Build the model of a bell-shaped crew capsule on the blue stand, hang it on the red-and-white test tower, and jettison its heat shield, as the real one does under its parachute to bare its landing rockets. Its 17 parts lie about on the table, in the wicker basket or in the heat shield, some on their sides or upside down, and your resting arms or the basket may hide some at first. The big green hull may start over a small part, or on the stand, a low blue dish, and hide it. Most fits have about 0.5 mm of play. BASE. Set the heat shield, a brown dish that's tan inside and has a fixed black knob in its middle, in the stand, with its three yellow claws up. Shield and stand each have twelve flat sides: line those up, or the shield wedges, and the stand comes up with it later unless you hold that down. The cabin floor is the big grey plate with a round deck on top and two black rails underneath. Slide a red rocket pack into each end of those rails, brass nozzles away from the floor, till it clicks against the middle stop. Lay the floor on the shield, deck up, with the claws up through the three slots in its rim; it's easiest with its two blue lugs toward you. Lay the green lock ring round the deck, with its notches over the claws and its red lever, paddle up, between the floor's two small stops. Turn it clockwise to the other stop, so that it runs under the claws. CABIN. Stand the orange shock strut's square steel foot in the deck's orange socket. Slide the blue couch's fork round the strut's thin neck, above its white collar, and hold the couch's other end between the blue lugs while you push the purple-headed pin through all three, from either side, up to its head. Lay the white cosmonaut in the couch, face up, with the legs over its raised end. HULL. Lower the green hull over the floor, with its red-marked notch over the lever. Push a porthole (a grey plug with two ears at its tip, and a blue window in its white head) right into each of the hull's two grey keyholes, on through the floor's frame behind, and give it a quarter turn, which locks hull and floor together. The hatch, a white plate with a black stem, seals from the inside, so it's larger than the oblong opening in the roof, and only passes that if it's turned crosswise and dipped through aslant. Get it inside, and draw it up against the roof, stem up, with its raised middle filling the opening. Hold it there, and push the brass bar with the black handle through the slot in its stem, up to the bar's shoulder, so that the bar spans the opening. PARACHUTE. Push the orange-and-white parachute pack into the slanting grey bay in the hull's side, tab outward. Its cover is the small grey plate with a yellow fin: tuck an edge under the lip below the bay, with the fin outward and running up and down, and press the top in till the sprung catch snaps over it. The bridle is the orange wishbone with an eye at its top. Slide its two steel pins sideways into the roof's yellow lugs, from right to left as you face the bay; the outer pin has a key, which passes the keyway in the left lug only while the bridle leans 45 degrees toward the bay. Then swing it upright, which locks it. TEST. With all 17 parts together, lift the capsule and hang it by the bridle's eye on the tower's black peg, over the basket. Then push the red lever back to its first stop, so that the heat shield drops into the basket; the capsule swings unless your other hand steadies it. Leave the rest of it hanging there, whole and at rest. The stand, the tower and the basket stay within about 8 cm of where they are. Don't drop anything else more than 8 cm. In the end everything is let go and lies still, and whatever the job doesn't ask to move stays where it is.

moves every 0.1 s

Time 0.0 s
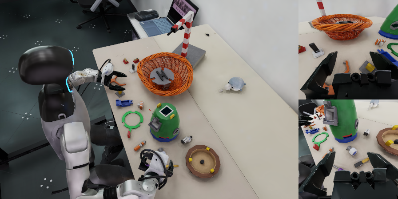C552 R514692330524547585593513466082e456674284 L475695426597526496496498400082e393684401

R499489499 L498488499
R497478499 L497477499
R496469499 L496467498
R495467499 L495466498
R495466499 L495466498
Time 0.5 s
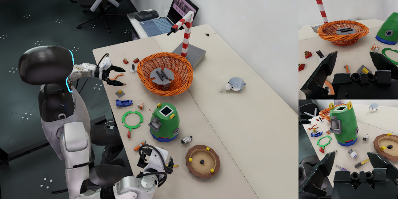C552 R513682329524547585593512466082e457670282 L474684426597525496496498400082e392681405

R495466499 L495467498
R495467498 L495467498
R495468498 L494467498
R495468498 L494468498
R495467498 L494469497500500502500
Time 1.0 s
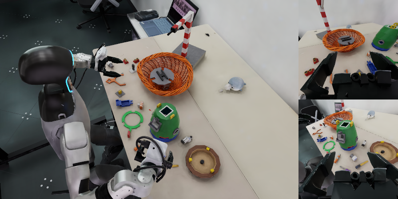C552 R511668328525547584593512466082e460663280 L473669425597525496496499400082e393677411

R494468498501501500500 L493469497501501502500e501478521
R494469498 L493468496502501502500e499474521
R494465496500503499500 L493460502502501500500
R496460495499504498500 L494451507502500498500
R498454490497508495500 L493450514505501503500
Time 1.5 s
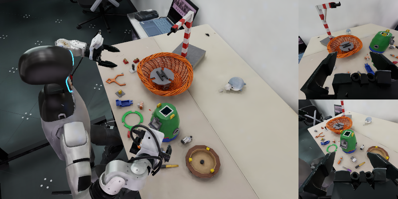C552 R509653327529549582592507463082e462655279 L471652424596527495493506400082e395664421

R500450487494511493500 L493453517508502508500
R505468483490512492500 L493474522508502514500
R511487479487513493500 L493494526507500517500
R514507476486512494500 L491509529507497518500
R513513479486510494500 L491511525507497516500
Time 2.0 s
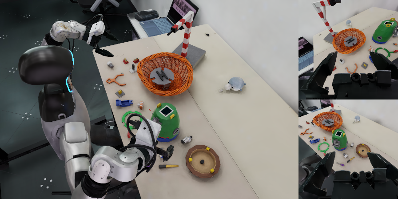C552 R511645321545559567586490450082e463646279 L468647431586550495485516402082e397647425

R511514483488508495500 L492509520505497513500
R509511486490506496500 L493505516504498509500
R507510487492505498500 L495502513504498507500
R506509488494505498500 L496501511504498505500
R504508490495504499500 L497499509503498504500
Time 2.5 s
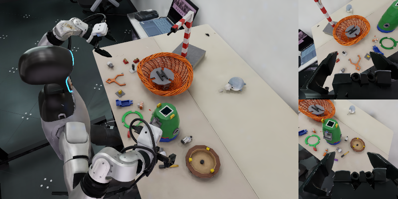C552 R514650316552566555582480447082e461647279 L465652436577564499483519403082e397643425

R504507491496504499500 L497499508502498503500
R504507491496504499500 L497499508503499502500
R505507491496504499500 L497499508503499502500
R504507492496503499500 L498498508503499502500
R503505494497502500500 L499497506
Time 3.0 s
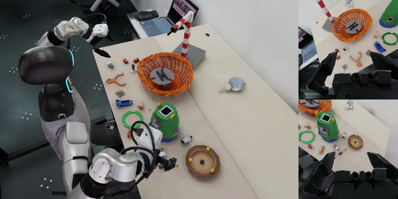C552 R515653314554568550581475446082e460648278 L463654438573568501482521404082e396642425

R503502495 L500495505
R502501496 L501495505
R502501496 L501495504
R502501496 L501495504
R502501497 L500495504
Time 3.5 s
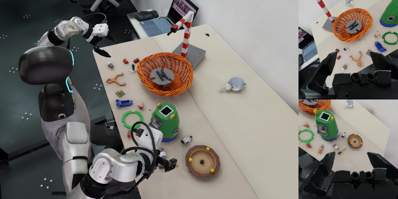C552 R515653313554568549580474446082e460648278 L463653438573568502482521404082e397642425

R501501497 L500496503
L500498502
hold
hold
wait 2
R502504515505500498500
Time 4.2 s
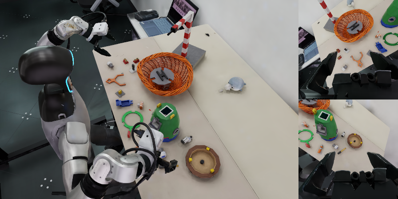C552 R516653313556567548579474444082e460649278 L463653439574568502483522404082e397642425

R504509529510499496500
R502515539512496497500
R499519541511497500500
R498519542511498500500
R496518542510499500500
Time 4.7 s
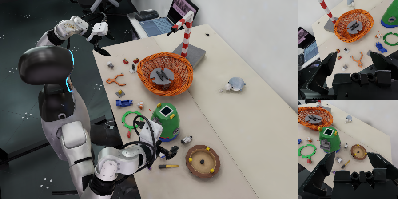C552 R518656328561551561577479440082e467659282 L463653439574568502483522404082e397642425

R494519542509501501500e517521515
R492517542508502501500e515517515
R489515543509502502500
R487510544511503501500
R487509541509504503500e506500505
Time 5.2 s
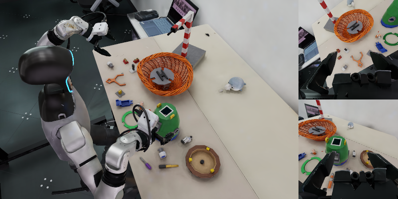C552 R516661345566541563572488432082e473667289 L463653439574568502483522404082e397642425

R487507536509504503500e506495502
R490505528507503503500
R495505523506502503500
R499505519504501503500
R501506516502501502500
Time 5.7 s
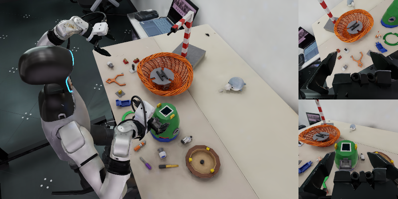C552 R514663356568538563569496428082e477667291 L463653439574568502483522404082e397642425

R502505513501501502500
R503504510
R502503509501501501500
R502502509502501501500
R502501509e505499505
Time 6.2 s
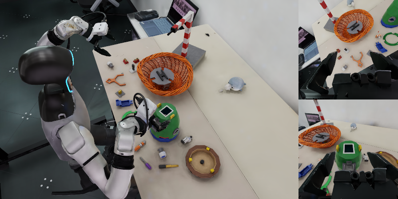C552 R515665360568539562568499427082e479668294 L463653439574568502483522404082e397642425

R502501508e504498504
R501500505
R499498504
R498497503
R498497503
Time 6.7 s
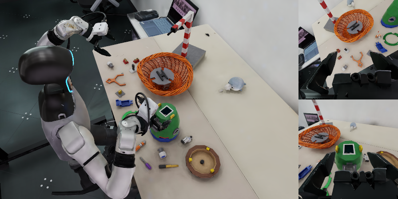C552 R516666361568539562567500426082e480668295 L463653439574568502483522404082e397642425

R498497503
R498497503
R498497502
R498498501
hold
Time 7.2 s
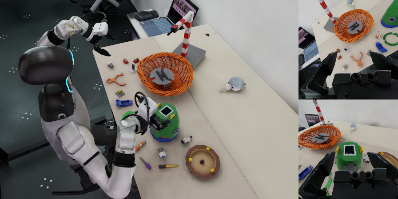C552 R516665361568538562567499426082e480668295 L463653439574568502483522404082e397642425

hold
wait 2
R504502504
R507505508501501500500
R509508509
R509508507
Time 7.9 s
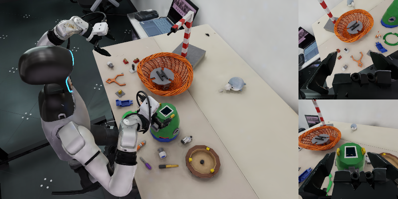C552 R518667363569537562567500426082e481669298 L463653439574568503483522404082e397642425

R507505505
R506504505
R506504505
R506504505
R507504505
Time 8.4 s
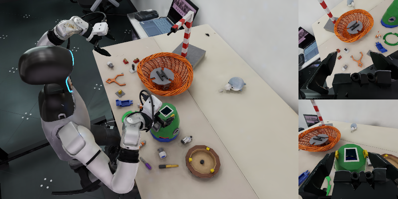C552 R520668366569538562567500426082e482670300 L463653439574568503483522404082e397642425

R505503503500500500460
R502502502500500500460
R501501501500500500460
R501501500500500500460
R501501500499500500460
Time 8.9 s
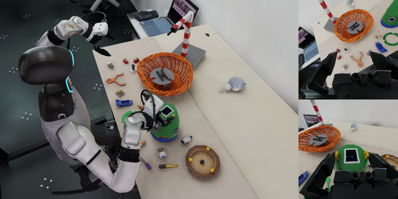C552 R521668366569538562567501426076e483670300 L463653439574568503483522404082e397642425

R501501500
hold
hold
hold
R500489500
R500477500
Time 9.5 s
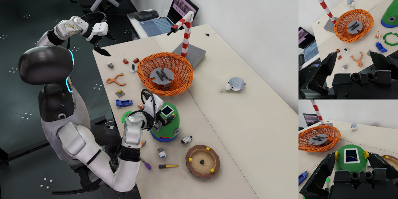C552 R521667367569538562567499426076e484669301 L463653439574568503483522404082e397642425

R500468500
R499465500
R507466502503502500490
R515465504503504500490
R527478509502506500490
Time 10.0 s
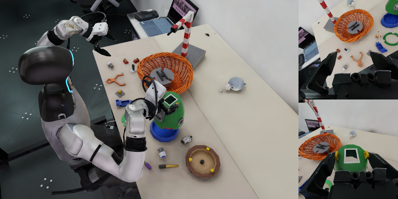C552 R524652368571535561566498425076e490659306 L463653439574568503483522404082e397642425

R535492512501508502490
R541500513501509501490
R530497507501508500490
R529501506501507499490e504502518
R531505510502507499490e503503519
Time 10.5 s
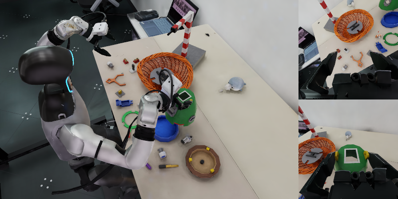C552 R537655374575539554559500419076e493658315 L463653439574568503483522404082e397642425

R537508512502508499490
R530500505502508498490
R526505507502506498490
R527509510502506497490
R531511512502507497490
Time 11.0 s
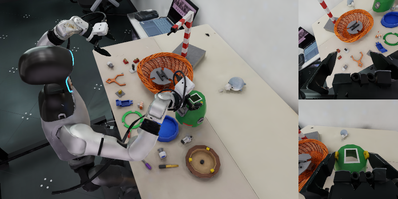C552 R550663378579541546550500413076e494659322 L463653439574568503483522404082e397642425

R525504508502506497490
R518504504502504496490
R513505504502502496490
R511505506503502496490
R509504505503502497490
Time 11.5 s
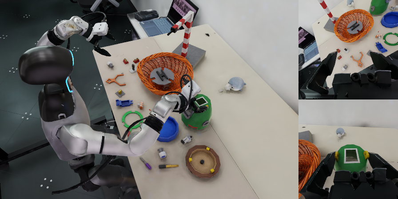C552 R557671379582541541545499411076e494660326 L463653439574568503483522404082e397642425

R507501504503501497490
R506498504502501496490
R504494504502500496490
R502494504503500497490
R501495504503499497490
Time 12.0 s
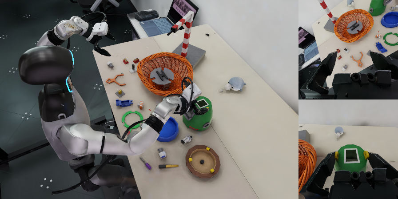C552 R558674380582540540544499410076e493662327 L463653439574568503483522404082e397642425

R501497503502500497490
R501500503502499497490
R500499503
R499498503
R499498503
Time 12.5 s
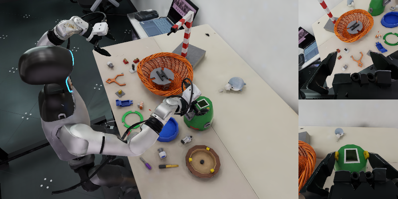C552 R559674380583538540544500410076e493663327 L463653439574568503483522404082e397642425

R499498503
R499498503
R499498503
R499498502
R499498502
R499498502
R499499502
R499498502
R499499501
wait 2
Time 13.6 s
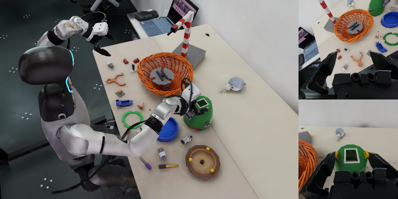C552 R558674381583537541544500410076e493663327 L463653439574568503483522404082e397642425

hold
hold
R501499500500501500514
R501499500500501500506
R501499500500501500505
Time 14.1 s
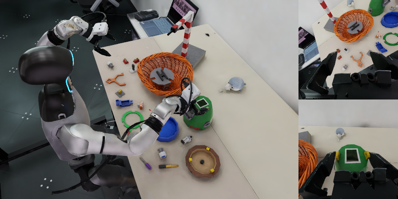C552 R558674381583537541545500410080e493663328 L463653439574568503483522404082e397642425

R501499499
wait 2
R500492499
R500485499
R500481499
R499481499
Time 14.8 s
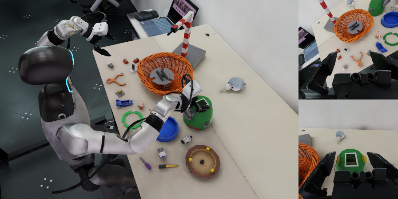C552 R559669381584536541544499410080e494660327 L463653439574568503483522404082e397642425

R499479496499499502500
R498477494499499503500
R497482481496497507494
R496491469494495510494
R495496464493494512500
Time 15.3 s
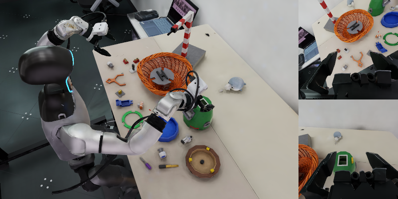C552 R559660372581544540545498411076e495653323 L463653439574568503483522404082e397642425

R492505467494493512483
R491513467494494512484
R492519465494495512491
R493516477495496510500
R493518476495497510484
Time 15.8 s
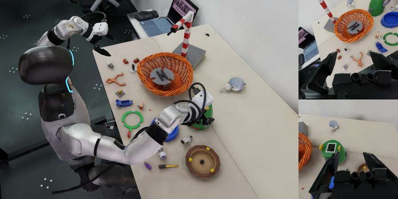C552 R557663357570558541551498414056e494649313 L463653439574568503483522404082e397642425

R492522471495498511485
R493524463494499511492
R493521475495499509500
R493521476495499509490
R492523470495500510490
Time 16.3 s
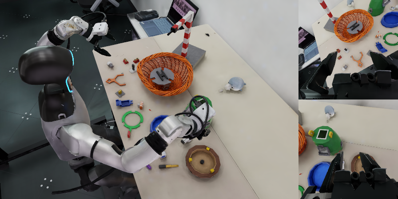C552 R554670346561569539553500415038e492648307 L463653439574568503483522404082e397642425

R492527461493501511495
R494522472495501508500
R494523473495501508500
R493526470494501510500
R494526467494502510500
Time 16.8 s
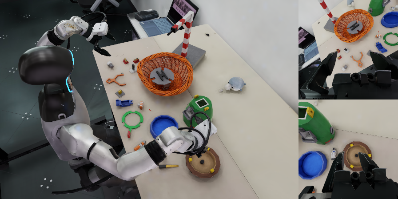C552 R551679333552579533553500415036e490647302 L463653439574568503483522404082e397642425

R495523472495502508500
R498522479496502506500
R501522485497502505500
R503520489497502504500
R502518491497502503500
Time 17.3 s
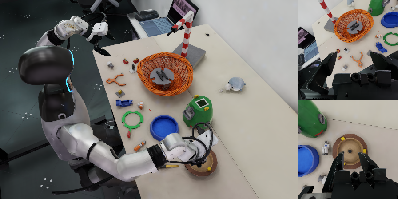C552 R551686327547584529552500415036e490648302 L463653439574568503483522404082e397642425

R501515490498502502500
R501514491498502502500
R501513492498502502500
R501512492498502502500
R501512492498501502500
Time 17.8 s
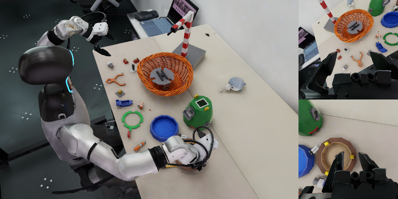C552 R552690326546585527552500414036e490649303 L463653439574568503483522404082e397642425

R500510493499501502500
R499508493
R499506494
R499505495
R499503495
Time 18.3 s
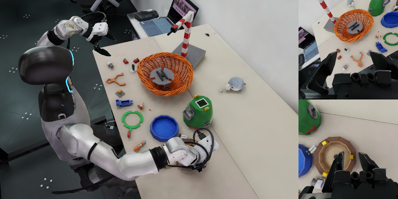C552 R552691326545585527552500414036e490650303 L463653439574568503483522404082e397642425

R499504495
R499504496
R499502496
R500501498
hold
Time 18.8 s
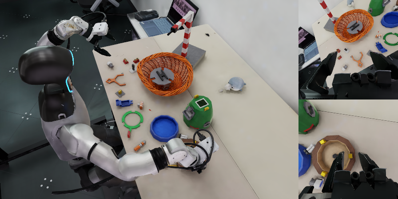C552 R552692324545586526551500414036e490650302 L463653439574568503483522404082e397642425

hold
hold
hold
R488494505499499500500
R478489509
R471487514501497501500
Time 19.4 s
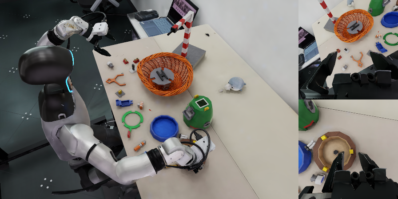C552 R548691324545586523551497414036e489650300 L463653439574568503483522404082e397642425

R475487516502497501500
R484490511502498500500
R489498510
R493504508
R494506509501499500500
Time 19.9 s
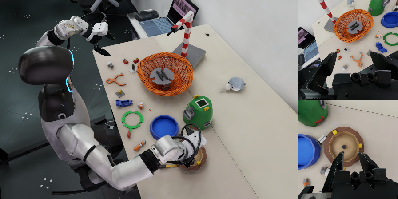C552 R541690328544587524552498415036e487651297 L463653439574568503483522404082e397642425

R496504510
R497503509
R497504507
R497504507
R497503507502499500500
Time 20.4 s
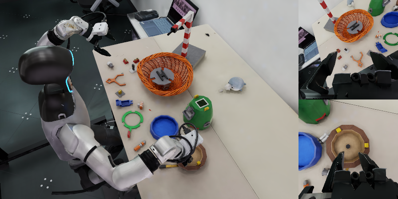C552 R540693330543587525553497415036e486653297 L463653439574568503483522404082e397642425

R498501506
R499499504
R500499502
R500498502
R500498502
R500499502
R500499501
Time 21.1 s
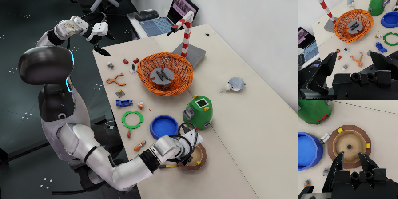C552 R540693331543586526554498416036e486653297 L463653439574568503483522404082e397642425

hold
hold
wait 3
R503506502
R505510504
R506511503
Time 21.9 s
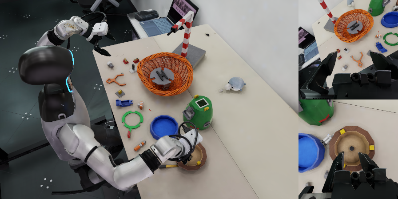C552 R540695333543586528554500416036e487654298 L463653439574568503483522404082e397642425

R506511500499500501500
R505510500
R506509500
R505506501
R505506500
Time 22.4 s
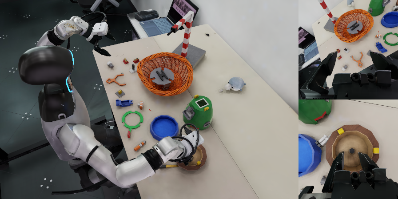C552 R542699334541587528554501416036e488655300 L463653439574568503483522404082e397642425

R505506501
R504506501
R503503500499501499464
R502501500499500499464
R501501500499500500479
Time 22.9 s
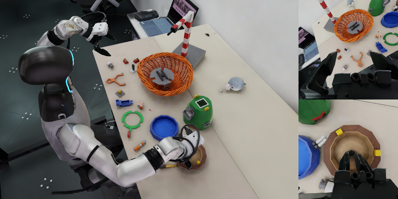C552 R543700335542586528554501416013e488656301 L463653439574568503483522404082e397642425

R501501500500500500488
R501501499499500500488
R501501499499500500488
hold
hold
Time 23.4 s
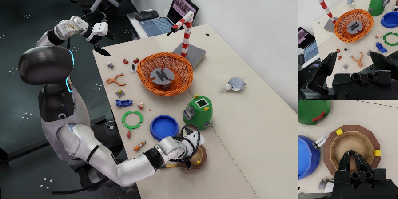C552 R543700335542586528554501416013e488656301 L463653439574568503483522404082e396642425

hold
hold
R500493500 L508509491498504497500
R500486500 L515518481497508494500
R500480500 L520525473495511493500
R500478500 L521526470495511494500
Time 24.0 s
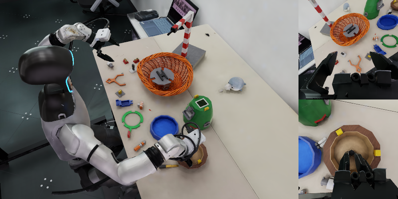C552 R543697334542587526554499416013e489654301 L468658434578563495478521405082e396645425

R499478500 L522526469495510494500
R498477502 L522525468495510493500
R499483502 L515517478496507495500
R495483508501497500490 L515516477496506495500
R491480513501494500490 L517517474496505495500
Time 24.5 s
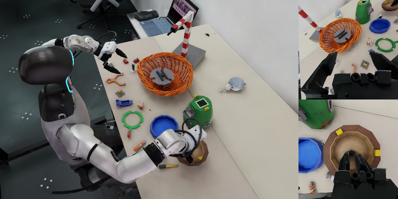C552 R542690335541587526555499417013e490651302 L476667424581556484469518407082e396648425

R487475518501492500490 L520521467495507494500
R490483513501494500490 L513515476496505497500
R487488518501492500490 L513515476496504497500
R482491526501489500490 L515516472496504496500
R478490534501486500490 L518520466495505495500
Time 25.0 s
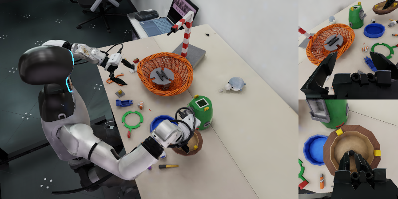C552 R536685343536588531565499424013e491649304 L484673413584548476464518409082e401647427

R484491524501490500490e502491503 L511517476495503498500
R484494524502491500490e501491503 L508521475495501500500
R482498528502490500490 L509524471496501500500
R475501536502486501490 L513523463498503498500
R483497526502490500490 L506520476
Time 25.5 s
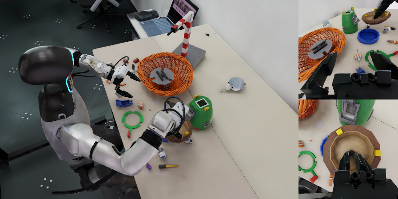C552 R528684355530588537577500436013e492649307 L491680400586542471462514408082e409657429

R484500523502492499490 L506518476501501500500
R482505525502492499490 L509516471501501499500
R478508530503490500490 L512514464500502497500
R484504522502492500490 L507512475
R492506512502496500490 L504510478502501498500
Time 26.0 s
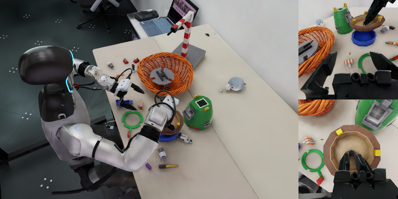C552 R521687364526587541584501446013e493652310 L495687390586541471463514408082e418669426

R496508506 L504507479
R498509505 L505505478501501497500
R499507504 L504503482
R500505503 L503503485
R500503503 L503501487
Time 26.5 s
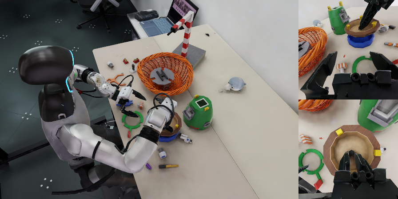C552 R521692365526587541584501446013e493654310 L497690383587540472463516408082e423675423

R499502504 L502500488501501498500
R499502503501499499490 L502500488
R499502503 L502500488
R499502503 L502500488
R499501503 L501498491
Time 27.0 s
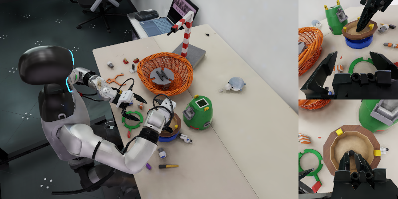C552 R520694365526587541584501446013e493655310 L498692380588540473464517408082e425677421

R500499503 L500497493
R500498502 L500495494
R500497502 L500495494
R500497502 L500495494
R500497502 L500495493
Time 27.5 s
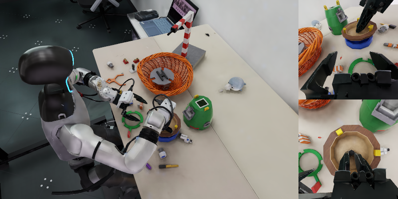C552 R520694366526587541584501446013e493656310 L498692380588540473464517408082e425677421

R500497502 L499496494
R500498502 L499497496
R500498501 L500499498
R500498501
hold
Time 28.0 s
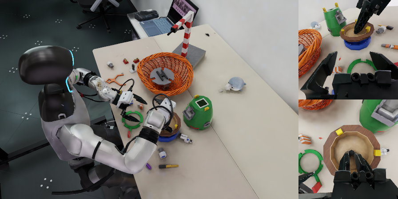C552 R520694366526587542585501447013e493656310 L498691378588539472463517409082e426677421

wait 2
R499504499
R499507498500499499490
R498508498
R500508499
R500509500
R500510499
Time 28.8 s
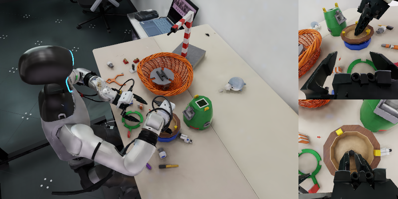C552 R520696366527586543585500447013e492657309 L498691378588539472463517409082e426677421

R499510499
R499507500
R499504500
R498503500
R499503499
R498503499
R498503499
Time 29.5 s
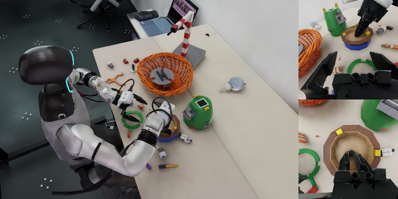C552 R520698366526586543585500447013e492658309 L498691378588539472463517409082e426677421

R499503499
hold
hold
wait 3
R499500506500503499490
R498501511500505499490
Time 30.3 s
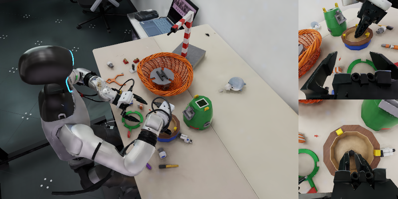C552 R520698367528586542584498446013e492658310 L498691378588539472463517409082e426677421

R498500509501504500490
R497500509501503501490
R496500509501503501490
R496500511501504501490
R496500508e500509510
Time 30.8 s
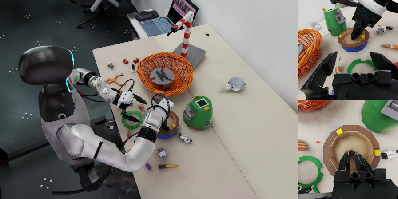C552 R519699370532586541581498441013e492661313 L498691378588539472463517409082e426677421

R497500507500502502490e499510510
R497500507500502501490
R498500507500503501490
R497500507
R497500505
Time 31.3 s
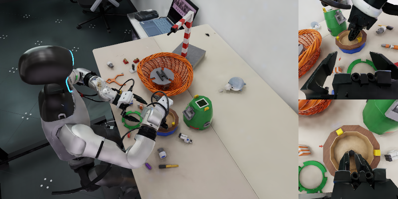C552 R519699373533586540578499438013e492664317 L498691378588539472463517409082e426677421

R497500503
R497500502
R497500502
R497500502
R497500502
R497500502
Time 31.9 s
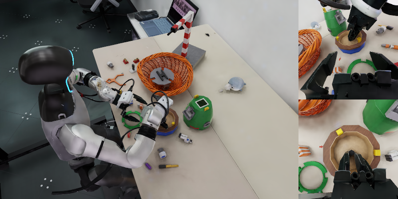C552 R519699373533586539578499437013e492664317 L498691378588539472463517409082e426677421

R498499502
R498500501
hold
hold
R499500501500500500514 L495499515498495502500
R499500501500500500512 L490499529497490505500
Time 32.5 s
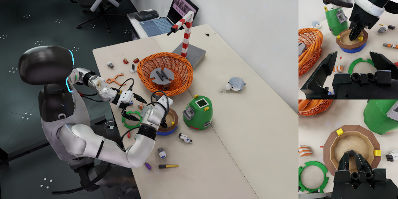C552 R518699374532586540578500438019e492664317 L497692382588540475466516407082e424677421

R500500500500500500509 L488498532495489506500
R501495496 L488496533495488505500
R499491493 L486497536496487506500
R498488494e499501499 L487497534497488506500
R498484494501500498500e499500498 L487496534497488505489
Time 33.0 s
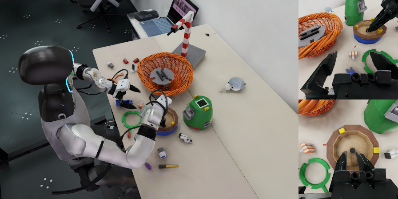C552 R517696373532586540579500438023e492663316 L491691397587547489483509402080e414672425

R498483493502499498500 L486498536497487506489
R498484492 L487498534497488505494
R498482491505496496500 L489497535497488505489
R498479490508494494500 L488498539498487505489e484477505
R500478489509493492500 L488498539498487505494e486477504
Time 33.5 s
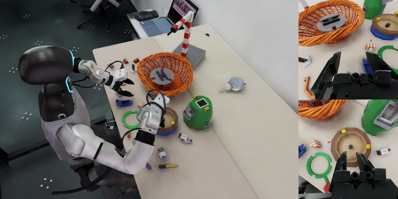C552 R515688369533582548583500444023e491662311 L485691413583555504501506400062e407664427

R500479490509492491500e493494474 L490496539498486505488
R499481489509492491500e490493472 L491495540498486505488
R498483489509492491500 L490495543499486505493
R496483492510491491500 L489495544498486505490
R498482490509491490500 L490494544498485504491
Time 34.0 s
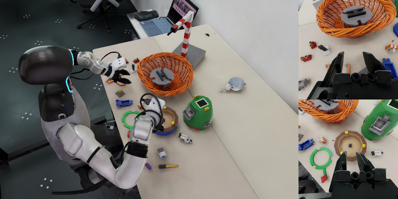C552 R513682364532571562590498456023e486661299 L481690430577561518520504402045e403656428

R499481489509491490500 L490493544498485504495
R499480488508490490500 L490493544498485504494
R498480488508489489500 L490493545498485503494
R498480489507490489500 L492494542498485503500e505500502
R501485494505494492500 L493493543498484502500e509504503
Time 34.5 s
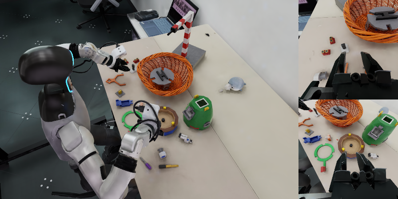C552 R510676359528561574595492470023e478658289 L478687447569565532540503408037e404653428

R504488499503498494500 L494494544497483502500
R505494499501501497500 L493498538497485503500
R505498498 L495505537496484503500
R505499497 L497509535496484504500
R505500497 L497509534496485504500
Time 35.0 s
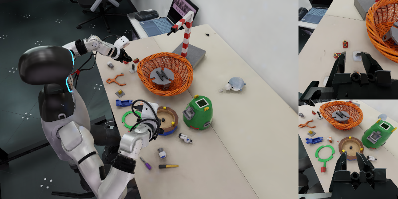C552 R510674359528559576596490472023e477657288 L479686463561567542558498419037e411655430

R504500497 L497513526498489504500e518511501
R503500498 L498516519499493504500e514512500
R502500499 L500513514500495503500
L500506514501496501500
L500507510500497501500
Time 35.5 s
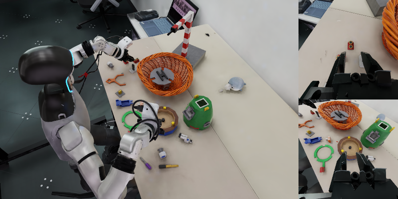C552 R511674359530559575595489471023e477657288 L480693468554571545565499424037e417659430

L501505509
L502504509500497500500
L501504508
L501504508
L500502506
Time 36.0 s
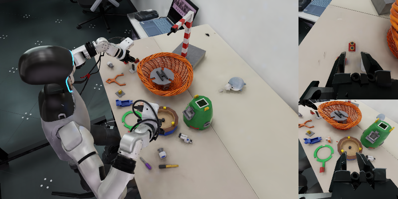C552 R511674359530559575595489471023e477657288 L481696471553571546566499425037e420660430

L500500505
L499498503
L499497503
L499497502
L499497502
L499497502
L499497502
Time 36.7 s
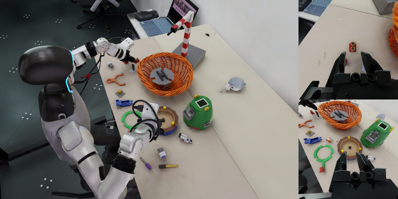C552 R511674359530559575595489471023e477657288 L481696471553571546567499425037e420660430

L499498502
L500498501
hold
hold
hold
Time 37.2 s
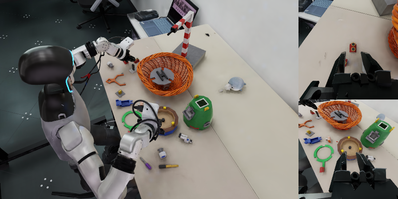C552 R511674359530559575595489471023e477657288 L481695472553571547567499426037e420660430

hold
L503506503
L506510505
L507511506
L506512505
L505511504
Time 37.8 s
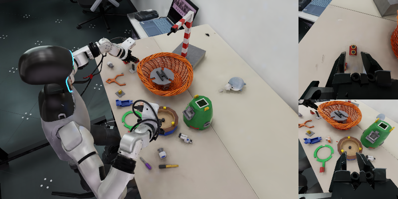C552 R511674359530559575595489471023e477657288 L483698474553571547567498426037e423661430

L504510504500501501500
L503509502
L504508502
L505509502
L506508502
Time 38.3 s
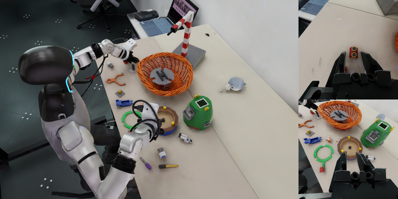C552 R511674359530559575595489471023e477657288 L485701475553571546567498426037e426661429

L503506501501501501462
L502504500501501501462
L501503499501502501477
L501503499501501501486
L501503498500501501486
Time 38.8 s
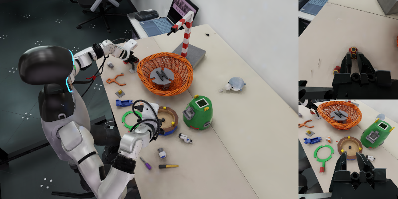C552 R511674359530559575595489471023e477657288 L485701476553571546567498426014e427661429

L501503498500501501486
L501503498
L501503498
L500503498
L500503498
L500503498
L499502499
L499502499
L500502499
L499502499
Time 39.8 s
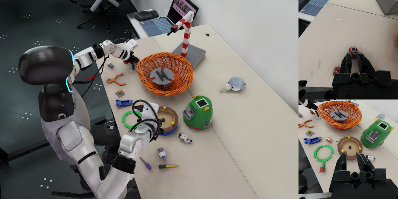C552 R511674359530559575595489471023e477657288 L486701476554570547566499425014e427661429

L499502499
L500502499
L499502499
L499502499
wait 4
L499490499
L499479499
L499468498501505500490
L500456502504509497490
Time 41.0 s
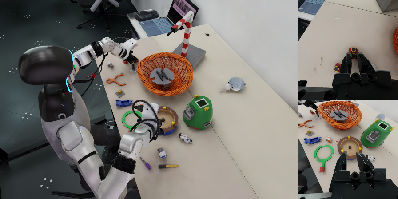C552 R511674359530559575595489471023e477657288 L484697474553573543563500423014e426659430

L497457498504515496490
L494465492504519497490
L493473487503522498490
L494477483503522499490
L495481480502522499490
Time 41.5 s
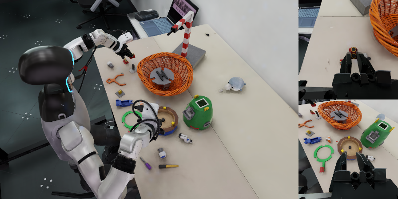C552 R511674359530559575595489471023e477657288 L480688468563573526538500408014e418651431

L495483478502522499490
L497485476501523498490
L497486474501523498490
L498488473501522499490
L498489472501522499490
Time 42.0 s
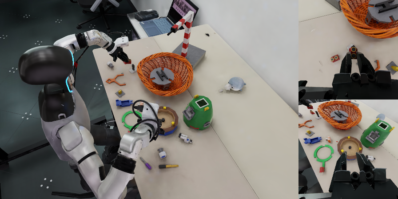C552 R511674359530559575595489471023e477657288 L477687455565576501505497400014e411646430

L500491471501522499490
L500493471501523498490
L503495470502523497490
L504496470502522497490
L507497469502522495490
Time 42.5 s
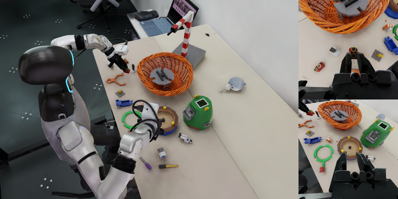C552 R511674359530559575595489471023e477657288 L476689440560576477472493404014e409645430

L509499469502522494490
L513503467502522492490
L514504470502521491490
L512501480502515492490
L509503489503510493490
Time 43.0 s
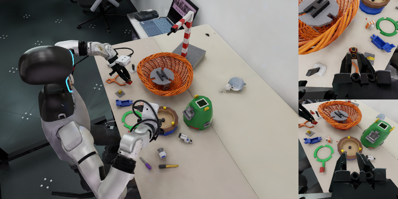C552 R511674359530559575595489471023e477657288 L479693426556572459446494416014e411650430

L508505493503507494490
L509506494503506494490
L508504497503505494490
L507502500503503495490
L506499502502502495490
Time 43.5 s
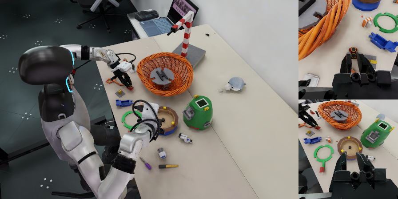C552 R511674359530559575595489471023e477657288 L480699422554571454438496421014e412654430

L506498504502500496490e500507499
L505499505502500496490
L505499506503499496490
L506498507503499496490
L506497505503500496490
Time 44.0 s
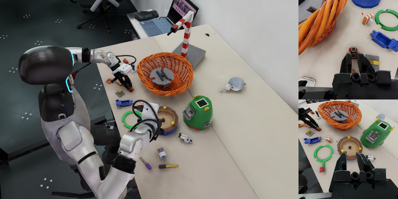C552 R511674359530559575595489471023e477657288 L481701422554570454438497422014e412656430

L505496506502499497490
L504496506502499497490
L503496505502499497490
L503496505502499498490
L503496505
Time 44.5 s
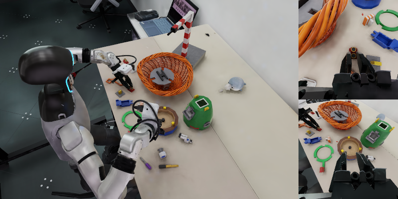C552 R511674359530559575595489471023e477657288 L481701422555570454437498422014e412657430

L502496505
L502496504
L502496503
L501497501
L501497500
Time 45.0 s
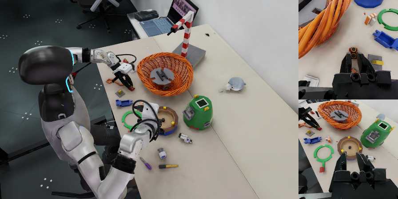C552 R511674359530559575595489471023e477657288 L482701423556570456439499421014e412657430

L501498500
L501499499
hold
hold
hold
L500500499500500500514
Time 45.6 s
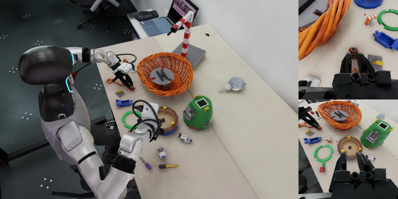C552 R511674359530559575595489471023e477657288 L482701423556570456439500421015e412656430

L500500500500500500509
L500500499500500500506
hold
hold
hold
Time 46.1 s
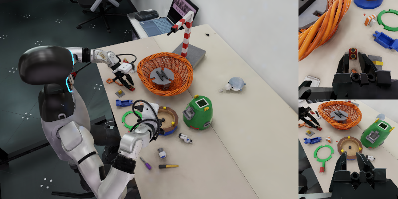C552 R511674359530559575595489471023e477657288 L482700423556570456438500421023e412656430

L496495504
L492490507
L489486507
L489485506
L492478508497497499500
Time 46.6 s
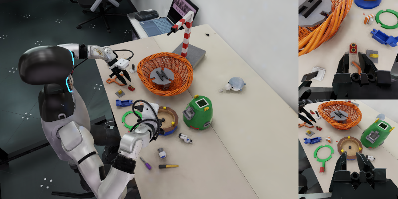C552 R511674359530559575595489471023e477657288 L478696427556571457439500421023e409652430

L495471511497493499500
L504466510497486499506
L511465508497481499506
L518469505497478498515
L520474504498477497512
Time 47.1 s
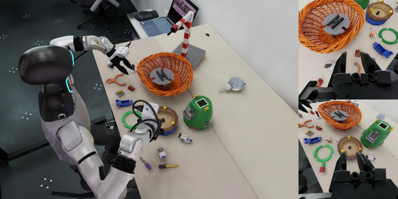C552 R511674359530559575595489471023e477657288 L482681431568568471459502409035e409645430

L522482502498477497521
L524487500497477497516
L526493500497477499523
L527497500497477500516
L528501500497477501519
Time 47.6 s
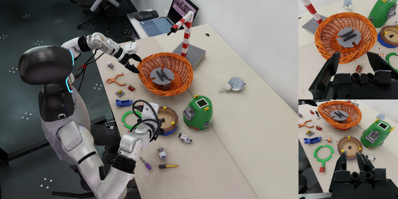C552 R511674359530559575595489471023e477657288 L495674431578562495492501400069e419650431

L527505501497476503512
L528507500498477505508
L527508500498477506500e547516488
L525510500498478507500e545514484
L521509500498480507500
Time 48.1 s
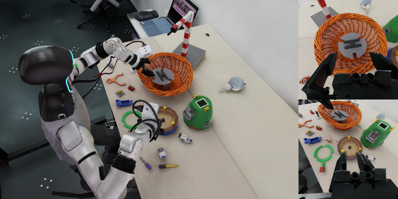C552 R511674359530559575595489471023e477657288 L508676430572567518526499403080e437658427

L514504503499485505500
L511507502499490503500
L510508501500494502500
L512507500500496501500e515507489
L510505501501497501500e514506489
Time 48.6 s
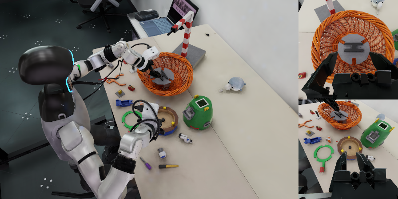C552 R511674359530559575595489471023e477657288 L513680431566570527539498408080e445659423

L508504501
L506504503501498501500
L509504499500498501500
L510503498
L507502497
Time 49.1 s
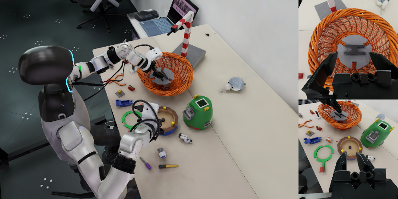C552 R511674359530559575595489471023e477657288 L515682433564571529543499410080e448659421

L504500497
L504498495
L503498495
L503498495
L504498494
L503498496
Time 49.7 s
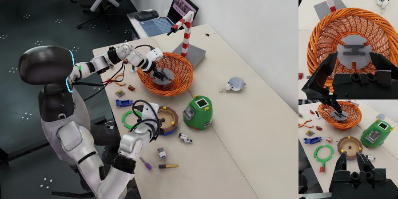C552 R511674359530559575595489471023e477657288 L516682432564571529543499410080e449659420

L502498497
hold
hold
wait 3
L505505502
L509509504
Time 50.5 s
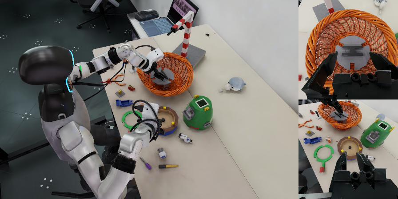C552 R511674359530559575595489471023e477657288 L518682431565571528541499409080e449659420

L509511506
L506511507
L505509505
L505508505
L504506504
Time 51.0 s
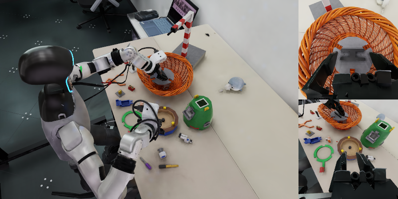C552 R511674359530559575595489471023e477657288 L521686433564571529542499409080e451658419

L504506505
L504506504
L504506504
L502504503
L501502503
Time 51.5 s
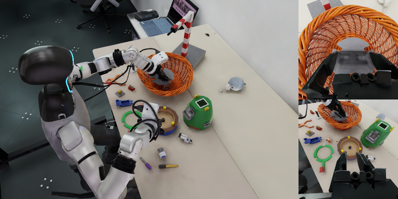C552 R511674359530559575595489471023e477657288 L522688434564571529542499409080e452658418

L500501502
L500501502
hold
hold
hold
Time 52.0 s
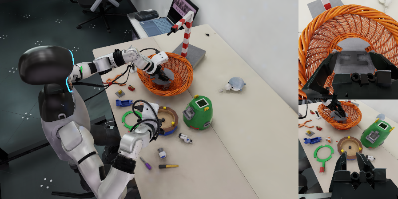C552 R511674359530559575595489471023e477657288 L522688434564571529542499409080e452658418

hold
hold
L500500500500499500460
L500500500500499500460
L500500500500499500460
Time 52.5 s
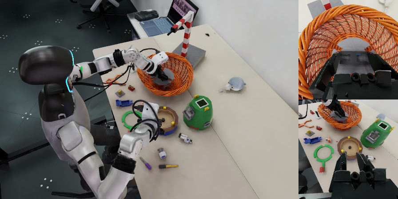C552 R511674359530559575595489471023e477657288 L522688434564571529542499409067e452658418

L500500500500500500460
L499500500500500500460
hold
hold
hold
hold
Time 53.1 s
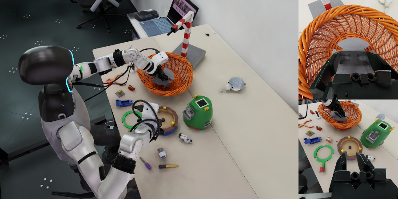C552 R511674359530559575595489471023e477657288 L522688434564571530543500410067e452658418

L500494500
L500488500
L500479501
L500472502
L498468499
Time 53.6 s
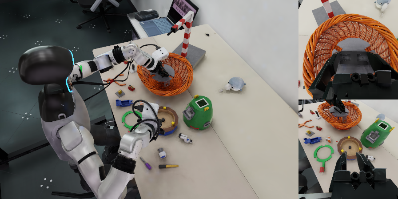C552 R511674359530559575595489471023e477657288 L522681434564571530542500409067e453654418

L497467496
L495466494
L494465492
L496478495
L498490497
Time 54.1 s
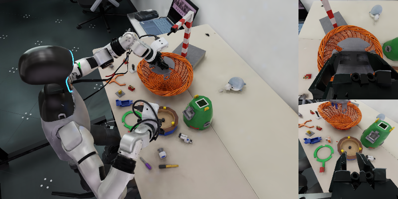C552 R511674359530559575595489471023e477657288 L521668432564571530542500409067e455648417

hold
hold
hold
hold
hold
R500501502500499492500 L501503492494504497490
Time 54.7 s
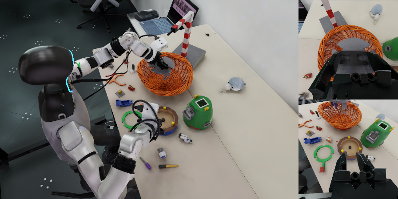C552 R511674359530559575595489471023e477657288 L521668431564571529542499409067e454648418

R500503505499497484500 L502508485488509494490
R500502508499496478500 L503507480485512490490
R500499510500496476500 L503502480485513488490
R498500508500496476500 L503496478484513487490
R498500508500496476500 L502493478484512487490
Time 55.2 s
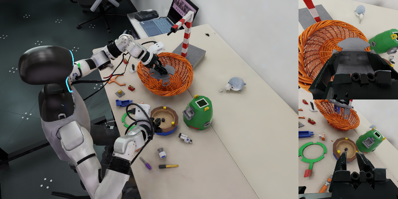C552 R511676361543549576589461475023e474660286 L521671423575566502525475406067e450654421

R497499508500497476500 L500490478484512487490
R496499508500497476500 L500488479484512487490
R494500507499497476508 L499485479484512487490
R493499506499496476508 L498485480483512487490
R492498506500496476508 L496485480483511487490
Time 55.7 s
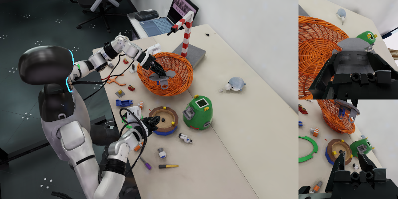C552 R510676363555533577570432478031e472662285 L521667414583549474502451413067e446659423

R491499505500496477505 L496484480483511487490e495516498
R489498505500497477507 L495483479483511487490e496517496
R488498505500497477505 L494485480483511487490
R487498505500497477507 L491489480483511489490
R487499504500496477505 L491490478483512489490
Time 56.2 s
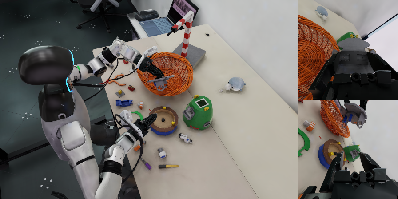C552 R508675364561512578543412480041e470664285 L518663405583526450479432430067e444665421

R487499503499497477506 L490490477482512489490
R486499503499497477500 L489492476481512490490
R485498503499498478505 L488494476481512491490
R486498502499498478500 L487494475481512491490
R485498502499498477500 L486495475480512492490
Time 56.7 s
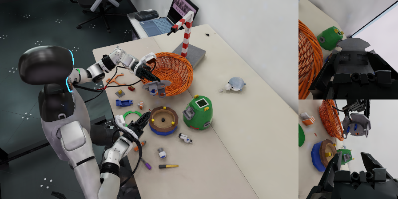C552 R503675365560493580511402483048e469667286 L514662394574501433461419456067e441672418

R485498502499498477500e492513502 L485495476480512492490e498520485
R485497502500498477500e492514502 L484495476480512493490e498520483
R486496502500498478500 L484497477482512494490
R489496503500498485500 L488499486488508496490
R488497504500499485500 L493499493494504498490
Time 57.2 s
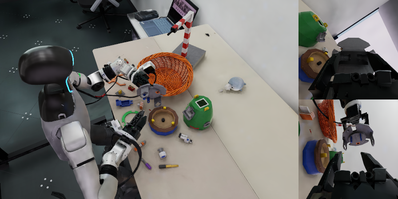C552 R499674366554477581482403484048e467671287 L509661385562477425449415483067e441679413

R488496504500499482500 L496500497
R487495506500499478500 L497500497
R488494507500499478500 L497500498
R492494509501499484500 L497500498
R495494509501499490500 L498499498
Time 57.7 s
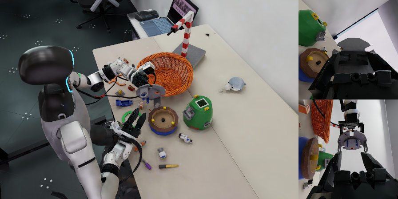C552 R496672369545463581456412484048e468675290 L508661385562477425449415484067e440680413

R497495509501499495500 L499499499
R498496508500499497500
R499496508501499497500
R499496508501499497500
R498497508
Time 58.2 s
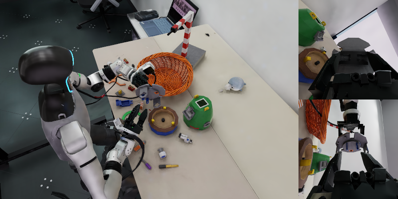C552 R498670372543460581450415484048e470677293 L508660384561476425449415485067e440680413

R497498505
R496498503
R495499502
R495498502
R495498502
R495498502
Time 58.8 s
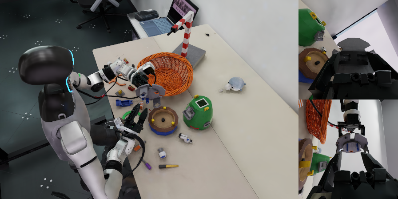C552 R497670372542460581450415484048e470677293 L508660384561476425449415486067e440680413

R496498502
R498499501
hold
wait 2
R503495505500500499500
R507490510500499498500
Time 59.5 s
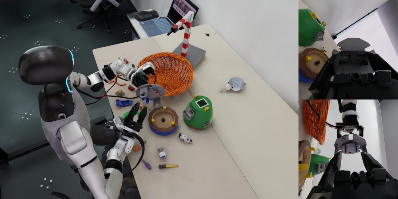C552 R497668374541459581449416483048e471677294 L508661384561476425449415485067e440680413

R509490513
R510493512
R510496509
R509497507
R508498505
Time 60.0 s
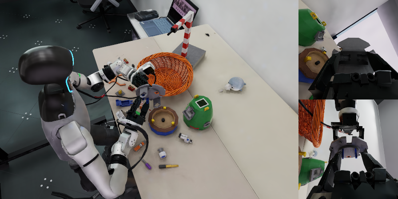C552 R499665379539458582448416482048e474678298 L508661384561476425449415485067e440680413

R506499503499501501460
R505500501499501500460
R502498500501501499465
R502498500501501500465
R503498499501501500465
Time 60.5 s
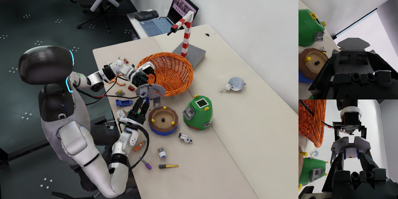C552 R500666380540460582449416483036e474678298 L508660384561475425448416486067e440680413

R502498499
R502498499
R502498499
R502498499
R502499499
R501499499
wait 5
L500501499500500500514
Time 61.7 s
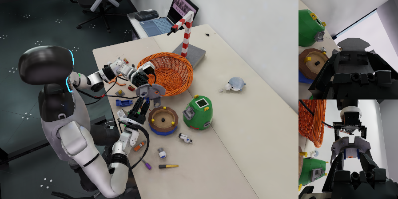C552 R500666380540460582449416483036e474678298 L508660384562475425449415485067e440680413

L499500499500500500511
L499500500500500500509
R497503503 L499498500
R497503503 L499497500
R498503502 L500497500
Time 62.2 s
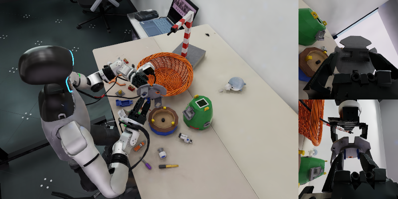C552 R501665379541458581448416483036e474678298 L508661384562477425449415485076e440680413

R498502502 L496499506
L491502511
L488505515
L487505515
L485507517503500499500
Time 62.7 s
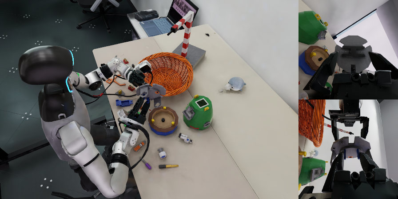C552 R501665379540459582449416483036e475678299 L504662389561475425448415486076e436679415

L483508519505500499500
L481511521512502498500
L479512521517503496500
L482514517521504495500
L485513513522505494500
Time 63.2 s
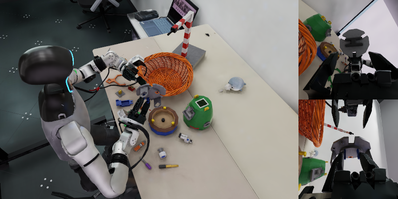C552 R501665379540459582449416483036e475678299 L495666398557487419443423472077e430674422

L489513510522506494500
L491511509522506494500
L493511508522506494495
L493510509522506493495
L494510509522507493494
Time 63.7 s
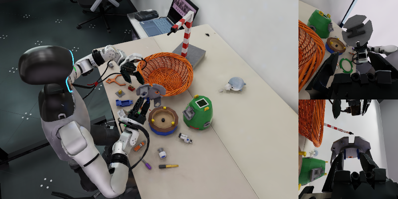C552 R501665379540459582449416483036e475678299 L491670401548509413432441457072e428668426

L495510509522508493500
L495509509522508493494
L496510510521507493500
L496510510521507493494
L496509509521509492500
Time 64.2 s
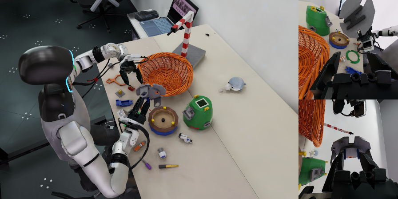C552 R501665379540459582449416483036e475678299 L489673403537530412420463453064e428663428

L496508510522509492494
L496508511521509492495e499484505
L497507512521509493494e498483505
L497507511520510493495
L497508511519510493494
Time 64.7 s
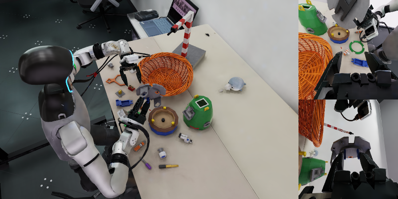C552 R501665379540459582449416483036e475678299 L487676405527552419409486461055e429658430

L497508513520510493500
L498507514520510493494
L498506514520511493500e500484503
L498506515520511494495e499483503
L497506515519511494500
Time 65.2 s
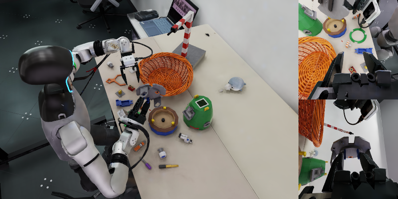C552 R501665379540459582449416483036e475678299 L485679408518571432403504478047e429653430

L497508513518512495500
L497506516519512494500
L499504516519512494500
L499504516519512495500e501486501
L499503516518513495495e502484500
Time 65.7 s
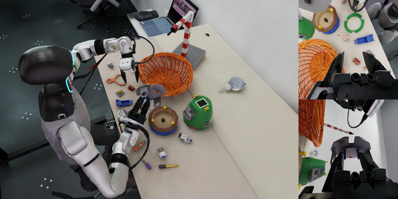C552 R501665379540459582449416483036e475678299 L484681412511586450401514503045e431650430

L498505516518513496495
L498507515517513497500
L499505517518513496500
L499503516517515497500
L500503515517515497500e504489499
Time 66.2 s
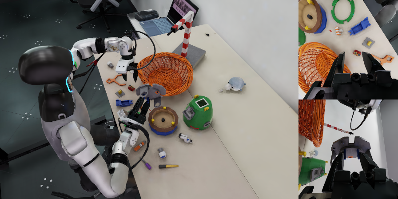C552 R501665379540459582449416483036e475678299 L482683416505595470406514530042e432647430

L500504515517515498500e504487499
L499506516517514499500
L498510516516514500500
L500509515516515499500
L501509512512511499500
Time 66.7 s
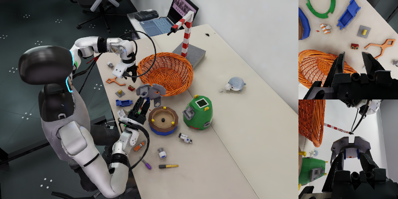C552 R501665379540459582449416483036e475678299 L481687421500600492417505555042e434644430

L502509509508506499500e502492499
L503509507505503499500e502491499
L501509507504501499500
L499510508503500500500
L501507507503500499500
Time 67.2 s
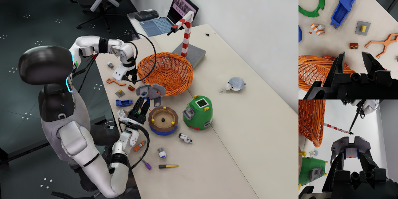C552 R501665379540459582449416483036e475678299 L481691422500600498421501561042e435642429

L502507507503500499500
L503505505
L503502504e502494499
L502500504e501493499
L502499505
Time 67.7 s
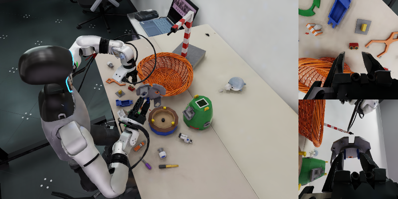C552 R501665379540459582449416483036e475678299 L481693422500600500422500563042e435641429

L501500505
L503498505
L503498503
L502499502
L501499502
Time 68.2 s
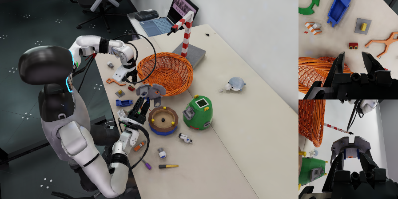C552 R501665379540459582449416483036e475678299 L481693423500600500421501561042e435641429

L501499502
hold
hold
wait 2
L500507500
L499513501
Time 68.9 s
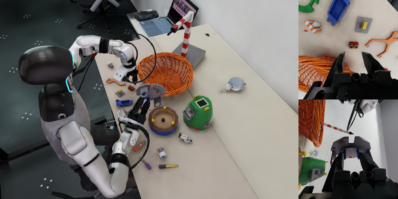C552 R501665379540459582449416483036e475678299 L482694424502600500421501561042e435641429

L498517501501500500500
L499516500
L499514499
L499512498
L499511498
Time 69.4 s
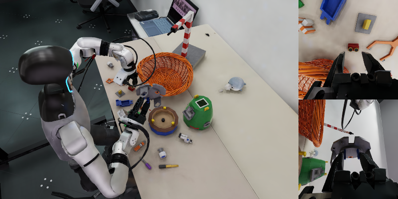C552 R501665379540459582449416483036e475678299 L482699424502600501421501561042e435643429

L499511498
L498511499
L498509499
L499506500500500501460
L499504499500500501460
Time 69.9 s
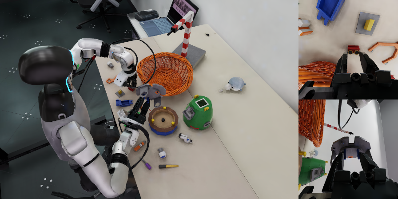C552 R501665379540459582449416483036e475678299 L482701424503600501421501561028e436644429

L498504499500500501473
L498504499500500501473
L498504498500500501473
L498504499
L498503499
L498503499
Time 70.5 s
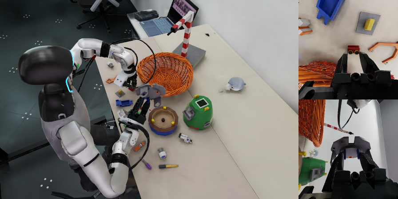C552 R501665379540459582449416483036e475678299 L482701424503600501421501561027e436644429

L498503499
L498503499
L498503499
L498503499
L498503499
L498503499
L498503499
L498503499
L498503499
L498503499
L498503499499501501514
L498503499499501501513
L498503499499501501510
hold
L502498500
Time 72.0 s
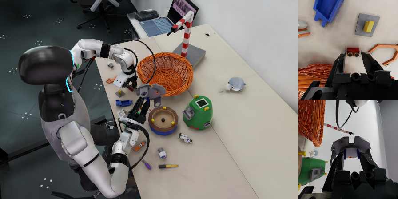C552 R501665379540459582449416483036e475678299 L481703424501600501421501561039e436645429

L502498500
L501491500
L501483500
L501478499
L500477499
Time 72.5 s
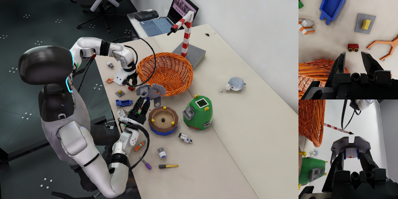C552 R501665379540459582449416483036e475678299 L481697424502600502421500561039e435643429

L499485498
L499493498
L500498498
L501498499
hold
hold
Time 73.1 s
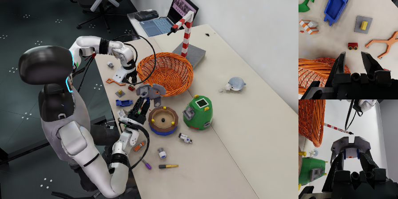C552 R501665379540459582449416483036e475678299 L481695424502600501421501562039e435642429

hold
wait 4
L500506501
L500511501
L499513501
L499512501
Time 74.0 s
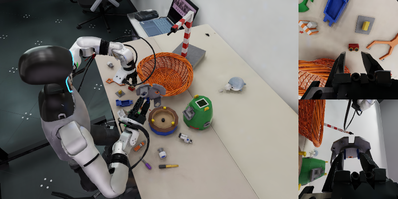C552 R501665379540459582449416483036e475678299 L481697423502600500421502562039e435643429

L499512502
L499511501
L499511501
L499511501
L499511501
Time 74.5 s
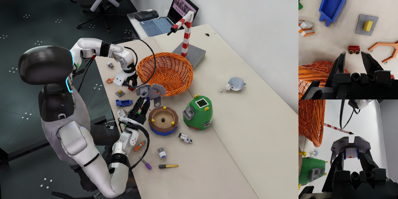C552 R501665379540459582449416483036e475678299 L481701423503600500421502562039e435644429

L499508502501499501461
L499505501501499501461
L499504501501499501473
L499504501501500501473
L498504500501500501473
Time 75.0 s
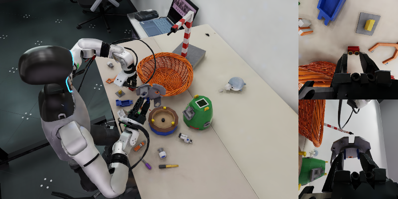C552 R501665379540459582449416483036e475678299 L482701424503600500421502561028e436645429

L498504500
L498504500
L498504500
L498504500
L498504500
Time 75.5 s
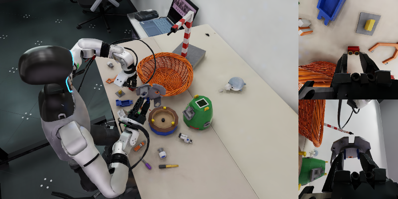C552 R501665379540459582449416483036e475678299 L482701424503600501421502561028e436645429

L498504500
L498504500
L498503501
L498504500
L498504500
L498503500
L498503501
L498503500
L498503500500500501514
L498503500500501501513
L498503500500500501510
hold
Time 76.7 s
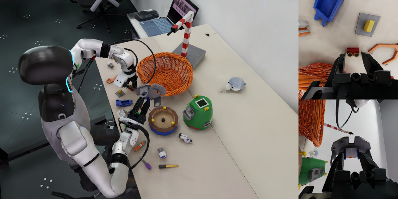C552 R501665379540459582449416483036e475678299 L481702424502600501421500561039e436645429

hold
hold
L501492500
L501484500
L501478500
L500477499
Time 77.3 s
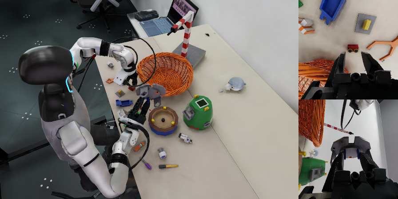C552 R501665379540459582449416483036e475678299 L481698424502600502420500561039e435643429

L500485499
L500492499
L500497500
L501497500
L501497500
L501497500
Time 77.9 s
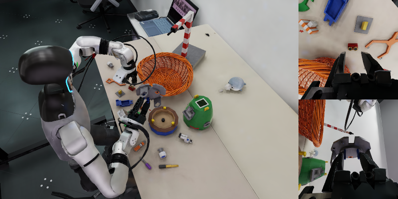C552 R501665379540459582449416483036e475678299 L481695424501600501421500561039e435642429

hold
hold
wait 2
L499503499506500495500
L498505498511500491500
L498507497516500488500
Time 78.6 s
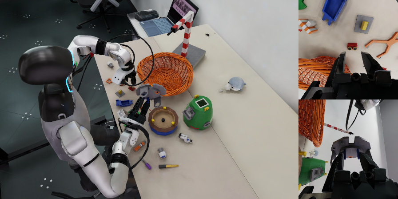C552 R501665379540459582449416483036e475678299 L481695424508599509420501560039e432641430

L500508496516500487500
L501510498511500491500
L502511500506500495500
L502510502503500498500
L502510501
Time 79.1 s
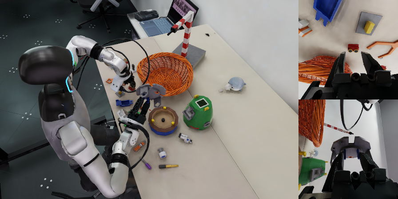C552 R501665379540459582449416483036e475678299 L481698423518596520420502560039e429642431

L501511502
L501511502
L501510503
L500506501501500500461
L500504501501500500461
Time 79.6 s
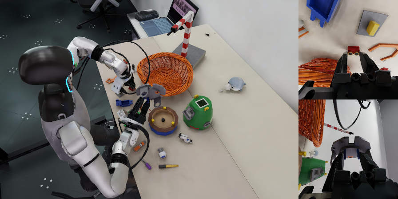C552 R501665379540459582449416483036e475678299 L482701424518596521420502560028e430644431

L499503500501500501472
L499503501500501501473
L499503500500501501473
L499503500
L499503500
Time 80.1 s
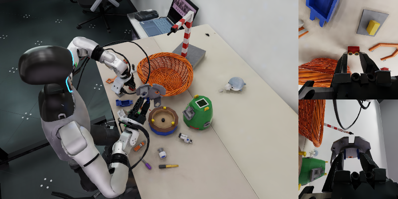C552 R501665379540459582449416483036e475678299 L482701424518596521421502561028e430644430

L499503500
L499503500
L498503500
L499502500
L498503500
L498503500
L498503500
L498503500
L498502500
L498502499
L498503499
L498503500500500501514
L498502500500500501513
L498502499500500501510
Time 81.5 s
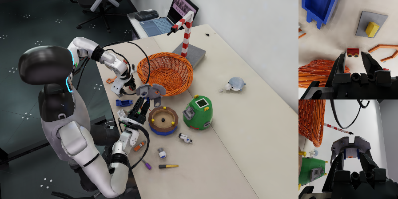C552 R501665379540459582449416483036e475678299 L481702424517596521421501561038e430644430

hold
L502497500
L502498500
L501491498
L499483497
L497479495
L495479495
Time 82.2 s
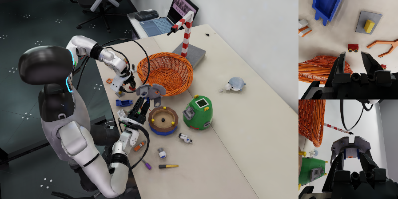C552 R501665379540459582449416483036e475678299 L481697423518596522421501561039e429642431

L496488496
L498495497
hold
hold
hold
L502502502494500504500
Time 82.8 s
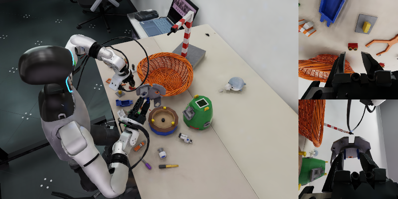C552 R501665379540459582449416483036e475678299 L480695422517596521421501561039e429641430

L504505504488500509500
L505506507485499512500
L505507507484500512500
L502509506489499508500
L500509505494499504500
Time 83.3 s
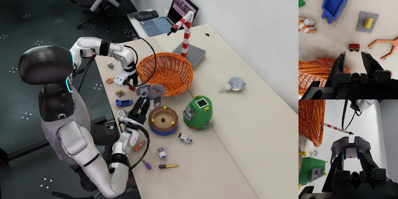C552 R501665379540459582449416483036e475678299 L482698424504600503421501561039e435643429

L498509503
L499509500
L499509501
L500510501
L500508502
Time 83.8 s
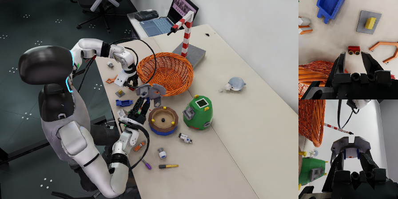C552 R501665379540459582449416483036e475678299 L482702424503600501421502561039e436645429

L499505502
L499503502
L499502501
L499502501
L499502501
hold
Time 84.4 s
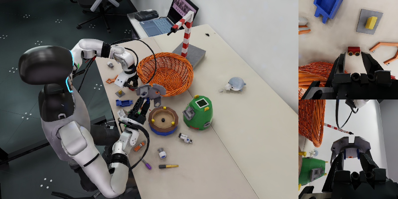C552 R501665379540459582449416483036e475678299 L482702424503600501421501561039e436645429

hold
hold
hold
L500500500500500500461
L500500500500500500461
L500500500500500500470
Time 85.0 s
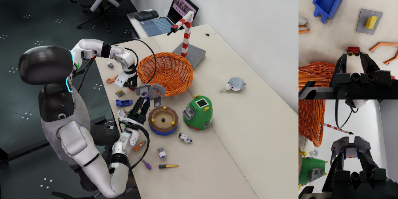C552 R501665379540459582449416483036e475677298 L482703424502600501421501561030e436645429

L500500500500500500470
L500500500500500500470
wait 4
R499502497498493502490 L500489500
R497505494497487504490 L500478500
R497505492496482506490 L499468495497503497490
R496503492498481507490 L498464491493505494490
R497504490497481508490 L498466485490508490490
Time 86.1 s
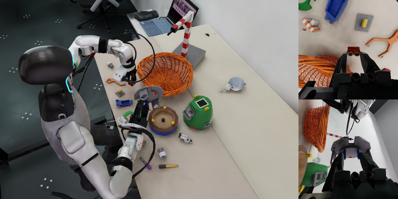C552 R499667376524466591457413478036e477670293 L482693424506600498422506562030e433641430

R497504490497482509490 L501469480487510487490
R497504489496482510490 L504473477486511484490
R497503488496483510490 L506474476486510483490
R497503486495483511490 L507476476486509483490
R497504486494483511490 L506478476486509484490
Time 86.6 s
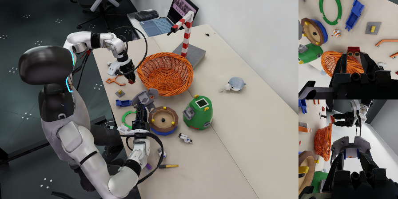C552 R496668372501474597474407475036e479661291 L483682416527594478435535568030e427639430

R499503490496490508490 L507479476485509483490
R502502494498496505490 L507478477485509483490
R503500497 L507479477486509483490
R504500498 L506478478487509483490
R505498498 L505478478487509483490
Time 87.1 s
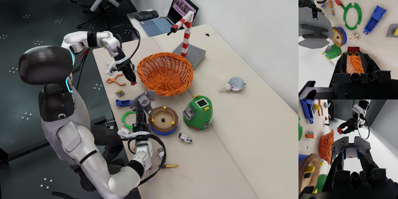C552 R496669370495477597480405476036e480659291 L486674406544578455455562564030e423640431

R505498499 L505477478486508483490
R504499499 L505477477486508483490
R502499499 L505477478486508483490
L504476478486508484490
L504476478486508484490
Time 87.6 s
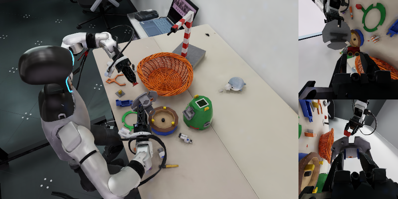C552 R497669370496477597481405476036e480659291 L489666397554554435479583552030e422642431

L503476477486509484490
L503477477486509483490
L503477478485508483490
L503477478485508483490
L504477477486507484490e509519500
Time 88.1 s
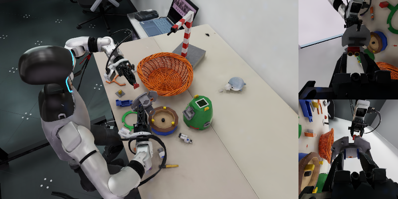C552 R497669369496477597481405476036e480659291 L490658387554526420505594533030e424646431

L505479478487507485490e510520499
L504482484490505488490
L505486488495502491490
L505492489497501495490
L504494488497501496490
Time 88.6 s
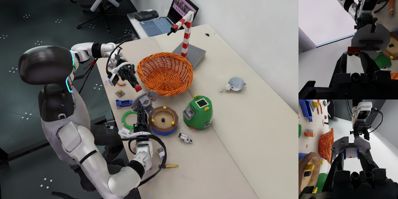C552 R497669369496477597481405476036e480659291 L493653380551509415519596522030e428652431

L503496490498501497490
L503496491498501498490
L503496491
L503496491498501498490
L502496492
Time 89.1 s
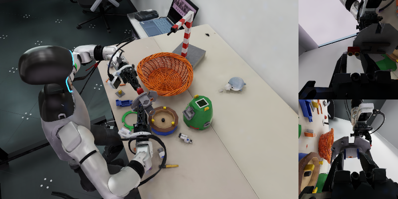C552 R497669369496477597481405476036e480659291 L495653377551506414521596520030e430654430

L501497494
L500497497
L499497498
L499497498
L499497498
L499497498
L499497498
L499498499
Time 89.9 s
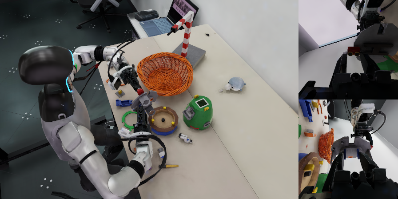C552 R497669369496477597481405476036e480659291 L495652376550506414522596519030e431654430

L499498500
hold
hold
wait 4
L500503499
L500506498499499500490
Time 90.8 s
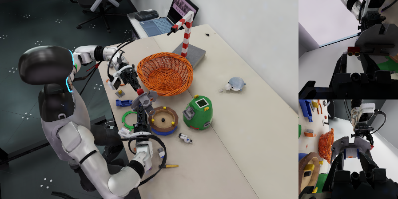C552 R497669369496477597481405476036e480659291 L495652375550505413523596518030e431654430

L500508497
L500507497
L500503498
L501502499
L501502499
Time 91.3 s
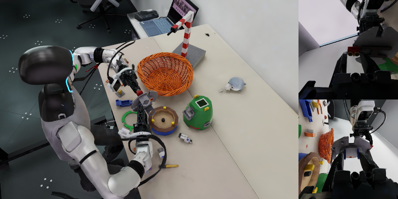C552 R497669369496477597481405476036e480659291 L494654375551504414523596518030e430655430

L501502500
L501502500
hold
hold
hold
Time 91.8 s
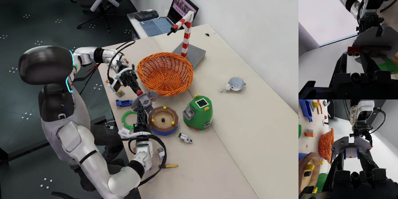C552 R497669369496477597481405476036e480659291 L494654375551504414523596518030e430656430

hold
L501502500500499500490
L502504500
L501504500
hold
hold
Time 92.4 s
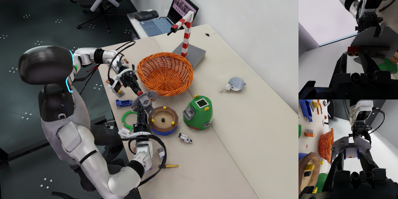C552 R497669369496477597481405476036e480659291 L495655375551504414523596518030e430656430

hold
hold
L501501501500500501490
L501502501
L501504501
L501505500
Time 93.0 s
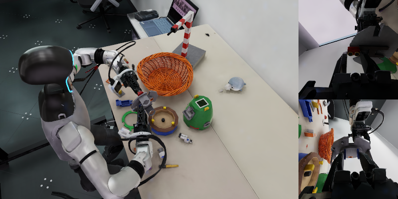C552 R497669369496477597481405476036e480659291 L495656375552504414522596518030e431656430

L501506501
L502507502
L501507502501500501490
L501508501
L501509502
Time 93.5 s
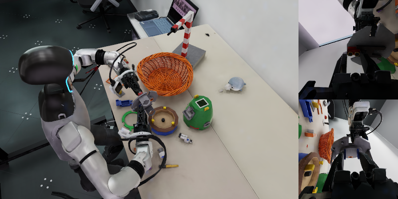C552 R497669369496477597481405477036e480659291 L496657375551504414522596518030e431657429

L501510502
L501509501
L501508501503499502490
L500507501503499502490
L500506501502499502490
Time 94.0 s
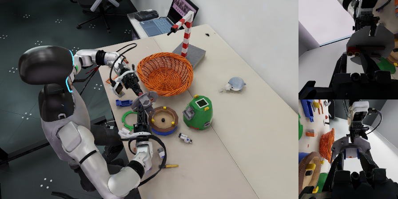C552 R497669369497478597481404477036e480659291 L496658375551503414523596517030e431658429

L500506502502499502490
L500506502502500502490
L500505501
L500504501
L500503501
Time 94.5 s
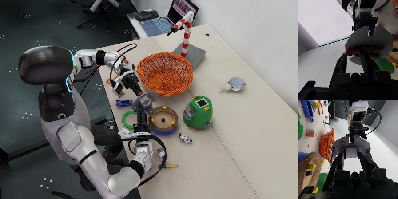C552 R497669369496478597481404477036e480659291 L496659376551504414522596518030e431658429

L500502501
hold
hold
hold
L500499500
L500498499502501501490
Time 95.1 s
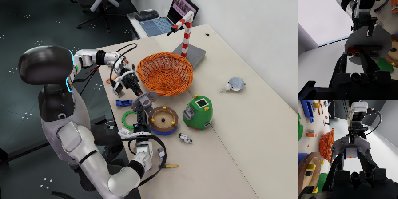C552 R496669369496477597481404477036e480659291 L496659376551506414522596519030e431657429

L500498499504499502514
L500497499505497503500
L499497499509495506505
R501504501 L499493497512495507500
R501504501 L500497497508497505500
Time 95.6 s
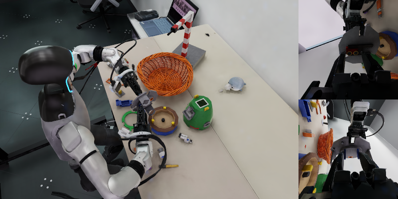C552 R496668369496476597481405475036e480659291 L496661377555526421510592537038e430653430

R501503500 L501501496
R500502500 L502502497
L502504497498501499500
L502503498
L502504498
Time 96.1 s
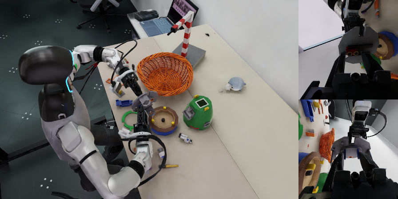C552 R497670370497478597481404478036e480659291 L496663377555527421509592537038e430653430

L502506498
R499498500 L502507499
R499498500 L501506499
R499497500 L501505499
R499497500 L501504499
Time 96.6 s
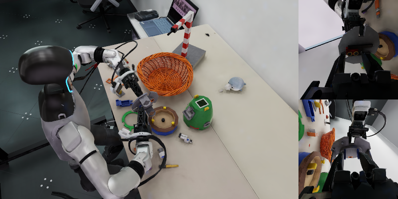C552 R497670369497478598481404478036e480659291 L497663377555524420511593536038e431654430

R499497500 L501504499
R499497500 L501504499
R499497500 L501504499
R499498500 L501504499
R500498500 L501505499
R500498500 L501505499
L501505499
L501505499
L501505499
L501505499
L498498500
L496490500
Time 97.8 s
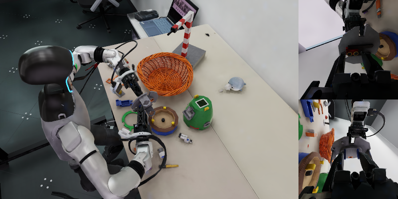C552 R497669369496477597481405477036e480659291 L496662377554524420511593536038e430653430

L492492507
R501503500 L490495513
R503504500 L490497516
R503505500 L490496517
R502509500496502501490 L490492521494497500500
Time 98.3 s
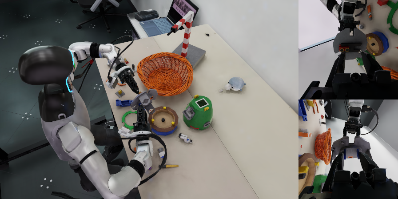C552 R496667370495473596480406473036e480659291 L492663384555530422506592540038e425650431

R501509500496501501490 L489490525491495501500
R500507500497501501490 L492493529487490504500
R500505500 L495492528485487505500
R500503500 L498494527484484506500
L501495526484484506500
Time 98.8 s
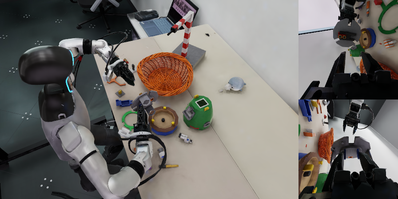C552 R497669370497476597481405476036e480659291 L488665398566528430488596526038e415647431

L503497525484483506500
L504497525484483506500
L505498525485482507500
L505499524485482507500
L505501525485482507500
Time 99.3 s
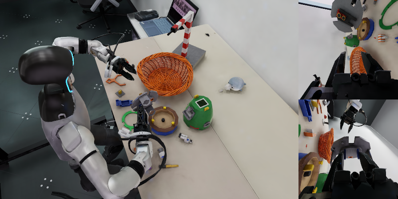C552 R497669370497476597481405476036e480659291 L488668410579527444470595503038e411644430

L505501525485482507500
L505501525485482507500
L504502526486481507500
L504503525486482507500
L503504525486482508500
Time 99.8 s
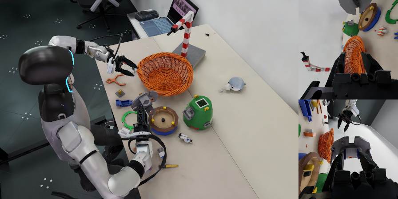C552 R497669370497476597481405476036e480659291 L489671420587530461459588477038e408642429

L503504525485481508500
L502504526486481508500
L501505525486481508500
L500505526486481508500
L499505526486481508500
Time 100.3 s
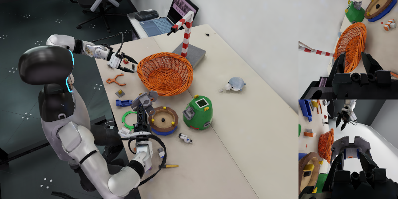C552 R497669370497476597481405476036e480659291 L488675431590538477456574450038e407640429

L499505526486481508500
L498506526487481508500
L497505525487480508500
L496504525488480508500
L495505525488480508500
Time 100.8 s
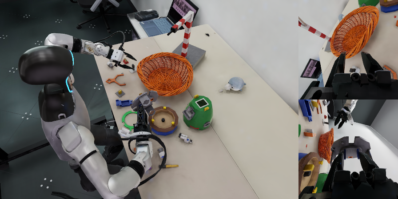C552 R497669370497476597481405476036e480659291 L486679441587549493463556426038e406638428

L494505524488481508500
L493503524488480507500
L492502524488480507500
L491503525489479507500
L490503525489479507500
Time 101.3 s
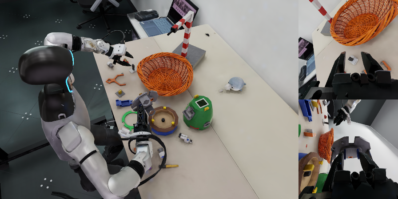C552 R497669370497476597481405476036e480659291 L482682450580560506479537409038e406637428

L489503524490479508500
L488503523490479507500
L487504522489479507500
L486505521489479507500
L486504521490479507500
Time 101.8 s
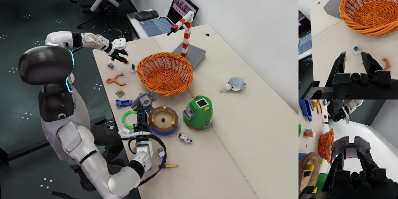C552 R497669370497476597481405476036e480659291 L476684458568571516503519402038e407637428

L485505520490479507500
L485505519491478506500
L484506518491478506500
L484506517491478506500
L485508517490479507500e512513505
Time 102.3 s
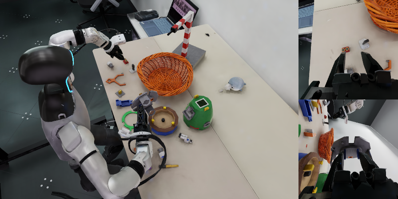C552 R497669370497476597481405476036e480659291 L469687465555580523531506405038e410640429

L486509516491480506500e513514505
L489505514495485505500
L494503512499490503500
L499506509500494502500
L500508508500495502500
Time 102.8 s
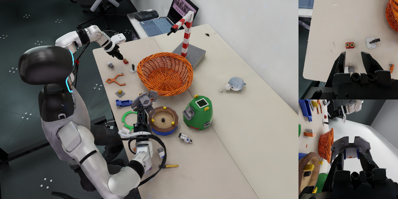C552 R497669370497476597481405476036e480659291 L466691469547585524546499411038e414644431

L500507508500495502500
L499507507500496502500
L499508506500496502500
L500507506500496502500
L501505505501497502500
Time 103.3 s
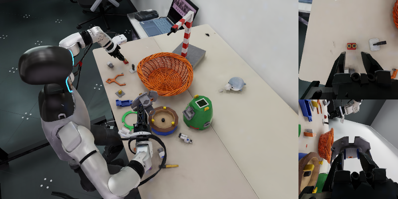C552 R497669370497476597481405476036e480659291 L467694471545586524551498414038e417646431

L499502504502498502500
L499501502
hold
hold
hold
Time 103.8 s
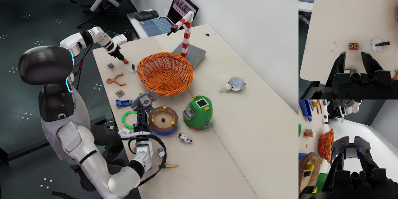C552 R497669370497476597481405476036e480659291 L466695471543586526552500415038e418646431

hold
hold
hold
hold
hold
L504506502
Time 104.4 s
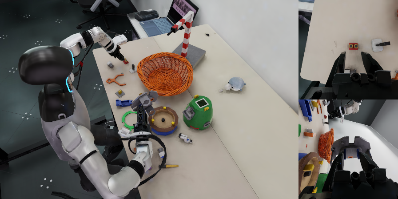C552 R497669370497476597481405476036e480659291 L467695471543586526552500415038e418646431

L507511503
L506512506500499501500
L502511508
L501509507
L500509506
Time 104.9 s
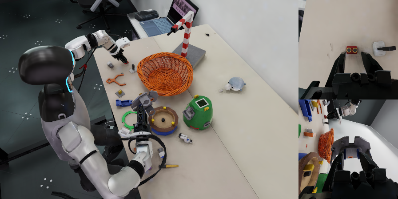C552 R497669370497476597481405476036e480659291 L470700472542587525552499415038e422649431

L501507505
L501507505
L501507505
L500506504
L499503503501500500462
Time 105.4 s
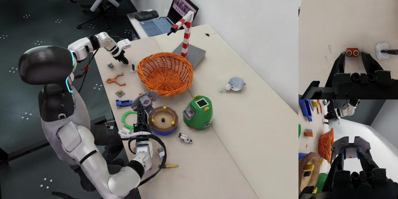C552 R497669370497476597481405476036e480659291 L471703473543587526552499415034e424651431

L499501503501500500462
L499501502501500500470
L498501502501499501470
L498501502500500501470
L498501501
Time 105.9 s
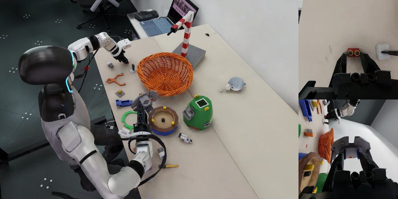C552 R497669370497476597481405476036e480659291 L471703473543587526552500415030e424651431

L498501501
hold
hold
R497498500500494500490 L499489500
R494496500500488499490 L499477500
R491494499500483499490 L502468498503505498490
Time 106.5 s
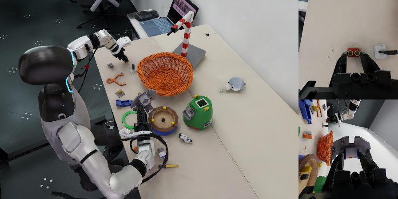C552 R496668370488476596482405474036e481659292 L471698474543586526552500415030e424649431

R490495498499483499490 L506468495506512497490
R494498498499489500490 L511472492509517495490
R497499498499495500490 L516474491510520493490
L518476491511521491490
L518477490511521491490
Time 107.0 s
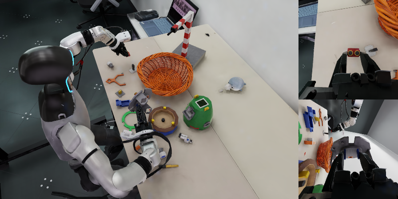C552 R494667369477477595485405473036e483658294 L475687471555579525530509405030e418644431

L518479489512520491490
L518479489512520491490
L518480488513520490490
L517479488513520490490
L517480486513520489490
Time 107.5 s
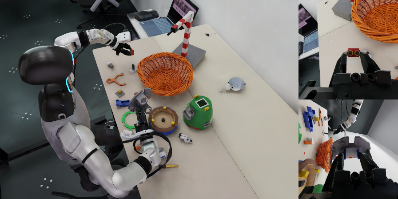C552 R494667369477477594485405473036e483658294 L481681466570568519503524403030e413643430

L517479485513519489490
L516481483513519489490
L516481482513519489490
L515483481514519489490
L513484480514519489490
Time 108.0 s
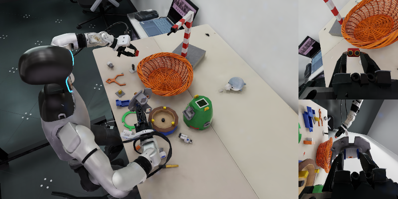C552 R494667369476477594485405473036e483658294 L487676459583555508481542411030e410642430

L512485479514519489490
L511485479514518488490
L510486478514518488490
L509488476514518488490
L509489474513518488490
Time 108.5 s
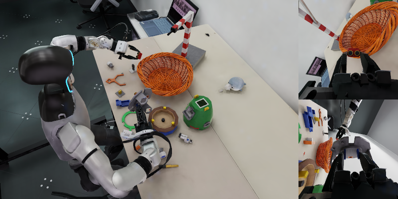C552 R494667369476477594485405473036e483658294 L491673449590542494466562429030e410643430

L508491473513518488490
L506492473513518488490
L504494474513518488490
L503495473513518489490
L502495473513518489490
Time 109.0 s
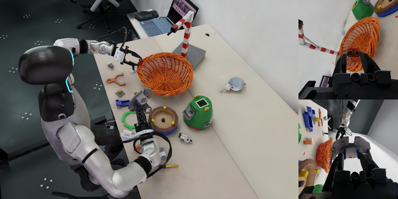C552 R494667369476477594485405473036e483658294 L493672437592531475460579454030e411647430

L501495472512518489490e503515501
L500495472512518488490e504516501
L500493473512518488490
L500491474512518487490
L499494473511518489490
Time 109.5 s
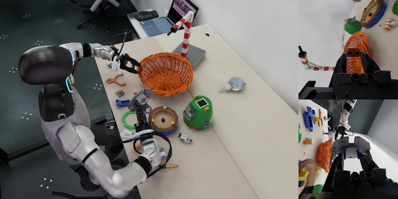C552 R494667369476477594485405473036e483658294 L493673424585525455463590480030e414653431

L498495472511519489490
L498495472511519489490
L497497473510519490490
L497497474510519490490
L497497473509520491490
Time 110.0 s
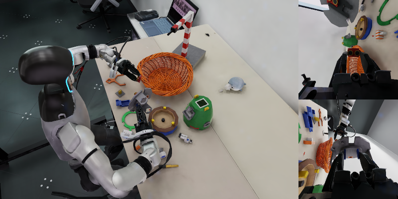C552 R494667369476477594485405473036e483658294 L492674411572524435473596505030e420657430

L497498474509520491490
L496499474508520491490
L496499475508520491490
L497499475508521492490
L497500475507521492490
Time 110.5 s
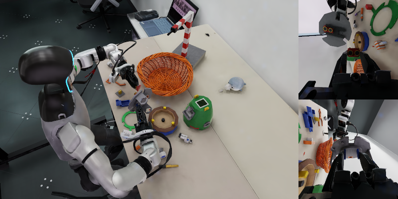C552 R494667369476477594485405473036e483658294 L491675398551526418489596524030e430661428

L497502475506521492490
L498504475504520491490
L499506477504518492490
L499508480503515494490
L502504485501510496490
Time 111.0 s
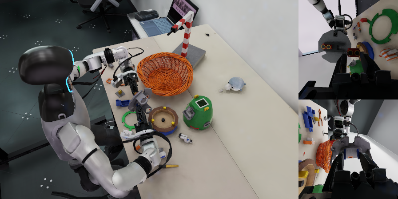C552 R494667369476477594485405473036e483658294 L490678389530527408505595530030e440661425

L505501486500506496490e509492498
L506499487499504497490e507491499
L506497489498503497490
L505496490498503498490
L505496490498503497490
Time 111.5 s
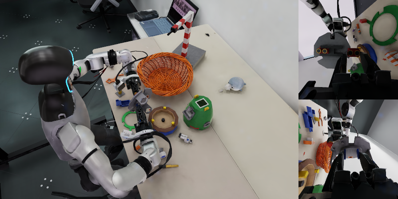C552 R494667369476477594485405473036e483658294 L492680384525527407509595530030e443659424

L506496490499503497490
L506496490499503497490
L504495493499502498490e504493499
L502495496e501493501
L502493497497500498490
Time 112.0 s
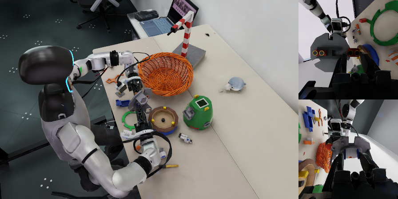C552 R494667369476477594485405473036e483658294 L493680382523528407510594531030e445658423

L502493497497500498490
L502493498497500498490
L501493498
L501494498
L501496499
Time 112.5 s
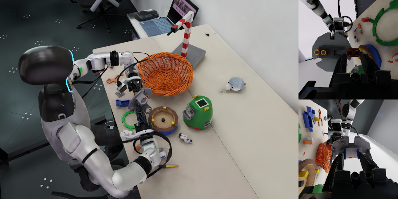C552 R494667369476477594485405473036e483658294 L494679382524525406511595529030e445658423

L501498499
hold
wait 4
L501496497501501499490
L503492495501502499490
L502493495
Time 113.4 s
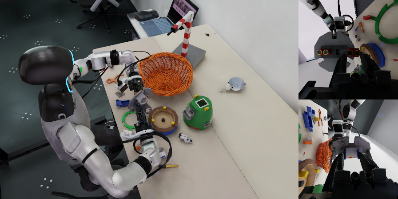C552 R494667369476477594485405473036e483658294 L495677381523526406514594530030e445657423

L501497497
hold
hold
hold
L500500499500500502490
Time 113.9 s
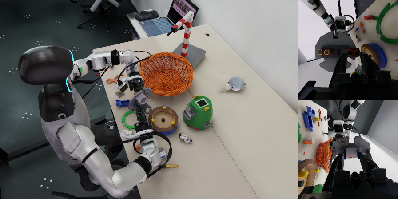C552 R494667369476477594485405473036e483658294 L495677380523526406514595529030e446657423

L499500499499500503490
L499499499
L499498499
L499497498
L499495498e499490503
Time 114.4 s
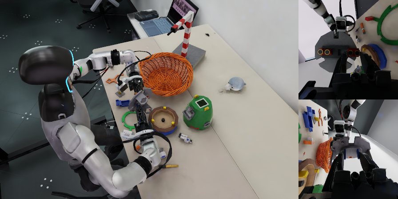C552 R494667369477477594485405473036e483658294 L495676380522526406511595529030e446657423

L499494498e499489503
L498495497
L498495498
L499493498
L499493498
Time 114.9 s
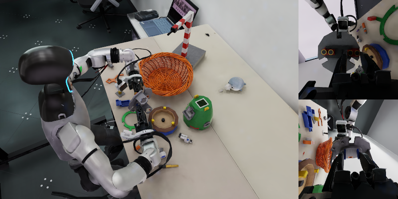C552 R494666369476477594485405473036e483658294 L494674379522527406511595530030e446654424

L498492497
L498492497e499492502
L499493498e500493501
L499495498
R500502500 L499496498497501499490
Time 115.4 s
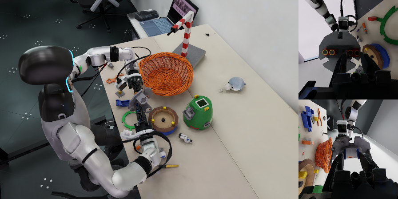C552 R494666369476476594485405472036e483658294 L494673379523528407511595531030e445652424

L499496498497501499490
L499496498
L500497498
L500498499
hold
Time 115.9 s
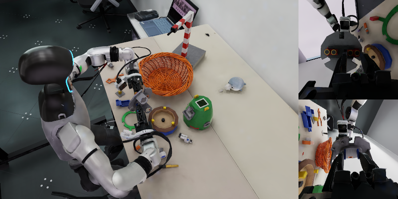C552 R494666369476476594485405472036e483658294 L494672379522525406512595528030e445652424

hold
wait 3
L501499499500500499490
L501499499499501497490
L501499500497502496514
L501499501495502496500
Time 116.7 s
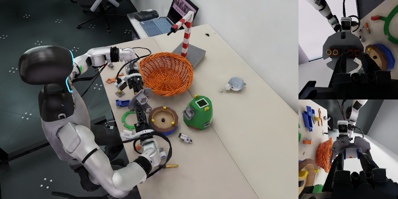C552 R494666369476476594485405472036e483658294 L494672379521523405515595526036e446652424

L501499502490503493506
L499497502486505489500
L499493501490503490500
L499493501498501495500
R500498500 L498490499
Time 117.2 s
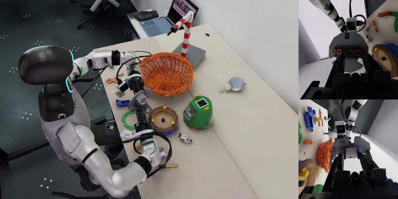C552 R493667369476477594485405473036e483658294 L494670378518509402525596513038e447655423

L498487498
L499489498
L499491499
L499492499
L499493499
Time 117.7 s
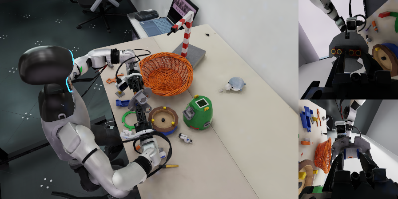C552 R493666369476475594485405471036e483658294 L493668378519511402524596515038e446654424

L500493499
L500493499
L499493499
L499494499
L500495499
R500502500 L500496499
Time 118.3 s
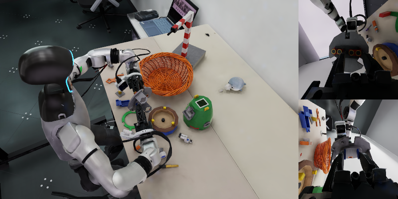C552 R493665369476475594485406470036e483658294 L493668378519510402524596515039e446654424

R500502500 L500496499
R500503500 L500497499
R500503500 L500497499
R500503500 L500498499
R500503500
R501504500
R501504500
R500504500 L500506502
R500504500 L499513506
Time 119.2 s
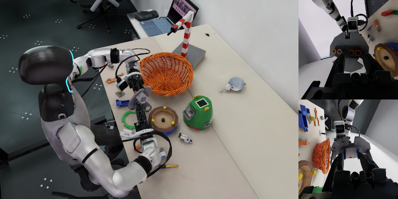C552 R493665369476473593486406469036e483658294 L493667379518507402526596512039e445654424

R500504500 L494514511
R500505500 L489512515503499501500
R504505502491502497490 L486511518504499502500
R510506504484505493490 L485510521504498503500
R512505505479506492490 L483512522501495507500
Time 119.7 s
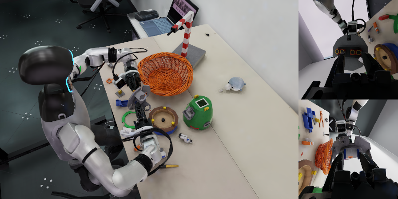C552 R494667371476489596479403484036e484656294 L489666383517502401529596507039e442654426

R516509505477509491490 L479512525497491510500
R510495505485506494490 L486523521499486515500
R505489509487504494490 L490525515497484517500
R506491507486504493490 L496525509496484518500
R505491507486504493490 L498525506495484519500
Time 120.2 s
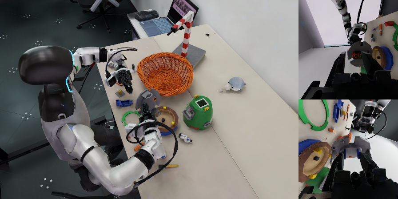C552 R501672372490527596465409522036e484649294 L484666389534490406513599494039e431656430

R505492506486504493490 L501525504495484519500
R505492506486504493490 L502526503495484520500
R505492506485504493490 L503528501496485521500
R505493505485505493490 L503530499496485522500
R504493506485505493490 L503530498495486523500
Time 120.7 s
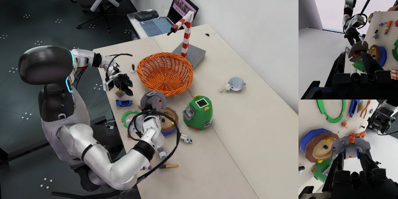C552 R506673372505556583457426552036e486645296 L486669389556483419496597477039e423659430

R505494506486505492490 L503531497495487524500
R505493506486505492490 L503531496495488524500
R505494504485505492490 L502532495495488524500
R504494505485505493490 L502532494495489525500
R504495504485505493490 L502532493495490525500
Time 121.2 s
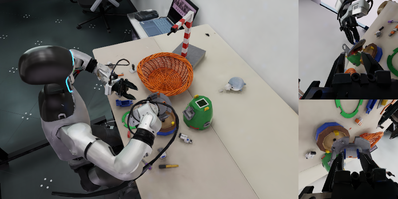C552 R509674372521576561454452575036e489641302 L491672387575485435480588457039e420659430

R505496504485505493490 L502532493494491525500
R505497503485506492490 L501532492494491525500
R505499503485506492490 L501532490494492526500
R505500502484506492490e508498521 L500532488494493526500
R503503503484506492490e507498523 L501531487493493526500
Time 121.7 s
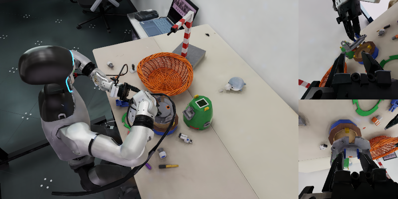C552 R512677371536587533457484589036e493639310 L496676386587497451468572438039e420661430

R505504503485507491490 L501530486493494526500
R504505503492505493490 L499527487496496522500
R502508504497502496490 L496525490499499517500
R502506505 L494522492500501513500
R499505507502498499490e500495503 L494519493501502511500
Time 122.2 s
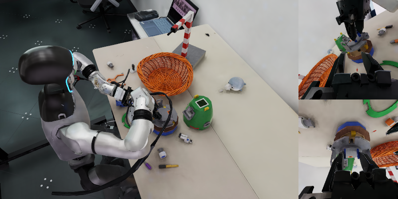C552 R513682370544588517463500593036e494640315 L499681383591510460461557428039e423663429

R499503508503498499490e499493503 L494517493501502509500
R499502509503498499490 L494516493501502509500e498507498
R499503508503499499490 L494516493501502509500
R499501509503498498490 L494516493501503508500
R498499509504498499490 L493516494502503507500
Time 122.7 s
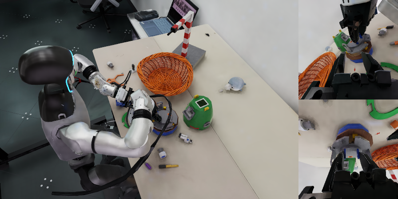C552 R513685369545588514464503593036e494640316 L500682382591515462460552425039e424664428

R498497509504498499490 L493515495503504505500
R498495509505498500490 L492514495503504505500
R499495509504497500490 L492513495503505504500
R498495509504497500490 L492513495503505504500
R499495509504497500490 L492512495503505504500
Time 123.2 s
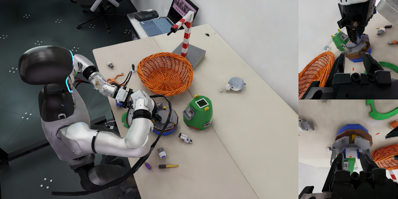C552 R513685370544588516464502593036e494640316 L499683381590517461458552425039e424665428

R499495507504498499490 L494510497503503503500
R500495505503499499490 L496507499502502502500
R500496503 L497505499
R500497502 L498503500
hold
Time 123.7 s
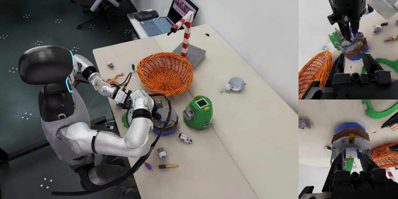C552 R513684371545587519462500593036e494640316 L498685380589520459455552428039e424665428

hold
hold
hold
R501502501500500498490
R502504501499500496490
R502507501499500496490
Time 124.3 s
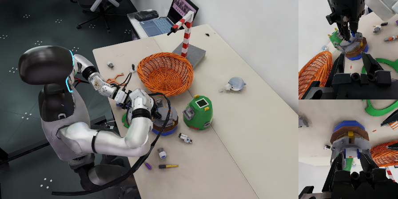C552 R513684372547586520462500593036e495640317 L498685380589520459455552428039e423665428

R501511499
R501512498
R500509498
R500506498
R499505498
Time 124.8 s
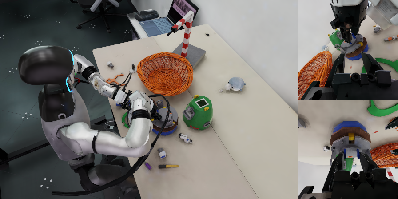C552 R514686372549585519463501593036e495641317 L498685380589520459455552428039e423665428

R499505498
R499504498
R499504498
R499503499
R500502499
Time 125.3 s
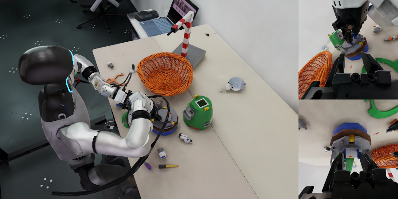C552 R514687372548586518463501593036e495641317 L498685380589520459455552428039e423665428

hold
hold
R500503500
R500506500
R500508500
R500506500
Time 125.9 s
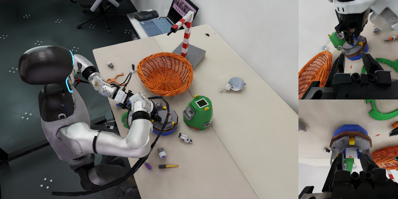C552 R514689372548586518462501593036e495642317 L498685380589520459455552428039e423665428

R501503500
hold
hold
hold
R500501500501500500514
R500501500501500500512
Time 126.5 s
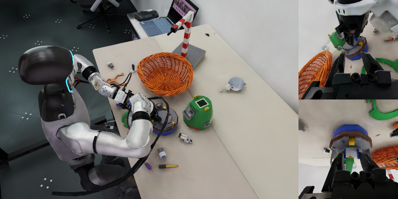C552 R514690372548585519462501593041e495642317 L498685380589520459455552428039e423665428

R499501500500500500509
hold
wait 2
R496493498
R493487497
R491482497
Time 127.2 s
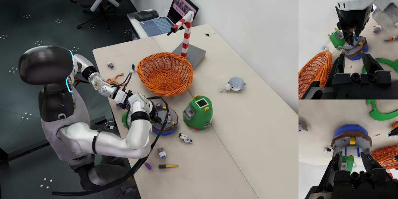C552 R513687371549585519462502593046e495641316 L498685380589520459455552428039e423665428

R489482498
R484480495500496502500
R479478494498492503500
R474482492496485504500e492480489
R472488491495480505500e492482489
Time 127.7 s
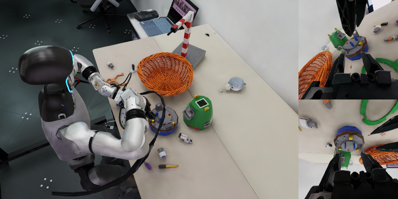C552 R506678369546586522452503588046e493636313 L498685380589520459455552428039e423665428

R473498489493478506495
R474505489492478507495
R477506490493478507492
R478506491493478506495
R479507491493478506493
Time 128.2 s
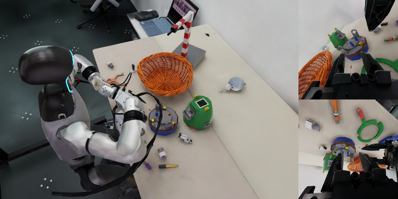C552 R496679364531592526426506567037e491633309 L498685380589520459455552428039e423665428

R481507491493478506495
R482508491493479507494
R483510491493479507500
R483512491492479506500
R484512490492479506500
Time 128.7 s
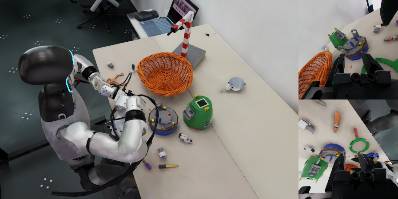C552 R488683360514596523408503540031e492634310 L498685380589520459455552428039e423665428

R485514491492480506500
R487515491492481506500
R492511494494487503500
R496510497496492502500
R497511499498496502500
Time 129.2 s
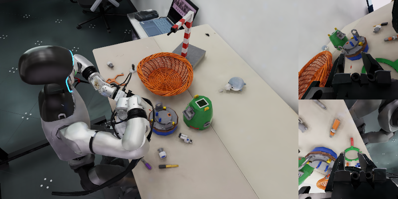C552 R483688358504599516402501519031e493637314 L498685380589520459455552428039e423665428

R498512499498496502500
R499510499499497501500
R499509500499497501500
R499509500
R498509500499497501500
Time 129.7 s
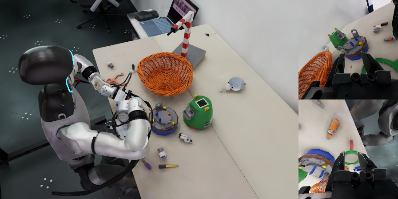C552 R483693358502599515401500515031e494641315 L498685380589520459455552428039e423665428

R499508500
R499505500
hold
hold
hold
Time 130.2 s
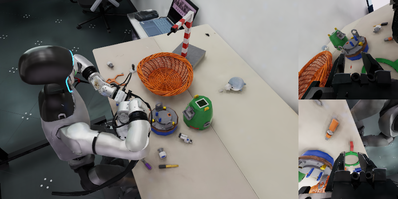C552 R483694358502599515401500513031e495642316 L498685380589520459455552428039e423665428

hold
R498507500
R497512501499500501500
R498512501
R500510502
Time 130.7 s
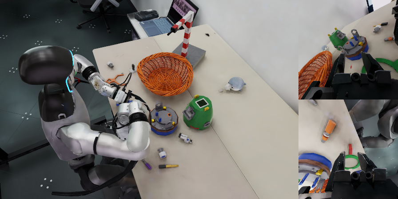C552 R482698358500599513401499512031e495645316 L498685380589520459455552428039e423665428

R500509501
R500509502
R500506502
R500506502
R501507502
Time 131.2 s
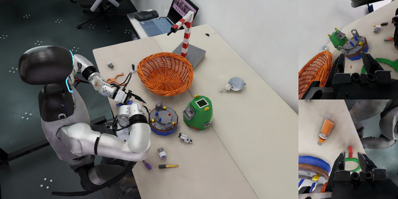C552 R481701358500599513401499512031e495648317 L498685380589520459455552428039e423665428

R501507501e500499502
R501504501500500500469e500496502
R502502500499500499469
R500502499499500500484
R499501499499500500492
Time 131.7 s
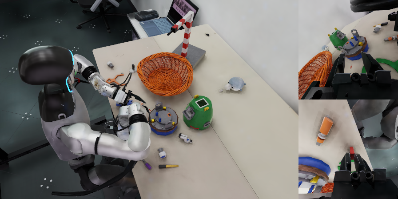C552 R482703359501599513401499513009e495647317 L498685380589520459455552428039e423665428

R499501499500500500492
R499501499500500500492
hold
hold
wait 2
R499494499
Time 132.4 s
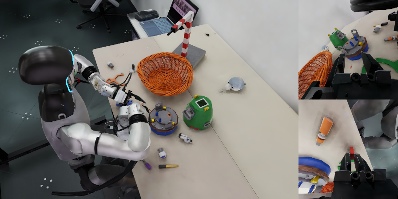C552 R482703359501599514401499513009e495647317 L498685380589520459455552428039e423665428

R499488499
R499483500
R500481501
R500487500
R500493500
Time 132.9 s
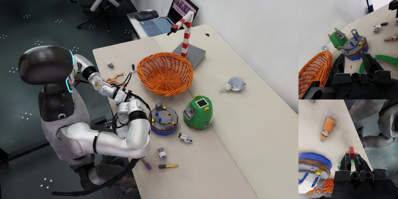C552 R481697359500599514401498513009e495643317 L498685380589520459455552428039e423665428

R500497500
R501497501
R501497501
R501497501
R501497501
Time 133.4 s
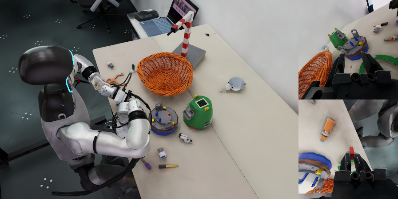C552 R481697359500599513401498513009e495642317 L498685380589520459455552428039e423665428

R501498501
hold
hold
hold
R505493488497499501492
R510487475493498501492
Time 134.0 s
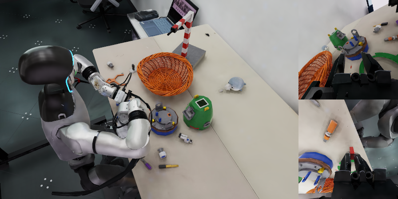C552 R483695356501599512401499513009e494641316 L498685380589520459455552428039e423665428

R513483466491497502492
R506489475493497503492
R515480476494500501492
R525468476496502499492
R543463486499507495492
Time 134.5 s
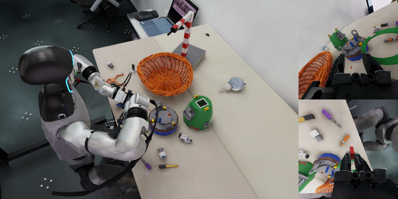C552 R490683346500600505401499512009e490630310 L498685380589519459455552427038e423665428

R548467500503509496492
R546477514504509499492
R542484516504508498492
R535490516503506498492
R530491512502505498492e497488517
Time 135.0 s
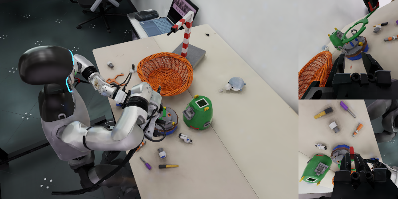C552 R505675352501599511402498522009e488623315 L498685380589520459455552428038e423665428

R522494508501503498492e496487514
R518502505500503498492
R513509502500503500492
R511509503
R510507503
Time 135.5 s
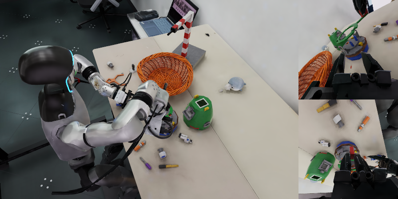C552 R511675355501599512403498524009e488621319 L498685380589520459455552428038e423665428

R509506503500502499492e498495508
R509506502e497494508
R509506502
R509507500
R507504499
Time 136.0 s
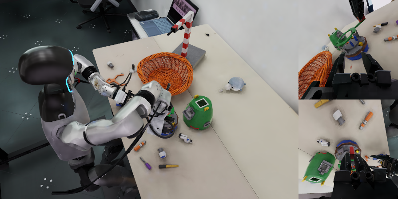C552 R513678357501599513403498525009e488621322 L498685380589520459455552428038e423665428

R505502498
R504501498
R504501498
R504501498
R504501499
R502501499
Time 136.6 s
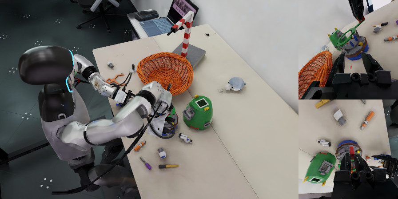C552 R513678357501599512403498526009e488621322 L498685380589520459455552428038e423665428

hold
hold
hold
R500501497504500498492
R500502495508500496492
R497502498509500498492
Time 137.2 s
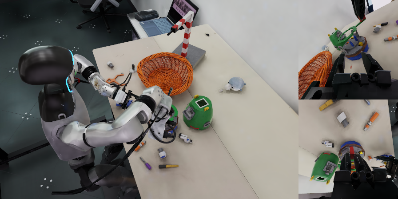C552 R515679354506598517404501528009e488622318 L498685380589520459455552428038e423665428

R495501504505498499492
R496500505
R497499503
R497499503
R498499503
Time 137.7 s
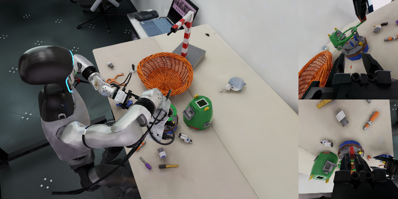C552 R514679354506598519404501527009e488622316 L498685380589520459455552428038e423665428

R498499503
R499499502
hold
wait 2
R499503501
R499505502501500501492
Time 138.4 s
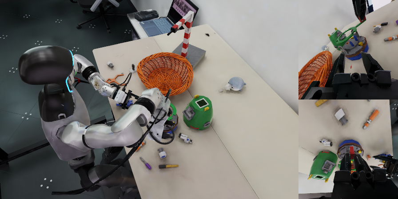C552 R514679355506598520404501526009e488622316 L498685380589520459455552428038e423665428

R498505502
R499503501
hold
hold
hold
R500504499
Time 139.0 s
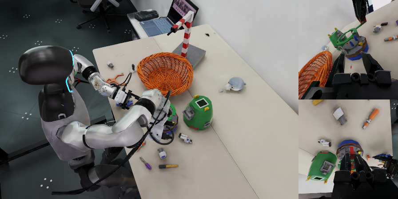C552 R514680355505598520403500526009e489623316 L498685380589520459455552428038e423665428

R500508499499499501492
R500511500
R500512500
R500511500
R500506500
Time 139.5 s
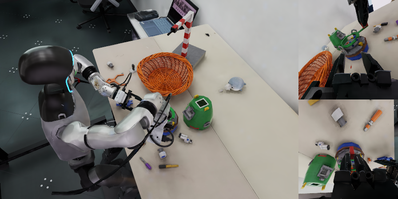C552 R513685355504598519403499525009e490625317 L498685380589520459455552428038e423665428

R500505500
R500506500
R500508500
R500508500
R500505500
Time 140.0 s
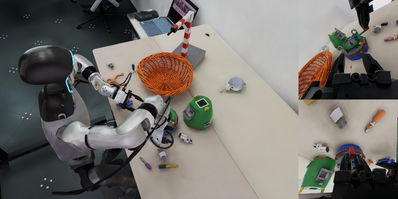C552 R513688355504598519403499525009e490626316 L498685380589520459455552428038e423665428

R500502501
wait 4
R500501500
R500502501500501501492
R500504501
R501506500
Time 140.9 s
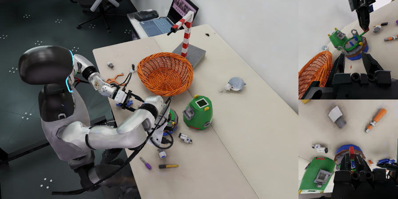C552 R513689355503598519403498526009e491627317 L498685380589520459455552428038e423665428

R501507500
R501505500
R500502500
hold
hold
R499501500500499499492
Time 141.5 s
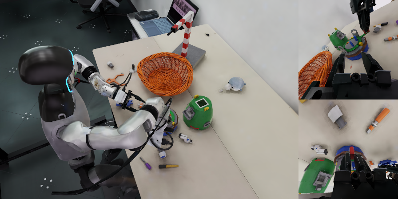C552 R514691355504598520403499526009e491628317 L498685380589520459455552428038e423665428

R499503500
R499502500
hold
hold
hold
R500501500500500499514
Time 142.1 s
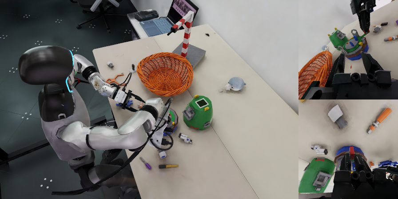C552 R514691355505598520403500525010e491628317 L498685380589520459455552428038e423665428

R500501500500500499505
hold
hold
hold
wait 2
R495499501500508500500
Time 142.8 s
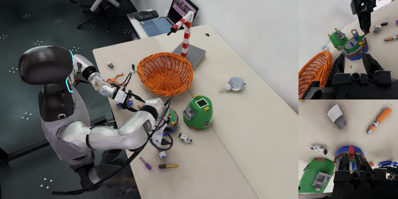C552 R514691356506598520403501526014e491628317 L498685380589520459455552428038e423665428

R490499503500515500500
R485499504500521502500
R484500505500522502500
R485499506500521502500
R487499506500518502500
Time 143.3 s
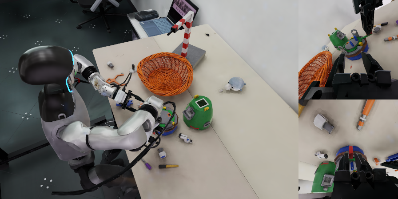C552 R509691357512598517415501552014e491627317 L498685380589520459455552428038e423665428

R489500506500515501500
R491501505500514501500
R492500505500514501500
R492500505500514501500
R493500505500511501500
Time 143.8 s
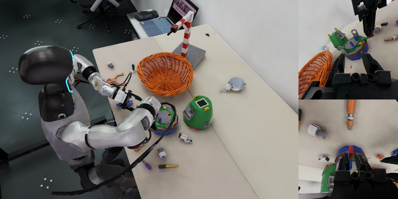C552 R506691359516598514427502569014e490626318 L498685380589520459455552428038e423665428

R495501504500506501500
R497500502
hold
hold
hold
R501500498500500501508
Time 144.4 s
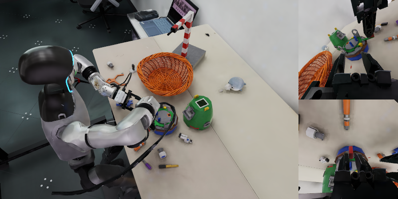C552 R505691360516598513430502571015e490625318 L498685380589520459455552428038e423665428

R504500496500500501508
R504494495500500500505
R502488494
R500484495
R497484496
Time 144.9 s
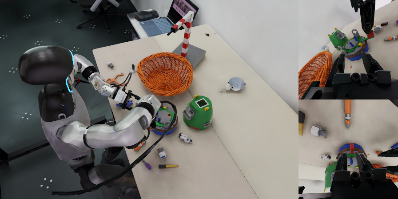C552 R506687359516598515430501571021e489623316 L498685380589520459455552428038e423665428

R494484493
R492482490
R484489480501501501508
R476498473502500501508
R475503472
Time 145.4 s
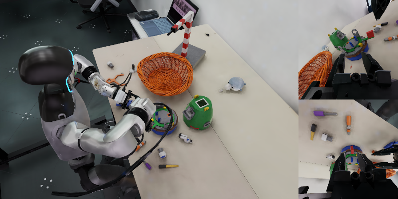C552 R500681352516597517431498572028e484621307 L498685380589520459455552428038e423665428

R475511475501500500506
R478517476500501499506e490518470
R481519477e490520473
R486514484499499498500
R493513491499499497500
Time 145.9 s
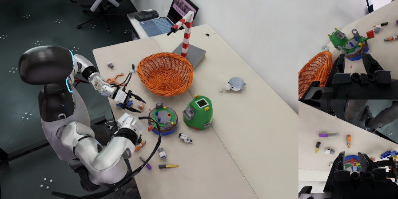C552 R491686343516597519432496574033e479627295 L498685380589520459455552428038e423665428

R496515494
R498515496
R499513496500501499500
R498512497
R498511497
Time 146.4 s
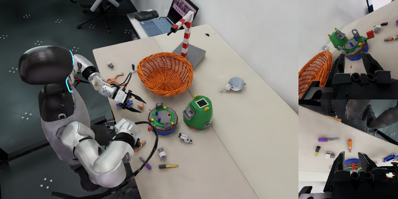C552 R490691342518596519433498574033e479629293 L498685380589520459455552428038e423665428

R498511497
R498511496
R498509497
R498506498
R499504498
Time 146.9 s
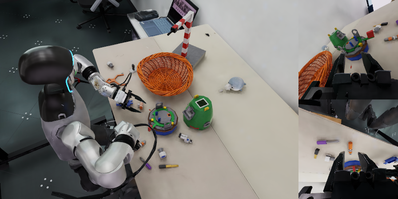C552 R490693341519596519433498574033e479630293 L498685380589520459455552428038e423665428

R498504498
R498503497
R498503498
R499502498
R499502499
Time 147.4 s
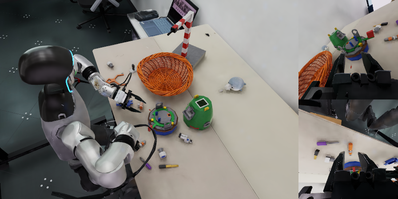C552 R490694341518597519433498574033e479630293 L498685380589520459455552428038e423665428

hold
hold
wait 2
R501507502499499500500
R502512503498499501500
R503512503
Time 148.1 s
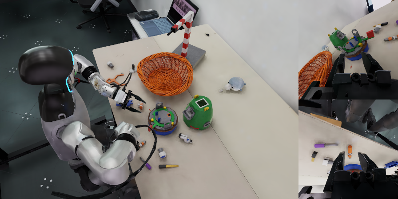C552 R489697341516597517432499573033e481630295 L498685380589520459455552428038e423665428

R505509503500500500500
R504508503
R504508503500499499500
R503505502
R503505502
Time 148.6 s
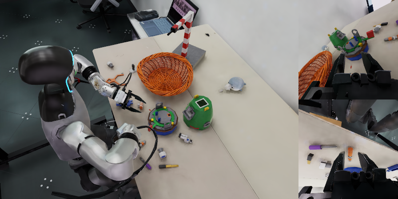C552 R490701342516597516431499572033e484631298 L498685380589520459455552428038e423665428

R503506501
R503507501
R503503501500501500466
R503501501500501500466
R502499501500501500480
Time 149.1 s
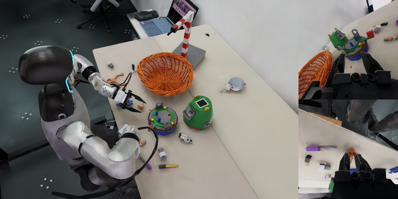C552 R491703342516597516431500572012e485632299 L498685380589520459455552428038e423665428

R501499500500500499489
R501499500500500499489
R501499500500500500489
hold
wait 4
R499489500 L507499505497501507500
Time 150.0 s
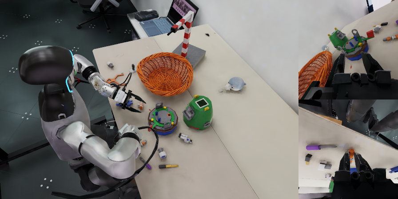C552 R491702343517597516431500572012e484631299 L498685380589520458454552428038e424664428

R499477500 L513498510494502513500
R500469502504505502490 L517497516492502518500
R499468504507509505490 L517498517491502519500
R501471507510513507490 L517497517491502519500
R502473511512514508490 L517496518490501519500
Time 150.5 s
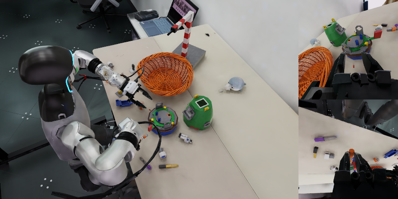C552 R492689344515596523440490579012e479629294 L505684386579537452440530426038e428659429

R505477513514516509490 L516495517489501519500
R507479515515516509490 L515494516489501519500
R509482516515516509490 L515493515489501518500
R510483518516516508490 L516492514488500518500
R511486519516517508490 L516491512488499517500
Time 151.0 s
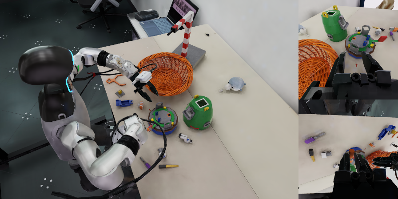C552 R495682350510591540463466587012e477629292 L511682391565550443434501425038e437654428

R511487519516517509490 L516490511488498517500
R511490518515517510490 L516491509488497518500
R512491517515517510490 L516493508488497518500
R512492517515517510490 L516494506488496518500
R512492516515517510490 L516495505489495518500
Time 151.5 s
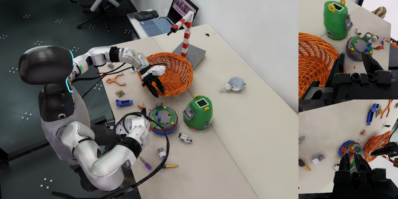C552 R499678357510582556491444582012e478630292 L518680393553555435439472426038e448650423

R512493516516516509490 L511496504493495512500
R512494515516516509490 L506497506497496506500
R512494515515516509490 L502497505
R511494515515516510490 L502496501
R511494514516516510490e504507500 L502495499
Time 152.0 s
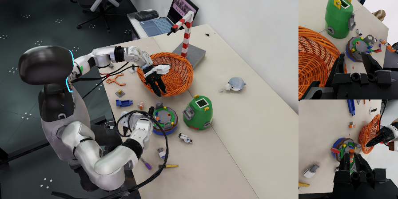C552 R504677363514570570519429567012e479631292 L519680394550557434444463426038e452648420

R512494513516516509490e503508500 L502494499
R512490514517516507490 L502496500
R513486515517516506490 L501498500
R511490513516515508490
R511491512516515508490
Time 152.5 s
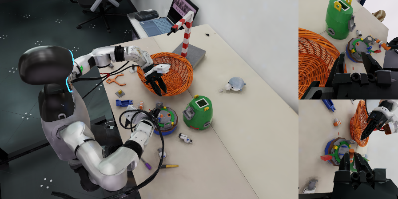C552 R509675368524555580543420542012e480633293 L519679394551556435444463425038e452648420

R511492511516516508490
R511492510516516508490
R511492509516516508490
R511491508517516508490
R511491508516516508490
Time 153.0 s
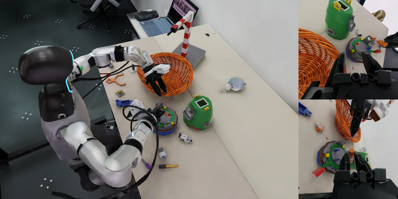C552 R513674372538540583560421511012e483635296 L519679394550556435444463425038e452648420

R510491507516516508490
R510491507516516508490
R510491506516517508490
R510491506516517508490
R509491505516517508490
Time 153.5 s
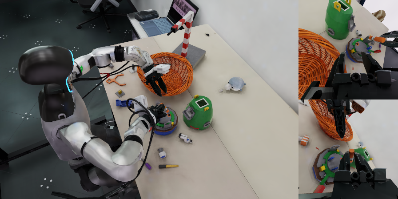C552 R517672375554528579569431478012e487637300 L519679394550556435444463426038e452648420

R509491504515516507490
R509490503515516507490e507511508
R509490503515517508490e507512508
R509489503516517508490
R508487503516517507490
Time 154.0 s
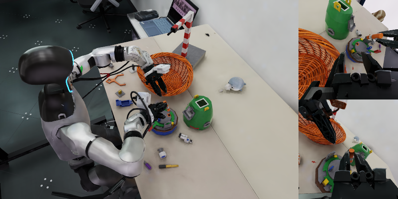C552 R520671376569522569568448448012e491641304 L519679394550556435444463426038e452648420

R509489502515517507490
R509489501515517508490
R509490500515517509490
R508492500515518509490
R507493500515518509490
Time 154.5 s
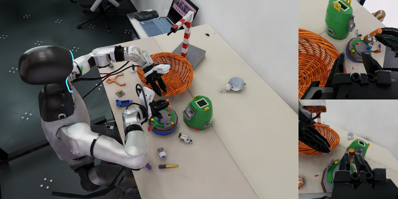C552 R522670377582521553557470424012e494645311 L519679394550556435444463426038e452648420

R507494499515518509490
R508494498515518509490
R507498498514518510490
R506501498514518510490
R505504498510513507490
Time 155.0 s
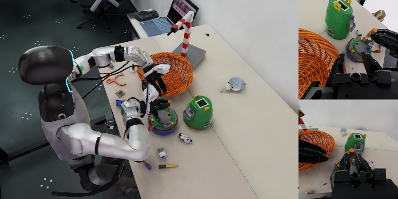C552 R524672377589527535539492408012e495650318 L519679394550556435444463426038e452648420

R504504498507508503490
R504503499504504500490e499513500
R502502501503502499490e499512500
R502499501503501497490
R502497501503501497490
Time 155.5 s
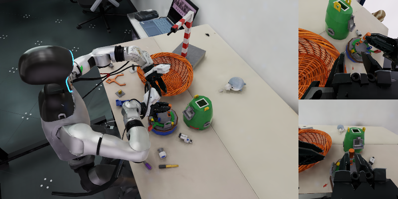C552 R525677376591530530533496406012e495655319 L519679394550556435444463426038e452648420

R502499501503501498490
R502499502503501498490
R501497501503500498490
R501495501502500498490
R501494501
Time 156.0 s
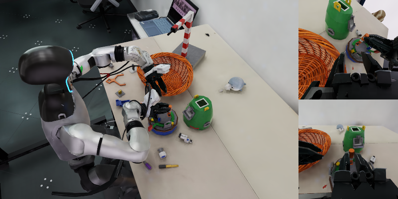C552 R525678376591529529532497405012e495656320 L519679394550556435444463426038e452648420

R501494501
R500494501
R500494502
R500494502
R501495501
R501496501
R500498501
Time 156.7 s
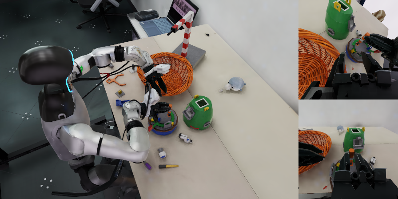C552 R525677377591528530532497405012e495656319 L519679394550556435444463426038e452648420

hold
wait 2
R500503499502501500490
R500505497504502500490
R500507496504502500490
R500508497
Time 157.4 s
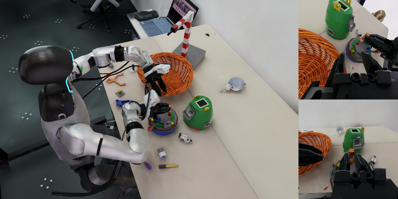C552 R525678376592526530531501405012e494658319 L519679394550556435444463426038e452648420

R500509499
R500511499
R500509499
R500506499
R500505499
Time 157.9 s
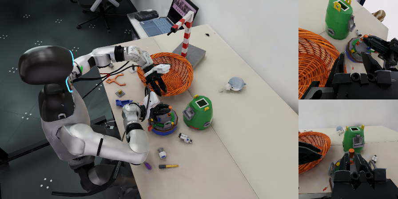C552 R525680376592525529530501405012e494659319 L519679394550556435444463426038e452648420

R500505498
R500504498
R500504499
R500503499
R500503499
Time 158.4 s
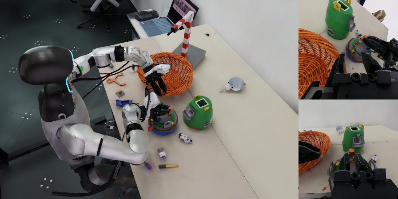C552 R525680376592526529530501405012e494660319 L519679394550556435444463426038e452648420

R500502499
hold
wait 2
R500504500
R500507500
R500507501500499501490
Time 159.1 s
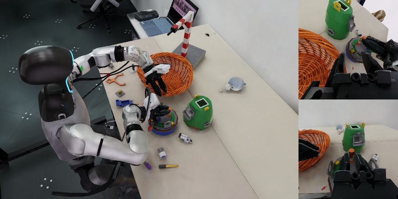C552 R525682376592526530530501405012e494660319 L519679394550556435444463426038e452648420

R500503500
hold
hold
hold
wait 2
R500501500500501500514 L494501500504506497500
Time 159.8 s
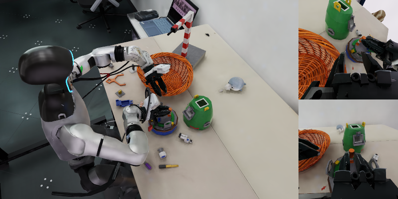C552 R525682376592526530531502405013e494660319 L519679394550556434444464426038e452648420

R500501500500500500512 L487501499509513494500
R493499498500500500508 L482504499513517493500
R487494496 L480507497514519494500
R481492495 L480507497514519494500
R480492495 L480507498514519493500
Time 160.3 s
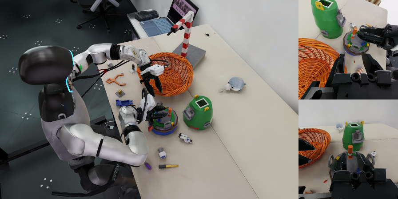C552 R521682374591528530530502405022e493660317 L512679394540563434424483437038e448646423

R479488492501494500500e497501484 L480506499514519493500
R479484488501488501500 L480506498513519493500
R484481486502482502500 L480506499514518494500
R487485489503477504500 L480505499513518493500
R492492488502475507500 L480506499514519493500
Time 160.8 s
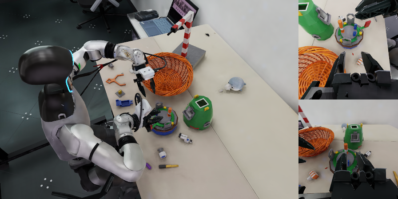C552 R516677366583531546548502412022e489654303 L504680393530572438409503459038e443644426

R493494489502475509500 L481505499513519493500
R495495488501475509500 L481505500514519494500
R495497487501475510500 L481504500513519493500
R496497484500476510500 L481504500514519493505
R497497481499477511500 L481505500513519493505
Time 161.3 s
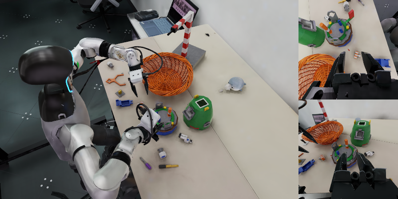C552 R515675358557540572575510435022e475639287 L495681393522581445402518488041e438642428

R498495477499478511500 L481505500513519494505
R498494473499479512500 L481504501513519494500
R499496481499487509500 L481504502514519494500
R501498491500494504500 L482504502513519494500
L482504501513519494500
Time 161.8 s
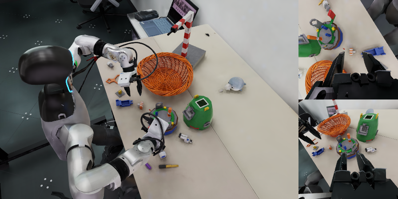C552 R514673350534547581586520453022e467634284 L487682394516589457406527520044e434640429

R502498499 L482505502513519494500
R502499499 L482504502513519494500e491503503
R503499499 L482505502513519494500e491503502
R503499499 L483503502513519494505
R502499500 L484502503513519494505
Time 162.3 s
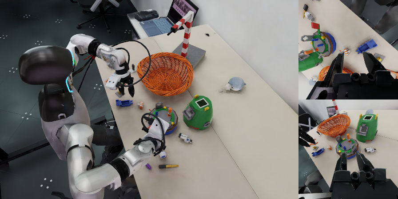C552 R514673350535547581586519452022e467634284 L479683394514594470419528551047e430640430

L483503503513519494500
L483504503513519494500
L483504502513519495500
L484505502513519495500
L485505503513519495500
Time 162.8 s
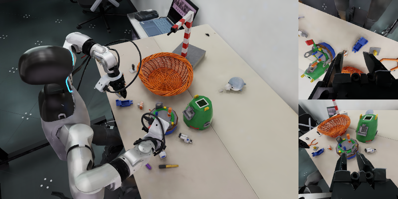C552 R514673350535546582586519453022e467634284 L472683395516597484440523576048e426638430

L485505504513519495500
L485506503513519495500
L485507503514519495500
L486509503514519496500
L487511504513518496500
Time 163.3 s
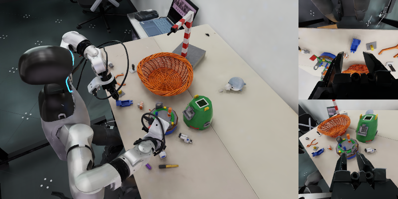C552 R514673350535546582586519453022e467634284 L466685396523597498467509594048e423638431

L491514504509513498500
L495516503506508499500
L498515501503504500500
L498514500502503501500
L499513501501502501500
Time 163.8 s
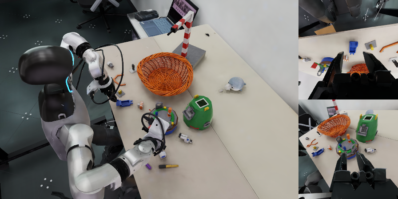C552 R514673350535546582586519453022e467634284 L465689397527596504478502597048e423639431

L498513501501502501500
L498513501502502501500
L498511500
L498508500
L497506500
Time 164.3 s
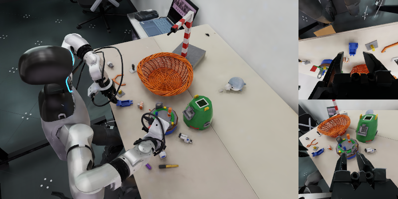C552 R514673350535546582586520453022e467634284 L466692397528596505481500598048e424640431

L497505500
L497505500
L497505500
L498504500
L499502500
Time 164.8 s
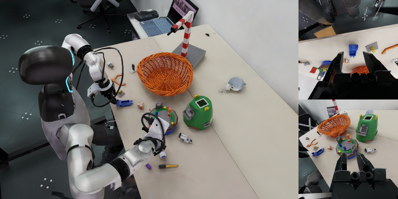C552 R514673350535546582586520453022e467634284 L465693397526596505481500598048e424641431

hold
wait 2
L501507501
L503512501
L504512501
L505510501
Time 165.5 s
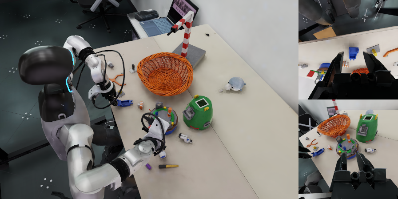C552 R514673350535546582586520453022e467634284 L466697397525597505480500598048e425643431

L504509501
L504508501
L503506501
L503506501
L502507500
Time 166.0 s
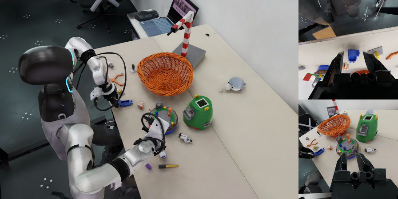C552 R514673350535546582586520453022e467634284 L467700398526597505480500598048e426645431

L502507500
L502504500500501499460
L502501500500501499460
L501499500500501500465
L500499499500500500473
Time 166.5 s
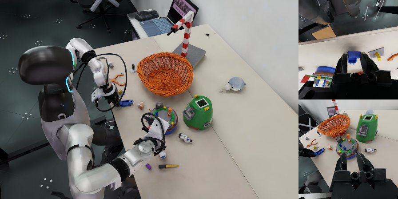C552 R514673350535546582586520453022e467634284 L467702398526596505480500598027e426646431

L500499499500500500473
L500499499500500500473
hold
hold
hold
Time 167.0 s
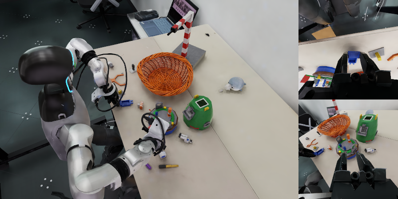C552 R514673350535546582586520453022e467635284 L467702398526596505480500598027e427646431

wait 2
R501506495498493498500
R502511489495485496500
R503515484493480494500
R502516482492479494500
R501516480492479493500
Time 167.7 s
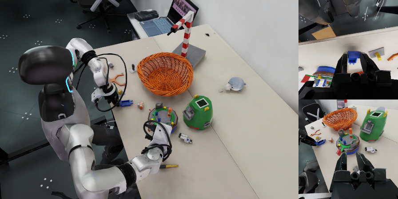C552 R515677346517549585595513473022e470636285 L467702398526596505480500598027e427646431

R500515479491479493500
R499514477490479492505
R499513476490479492505
R498512475490479493505
R497511475489480493500
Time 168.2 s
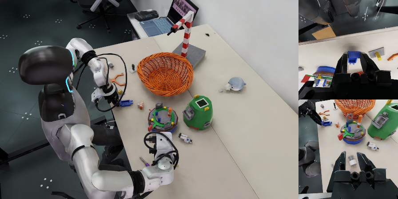C552 R514683337495559580600501505028e474640286 L467702398526596505480500598027e427646431

R496510474488481493500
R495510474488480493500
R494510474488480493500
R495509474488480493500
R494509474488480494500
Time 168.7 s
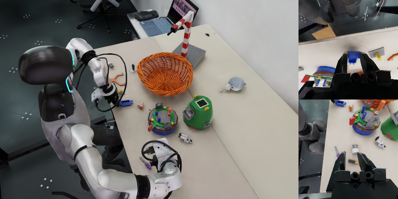C552 R512686327479572566593494536028e477642288 L467702398526596505480500598027e427646431

R494509475488480495500
R493509477488480496500
R493509480489481496500
R496506486492487497500
R495508491494492499500
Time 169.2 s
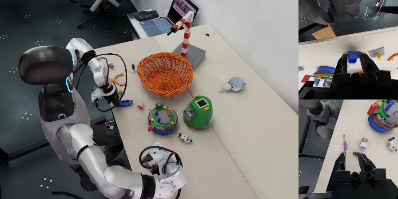C552 R510689320469582548580495560028e481643291 L467702398526596505480500598027e427646431

R493512495496496502500
R494511498497497502500
R495510499497497501500
R495509499497497500500
R495509499497497500500
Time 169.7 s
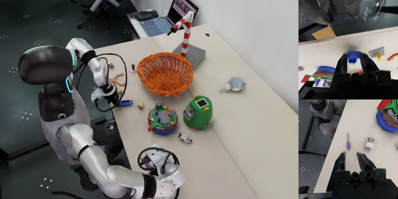C552 R508693320466583543577498564028e481643291 L467702398526596505480500598027e427646431

R495509499497497501500
R496507499
R498504499
R499502498
R499501498
R499501498
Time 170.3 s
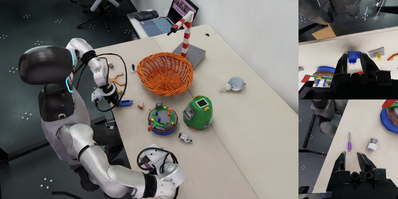C552 R507695320464584541575499566028e482644292 L467702398526596505480500598027e427646431

R499501498
R499501498
hold
hold
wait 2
R498505503
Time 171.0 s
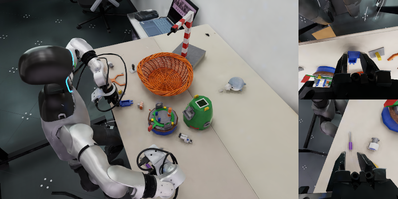C552 R506696320464584541575500566028e482644291 L467702398526596505480500598027e427646431

R496510506
R495511506
R494511505
R495510505
R495510505
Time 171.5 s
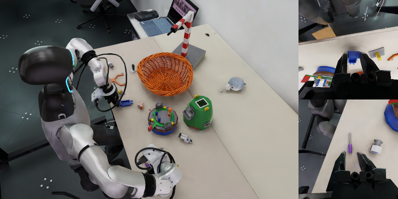C552 R505699322465584541575500566028e482644291 L467702398526596505480500598027e427646431

R496508503
R496508503
R496508503
R496508504
R497506502500500500471
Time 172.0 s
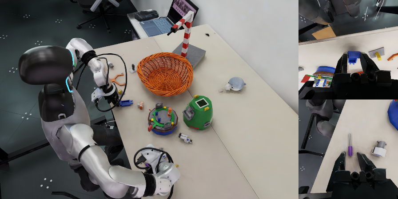C552 R504702323465584541575499566022e482645292 L467702398526596505480500598027e427646431

R497503501500500500471
R498502500500500501485
R498501500500500501491
R499501500500500501491
R499501500500500501491
hold
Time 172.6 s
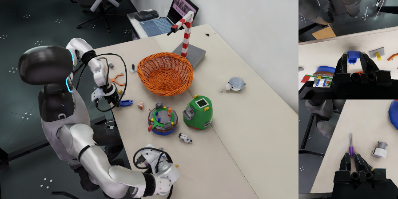C552 R504702324465584541575499566010e482645291 L467702398526596505480500598027e427645431

hold
hold
hold
L500489500
L500477499
L505468495497499500490
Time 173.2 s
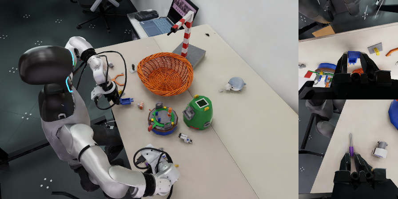C552 R504702324465584541575499566010e482645292 L468696398527596505481500598027e427643431

L509466491495499502490
L517470485494497503490
L522474482493496503490
L525477481493495503490
L519484490495494502490
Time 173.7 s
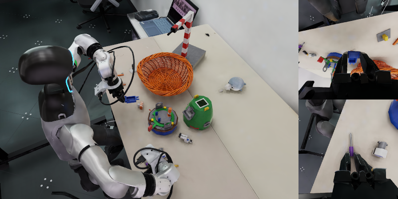C552 R504702324465584541575499566010e482645292 L476684390524597498480507598027e436639428

L521486488495494502490
L525485485496494502490
L532481478495494501490
L523486488496494500490e517487487
L524487488497494499490e515485486
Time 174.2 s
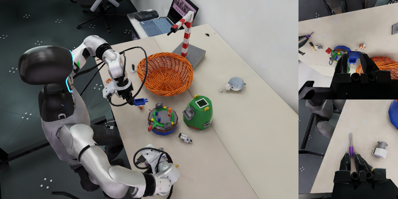C552 R504702324465584541575499566010e482645292 L486678382523597494475511596027e447636422

L527488485497494499490
L533487479496494500490
L525489488497494499490
L526490489498494497490
L530491486498494495490
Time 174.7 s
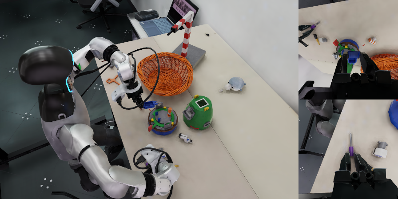C552 R504702324465584541575499566010e482645292 L496675374523597492471515595027e454633415

L538490480499494493490e518491472
L530491490499494494490e510490481
L521507497500495496490
L515523499499496497490
R500489500 L511518498500498497490
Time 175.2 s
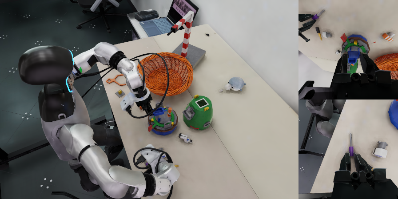C552 R503702324464584541575500566010e482644291 L504679369528596492468517593027e460633408

R500477500 L509505502500498497490
R504469508505500494491 L506497502500498497490
R509468516510501488491 L505497502
R512476522513501484491 L504497502
R515482524514501481491 L504497502
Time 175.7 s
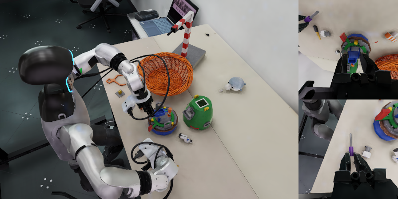C552 R505693328474583549576486564010e478641289 L506680369529595493468517593027e460634408

R517487525515501479491 L503497501
R517488525515501478491 L503497501
R516489524515502478491 L502498501
R515489522515502478491 L501498501
R514489521514502478491
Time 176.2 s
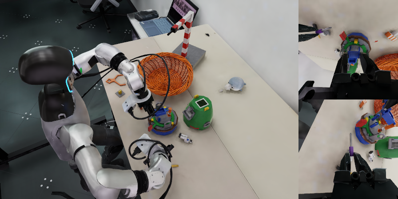C552 R512691338500575566569452555010e476640288 L506679369530595493467518593027e460634408

R513488520514502478491
R512487519514503479491
R512487517514504479491
R510486515514504478491
R509486514514504478491
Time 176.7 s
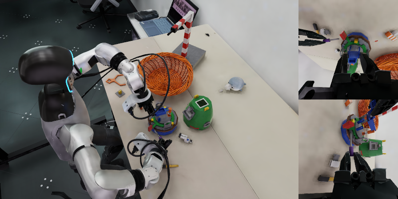C552 R516688345524557579553424538010e475640287 L506679369531595493467518593027e460634408

R507485512514504478491
R506485511514504478491
R503484510514504478491
R503484508513505477491
R501486507513505478491
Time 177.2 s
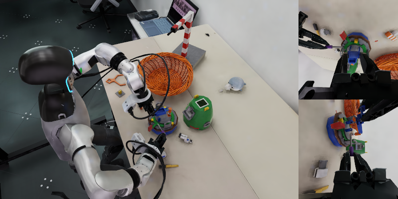C552 R518684349544529585529406518010e475641287 L506679369531595493467518593027e460634408

R500487506512505478491
R501490505512505478491
R503492504512507478491
R504498502508505484491
R504501500504503490491
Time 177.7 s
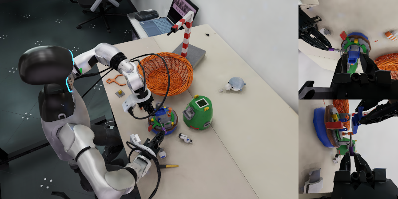C552 R518683351555503583505400501010e478647288 L506679369531595493467518593027e460634408

R503503499502501494491
R503504499501501496491
R502504500501501497491
R502504500501501497491
R501505500501501497491
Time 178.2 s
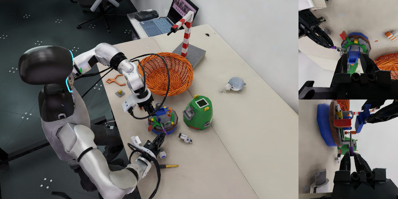C552 R519687351557500582502400499010e480650290 L506679369531595493467518593027e460634408

R501502500501500497491
hold
R501496500
R500496500
R500496500
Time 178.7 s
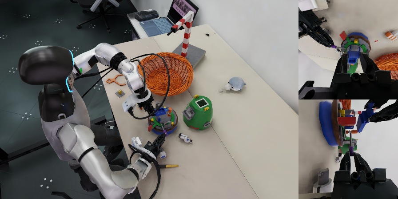C552 R519688351558499582500400498010e480651290 L506679369531595493467518593027e460634408

R500496500
R500497500
hold
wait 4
L500503500
L500505502
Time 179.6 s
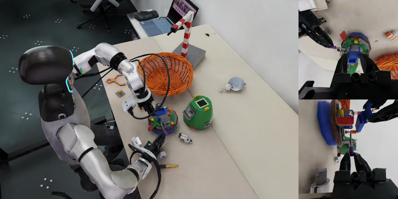C552 R519687351557498582499400498010e480651290 L506679369531595493467518593027e460634408

L500506502
L500507501
L500506501
L499506501
L499508500
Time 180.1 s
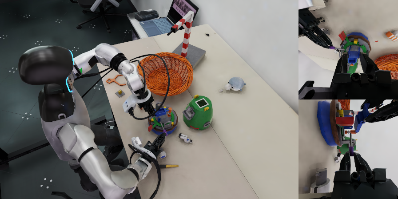C552 R519687351557498582499400498010e480651290 L506681370531595493467518593027e460635408

L499511500
L499509502
L498506503
L498505501506500503490
L499506500511500505490
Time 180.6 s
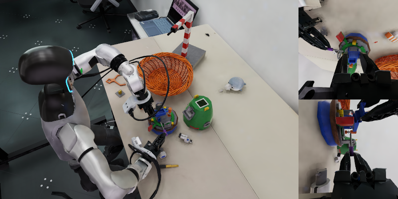C552 R519687351557498582499400498010e480651290 L506683370530595496467514593027e461635408

L500507500514500505490
L500508501512499505490
L500509501507499504490
L499512502503499503490
L498515501501500503490
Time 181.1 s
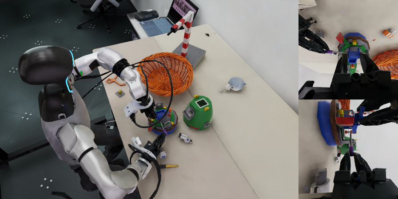C552 R519687351557498582499400498010e480651290 L507683369528596507467503594027e463634402

L497514501501500503490
L497514502501500503490
L496513502501500503490
L496513502501500503490
L496513502501500503490
L496513502501500503490
L496512502501499503490
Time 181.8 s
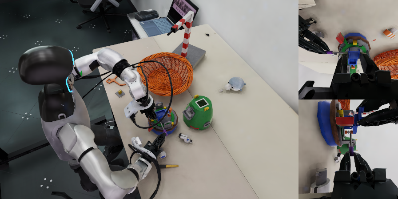C552 R519687351557498582499400498010e480651290 L507684369528596507467503594028e463635401

L496512502501499503490
L496512502501500504490
L496512502501500504490
L496511502501500503490
L496511502501499503490
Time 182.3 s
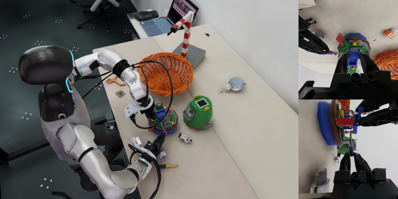C552 R519687351557498582499400498010e480651290 L508684369528596507467502594028e463635402

L496511502501499503490
L496511502501500503490
L496511502501500503490
L496511502501500503490
L496511503501500503490
L496511503501500503490
L496511502501500503490
L496505503496500503490
L496500503491501503490
L496495502487501502490
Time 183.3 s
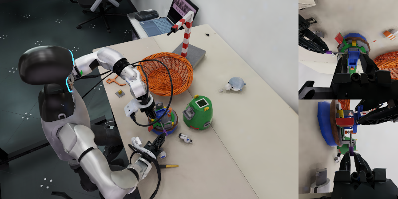C552 R519687351557498582499400498010e480651290 L507684370527596502467508594028e463635403

L496490500485502501490
L496493498488503507490
L496498496490504514490
L498501498494503512490
L499501500496501507490
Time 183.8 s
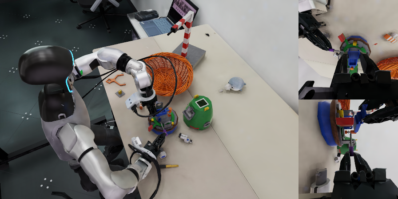C552 R519687351557498582499400498010e480651290 L507681370517598488467517593028e462636405

L498501500
L498502499
L498502498
L498502499
L499501499
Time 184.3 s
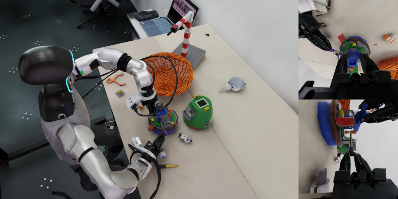C552 R519687351557498582499400498010e480651290 L506681370516598487467518593028e463636404

hold
hold
hold
hold
L499504499
L498507499501500500490
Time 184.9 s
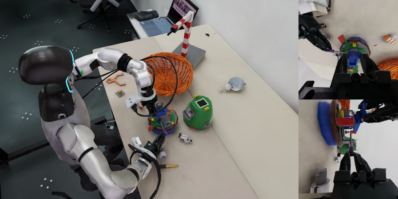C552 R519687351557498582499400498010e480651290 L506682370515598486468518593028e463637404

L498507499
L500504500
hold
hold
hold
L501500503
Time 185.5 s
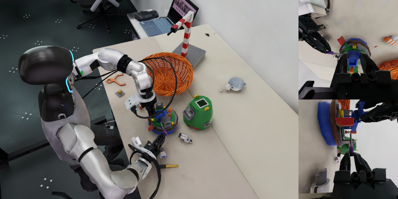C552 R519687351557498582499400498010e480651290 L506683370515598487468517593028e463637404

L500500504
L500500503506500501490
L501501502512499503490
L502501502515499504490
L503501502512498504490
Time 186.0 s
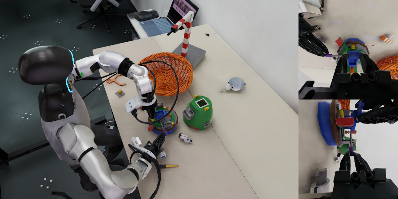C552 R519687351557498582499400498010e480651290 L506684369511599500468504595028e465637400

L502500502507499503490
L501499503503499501490
L501498502
L501498501
L501498502
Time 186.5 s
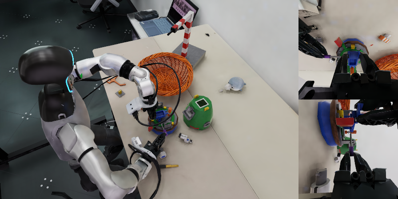C552 R519687351557498582499400498010e480651290 L506685370509600503467500594028e466637397

L501498501
hold
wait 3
L500503501
L501506500
L501509500500499500490
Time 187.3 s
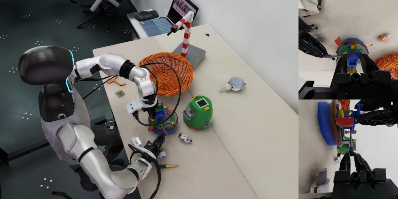C552 R519687351557498582499400498010e480651290 L506685370510599503467500594028e465637397

L501509501
L500506500
L500504500e500497498
L500503500e500497498
L499502500
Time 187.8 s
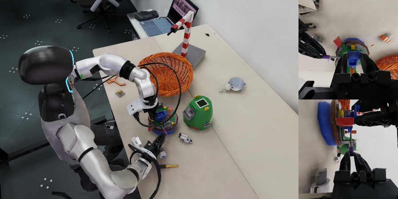C552 R519687351557498582499400498010e480651290 L507686370510599504466500594028e466637396

L499502500
hold
R499500503 L499502500
R499499506 L500503500499501501490
R498499508499499500490 L503503501
R498499508 L506501502
R499499506 L507500503
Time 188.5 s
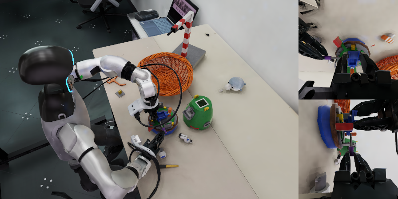C552 R518687353556499583500400499010e481651290 L507688370509600503467500594028e466638395

R499499504 L507499503
R500499503 L507499503
R500499502 L506499502
L504499502
L502499501
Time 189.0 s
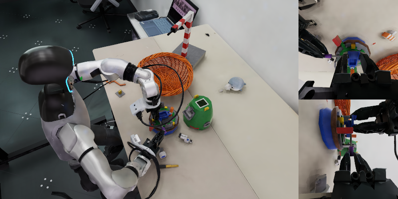C552 R518687354556499583500400499010e481651290 L509688370508600503468500595028e467639393

L501499501
hold
hold
L501499501
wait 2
L500498500
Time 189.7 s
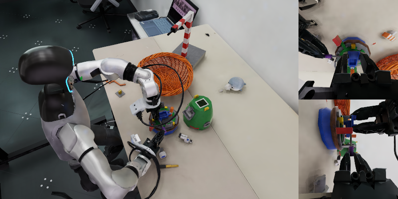C552 R518686354556499583500400499010e481651291 L509688370509600502467500594028e467639393

L498497500500500498490
L498497500
L498499499
hold
hold
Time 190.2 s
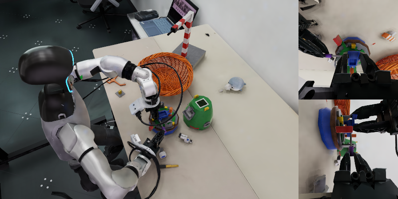C552 R518686354556499583500400499010e481651291 L509687371510599502467502594028e466638395

hold
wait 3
R502500501500502500490 L501499500500502500490
R504500501500503500490 L502499500500503500490
R503500500500503500490 L505500502
R502500499 L507500502
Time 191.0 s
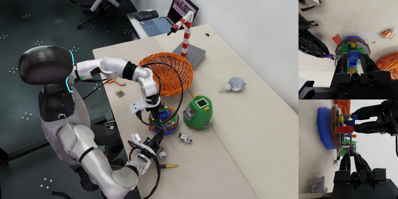C552 R519686354557499582499400499010e481652291 L510687371511599502469501595028e466638394

L505500501
L503500501
hold
hold
L499502499
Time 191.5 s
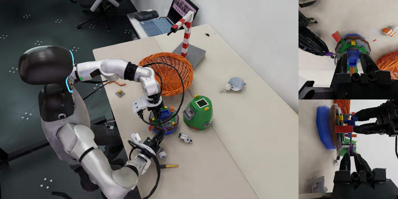C552 R519686354558499582499400499010e481652291 L511686371511599502469501595028e467639391

L499502499
L499502499
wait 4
R501501501 L499501499
R501502502 L499501498499500501490
R501502501 L499501498
hold
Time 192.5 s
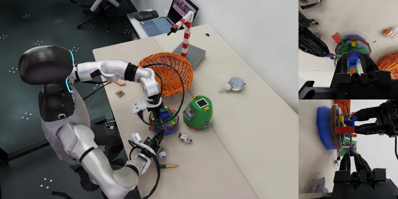C552 R519687355558499582499400499010e481652291 L511687371510599502469501595028e467639391

hold
hold
hold
R499500503
R498500506
R497499508
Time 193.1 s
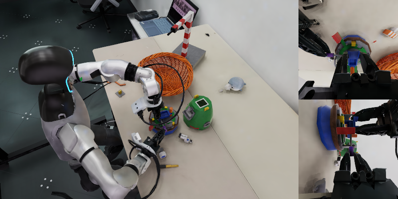C552 R519687355558499581499400499010e482653291 L510687371510600502469501595028e467639391

R497499508
R497499507
R499500504
R499500502
R499500502
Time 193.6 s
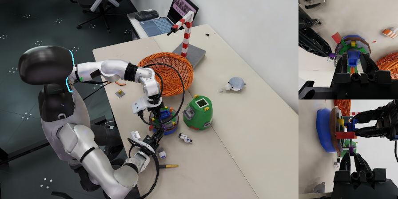C552 R518687357558498581499400499010e482653292 L511687371510600502469501595028e467639391

R499500502
R499500502
R499500502
R499500502
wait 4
R499500503501501500491
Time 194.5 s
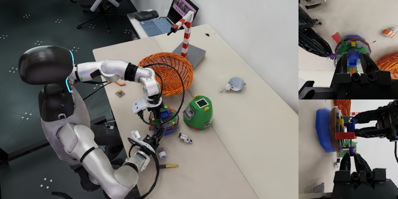C552 R519687357559498581498400499010e482653292 L511687371510600502468501595028e467639391

R498500505
R497500509
R497500509
R497500510
R498499508
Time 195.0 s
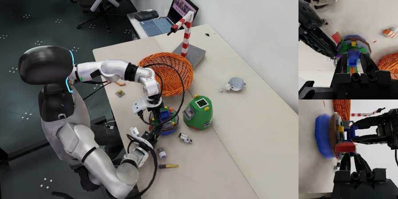C552 R517687361559498581498400498010e484655294 L511687371510600502469501595028e467639391

R498499508
R498499508
R498499509
R497499509
R498499507
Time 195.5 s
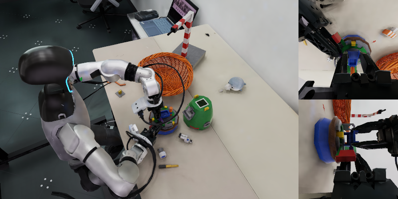C552 R516687364560497580498400498010e485657295 L511687372510600502468501595028e467639391

R498499504
R499499502
R499499502
R499499502
R499499502
R499499502
R499499502
R499499502
R499499502
hold
R499499502
R499499502
R499499502
R499499502 L500500500500500500514
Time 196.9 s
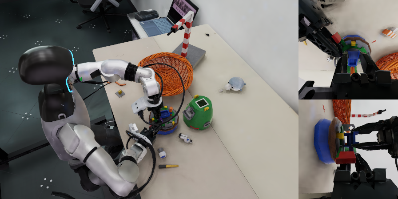C552 R516687365560498580498400499010e485657296 L511687372510600502468501595028e467639391

R499499502 L500500500500500500506
R499499502
R499499502 L500500504
L500500503
L500500502
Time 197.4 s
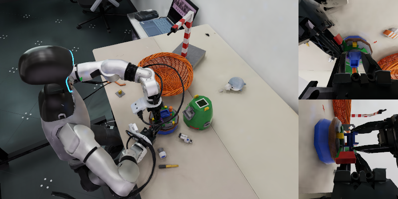C552 R516687365560498580498400498010e485657296 L510687371509600501469502595034e467639391

L501500503
L500493502
L499486501
L498481500
L499479500
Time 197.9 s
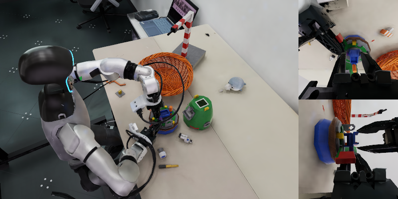C552 R516687365560498580499400499010e485657296 L510683370510600502469501595034e467637392

L498474501495498500500
L498470506493494500500
R500500499500501500514 L498474511488490501500
L498479513485487501500
R496500493 L498486514483486502500e489490525
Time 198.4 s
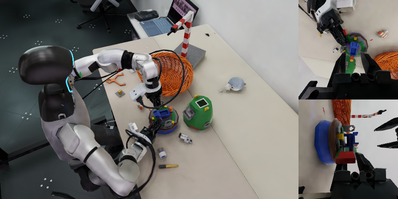C552 R516687366560498580500400498021e485657296 L510671373511598486460517590034e464633398

R492500486500501500492 L497491513483486502500e488492525
R489500482500501499491 L497496514484486503500
R488500482499500499494 L497498515484485503500
R490497480503505502500 L498501516484485504500
R492494477507509505500 L498501516484484503500
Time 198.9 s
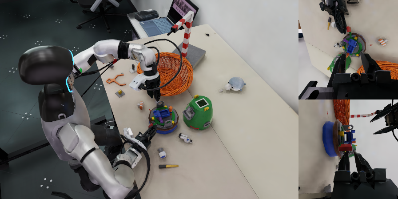C552 R511686359561498579502400496013e482655292 L509669379514592464441537572034e459632409

R498491480511513508500 L498501515484484503500
R504487484512515508500 L498501515484485503500
R508487488513516509500 L498501515484485503500
R510488489513517509500 L498500516483485503500
R512489492513516510500 L498500515483485503500
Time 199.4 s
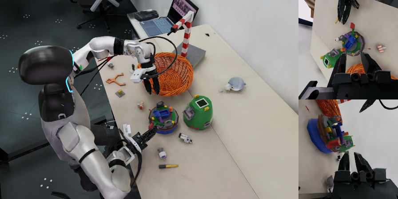C552 R512681354577494564513404475013e480656290 L508670386522582446425549545034e452635418

R512490493514516510500 L498501514483485503500
R514490494514516510500 L498500515484484503500
R514490495514515510500 L498500516484484503500
R515490495513515510505e500513504 L498500510490490502500
R515491495513515510505e500515506 L499500504495496501500
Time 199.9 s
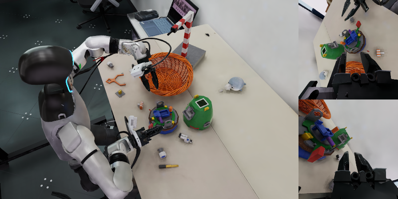C552 R517678353590496544521415451016e481661293 L508670392531570436417553518034e447638423

R517491496514515510505
R518490496514515509500 L499500502
R519494496513515510500 L499500502
R519494496513516510500 L499500502
R519496496513516510506 L499500502
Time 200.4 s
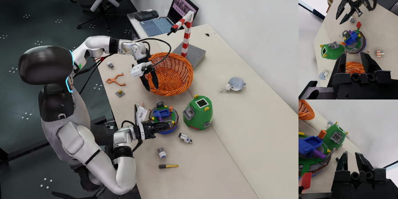C552 R524675354597504525521433429020e483668299 L508670392532570435417553517034e446638423

R518497496513516510506
R518498496512515511506e500519522
R518499497512515512500e500520524
R518501495511516512505
R517502494510516512500
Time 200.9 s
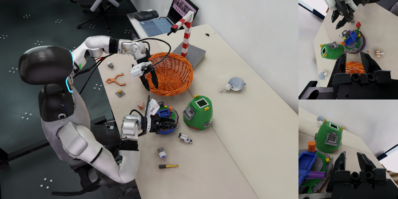C552 R530675355598518507515453413029e484676310 L507670392531570435417553517034e446638423

R516503496510515512500
R515504497510515513500e500509530
R514505498510515514500e499508533
R513505497509515515500
R513504495508515514506
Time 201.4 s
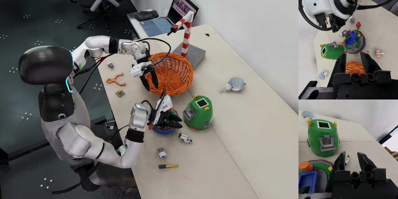C552 R536677356592538491503472404031e484678324 L507670392531570435417553517034e446638424

R510507498508513515506
R508507498508513516500
R508505496507513515500
R506506495506513516500
R505506495506513516500
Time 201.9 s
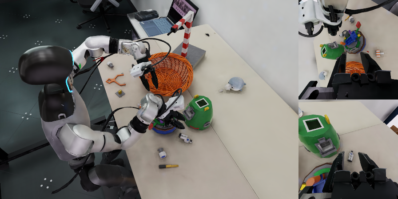C552 R538680357576562484490487401035e482676340 L507670392531570435417553517034e446638424

R502507497506511517500
R502507496506511517500
R500507497506510517500
R499506498506510517500
R497506499506509517500
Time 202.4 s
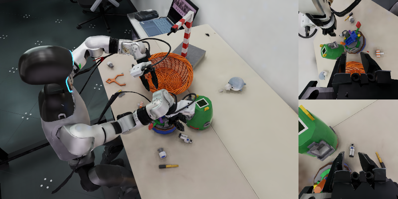C552 R539684356553583482474496403035e483666348 L507670392531570435417553517034e446638424

R497506499507509517500
R496508498507508517500
R496508498507508516500
R498508498504505511500
R501506499502503506500
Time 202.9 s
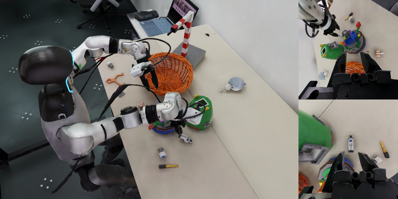C552 R536690355527595487462499408035e487659349 L507670392531570435417553517034e446638424

R503504499
R504502499500500500500
R504501498e501493502
R504501499499500500500e501491502
R504500497498500500500
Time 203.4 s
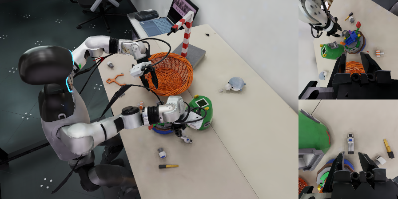C552 R536694355522597489459499409035e487658348 L507670392531570435417553517034e446638424

R504498498
R504494499498498498500
R504493499498498497500
R504492499498498497500
R504492499498498497500
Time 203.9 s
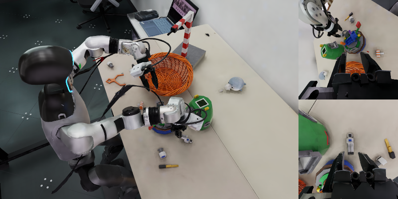C552 R536695354521597489459499409035e488658348 L507670392531570435417553517034e446638424

R504492499498498497500
R504493500498499497500
R503495500
R502497500
hold
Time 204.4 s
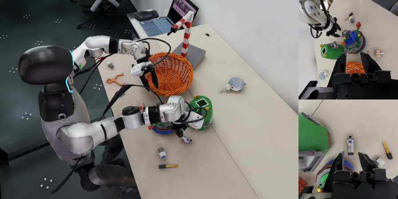C552 R537693354523596488460498408035e488657348 L507670392531570435417553517033e446638424

hold
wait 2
R502506499
R503511498499500499500
R503513498
R502513497
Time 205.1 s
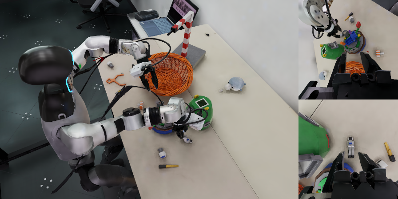C552 R539696354525596487460498408035e488658347 L507670392531570435417553517033e446638424

R502511499
R502511497
R500509498
R500510498
R501510498
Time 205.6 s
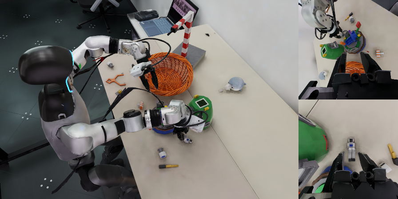C552 R540699354525596487460498408035e489659345 L507670392531570435417553517033e446638424

R501510499
R500507498499501501464
R499505498499501501464
R498504499499501501479
R498503498499500501484
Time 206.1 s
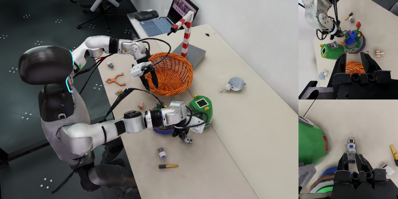C552 R540701354525596487460498409017e489659345 L507670392531570435417553517033e446638424

R499503499500500501484
R498503499500500501484
R498503499
R498503499
R499503500
R499503500
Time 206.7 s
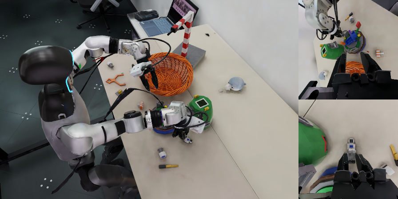C552 R540701353525596487460498409017e489659345 L507670392531570435417553517033e446638424

R499502500
R499502499
R498502499
R499502499
R499502500
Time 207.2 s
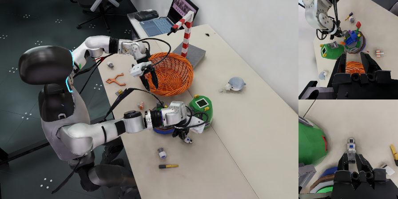C552 R540701353525596487460498409017e489659345 L507670392531570435417553517033e446638424

R499502500
R499502500
R499502500
R499502500
R499491500
R499480499
R502475499500493499490
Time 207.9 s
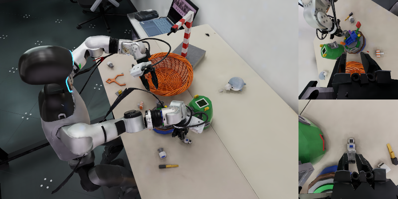C552 R539699353523596485461495408016e490658344 L507670392531570435417553517033e446638424

R508472499500486497490
R510479498501481496490
R510485500500478496490
R509489501501476496490
R509490500501476496490
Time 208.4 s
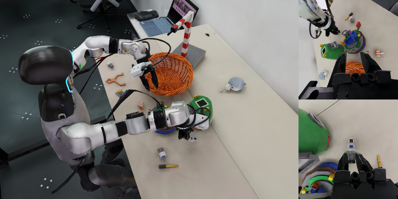C552 R543693350529595493487496401016e493654340 L507670392531570435417553517033e446638424

R508491499501476496490
R507492499501477496490
R505493497500477497490
R504495497500477498490
R502495496500476499490
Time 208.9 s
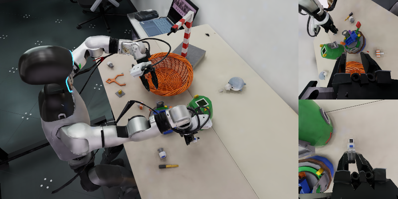C552 R545692347532595504521498402016e495651332 L507670392531570435417553517033e446638424

R500496496500476499490
R498497496499476500490
R497497499500476501490
R497500499500476503490
R497502500500475503490
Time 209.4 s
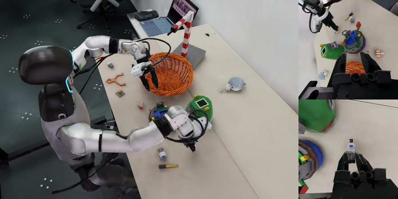C552 R544694342525596512551498414016e496650325 L508670392531570435417553517033e446638424

R498505501500480502490
R499507503500485501490
R499508504501490501490
R501506502502493500490
R502504503502496499490
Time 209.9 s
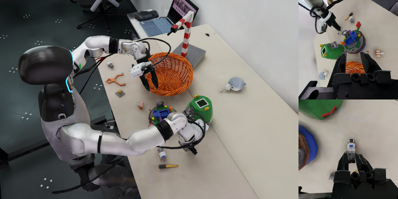C552 R542699341518597515566500425016e496651322 L508670392531570435417553517033e446638424

R503502504502498498490
R503502505502499498490
R502503506503499498490
R502501507503499499490
R501500506
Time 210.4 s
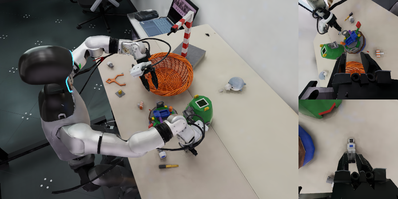C552 R543701342519597516567499425016e495652322 L507670392531570435417553517033e446638424

R500500504
R500500504
R500500504
R500500504
R499500504
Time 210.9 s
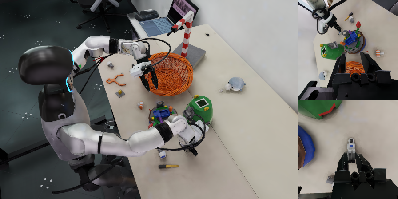C552 R543701342519597516566499425017e495652322 L507670392531570435417553517033e446638424

R499500504
R499500504
R499500504
R499500504
R499500503
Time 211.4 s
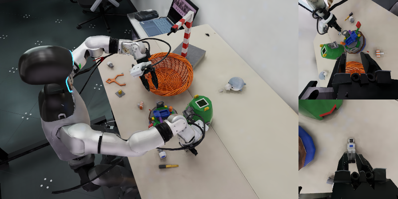C552 R543701342519597516567499426017e495652322 L508670392531570435417553517033e446638424

hold
hold
hold
R500500500500500500514
R500500500500500500510
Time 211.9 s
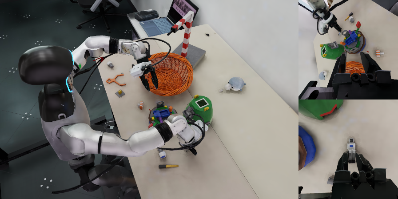C552 R543701342518597517567500426022e495652322 L508670392531570435417553517033e446638424

R500499500500500500507
R503495499
R503495500
R503496500
R501491498
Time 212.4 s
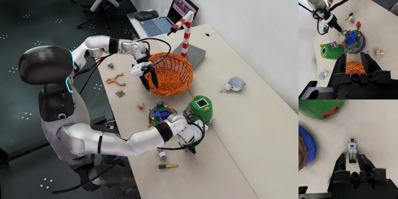C552 R543701343518597517567501425026e495652322 L508670392531570435417553517033e446638424

R498486496
R496482496
R495481498
R495479497498494498500
R495478496496488496500
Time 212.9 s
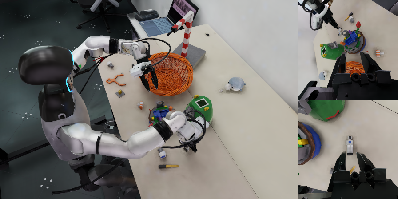C552 R542692340520597517569498428026e495648318 L508670392531570435417553517033e446638424

R496481498495482494500
R497486500494480494500
R499491500493479493500
R500493500492478492500
R501494501492478492500
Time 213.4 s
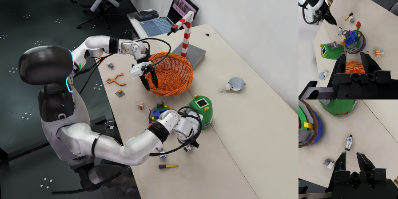C552 R541686339524596514586486451026e494645312 L508670392531570435417553517033e446638424

R502495501493478492500
R502496501493479492500
R502497500493479492500
R502499501492479493500
R502500500492479493500
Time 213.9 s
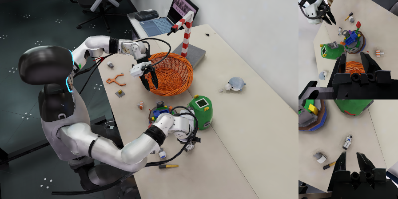C552 R542685339530594513594472483026e492643307 L508670392531570435417553517033e446638424

R502500500492479492500
R502500499492479492500
R501501500492479492500
R501501500492479492500
R501501500493479492505
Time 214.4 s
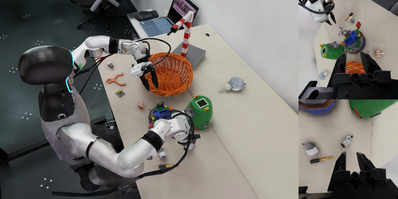C552 R542685339537592513591462516027e490643303 L508670392532570435417553517033e446638424

R502500501493479492505
R502500501493479492500
R502501500492479492500
R501501500492479492500
R501501500493479491500
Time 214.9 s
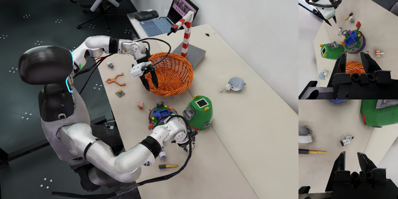C552 R542685339542589515576456548030e488642300 L508670392532570435417553517033e446638424

R501501500493479491500
R501501500493479492500
R501501500492479492505
R501501498492480492505
R500501498493480492500
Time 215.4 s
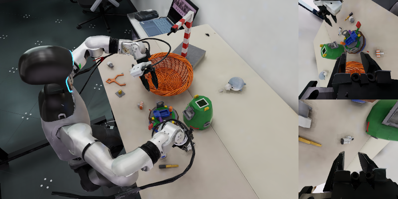C552 R542685339547586521550455574034e487642297 L508670392532570435417553517033e446638424

R500501498493481492500
R500502498493480492500
R500502498492480492500
R500502497492480493500
R500501498492481493500
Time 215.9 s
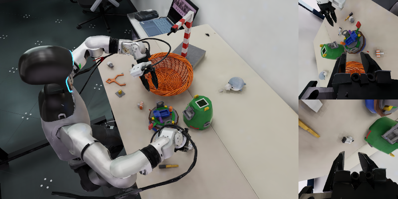C552 R541686339549583527519460590034e486642296 L508670392532570435417553517033e446638424

R500500498492481493500
R500500498492480493500
R500500497492480493500
R499500498492480494500
R499501499491480495500
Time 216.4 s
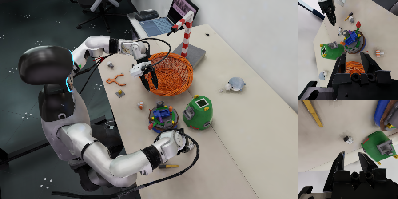C552 R540686339549581532486470595034e486641297 L508670392532570435417553517033e446638424

R499501499491480495500
R499502498491480496500
R499502498490481496500
R500502499490481496500
R500503498489481497500
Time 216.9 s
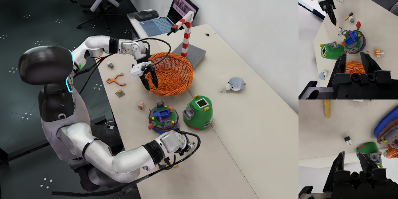C552 R539686340543583536455485588034e488640299 L508670392532570435417553517033e446638424

R501505498489481497500
R502506498488481498500
R504509499491487498500
R505510499494493499500
R505510499497497499500
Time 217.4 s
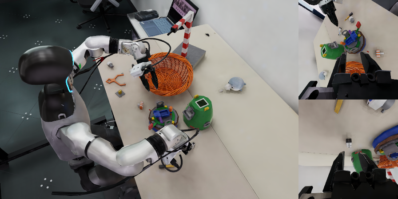C552 R540689341537586535436497577034e490639303 L508670392532570435417553517033e446638424

R505509500498498500500
R505509501499498500500
R505509501499498500500
R505508500499499499500
R504505499
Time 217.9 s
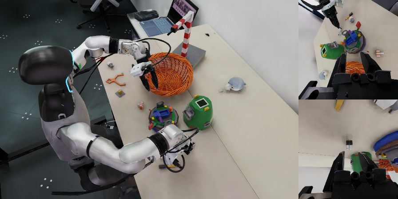C552 R541692342536587534433498574034e491641305 L508670392532570435417553517033e446638424

R503503499
R502502499
R501502499
R501502498
R501502499
hold
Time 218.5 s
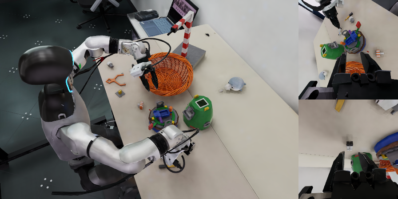C552 R541693342536587534433499574034e491641305 L508670392532570435417553517033e446638424

hold
hold
hold
hold
hold
R503505502
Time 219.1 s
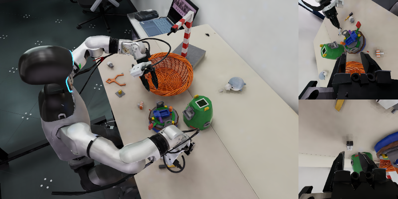C552 R541693342536587534433499575034e491641306 L508670392532570435417553517033e446638424

R506510503501501500500
R507510503
R506508501
R505507501501501499500
R504508500
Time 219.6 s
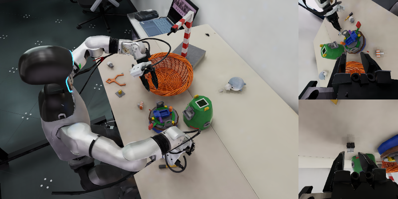C552 R544697344537586535434498575034e493644308 L508670392532570435417553517033e446638424

R503506500
R504505501
R503507501
R503507501
R502504499499501500465
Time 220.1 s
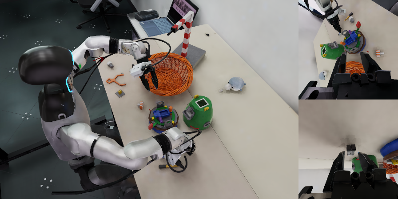C552 R545699345538585536434497575027e493646310 L508670392532570435417553517033e446638424

R501502498499501500465
R500502497499501500480
R499502498499500501484
R499502498500500501484
R499502498499500501484
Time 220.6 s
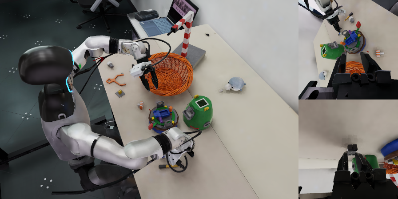C552 R545699345538585536435497576017e493646310 L508670392532570435417553517033e446638424

R499501498
R499501498
R499501499
hold
R500490499
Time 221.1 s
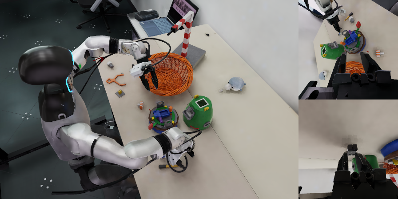C552 R545699345538586535435498576017e493645310 L508670392532570435417553517033e446638424

R500479500
R496470504501502500490
R492466509502503500490
R480464521504506500490
R472460533505507500490
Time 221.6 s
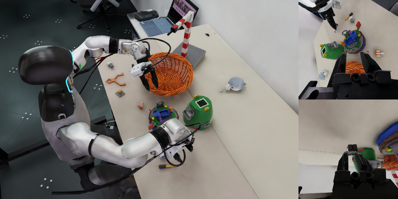C552 R542688346541586530440500580017e493640309 L508670392532570435417553517033e446638424

R468465539506507501490
R469469539506506501490
R472474535505506501490
R472475536505507501490
R472478535504508501490
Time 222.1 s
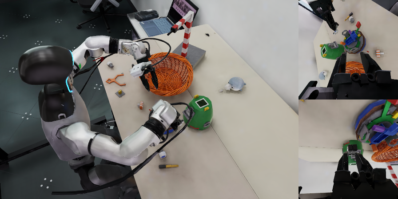C552 R531676360545585528449498586017e492637310 L508670392532570435417553517033e446638424

R471482532503509502490
R471488531502510503490
R472493528501511504490
R476497524501511503490
R481497519501510503490
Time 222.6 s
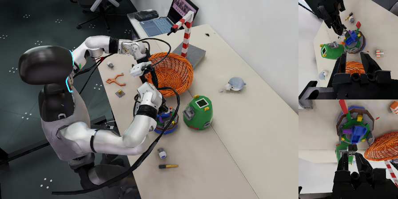C552 R520674372546586521461499592017e494636316 L508670392532570435417553517033e446638424

R488496512502507502490
R493501507502504501490
R496505504502502500490e499494501
R497508504e499494501
R498507504502502501490
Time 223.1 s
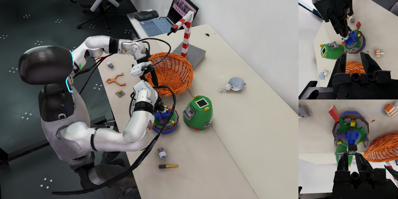C552 R517676374546587518465499594017e494635319 L508670392532570435417553517033e446638424

R499507503
R499506504
R498506504
R498505504
R499501504
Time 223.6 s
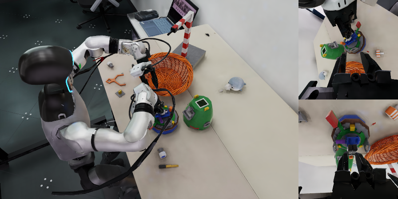C552 R516680374545587518467498594017e494636319 L508670392532570435417553517033e446638424

R499499504
R499498504
R499498503
R499498503
R499497503
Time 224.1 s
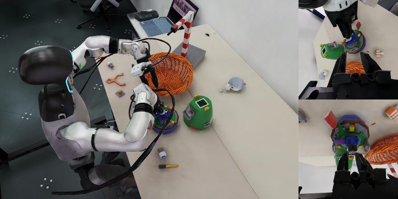C552 R516680374546587518467498594017e494636319 L508670392532570435417553517033e446638424

R500498503
R500498502
R500498502
hold
hold
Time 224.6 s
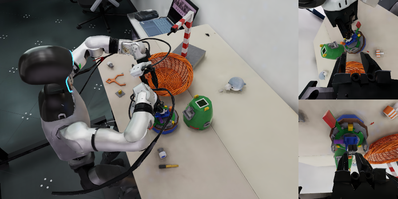C552 R516680375545587519467497594017e494636319 L508670392532570435417553517033e446638424

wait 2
R501500499501501497490
R502500499502502495490
R502503500502502495490
R501504500
R501503500
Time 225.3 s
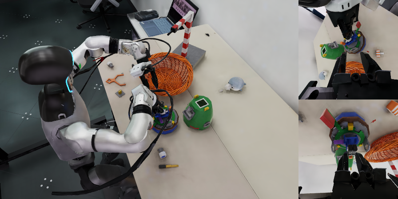C552 R517681375550585520469496595017e494637319 L508670392532570435417553517033e446638424

R500502500
hold
hold
hold
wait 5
R500502500500499499490
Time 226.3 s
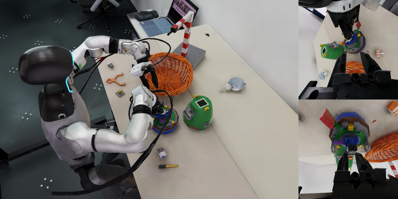C552 R517681375550584520469496595017e494637318 L508670392532570435417553517033e446638424

R500504501500498498490
R500504500
R501503500
R500503500
R501503500
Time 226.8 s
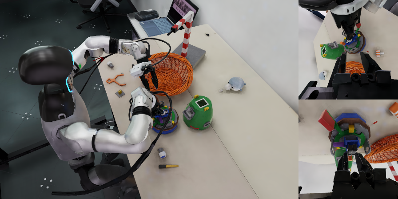C552 R517683375551583521467496594017e495638318 L508670392532570435417553517033e446638424

R500504500
R500504500
R500504501
R500504501
R500502500
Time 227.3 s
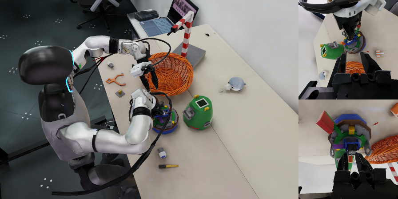C552 R517684375551583521467496594017e495639318 L508670392532570435417553517033e446638424

hold
hold
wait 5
R500501500499500500514
R500501500499500500507
hold
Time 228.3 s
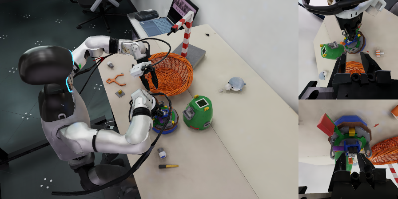C552 R516685374551584521467497594024e495639318 L508670392532570435417553517033e446638424

R501498501
R501498501
R500498501
R501498501
R497492500
R493487499
R490483497
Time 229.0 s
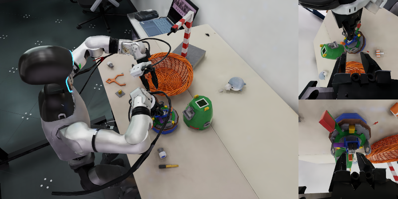C552 R516682374552583521467497594024e494638318 L508670392532570435417553517033e446638424

R489484496
R493478496502500498500
R495473495503499495500
R511473497505497490523
R524477498506496487523e495491489
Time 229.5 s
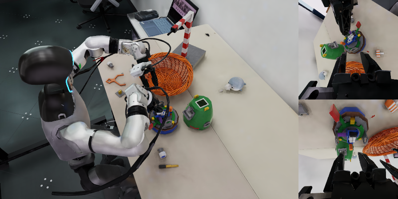C552 R516672373558577525465496594039e493634314 L508670392532570435417553517033e446638424

R525484500504496488513e496494492
R530490500503497488530
R535495501503497488529
R540495500504497487516
R542497500503497488509
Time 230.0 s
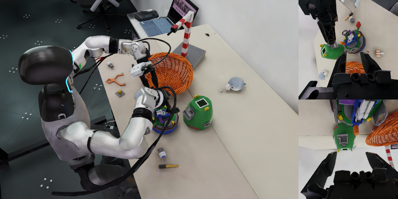C552 R530667374569563534459496591075e492634313 L508670392532570435417553517033e446638424

R541499501502497488507
R539500501502498489500
R529501500501498492500
R524503501501499494500
R519505502500500496500
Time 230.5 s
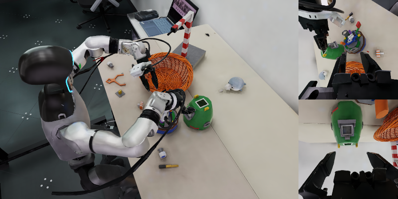C552 R543667375575553539455498589080e493636315 L508670392532570435417553517033e446638424

R518506502
R516503501500500498500
R513504500
R511504500500500498500
R509504500
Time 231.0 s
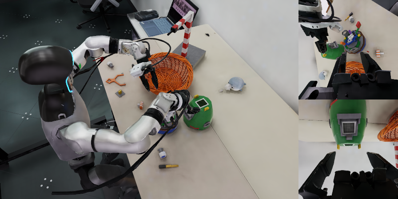C552 R549669377576551540454499589080e494637318 L508670392532570435417553517033e446638424

R509503500
R510503501
R508503500500500499500
R505502498
R502501497
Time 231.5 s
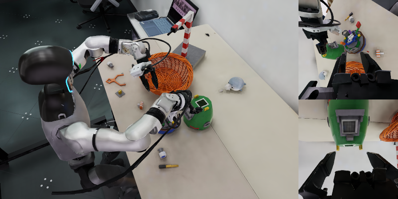C552 R551670378576551541454499589080e495638320 L508670392532570435417553517033e446638424

R502500497
R502501498
R501501498
R501500498
hold
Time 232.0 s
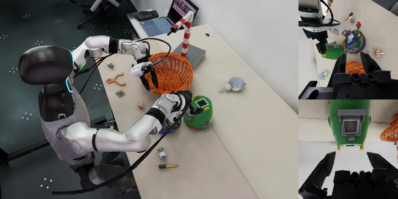C552 R551670377576550540454499589080e495638320 L508670392532570435417553517033e446638424

hold
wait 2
R506503503
R510505506
R512505505
R511505502500500499500
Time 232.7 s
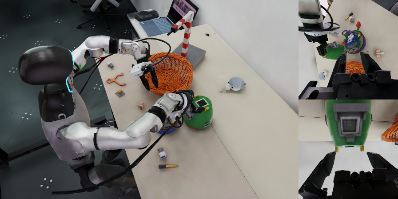C552 R554671379577550541454499589080e495639323 L508670392532570435417553517033e446638424

R509505501
R508506502
R505506501
R505507501
R505508502
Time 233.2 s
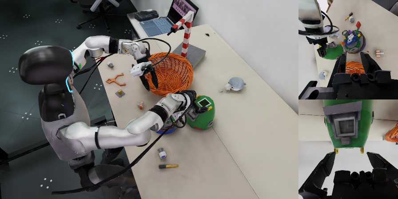C552 R557673381577549541453499588080e495640326 L508670392532570435417553517033e446638424

R506506502
R504504500499501501460
R503502498500501500460
R501502498500500500460
R501501498499500500460
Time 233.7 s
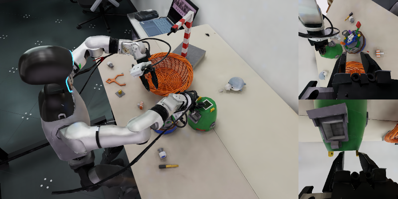C552 R557674382576549543452498588027e495641328 L508670392532570435417553517033e446638424

R501501498499501500465
R502501497499501500482
R501500499499501500495
hold
hold
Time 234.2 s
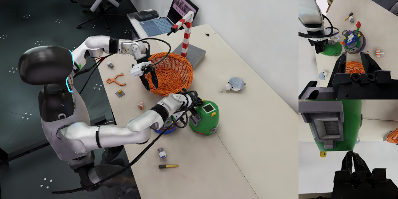C552 R558674381577549541453499588005e495641328 L508670392532570435417553517033e446638424

hold
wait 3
R499500500500500500540
R499500500500499500540
R499499501501499500540
R500499501501500500540
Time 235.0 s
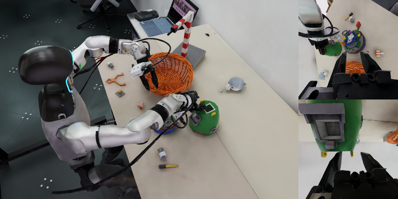C552 R558674381577550541453500588055e495641328 L508670392532570435417553517033e446638424

R500499500501500500534
R500499500501500500518
R500499501501500500505
hold
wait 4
R494497497
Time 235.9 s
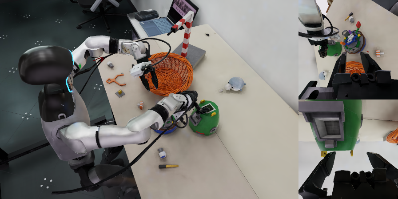C552 R558674381577549541454499589080e495641327 L508670392532570435417553517033e446638424

R489494494
R485493495
R488494500
R490493502
R492493500
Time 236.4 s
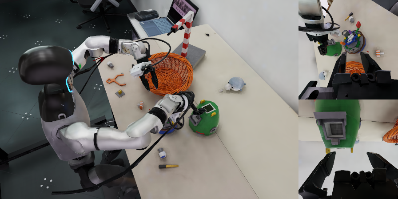C552 R554672378577550540454499589080e495639322 L508670392532570435417553517033e446638424

R492493499
R491494499
R491493499
R491493499
R493494501
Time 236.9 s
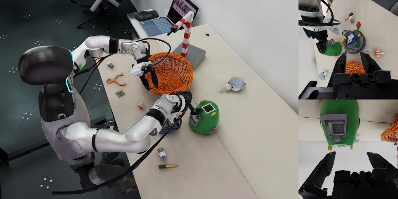C552 R551670377577550540454500589080e495638319 L508670392532570435417553517033e446638424

R496496502
R498497502
R499497501
R499497501
R499497501
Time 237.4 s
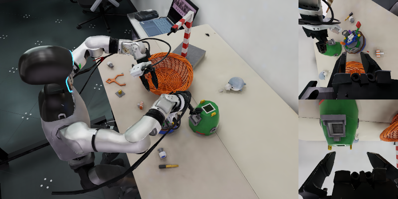C552 R551669377577550541453499588080e494638318 L508670392532570435417553517033e446638424

R500498501
hold
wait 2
R502493497501499498500e499500495
R508480487503497495500e498502485
R512469476504496492500e496504477
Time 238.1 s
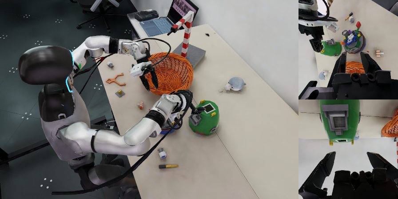C552 R553664374578545543453497588080e494638316 L508670392532570435417553517033e446638424

R511473476502496492500e496504479
R505484489500497494500e498502489
R500495499499498497500
R499502500
R499504500
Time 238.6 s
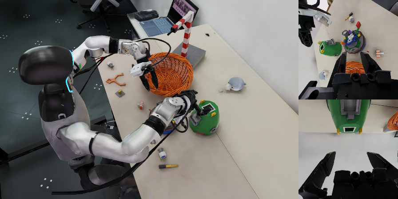C552 R555658370580539546451499587080e493638311 L508670392532570435417553517033e446638424

R500504499
R500504499
R499503500
R499502500
hold
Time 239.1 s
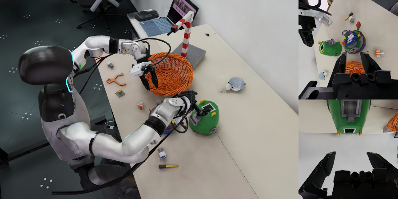C552 R555659369579540546450499587080e493639311 L508670392532570435417553517033e446638424

hold
hold
R501508500e501503500
R502525500e501510499
R501539500e502516499
R499536501e502515499
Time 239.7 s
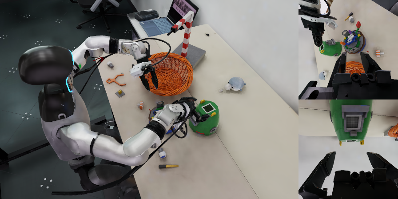C552 R555669368579541545451499587080e493642311 L508670392532570435417553517033e446638424

R498518502e501508500
R499504503
R500500502
hold
hold
hold
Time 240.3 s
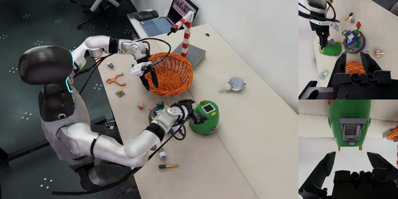C552 R554672369579540546450499587080e494644311 L508670392532570435417553517033e446638424

hold
hold
hold
R503499502
R505498504
R507498504501500499500
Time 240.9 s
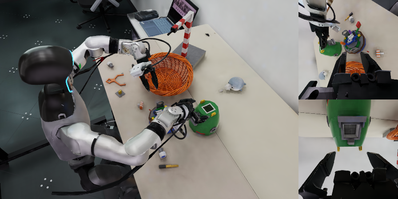C552 R555671370579540546450499587080e494644312 L508670392532570435417553517033e446638424

R508499502
R508499502
R506499501
R504499500
hold
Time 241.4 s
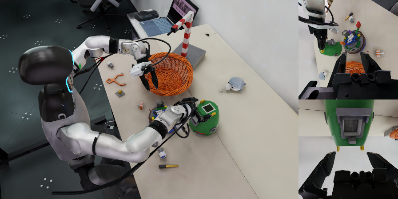C552 R558671371580539546450498587080e495644314 L508670392532570435417553517033e446638424

hold
hold
hold
R505502503500501499500
R509504505
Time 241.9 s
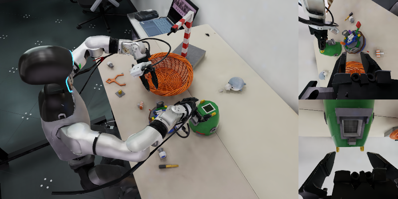C552 R559672372580539546450499587080e495645315 L508670392532570435417553517033e446638424

R511504505501502498500
R511503501501503498500
R508503500
R507505500
R508505500
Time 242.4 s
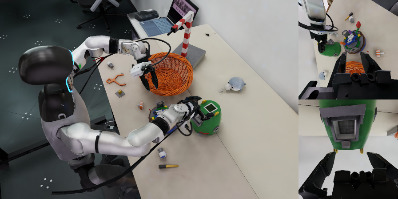C552 R562672374581536545452499588080e496646320 L508670392532570435417553517033e446638424

R508506501
R508505500
R506503499499501500460
R504502497499501500460
R501501497499501500460
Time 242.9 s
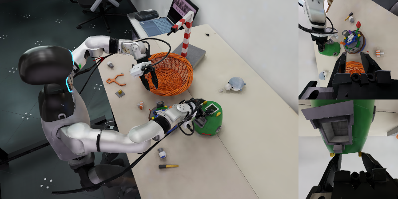C552 R564674376581537546451498587041e496647323 L508670392532570435417553517033e446638424

R501501497499501500460
R501501497499501500465
R502501496500501500482
R501501497
hold
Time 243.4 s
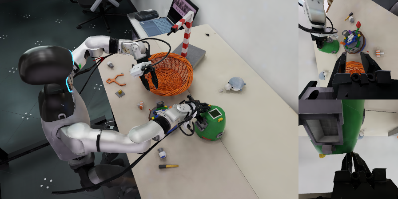C552 R564674375581537545452499588005e496647323 L508670392532570435417553517033e446638424

hold
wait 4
R500501501500500500540
R500501501500500500540
R500499501500500500540
R499499501500500500540
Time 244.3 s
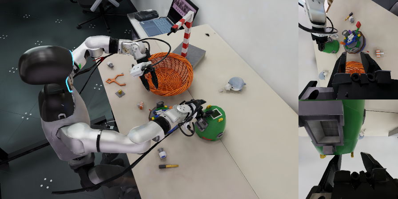C552 R564674375581537545452499588055e496647323 L508670392532570435417553517033e446638424

R499499501500500500533
R499499502499500500518
R500499501500500500505
hold
hold
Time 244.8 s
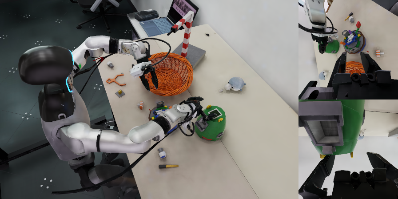C552 R564674375582537545452499588080e496647322 L508670392532570435417553517033e446638424

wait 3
R493496497
R488494494
R484494496
R487498501
R490499500
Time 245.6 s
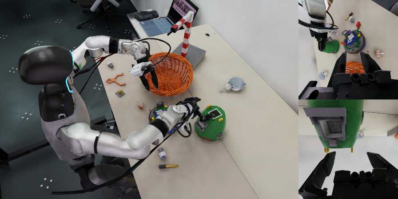C552 R560672372582537544452500588080e495645317 L508670392532570435417553517033e446638424

R492498498
R492497497
R491498498
R491498498
R491498498
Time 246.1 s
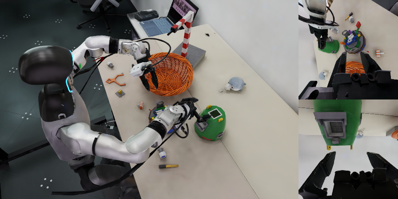C552 R557670371582537544452500588080e494645314 L508670392532570435417553517033e446638424

R494498499
R496499500
hold
hold
hold
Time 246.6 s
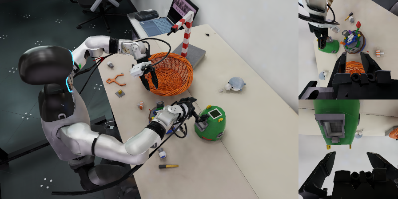C552 R556670371582537545452500588080e494644313 L508670392532570435417553517033e446638424

hold
hold
hold
R507501495
R512503491
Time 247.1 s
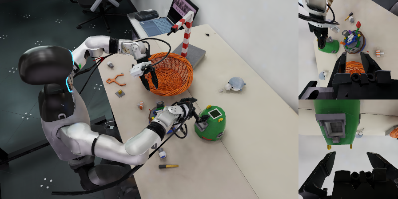C552 R557670370582536545453498588080e494644312 L508670392532570435417553517033e446638424

R515503489
R509504493
R508504495498499501500
R507505495
R508504494
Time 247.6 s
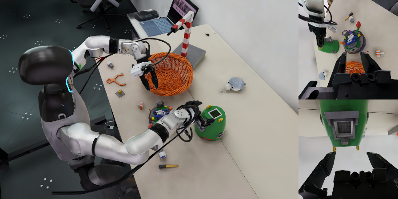C552 R561671367581537545453497588080e494645313 L508670392532570435417553517033e446638424

R507502495
R507502495
R507502495
R506502496
R503501498
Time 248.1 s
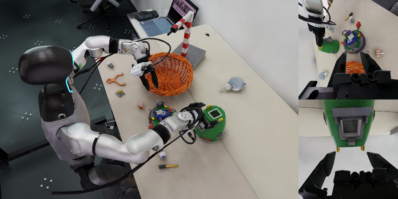C552 R564671365581537545453497588080e495645314 L508670392532570435417553517033e446638424

R501501499
hold
hold
R503502501
R506503503498499499500
R509503503
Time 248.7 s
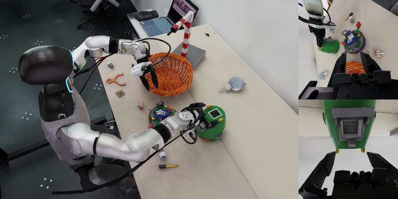C552 R565672366581538545452498588080e495646316 L508670392532570435417553517033e446638424

R509503502498500499500
R508501501
R508501501
R508502501498500499500
R508503501
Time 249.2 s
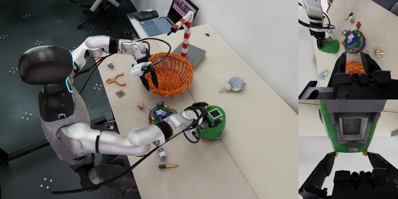C552 R568674368581538546451499587080e496647321 L508670392532570435417553517033e446638424

R506501499
R504500498
R501499499
hold
hold
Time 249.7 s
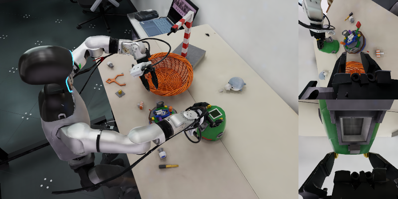C552 R569674368581538545451500587080e496647322 L508670392532570435417553517033e446638424

hold
hold
hold
hold
hold
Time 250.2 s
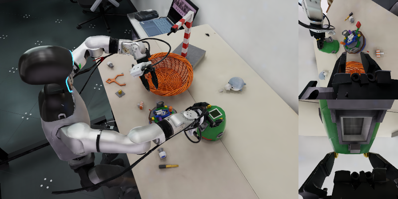C552 R569674368581538545451500587080e496647322 L508670392532570435417553517033e446638424

R500500500500499500460
R501500500500499500460
R501500499500500500460
R501500499500501500460
R500500500500500500460
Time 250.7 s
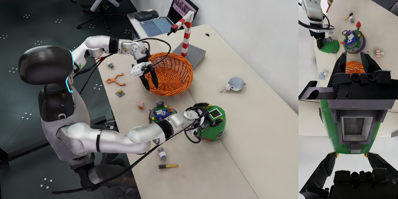C552 R569674368581538546450500587076e496646322 L508670392532570435417553517033e446638424

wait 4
R500489500 L498504499494495499500
R500477500 L497508498488490499500
R500467500 L494511496485487500500
R499463501 L494510494484487500500
R493464502501501501490 L494509493484486499500
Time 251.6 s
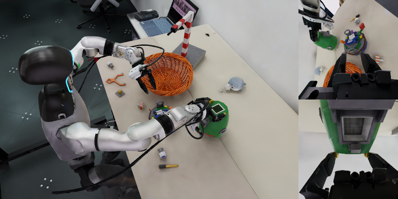C552 R569664367581539545451503587076e495641322 L506674392544557431417555493033e440641427

R487463503 L494509493484486499500
R477465507502502502490 L494508494487488500500
R470469510502502501490 L495507495489490500500
R465472513502502501490 L496506496490490500500
R473479513 L497504497493493500500
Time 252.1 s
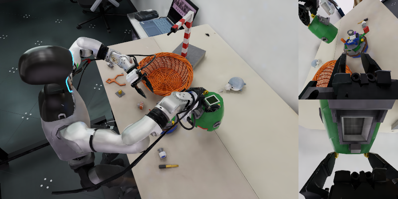C552 R560651368583540540455503590076e493634316 L504677391557544431421553469033e434643430

R471482513503501501490 L496504497493493500500
R467484511503502500490 L496505498492492500500
R460481512503503500490 L494506497491491500500
R468484512503501499490 L496504497494494500500
R467486511504502500490 L496504497494493501500
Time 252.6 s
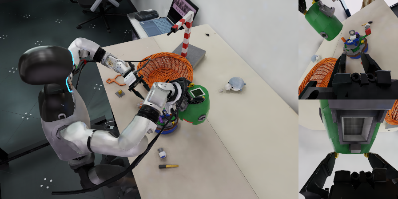C552 R547646371584541536459503591076e492632313 L503679390565537433426549455033e431645430

R465488508503503499490 L495505498493492501500
R458488510504504500490 L493507497491490501500
R467490509503502500490 L495505497493493500500
R468495508503503500490 L495504497493493501500
R465499507503504500490 L495505498493492501500
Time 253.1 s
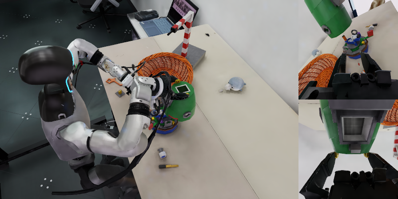C552 R532644374586540531465503594076e492631313 L501681389573530439432544441033e429646431

R461501508503504500490 L493506497492491501500
R468501505503503500490 L494505498494493501500
R480507503503502501490 L494504498494493501500
R489511502503502501490e499495501 L495504498494493501500
R494514502e498494501 L494505497494494501500
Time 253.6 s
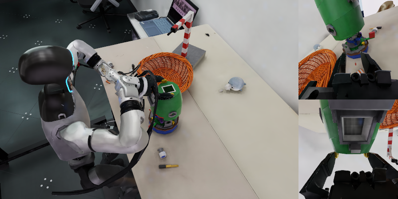C552 R521647375587539529468502595076e492631316 L500682389580525445440538429033e427648431

R496513501 L495504498496495501500
R497514500 L495504497496496501500
R498509501 L495503497497497501500e495506500
R499506502 L496504498497498502500
R499502502e497492502 L495502497496496501500
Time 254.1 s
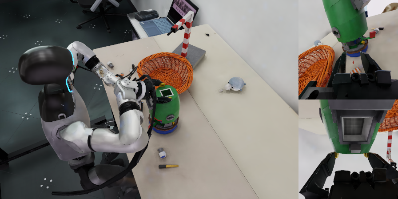C552 R520652375587540528469501595076e492631316 L499684389583524450444533424033e425650431

Re496489501 L494502496494493500500
L492505495492490501500
R501504499 L494503496494493501500
L495502495497498501500
R500498501 L496502496
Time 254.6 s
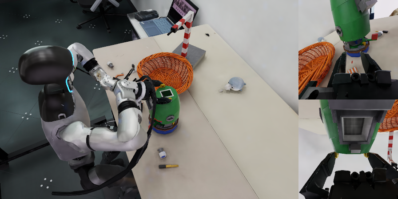C552 R520652375587540528469501595076e491628316 L497684389588520457453528416033e425652431

R500497501 L496502496
L496502496
L497502497
L498502498
L498502499
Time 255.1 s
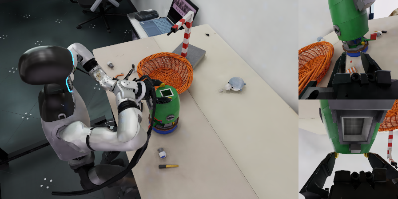C552 R520652375587540528469501595076e491628316 L497685388588521456452527416033e425652431

hold
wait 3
R500502501
R499504501501499499490
R499510501
R499515501
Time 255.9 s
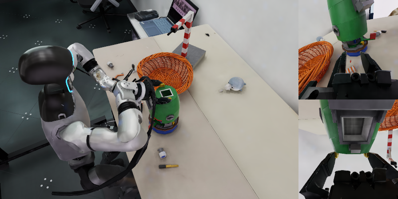C552 R520653375587539529469499595076e491629316 L497685388587521456452526416033e425652431

R500512501e499497504
R500511501e499495504
R500511499
R499516499
R499510500
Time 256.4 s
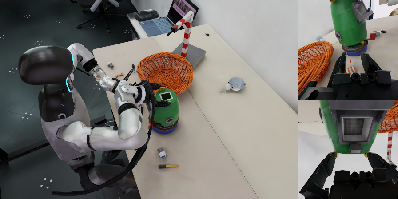C552 R520658376588539529469499595076e492629317 L497685388587521456452526416033e425652431

R499509500
R500509500e500497504
R500511500e500497505
R499511500
R499509499
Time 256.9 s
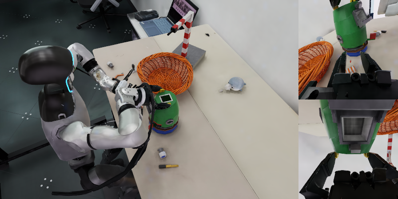C552 R520661376588538529469499595076e492628318 L497685388587521456452526416033e425652431

R499505500
R500503500
R500503500
R500503500
R500503500
R500503500
R500501500
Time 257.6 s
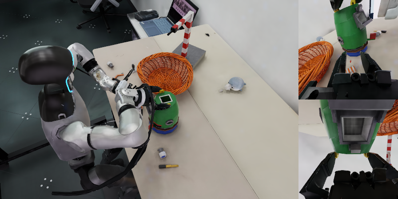C552 R520662376588539529468500595076e492629319 L497685388587521456452526416033e425652431

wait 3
R501502499
R502505498
R502507498
R501508499
R500508500
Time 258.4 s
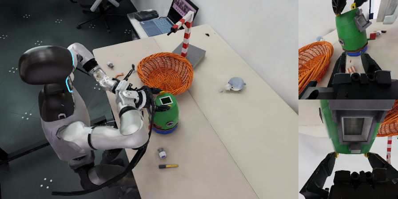C552 R520664375587539530468499595076e492630319 L497685388587521456452526416033e425652431

R499505500e499497504
R500503499e498495503
R500503498
R500503498
R500503498
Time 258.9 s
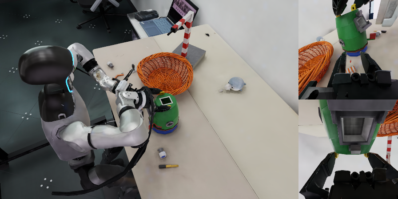C552 R520664376588537530468499595076e492629320 L497685388587521456452526416033e425652431

R500503498
R500503499
R500503499
R500502499
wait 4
R499502500
R499502500
R499502500
R499502501
R499502501
R499502500
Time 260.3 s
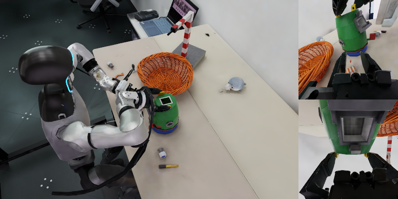C552 R520664376588537530468499595076e492629320 L497685388587521456452526416033e425652431

hold
hold
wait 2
R500501500499500500514
R500502500499500500506
R500501500500500500505
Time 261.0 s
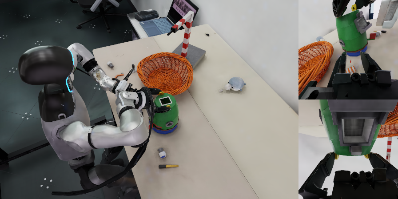C552 R520665376588538530468500595080e492629320 L497685388587521456452526416033e425652431

hold
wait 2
R500492500
R500485500
R499479501
R499475502
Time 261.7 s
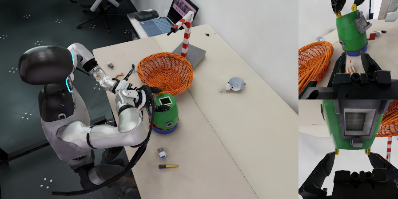C552 R520662375587539529468501595081e491627318 L497685388587521456452526416033e425652431

R500472501502500501500
R500470500503501502500
R501472496506503508500
R503476491509506513500e488486485
R504484488511508517500e489490484
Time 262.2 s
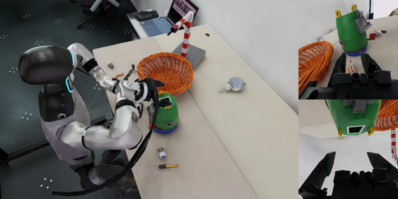C552 R521652372585546527474492596081e487622313 L497685388587521456452526416033e425652431

R503492488511508518500
R504503486510509519500
R503502487511509518500
R503504487510510518494
R503506487510510518494
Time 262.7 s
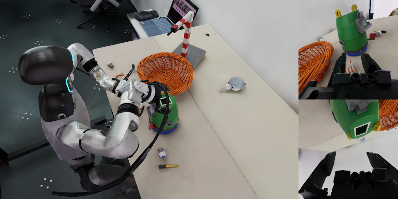C552 R523654365572566522494475597077e485622307 L497685388587521456452526416033e425652431

R503508487510510518492
R503509486510510518495
R503509486510510517493
R503509486510510517495
R502510486510511517492
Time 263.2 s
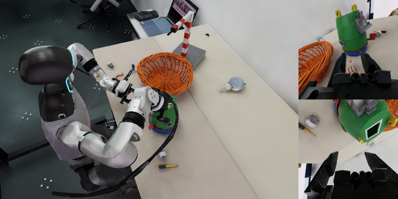C552 R524661357554582520518466592066e485626303 L496685388587521456452526416033e425652431

R501510486509511517494
R501510486509511517493
R501511485509512517495
R501512484509512517493
R501512484508512517495
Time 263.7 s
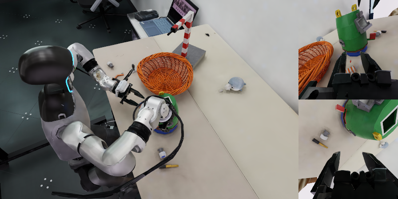C552 R524668349534591521544464583055e484629299 L496685388587521456452526416033e425652431

R500512484508512517495
R500512484509512517500
R499511484509513517500
R499511484509513517500
R498511484509513516500
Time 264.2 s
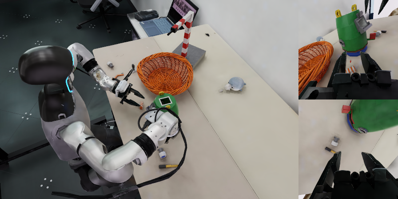C552 R523676341513596526568472568052e483632296 L496685388587521456452526416033e425652431

R498511484509513516500
R498511485509513516500
R498510485509513516500
R498510485510514516500
R497511486510514515500
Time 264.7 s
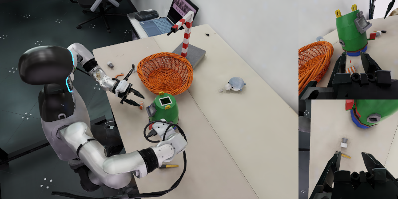C552 R521683333495593535585486550052e482635294 L496685388587521456452526416033e425652431

R497512487510514515500
R497512489509513513500
R499506494507510509500
R499505501505506505500
R499506504504504503500
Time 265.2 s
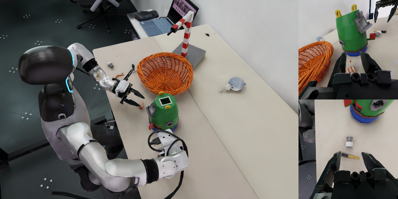C552 R519689329486589544593497536052e482638293 L496685388587521456452526416033e425652431

R499508504503503502500
R500506504503503501500
R500504505503503501500
R500504505503503501500
R500505504503502502500
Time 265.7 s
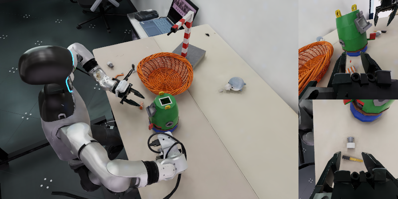C552 R518693330484587546594500533052e483639294 L496685388587521456452526416033e425652431

R500504504502502502500
R502501503
R503498502
R503497501
R503497501
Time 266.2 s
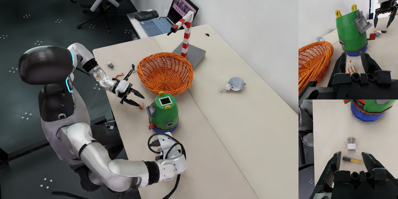C552 R518695330483587547594501533052e484640294 L496685388587521456452526416033e425652431

R503497501
R502498501
R502498501
R501498501
R501498501
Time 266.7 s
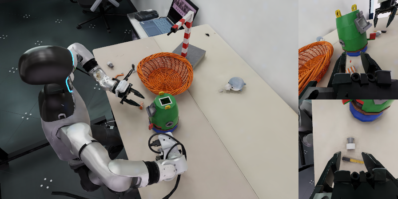C552 R518694330483586548595501532052e484640294 L496685388587521456452526416033e425652431

hold
hold
hold
R499505504500501499500
R498510507
R497512506
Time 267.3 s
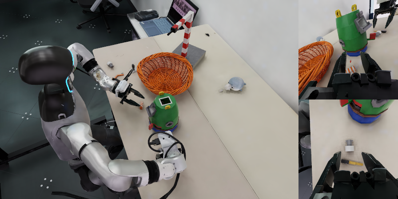C552 R518695332486586549595499530052e484640294 L496685388587521456452526416033e425652431

R497513503498500500500
R497512503
R497512502
R497510501
R497509501
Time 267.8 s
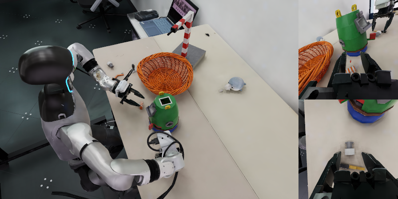C552 R518699335486586549595498530052e485641295 L496685388587521456452526416033e425652431

R497510501
R497511501
R497508499498500500460
R498505498498500500460
R498504497498500500462
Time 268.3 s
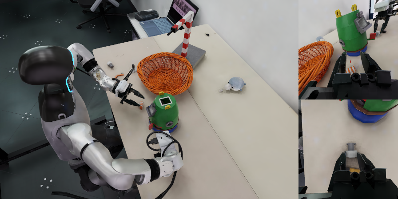C552 R517701336486586549595498530025e485641295 L496685388587521456452526416033e425652431

R499503497498500500475
R499503498498500500475
R498503498499499501475
R498503498
R499502498
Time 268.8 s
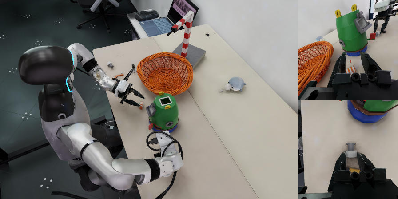C552 R517701336487586549595498530025e485641295 L496685388587521456452526416033e425652431

R499502498
R499502498
R499502498
R499502498
R499502499
R499502499
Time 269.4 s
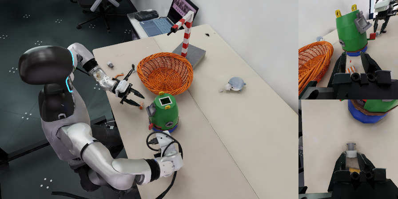C552 R517701336486586549595498531025e485641295 L496685388587521456452526416033e425651431

R499502499
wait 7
R499491499 L499500498506505500500
R499481499 L498501497513510499500
R503471505 L496502496518513499500
R508465514502498499490 L496504497519513499500
R515468524503498500490 L496504498517512499500
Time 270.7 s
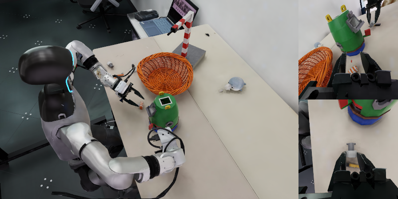C552 R518694335484588545595501530025e485639296 L495685386581529448441542431033e425648431

R522472531505499501490 L496503497516511499500
R525476532505500500490 L497503498514509500500
R522478534506501499490 L497502498515510500500
R517480540506501498490 L496502497516511500500
R511484531505501498490 L497502499512508499500
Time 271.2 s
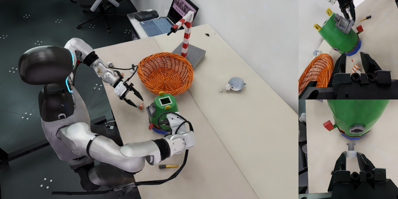C552 R525689349481586547595504531025e491640306 L494685385572540443432556452033e425645431

R508486518504501497490 L497503499513509500500
R505488508504500497490 L497502499515511500500
R503488508504499497490 L498501499519512499500
R503488508504499497490 L497502499519512499500
R503489507504499497490 L497502499520512499500
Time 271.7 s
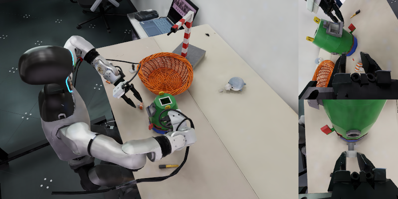C552 R526689351481586548595504530025e492640308 L493685384563553443427565479033e426642431

R502489507504498497490 L497501499519513499500
R502491506503499498490 L498501498520513499494
R501494503 L498501497519513499494
R501497502 L499500498520512499495e508498499
L499500499520512499500e508499498
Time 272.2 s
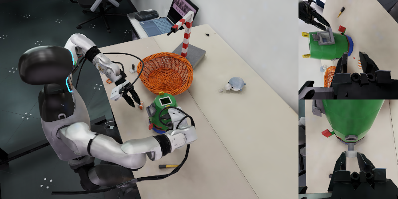C552 R527686352483585550595501531025e492639308 L491686383552568449426566513027e429639430

L501496498520512498500
L502495498520512497500
L502495499520512497500
L502496499520511498500
L502496500520511498495
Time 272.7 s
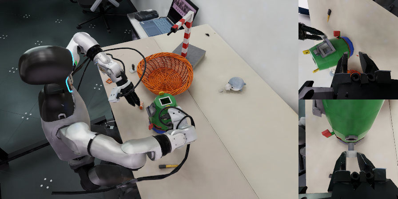C552 R526686352483585550595501531025e492639308 L491684381545580461434559546026e434637429

L503496500520511498495
L504494501520510497500
L504493500520510497500
L506492501520509496500
L507491500521510496500
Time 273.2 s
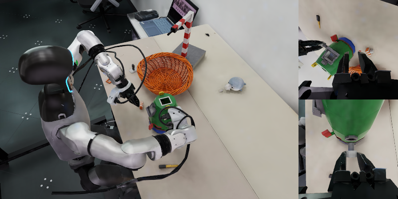C552 R527686352483585550595501531025e492639308 L491681380543588479447544572022e440632425

L509488501521509495500
L511486502521508494500
L513482503520507493500
L516480502520507492500
L521473503520505490500e512489486
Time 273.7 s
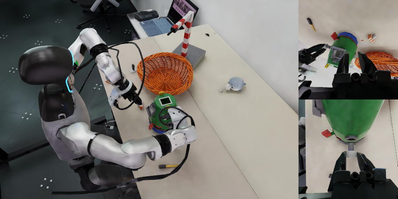C552 R527686352483585550595501531025e492639308 L495675380549587500461522590022e446626419

L525469504519504488500e511489485
L528466504517503487500
L528468504514502488500
L524474504511500490500
L518481504507499493500
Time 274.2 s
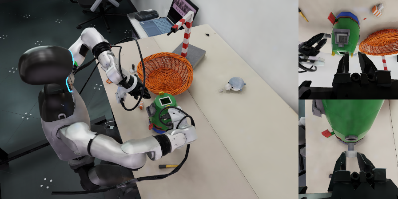C552 R527686352483585550595501531025e492639308 L504664380561578515469507595022e450621413

L517488504506499494500
L517492505505499495500
L517493505504499495500
L515493504503499495500
L514494503503499496500
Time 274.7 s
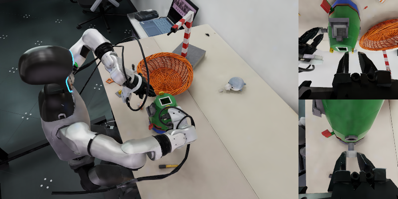C552 R527686352483585550595501531025e492639308 L509662381565574520469502595022e451621411

L513494503503499496500
L513494503502499496500
L512493503502499496500
Re500495502 L510494502502499496500
Re500495502 L507495502501499497500
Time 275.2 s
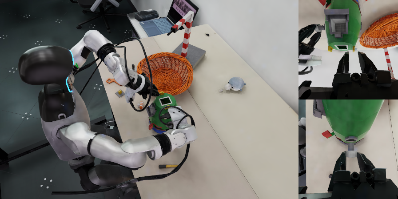C552 R527685353483585550595501531025e492639309 L512662382567571522469499595022e453621410

R500502498 L505495501
R499503497 L504495502
L504495502
L504495502
L503495501
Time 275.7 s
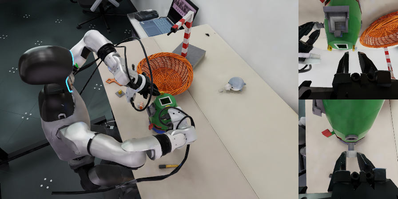C552 R526686352483585550595501531025e492638309 L513661382567571522469500595022e453621410

L502497500
L501498500
hold
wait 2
R500499502 L503504501
R500499504500501499490 L506508502
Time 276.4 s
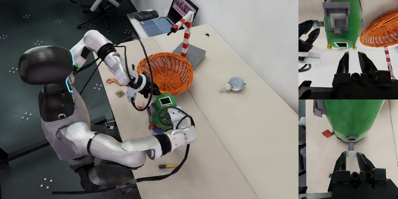C552 R526686352483585550595501531025e492638309 L514661382568570522469500595022e453621409

R499499504 L507510503
R498500503 L506509504
L505508503
L505508503499500500500
L505508502
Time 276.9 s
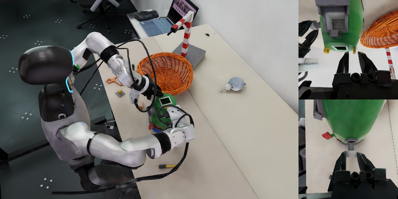C552 R526686353484585550595500530025e492637309 L517664383568570522469501595022e454623409

L504506502
L502504502499500500477
L500503501500500501477
L499502500500500501490
L499502500
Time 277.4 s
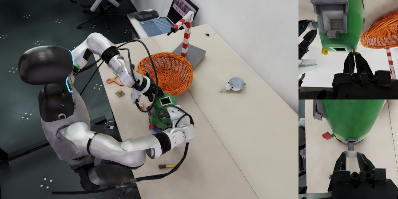C552 R526686353484585550595500530025e492637309 L517665384568570522469501595005e455624409

L499502500500500501495
L499502500500500501495
hold
hold
L500502500
L500503500
L500502500
L499502500
L499502500
L500502500
L499502500
L499502500
L500502500
L500502500
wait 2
L500502500
L500502500
hold
R501500501 L499502500
R502500503 L499502500
R502500502 L499502500
hold
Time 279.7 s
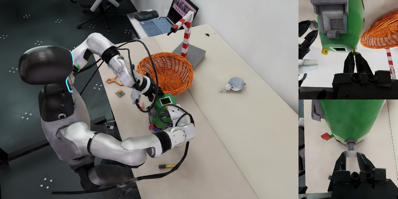C552 R526686354484585550595500530025e492637309 L518665384568570522469501595005e455624409

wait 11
R499499501
hold
R497499504
R497499507
R498498508
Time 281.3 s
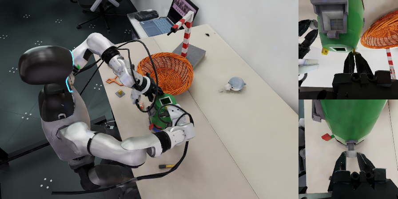C552 R526686355484585550595501530025e492637309 L517665384568570522469501595005e455624409

R499498506
R499498504
R498498504
R498498504
R498499504
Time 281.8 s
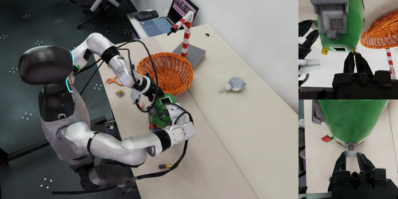C552 R526686356484585550595501530025e492637310 L517665384568570522469501595005e455624409

hold
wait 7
R500499503
R499499505
R499499506
R498499507
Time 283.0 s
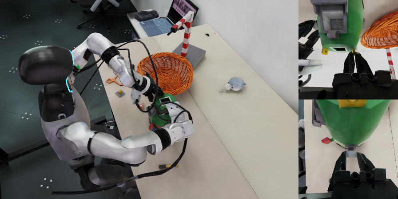C552 R525686357484585550595500530025e492637310 L517665384568570522468501595005e455624409

R498499508500501499490
R498499508
R498499506
R500499502
hold
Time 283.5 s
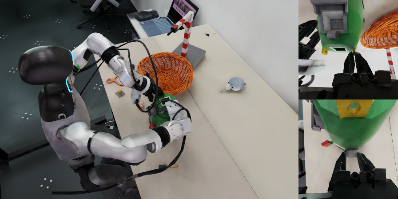C552 R525686359485586549596500529025e492636310 L518665384568570522468501595005e455624409

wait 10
R500499501502499492490
R500499502503498484490
R498499502505498478490
R498499502506498476490
R497500502506498476490
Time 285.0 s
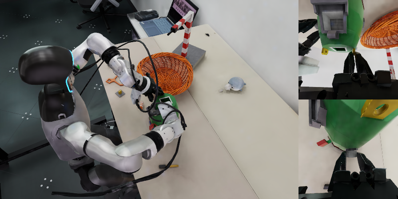C552 R525686359506583555593475527025e489635303 L518665384568570522468501595005e455624409

R497500502506497476490
R497500502506497476490
R496500501507497476490
R496500501507498476490
R496500502507498476490
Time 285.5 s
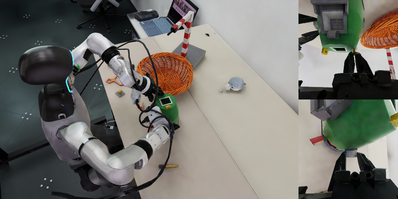C552 R525685359533570563579443523025e484635296 L518665384568570522468501595005e455624409

R496500502507498476490
R496500501507498475490
R496500501507498475490
R496500501506498475490
R496501501506498476490
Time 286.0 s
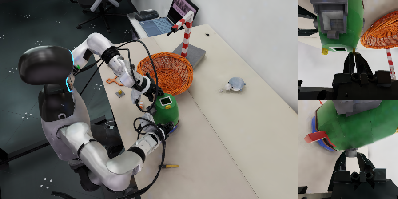C552 R525685359554548569554417515025e483638294 L518665384568570522468501595005e455624409

R496501501506498475490
R495501501507498475490
R495501500507499475490
R495501500506499476490
R495502500506498476490
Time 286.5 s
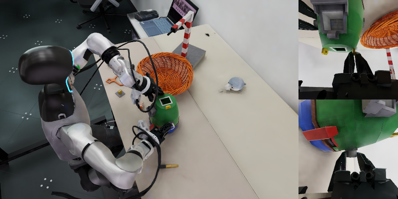C552 R525686359567518572522402505025e486644297 L518665384568569522468501595005e455624409

R495502500506498476490
R494502500505498476490
R494502500502498484490
R494502500500498492490
R494502500499498498490
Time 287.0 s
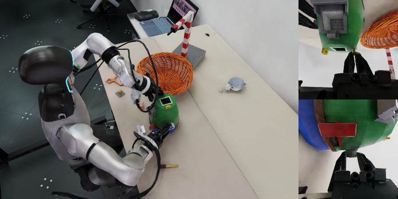C552 R525686359569498573498400499025e489650300 L518665384568569522468501595005e455624409

R494503501
R494503501
R494503500
R494503500
R495503501
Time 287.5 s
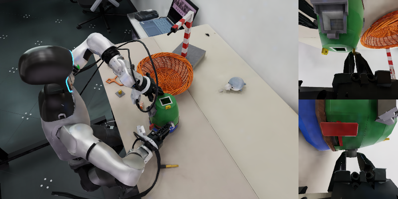C552 R525685359568497573496400500025e489650300 L518665384568569522468501595005e455624409

R495503501
R496502501
R496502501
R496503501
R496502501
R496502501
R496502501
R496502501
R496502501
R496502501
R496502501501498501514
R496502501501498501512
R497502501500499501509
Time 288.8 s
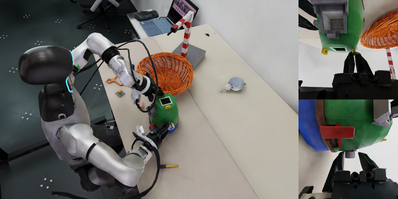C552 R524685359567495574495400498035e489650300 L518665384568569522469501595005e455624409

R499505500
R500504500
R501502499
R497502494
R494501491
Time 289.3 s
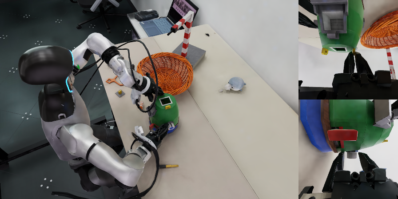C552 R522686359566498575498400499036e489650300 L518665384568569522469501595005e455624409

R493500489
R497498491
R497499492
R497499492
R497499491
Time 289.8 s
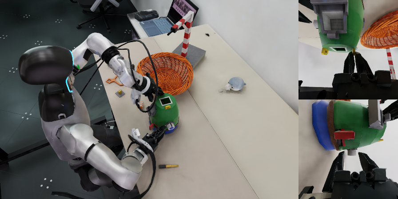C552 R519686357566498575499400498036e487650298 L518665384568569522469501595005e455624409

R497498491
R497498490
R498499492
R500499495
R501499496
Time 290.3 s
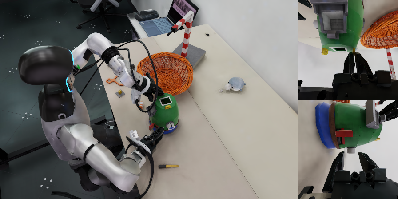C552 R518686355566498575499400498036e486649297 L518665384568569522469501595005e455624409

R502499496
R502499496
R502499496
R502499497
hold
hold
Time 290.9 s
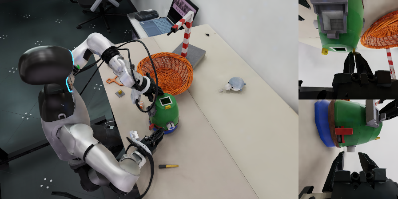C552 R518686354567497574497400499036e486649296 L518665384568569522469501595005e455624409

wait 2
L500501500499500500514
L500501500499500500511
L501498499500500499508
L501499498
L501499498
L500499498
L495493497
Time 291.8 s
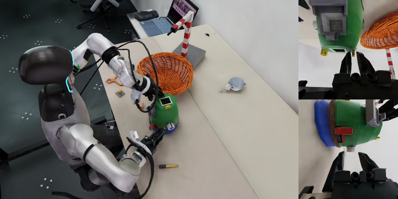C552 R518686354567497574497400499036e486649296 L517666384568570522469501595014e455624410

L490488496
L485483496499499500500
L485478499498497499500
L480478509493492501500
L475481520489487504500
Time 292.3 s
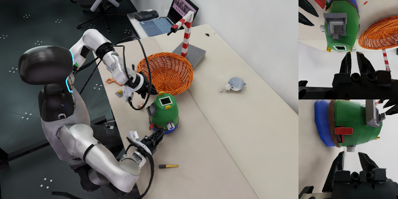C552 R518686354567497574497400499036e486649296 L509661384564574521466503594015e450621412

L475489528486483507500
L477495530486483507500
L480500533486482507505
L481503535487482507500
L488501522492488505500
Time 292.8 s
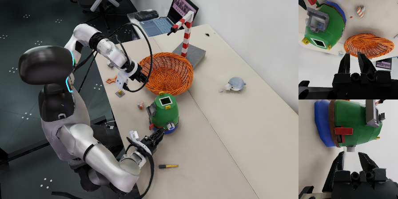C552 R518686354567497574497400499036e486649296 L500662399549585520442514580019e440623421

L489502523492488504500
L487504530491485505500
L490503526492487504500
L489504526492487504508
L487506531491484505508
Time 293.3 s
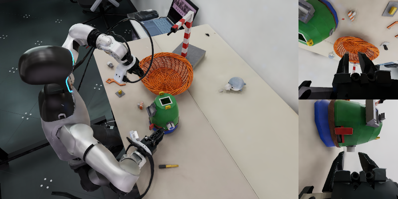C552 R518686354567497574497400499036e486649296 L494665409539591517428518567024e435625424

L489504526493487504505
L488504526493486504506
L486506531492484504505
L488504527493486503500
L487505526493486503505
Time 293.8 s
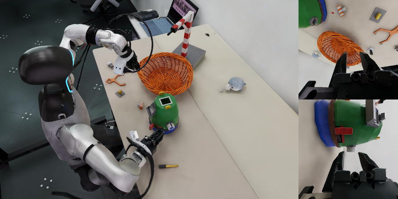C552 R518686354567497574497400499036e486649296 L488669420529595514415518549031e429628427

L484506530492484504505
L487505526493486503500
L486504526494486503506
L483506530493483504505
L486504526494485503500
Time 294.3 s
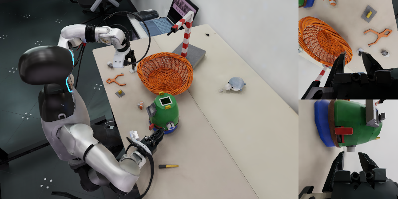C552 R518686354567497574497400499036e486649296 L481673432519598509405516528039e424630428

L485505525493485503500
L482506528493483503500
L484504525494485502500
L483504525494485502507
L480505528493482503507
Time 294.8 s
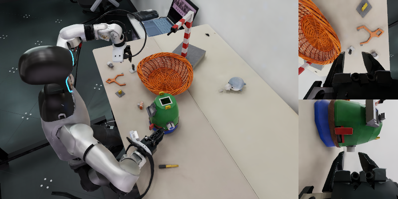C552 R518686354567497574497400499036e486649296 L474677442512599503401512507043e422632429

L483504523495485502500
L482504524495484502500
L478506526494482503500
L482504522495484502500
L481503522495483502500
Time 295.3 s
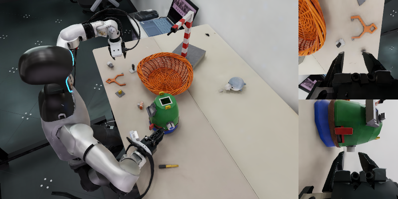C552 R518686354567497574497400499036e486649296 L466680452507600498402507483045e421633430

L477505524495481502500
L481504520496485502500
L481504519496484502500
L477506521496481502500
L482505517497484502500
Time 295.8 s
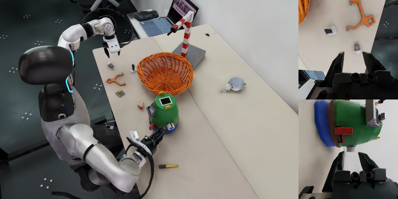C552 R518686354567497574497400499036e486649296 L457684461503600493408500460045e422636430

L483504515497485501500
L483506514497485502500
L481507514497484502500
L486508510498487501500
L489508507499490501500
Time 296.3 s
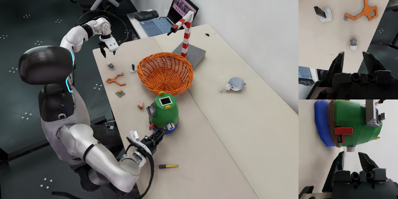C552 R518686354567497574497400499036e486649296 L451688465501599490417495445045e424639431

L492509505499493501500
L494507504500494500500
L494506504500494500500e502499500
L494505504500495500500e502498500
L493506504500494501500
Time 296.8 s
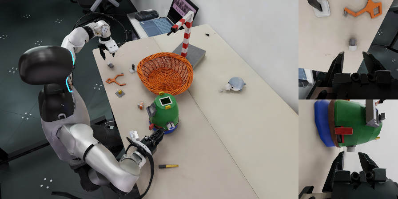C552 R518686354567497574497400499036e486649296 L450692466501599489420494441045e424640431

L493506504500495501500
L494503504500495501500
L495501504500496500500
L496498504501496500500
L497498503
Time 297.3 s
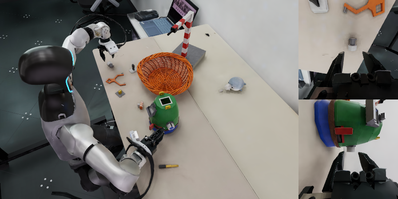C552 R518686354567497574497400499036e486649296 L449694466501599488421493439045e425640431

L497497503
L494497504
L496497503
L498499502
L498500501
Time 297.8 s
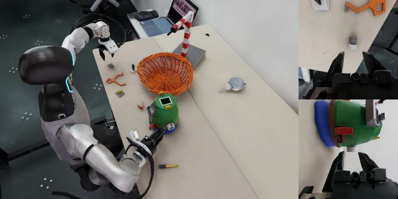C552 R518686354567497574497400499036e486649296 L448693467501599489422494437045e425640431

hold
hold
hold
L501508499499502499500
L502514498499503499500
L504512498499502498500
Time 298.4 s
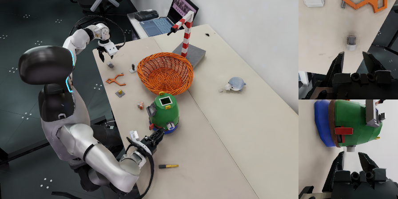C552 R518686354567497574497400499036e486649296 L447696466499599488422492439045e425642431

L506509499500502497500
L504509499
L503509499
L504507499
L503508498
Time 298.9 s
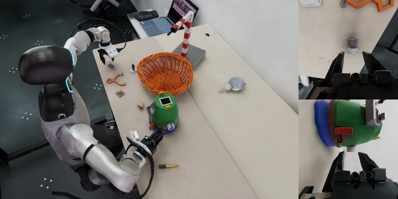C552 R518686354567497574497400499036e486649296 L448700466501599488421493440045e426644431

L503508498
L502508499
L502506498500501499460
L502503499500501499460
L502501499500501499468
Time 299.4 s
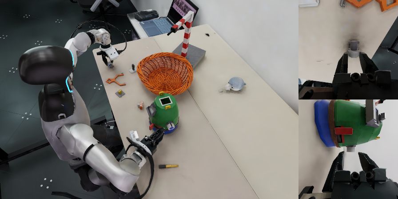C552 R518686354567497574497400499036e486649296 L449702465502599488420494440026e426644431

L501500500500500500475
L500500500500500500475
L500500500500500500475
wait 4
L501497497500495500490
L502494495500491500490
L503496491499486500490
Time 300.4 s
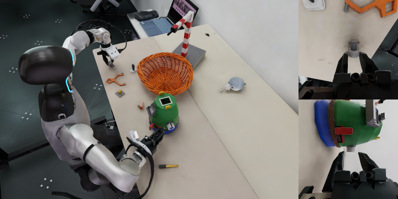C552 R518686354567497574497400499036e486649296 L450701464504599488424495435026e424642431

L501501490499483501490
L502502489500483501490
L502502490500485501490
L501502492500489501490
L501504494500491501490
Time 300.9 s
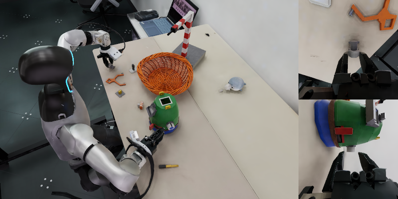C552 R518686354567497574497400499036e486649296 L450701461505599489440494420026e420638431

L503505495500492500490
L503504497500495500490
L503501498500498499514
L503500499500500499508
L503500498500500499505
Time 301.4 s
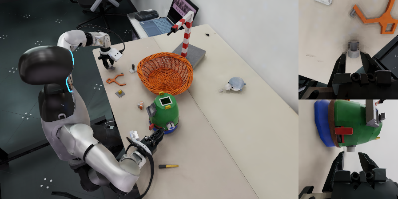C552 R518686354567497574497400499036e486649296 L450702460505599489445494416034e420638430

L502500499
L502500499
L502499500
L502499500497499492500
L502499500494498485500
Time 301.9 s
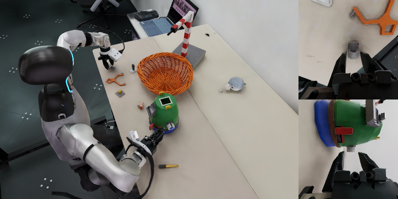C552 R518686354567497574497400499036e486649296 L450703460510599487446495416033e419638431

L503499500491498480500
L506498500491498478500
L506497500492498477500
L506495501492497477500
L505495501495498484500
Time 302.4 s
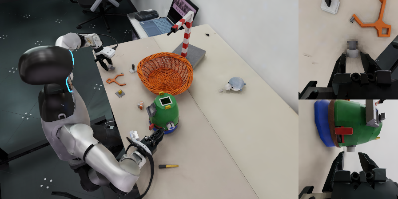C552 R518686354567497574497400499036e486649296 L450704459538589476449498414033e415642431

L505495502498499492500
L505496500500501497500
hold
hold
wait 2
L497499502498499496500
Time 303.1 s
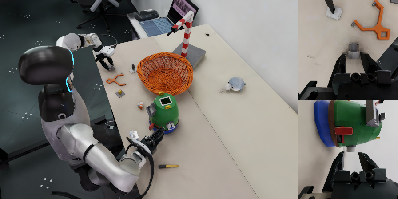C552 R518686354567497574497400499036e486649296 L452703459542587474448500414033e415643431

L496498503497499492500
L498497503498499492466
L503495503500500495466
L502497501500500498475
L500499501500499500475
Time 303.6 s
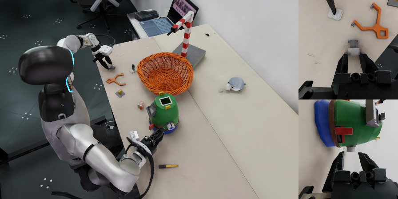C552 R518686354567497574497400499036e486649296 L451702460548583472449501414025e415645431

L500499501500499499475
hold
hold
hold
hold
R487490502496494497500 L499489500
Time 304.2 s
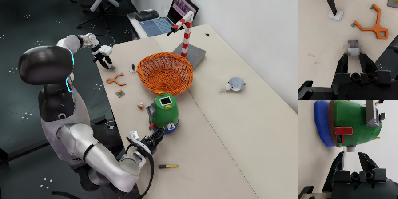C552 R518685354566497575497400499036e486648296 L451701460549583473450502414025e415645431

R473479503492489494500 L500478500
R462475507488485492500 L506472493498504502490
R457480512486484493500 L511474486497507503490
R463486516486486494500 L519479481497510503490
R469489517487488495500 L524485477497512503490
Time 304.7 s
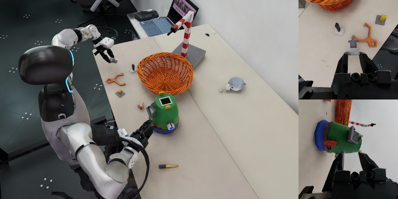C552 R506675357552504585483403515036e478640289 L456689457548582469444502417025e414638430

R473492517488490496500 L528488476497513502490
R479492517488491496495 L532489474497513501490
R483493519488492496495 L532489474498512501490
R486493519488493496500 L533490473499512500490
R489495513492495498500 L522494481499509500490
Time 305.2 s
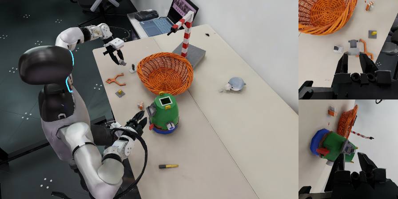C552 R499671364544516588474408530032e476637288 L469684447542581459431499428025e419637430

R494495510491497497500 L522494480499509500490
R498495509489498495500 L526492477500510499490
R499493511488498494500 L533489472500512499490
R498496507492499497500 L522493480500508499490
R498496506492499497494 L522493479501508499490
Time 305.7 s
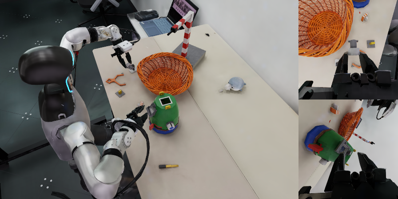C552 R500668367544525586467416542030e476635288 L479681439537580453423498437025e425636430

R498495507490500496494 L525492475501509499490
R499493508488500494500 L532490470502511499490
R497496506492500497500 L522493479501508499490
R497495505492500497500 L521493479501507499490
R498495505490501496500 L525492475502508498490
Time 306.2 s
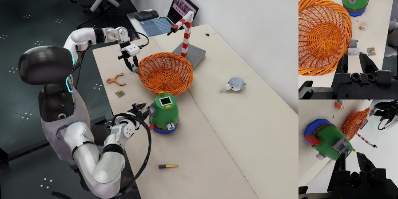C552 R502666369549535580462426555026e476635289 L488679429531581450416498446025e432635429

R499493506487501494500 L532492467502510498490
R497495504492500496500 L522493478502507498490
R499496502492501496500 L521494478502507498490
R501497500490502496500 L524493474502508498490
R502495501487502494500 L530493466502510498490
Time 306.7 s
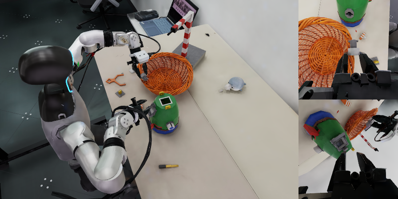C552 R502664370554542573458438566026e478633291 L498679417525582448410499457025e441635425

R504496499487503494495 L529494466503510498490
R506496498487504494495 L528495466503509498490
R509495497488505494500 L527497465503510498490
R506497498492504496500e505501505 L518496478503506498490
R508497496490505495500e507501507 L515504482503505497490
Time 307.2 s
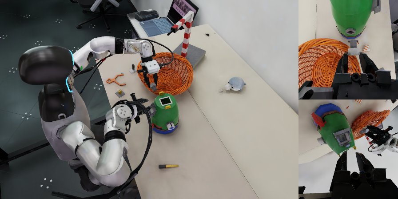C552 R504663368561550562457455578022e481631295 L508680405519583447405500468025e452637418

R509494496488506493500 L514513480503505498490
R508490498490504493500 L513513481502505498490
R510493496489506493500 L509504489502503498490
R512495493486508492500 L505497496502502497490
R515495494483509490500 L504496496501502498490
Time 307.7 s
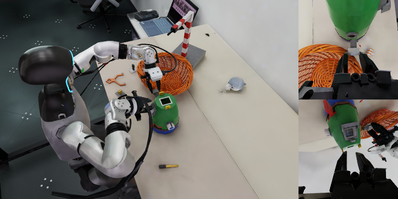C552 R507660367571553547459476588022e484629299 L511684400517583448404501471025e456639416

R518496492483510489500 L503496495
R518499494487508492500 L502496496
R517500496492505494500 L502496495
R515501499496503496500 L501496496
R512501500497503497500 L502497499
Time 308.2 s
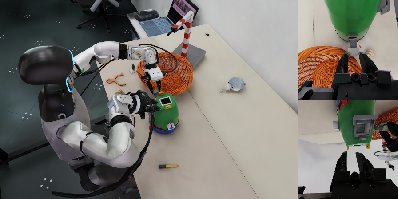C552 R513661365579552533465494593022e486627304 L511684399517583448404502472025e456639415

R511502501498503497500 L501498499
R511501501497502498500
R511501500498502498500
R508500500498502498500
R505499501
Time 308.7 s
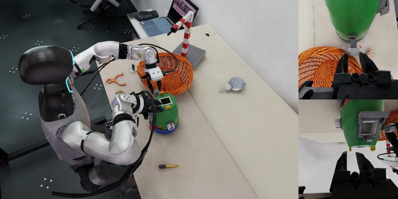C552 R516662365580552529467498594022e487627306 L511684399517584448404503472025e456639415

R503499501
R503498500
R503498501
R502498501
R502498501
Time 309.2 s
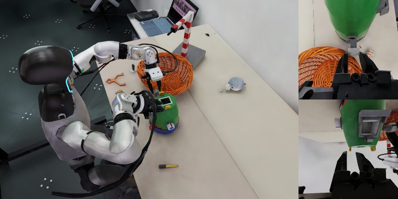C552 R517662365581551529467499594022e487627306 L511684399517583448404503473025e456639415

hold
hold
hold
hold
R505502502 L501503499
R508504503 L501506498
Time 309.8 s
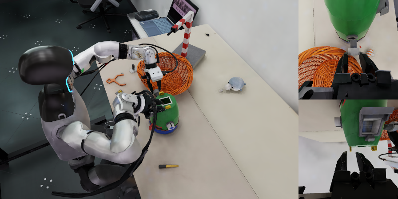C552 R518662366581551528468499595022e488628307 L511684399517584448404503472025e456639415

R510505503 L502508498500499501490
R509506502 L501509497
R508505501500500499500 L501509498
R508505501 L501509499499499502490
R507504502 L501509498
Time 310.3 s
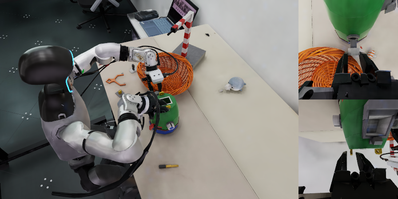C552 R521664367582550528468499595022e489629308 L512686398517584448404502472025e457640415

R506503502 L501507498
R503502501500500500478 L500504499
R502501500500500500478 L499503499
R500501500500500500491 L499503499
R500501500 L499503498
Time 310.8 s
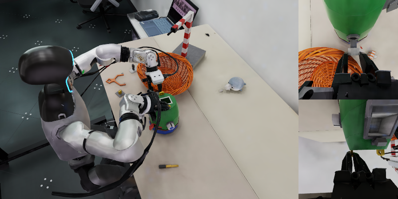C552 R523664367582550528468499595005e489629308 L512687398516584448404501472025e457641414

L500502499
hold
hold
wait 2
R500502500
hold
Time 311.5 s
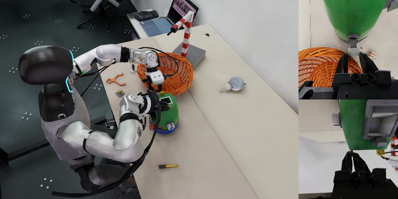C552 R523664367582549528468499595005e489629308 L512688398516584448404501472025e457641414

hold
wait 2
L500500498499499500490
L501500497498498500490
L501500494
L503500494
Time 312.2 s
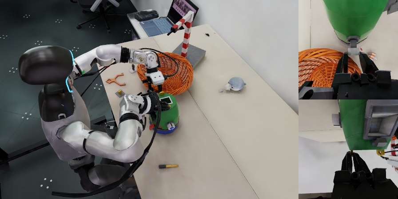C552 R523664367582549528468499595005e489629308 L512688397517583446405500470025e458641414

L502500493
L502499496
L501498497
L501498498
L501498498
L501498498
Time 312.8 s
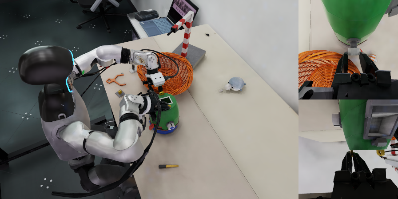C552 R523664367582549528468499595005e489629308 L513688396517583446405500470025e458641413

hold
hold
hold
hold
L501499496
L502499494
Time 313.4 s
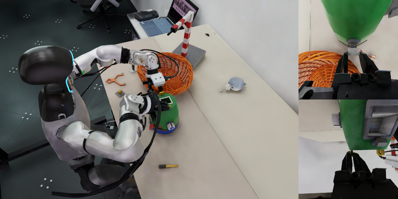C552 R523664367582549528468499595005e489629308 L513688395517583447405500470025e458641413

L502499493
L503499492499500500490
L503499492
L503498492498500499490
L502499494
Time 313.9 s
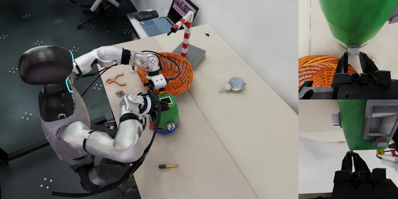C552 R523664367582549528468499595005e489629308 L514688393517583446405500469025e459641412

L501499496
L501498497
L501499497
L501499497
L501498497
L501499497
L501499497
L500499497
L500499497
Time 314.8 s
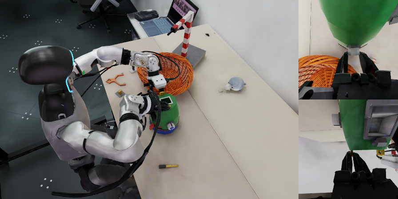C552 R523664367582549528468498595005e489629308 L514688392518582446405500469025e459641412

L500499497
L500499498
hold
hold
hold
L500499499500500498490
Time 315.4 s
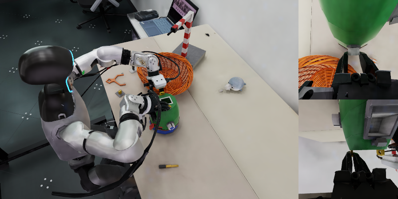C552 R523664367582549528469498595005e489629308 L514688392518582446405501468025e459641412

L500499499501500496490
L500499498500501499490
L500499498500501503490
L500498500499500506490
L500499499498500506490
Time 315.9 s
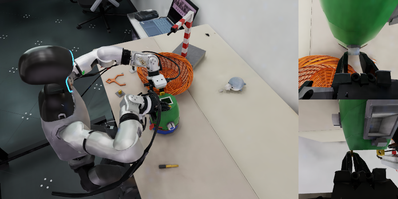C552 R523664367583549528469498595005e489629308 L514688392517582446405499468025e459641412

L500499499499500502490
L501499499500500497490
L500499497501501496490
R498500501 L500499497
R498500501
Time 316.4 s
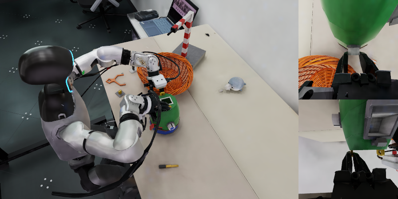C552 R523664367583549528469499595005e489629308 L515688392519582446405500467025e458641413

R499500501
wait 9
L500498500503501492490
L500498500505501485490
R499500502 L499499497507502480490
R499500502 L499499498509502479490
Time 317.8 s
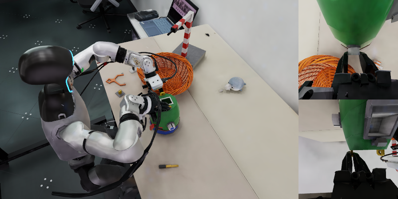C552 R523664367583549528469499595005e489629308 L515688392533580450407518467025e454639417

R499500502 L499499498509503478490
L498500498509503478490
L499500497506503486490
L498500497503503493490
L499500498501502498490
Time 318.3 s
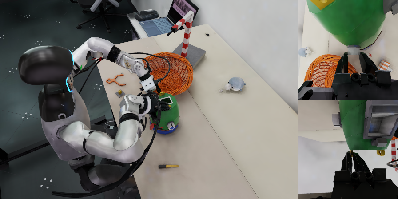C552 R523664367583549528468499595005e489629308 L515687393550575457414540469025e448638422

L498500497
L498500498
L498500497
L499500498
L499500498
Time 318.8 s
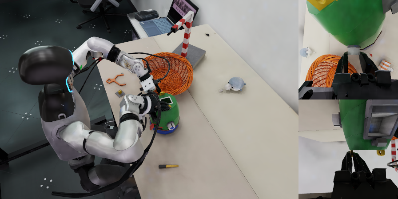C552 R523664367583549528468499595005e489629308 L515687393551575457414541470025e448638422

L499500498
L499500498
L499500498
L499500498
L499500498
L499500498502501492490
L499500498505501484490
L499499497507501479490
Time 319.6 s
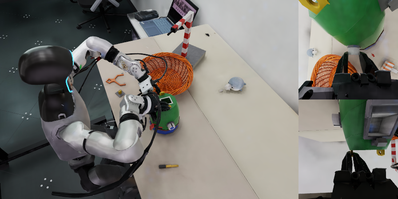C552 R523664367582549528468499595005e489629308 L515687393559570460419552472025e446638423

L499499498508501478490
L499499497508501478490
L499499497508502477490
L499499497508502477490
L498499497508502477490
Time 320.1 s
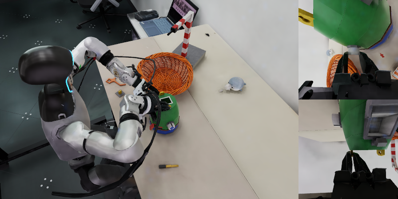C552 R523664367582549529468499595005e489629308 L515687393579551467441578480025e443641426

L498499497508501477490
L498499497508501476490
L498499497509501476490e498520502
L498499498509501476490e499522501
L498499498510501476490
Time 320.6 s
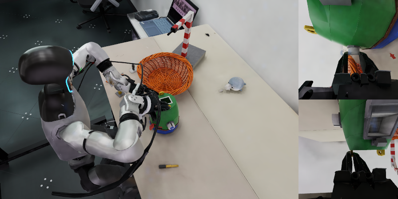C552 R523664367582549529468499595005e489629308 L515686393593525472471595489025e442648426

L498499498510501476490
L497499497510502476490
L497500497510502476490
L497500497507502483490
L497501497504502491490
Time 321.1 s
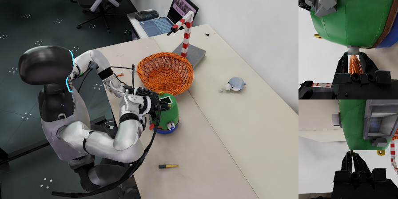C552 R523664367582549529468499595005e489629308 L515685393596501473499600500025e444655425

L497501496502502497490
L497501496502501498490
L497501496502501498490
L497501496502501498490
L497501496
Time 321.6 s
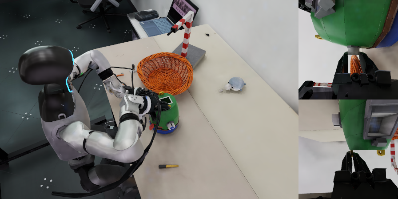C552 R523664367582549529468499595005e489629308 L515685393596499473501600502025e444656425

L497501496
L497501497
L497502497
L497501497
L497501497
L497501497
R500500499500501500514 L497501497499502500514
R500500499500501500512 L497501497499502500511
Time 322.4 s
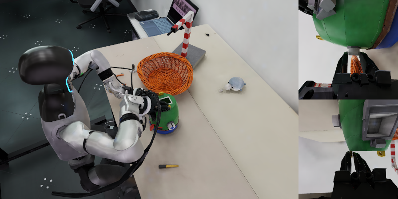C552 R523665367582550529468499595012e489629308 L514685391595498470503600501030e444656425

R500498500500500500508 L499502499500500500508
R501497499 L501504506502497501500
R501497499 L501504507502497501500
R501497499 L501502506
R495494497 L494502509
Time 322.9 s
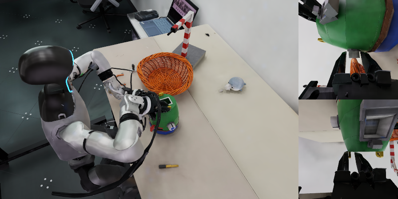C552 R522665367582550529467499594016e489629308 L514685390595498469502600500034e444656425

R488491495500501499500 L487501511
R482489494 L482500509
R480490492 L480499507
R481499481500500504500 L480494509500499501500
R481508472500499509500 L481489512499498503500
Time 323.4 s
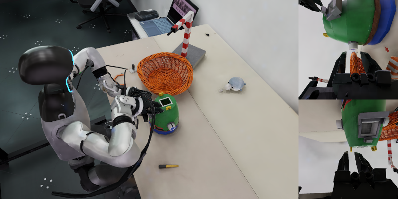C552 R515662361581552528468498595016e486628303 L506685394596500471500600500034e438653428

R482512471500498510500 L483486512499498504500
R485519473498498511509 L487481514498497507500
R490524472497500511509 L490477518498496510500
R493529469496501512505 L491474520497494512500
R494524476496501509500 L492484514497496510500
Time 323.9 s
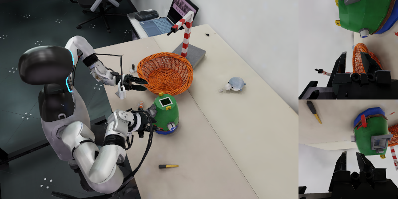C552 R511670348573564526471495596024e476632290 L502674403597510478490599499034e427642431

R495524476496501509507 L495490512496496510500
R495526473495503509507 L498492516497495511500
R497529467495505510500 L499489522498493512500
R497523476496503507500 L499493516498495509500
R497523475496504507500 L499497516497495510500
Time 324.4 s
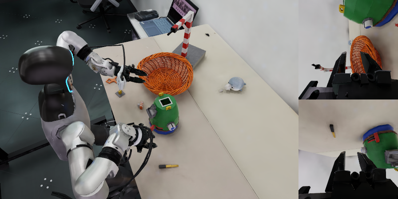C552 R509679337565573519477495597030e468635284 L500671410596525484474597495034e419636430

R496525472496504507500 L500499519498494511500
R496528466496506507500 L500496525498492512500
R497522474497504505500 L501498520498494509500
R502526480498503504500 L500499522498493510500
R507532482498504504500 L499500526497492512500
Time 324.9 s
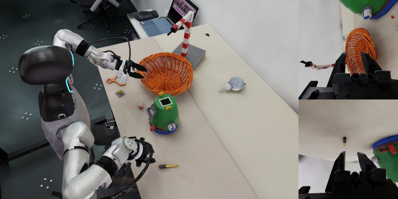C552 R509689326560579513484497599030e462637282 L500671417591540490459591491034e417634429

R509532483498505504500 L499498527497492512500
R506519489499503502500 L498500531497491514500
R502508494 L497500535496490517500
R499503496 L494500540496489519496
R498503497 L493500540495489519500
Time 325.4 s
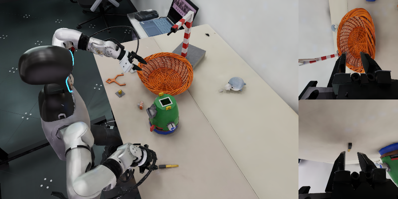C552 R511695323559580510486497599030e465636283 L498672430578563499438576481033e417633429

R498503498 L491501538495489519500
R498503498 L489501539494488518500e509503502
R498502499 L488501537494487518500e511504502
R499501499 L487499536494487517500
L487496535495487516500
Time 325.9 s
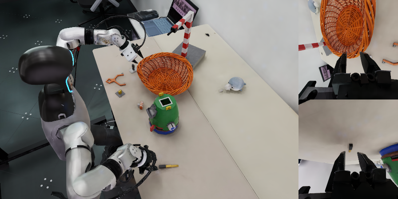C552 R511696323558581510487498599030e465636283 L492675445554584504422552465031e422633429

L484500534495487517500
L483502530495487517500
L482504529495486517500
L481507526495485518500
L482507523495485518500
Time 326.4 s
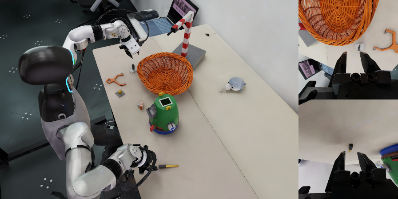C552 R511696323558581510487498599030e465636283 L486678455527596504418525448031e431634429

L483511518496485518500
L485513514496485518500
L490514509498489513500
L494512507499491507500
L496510505500494503500
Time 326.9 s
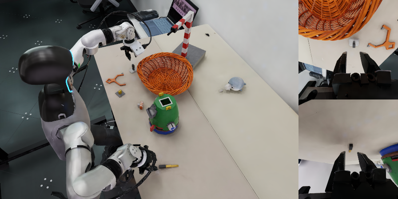C552 R511696322558581510487498599030e465636283 L482685457506600501422506438031e442638426

L498508503500495502500
L498507503500496502500
L499506503500496502500
L499506503500496502500
L499505503500496501500
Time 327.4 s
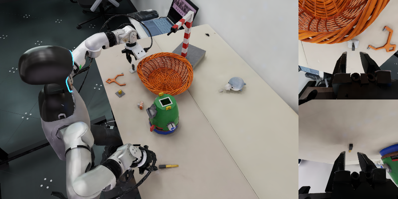C552 R511696322558581509487498599030e465636283 L483689456502600501423502436031e444640425

L498503503501497501500
L498501503
L499499503
L499498505
L498498505
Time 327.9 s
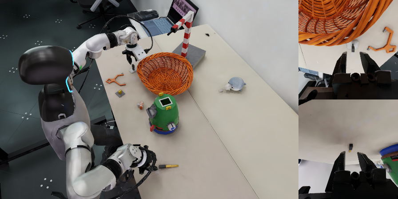C552 R511696322558581509487498599030e465636283 L483690456501600501424501435031e445641425

L498498505
L498499503
L499498503
hold
hold
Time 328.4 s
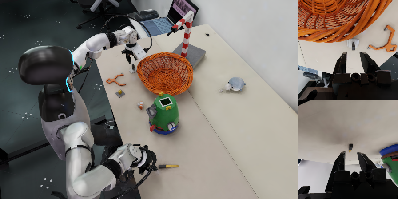C552 R511696322558581509487498599030e465636283 L482690457501600501425502434031e445641425

hold
hold
R505506501501502499500 L500507499
R509511503501503498500 L500513499500501501500
R511510502501503497500 L500514498
R511507500501504497500 L500512499
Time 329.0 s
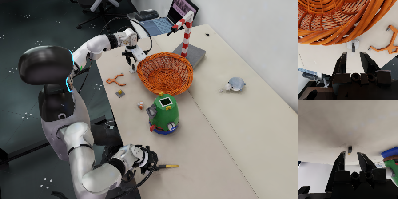C552 R513699323559580509489497599030e469636285 L482693457500600502425501434031e445642425

R509506500501503497500 L500510499
R508507501500502498500 L500511499
R507505500 L501510498
R507504500 L501509499
R507505500 L501509499
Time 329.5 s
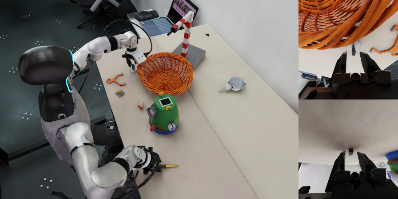C552 R516702324560579508491498600030e473637287 L482696457500600502425501434031e446644425

R507506500 L500509499
R505503500 L500507499
R504500499501501499469 L501504499500501501468
R501500499500501499469 L501503498499501501468
R501500500500501500483 L500502499499500501482
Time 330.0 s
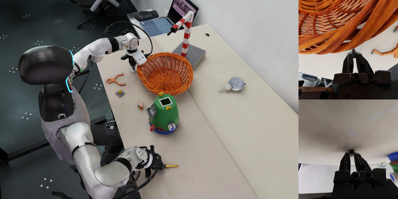C552 R517703324561579508491497600010e475637287 L482698457500600502424501435008e446645424

R501500500500501500490 L498502500500500500492
R500500500500500500490 L499502499500500500492
R500500500500500500490 L500502498500501500492
L500502499
L500502499
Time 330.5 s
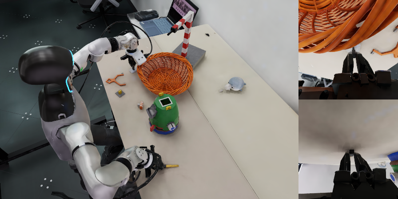C552 R517703324561579508491497600010e475637288 L482698457500600502424501434008e446645425

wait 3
L500490500
L500479500
L493470497498503501492
L486466497498506501492
L483473483496512502492
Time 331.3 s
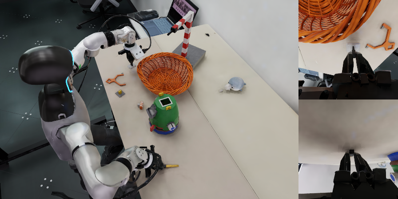C552 R517703324561579508491497600010e475637288 L480688456500600499421500439008e441639426

L485481470495518502492
L490490474496514502492
L495495470497514501492
L497496466498515500492
L498495470498513500492
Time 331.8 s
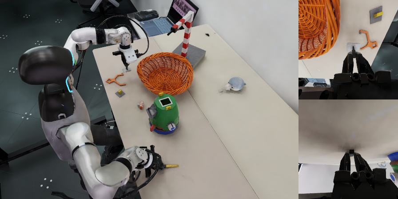C552 R517703324561579508491497600010e475637288 L475685443497600494409494459008e432633428

L504497468500514499492
L508497466501515497492
L508496470501513496492e499490497
L511497469501513496492e503490496
L513499466501514496492
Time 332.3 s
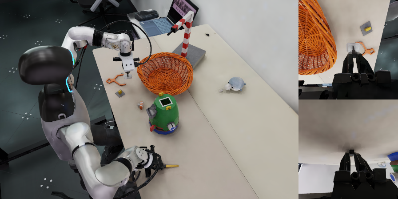C552 R517703324561579508491497600010e475637288 L478684430498600496402497478008e431630427

L511501468501513497492
L514503468502514496492
L517505468502514496492
L517505469502513496492
L514510480501509497492
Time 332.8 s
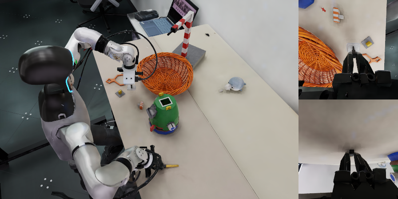C552 R517703324561579508491497600010e475637288 L483688416499600498400499500008e438630425

L511513490501505497492
L510513494501504498492
L510510497502502497492
L509508498501501498492
L507505499501501498492
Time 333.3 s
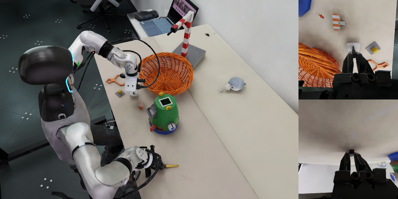C552 R517703324561579508491497600010e475637288 L485695413499600499400499505008e442632424

L506504500
L505504501
L504505501
L504505501
L504502500
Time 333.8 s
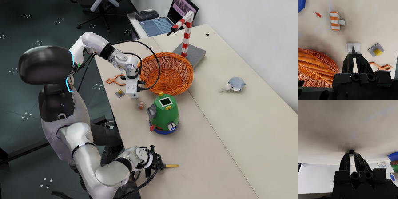C552 R517703324561579508491497600010e475637288 L486698413500600499400500505008e443634424

L504499500
L504499500
L503499500
L503499500
L503499500
L503499500
L502499500
hold
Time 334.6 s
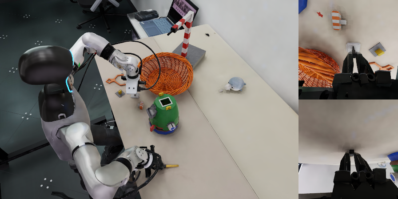C552 R517703324561579508491497600010e475637288 L486698413501600500400501506008e443634424

hold
hold
L501499500500500500514
L500499500500500500514
L500499500500500500511
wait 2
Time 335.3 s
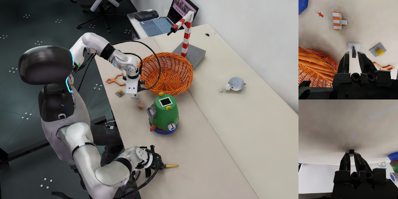C552 R517703324561579508491497600010e475637288 L487698413501600500400501506021e444634424

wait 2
L500500500508500499500
L500499500515500499500
L500500501521500499500
L499501503522499499500
L498501504523498498500
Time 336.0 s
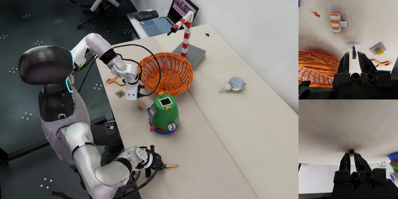C552 R517703324561579508491497600010e475637288 L487698412502597522400501507021e449632419

L498500505523498498500
L499499506523498498500
L500498506523498498500
L499498506523498498500
L499498507523498498500
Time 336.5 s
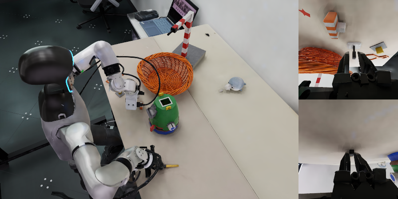C552 R517703324561579508491497600011e475637288 L487698411504585552400500508021e459633409

L499497508523498498500
L500496508523498497500
L500497508516498498500
L499498508508498498500
L499499507503498499500
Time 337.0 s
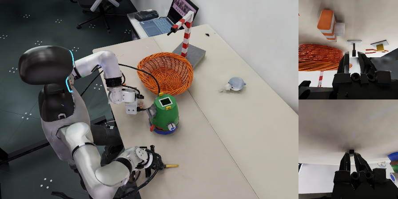C552 R517703324561579508491497600011e475637288 L487697412506572569400501507021e464635400

L499500505
L499500504
L499500504
L499500503
L499500502
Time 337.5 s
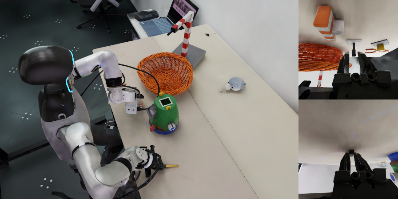C552 R517703324561579508491497600011e475637288 L487697413506571570400501506021e464636400

hold
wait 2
L500500502
L500499504
L500500503500500501478
L501500501500501501478
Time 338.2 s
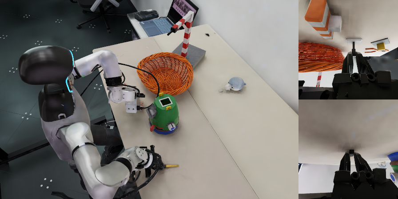C552 R517703324561579508491497600011e475637288 L486697414505571571400501506009e464635400

L501500500500501500491
L501500499500501500492
L501500499500500500492
L501500499500500500492
hold
hold
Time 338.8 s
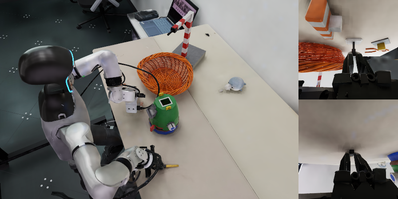C552 R517703324561579508491497600011e475637288 L486697414505570571400501506008e464635400

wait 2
R508493511501493501490 L500489500
R517487522503486502490 L500479500
R517487521503487501490 L498481500
R516485521503486502490 L495479497498505502492
R517481524505483502490 L493474495497510504492
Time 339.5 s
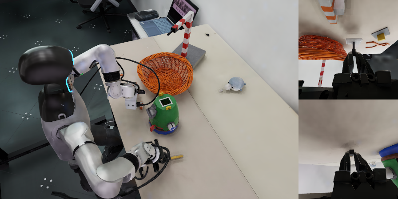C552 R523699332557580521473494596011e478636290 L487688414508570571400501510008e461628400

R520473528507480502490 L497466489496516505492
R518472525507480502490 L501466483496520507492
R516467523508479502490 L509465479497522506492
R515465522508479501490 L515465478498523504492
R514461520509480500490 L520465478499523503492
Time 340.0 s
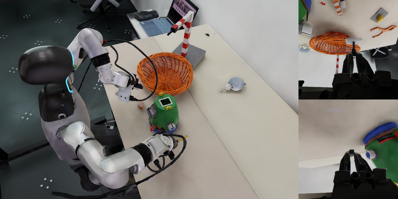C552 R529687343542578547445481581011e481632295 L490671407524574563408497538008e451613402

R512458519510481500490 L524463479500523501492
R510453518510481500490 L527462478501523501492
R508451517510481500490 L528461478502523500492
R506447516510481499490 L529462478503523500492
R504445515511481499490 L529462478504522500492
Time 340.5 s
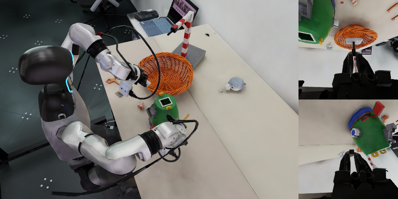C552 R532668352522570568424469557011e485628302 L501655397543573554427493568008e446608401

R503447513510484499490 L526469480505519501492
R502450511509486498490 L523476481505517501492
R501455508508488498490 L519481484505514501492
R502472503505493498490 L521485481506515502492
R503485499503498498490 L522488478508517504492
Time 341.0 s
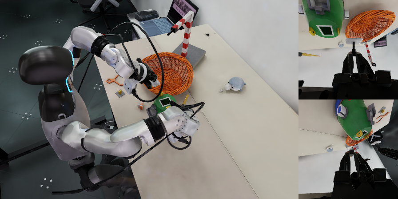C552 R532652357508562578415464538011e488624310 L511647388553570548447482583008e449608395

R502492498 L523493477510517505492
R502494499 L521495477512515505492
R502494500 L518501478513512505492
R502494500 L514503482512509505492
R501496500 L510503489509506504492
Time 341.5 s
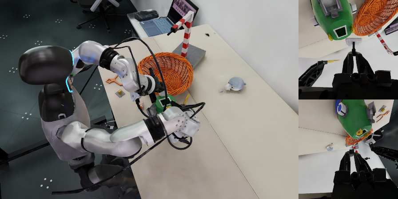C552 R532651356509561579415464538011e488624310 L518649376557566549470461587008e456613383

R501498500 L507505495506502502492
L505507500504499500492
L503508502503498499492
L503506503502498499492
L502506502
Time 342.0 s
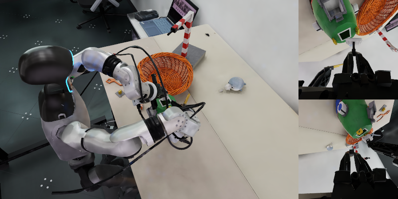C552 R532650356509561579414464538011e487624310 L519653374557564552473455585008e458617379

L503506502502498500492
L503506502
L503506502502498499492
L503501504
L502500504
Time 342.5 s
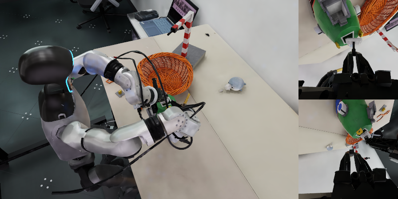C552 R532650356509561579414464537011e487624310 L519656373556563553474452584008e459618378

L501499504
L501498504
L501498504
L502497505
L502498504
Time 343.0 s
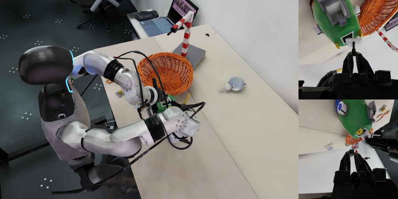C552 R532650356509561579414464537011e487624310 L519656373556563554473452584008e459618378

L502498503
L501499502
hold
hold
hold
L500503501500498500492
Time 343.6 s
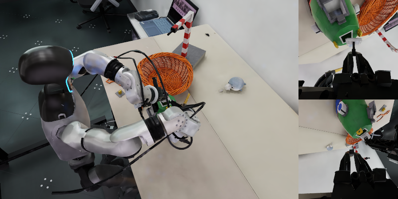C552 R532650356509561579414464537011e487624310 L520655374556562554472453583008e459618378

L501506501500496499492
L501507501500495499492
L501504499499497499492
hold
L500501498
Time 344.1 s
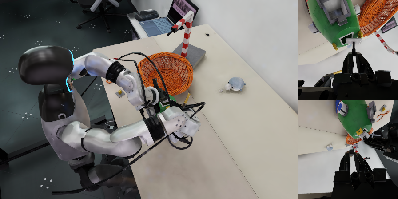C552 R532650356509561579414464537011e487624310 L520657375555561557467453582008e460620378

hold
L499501498
hold
hold
hold
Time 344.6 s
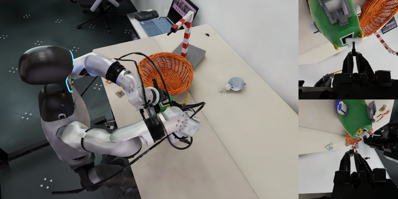C552 R532650356509561579414464537011e487624310 L520657375554562557467454582008e460620378

hold
L500503499
L500505498
L500505498
L501506497
L502507496
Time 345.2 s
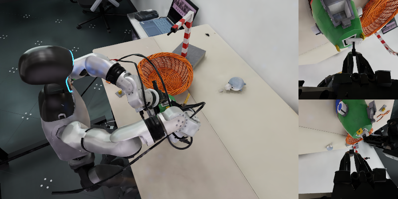C552 R532650356509561579414464537011e487624310 L520659374554562557467454582008e460620377

L502507496
L502504498
L501502499
hold
hold
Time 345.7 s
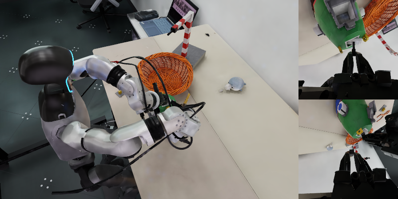C552 R532650356509561579414464537011e487624310 L521660373554562557467454582008e461622376

hold
L502502498
L503503495
L503503495
L503502495
L503502496500499499492
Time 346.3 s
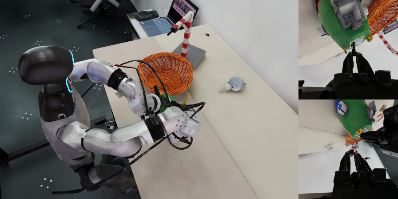C552 R532650356509561579414464537011e487624310 L522662370555562556467454582008e462624374

L503501497
L502500499
hold
hold
hold
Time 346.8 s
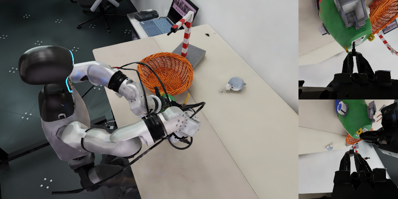C552 R532650356509561579414464537011e487624310 L522662370554561557466454582008e462625374

hold
L500501501492500498492
L499501503485499496492
L497502502481500495492
L498500501480500493492
L498500500481500493492
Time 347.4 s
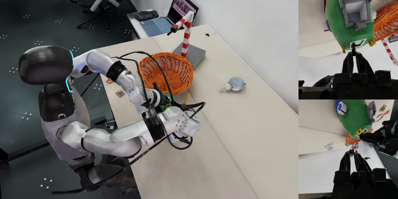C552 R532650356509561579414464537011e487624310 L522662372558570543462476589008e460620383

L497500499482500493492
L497499499483501493492
L497500499483501492492
L498499497489502495492
L499498495495502497492
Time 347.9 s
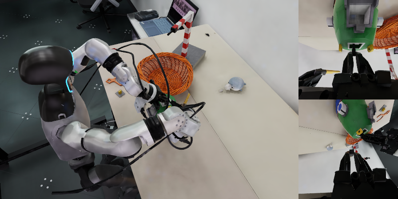C552 R532650356509561579414464537011e487624310 L521663374563572528460499592008e458617393

L500497495
L500497497
L500497497
L500496497
L500497498
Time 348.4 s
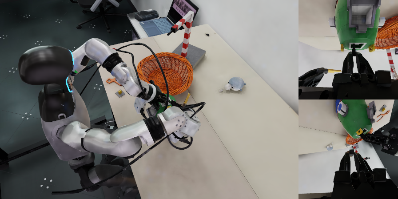C552 R532650356509561579414464537011e487624310 L521663373564572527461500592008e458617393

L500498499
hold
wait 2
L500499501500508500492
L500498501500516499492
L498500501501523500492
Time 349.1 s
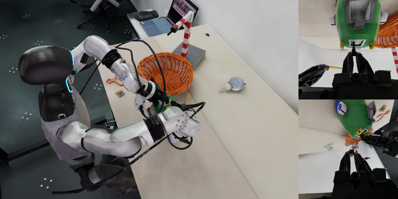C552 R532650356509561579414464537011e487624310 L521661373568571518472502596008e456616396

L497502499502525500492
L497502499502525500492
L498503499502524501492
L498503499501524501492
L499502500501524501492
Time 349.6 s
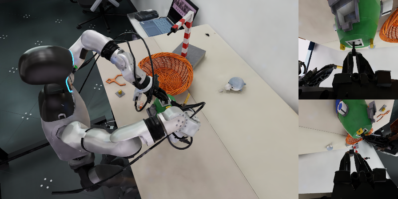C552 R532650356509561579414464537011e487624310 L521661373571571493508502600008e453616403

L498502501501524501492
L498502502501524501492
L498502501501523501492
L499502501501523500492
L499502500501523500492e503508505
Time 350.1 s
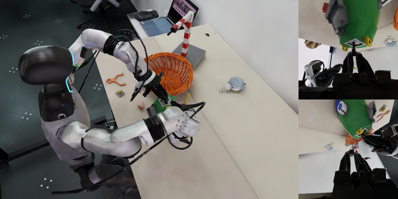C552 R532650356509561579414464537011e487624310 L520661373563571468543502590008e452618407

L499502501501523500492
L499500500501524500492
L499498499501524500492
L500500499501524500492
L500501499501523500492
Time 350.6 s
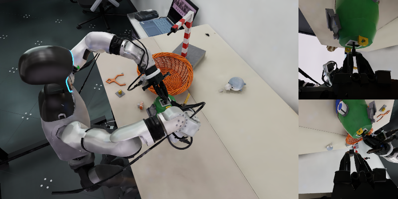C552 R532650356509561579414464537011e487624310 L520662373548571448572502569008e455621407

L500501500501523500492
L499500500501523499492
L500499501501523499492
L500498502501523499492
L501498503501515499492
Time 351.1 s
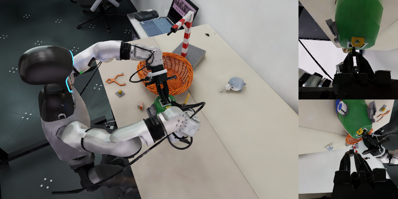C552 R532650356509561579414464537011e487624310 L519663372526571434592503540008e461628402

L501496505501506498492
L500497503
hold
hold
hold
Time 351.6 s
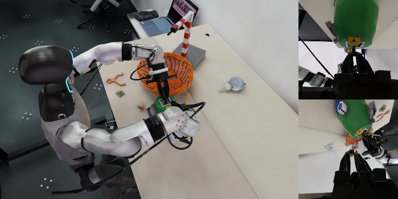C552 R532650356509561579414464537011e487624310 L519662373525571434593501537008e462630401

hold
hold
hold
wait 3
R487499508500506498490
R475499516500511495490
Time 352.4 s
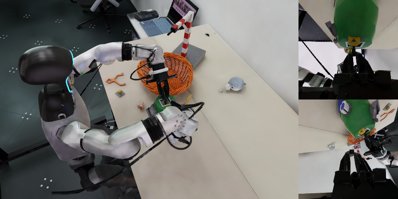C552 R532650356517561577416468544011e486624307 L519662373525571434593501537008e462629401

R463499523501511496490
R458502526498510496490
R457500523497512496490
R461499518498510497490
R461501514496513497490
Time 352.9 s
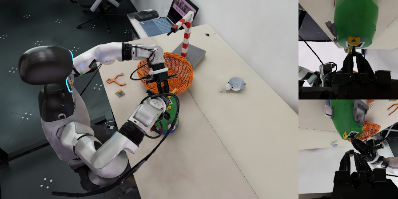C552 R517649364537561570423478560011e479624297 L519662373525571434593501537008e462629401

R461502509494517497490
R460505504493520500490
R465511497491522503490
R472516493489522505490
R475519491488521506490
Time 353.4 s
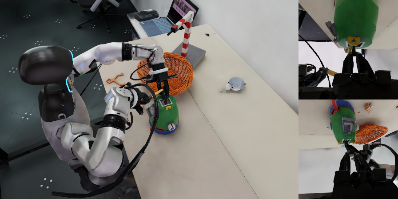C552 R502650365557567549443489581011e476621297 L519662373525571434593501537008e462629401

R480524494488519508490
R484526498489516509490
R488524500490513509490
R497519501493509507490
R504515502496506505490
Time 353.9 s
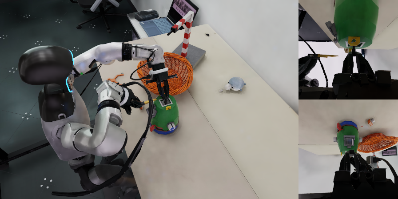C552 R496659365557577528458498591011e478615306 L519662373525571434593501537008e462629401

R508511503498504503490
R508508503499503502490
R507507503499503502490
R507507503499503502490
R506508503498502502490
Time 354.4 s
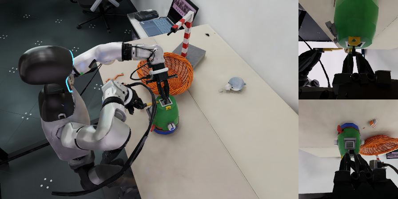C552 R498663366555580523462500593011e480614310 L519662373525571434593501537008e462629401

R506507503
R505504502
R503502500
R502502499
R501502499
R501502499
R501502499
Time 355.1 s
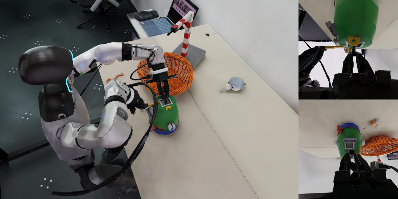C552 R499664367555581522463500593011e481615312 L519662373525571434593501537008e462629401

hold
hold
hold
hold
R502500501501501499490 L501499501
R505501502502502499490 L501498502500500499492
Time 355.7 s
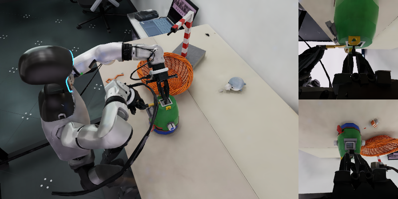C552 R500664367555581522463500593011e481615311 L519661373525571434593501537008e462629401

R506501503503502498490 L501499503
R506501503503501498490 L500500502
R504500502502500498490
L500500502
L500500502
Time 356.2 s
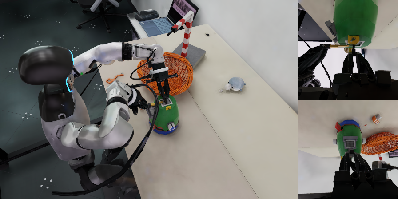C552 R502664368557579523464498593011e482615312 L519661373525571434593501537008e462630401

hold
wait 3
L500500501
L501500502499501499492
L501498502
L501497501
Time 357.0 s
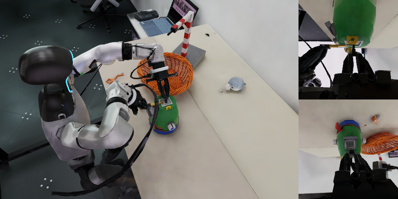C552 R502665368557579523464498593011e482615312 L519661374526570433593500536008e462630401

L501498500
hold
hold
hold
hold
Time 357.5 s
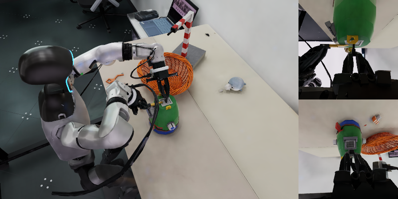C552 R502665368557579523464498593011e482615312 L519661374525570433593500536008e463630400

hold
hold
R502501502
R505502503
R506502503
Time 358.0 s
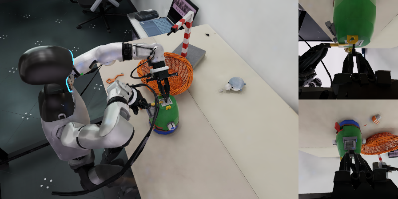C552 R502665368557579524464498593011e482616312 L519661374525570433593500536008e463630400

R504501502
hold
hold
hold
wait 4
R502500499
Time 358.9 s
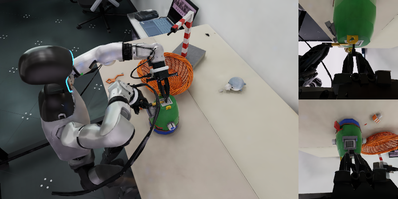C552 R503665369557579523464498593011e482616313 L519661374525570433593500536008e463630400

R503500499
R502500499
hold
hold
hold
R503500501
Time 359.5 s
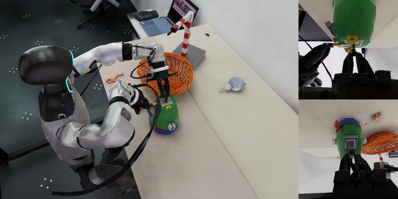C552 R504665369557579524464498593011e483616313 L520661374525570433593500536008e463630400

R505501502
R507501502
R507501502
R508501502
R507501502
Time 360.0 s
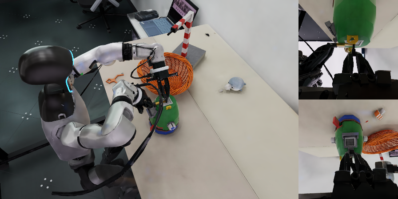C552 R507665370557578524464497593011e483616313 L520661374526570433593500536008e463630400

R505501501
R502501500
hold
hold
hold
R502501501
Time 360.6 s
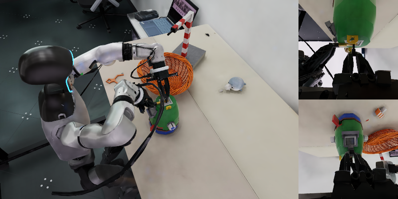C552 R508665370557578524464497593011e483617314 L520661374526570433593500536008e463630400

R504501502
R506501502
R506501502
R507502502 L499500499
R507502502
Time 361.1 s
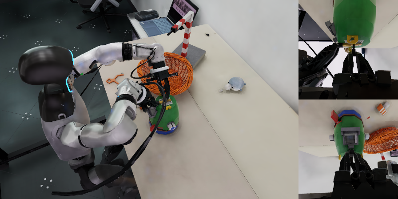C552 R510665371557578524464498593011e484617315 L520661374526570433593500536008e463630400

R507502502 L498500499
R506502502 L497500499
R504502501 L497500499
R503502500 L497500498
R503502499 L497499497
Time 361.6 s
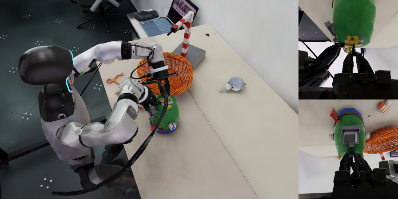C552 R512665372557579524463498593011e484617316 L520661375528570434593498538008e462629402

R502502499 L497499497
R502502499 L497500497
R502502499 L497500497
R502502499 L497500497
R502502499 L497500497
R502502499 L497500497
R502502499 L497500497
R502502499 L497500497
R502502499 L497500497
R502502499 L497499497
R501501499500501500514 L498500498500501501514
R500500500500500500512 L499500499500500500511
R496495498500500500508 L500496505500499500508
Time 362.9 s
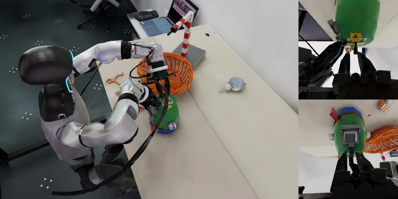C552 R512665372557578524464498593021e484617315 L519659373525570433594500535018e461628402

R490489497 L500495512
R486484496 L499491517
R484482497 L499491518502497500500
R486481497502493500500 L496491524502494500500
R488481498505487499500 L493491530501490501500
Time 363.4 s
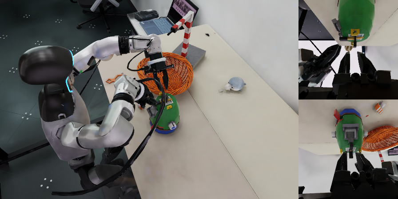C552 R508659370557578527461497592021e482616311 L516653379527568432593500537018e458626404

R493485500507481498500 L485504531500485504500
R497490502508478496500 L481518526500481506500
R503494502507477495500 L477530519500479506500
R506496502507477494500 L476537511501479506500
R508497502507477494505 L475540508501478505500
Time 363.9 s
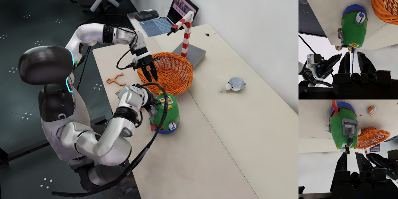C552 R509656369548571552435488575022e481620302 L507658391543568441578504562018e443620417

R509498501507477495505 L474541507502478504500
R506497501504484496500 L482530503502486503500
R507497501503484496500 L482530502503487503506
R508497501504481496500 L481532506504483503506
R508498499503486497500 L483526505503486503500
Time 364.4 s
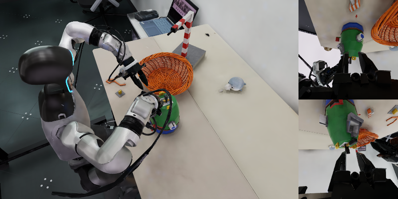C552 R513657369534566568418486555025e481624299 L498669393555569454560506580023e431622424

R509496498503485496506 L481529504504486503500
R509496499503481497506 L479533507505482503500
R512497496502478496505 L474537507505479503500
R512496495501477496500 L473538505505479504500
R512494495501476495500 L474537505505479505500
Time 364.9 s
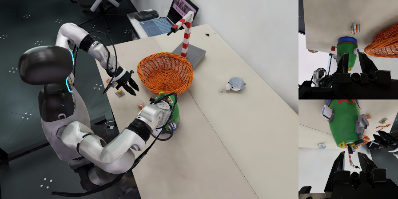C552 R517658367513563576405486528032e484626301 L489681396563573474536503593024e425626427

R512495494500476495500 L476536505505479505500
R510496492499478495500 L487537505504482504500
R508496493499480495500 L497535503504487503500
R506496494499484496500 L503530502503491502500
R505497494499482495500 L502517503503495500500e511513502
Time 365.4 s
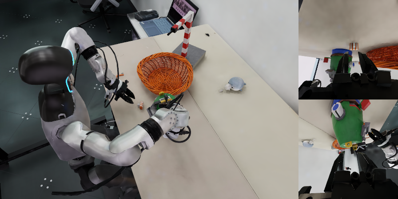C552 R521658364493564576401490499032e487628306 L486694396563577489515501599024e430631428

R505497492498480495500 L500508504503497500500e502509502
R505498492497477494500 L499503502
R505498491497477493500e509501524 L498503502
R503500495498483493500e505499518 L496505501
R502500498500490494500 L496506501
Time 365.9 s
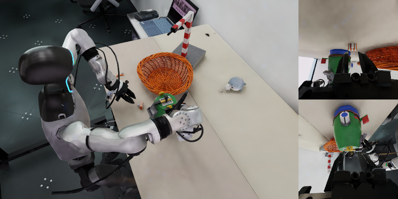C552 R523660361476570567405495470032e491629315 L487695397564576492513500599024e431632428

R499500503501494496500 L497504501
R498501506501494497500 L498502500
R498503506500494497500
R499501504500495498500
R500498502501497498500
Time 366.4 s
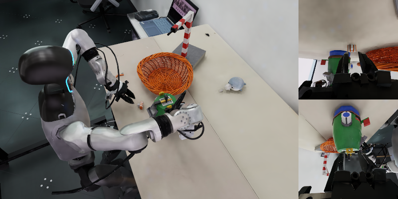C552 R523662363473571565407498463032e492630317 L486695397564577493513498599024e431633429

R500497501e498494504
R500496501e498493503
R499495502
R500496502
R500496502
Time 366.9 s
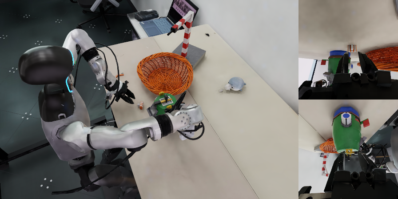C552 R522662362472571564407498462032e492629318 L486695397564577493513498599024e431633429

R500496502
R500497501
hold
hold
hold
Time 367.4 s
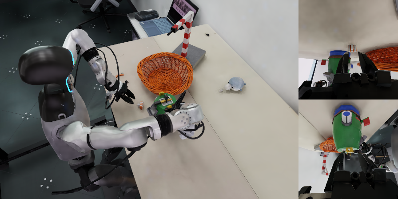C552 R522661363472571565408499462032e492629318 L486695397564577493513498599024e431633428

L505506499499500500500
L508510498498501500500
L510509499
L511506500
L510505499
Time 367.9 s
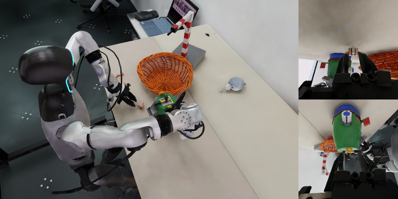C552 R522661363472571565408499462032e492629318 L488700396563577491515500599024e434635428

L509505499499500499500
L508503500
L507504500
L507504500
L507504500
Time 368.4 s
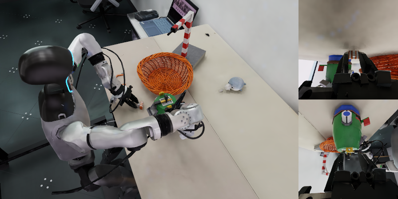C552 R522661363472571565408499462032e492629318 L490702396562577490515501599024e437637428

L506501500500500499476
L505500500500500499476
L503499500500500499488
L503499500499500499494
L502499500499500499494
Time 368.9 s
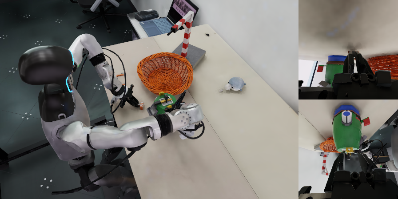C552 R522661363472571565408499462032e492629318 L491703395563577490515501599006e438637427

L502499500500500500494
hold
hold
hold
hold
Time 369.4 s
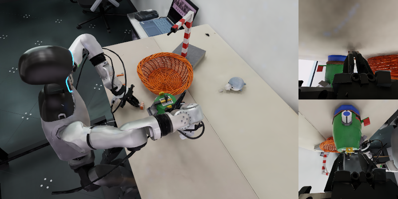C552 R522661363472571565408499462032e492629318 L492703396563577490515501599006e438637427

L500488500
L500478500
L497470496499497503494
L492470491498495507494
L490470484497491512494
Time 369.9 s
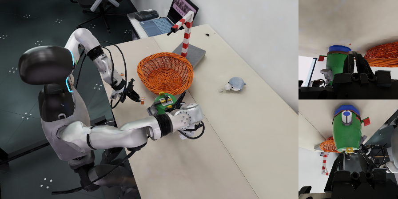C552 R522661363472571565408499462032e492629318 L492690395562578493511501599006e436630426

L489471479497488516494
L489475473496487519494
L490477470496486519494
L495478470496484519494
L498478469496484518494
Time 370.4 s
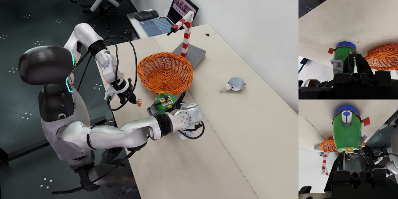C552 R522661363472571565408499462032e492629318 L489679382541591500493504600006e443619417

L501480468496484518494e524491473
L503480468497484517494e524495472
L503486479497488511494
L506486483497489509494
L509486484498489507494
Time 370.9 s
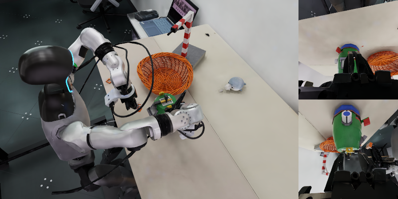C552 R522661363472571565408499462032e492629318 L490673370521598503475502597006e452617406

L511486482499489507494
L509488489499491505494
L511493495498493503494
L513496499499495501494
L513498500499496501494
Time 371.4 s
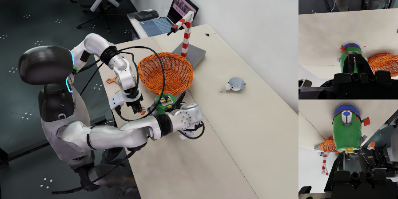C552 R522661363472571565408499462032e492629318 L494671366514599505466500594006e456618399

L512498502499497501494
L511499502499497501494
L510499501499497501494
L510499501500497500494
L509498501499497500494
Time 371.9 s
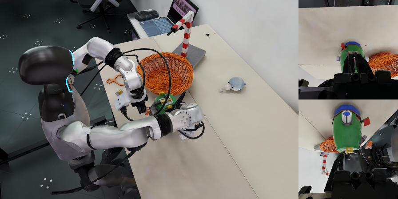C552 R522661363472571565408499462032e492629318 L497671366513599506464499593006e459620397

L506498502
L504498502e499497497
L502499501e498496497
L502499502
L502499502
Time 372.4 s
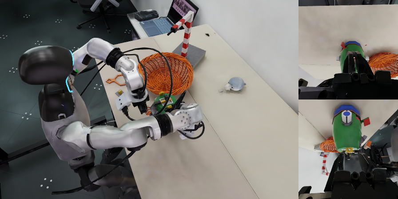C552 R522661363472571565408499462032e492629318 L498671366512599505463500593006e459619396

L502498501
L502498501
L501499501
hold
hold
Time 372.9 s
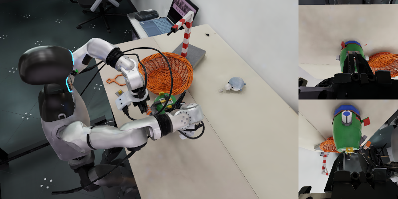C552 R522661363472571565408499462032e492629318 L498671366512599505463500593006e459619396

hold
L503500502500500498494
L506501503500500496494
L505502503501500497494
L505503504
L506504504
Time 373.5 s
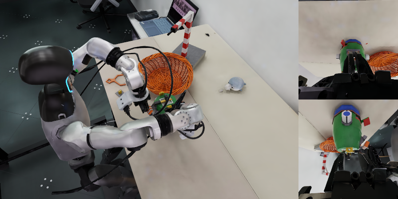C552 R522661363472571565408499462032e492629318 L500671367515599505462501593006e458619396

L507505504
L504504502
L502503501
L501502501
L501502501
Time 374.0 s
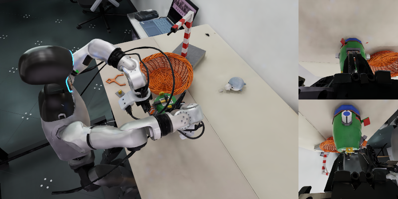C552 R522661363472571565408499462032e492629318 L502672367515599505462502592006e459620396

L500502501
L500502500
hold
hold
hold
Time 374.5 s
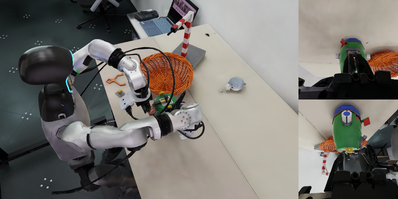C552 R522661363472571565408499462032e492629318 L502672367515599505462501593006e460621396

hold
L500501501
L501502502500499499494
L503503503
L505504503
L506504503
L507503503
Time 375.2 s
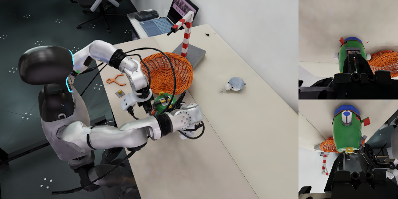C552 R522661363472571565408499462032e492629318 L503673368516599505462501592006e460622396

L504503503
L502501501
hold
hold
hold
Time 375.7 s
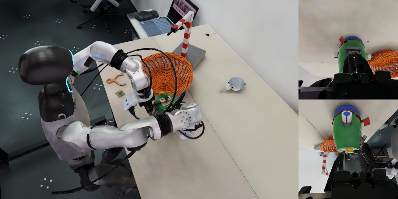C552 R522661363472571565408499462032e492629318 L504674369516599505461501592006e461622396

hold
L500500501500500500514
L500500500500500500507
hold
hold
hold
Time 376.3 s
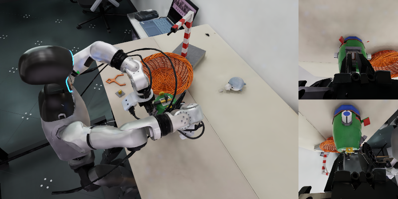C552 R522661363472571565408499462032e492629318 L504674369516599505462501592013e460622396

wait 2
L500500500503500494500
L501500501506500487500
L501500501508500482500
L501501501508500481500
L501501501508500481500
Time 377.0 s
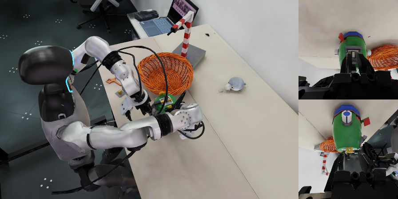C552 R522661363472571565408499462032e492629318 L504674369535592514463500593013e457617396

L502500501508500481500
L503499502507499481500
L503499502507499480500
L501500501505500487500
L501499501503500493500e502502500
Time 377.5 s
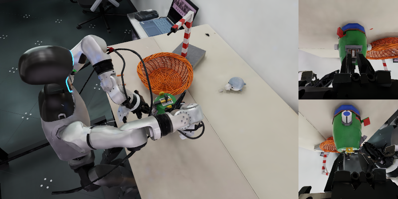C552 R522661363472571565408499462032e492629318 L505674369556580523462500593013e456614393

L502499501e502503503
hold
hold
hold
hold
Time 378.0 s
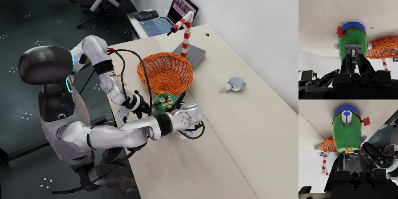C552 R522661363472571565408499462032e492629318 L505674369557579523462500593013e456615393

hold
hold
hold
L491494496
L481488493
L472488496497500505500
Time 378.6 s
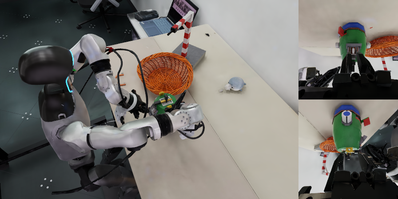C552 R522661363472571565408499462032e492629318 L502671368558578523462501593013e454613395

L468492502494499510500
L469499512491498516500
L471505517491498519500
L475510522490498521500
L477513524490498521500
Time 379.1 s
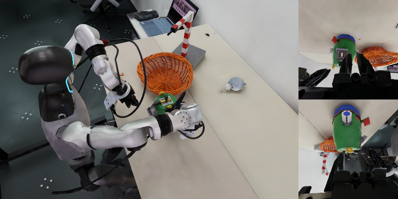C552 R522661363472571565408499462032e492629318 L490670375538592513457505590013e447613407

L480513527490497521506
L481514529490496520506
L481514531489496520508e489522527
L481514531488496520505e489523525
L488507518492499512500
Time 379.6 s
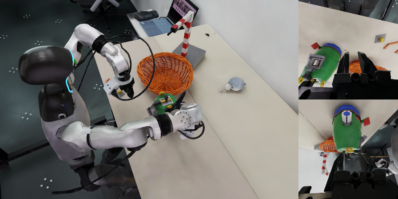C552 R522661363472571565408499462032e492629318 L483677391509600500446505584022e442622419

L489505516492499510500
L486509522491497513500
L488508520492497512500
L487508520492497511505
L485509523490496512505
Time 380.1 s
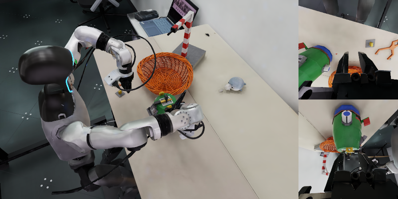C552 R522661363472571565408499462032e492629318 L477681401493599490441504580025e439627424

L487508520491496511500
L487509519491497510500
L487510520491496510500
L487510521491495510500
L493504511494497505500
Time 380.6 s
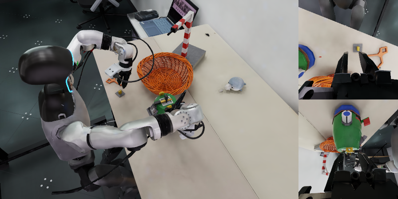C552 R522661363472571565408499462032e492629318 L471687412477595478433501574026e438633426

L497506505495499503500
L497509502496500503500e508501497
L497511503496499503500e509501496
L498508502496499502500
L498507501496499501500
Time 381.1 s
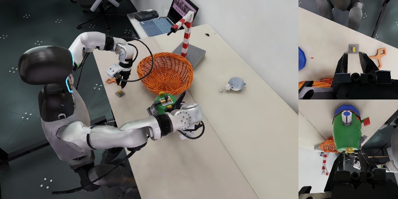C552 R522661363472571565408499462032e492629318 L468691415473593475432500573026e440635426

L499506500497499501500
L500505500
L500505500498500501500
L500506500497500501500
L501503499
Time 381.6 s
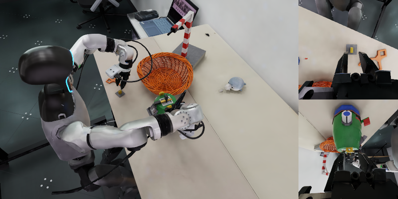C552 R522661363472571565408499462032e492629318 L467695417471592473430500572026e441637426

L502500497e505497497
L502498496e505495497
L502498496
L502499496
L503498496
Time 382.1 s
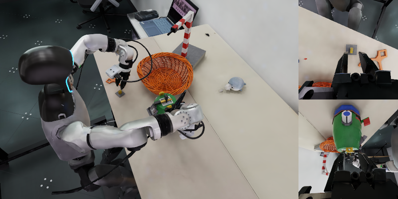C552 R522661363472571565408499462032e492629318 L467695416471591472430500572026e442637425

L502498497
L502499498
L501499499
hold
hold
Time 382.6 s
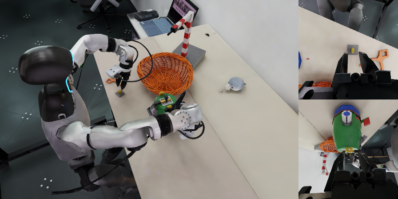C552 R522661363472571565408499462032e492629318 L468694416472591471431501572026e443637425

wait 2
L499506499
L499511498499500499500
L497514499
L498512498
L499509499
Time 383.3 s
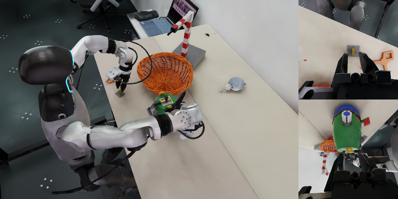C552 R522661363472571565408499462032e492629318 L467698415473591470430503572026e443638426

L499509499
L499509500
L499510501
L500509501
L500506501500501500473
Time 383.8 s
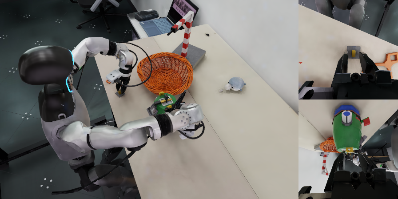C552 R522661363472571565408499462032e492629318 L467702415473591470431503572020e443640426

L500503501500501500473
L499501501500501500486
L499502500500500500493
L499502500500500500493
L499501500500500501493
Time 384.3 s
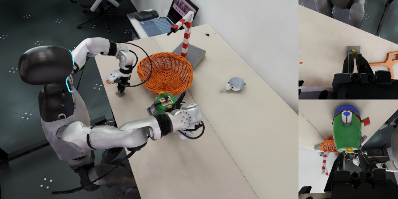C552 R522661363472571565408499462032e492629318 L467702415473591470432504573007e444641425

hold
hold
hold
hold
hold
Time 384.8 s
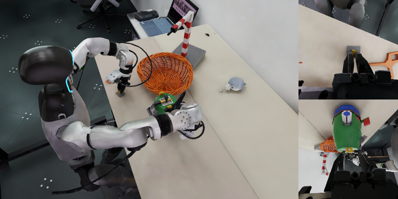C552 R522661363472571565408499462032e492629318 L467702415473591470431503573007e443640425

hold
L499490500
L499479500
L503466495502502497493
L507461490504504493493
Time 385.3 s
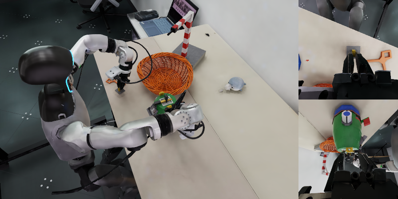C552 R522661363472571565408499462032e492629318 L468694415474592472432503573007e442635425

L511464481508507489493
L515470474510509487493
L517477471512509485493
L519481469512509483493
L520483469512509482493
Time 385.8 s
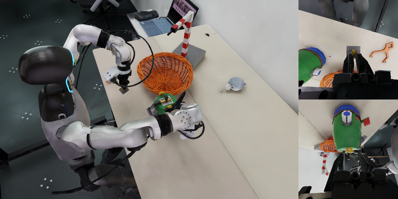C552 R522661363472571565408499462032e492629318 L475683404491599490442503581007e438623422

L521484469512509481493
L521484469512508481493e503489491
L520484469512508480493e506490490
L520483469512508480493
L520482469513508479493
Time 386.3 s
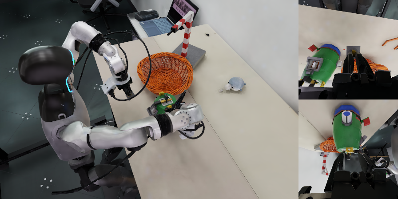C552 R522661363472571565408499462032e492629318 L482677390516598507453501588007e441617417

L520482470512507479493
L519482471511507479493
L519482472511506479493
L519482472510506478493
L519483474510506478493
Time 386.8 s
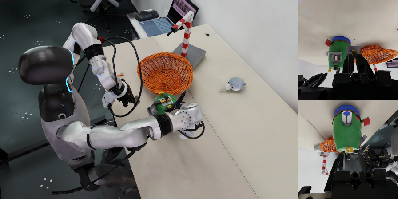C552 R522661363472571565408499462032e492629318 L489672378543587522462496592007e446611405

L519483475510506478493
L514487483506504485493e509498483
L514487486505503485493e508500484
L514488486506503485493
L514488486507504485493
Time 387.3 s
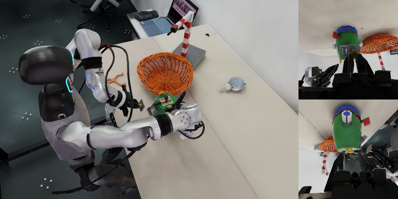C552 R522661363472571565408499462032e492629318 L494669370562573528467491594007e451610395

L514491492504502489493
L514494497502501492493
L514496499502501493493
L513497499501501494493
L513497499501501494493
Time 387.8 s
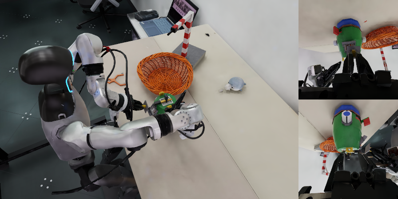C552 R522661363472571565408499462032e492629318 L498669369568567531467490594007e453611390

L512497498501501494493
L511497498501501495493
L508496499500501496493
L506495499500501497493
L504495499
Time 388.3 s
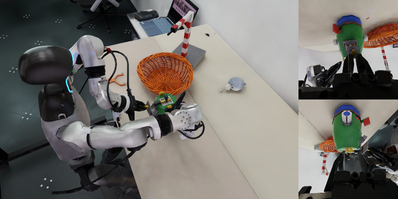C552 R522661363472571565408499462032e492629318 L501669369570564532467489594007e454611389

L504495499
L503495498
L503495498
L503496499
L502497499
L501498499
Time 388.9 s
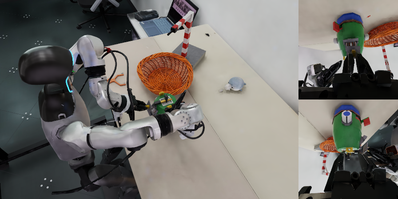C552 R522661363472571565408499462032e492629318 L501668369571563531468490594007e454611388

hold
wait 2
R499503504 L503501500502501494493
R499506507 L505503500503501490493
R499507508 L504504501504502489493
R499507507 L502503502503501493493
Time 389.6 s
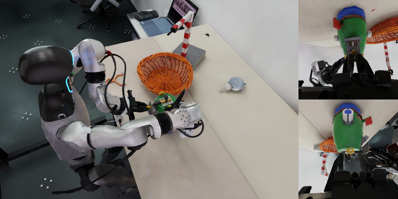C552 R522663365473571565408500462032e492629319 L503668368578554531469490595007e455613385

R499507506 L501502503502500497493
R498507507 L500502503
R498506507501500501500 L499503502
R498504504501500501467 L499503502
R499502502501500501468 L499503501
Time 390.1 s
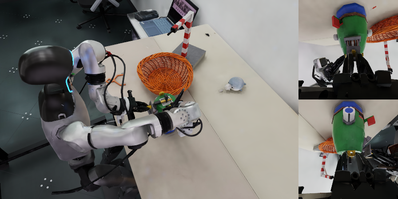C552 R522665367473571565408500462020e492630319 L503668369579552532469490594007e456613384

R499501501501500501481 L499503501
R499501501501500501481 L499502501
R499501501501500501481
hold
hold
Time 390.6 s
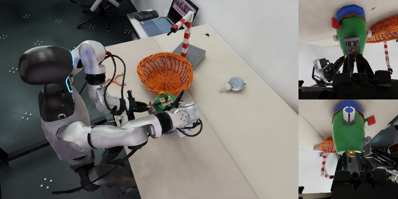C552 R522665367473571565408500462020e492630319 L503669369579552532469489594007e456613384

hold
R499502501
R499502501
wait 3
L501502501500500498493
L502505502500501496493
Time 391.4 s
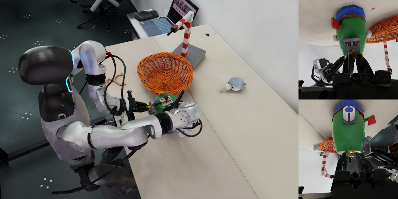C552 R522665367473570566407500462020e492630319 L503670369579552532469490594007e456613384

L502504501500501497493
L502502500
L501502499
hold
hold
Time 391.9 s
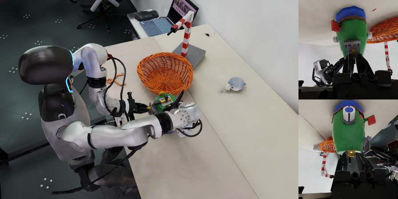C552 R522665367473570566407500462020e492630319 L503671369580551532469490595007e457615383

hold
hold
L503499498499499499493
L504499496
L503500497494496498493
L500501500489493497493
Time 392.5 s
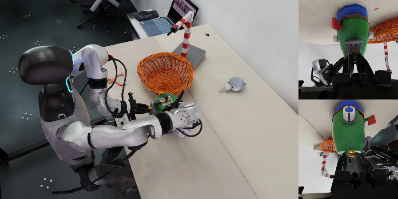C552 R522665367473570566407500462020e492630319 L504671369580550532466494594007e458616382

L499502500491495498493
L498502499495498499493
L498502499
L498502499
L498501499
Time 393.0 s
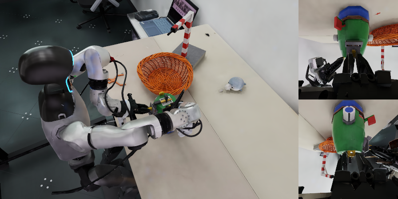C552 R522665367473570566407500462020e492630319 L504672369580551532462501593007e459617383

hold
hold
hold
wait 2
L500501500499500503493
L500502500498500505493
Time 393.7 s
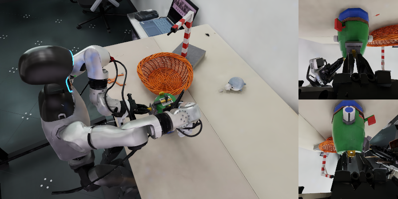C552 R522665367473570566407500462020e492630319 L504672369579553531463500593007e459617383

L499505500497500506493
L499507499497499507493
L499505500498499504493
hold
hold
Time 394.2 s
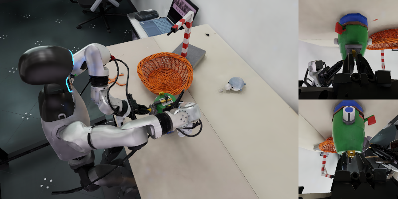C552 R522665367473570566407500462020e492630319 L503674369576558530463501593007e459617386

hold
L501501500498500506493
L501501501496500510493
L502502500495500514493
L502502500495500514493
L503503501495500514493
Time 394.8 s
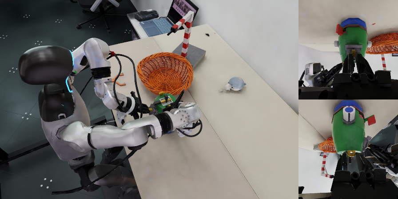C552 R522665367473570566407500462020e492630319 L504674369566570526462501593007e457616392

L504503501495500514493
L505504502495500514493
L506504502495500514493
L504504502496500510493
L503504501498500505493
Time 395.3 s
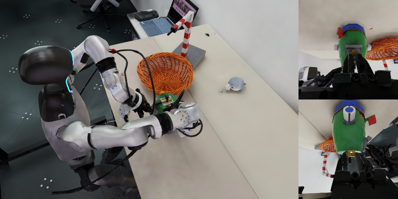C552 R523665367474570567407501463020e492630319 L505674369553582522463499593007e457617396

R498501499 L499502500500500499493
R498501500 L497500499501499495493
R498501499 L496500498502499494493
L497500499502500497493
L498500498
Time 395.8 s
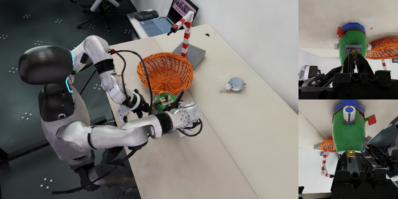C552 R522665367474570567407501462020e492630319 L505674369556579523461501592007e457616396

L498500498
L498500498
L499500498
hold
hold
R500500500500500500514 L500500499500500500514
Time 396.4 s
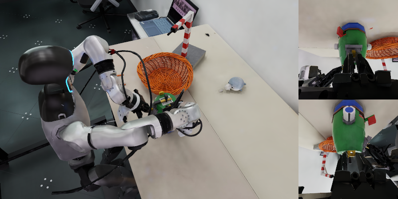C552 R522665367473570566407500462021e492630319 L504674369556579523462500592008e457616395

R500500500500500500512 L500500500500500500512
R502495496500500500509 L496494499500500500509
R506489492 L494487499
R508485489 L491484498
R508481488502502498500 L490484497
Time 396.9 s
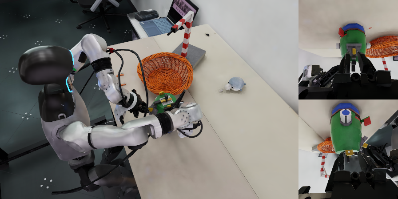C552 R522664365470571564408496461030e492630319 L502670368557579523464499593018e455614395

R501474501507504502500 L490485497
R494466513511506505500 L490485498
R493470516511506505500 L493489500
R489475522510505505500 L490488504497500502500
R486478528510505506500 L486486508496502504500
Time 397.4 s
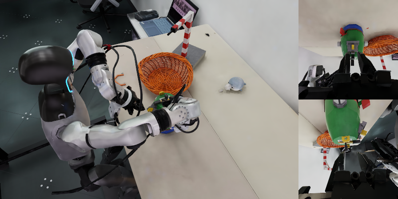C552 R518655369468562572406492466030e491626318 L497665367556580521464500593018e451611398

R482476533511505507500 L482485509496503505500
R481477534511506508500 L481494517496506507500
R479478535511506508500 L481502526495507509500
R479479535511505508500 L482507532495508511500
R478481535510505509495 L483512533497508510507
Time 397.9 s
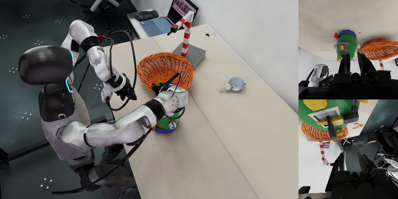C552 R509649383467549581406482472030e489623319 L489663378547587511472504596019e442613411

R477482535510506509495 L484515535498508509507
R476482535510506510500 L485517536498507509500e481523529
R484485524508504506500 L490512523499505506500e490517518
R485486522508505506500 L492510522499504505505
R484488522508507508500 L491510526499504504505
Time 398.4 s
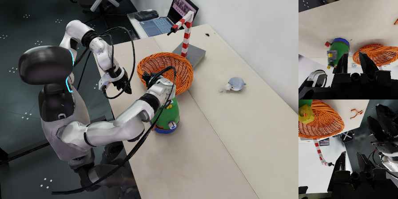C552 R501647395468539587406473478026e489622321 L484668390538592504480504598027e434620422

R479488526508507511500 L488515534497503506500
R486490518506505507500 L491511523499502504500
R488493514504506507500 L490511523499502505506
R488496511504508508500 L488514527498502505506
R485498512504509511500 L484517535498502507500
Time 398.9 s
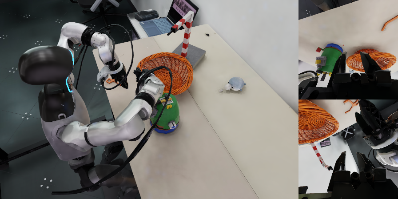C552 R493649401471533590409460485026e489623321 L479674403531595501483505598034e427625426

R486500508503510511500 L483517535499502507500
R488502505502510510500 L482515534499502507500
R489504502501511510500 L481515535499501507500
R493499502502507506500 L487509522499500504500
R494500501501507506500 L487509522500499505500
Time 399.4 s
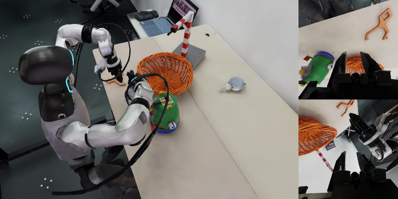C552 R487654402477532592415448497026e490625318 L471680417522598499484504599034e422629428

R496503499500509507500 L484510525499499506500
R494507497499511509500 L480513533500498508500
R496501499501508506500 L487508522500499505500
R499495501502504503500 L486508522501498505500
R503491502503502500500 L483510523500497506500
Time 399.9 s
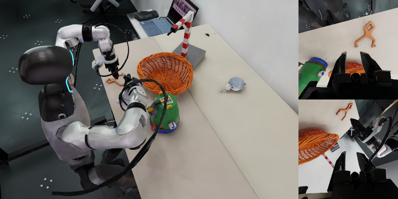C552 R484658401482533593420440506026e490626317 L464685427512599499482503598034e421631429

R504491502503502499500 L481512527501496507500
R504491502503502499500 L485508522501497505500
R504491502503502499500 L490510516501498503500
R503493502503502499500 L493512511501498502500
R503495502 L496513508500498502500
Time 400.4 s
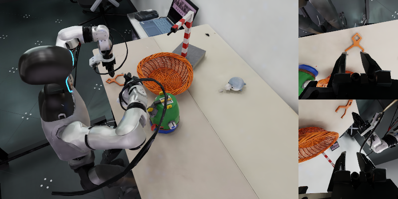C552 R485656401484531594420440506026e490626316 L457690434503600500479501598034e420634430

R501497501 L498510505
L498509505500499501500
L499508504
L499508503
L499508503500499500500
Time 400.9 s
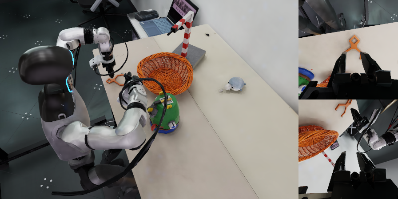C552 R485656401484531594420441506026e490626316 L456694436501600500478500597034e420635430

L498508503
L499505502e502496499
L500503501e502495499
L499502500
L497505499
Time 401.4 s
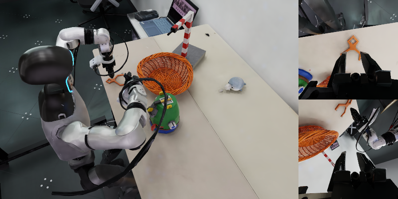C552 R485656401484531594420441506026e490626316 L456695437501600501477500597034e420634430

L499503499
L500502499
hold
hold
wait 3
L500507500
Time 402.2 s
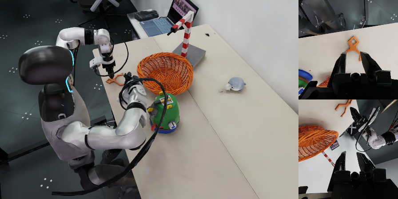C552 R485656401484531594420441506026e490626316 L456696437501600500477500597034e420634430

L500512500
L500512500
L502510500
L502509500
L502509500
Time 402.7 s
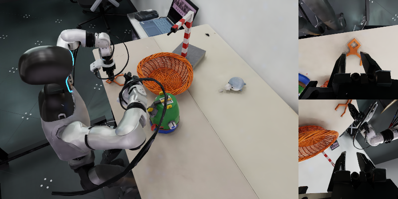C552 R485656401484531594420441506026e490626316 L455701437501600499477501597034e421635430

L501507500
L501507500
L501507500
L501508500
L501505501500501501465
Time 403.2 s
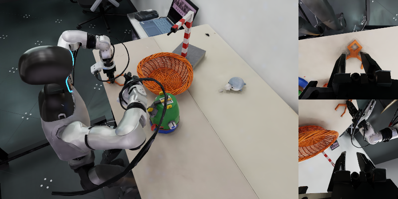C552 R485656401484531594420441506026e490626316 L455704437501600500477500597027e421636430

L501502501500501501465
L501501499500500500480
L500501499500500500481
L501501499500500500481
L500501499500500500481
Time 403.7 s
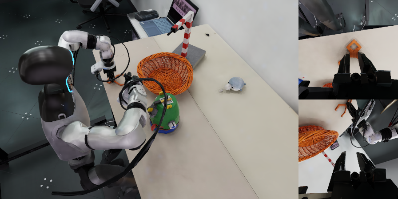C552 R485656401484531594420441506026e490626316 L456704437501600500477500597019e422636430

hold
hold
hold
hold
L500490500
L501479500
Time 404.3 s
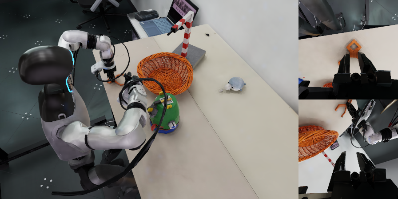C552 R485656401484531594420441506026e490626316 L456703437501600501478500597019e421636430

L504470498499500496490
L507468497498499492490
L513471494498499486490
L519474490497500482490
L523477488497501479490
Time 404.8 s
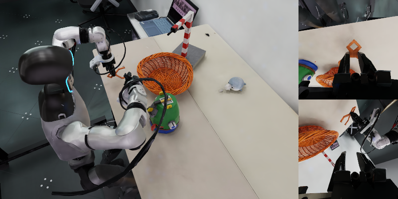C552 R485656401484531594420441506026e490626316 L460691435517599498476506597019e415633429

L526478488498501477490
L527478486498501477490
L527478485497500477490
L525477484497500477490
L522477484497500477490
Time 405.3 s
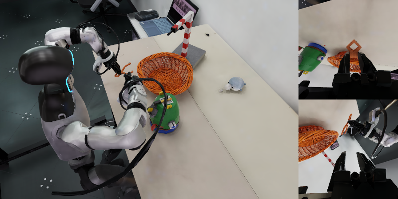C552 R485656401484531594420441506026e490626316 L470683430548588495479517596019e407633427

L518478483498500477490
L516478483497499477490
L513478480497499477490
L511478478497498478490
L508482479498499484490
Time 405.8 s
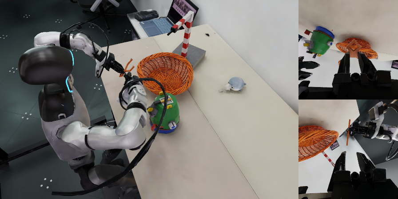C552 R485656401484531594420441506026e490626316 L475674423574567494483526595019e398634423

L506488482498500491490
L504492486499500495490
L503493489499499496490
L502493491500499497490
L501494492500499497490
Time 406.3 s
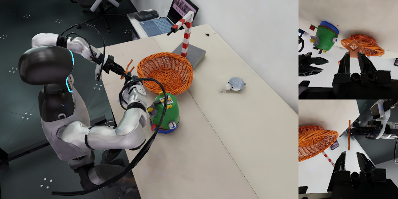C552 R485656401484531594420441506026e490626316 L477672417578562494485529595019e396635422

L501494492
L502494492500500497490
L502495494
L501496497
L501497500
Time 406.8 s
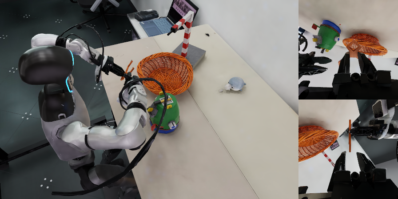C552 R485656401484531594420441506026e490626316 L477670415580560493485529594019e396635421

L501497500
L501498500
L500498500
L500498500
hold
hold
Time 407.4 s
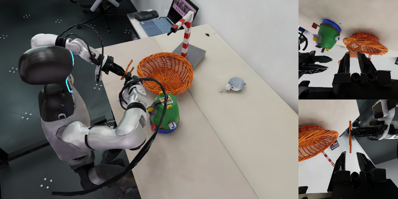C552 R485656401484531594420441506026e490626317 L477670415580559494486529595019e395635421

hold
hold
R500502508500500501495
R499503514501500501495
R500502515
R502500512
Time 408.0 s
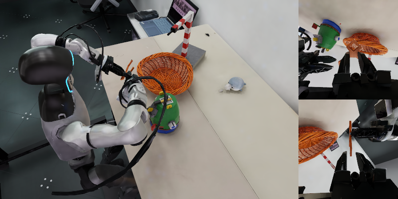C552 R484657405483530594420440505022e491627320 L477670415580560494486529595019e395635421

R501500511
R501500511
R501500509
R501500508
R500500508
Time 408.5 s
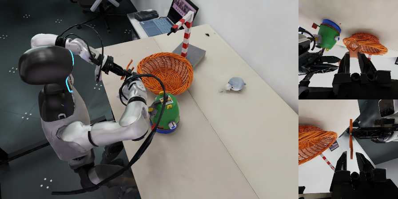C552 R484658409483530594420440505022e492628324 L477670415580560494486529595019e395635421

R500500509
R501499507
R502499504501501500478
R502498501501501500478
R500498501501500500491
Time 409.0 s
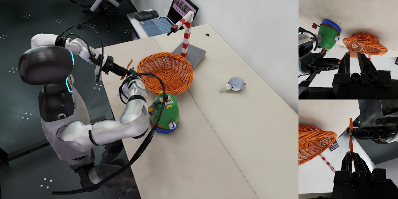C552 R484658411483530594420440505005e492628326 L477670415580560494486529595019e395635421

R501499500501501500495
R501499500501501500495
R501499500501500500495
hold
hold
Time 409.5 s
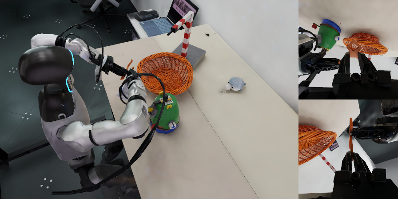C552 R484658411484529594421439505005e492628326 L477670415580560494486529595019e395635421

hold
hold
L500501500500500500515
L500501500499500500515
L500501500500500500512
R498501500
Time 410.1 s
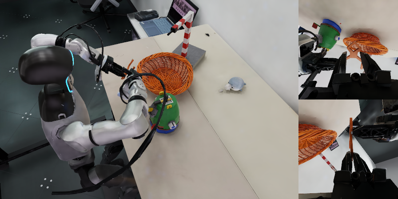C552 R485658411484528595421439505006e492628326 L477670415580559493486530594032e395635421

R498501500
R498501500
R498501500
R513498502500500501495
R528494503500501502495
R528496503
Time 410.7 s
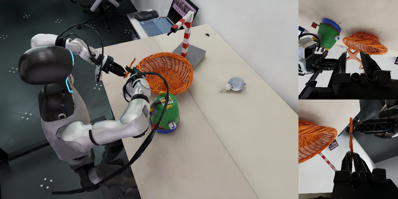C552 R489657412483528595421439504006e492628327 L477670415580559494485529594033e395635421

R528494499500504509495
R526491496501504517495
R528490494502505521495
R526488493503506522495
R521489492503506522495 L504498497491501500500
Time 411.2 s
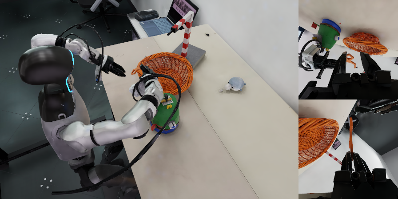C552 R500653410484522596439421507006e493630327 L477670415580559493486530594033e396635422

R519488492503506523495 L508496494483502500500
R517487492504506523495 L511493493477502500500
R515487491504505523495 L511492493476502500500
R513487490504505523495 L511491494476502499500
R512488490504505522495 L510490494476502499500
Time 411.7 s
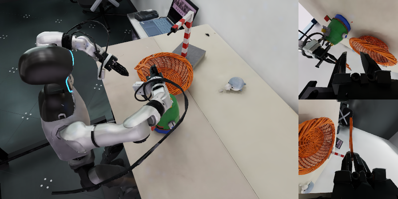C552 R507650407487513598469405508006e494633325 L481668412579554472489557581033e401634424

R511488490504506522495 L510489494476502498500
R509488490504505522495 L510489493476501498500
R507488489504505523495 L509488493476501498500
R505489489504504523495 L509487493475501498500
R504489488504505523495 L509487494475501497500
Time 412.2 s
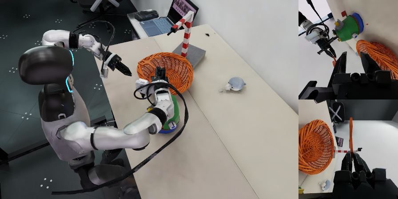C552 R512646402495505600500400505006e494634319 L485665408578540453492582557033e406634427

R502490487504505523495 L508487494475501497500
R502490485504505523495 L508486494476501497500
R501492484504505524495 L508485495476501497500
R501493479504504523495e494503476 L508485495476501496500
R500494476503504522495e492503474 L507485496476501496500
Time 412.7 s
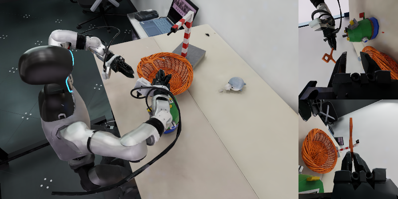C552 R514643393504499600533406498006e492634311 L488661405577520440495597525033e412635429

R498494484503502514495 L507484496476501496500
R495494496502499507495 L507483497476501496500
R496498502501498503495 L507483497476500496500
R499498501 L506483497476500495500e510511503
R499498500 L506483497475501495500e510512503
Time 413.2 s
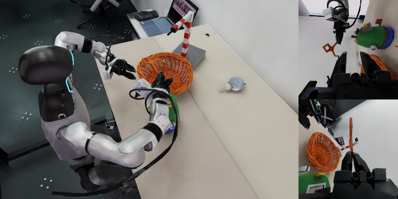C552 R513641390505498600541409496006e491635307 L490659402576496435497599490033e418638430

R499498500 L507480497476501494500
R499498500 L507476498477501493500
L506480499476501494500
L505481499476501494500
L505482500476501495500
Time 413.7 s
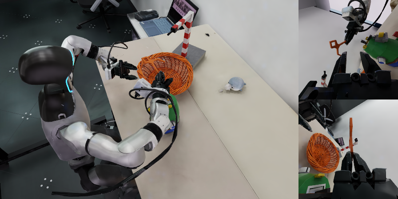C552 R513641390505497600542409495006e491635308 L492654400573470439501590456033e423643431

L505482501477501495500
L505482501476502495500
L505482501476502494500
L505483502476502494500
L504483502477501495500
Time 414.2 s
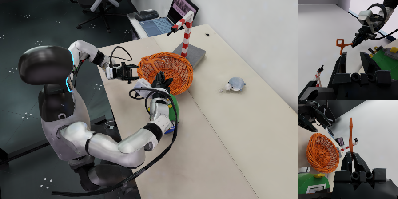C552 R513641390504497600542409495006e491635308 L493649398569447451502569428033e429649431

L504483503477501495500e508516497
L504483503477502495500e508517497
L503482502476503494500
L503481503477502493500
L503483503477502494500
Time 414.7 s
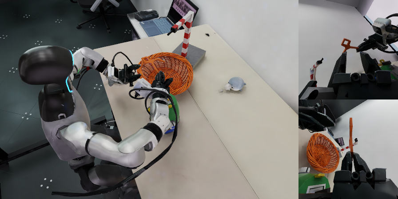C552 R513641390504497600542409495006e491635308 L495645398564430469501541409033e434656429

L504484503477503495500
L503485504477503495500
L503486504476503495500
L503486504476503495500e508519490
L502489504485502496500e504514493
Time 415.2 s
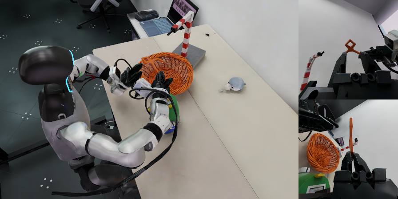C552 R513641390504497600542409495006e491635308 L497642398560420492498508400033e439663425

L500490505493500497500
L500490502499500497500
L500493501
L500494501
L500494501
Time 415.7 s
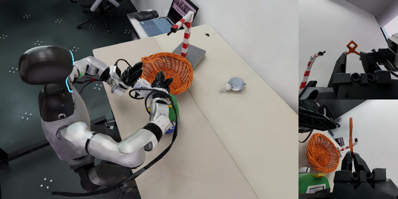C552 R513641390504497600542409495006e491635308 L497641399558419495498505400033e439664424

L500495501
L499497500
L499498500
hold
hold
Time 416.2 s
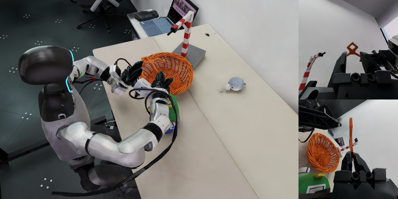C552 R513641390504497600542409495006e491635308 L496640399557418495497504400033e439664424

hold
hold
L509498500498501500500
L516497500497503500500
L516499501497503501500
L515497502
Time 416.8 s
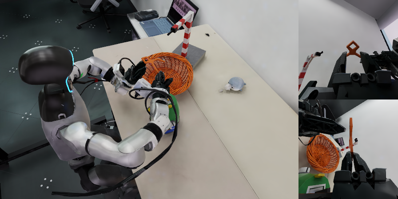C552 R513641390504497600542409495006e491635307 L501638399557418496495502400033e443663423

L515492501
L514489500
L511491500
L507496500499501501467
L504500499499501501467
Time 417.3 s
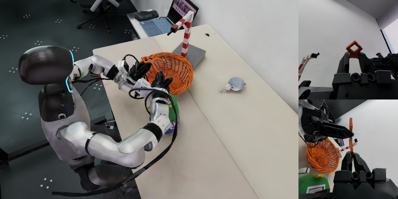C552 R513641390504497600542409495006e491635307 L505634399558418495494502400021e446660422

L502501500499500501479
L500500500499500500480
L500500499499500500480
hold
hold
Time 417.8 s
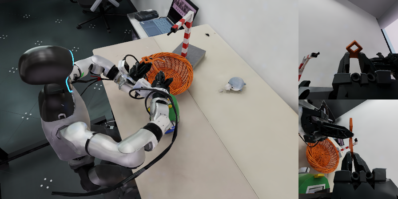C552 R513641390505497600542409495005e491635307 L505634399558419496495501400020e446661422

hold
hold
hold
R500501500500500500514
R500501500500500500513
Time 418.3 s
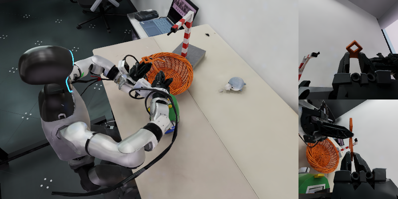C552 R513641390505497600542409495012e491635307 L505634399558419497495500400020e446661422

R500501500499500500510
hold
hold
hold
R499500493
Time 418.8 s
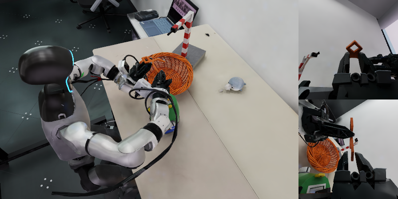C552 R513641390505498600542409496017e491635307 L505634399558419497495500400020e446661422

R499500486
R497500482
R495502482
R496504480499499501500
R496506478499499502500
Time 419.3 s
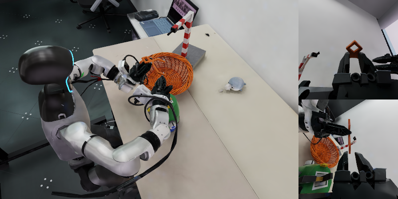C552 R513640381506497600542409495017e487635301 L505634399558419497495500400020e446661422

R500509472499499508500
R504513467499498514500
R505509475500499513500
R509509480501499515500
R513513483501499519500
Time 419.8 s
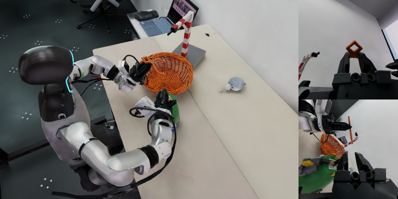C552 R516645370505500600557418497017e485637296 L505634399558419497495500400020e446661421

R517515484502500520500 L504505487499496503490
R516513487502500518500 L507511474499492506490
R514511490502500515500 L507513467499491507490
R515513490503500517500 L507514466499488508490
R517515490503500519500 L507513465499486509490e510523477
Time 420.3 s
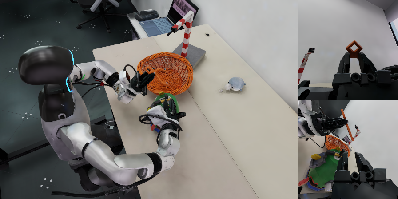C552 R521652366504500600577437497017e487641298 L508639387565424505506498400020e450664417

R515511492502501515500 L505510472500488507490e506524479
R516511492503501515500 L505506476500486508490
R516514492503500517500 L505502474500486508490
R514511493503501514500 L504502478499490507490
R515507492503501512500 L504502483499490507490e503516475
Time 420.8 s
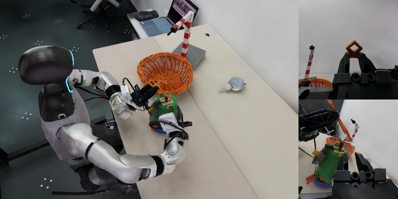C552 R527658363503497600590456496017e489646301 L511641376571432519524499403020e455671406

R513509493502500512500 L503502485499490508490e500519474
R513511493503500513500 L502500483499491507490
R510506494502501509500e499514499 L500496489500493504490
R506502496501501505500e497512496 L500502493500495503490
R502499498 L500506495500497503490e493514486
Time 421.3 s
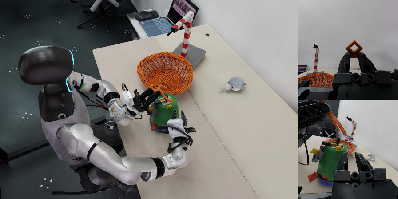C552 R531662362504495600595470495017e490651302 L512642371574439528535500406020e456675398

R501497500 L499508494500498502490e490517484
L498507495500498501490
R501501498 L499504494501498500490
R500502499 L499506493500498501490
L498506494e493509488
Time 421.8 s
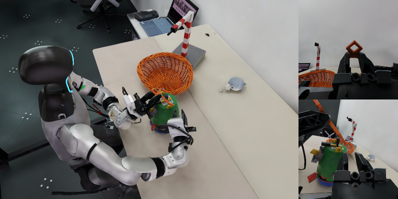C552 R531661362504495600595469495017e489652301 L513645370575442531539501408020e453679393

Re497506497 L497504495e493509491
Re498506497 L498500497
L498498496
R500496501 L498499495
L497499495
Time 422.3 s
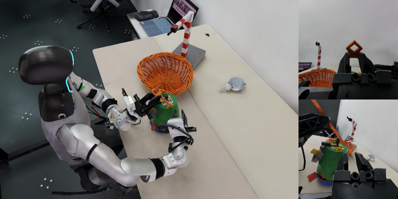C552 R531661361504496600595469495017e489653301 L513646370575442532540501408020e452681391

L498500496
L498500497
L499500498
hold
hold
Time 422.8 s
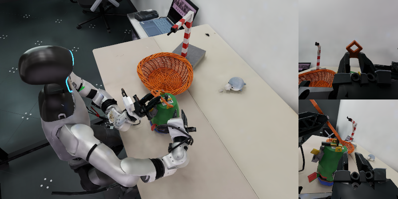C552 R531661361504495600595469495017e489653301 L512646369575441531539501408020e452681391

hold
L500505500
L500510500
L501510500
L501509501
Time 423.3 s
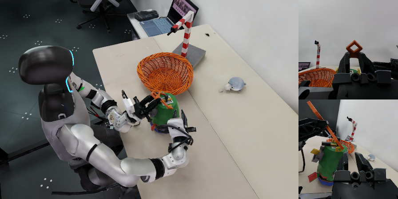C552 R531661361504496600595469495017e489653301 L512649369575442531538501408020e451682391

L501509501e492507495
L500509501e491508494
L500508502
L500506502
L501506501
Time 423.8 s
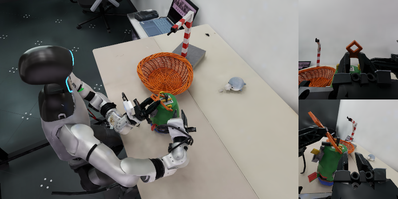C552 R531661361504496600595469495017e489653300 L512652369575442531539501408020e449684389

L501504501
L500502500
hold
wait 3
L500501502500500502490
L500501504499499502490
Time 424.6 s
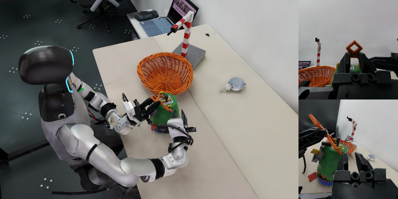C552 R531661361504496600595469495017e489653300 L512653369575442531539501408020e448684390

L499500505
L500501506
L499500506
L499501507e494505501
L500500505e494504500
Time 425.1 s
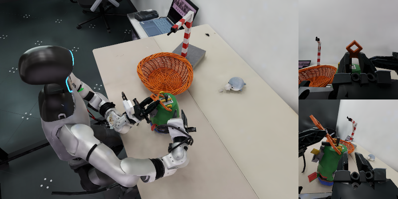C552 R531661361504496600595469495017e489653300 L512653370576443531538501408020e447685390

L500499505
L500499504
L500500503
L500500502
hold
hold
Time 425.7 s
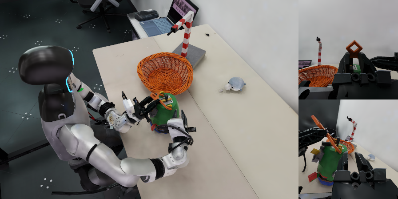C552 R531661361504496600595469495017e489653300 L512653371576443532539500408020e446686390

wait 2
L499499502501500500490
L498499504502500499490
L498499505
L498499505
L498499503
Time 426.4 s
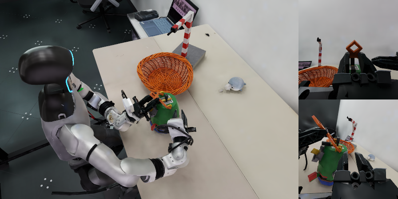C552 R531661361504496600595469495017e489653300 L511653373576442531539502408020e446686392

L499499502
hold
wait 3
Le508492510
Le517483518
Le517482516
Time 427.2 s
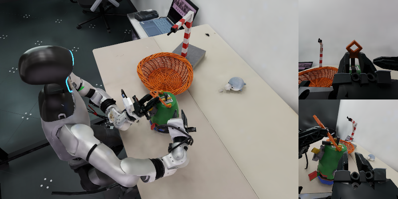C552 R531661361504496600595469495017e489653300 L511653374575441531540502408020e448683395

hold
hold
hold
hold
hold
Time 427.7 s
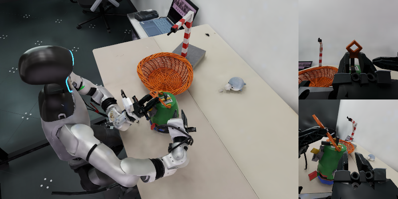C552 R531661361504496600595469495017e489653300 L511653373575442531539501408020e450681396

hold
hold
hold
hold
L500500502501501500490
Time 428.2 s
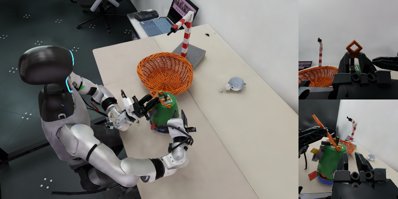C552 R531661361504496600595469495017e489653300 L511653373575442531539502408020e450681396

L499500503
L502498503498501506490
L505496503495501513490e494507494
L508495505493500518490e495507490
L509495506493499519490
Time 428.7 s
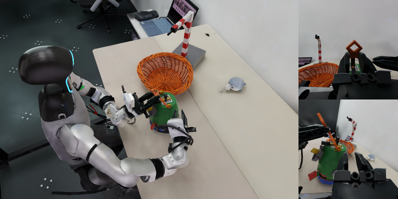C552 R531661361504496600595469495017e489653300 L512652374583455533538502407020e449682395

L510496505493499519490
L510497505493499519490
L511498506493500520490
L510499506493500520490
L509500506493500518490e509494478
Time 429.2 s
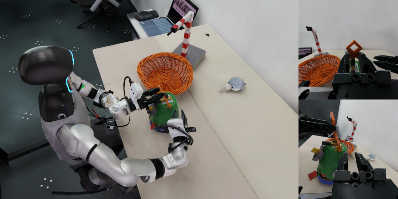C552 R531661361504496600595469495017e489653300 L517650376592485536537502407020e453680389

L509501505494499517490e508493476
L507501505496499513490
L507502505496500513490
L507502504495500514490
L507503504496500513490
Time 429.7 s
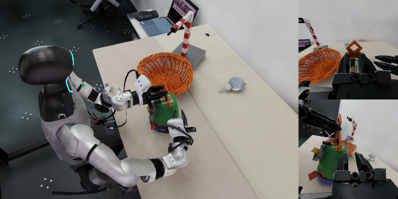C552 R531661361504496600595469495017e489653300 L520650377593507537537501407020e457676381

L504503503498500508490
L502502501500500504490e500498493
L501502500e499500494
hold
hold
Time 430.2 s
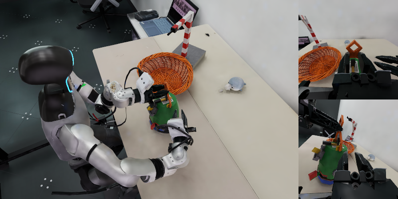C552 R531661361504496600595469495017e489653300 L521650378592512536537501407020e458674379

hold
hold
hold
hold
hold
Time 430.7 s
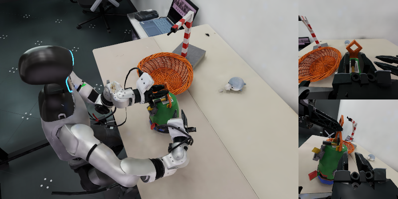C552 R531661361504496600595469495017e489653300 L521650378592512537537501407020e458674379

hold
L500498500
L500494500
L500489500
L499484500
L499479500
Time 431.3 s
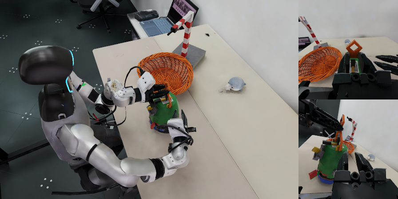C552 R531661361504496600595469495017e489653300 L521649378592515537537504407020e459672377

L498475500499499497490
L499480498499500496490
L499487497499501496490
L499490496499502496490
L499489496499502496490
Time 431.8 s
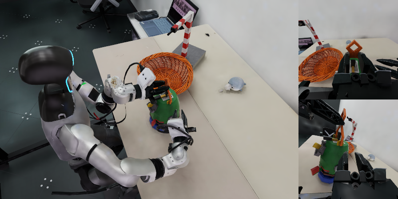C552 R531661361504496600595469495017e489653300 L521646379591516538538504408020e460669376

L499489496499502496490
L499489496499502496490
L499491497499501496490
L499493498499501497490
L500496499
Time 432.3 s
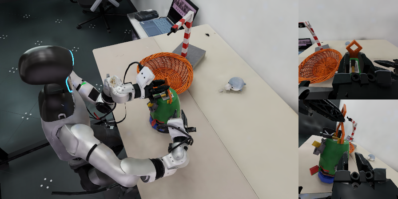C552 R531661361504496600595469495017e489653300 L521644378592513537537502407020e461669376

L500498499
Le499500495
hold
hold
L500502503
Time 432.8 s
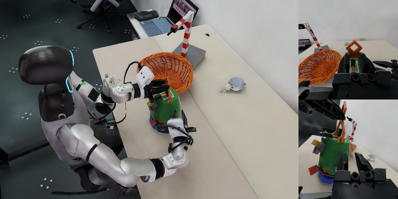C552 R531661361504496600595469495017e489653300 L521643378592512536536502407020e461669375

L500502502
hold
hold
hold
hold
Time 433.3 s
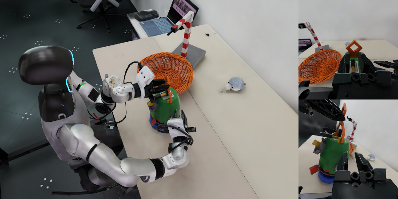C552 R531661361504496600595469495017e489653300 L521644378592513537537502407020e461669375

hold
hold
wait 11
L500492506500498500490
L500484511500496500490
L500478516500495500490
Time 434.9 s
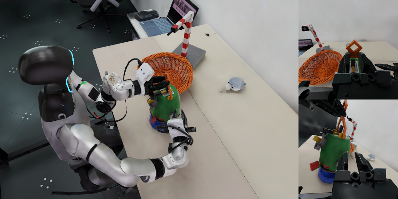C552 R531661361504496600595469495017e489653300 L521639380591512539539501408020e462666375

L501480517500495502490
L501481520500494502490
L501480521500493502490
L501480526501491502490
L500481532501489502490
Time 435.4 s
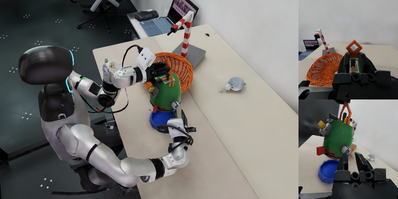C552 R531661361504496600595469495017e489653300 L521629388587512547547501412020e465657375

L498485539501487502490
L497488542501486502490
L498492529501490501490
L497495529501489501490
L496496533501488500490
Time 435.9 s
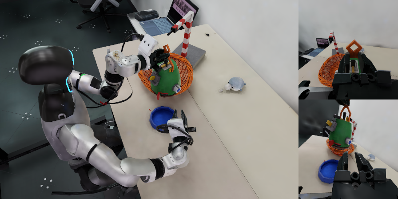C552 R531661361504496600595469495017e489653300 L520626403578514561561502421020e467652380

L496495529501489499490
L496497531501488499490
L498500533501488500490
L498499528502490500490
L498502528502490500490
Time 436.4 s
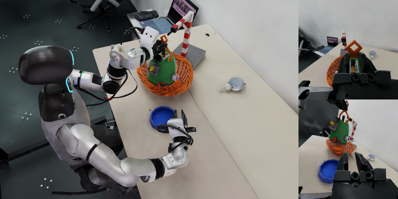C552 R531661361504496600595469495017e489653300 L518627416566514574574503433020e467652387

L501505527501492499490e499503511
L500502522501493499490
L500504522502493499490
L503505520501495499490
L503504517502496499490
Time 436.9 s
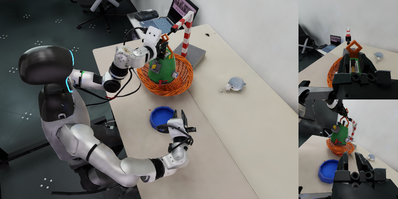C552 R531661361504496600595469495017e489653300 L519632425560515579579504439020e467655390

L502502514502497499490
L502501512502498498490
L502501511501497498490
L500499509501497498490
L500497508502498498490
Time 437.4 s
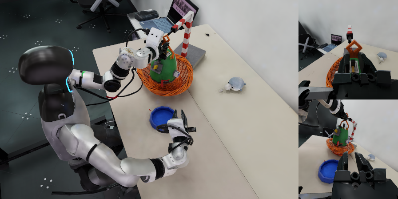C552 R531661361504496600595469495017e489653300 L521636428559516579580503440020e466656393

L500497509502498498490
L500498510502498498490
L500499509502498498490
L500498508502498498490
L499495507502498498490
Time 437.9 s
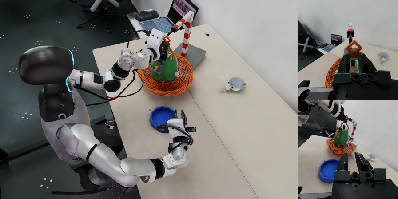C552 R531661361504496600595469495017e489653300 L522638431558516580580504441020e465658394

L499493505502498498490
L498492504502498498490
L498492504502498498490
L497492504502498498490
L498492504
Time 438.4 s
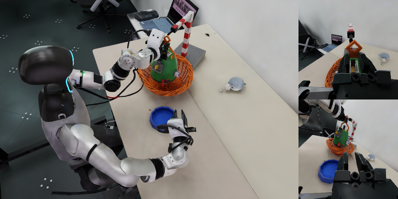C552 R531661361504496600595469495017e489653300 L522638431558515580581504441020e465658394

L498493503
L499494501
L499496500
L499498500
hold
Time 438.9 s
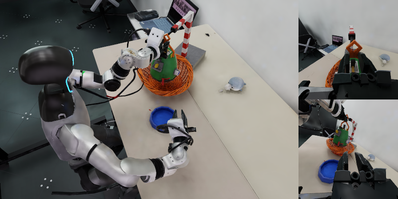C552 R531661361504496600595469495017e489653300 L521636432557513581582504442020e465657395

hold
hold
hold
hold
hold
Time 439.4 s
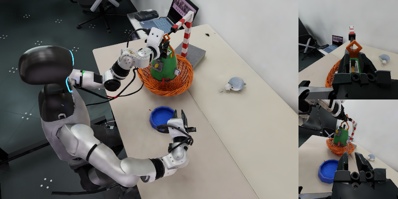C552 R531661361504496600595469495017e489653300 L521636432557513581582503442020e465657395

hold
hold
hold
hold
hold
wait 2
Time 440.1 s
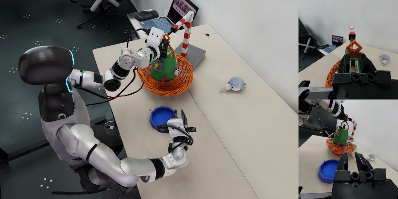C552 R531661361504496600595469495017e489653300 L521636432557513581582503442020e465657395

hold
hold
hold
hold
hold
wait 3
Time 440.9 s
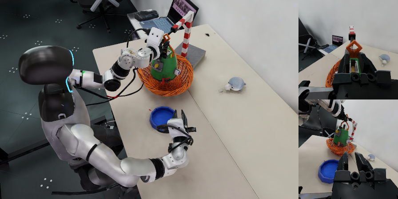C552 R531661361504496600595469495017e489653300 L521636432557513581582503442020e465657395

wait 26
L501498503
L502497505500500498490
L503497507
L503494507500501496490
L502496504
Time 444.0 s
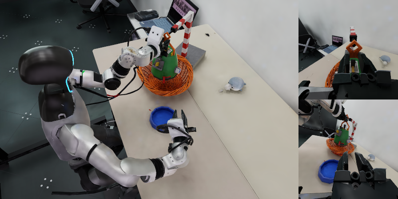C552 R531661361504496600595469495017e489653300 L522636434557512581582502442020e465657396

L501496502
L501498500
L501498500
L501498500
hold
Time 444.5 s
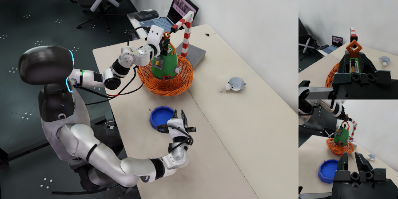C552 R531661361504496600595469495017e489653300 L522635435557512581582501442020e465657396

hold
hold
hold
hold
hold
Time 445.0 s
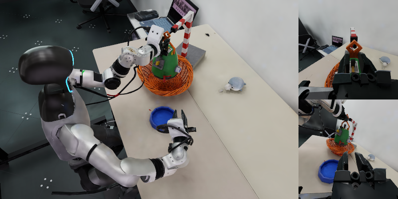C552 R531661361504496600595469495017e489653300 L522635435557512581582501442020e465657396

hold
hold
hold
hold
hold
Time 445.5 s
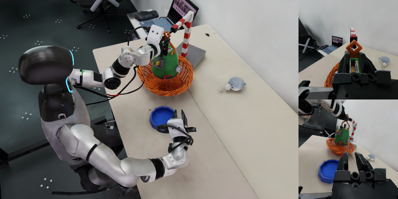C552 R531661361504496600595469495017e489653300 L522635435557511581581501442020e465657396

hold
hold
hold
hold
hold
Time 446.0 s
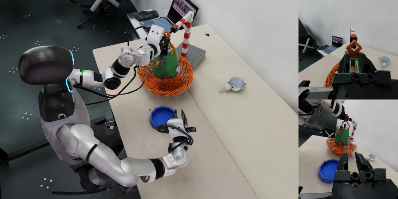C552 R531661361504496600595469495017e489653300 L522635435558511581581501442020e465657396

hold
hold
hold
hold
hold
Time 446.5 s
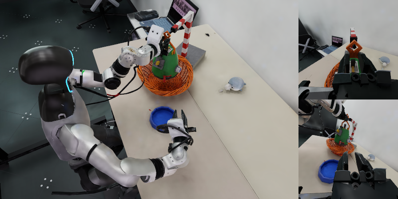C552 R531661361504496600595469495017e489653300 L522635435558511581581501442020e465657396

hold
hold
hold
hold
hold
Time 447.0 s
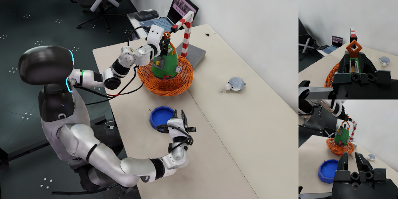C552 R531661361504496600595469495017e489653300 L522635435558511581581501442020e465657396

hold
hold
hold
hold
hold
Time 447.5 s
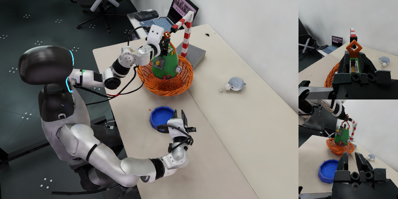C552 R531661361504496600595469495017e489653300 L522635435558511581581501442020e465657397

hold
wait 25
L503501503
L506502506
L507502507
L506502507
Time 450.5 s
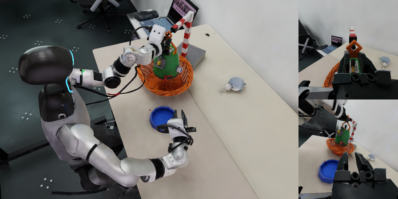C552 R531661361504496600595469495017e489653300 L524636436558512581581501442020e465656397

L504501507
L504501507
L504500507
L504499507
L502498504
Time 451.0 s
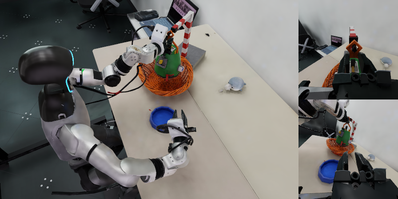C552 R531661361504496600595469495017e489653300 L526637439558512581581501442020e465655399

L500498502
L499497501
L499497501
L499497501
L499497501
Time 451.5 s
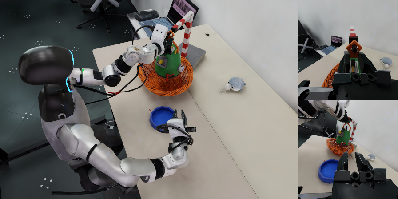C552 R531661361504496600595469495017e489653300 L526637439558512581581501442020e465655399

L499498501
L499498501
hold
hold
hold
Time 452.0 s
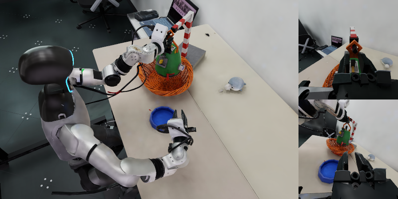C552 R531661361504496600595469495017e489653300 L526637439557512581581501442020e465655399

hold
hold
hold
hold
hold
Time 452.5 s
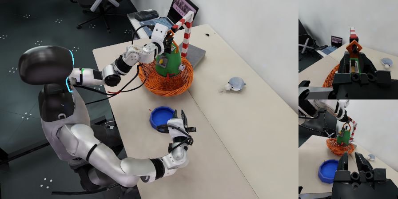C552 R531661361504496600595469495017e489653300 L526637439557512581581501442020e465655399

hold
hold
hold
hold
hold
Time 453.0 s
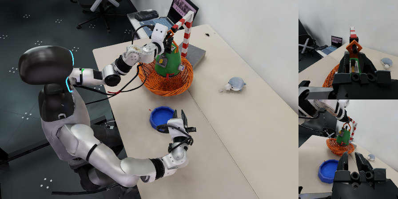C552 R531661361504496600595469495017e489653300 L526637439557512581581501442020e465655399

hold
hold
hold
hold
hold
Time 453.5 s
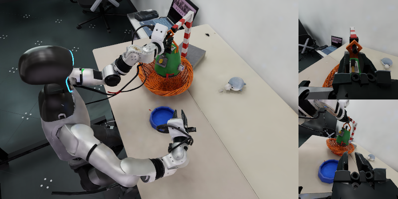C552 R531661361504496600595469495017e489653300 L526637439557512581581501442020e465655399

hold
hold
hold
hold
hold
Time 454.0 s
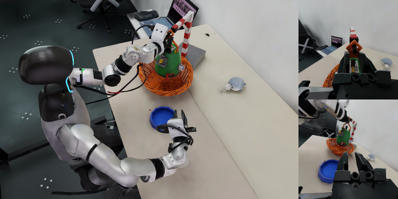C552 R531661361504496600595469495018e489653300 L526637439557512581581501442020e465655399

hold
hold
hold
hold
hold
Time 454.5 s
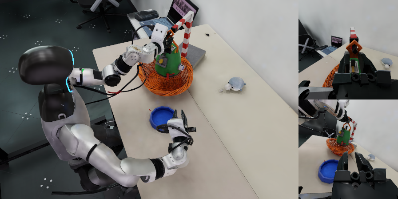C552 R531661361504496600595469495018e489653300 L526637439557512581581501442020e465655399

hold
hold
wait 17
L500502500
L500503500
L500504500
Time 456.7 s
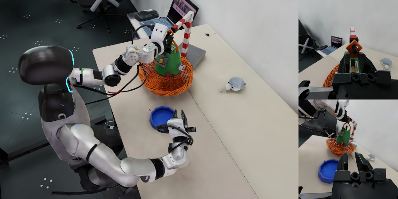C552 R531661361504496600595469495018e489653300 L526636439558511581581501442020e465655399

L500507500
L501507500
L501505500
L501504499
L501505499
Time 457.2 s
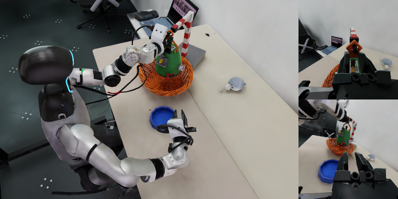C552 R531661361504496600595469495018e489653300 L526637439558511581582500442020e465655399

L501505499
L500504500
L500503500
L500502500
L500502500
hold
L500502500
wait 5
R498503511502503507500 L500501500499500500514
R496506521504505514500 L500501500500500500511
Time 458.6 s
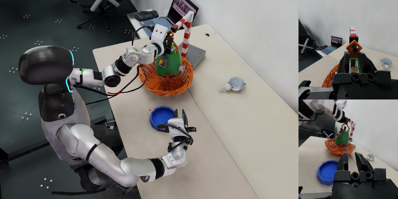C552 R531661363507493600596474491018e489653300 L526637439558510581581500442025e465656399

R491511529504506520500 L500502500500500500508
R491510531504506521500 L501505500
R490509531504507520500 L497505495
R490509530503508520500 L493504489
R488509530503508520494 L489502485
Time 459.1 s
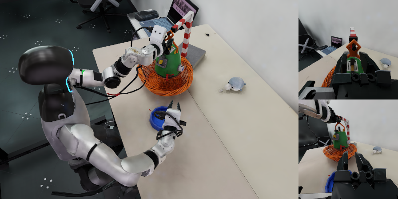C552 R528666375523492597597505478017e489653301 L524636437557510581582500442029e465657397

R487508530503507520494e502508506 L488500485
R487507529503508520494e502510507 L487501484498500502500
R487504528503508520500 L486502482497500502500
R486500528502508519500 L485507479492500506500
R486501527502508519500 L484511476487499509500
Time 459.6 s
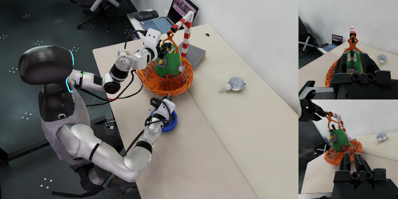C552 R523670387538499593587535465010e491657305 L518636428557516581582499443029e466658392

R487500525502509519500 L487515480483498512500
R487501524502509520500 L490518486482498513500
R488500523502508520495e503514519 L494522493482498514494
R488499523502508520495e501516520 L497525493482500515494
R489498521501508520494 L498525494482501515495
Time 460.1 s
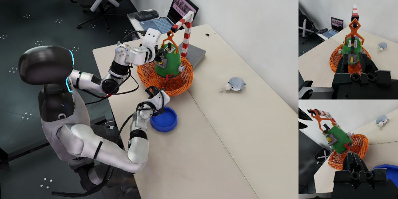C552 R518672397549512586566560454001e492662314 L514642423549545575584497446024e468650383

R489496521501508519500 L499525494482502515500e501477491
R490497521500507520500 L500526495481503515500e500476494
R491497521500507520500e497513527 L498527497482503516500
R496498519500507520500e494516527 L500531502484504514500
R497498518500506518500 L503529505488504511500
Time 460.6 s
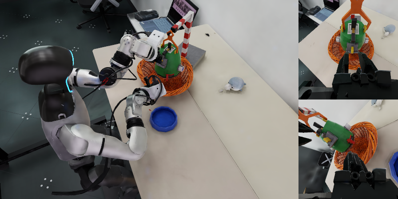C552 R514674407552530580538576447000e492666326 L514652422540572557583498444023e468641382

R501496512500505512500 L504521504492503507500
R502498511500503508500 L503512500496503504500
R503498511501501504500 L502506499
R503499512501501503500 L502503499e500496496
R503498511e493507513 L502502499e499496495
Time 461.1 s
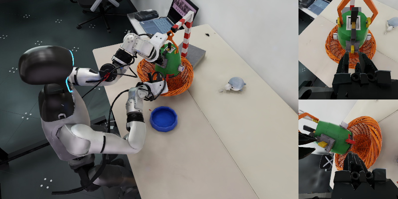C552 R515675411552537577526579445000e489669332 L514656423538577552582498443023e468640385

R501497511501500501500e492508513
R503496509501500500500
R504497507500500500500
R502497508501500500500 L501500499
R498495508e494504509
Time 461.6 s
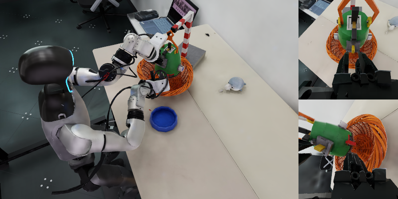C552 R517676414551539576522580444000e487671336 L514656423538577552582499442023e468639384

R497495506e495505506
R498494503
R499494501
R497495502
R496495502
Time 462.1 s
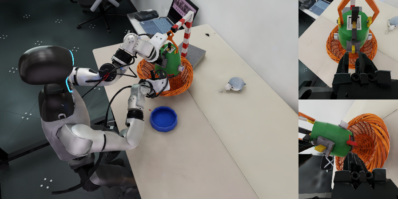C552 R517676415552538577522580445000e486672337 L514656423538576552582499442023e468639384

R496495502
R497497502
R499499501
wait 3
R504501503500499501505 L502504502499499501500
R508504506501498501500 L504509505497499502500
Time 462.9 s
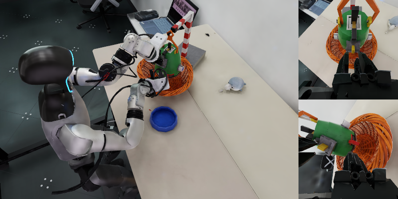C552 R517675416551537578524580446000e486672338 L515657423537577552582500442023e467639385

R512506508501498502500 L505513507496499503500
R512507508502498502500e495502509 L505515508495499504500
R508505505e495504507 L503512504497500503495
R505503501 L502507501498500502495
R504502498 L501504500499500500490
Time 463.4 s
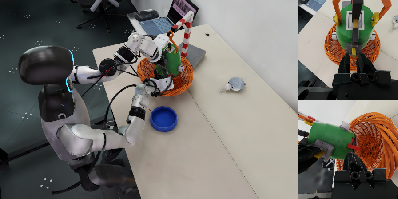C552 R520676418548536580524582448000e485672340 L516661425534580549582500443017e467638389

R501502499 L501503500499500500491
R501502499 L500501501499499500492
L500501500500499500494
L500501500500500500495
L499500501500500500495
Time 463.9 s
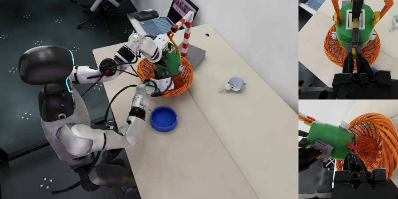C552 R520677418549536580524582448000e485672340 L516661425534580549582500443007e467638389

L500500500500500500495
L500501500500500500495
L500501500500500500505
hold
hold
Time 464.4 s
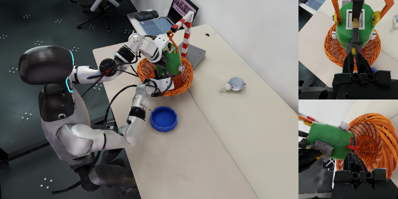C552 R520677418549536579524582448000e485672340 L516661425534580549582500443007e467638389

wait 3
R504500500
R509500499
R512500499501499502500
R513497500502498502500
R513498501503497502500e498499506
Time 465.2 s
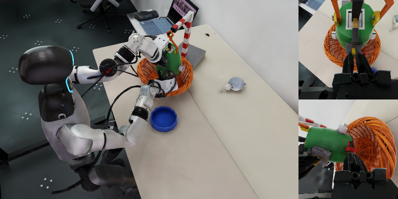C552 R524678418547537581523583449000e486670340 L516661425534580549582500443007e467638389

R513498501503497502500e497499507
R513498500502498501500
R513499499501499501500
R510497502
R509497502501499500500
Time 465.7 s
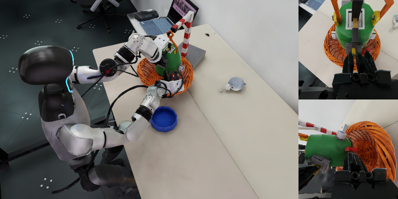C552 R529678418543535583522585452000e486669342 L516661425534580549582500443007e467638389

R508498502501498501500
R508498503e499494509
R505498502e497497508
R503499501
R502496500
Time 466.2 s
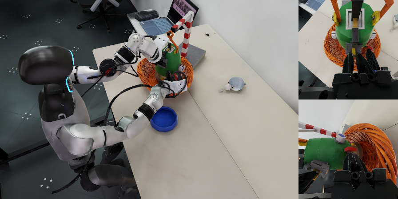C552 R531678419541535584521586454000e486667345 L516661425534580549582500443007e467638389

R501497501
R501496501
R500496501
R500496501
R500497501
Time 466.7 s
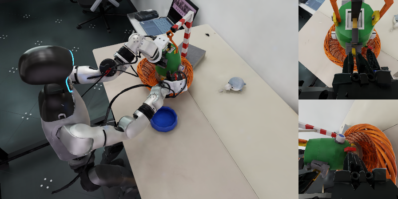C552 R531678419541535584521586453000e486667345 L516661425534580549582500443007e467639389

R500497501
hold
hold
hold
hold
R495496491501500500490 L500499500500500500490
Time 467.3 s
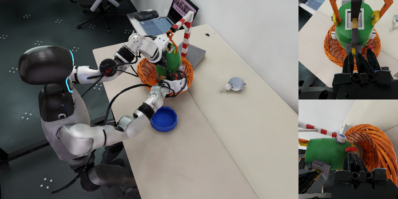C552 R531677419542535584522586453000e486667344 L516661425534580549582500443007e467638389

R489493483
R485490478 L500500500500500500515
R482487479 L501499500499500500515
R483485478 L501499500499500499511
R484486477e491516492
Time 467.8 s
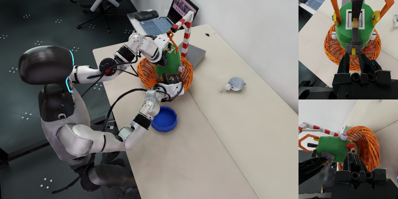C552 R527672409543534583523585453000e485674337 L516661425533581549582500443020e467638389

R485487477e490515495 L496492495
R487488476 L493485489
R493493482 L493487491
R491495485 L490491493
R491497486 L488495493
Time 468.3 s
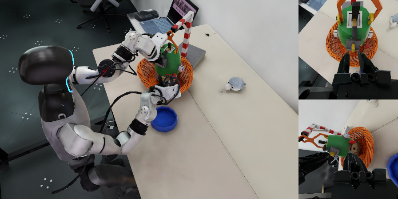C552 R522667401543533584523586454000e482678335 L513656422535580548582499443020e467636385

R491497485e492508503 L488493492
R493499490e491506507 L490495497e498493488
R497503494 L491497497e498493489
R501506495 L490499498
R499507498 L491501497
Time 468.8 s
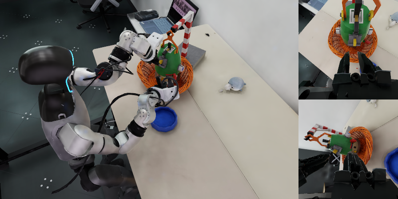C552 R520664398542532585523586455000e480680336 L509654419534580548582499443020e466635380

R499507499 L492499497
R499507500e493503509 L493498496
R499505500e493502510 L492498496
R500504499 L494499497
R502502498 L495500500
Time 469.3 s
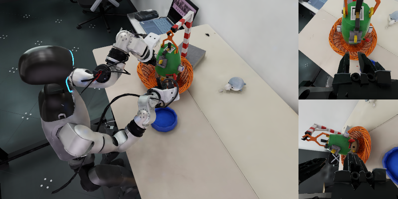C552 R521666397542534584522586454000e479681338 L507653417535580548582498443020e466634376

L497501502
R498501502 L498501502
R498500501
R499500501
hold
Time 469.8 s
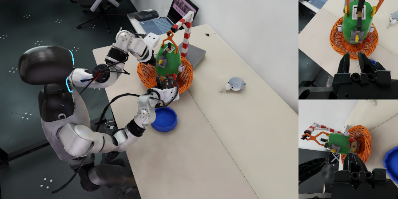C552 R520666398541534584522586454000e478681338 L506654417534581548583499444020e465633376

hold
hold
R500500500500500500525
R500500500500500500525
R500500500500500500517
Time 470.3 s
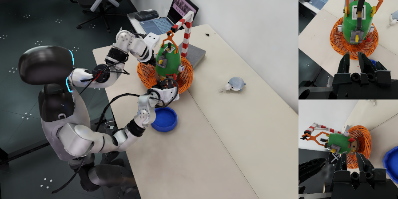C552 R520666398542534584522586454023e478681338 L506653417534580549583499444020e465633376

hold
hold
hold
hold
hold
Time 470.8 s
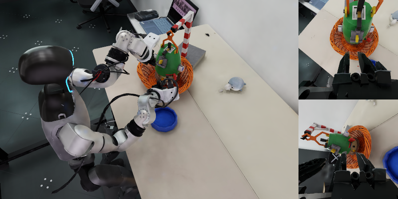C552 R520666398542534584522586454024e478681338 L506653417534580549583499444020e465633376

hold
hold
hold
hold
hold
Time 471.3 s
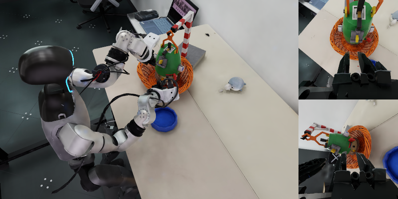C552 R520666398542534584522586454024e478681338 L506653417534580549583499444020e465633376

hold
hold
hold
hold
hold
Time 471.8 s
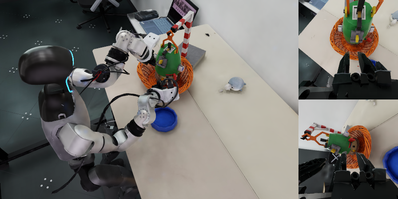C552 R520666398542534584522586454024e478681338 L506654417534581549583499444020e465633376

done
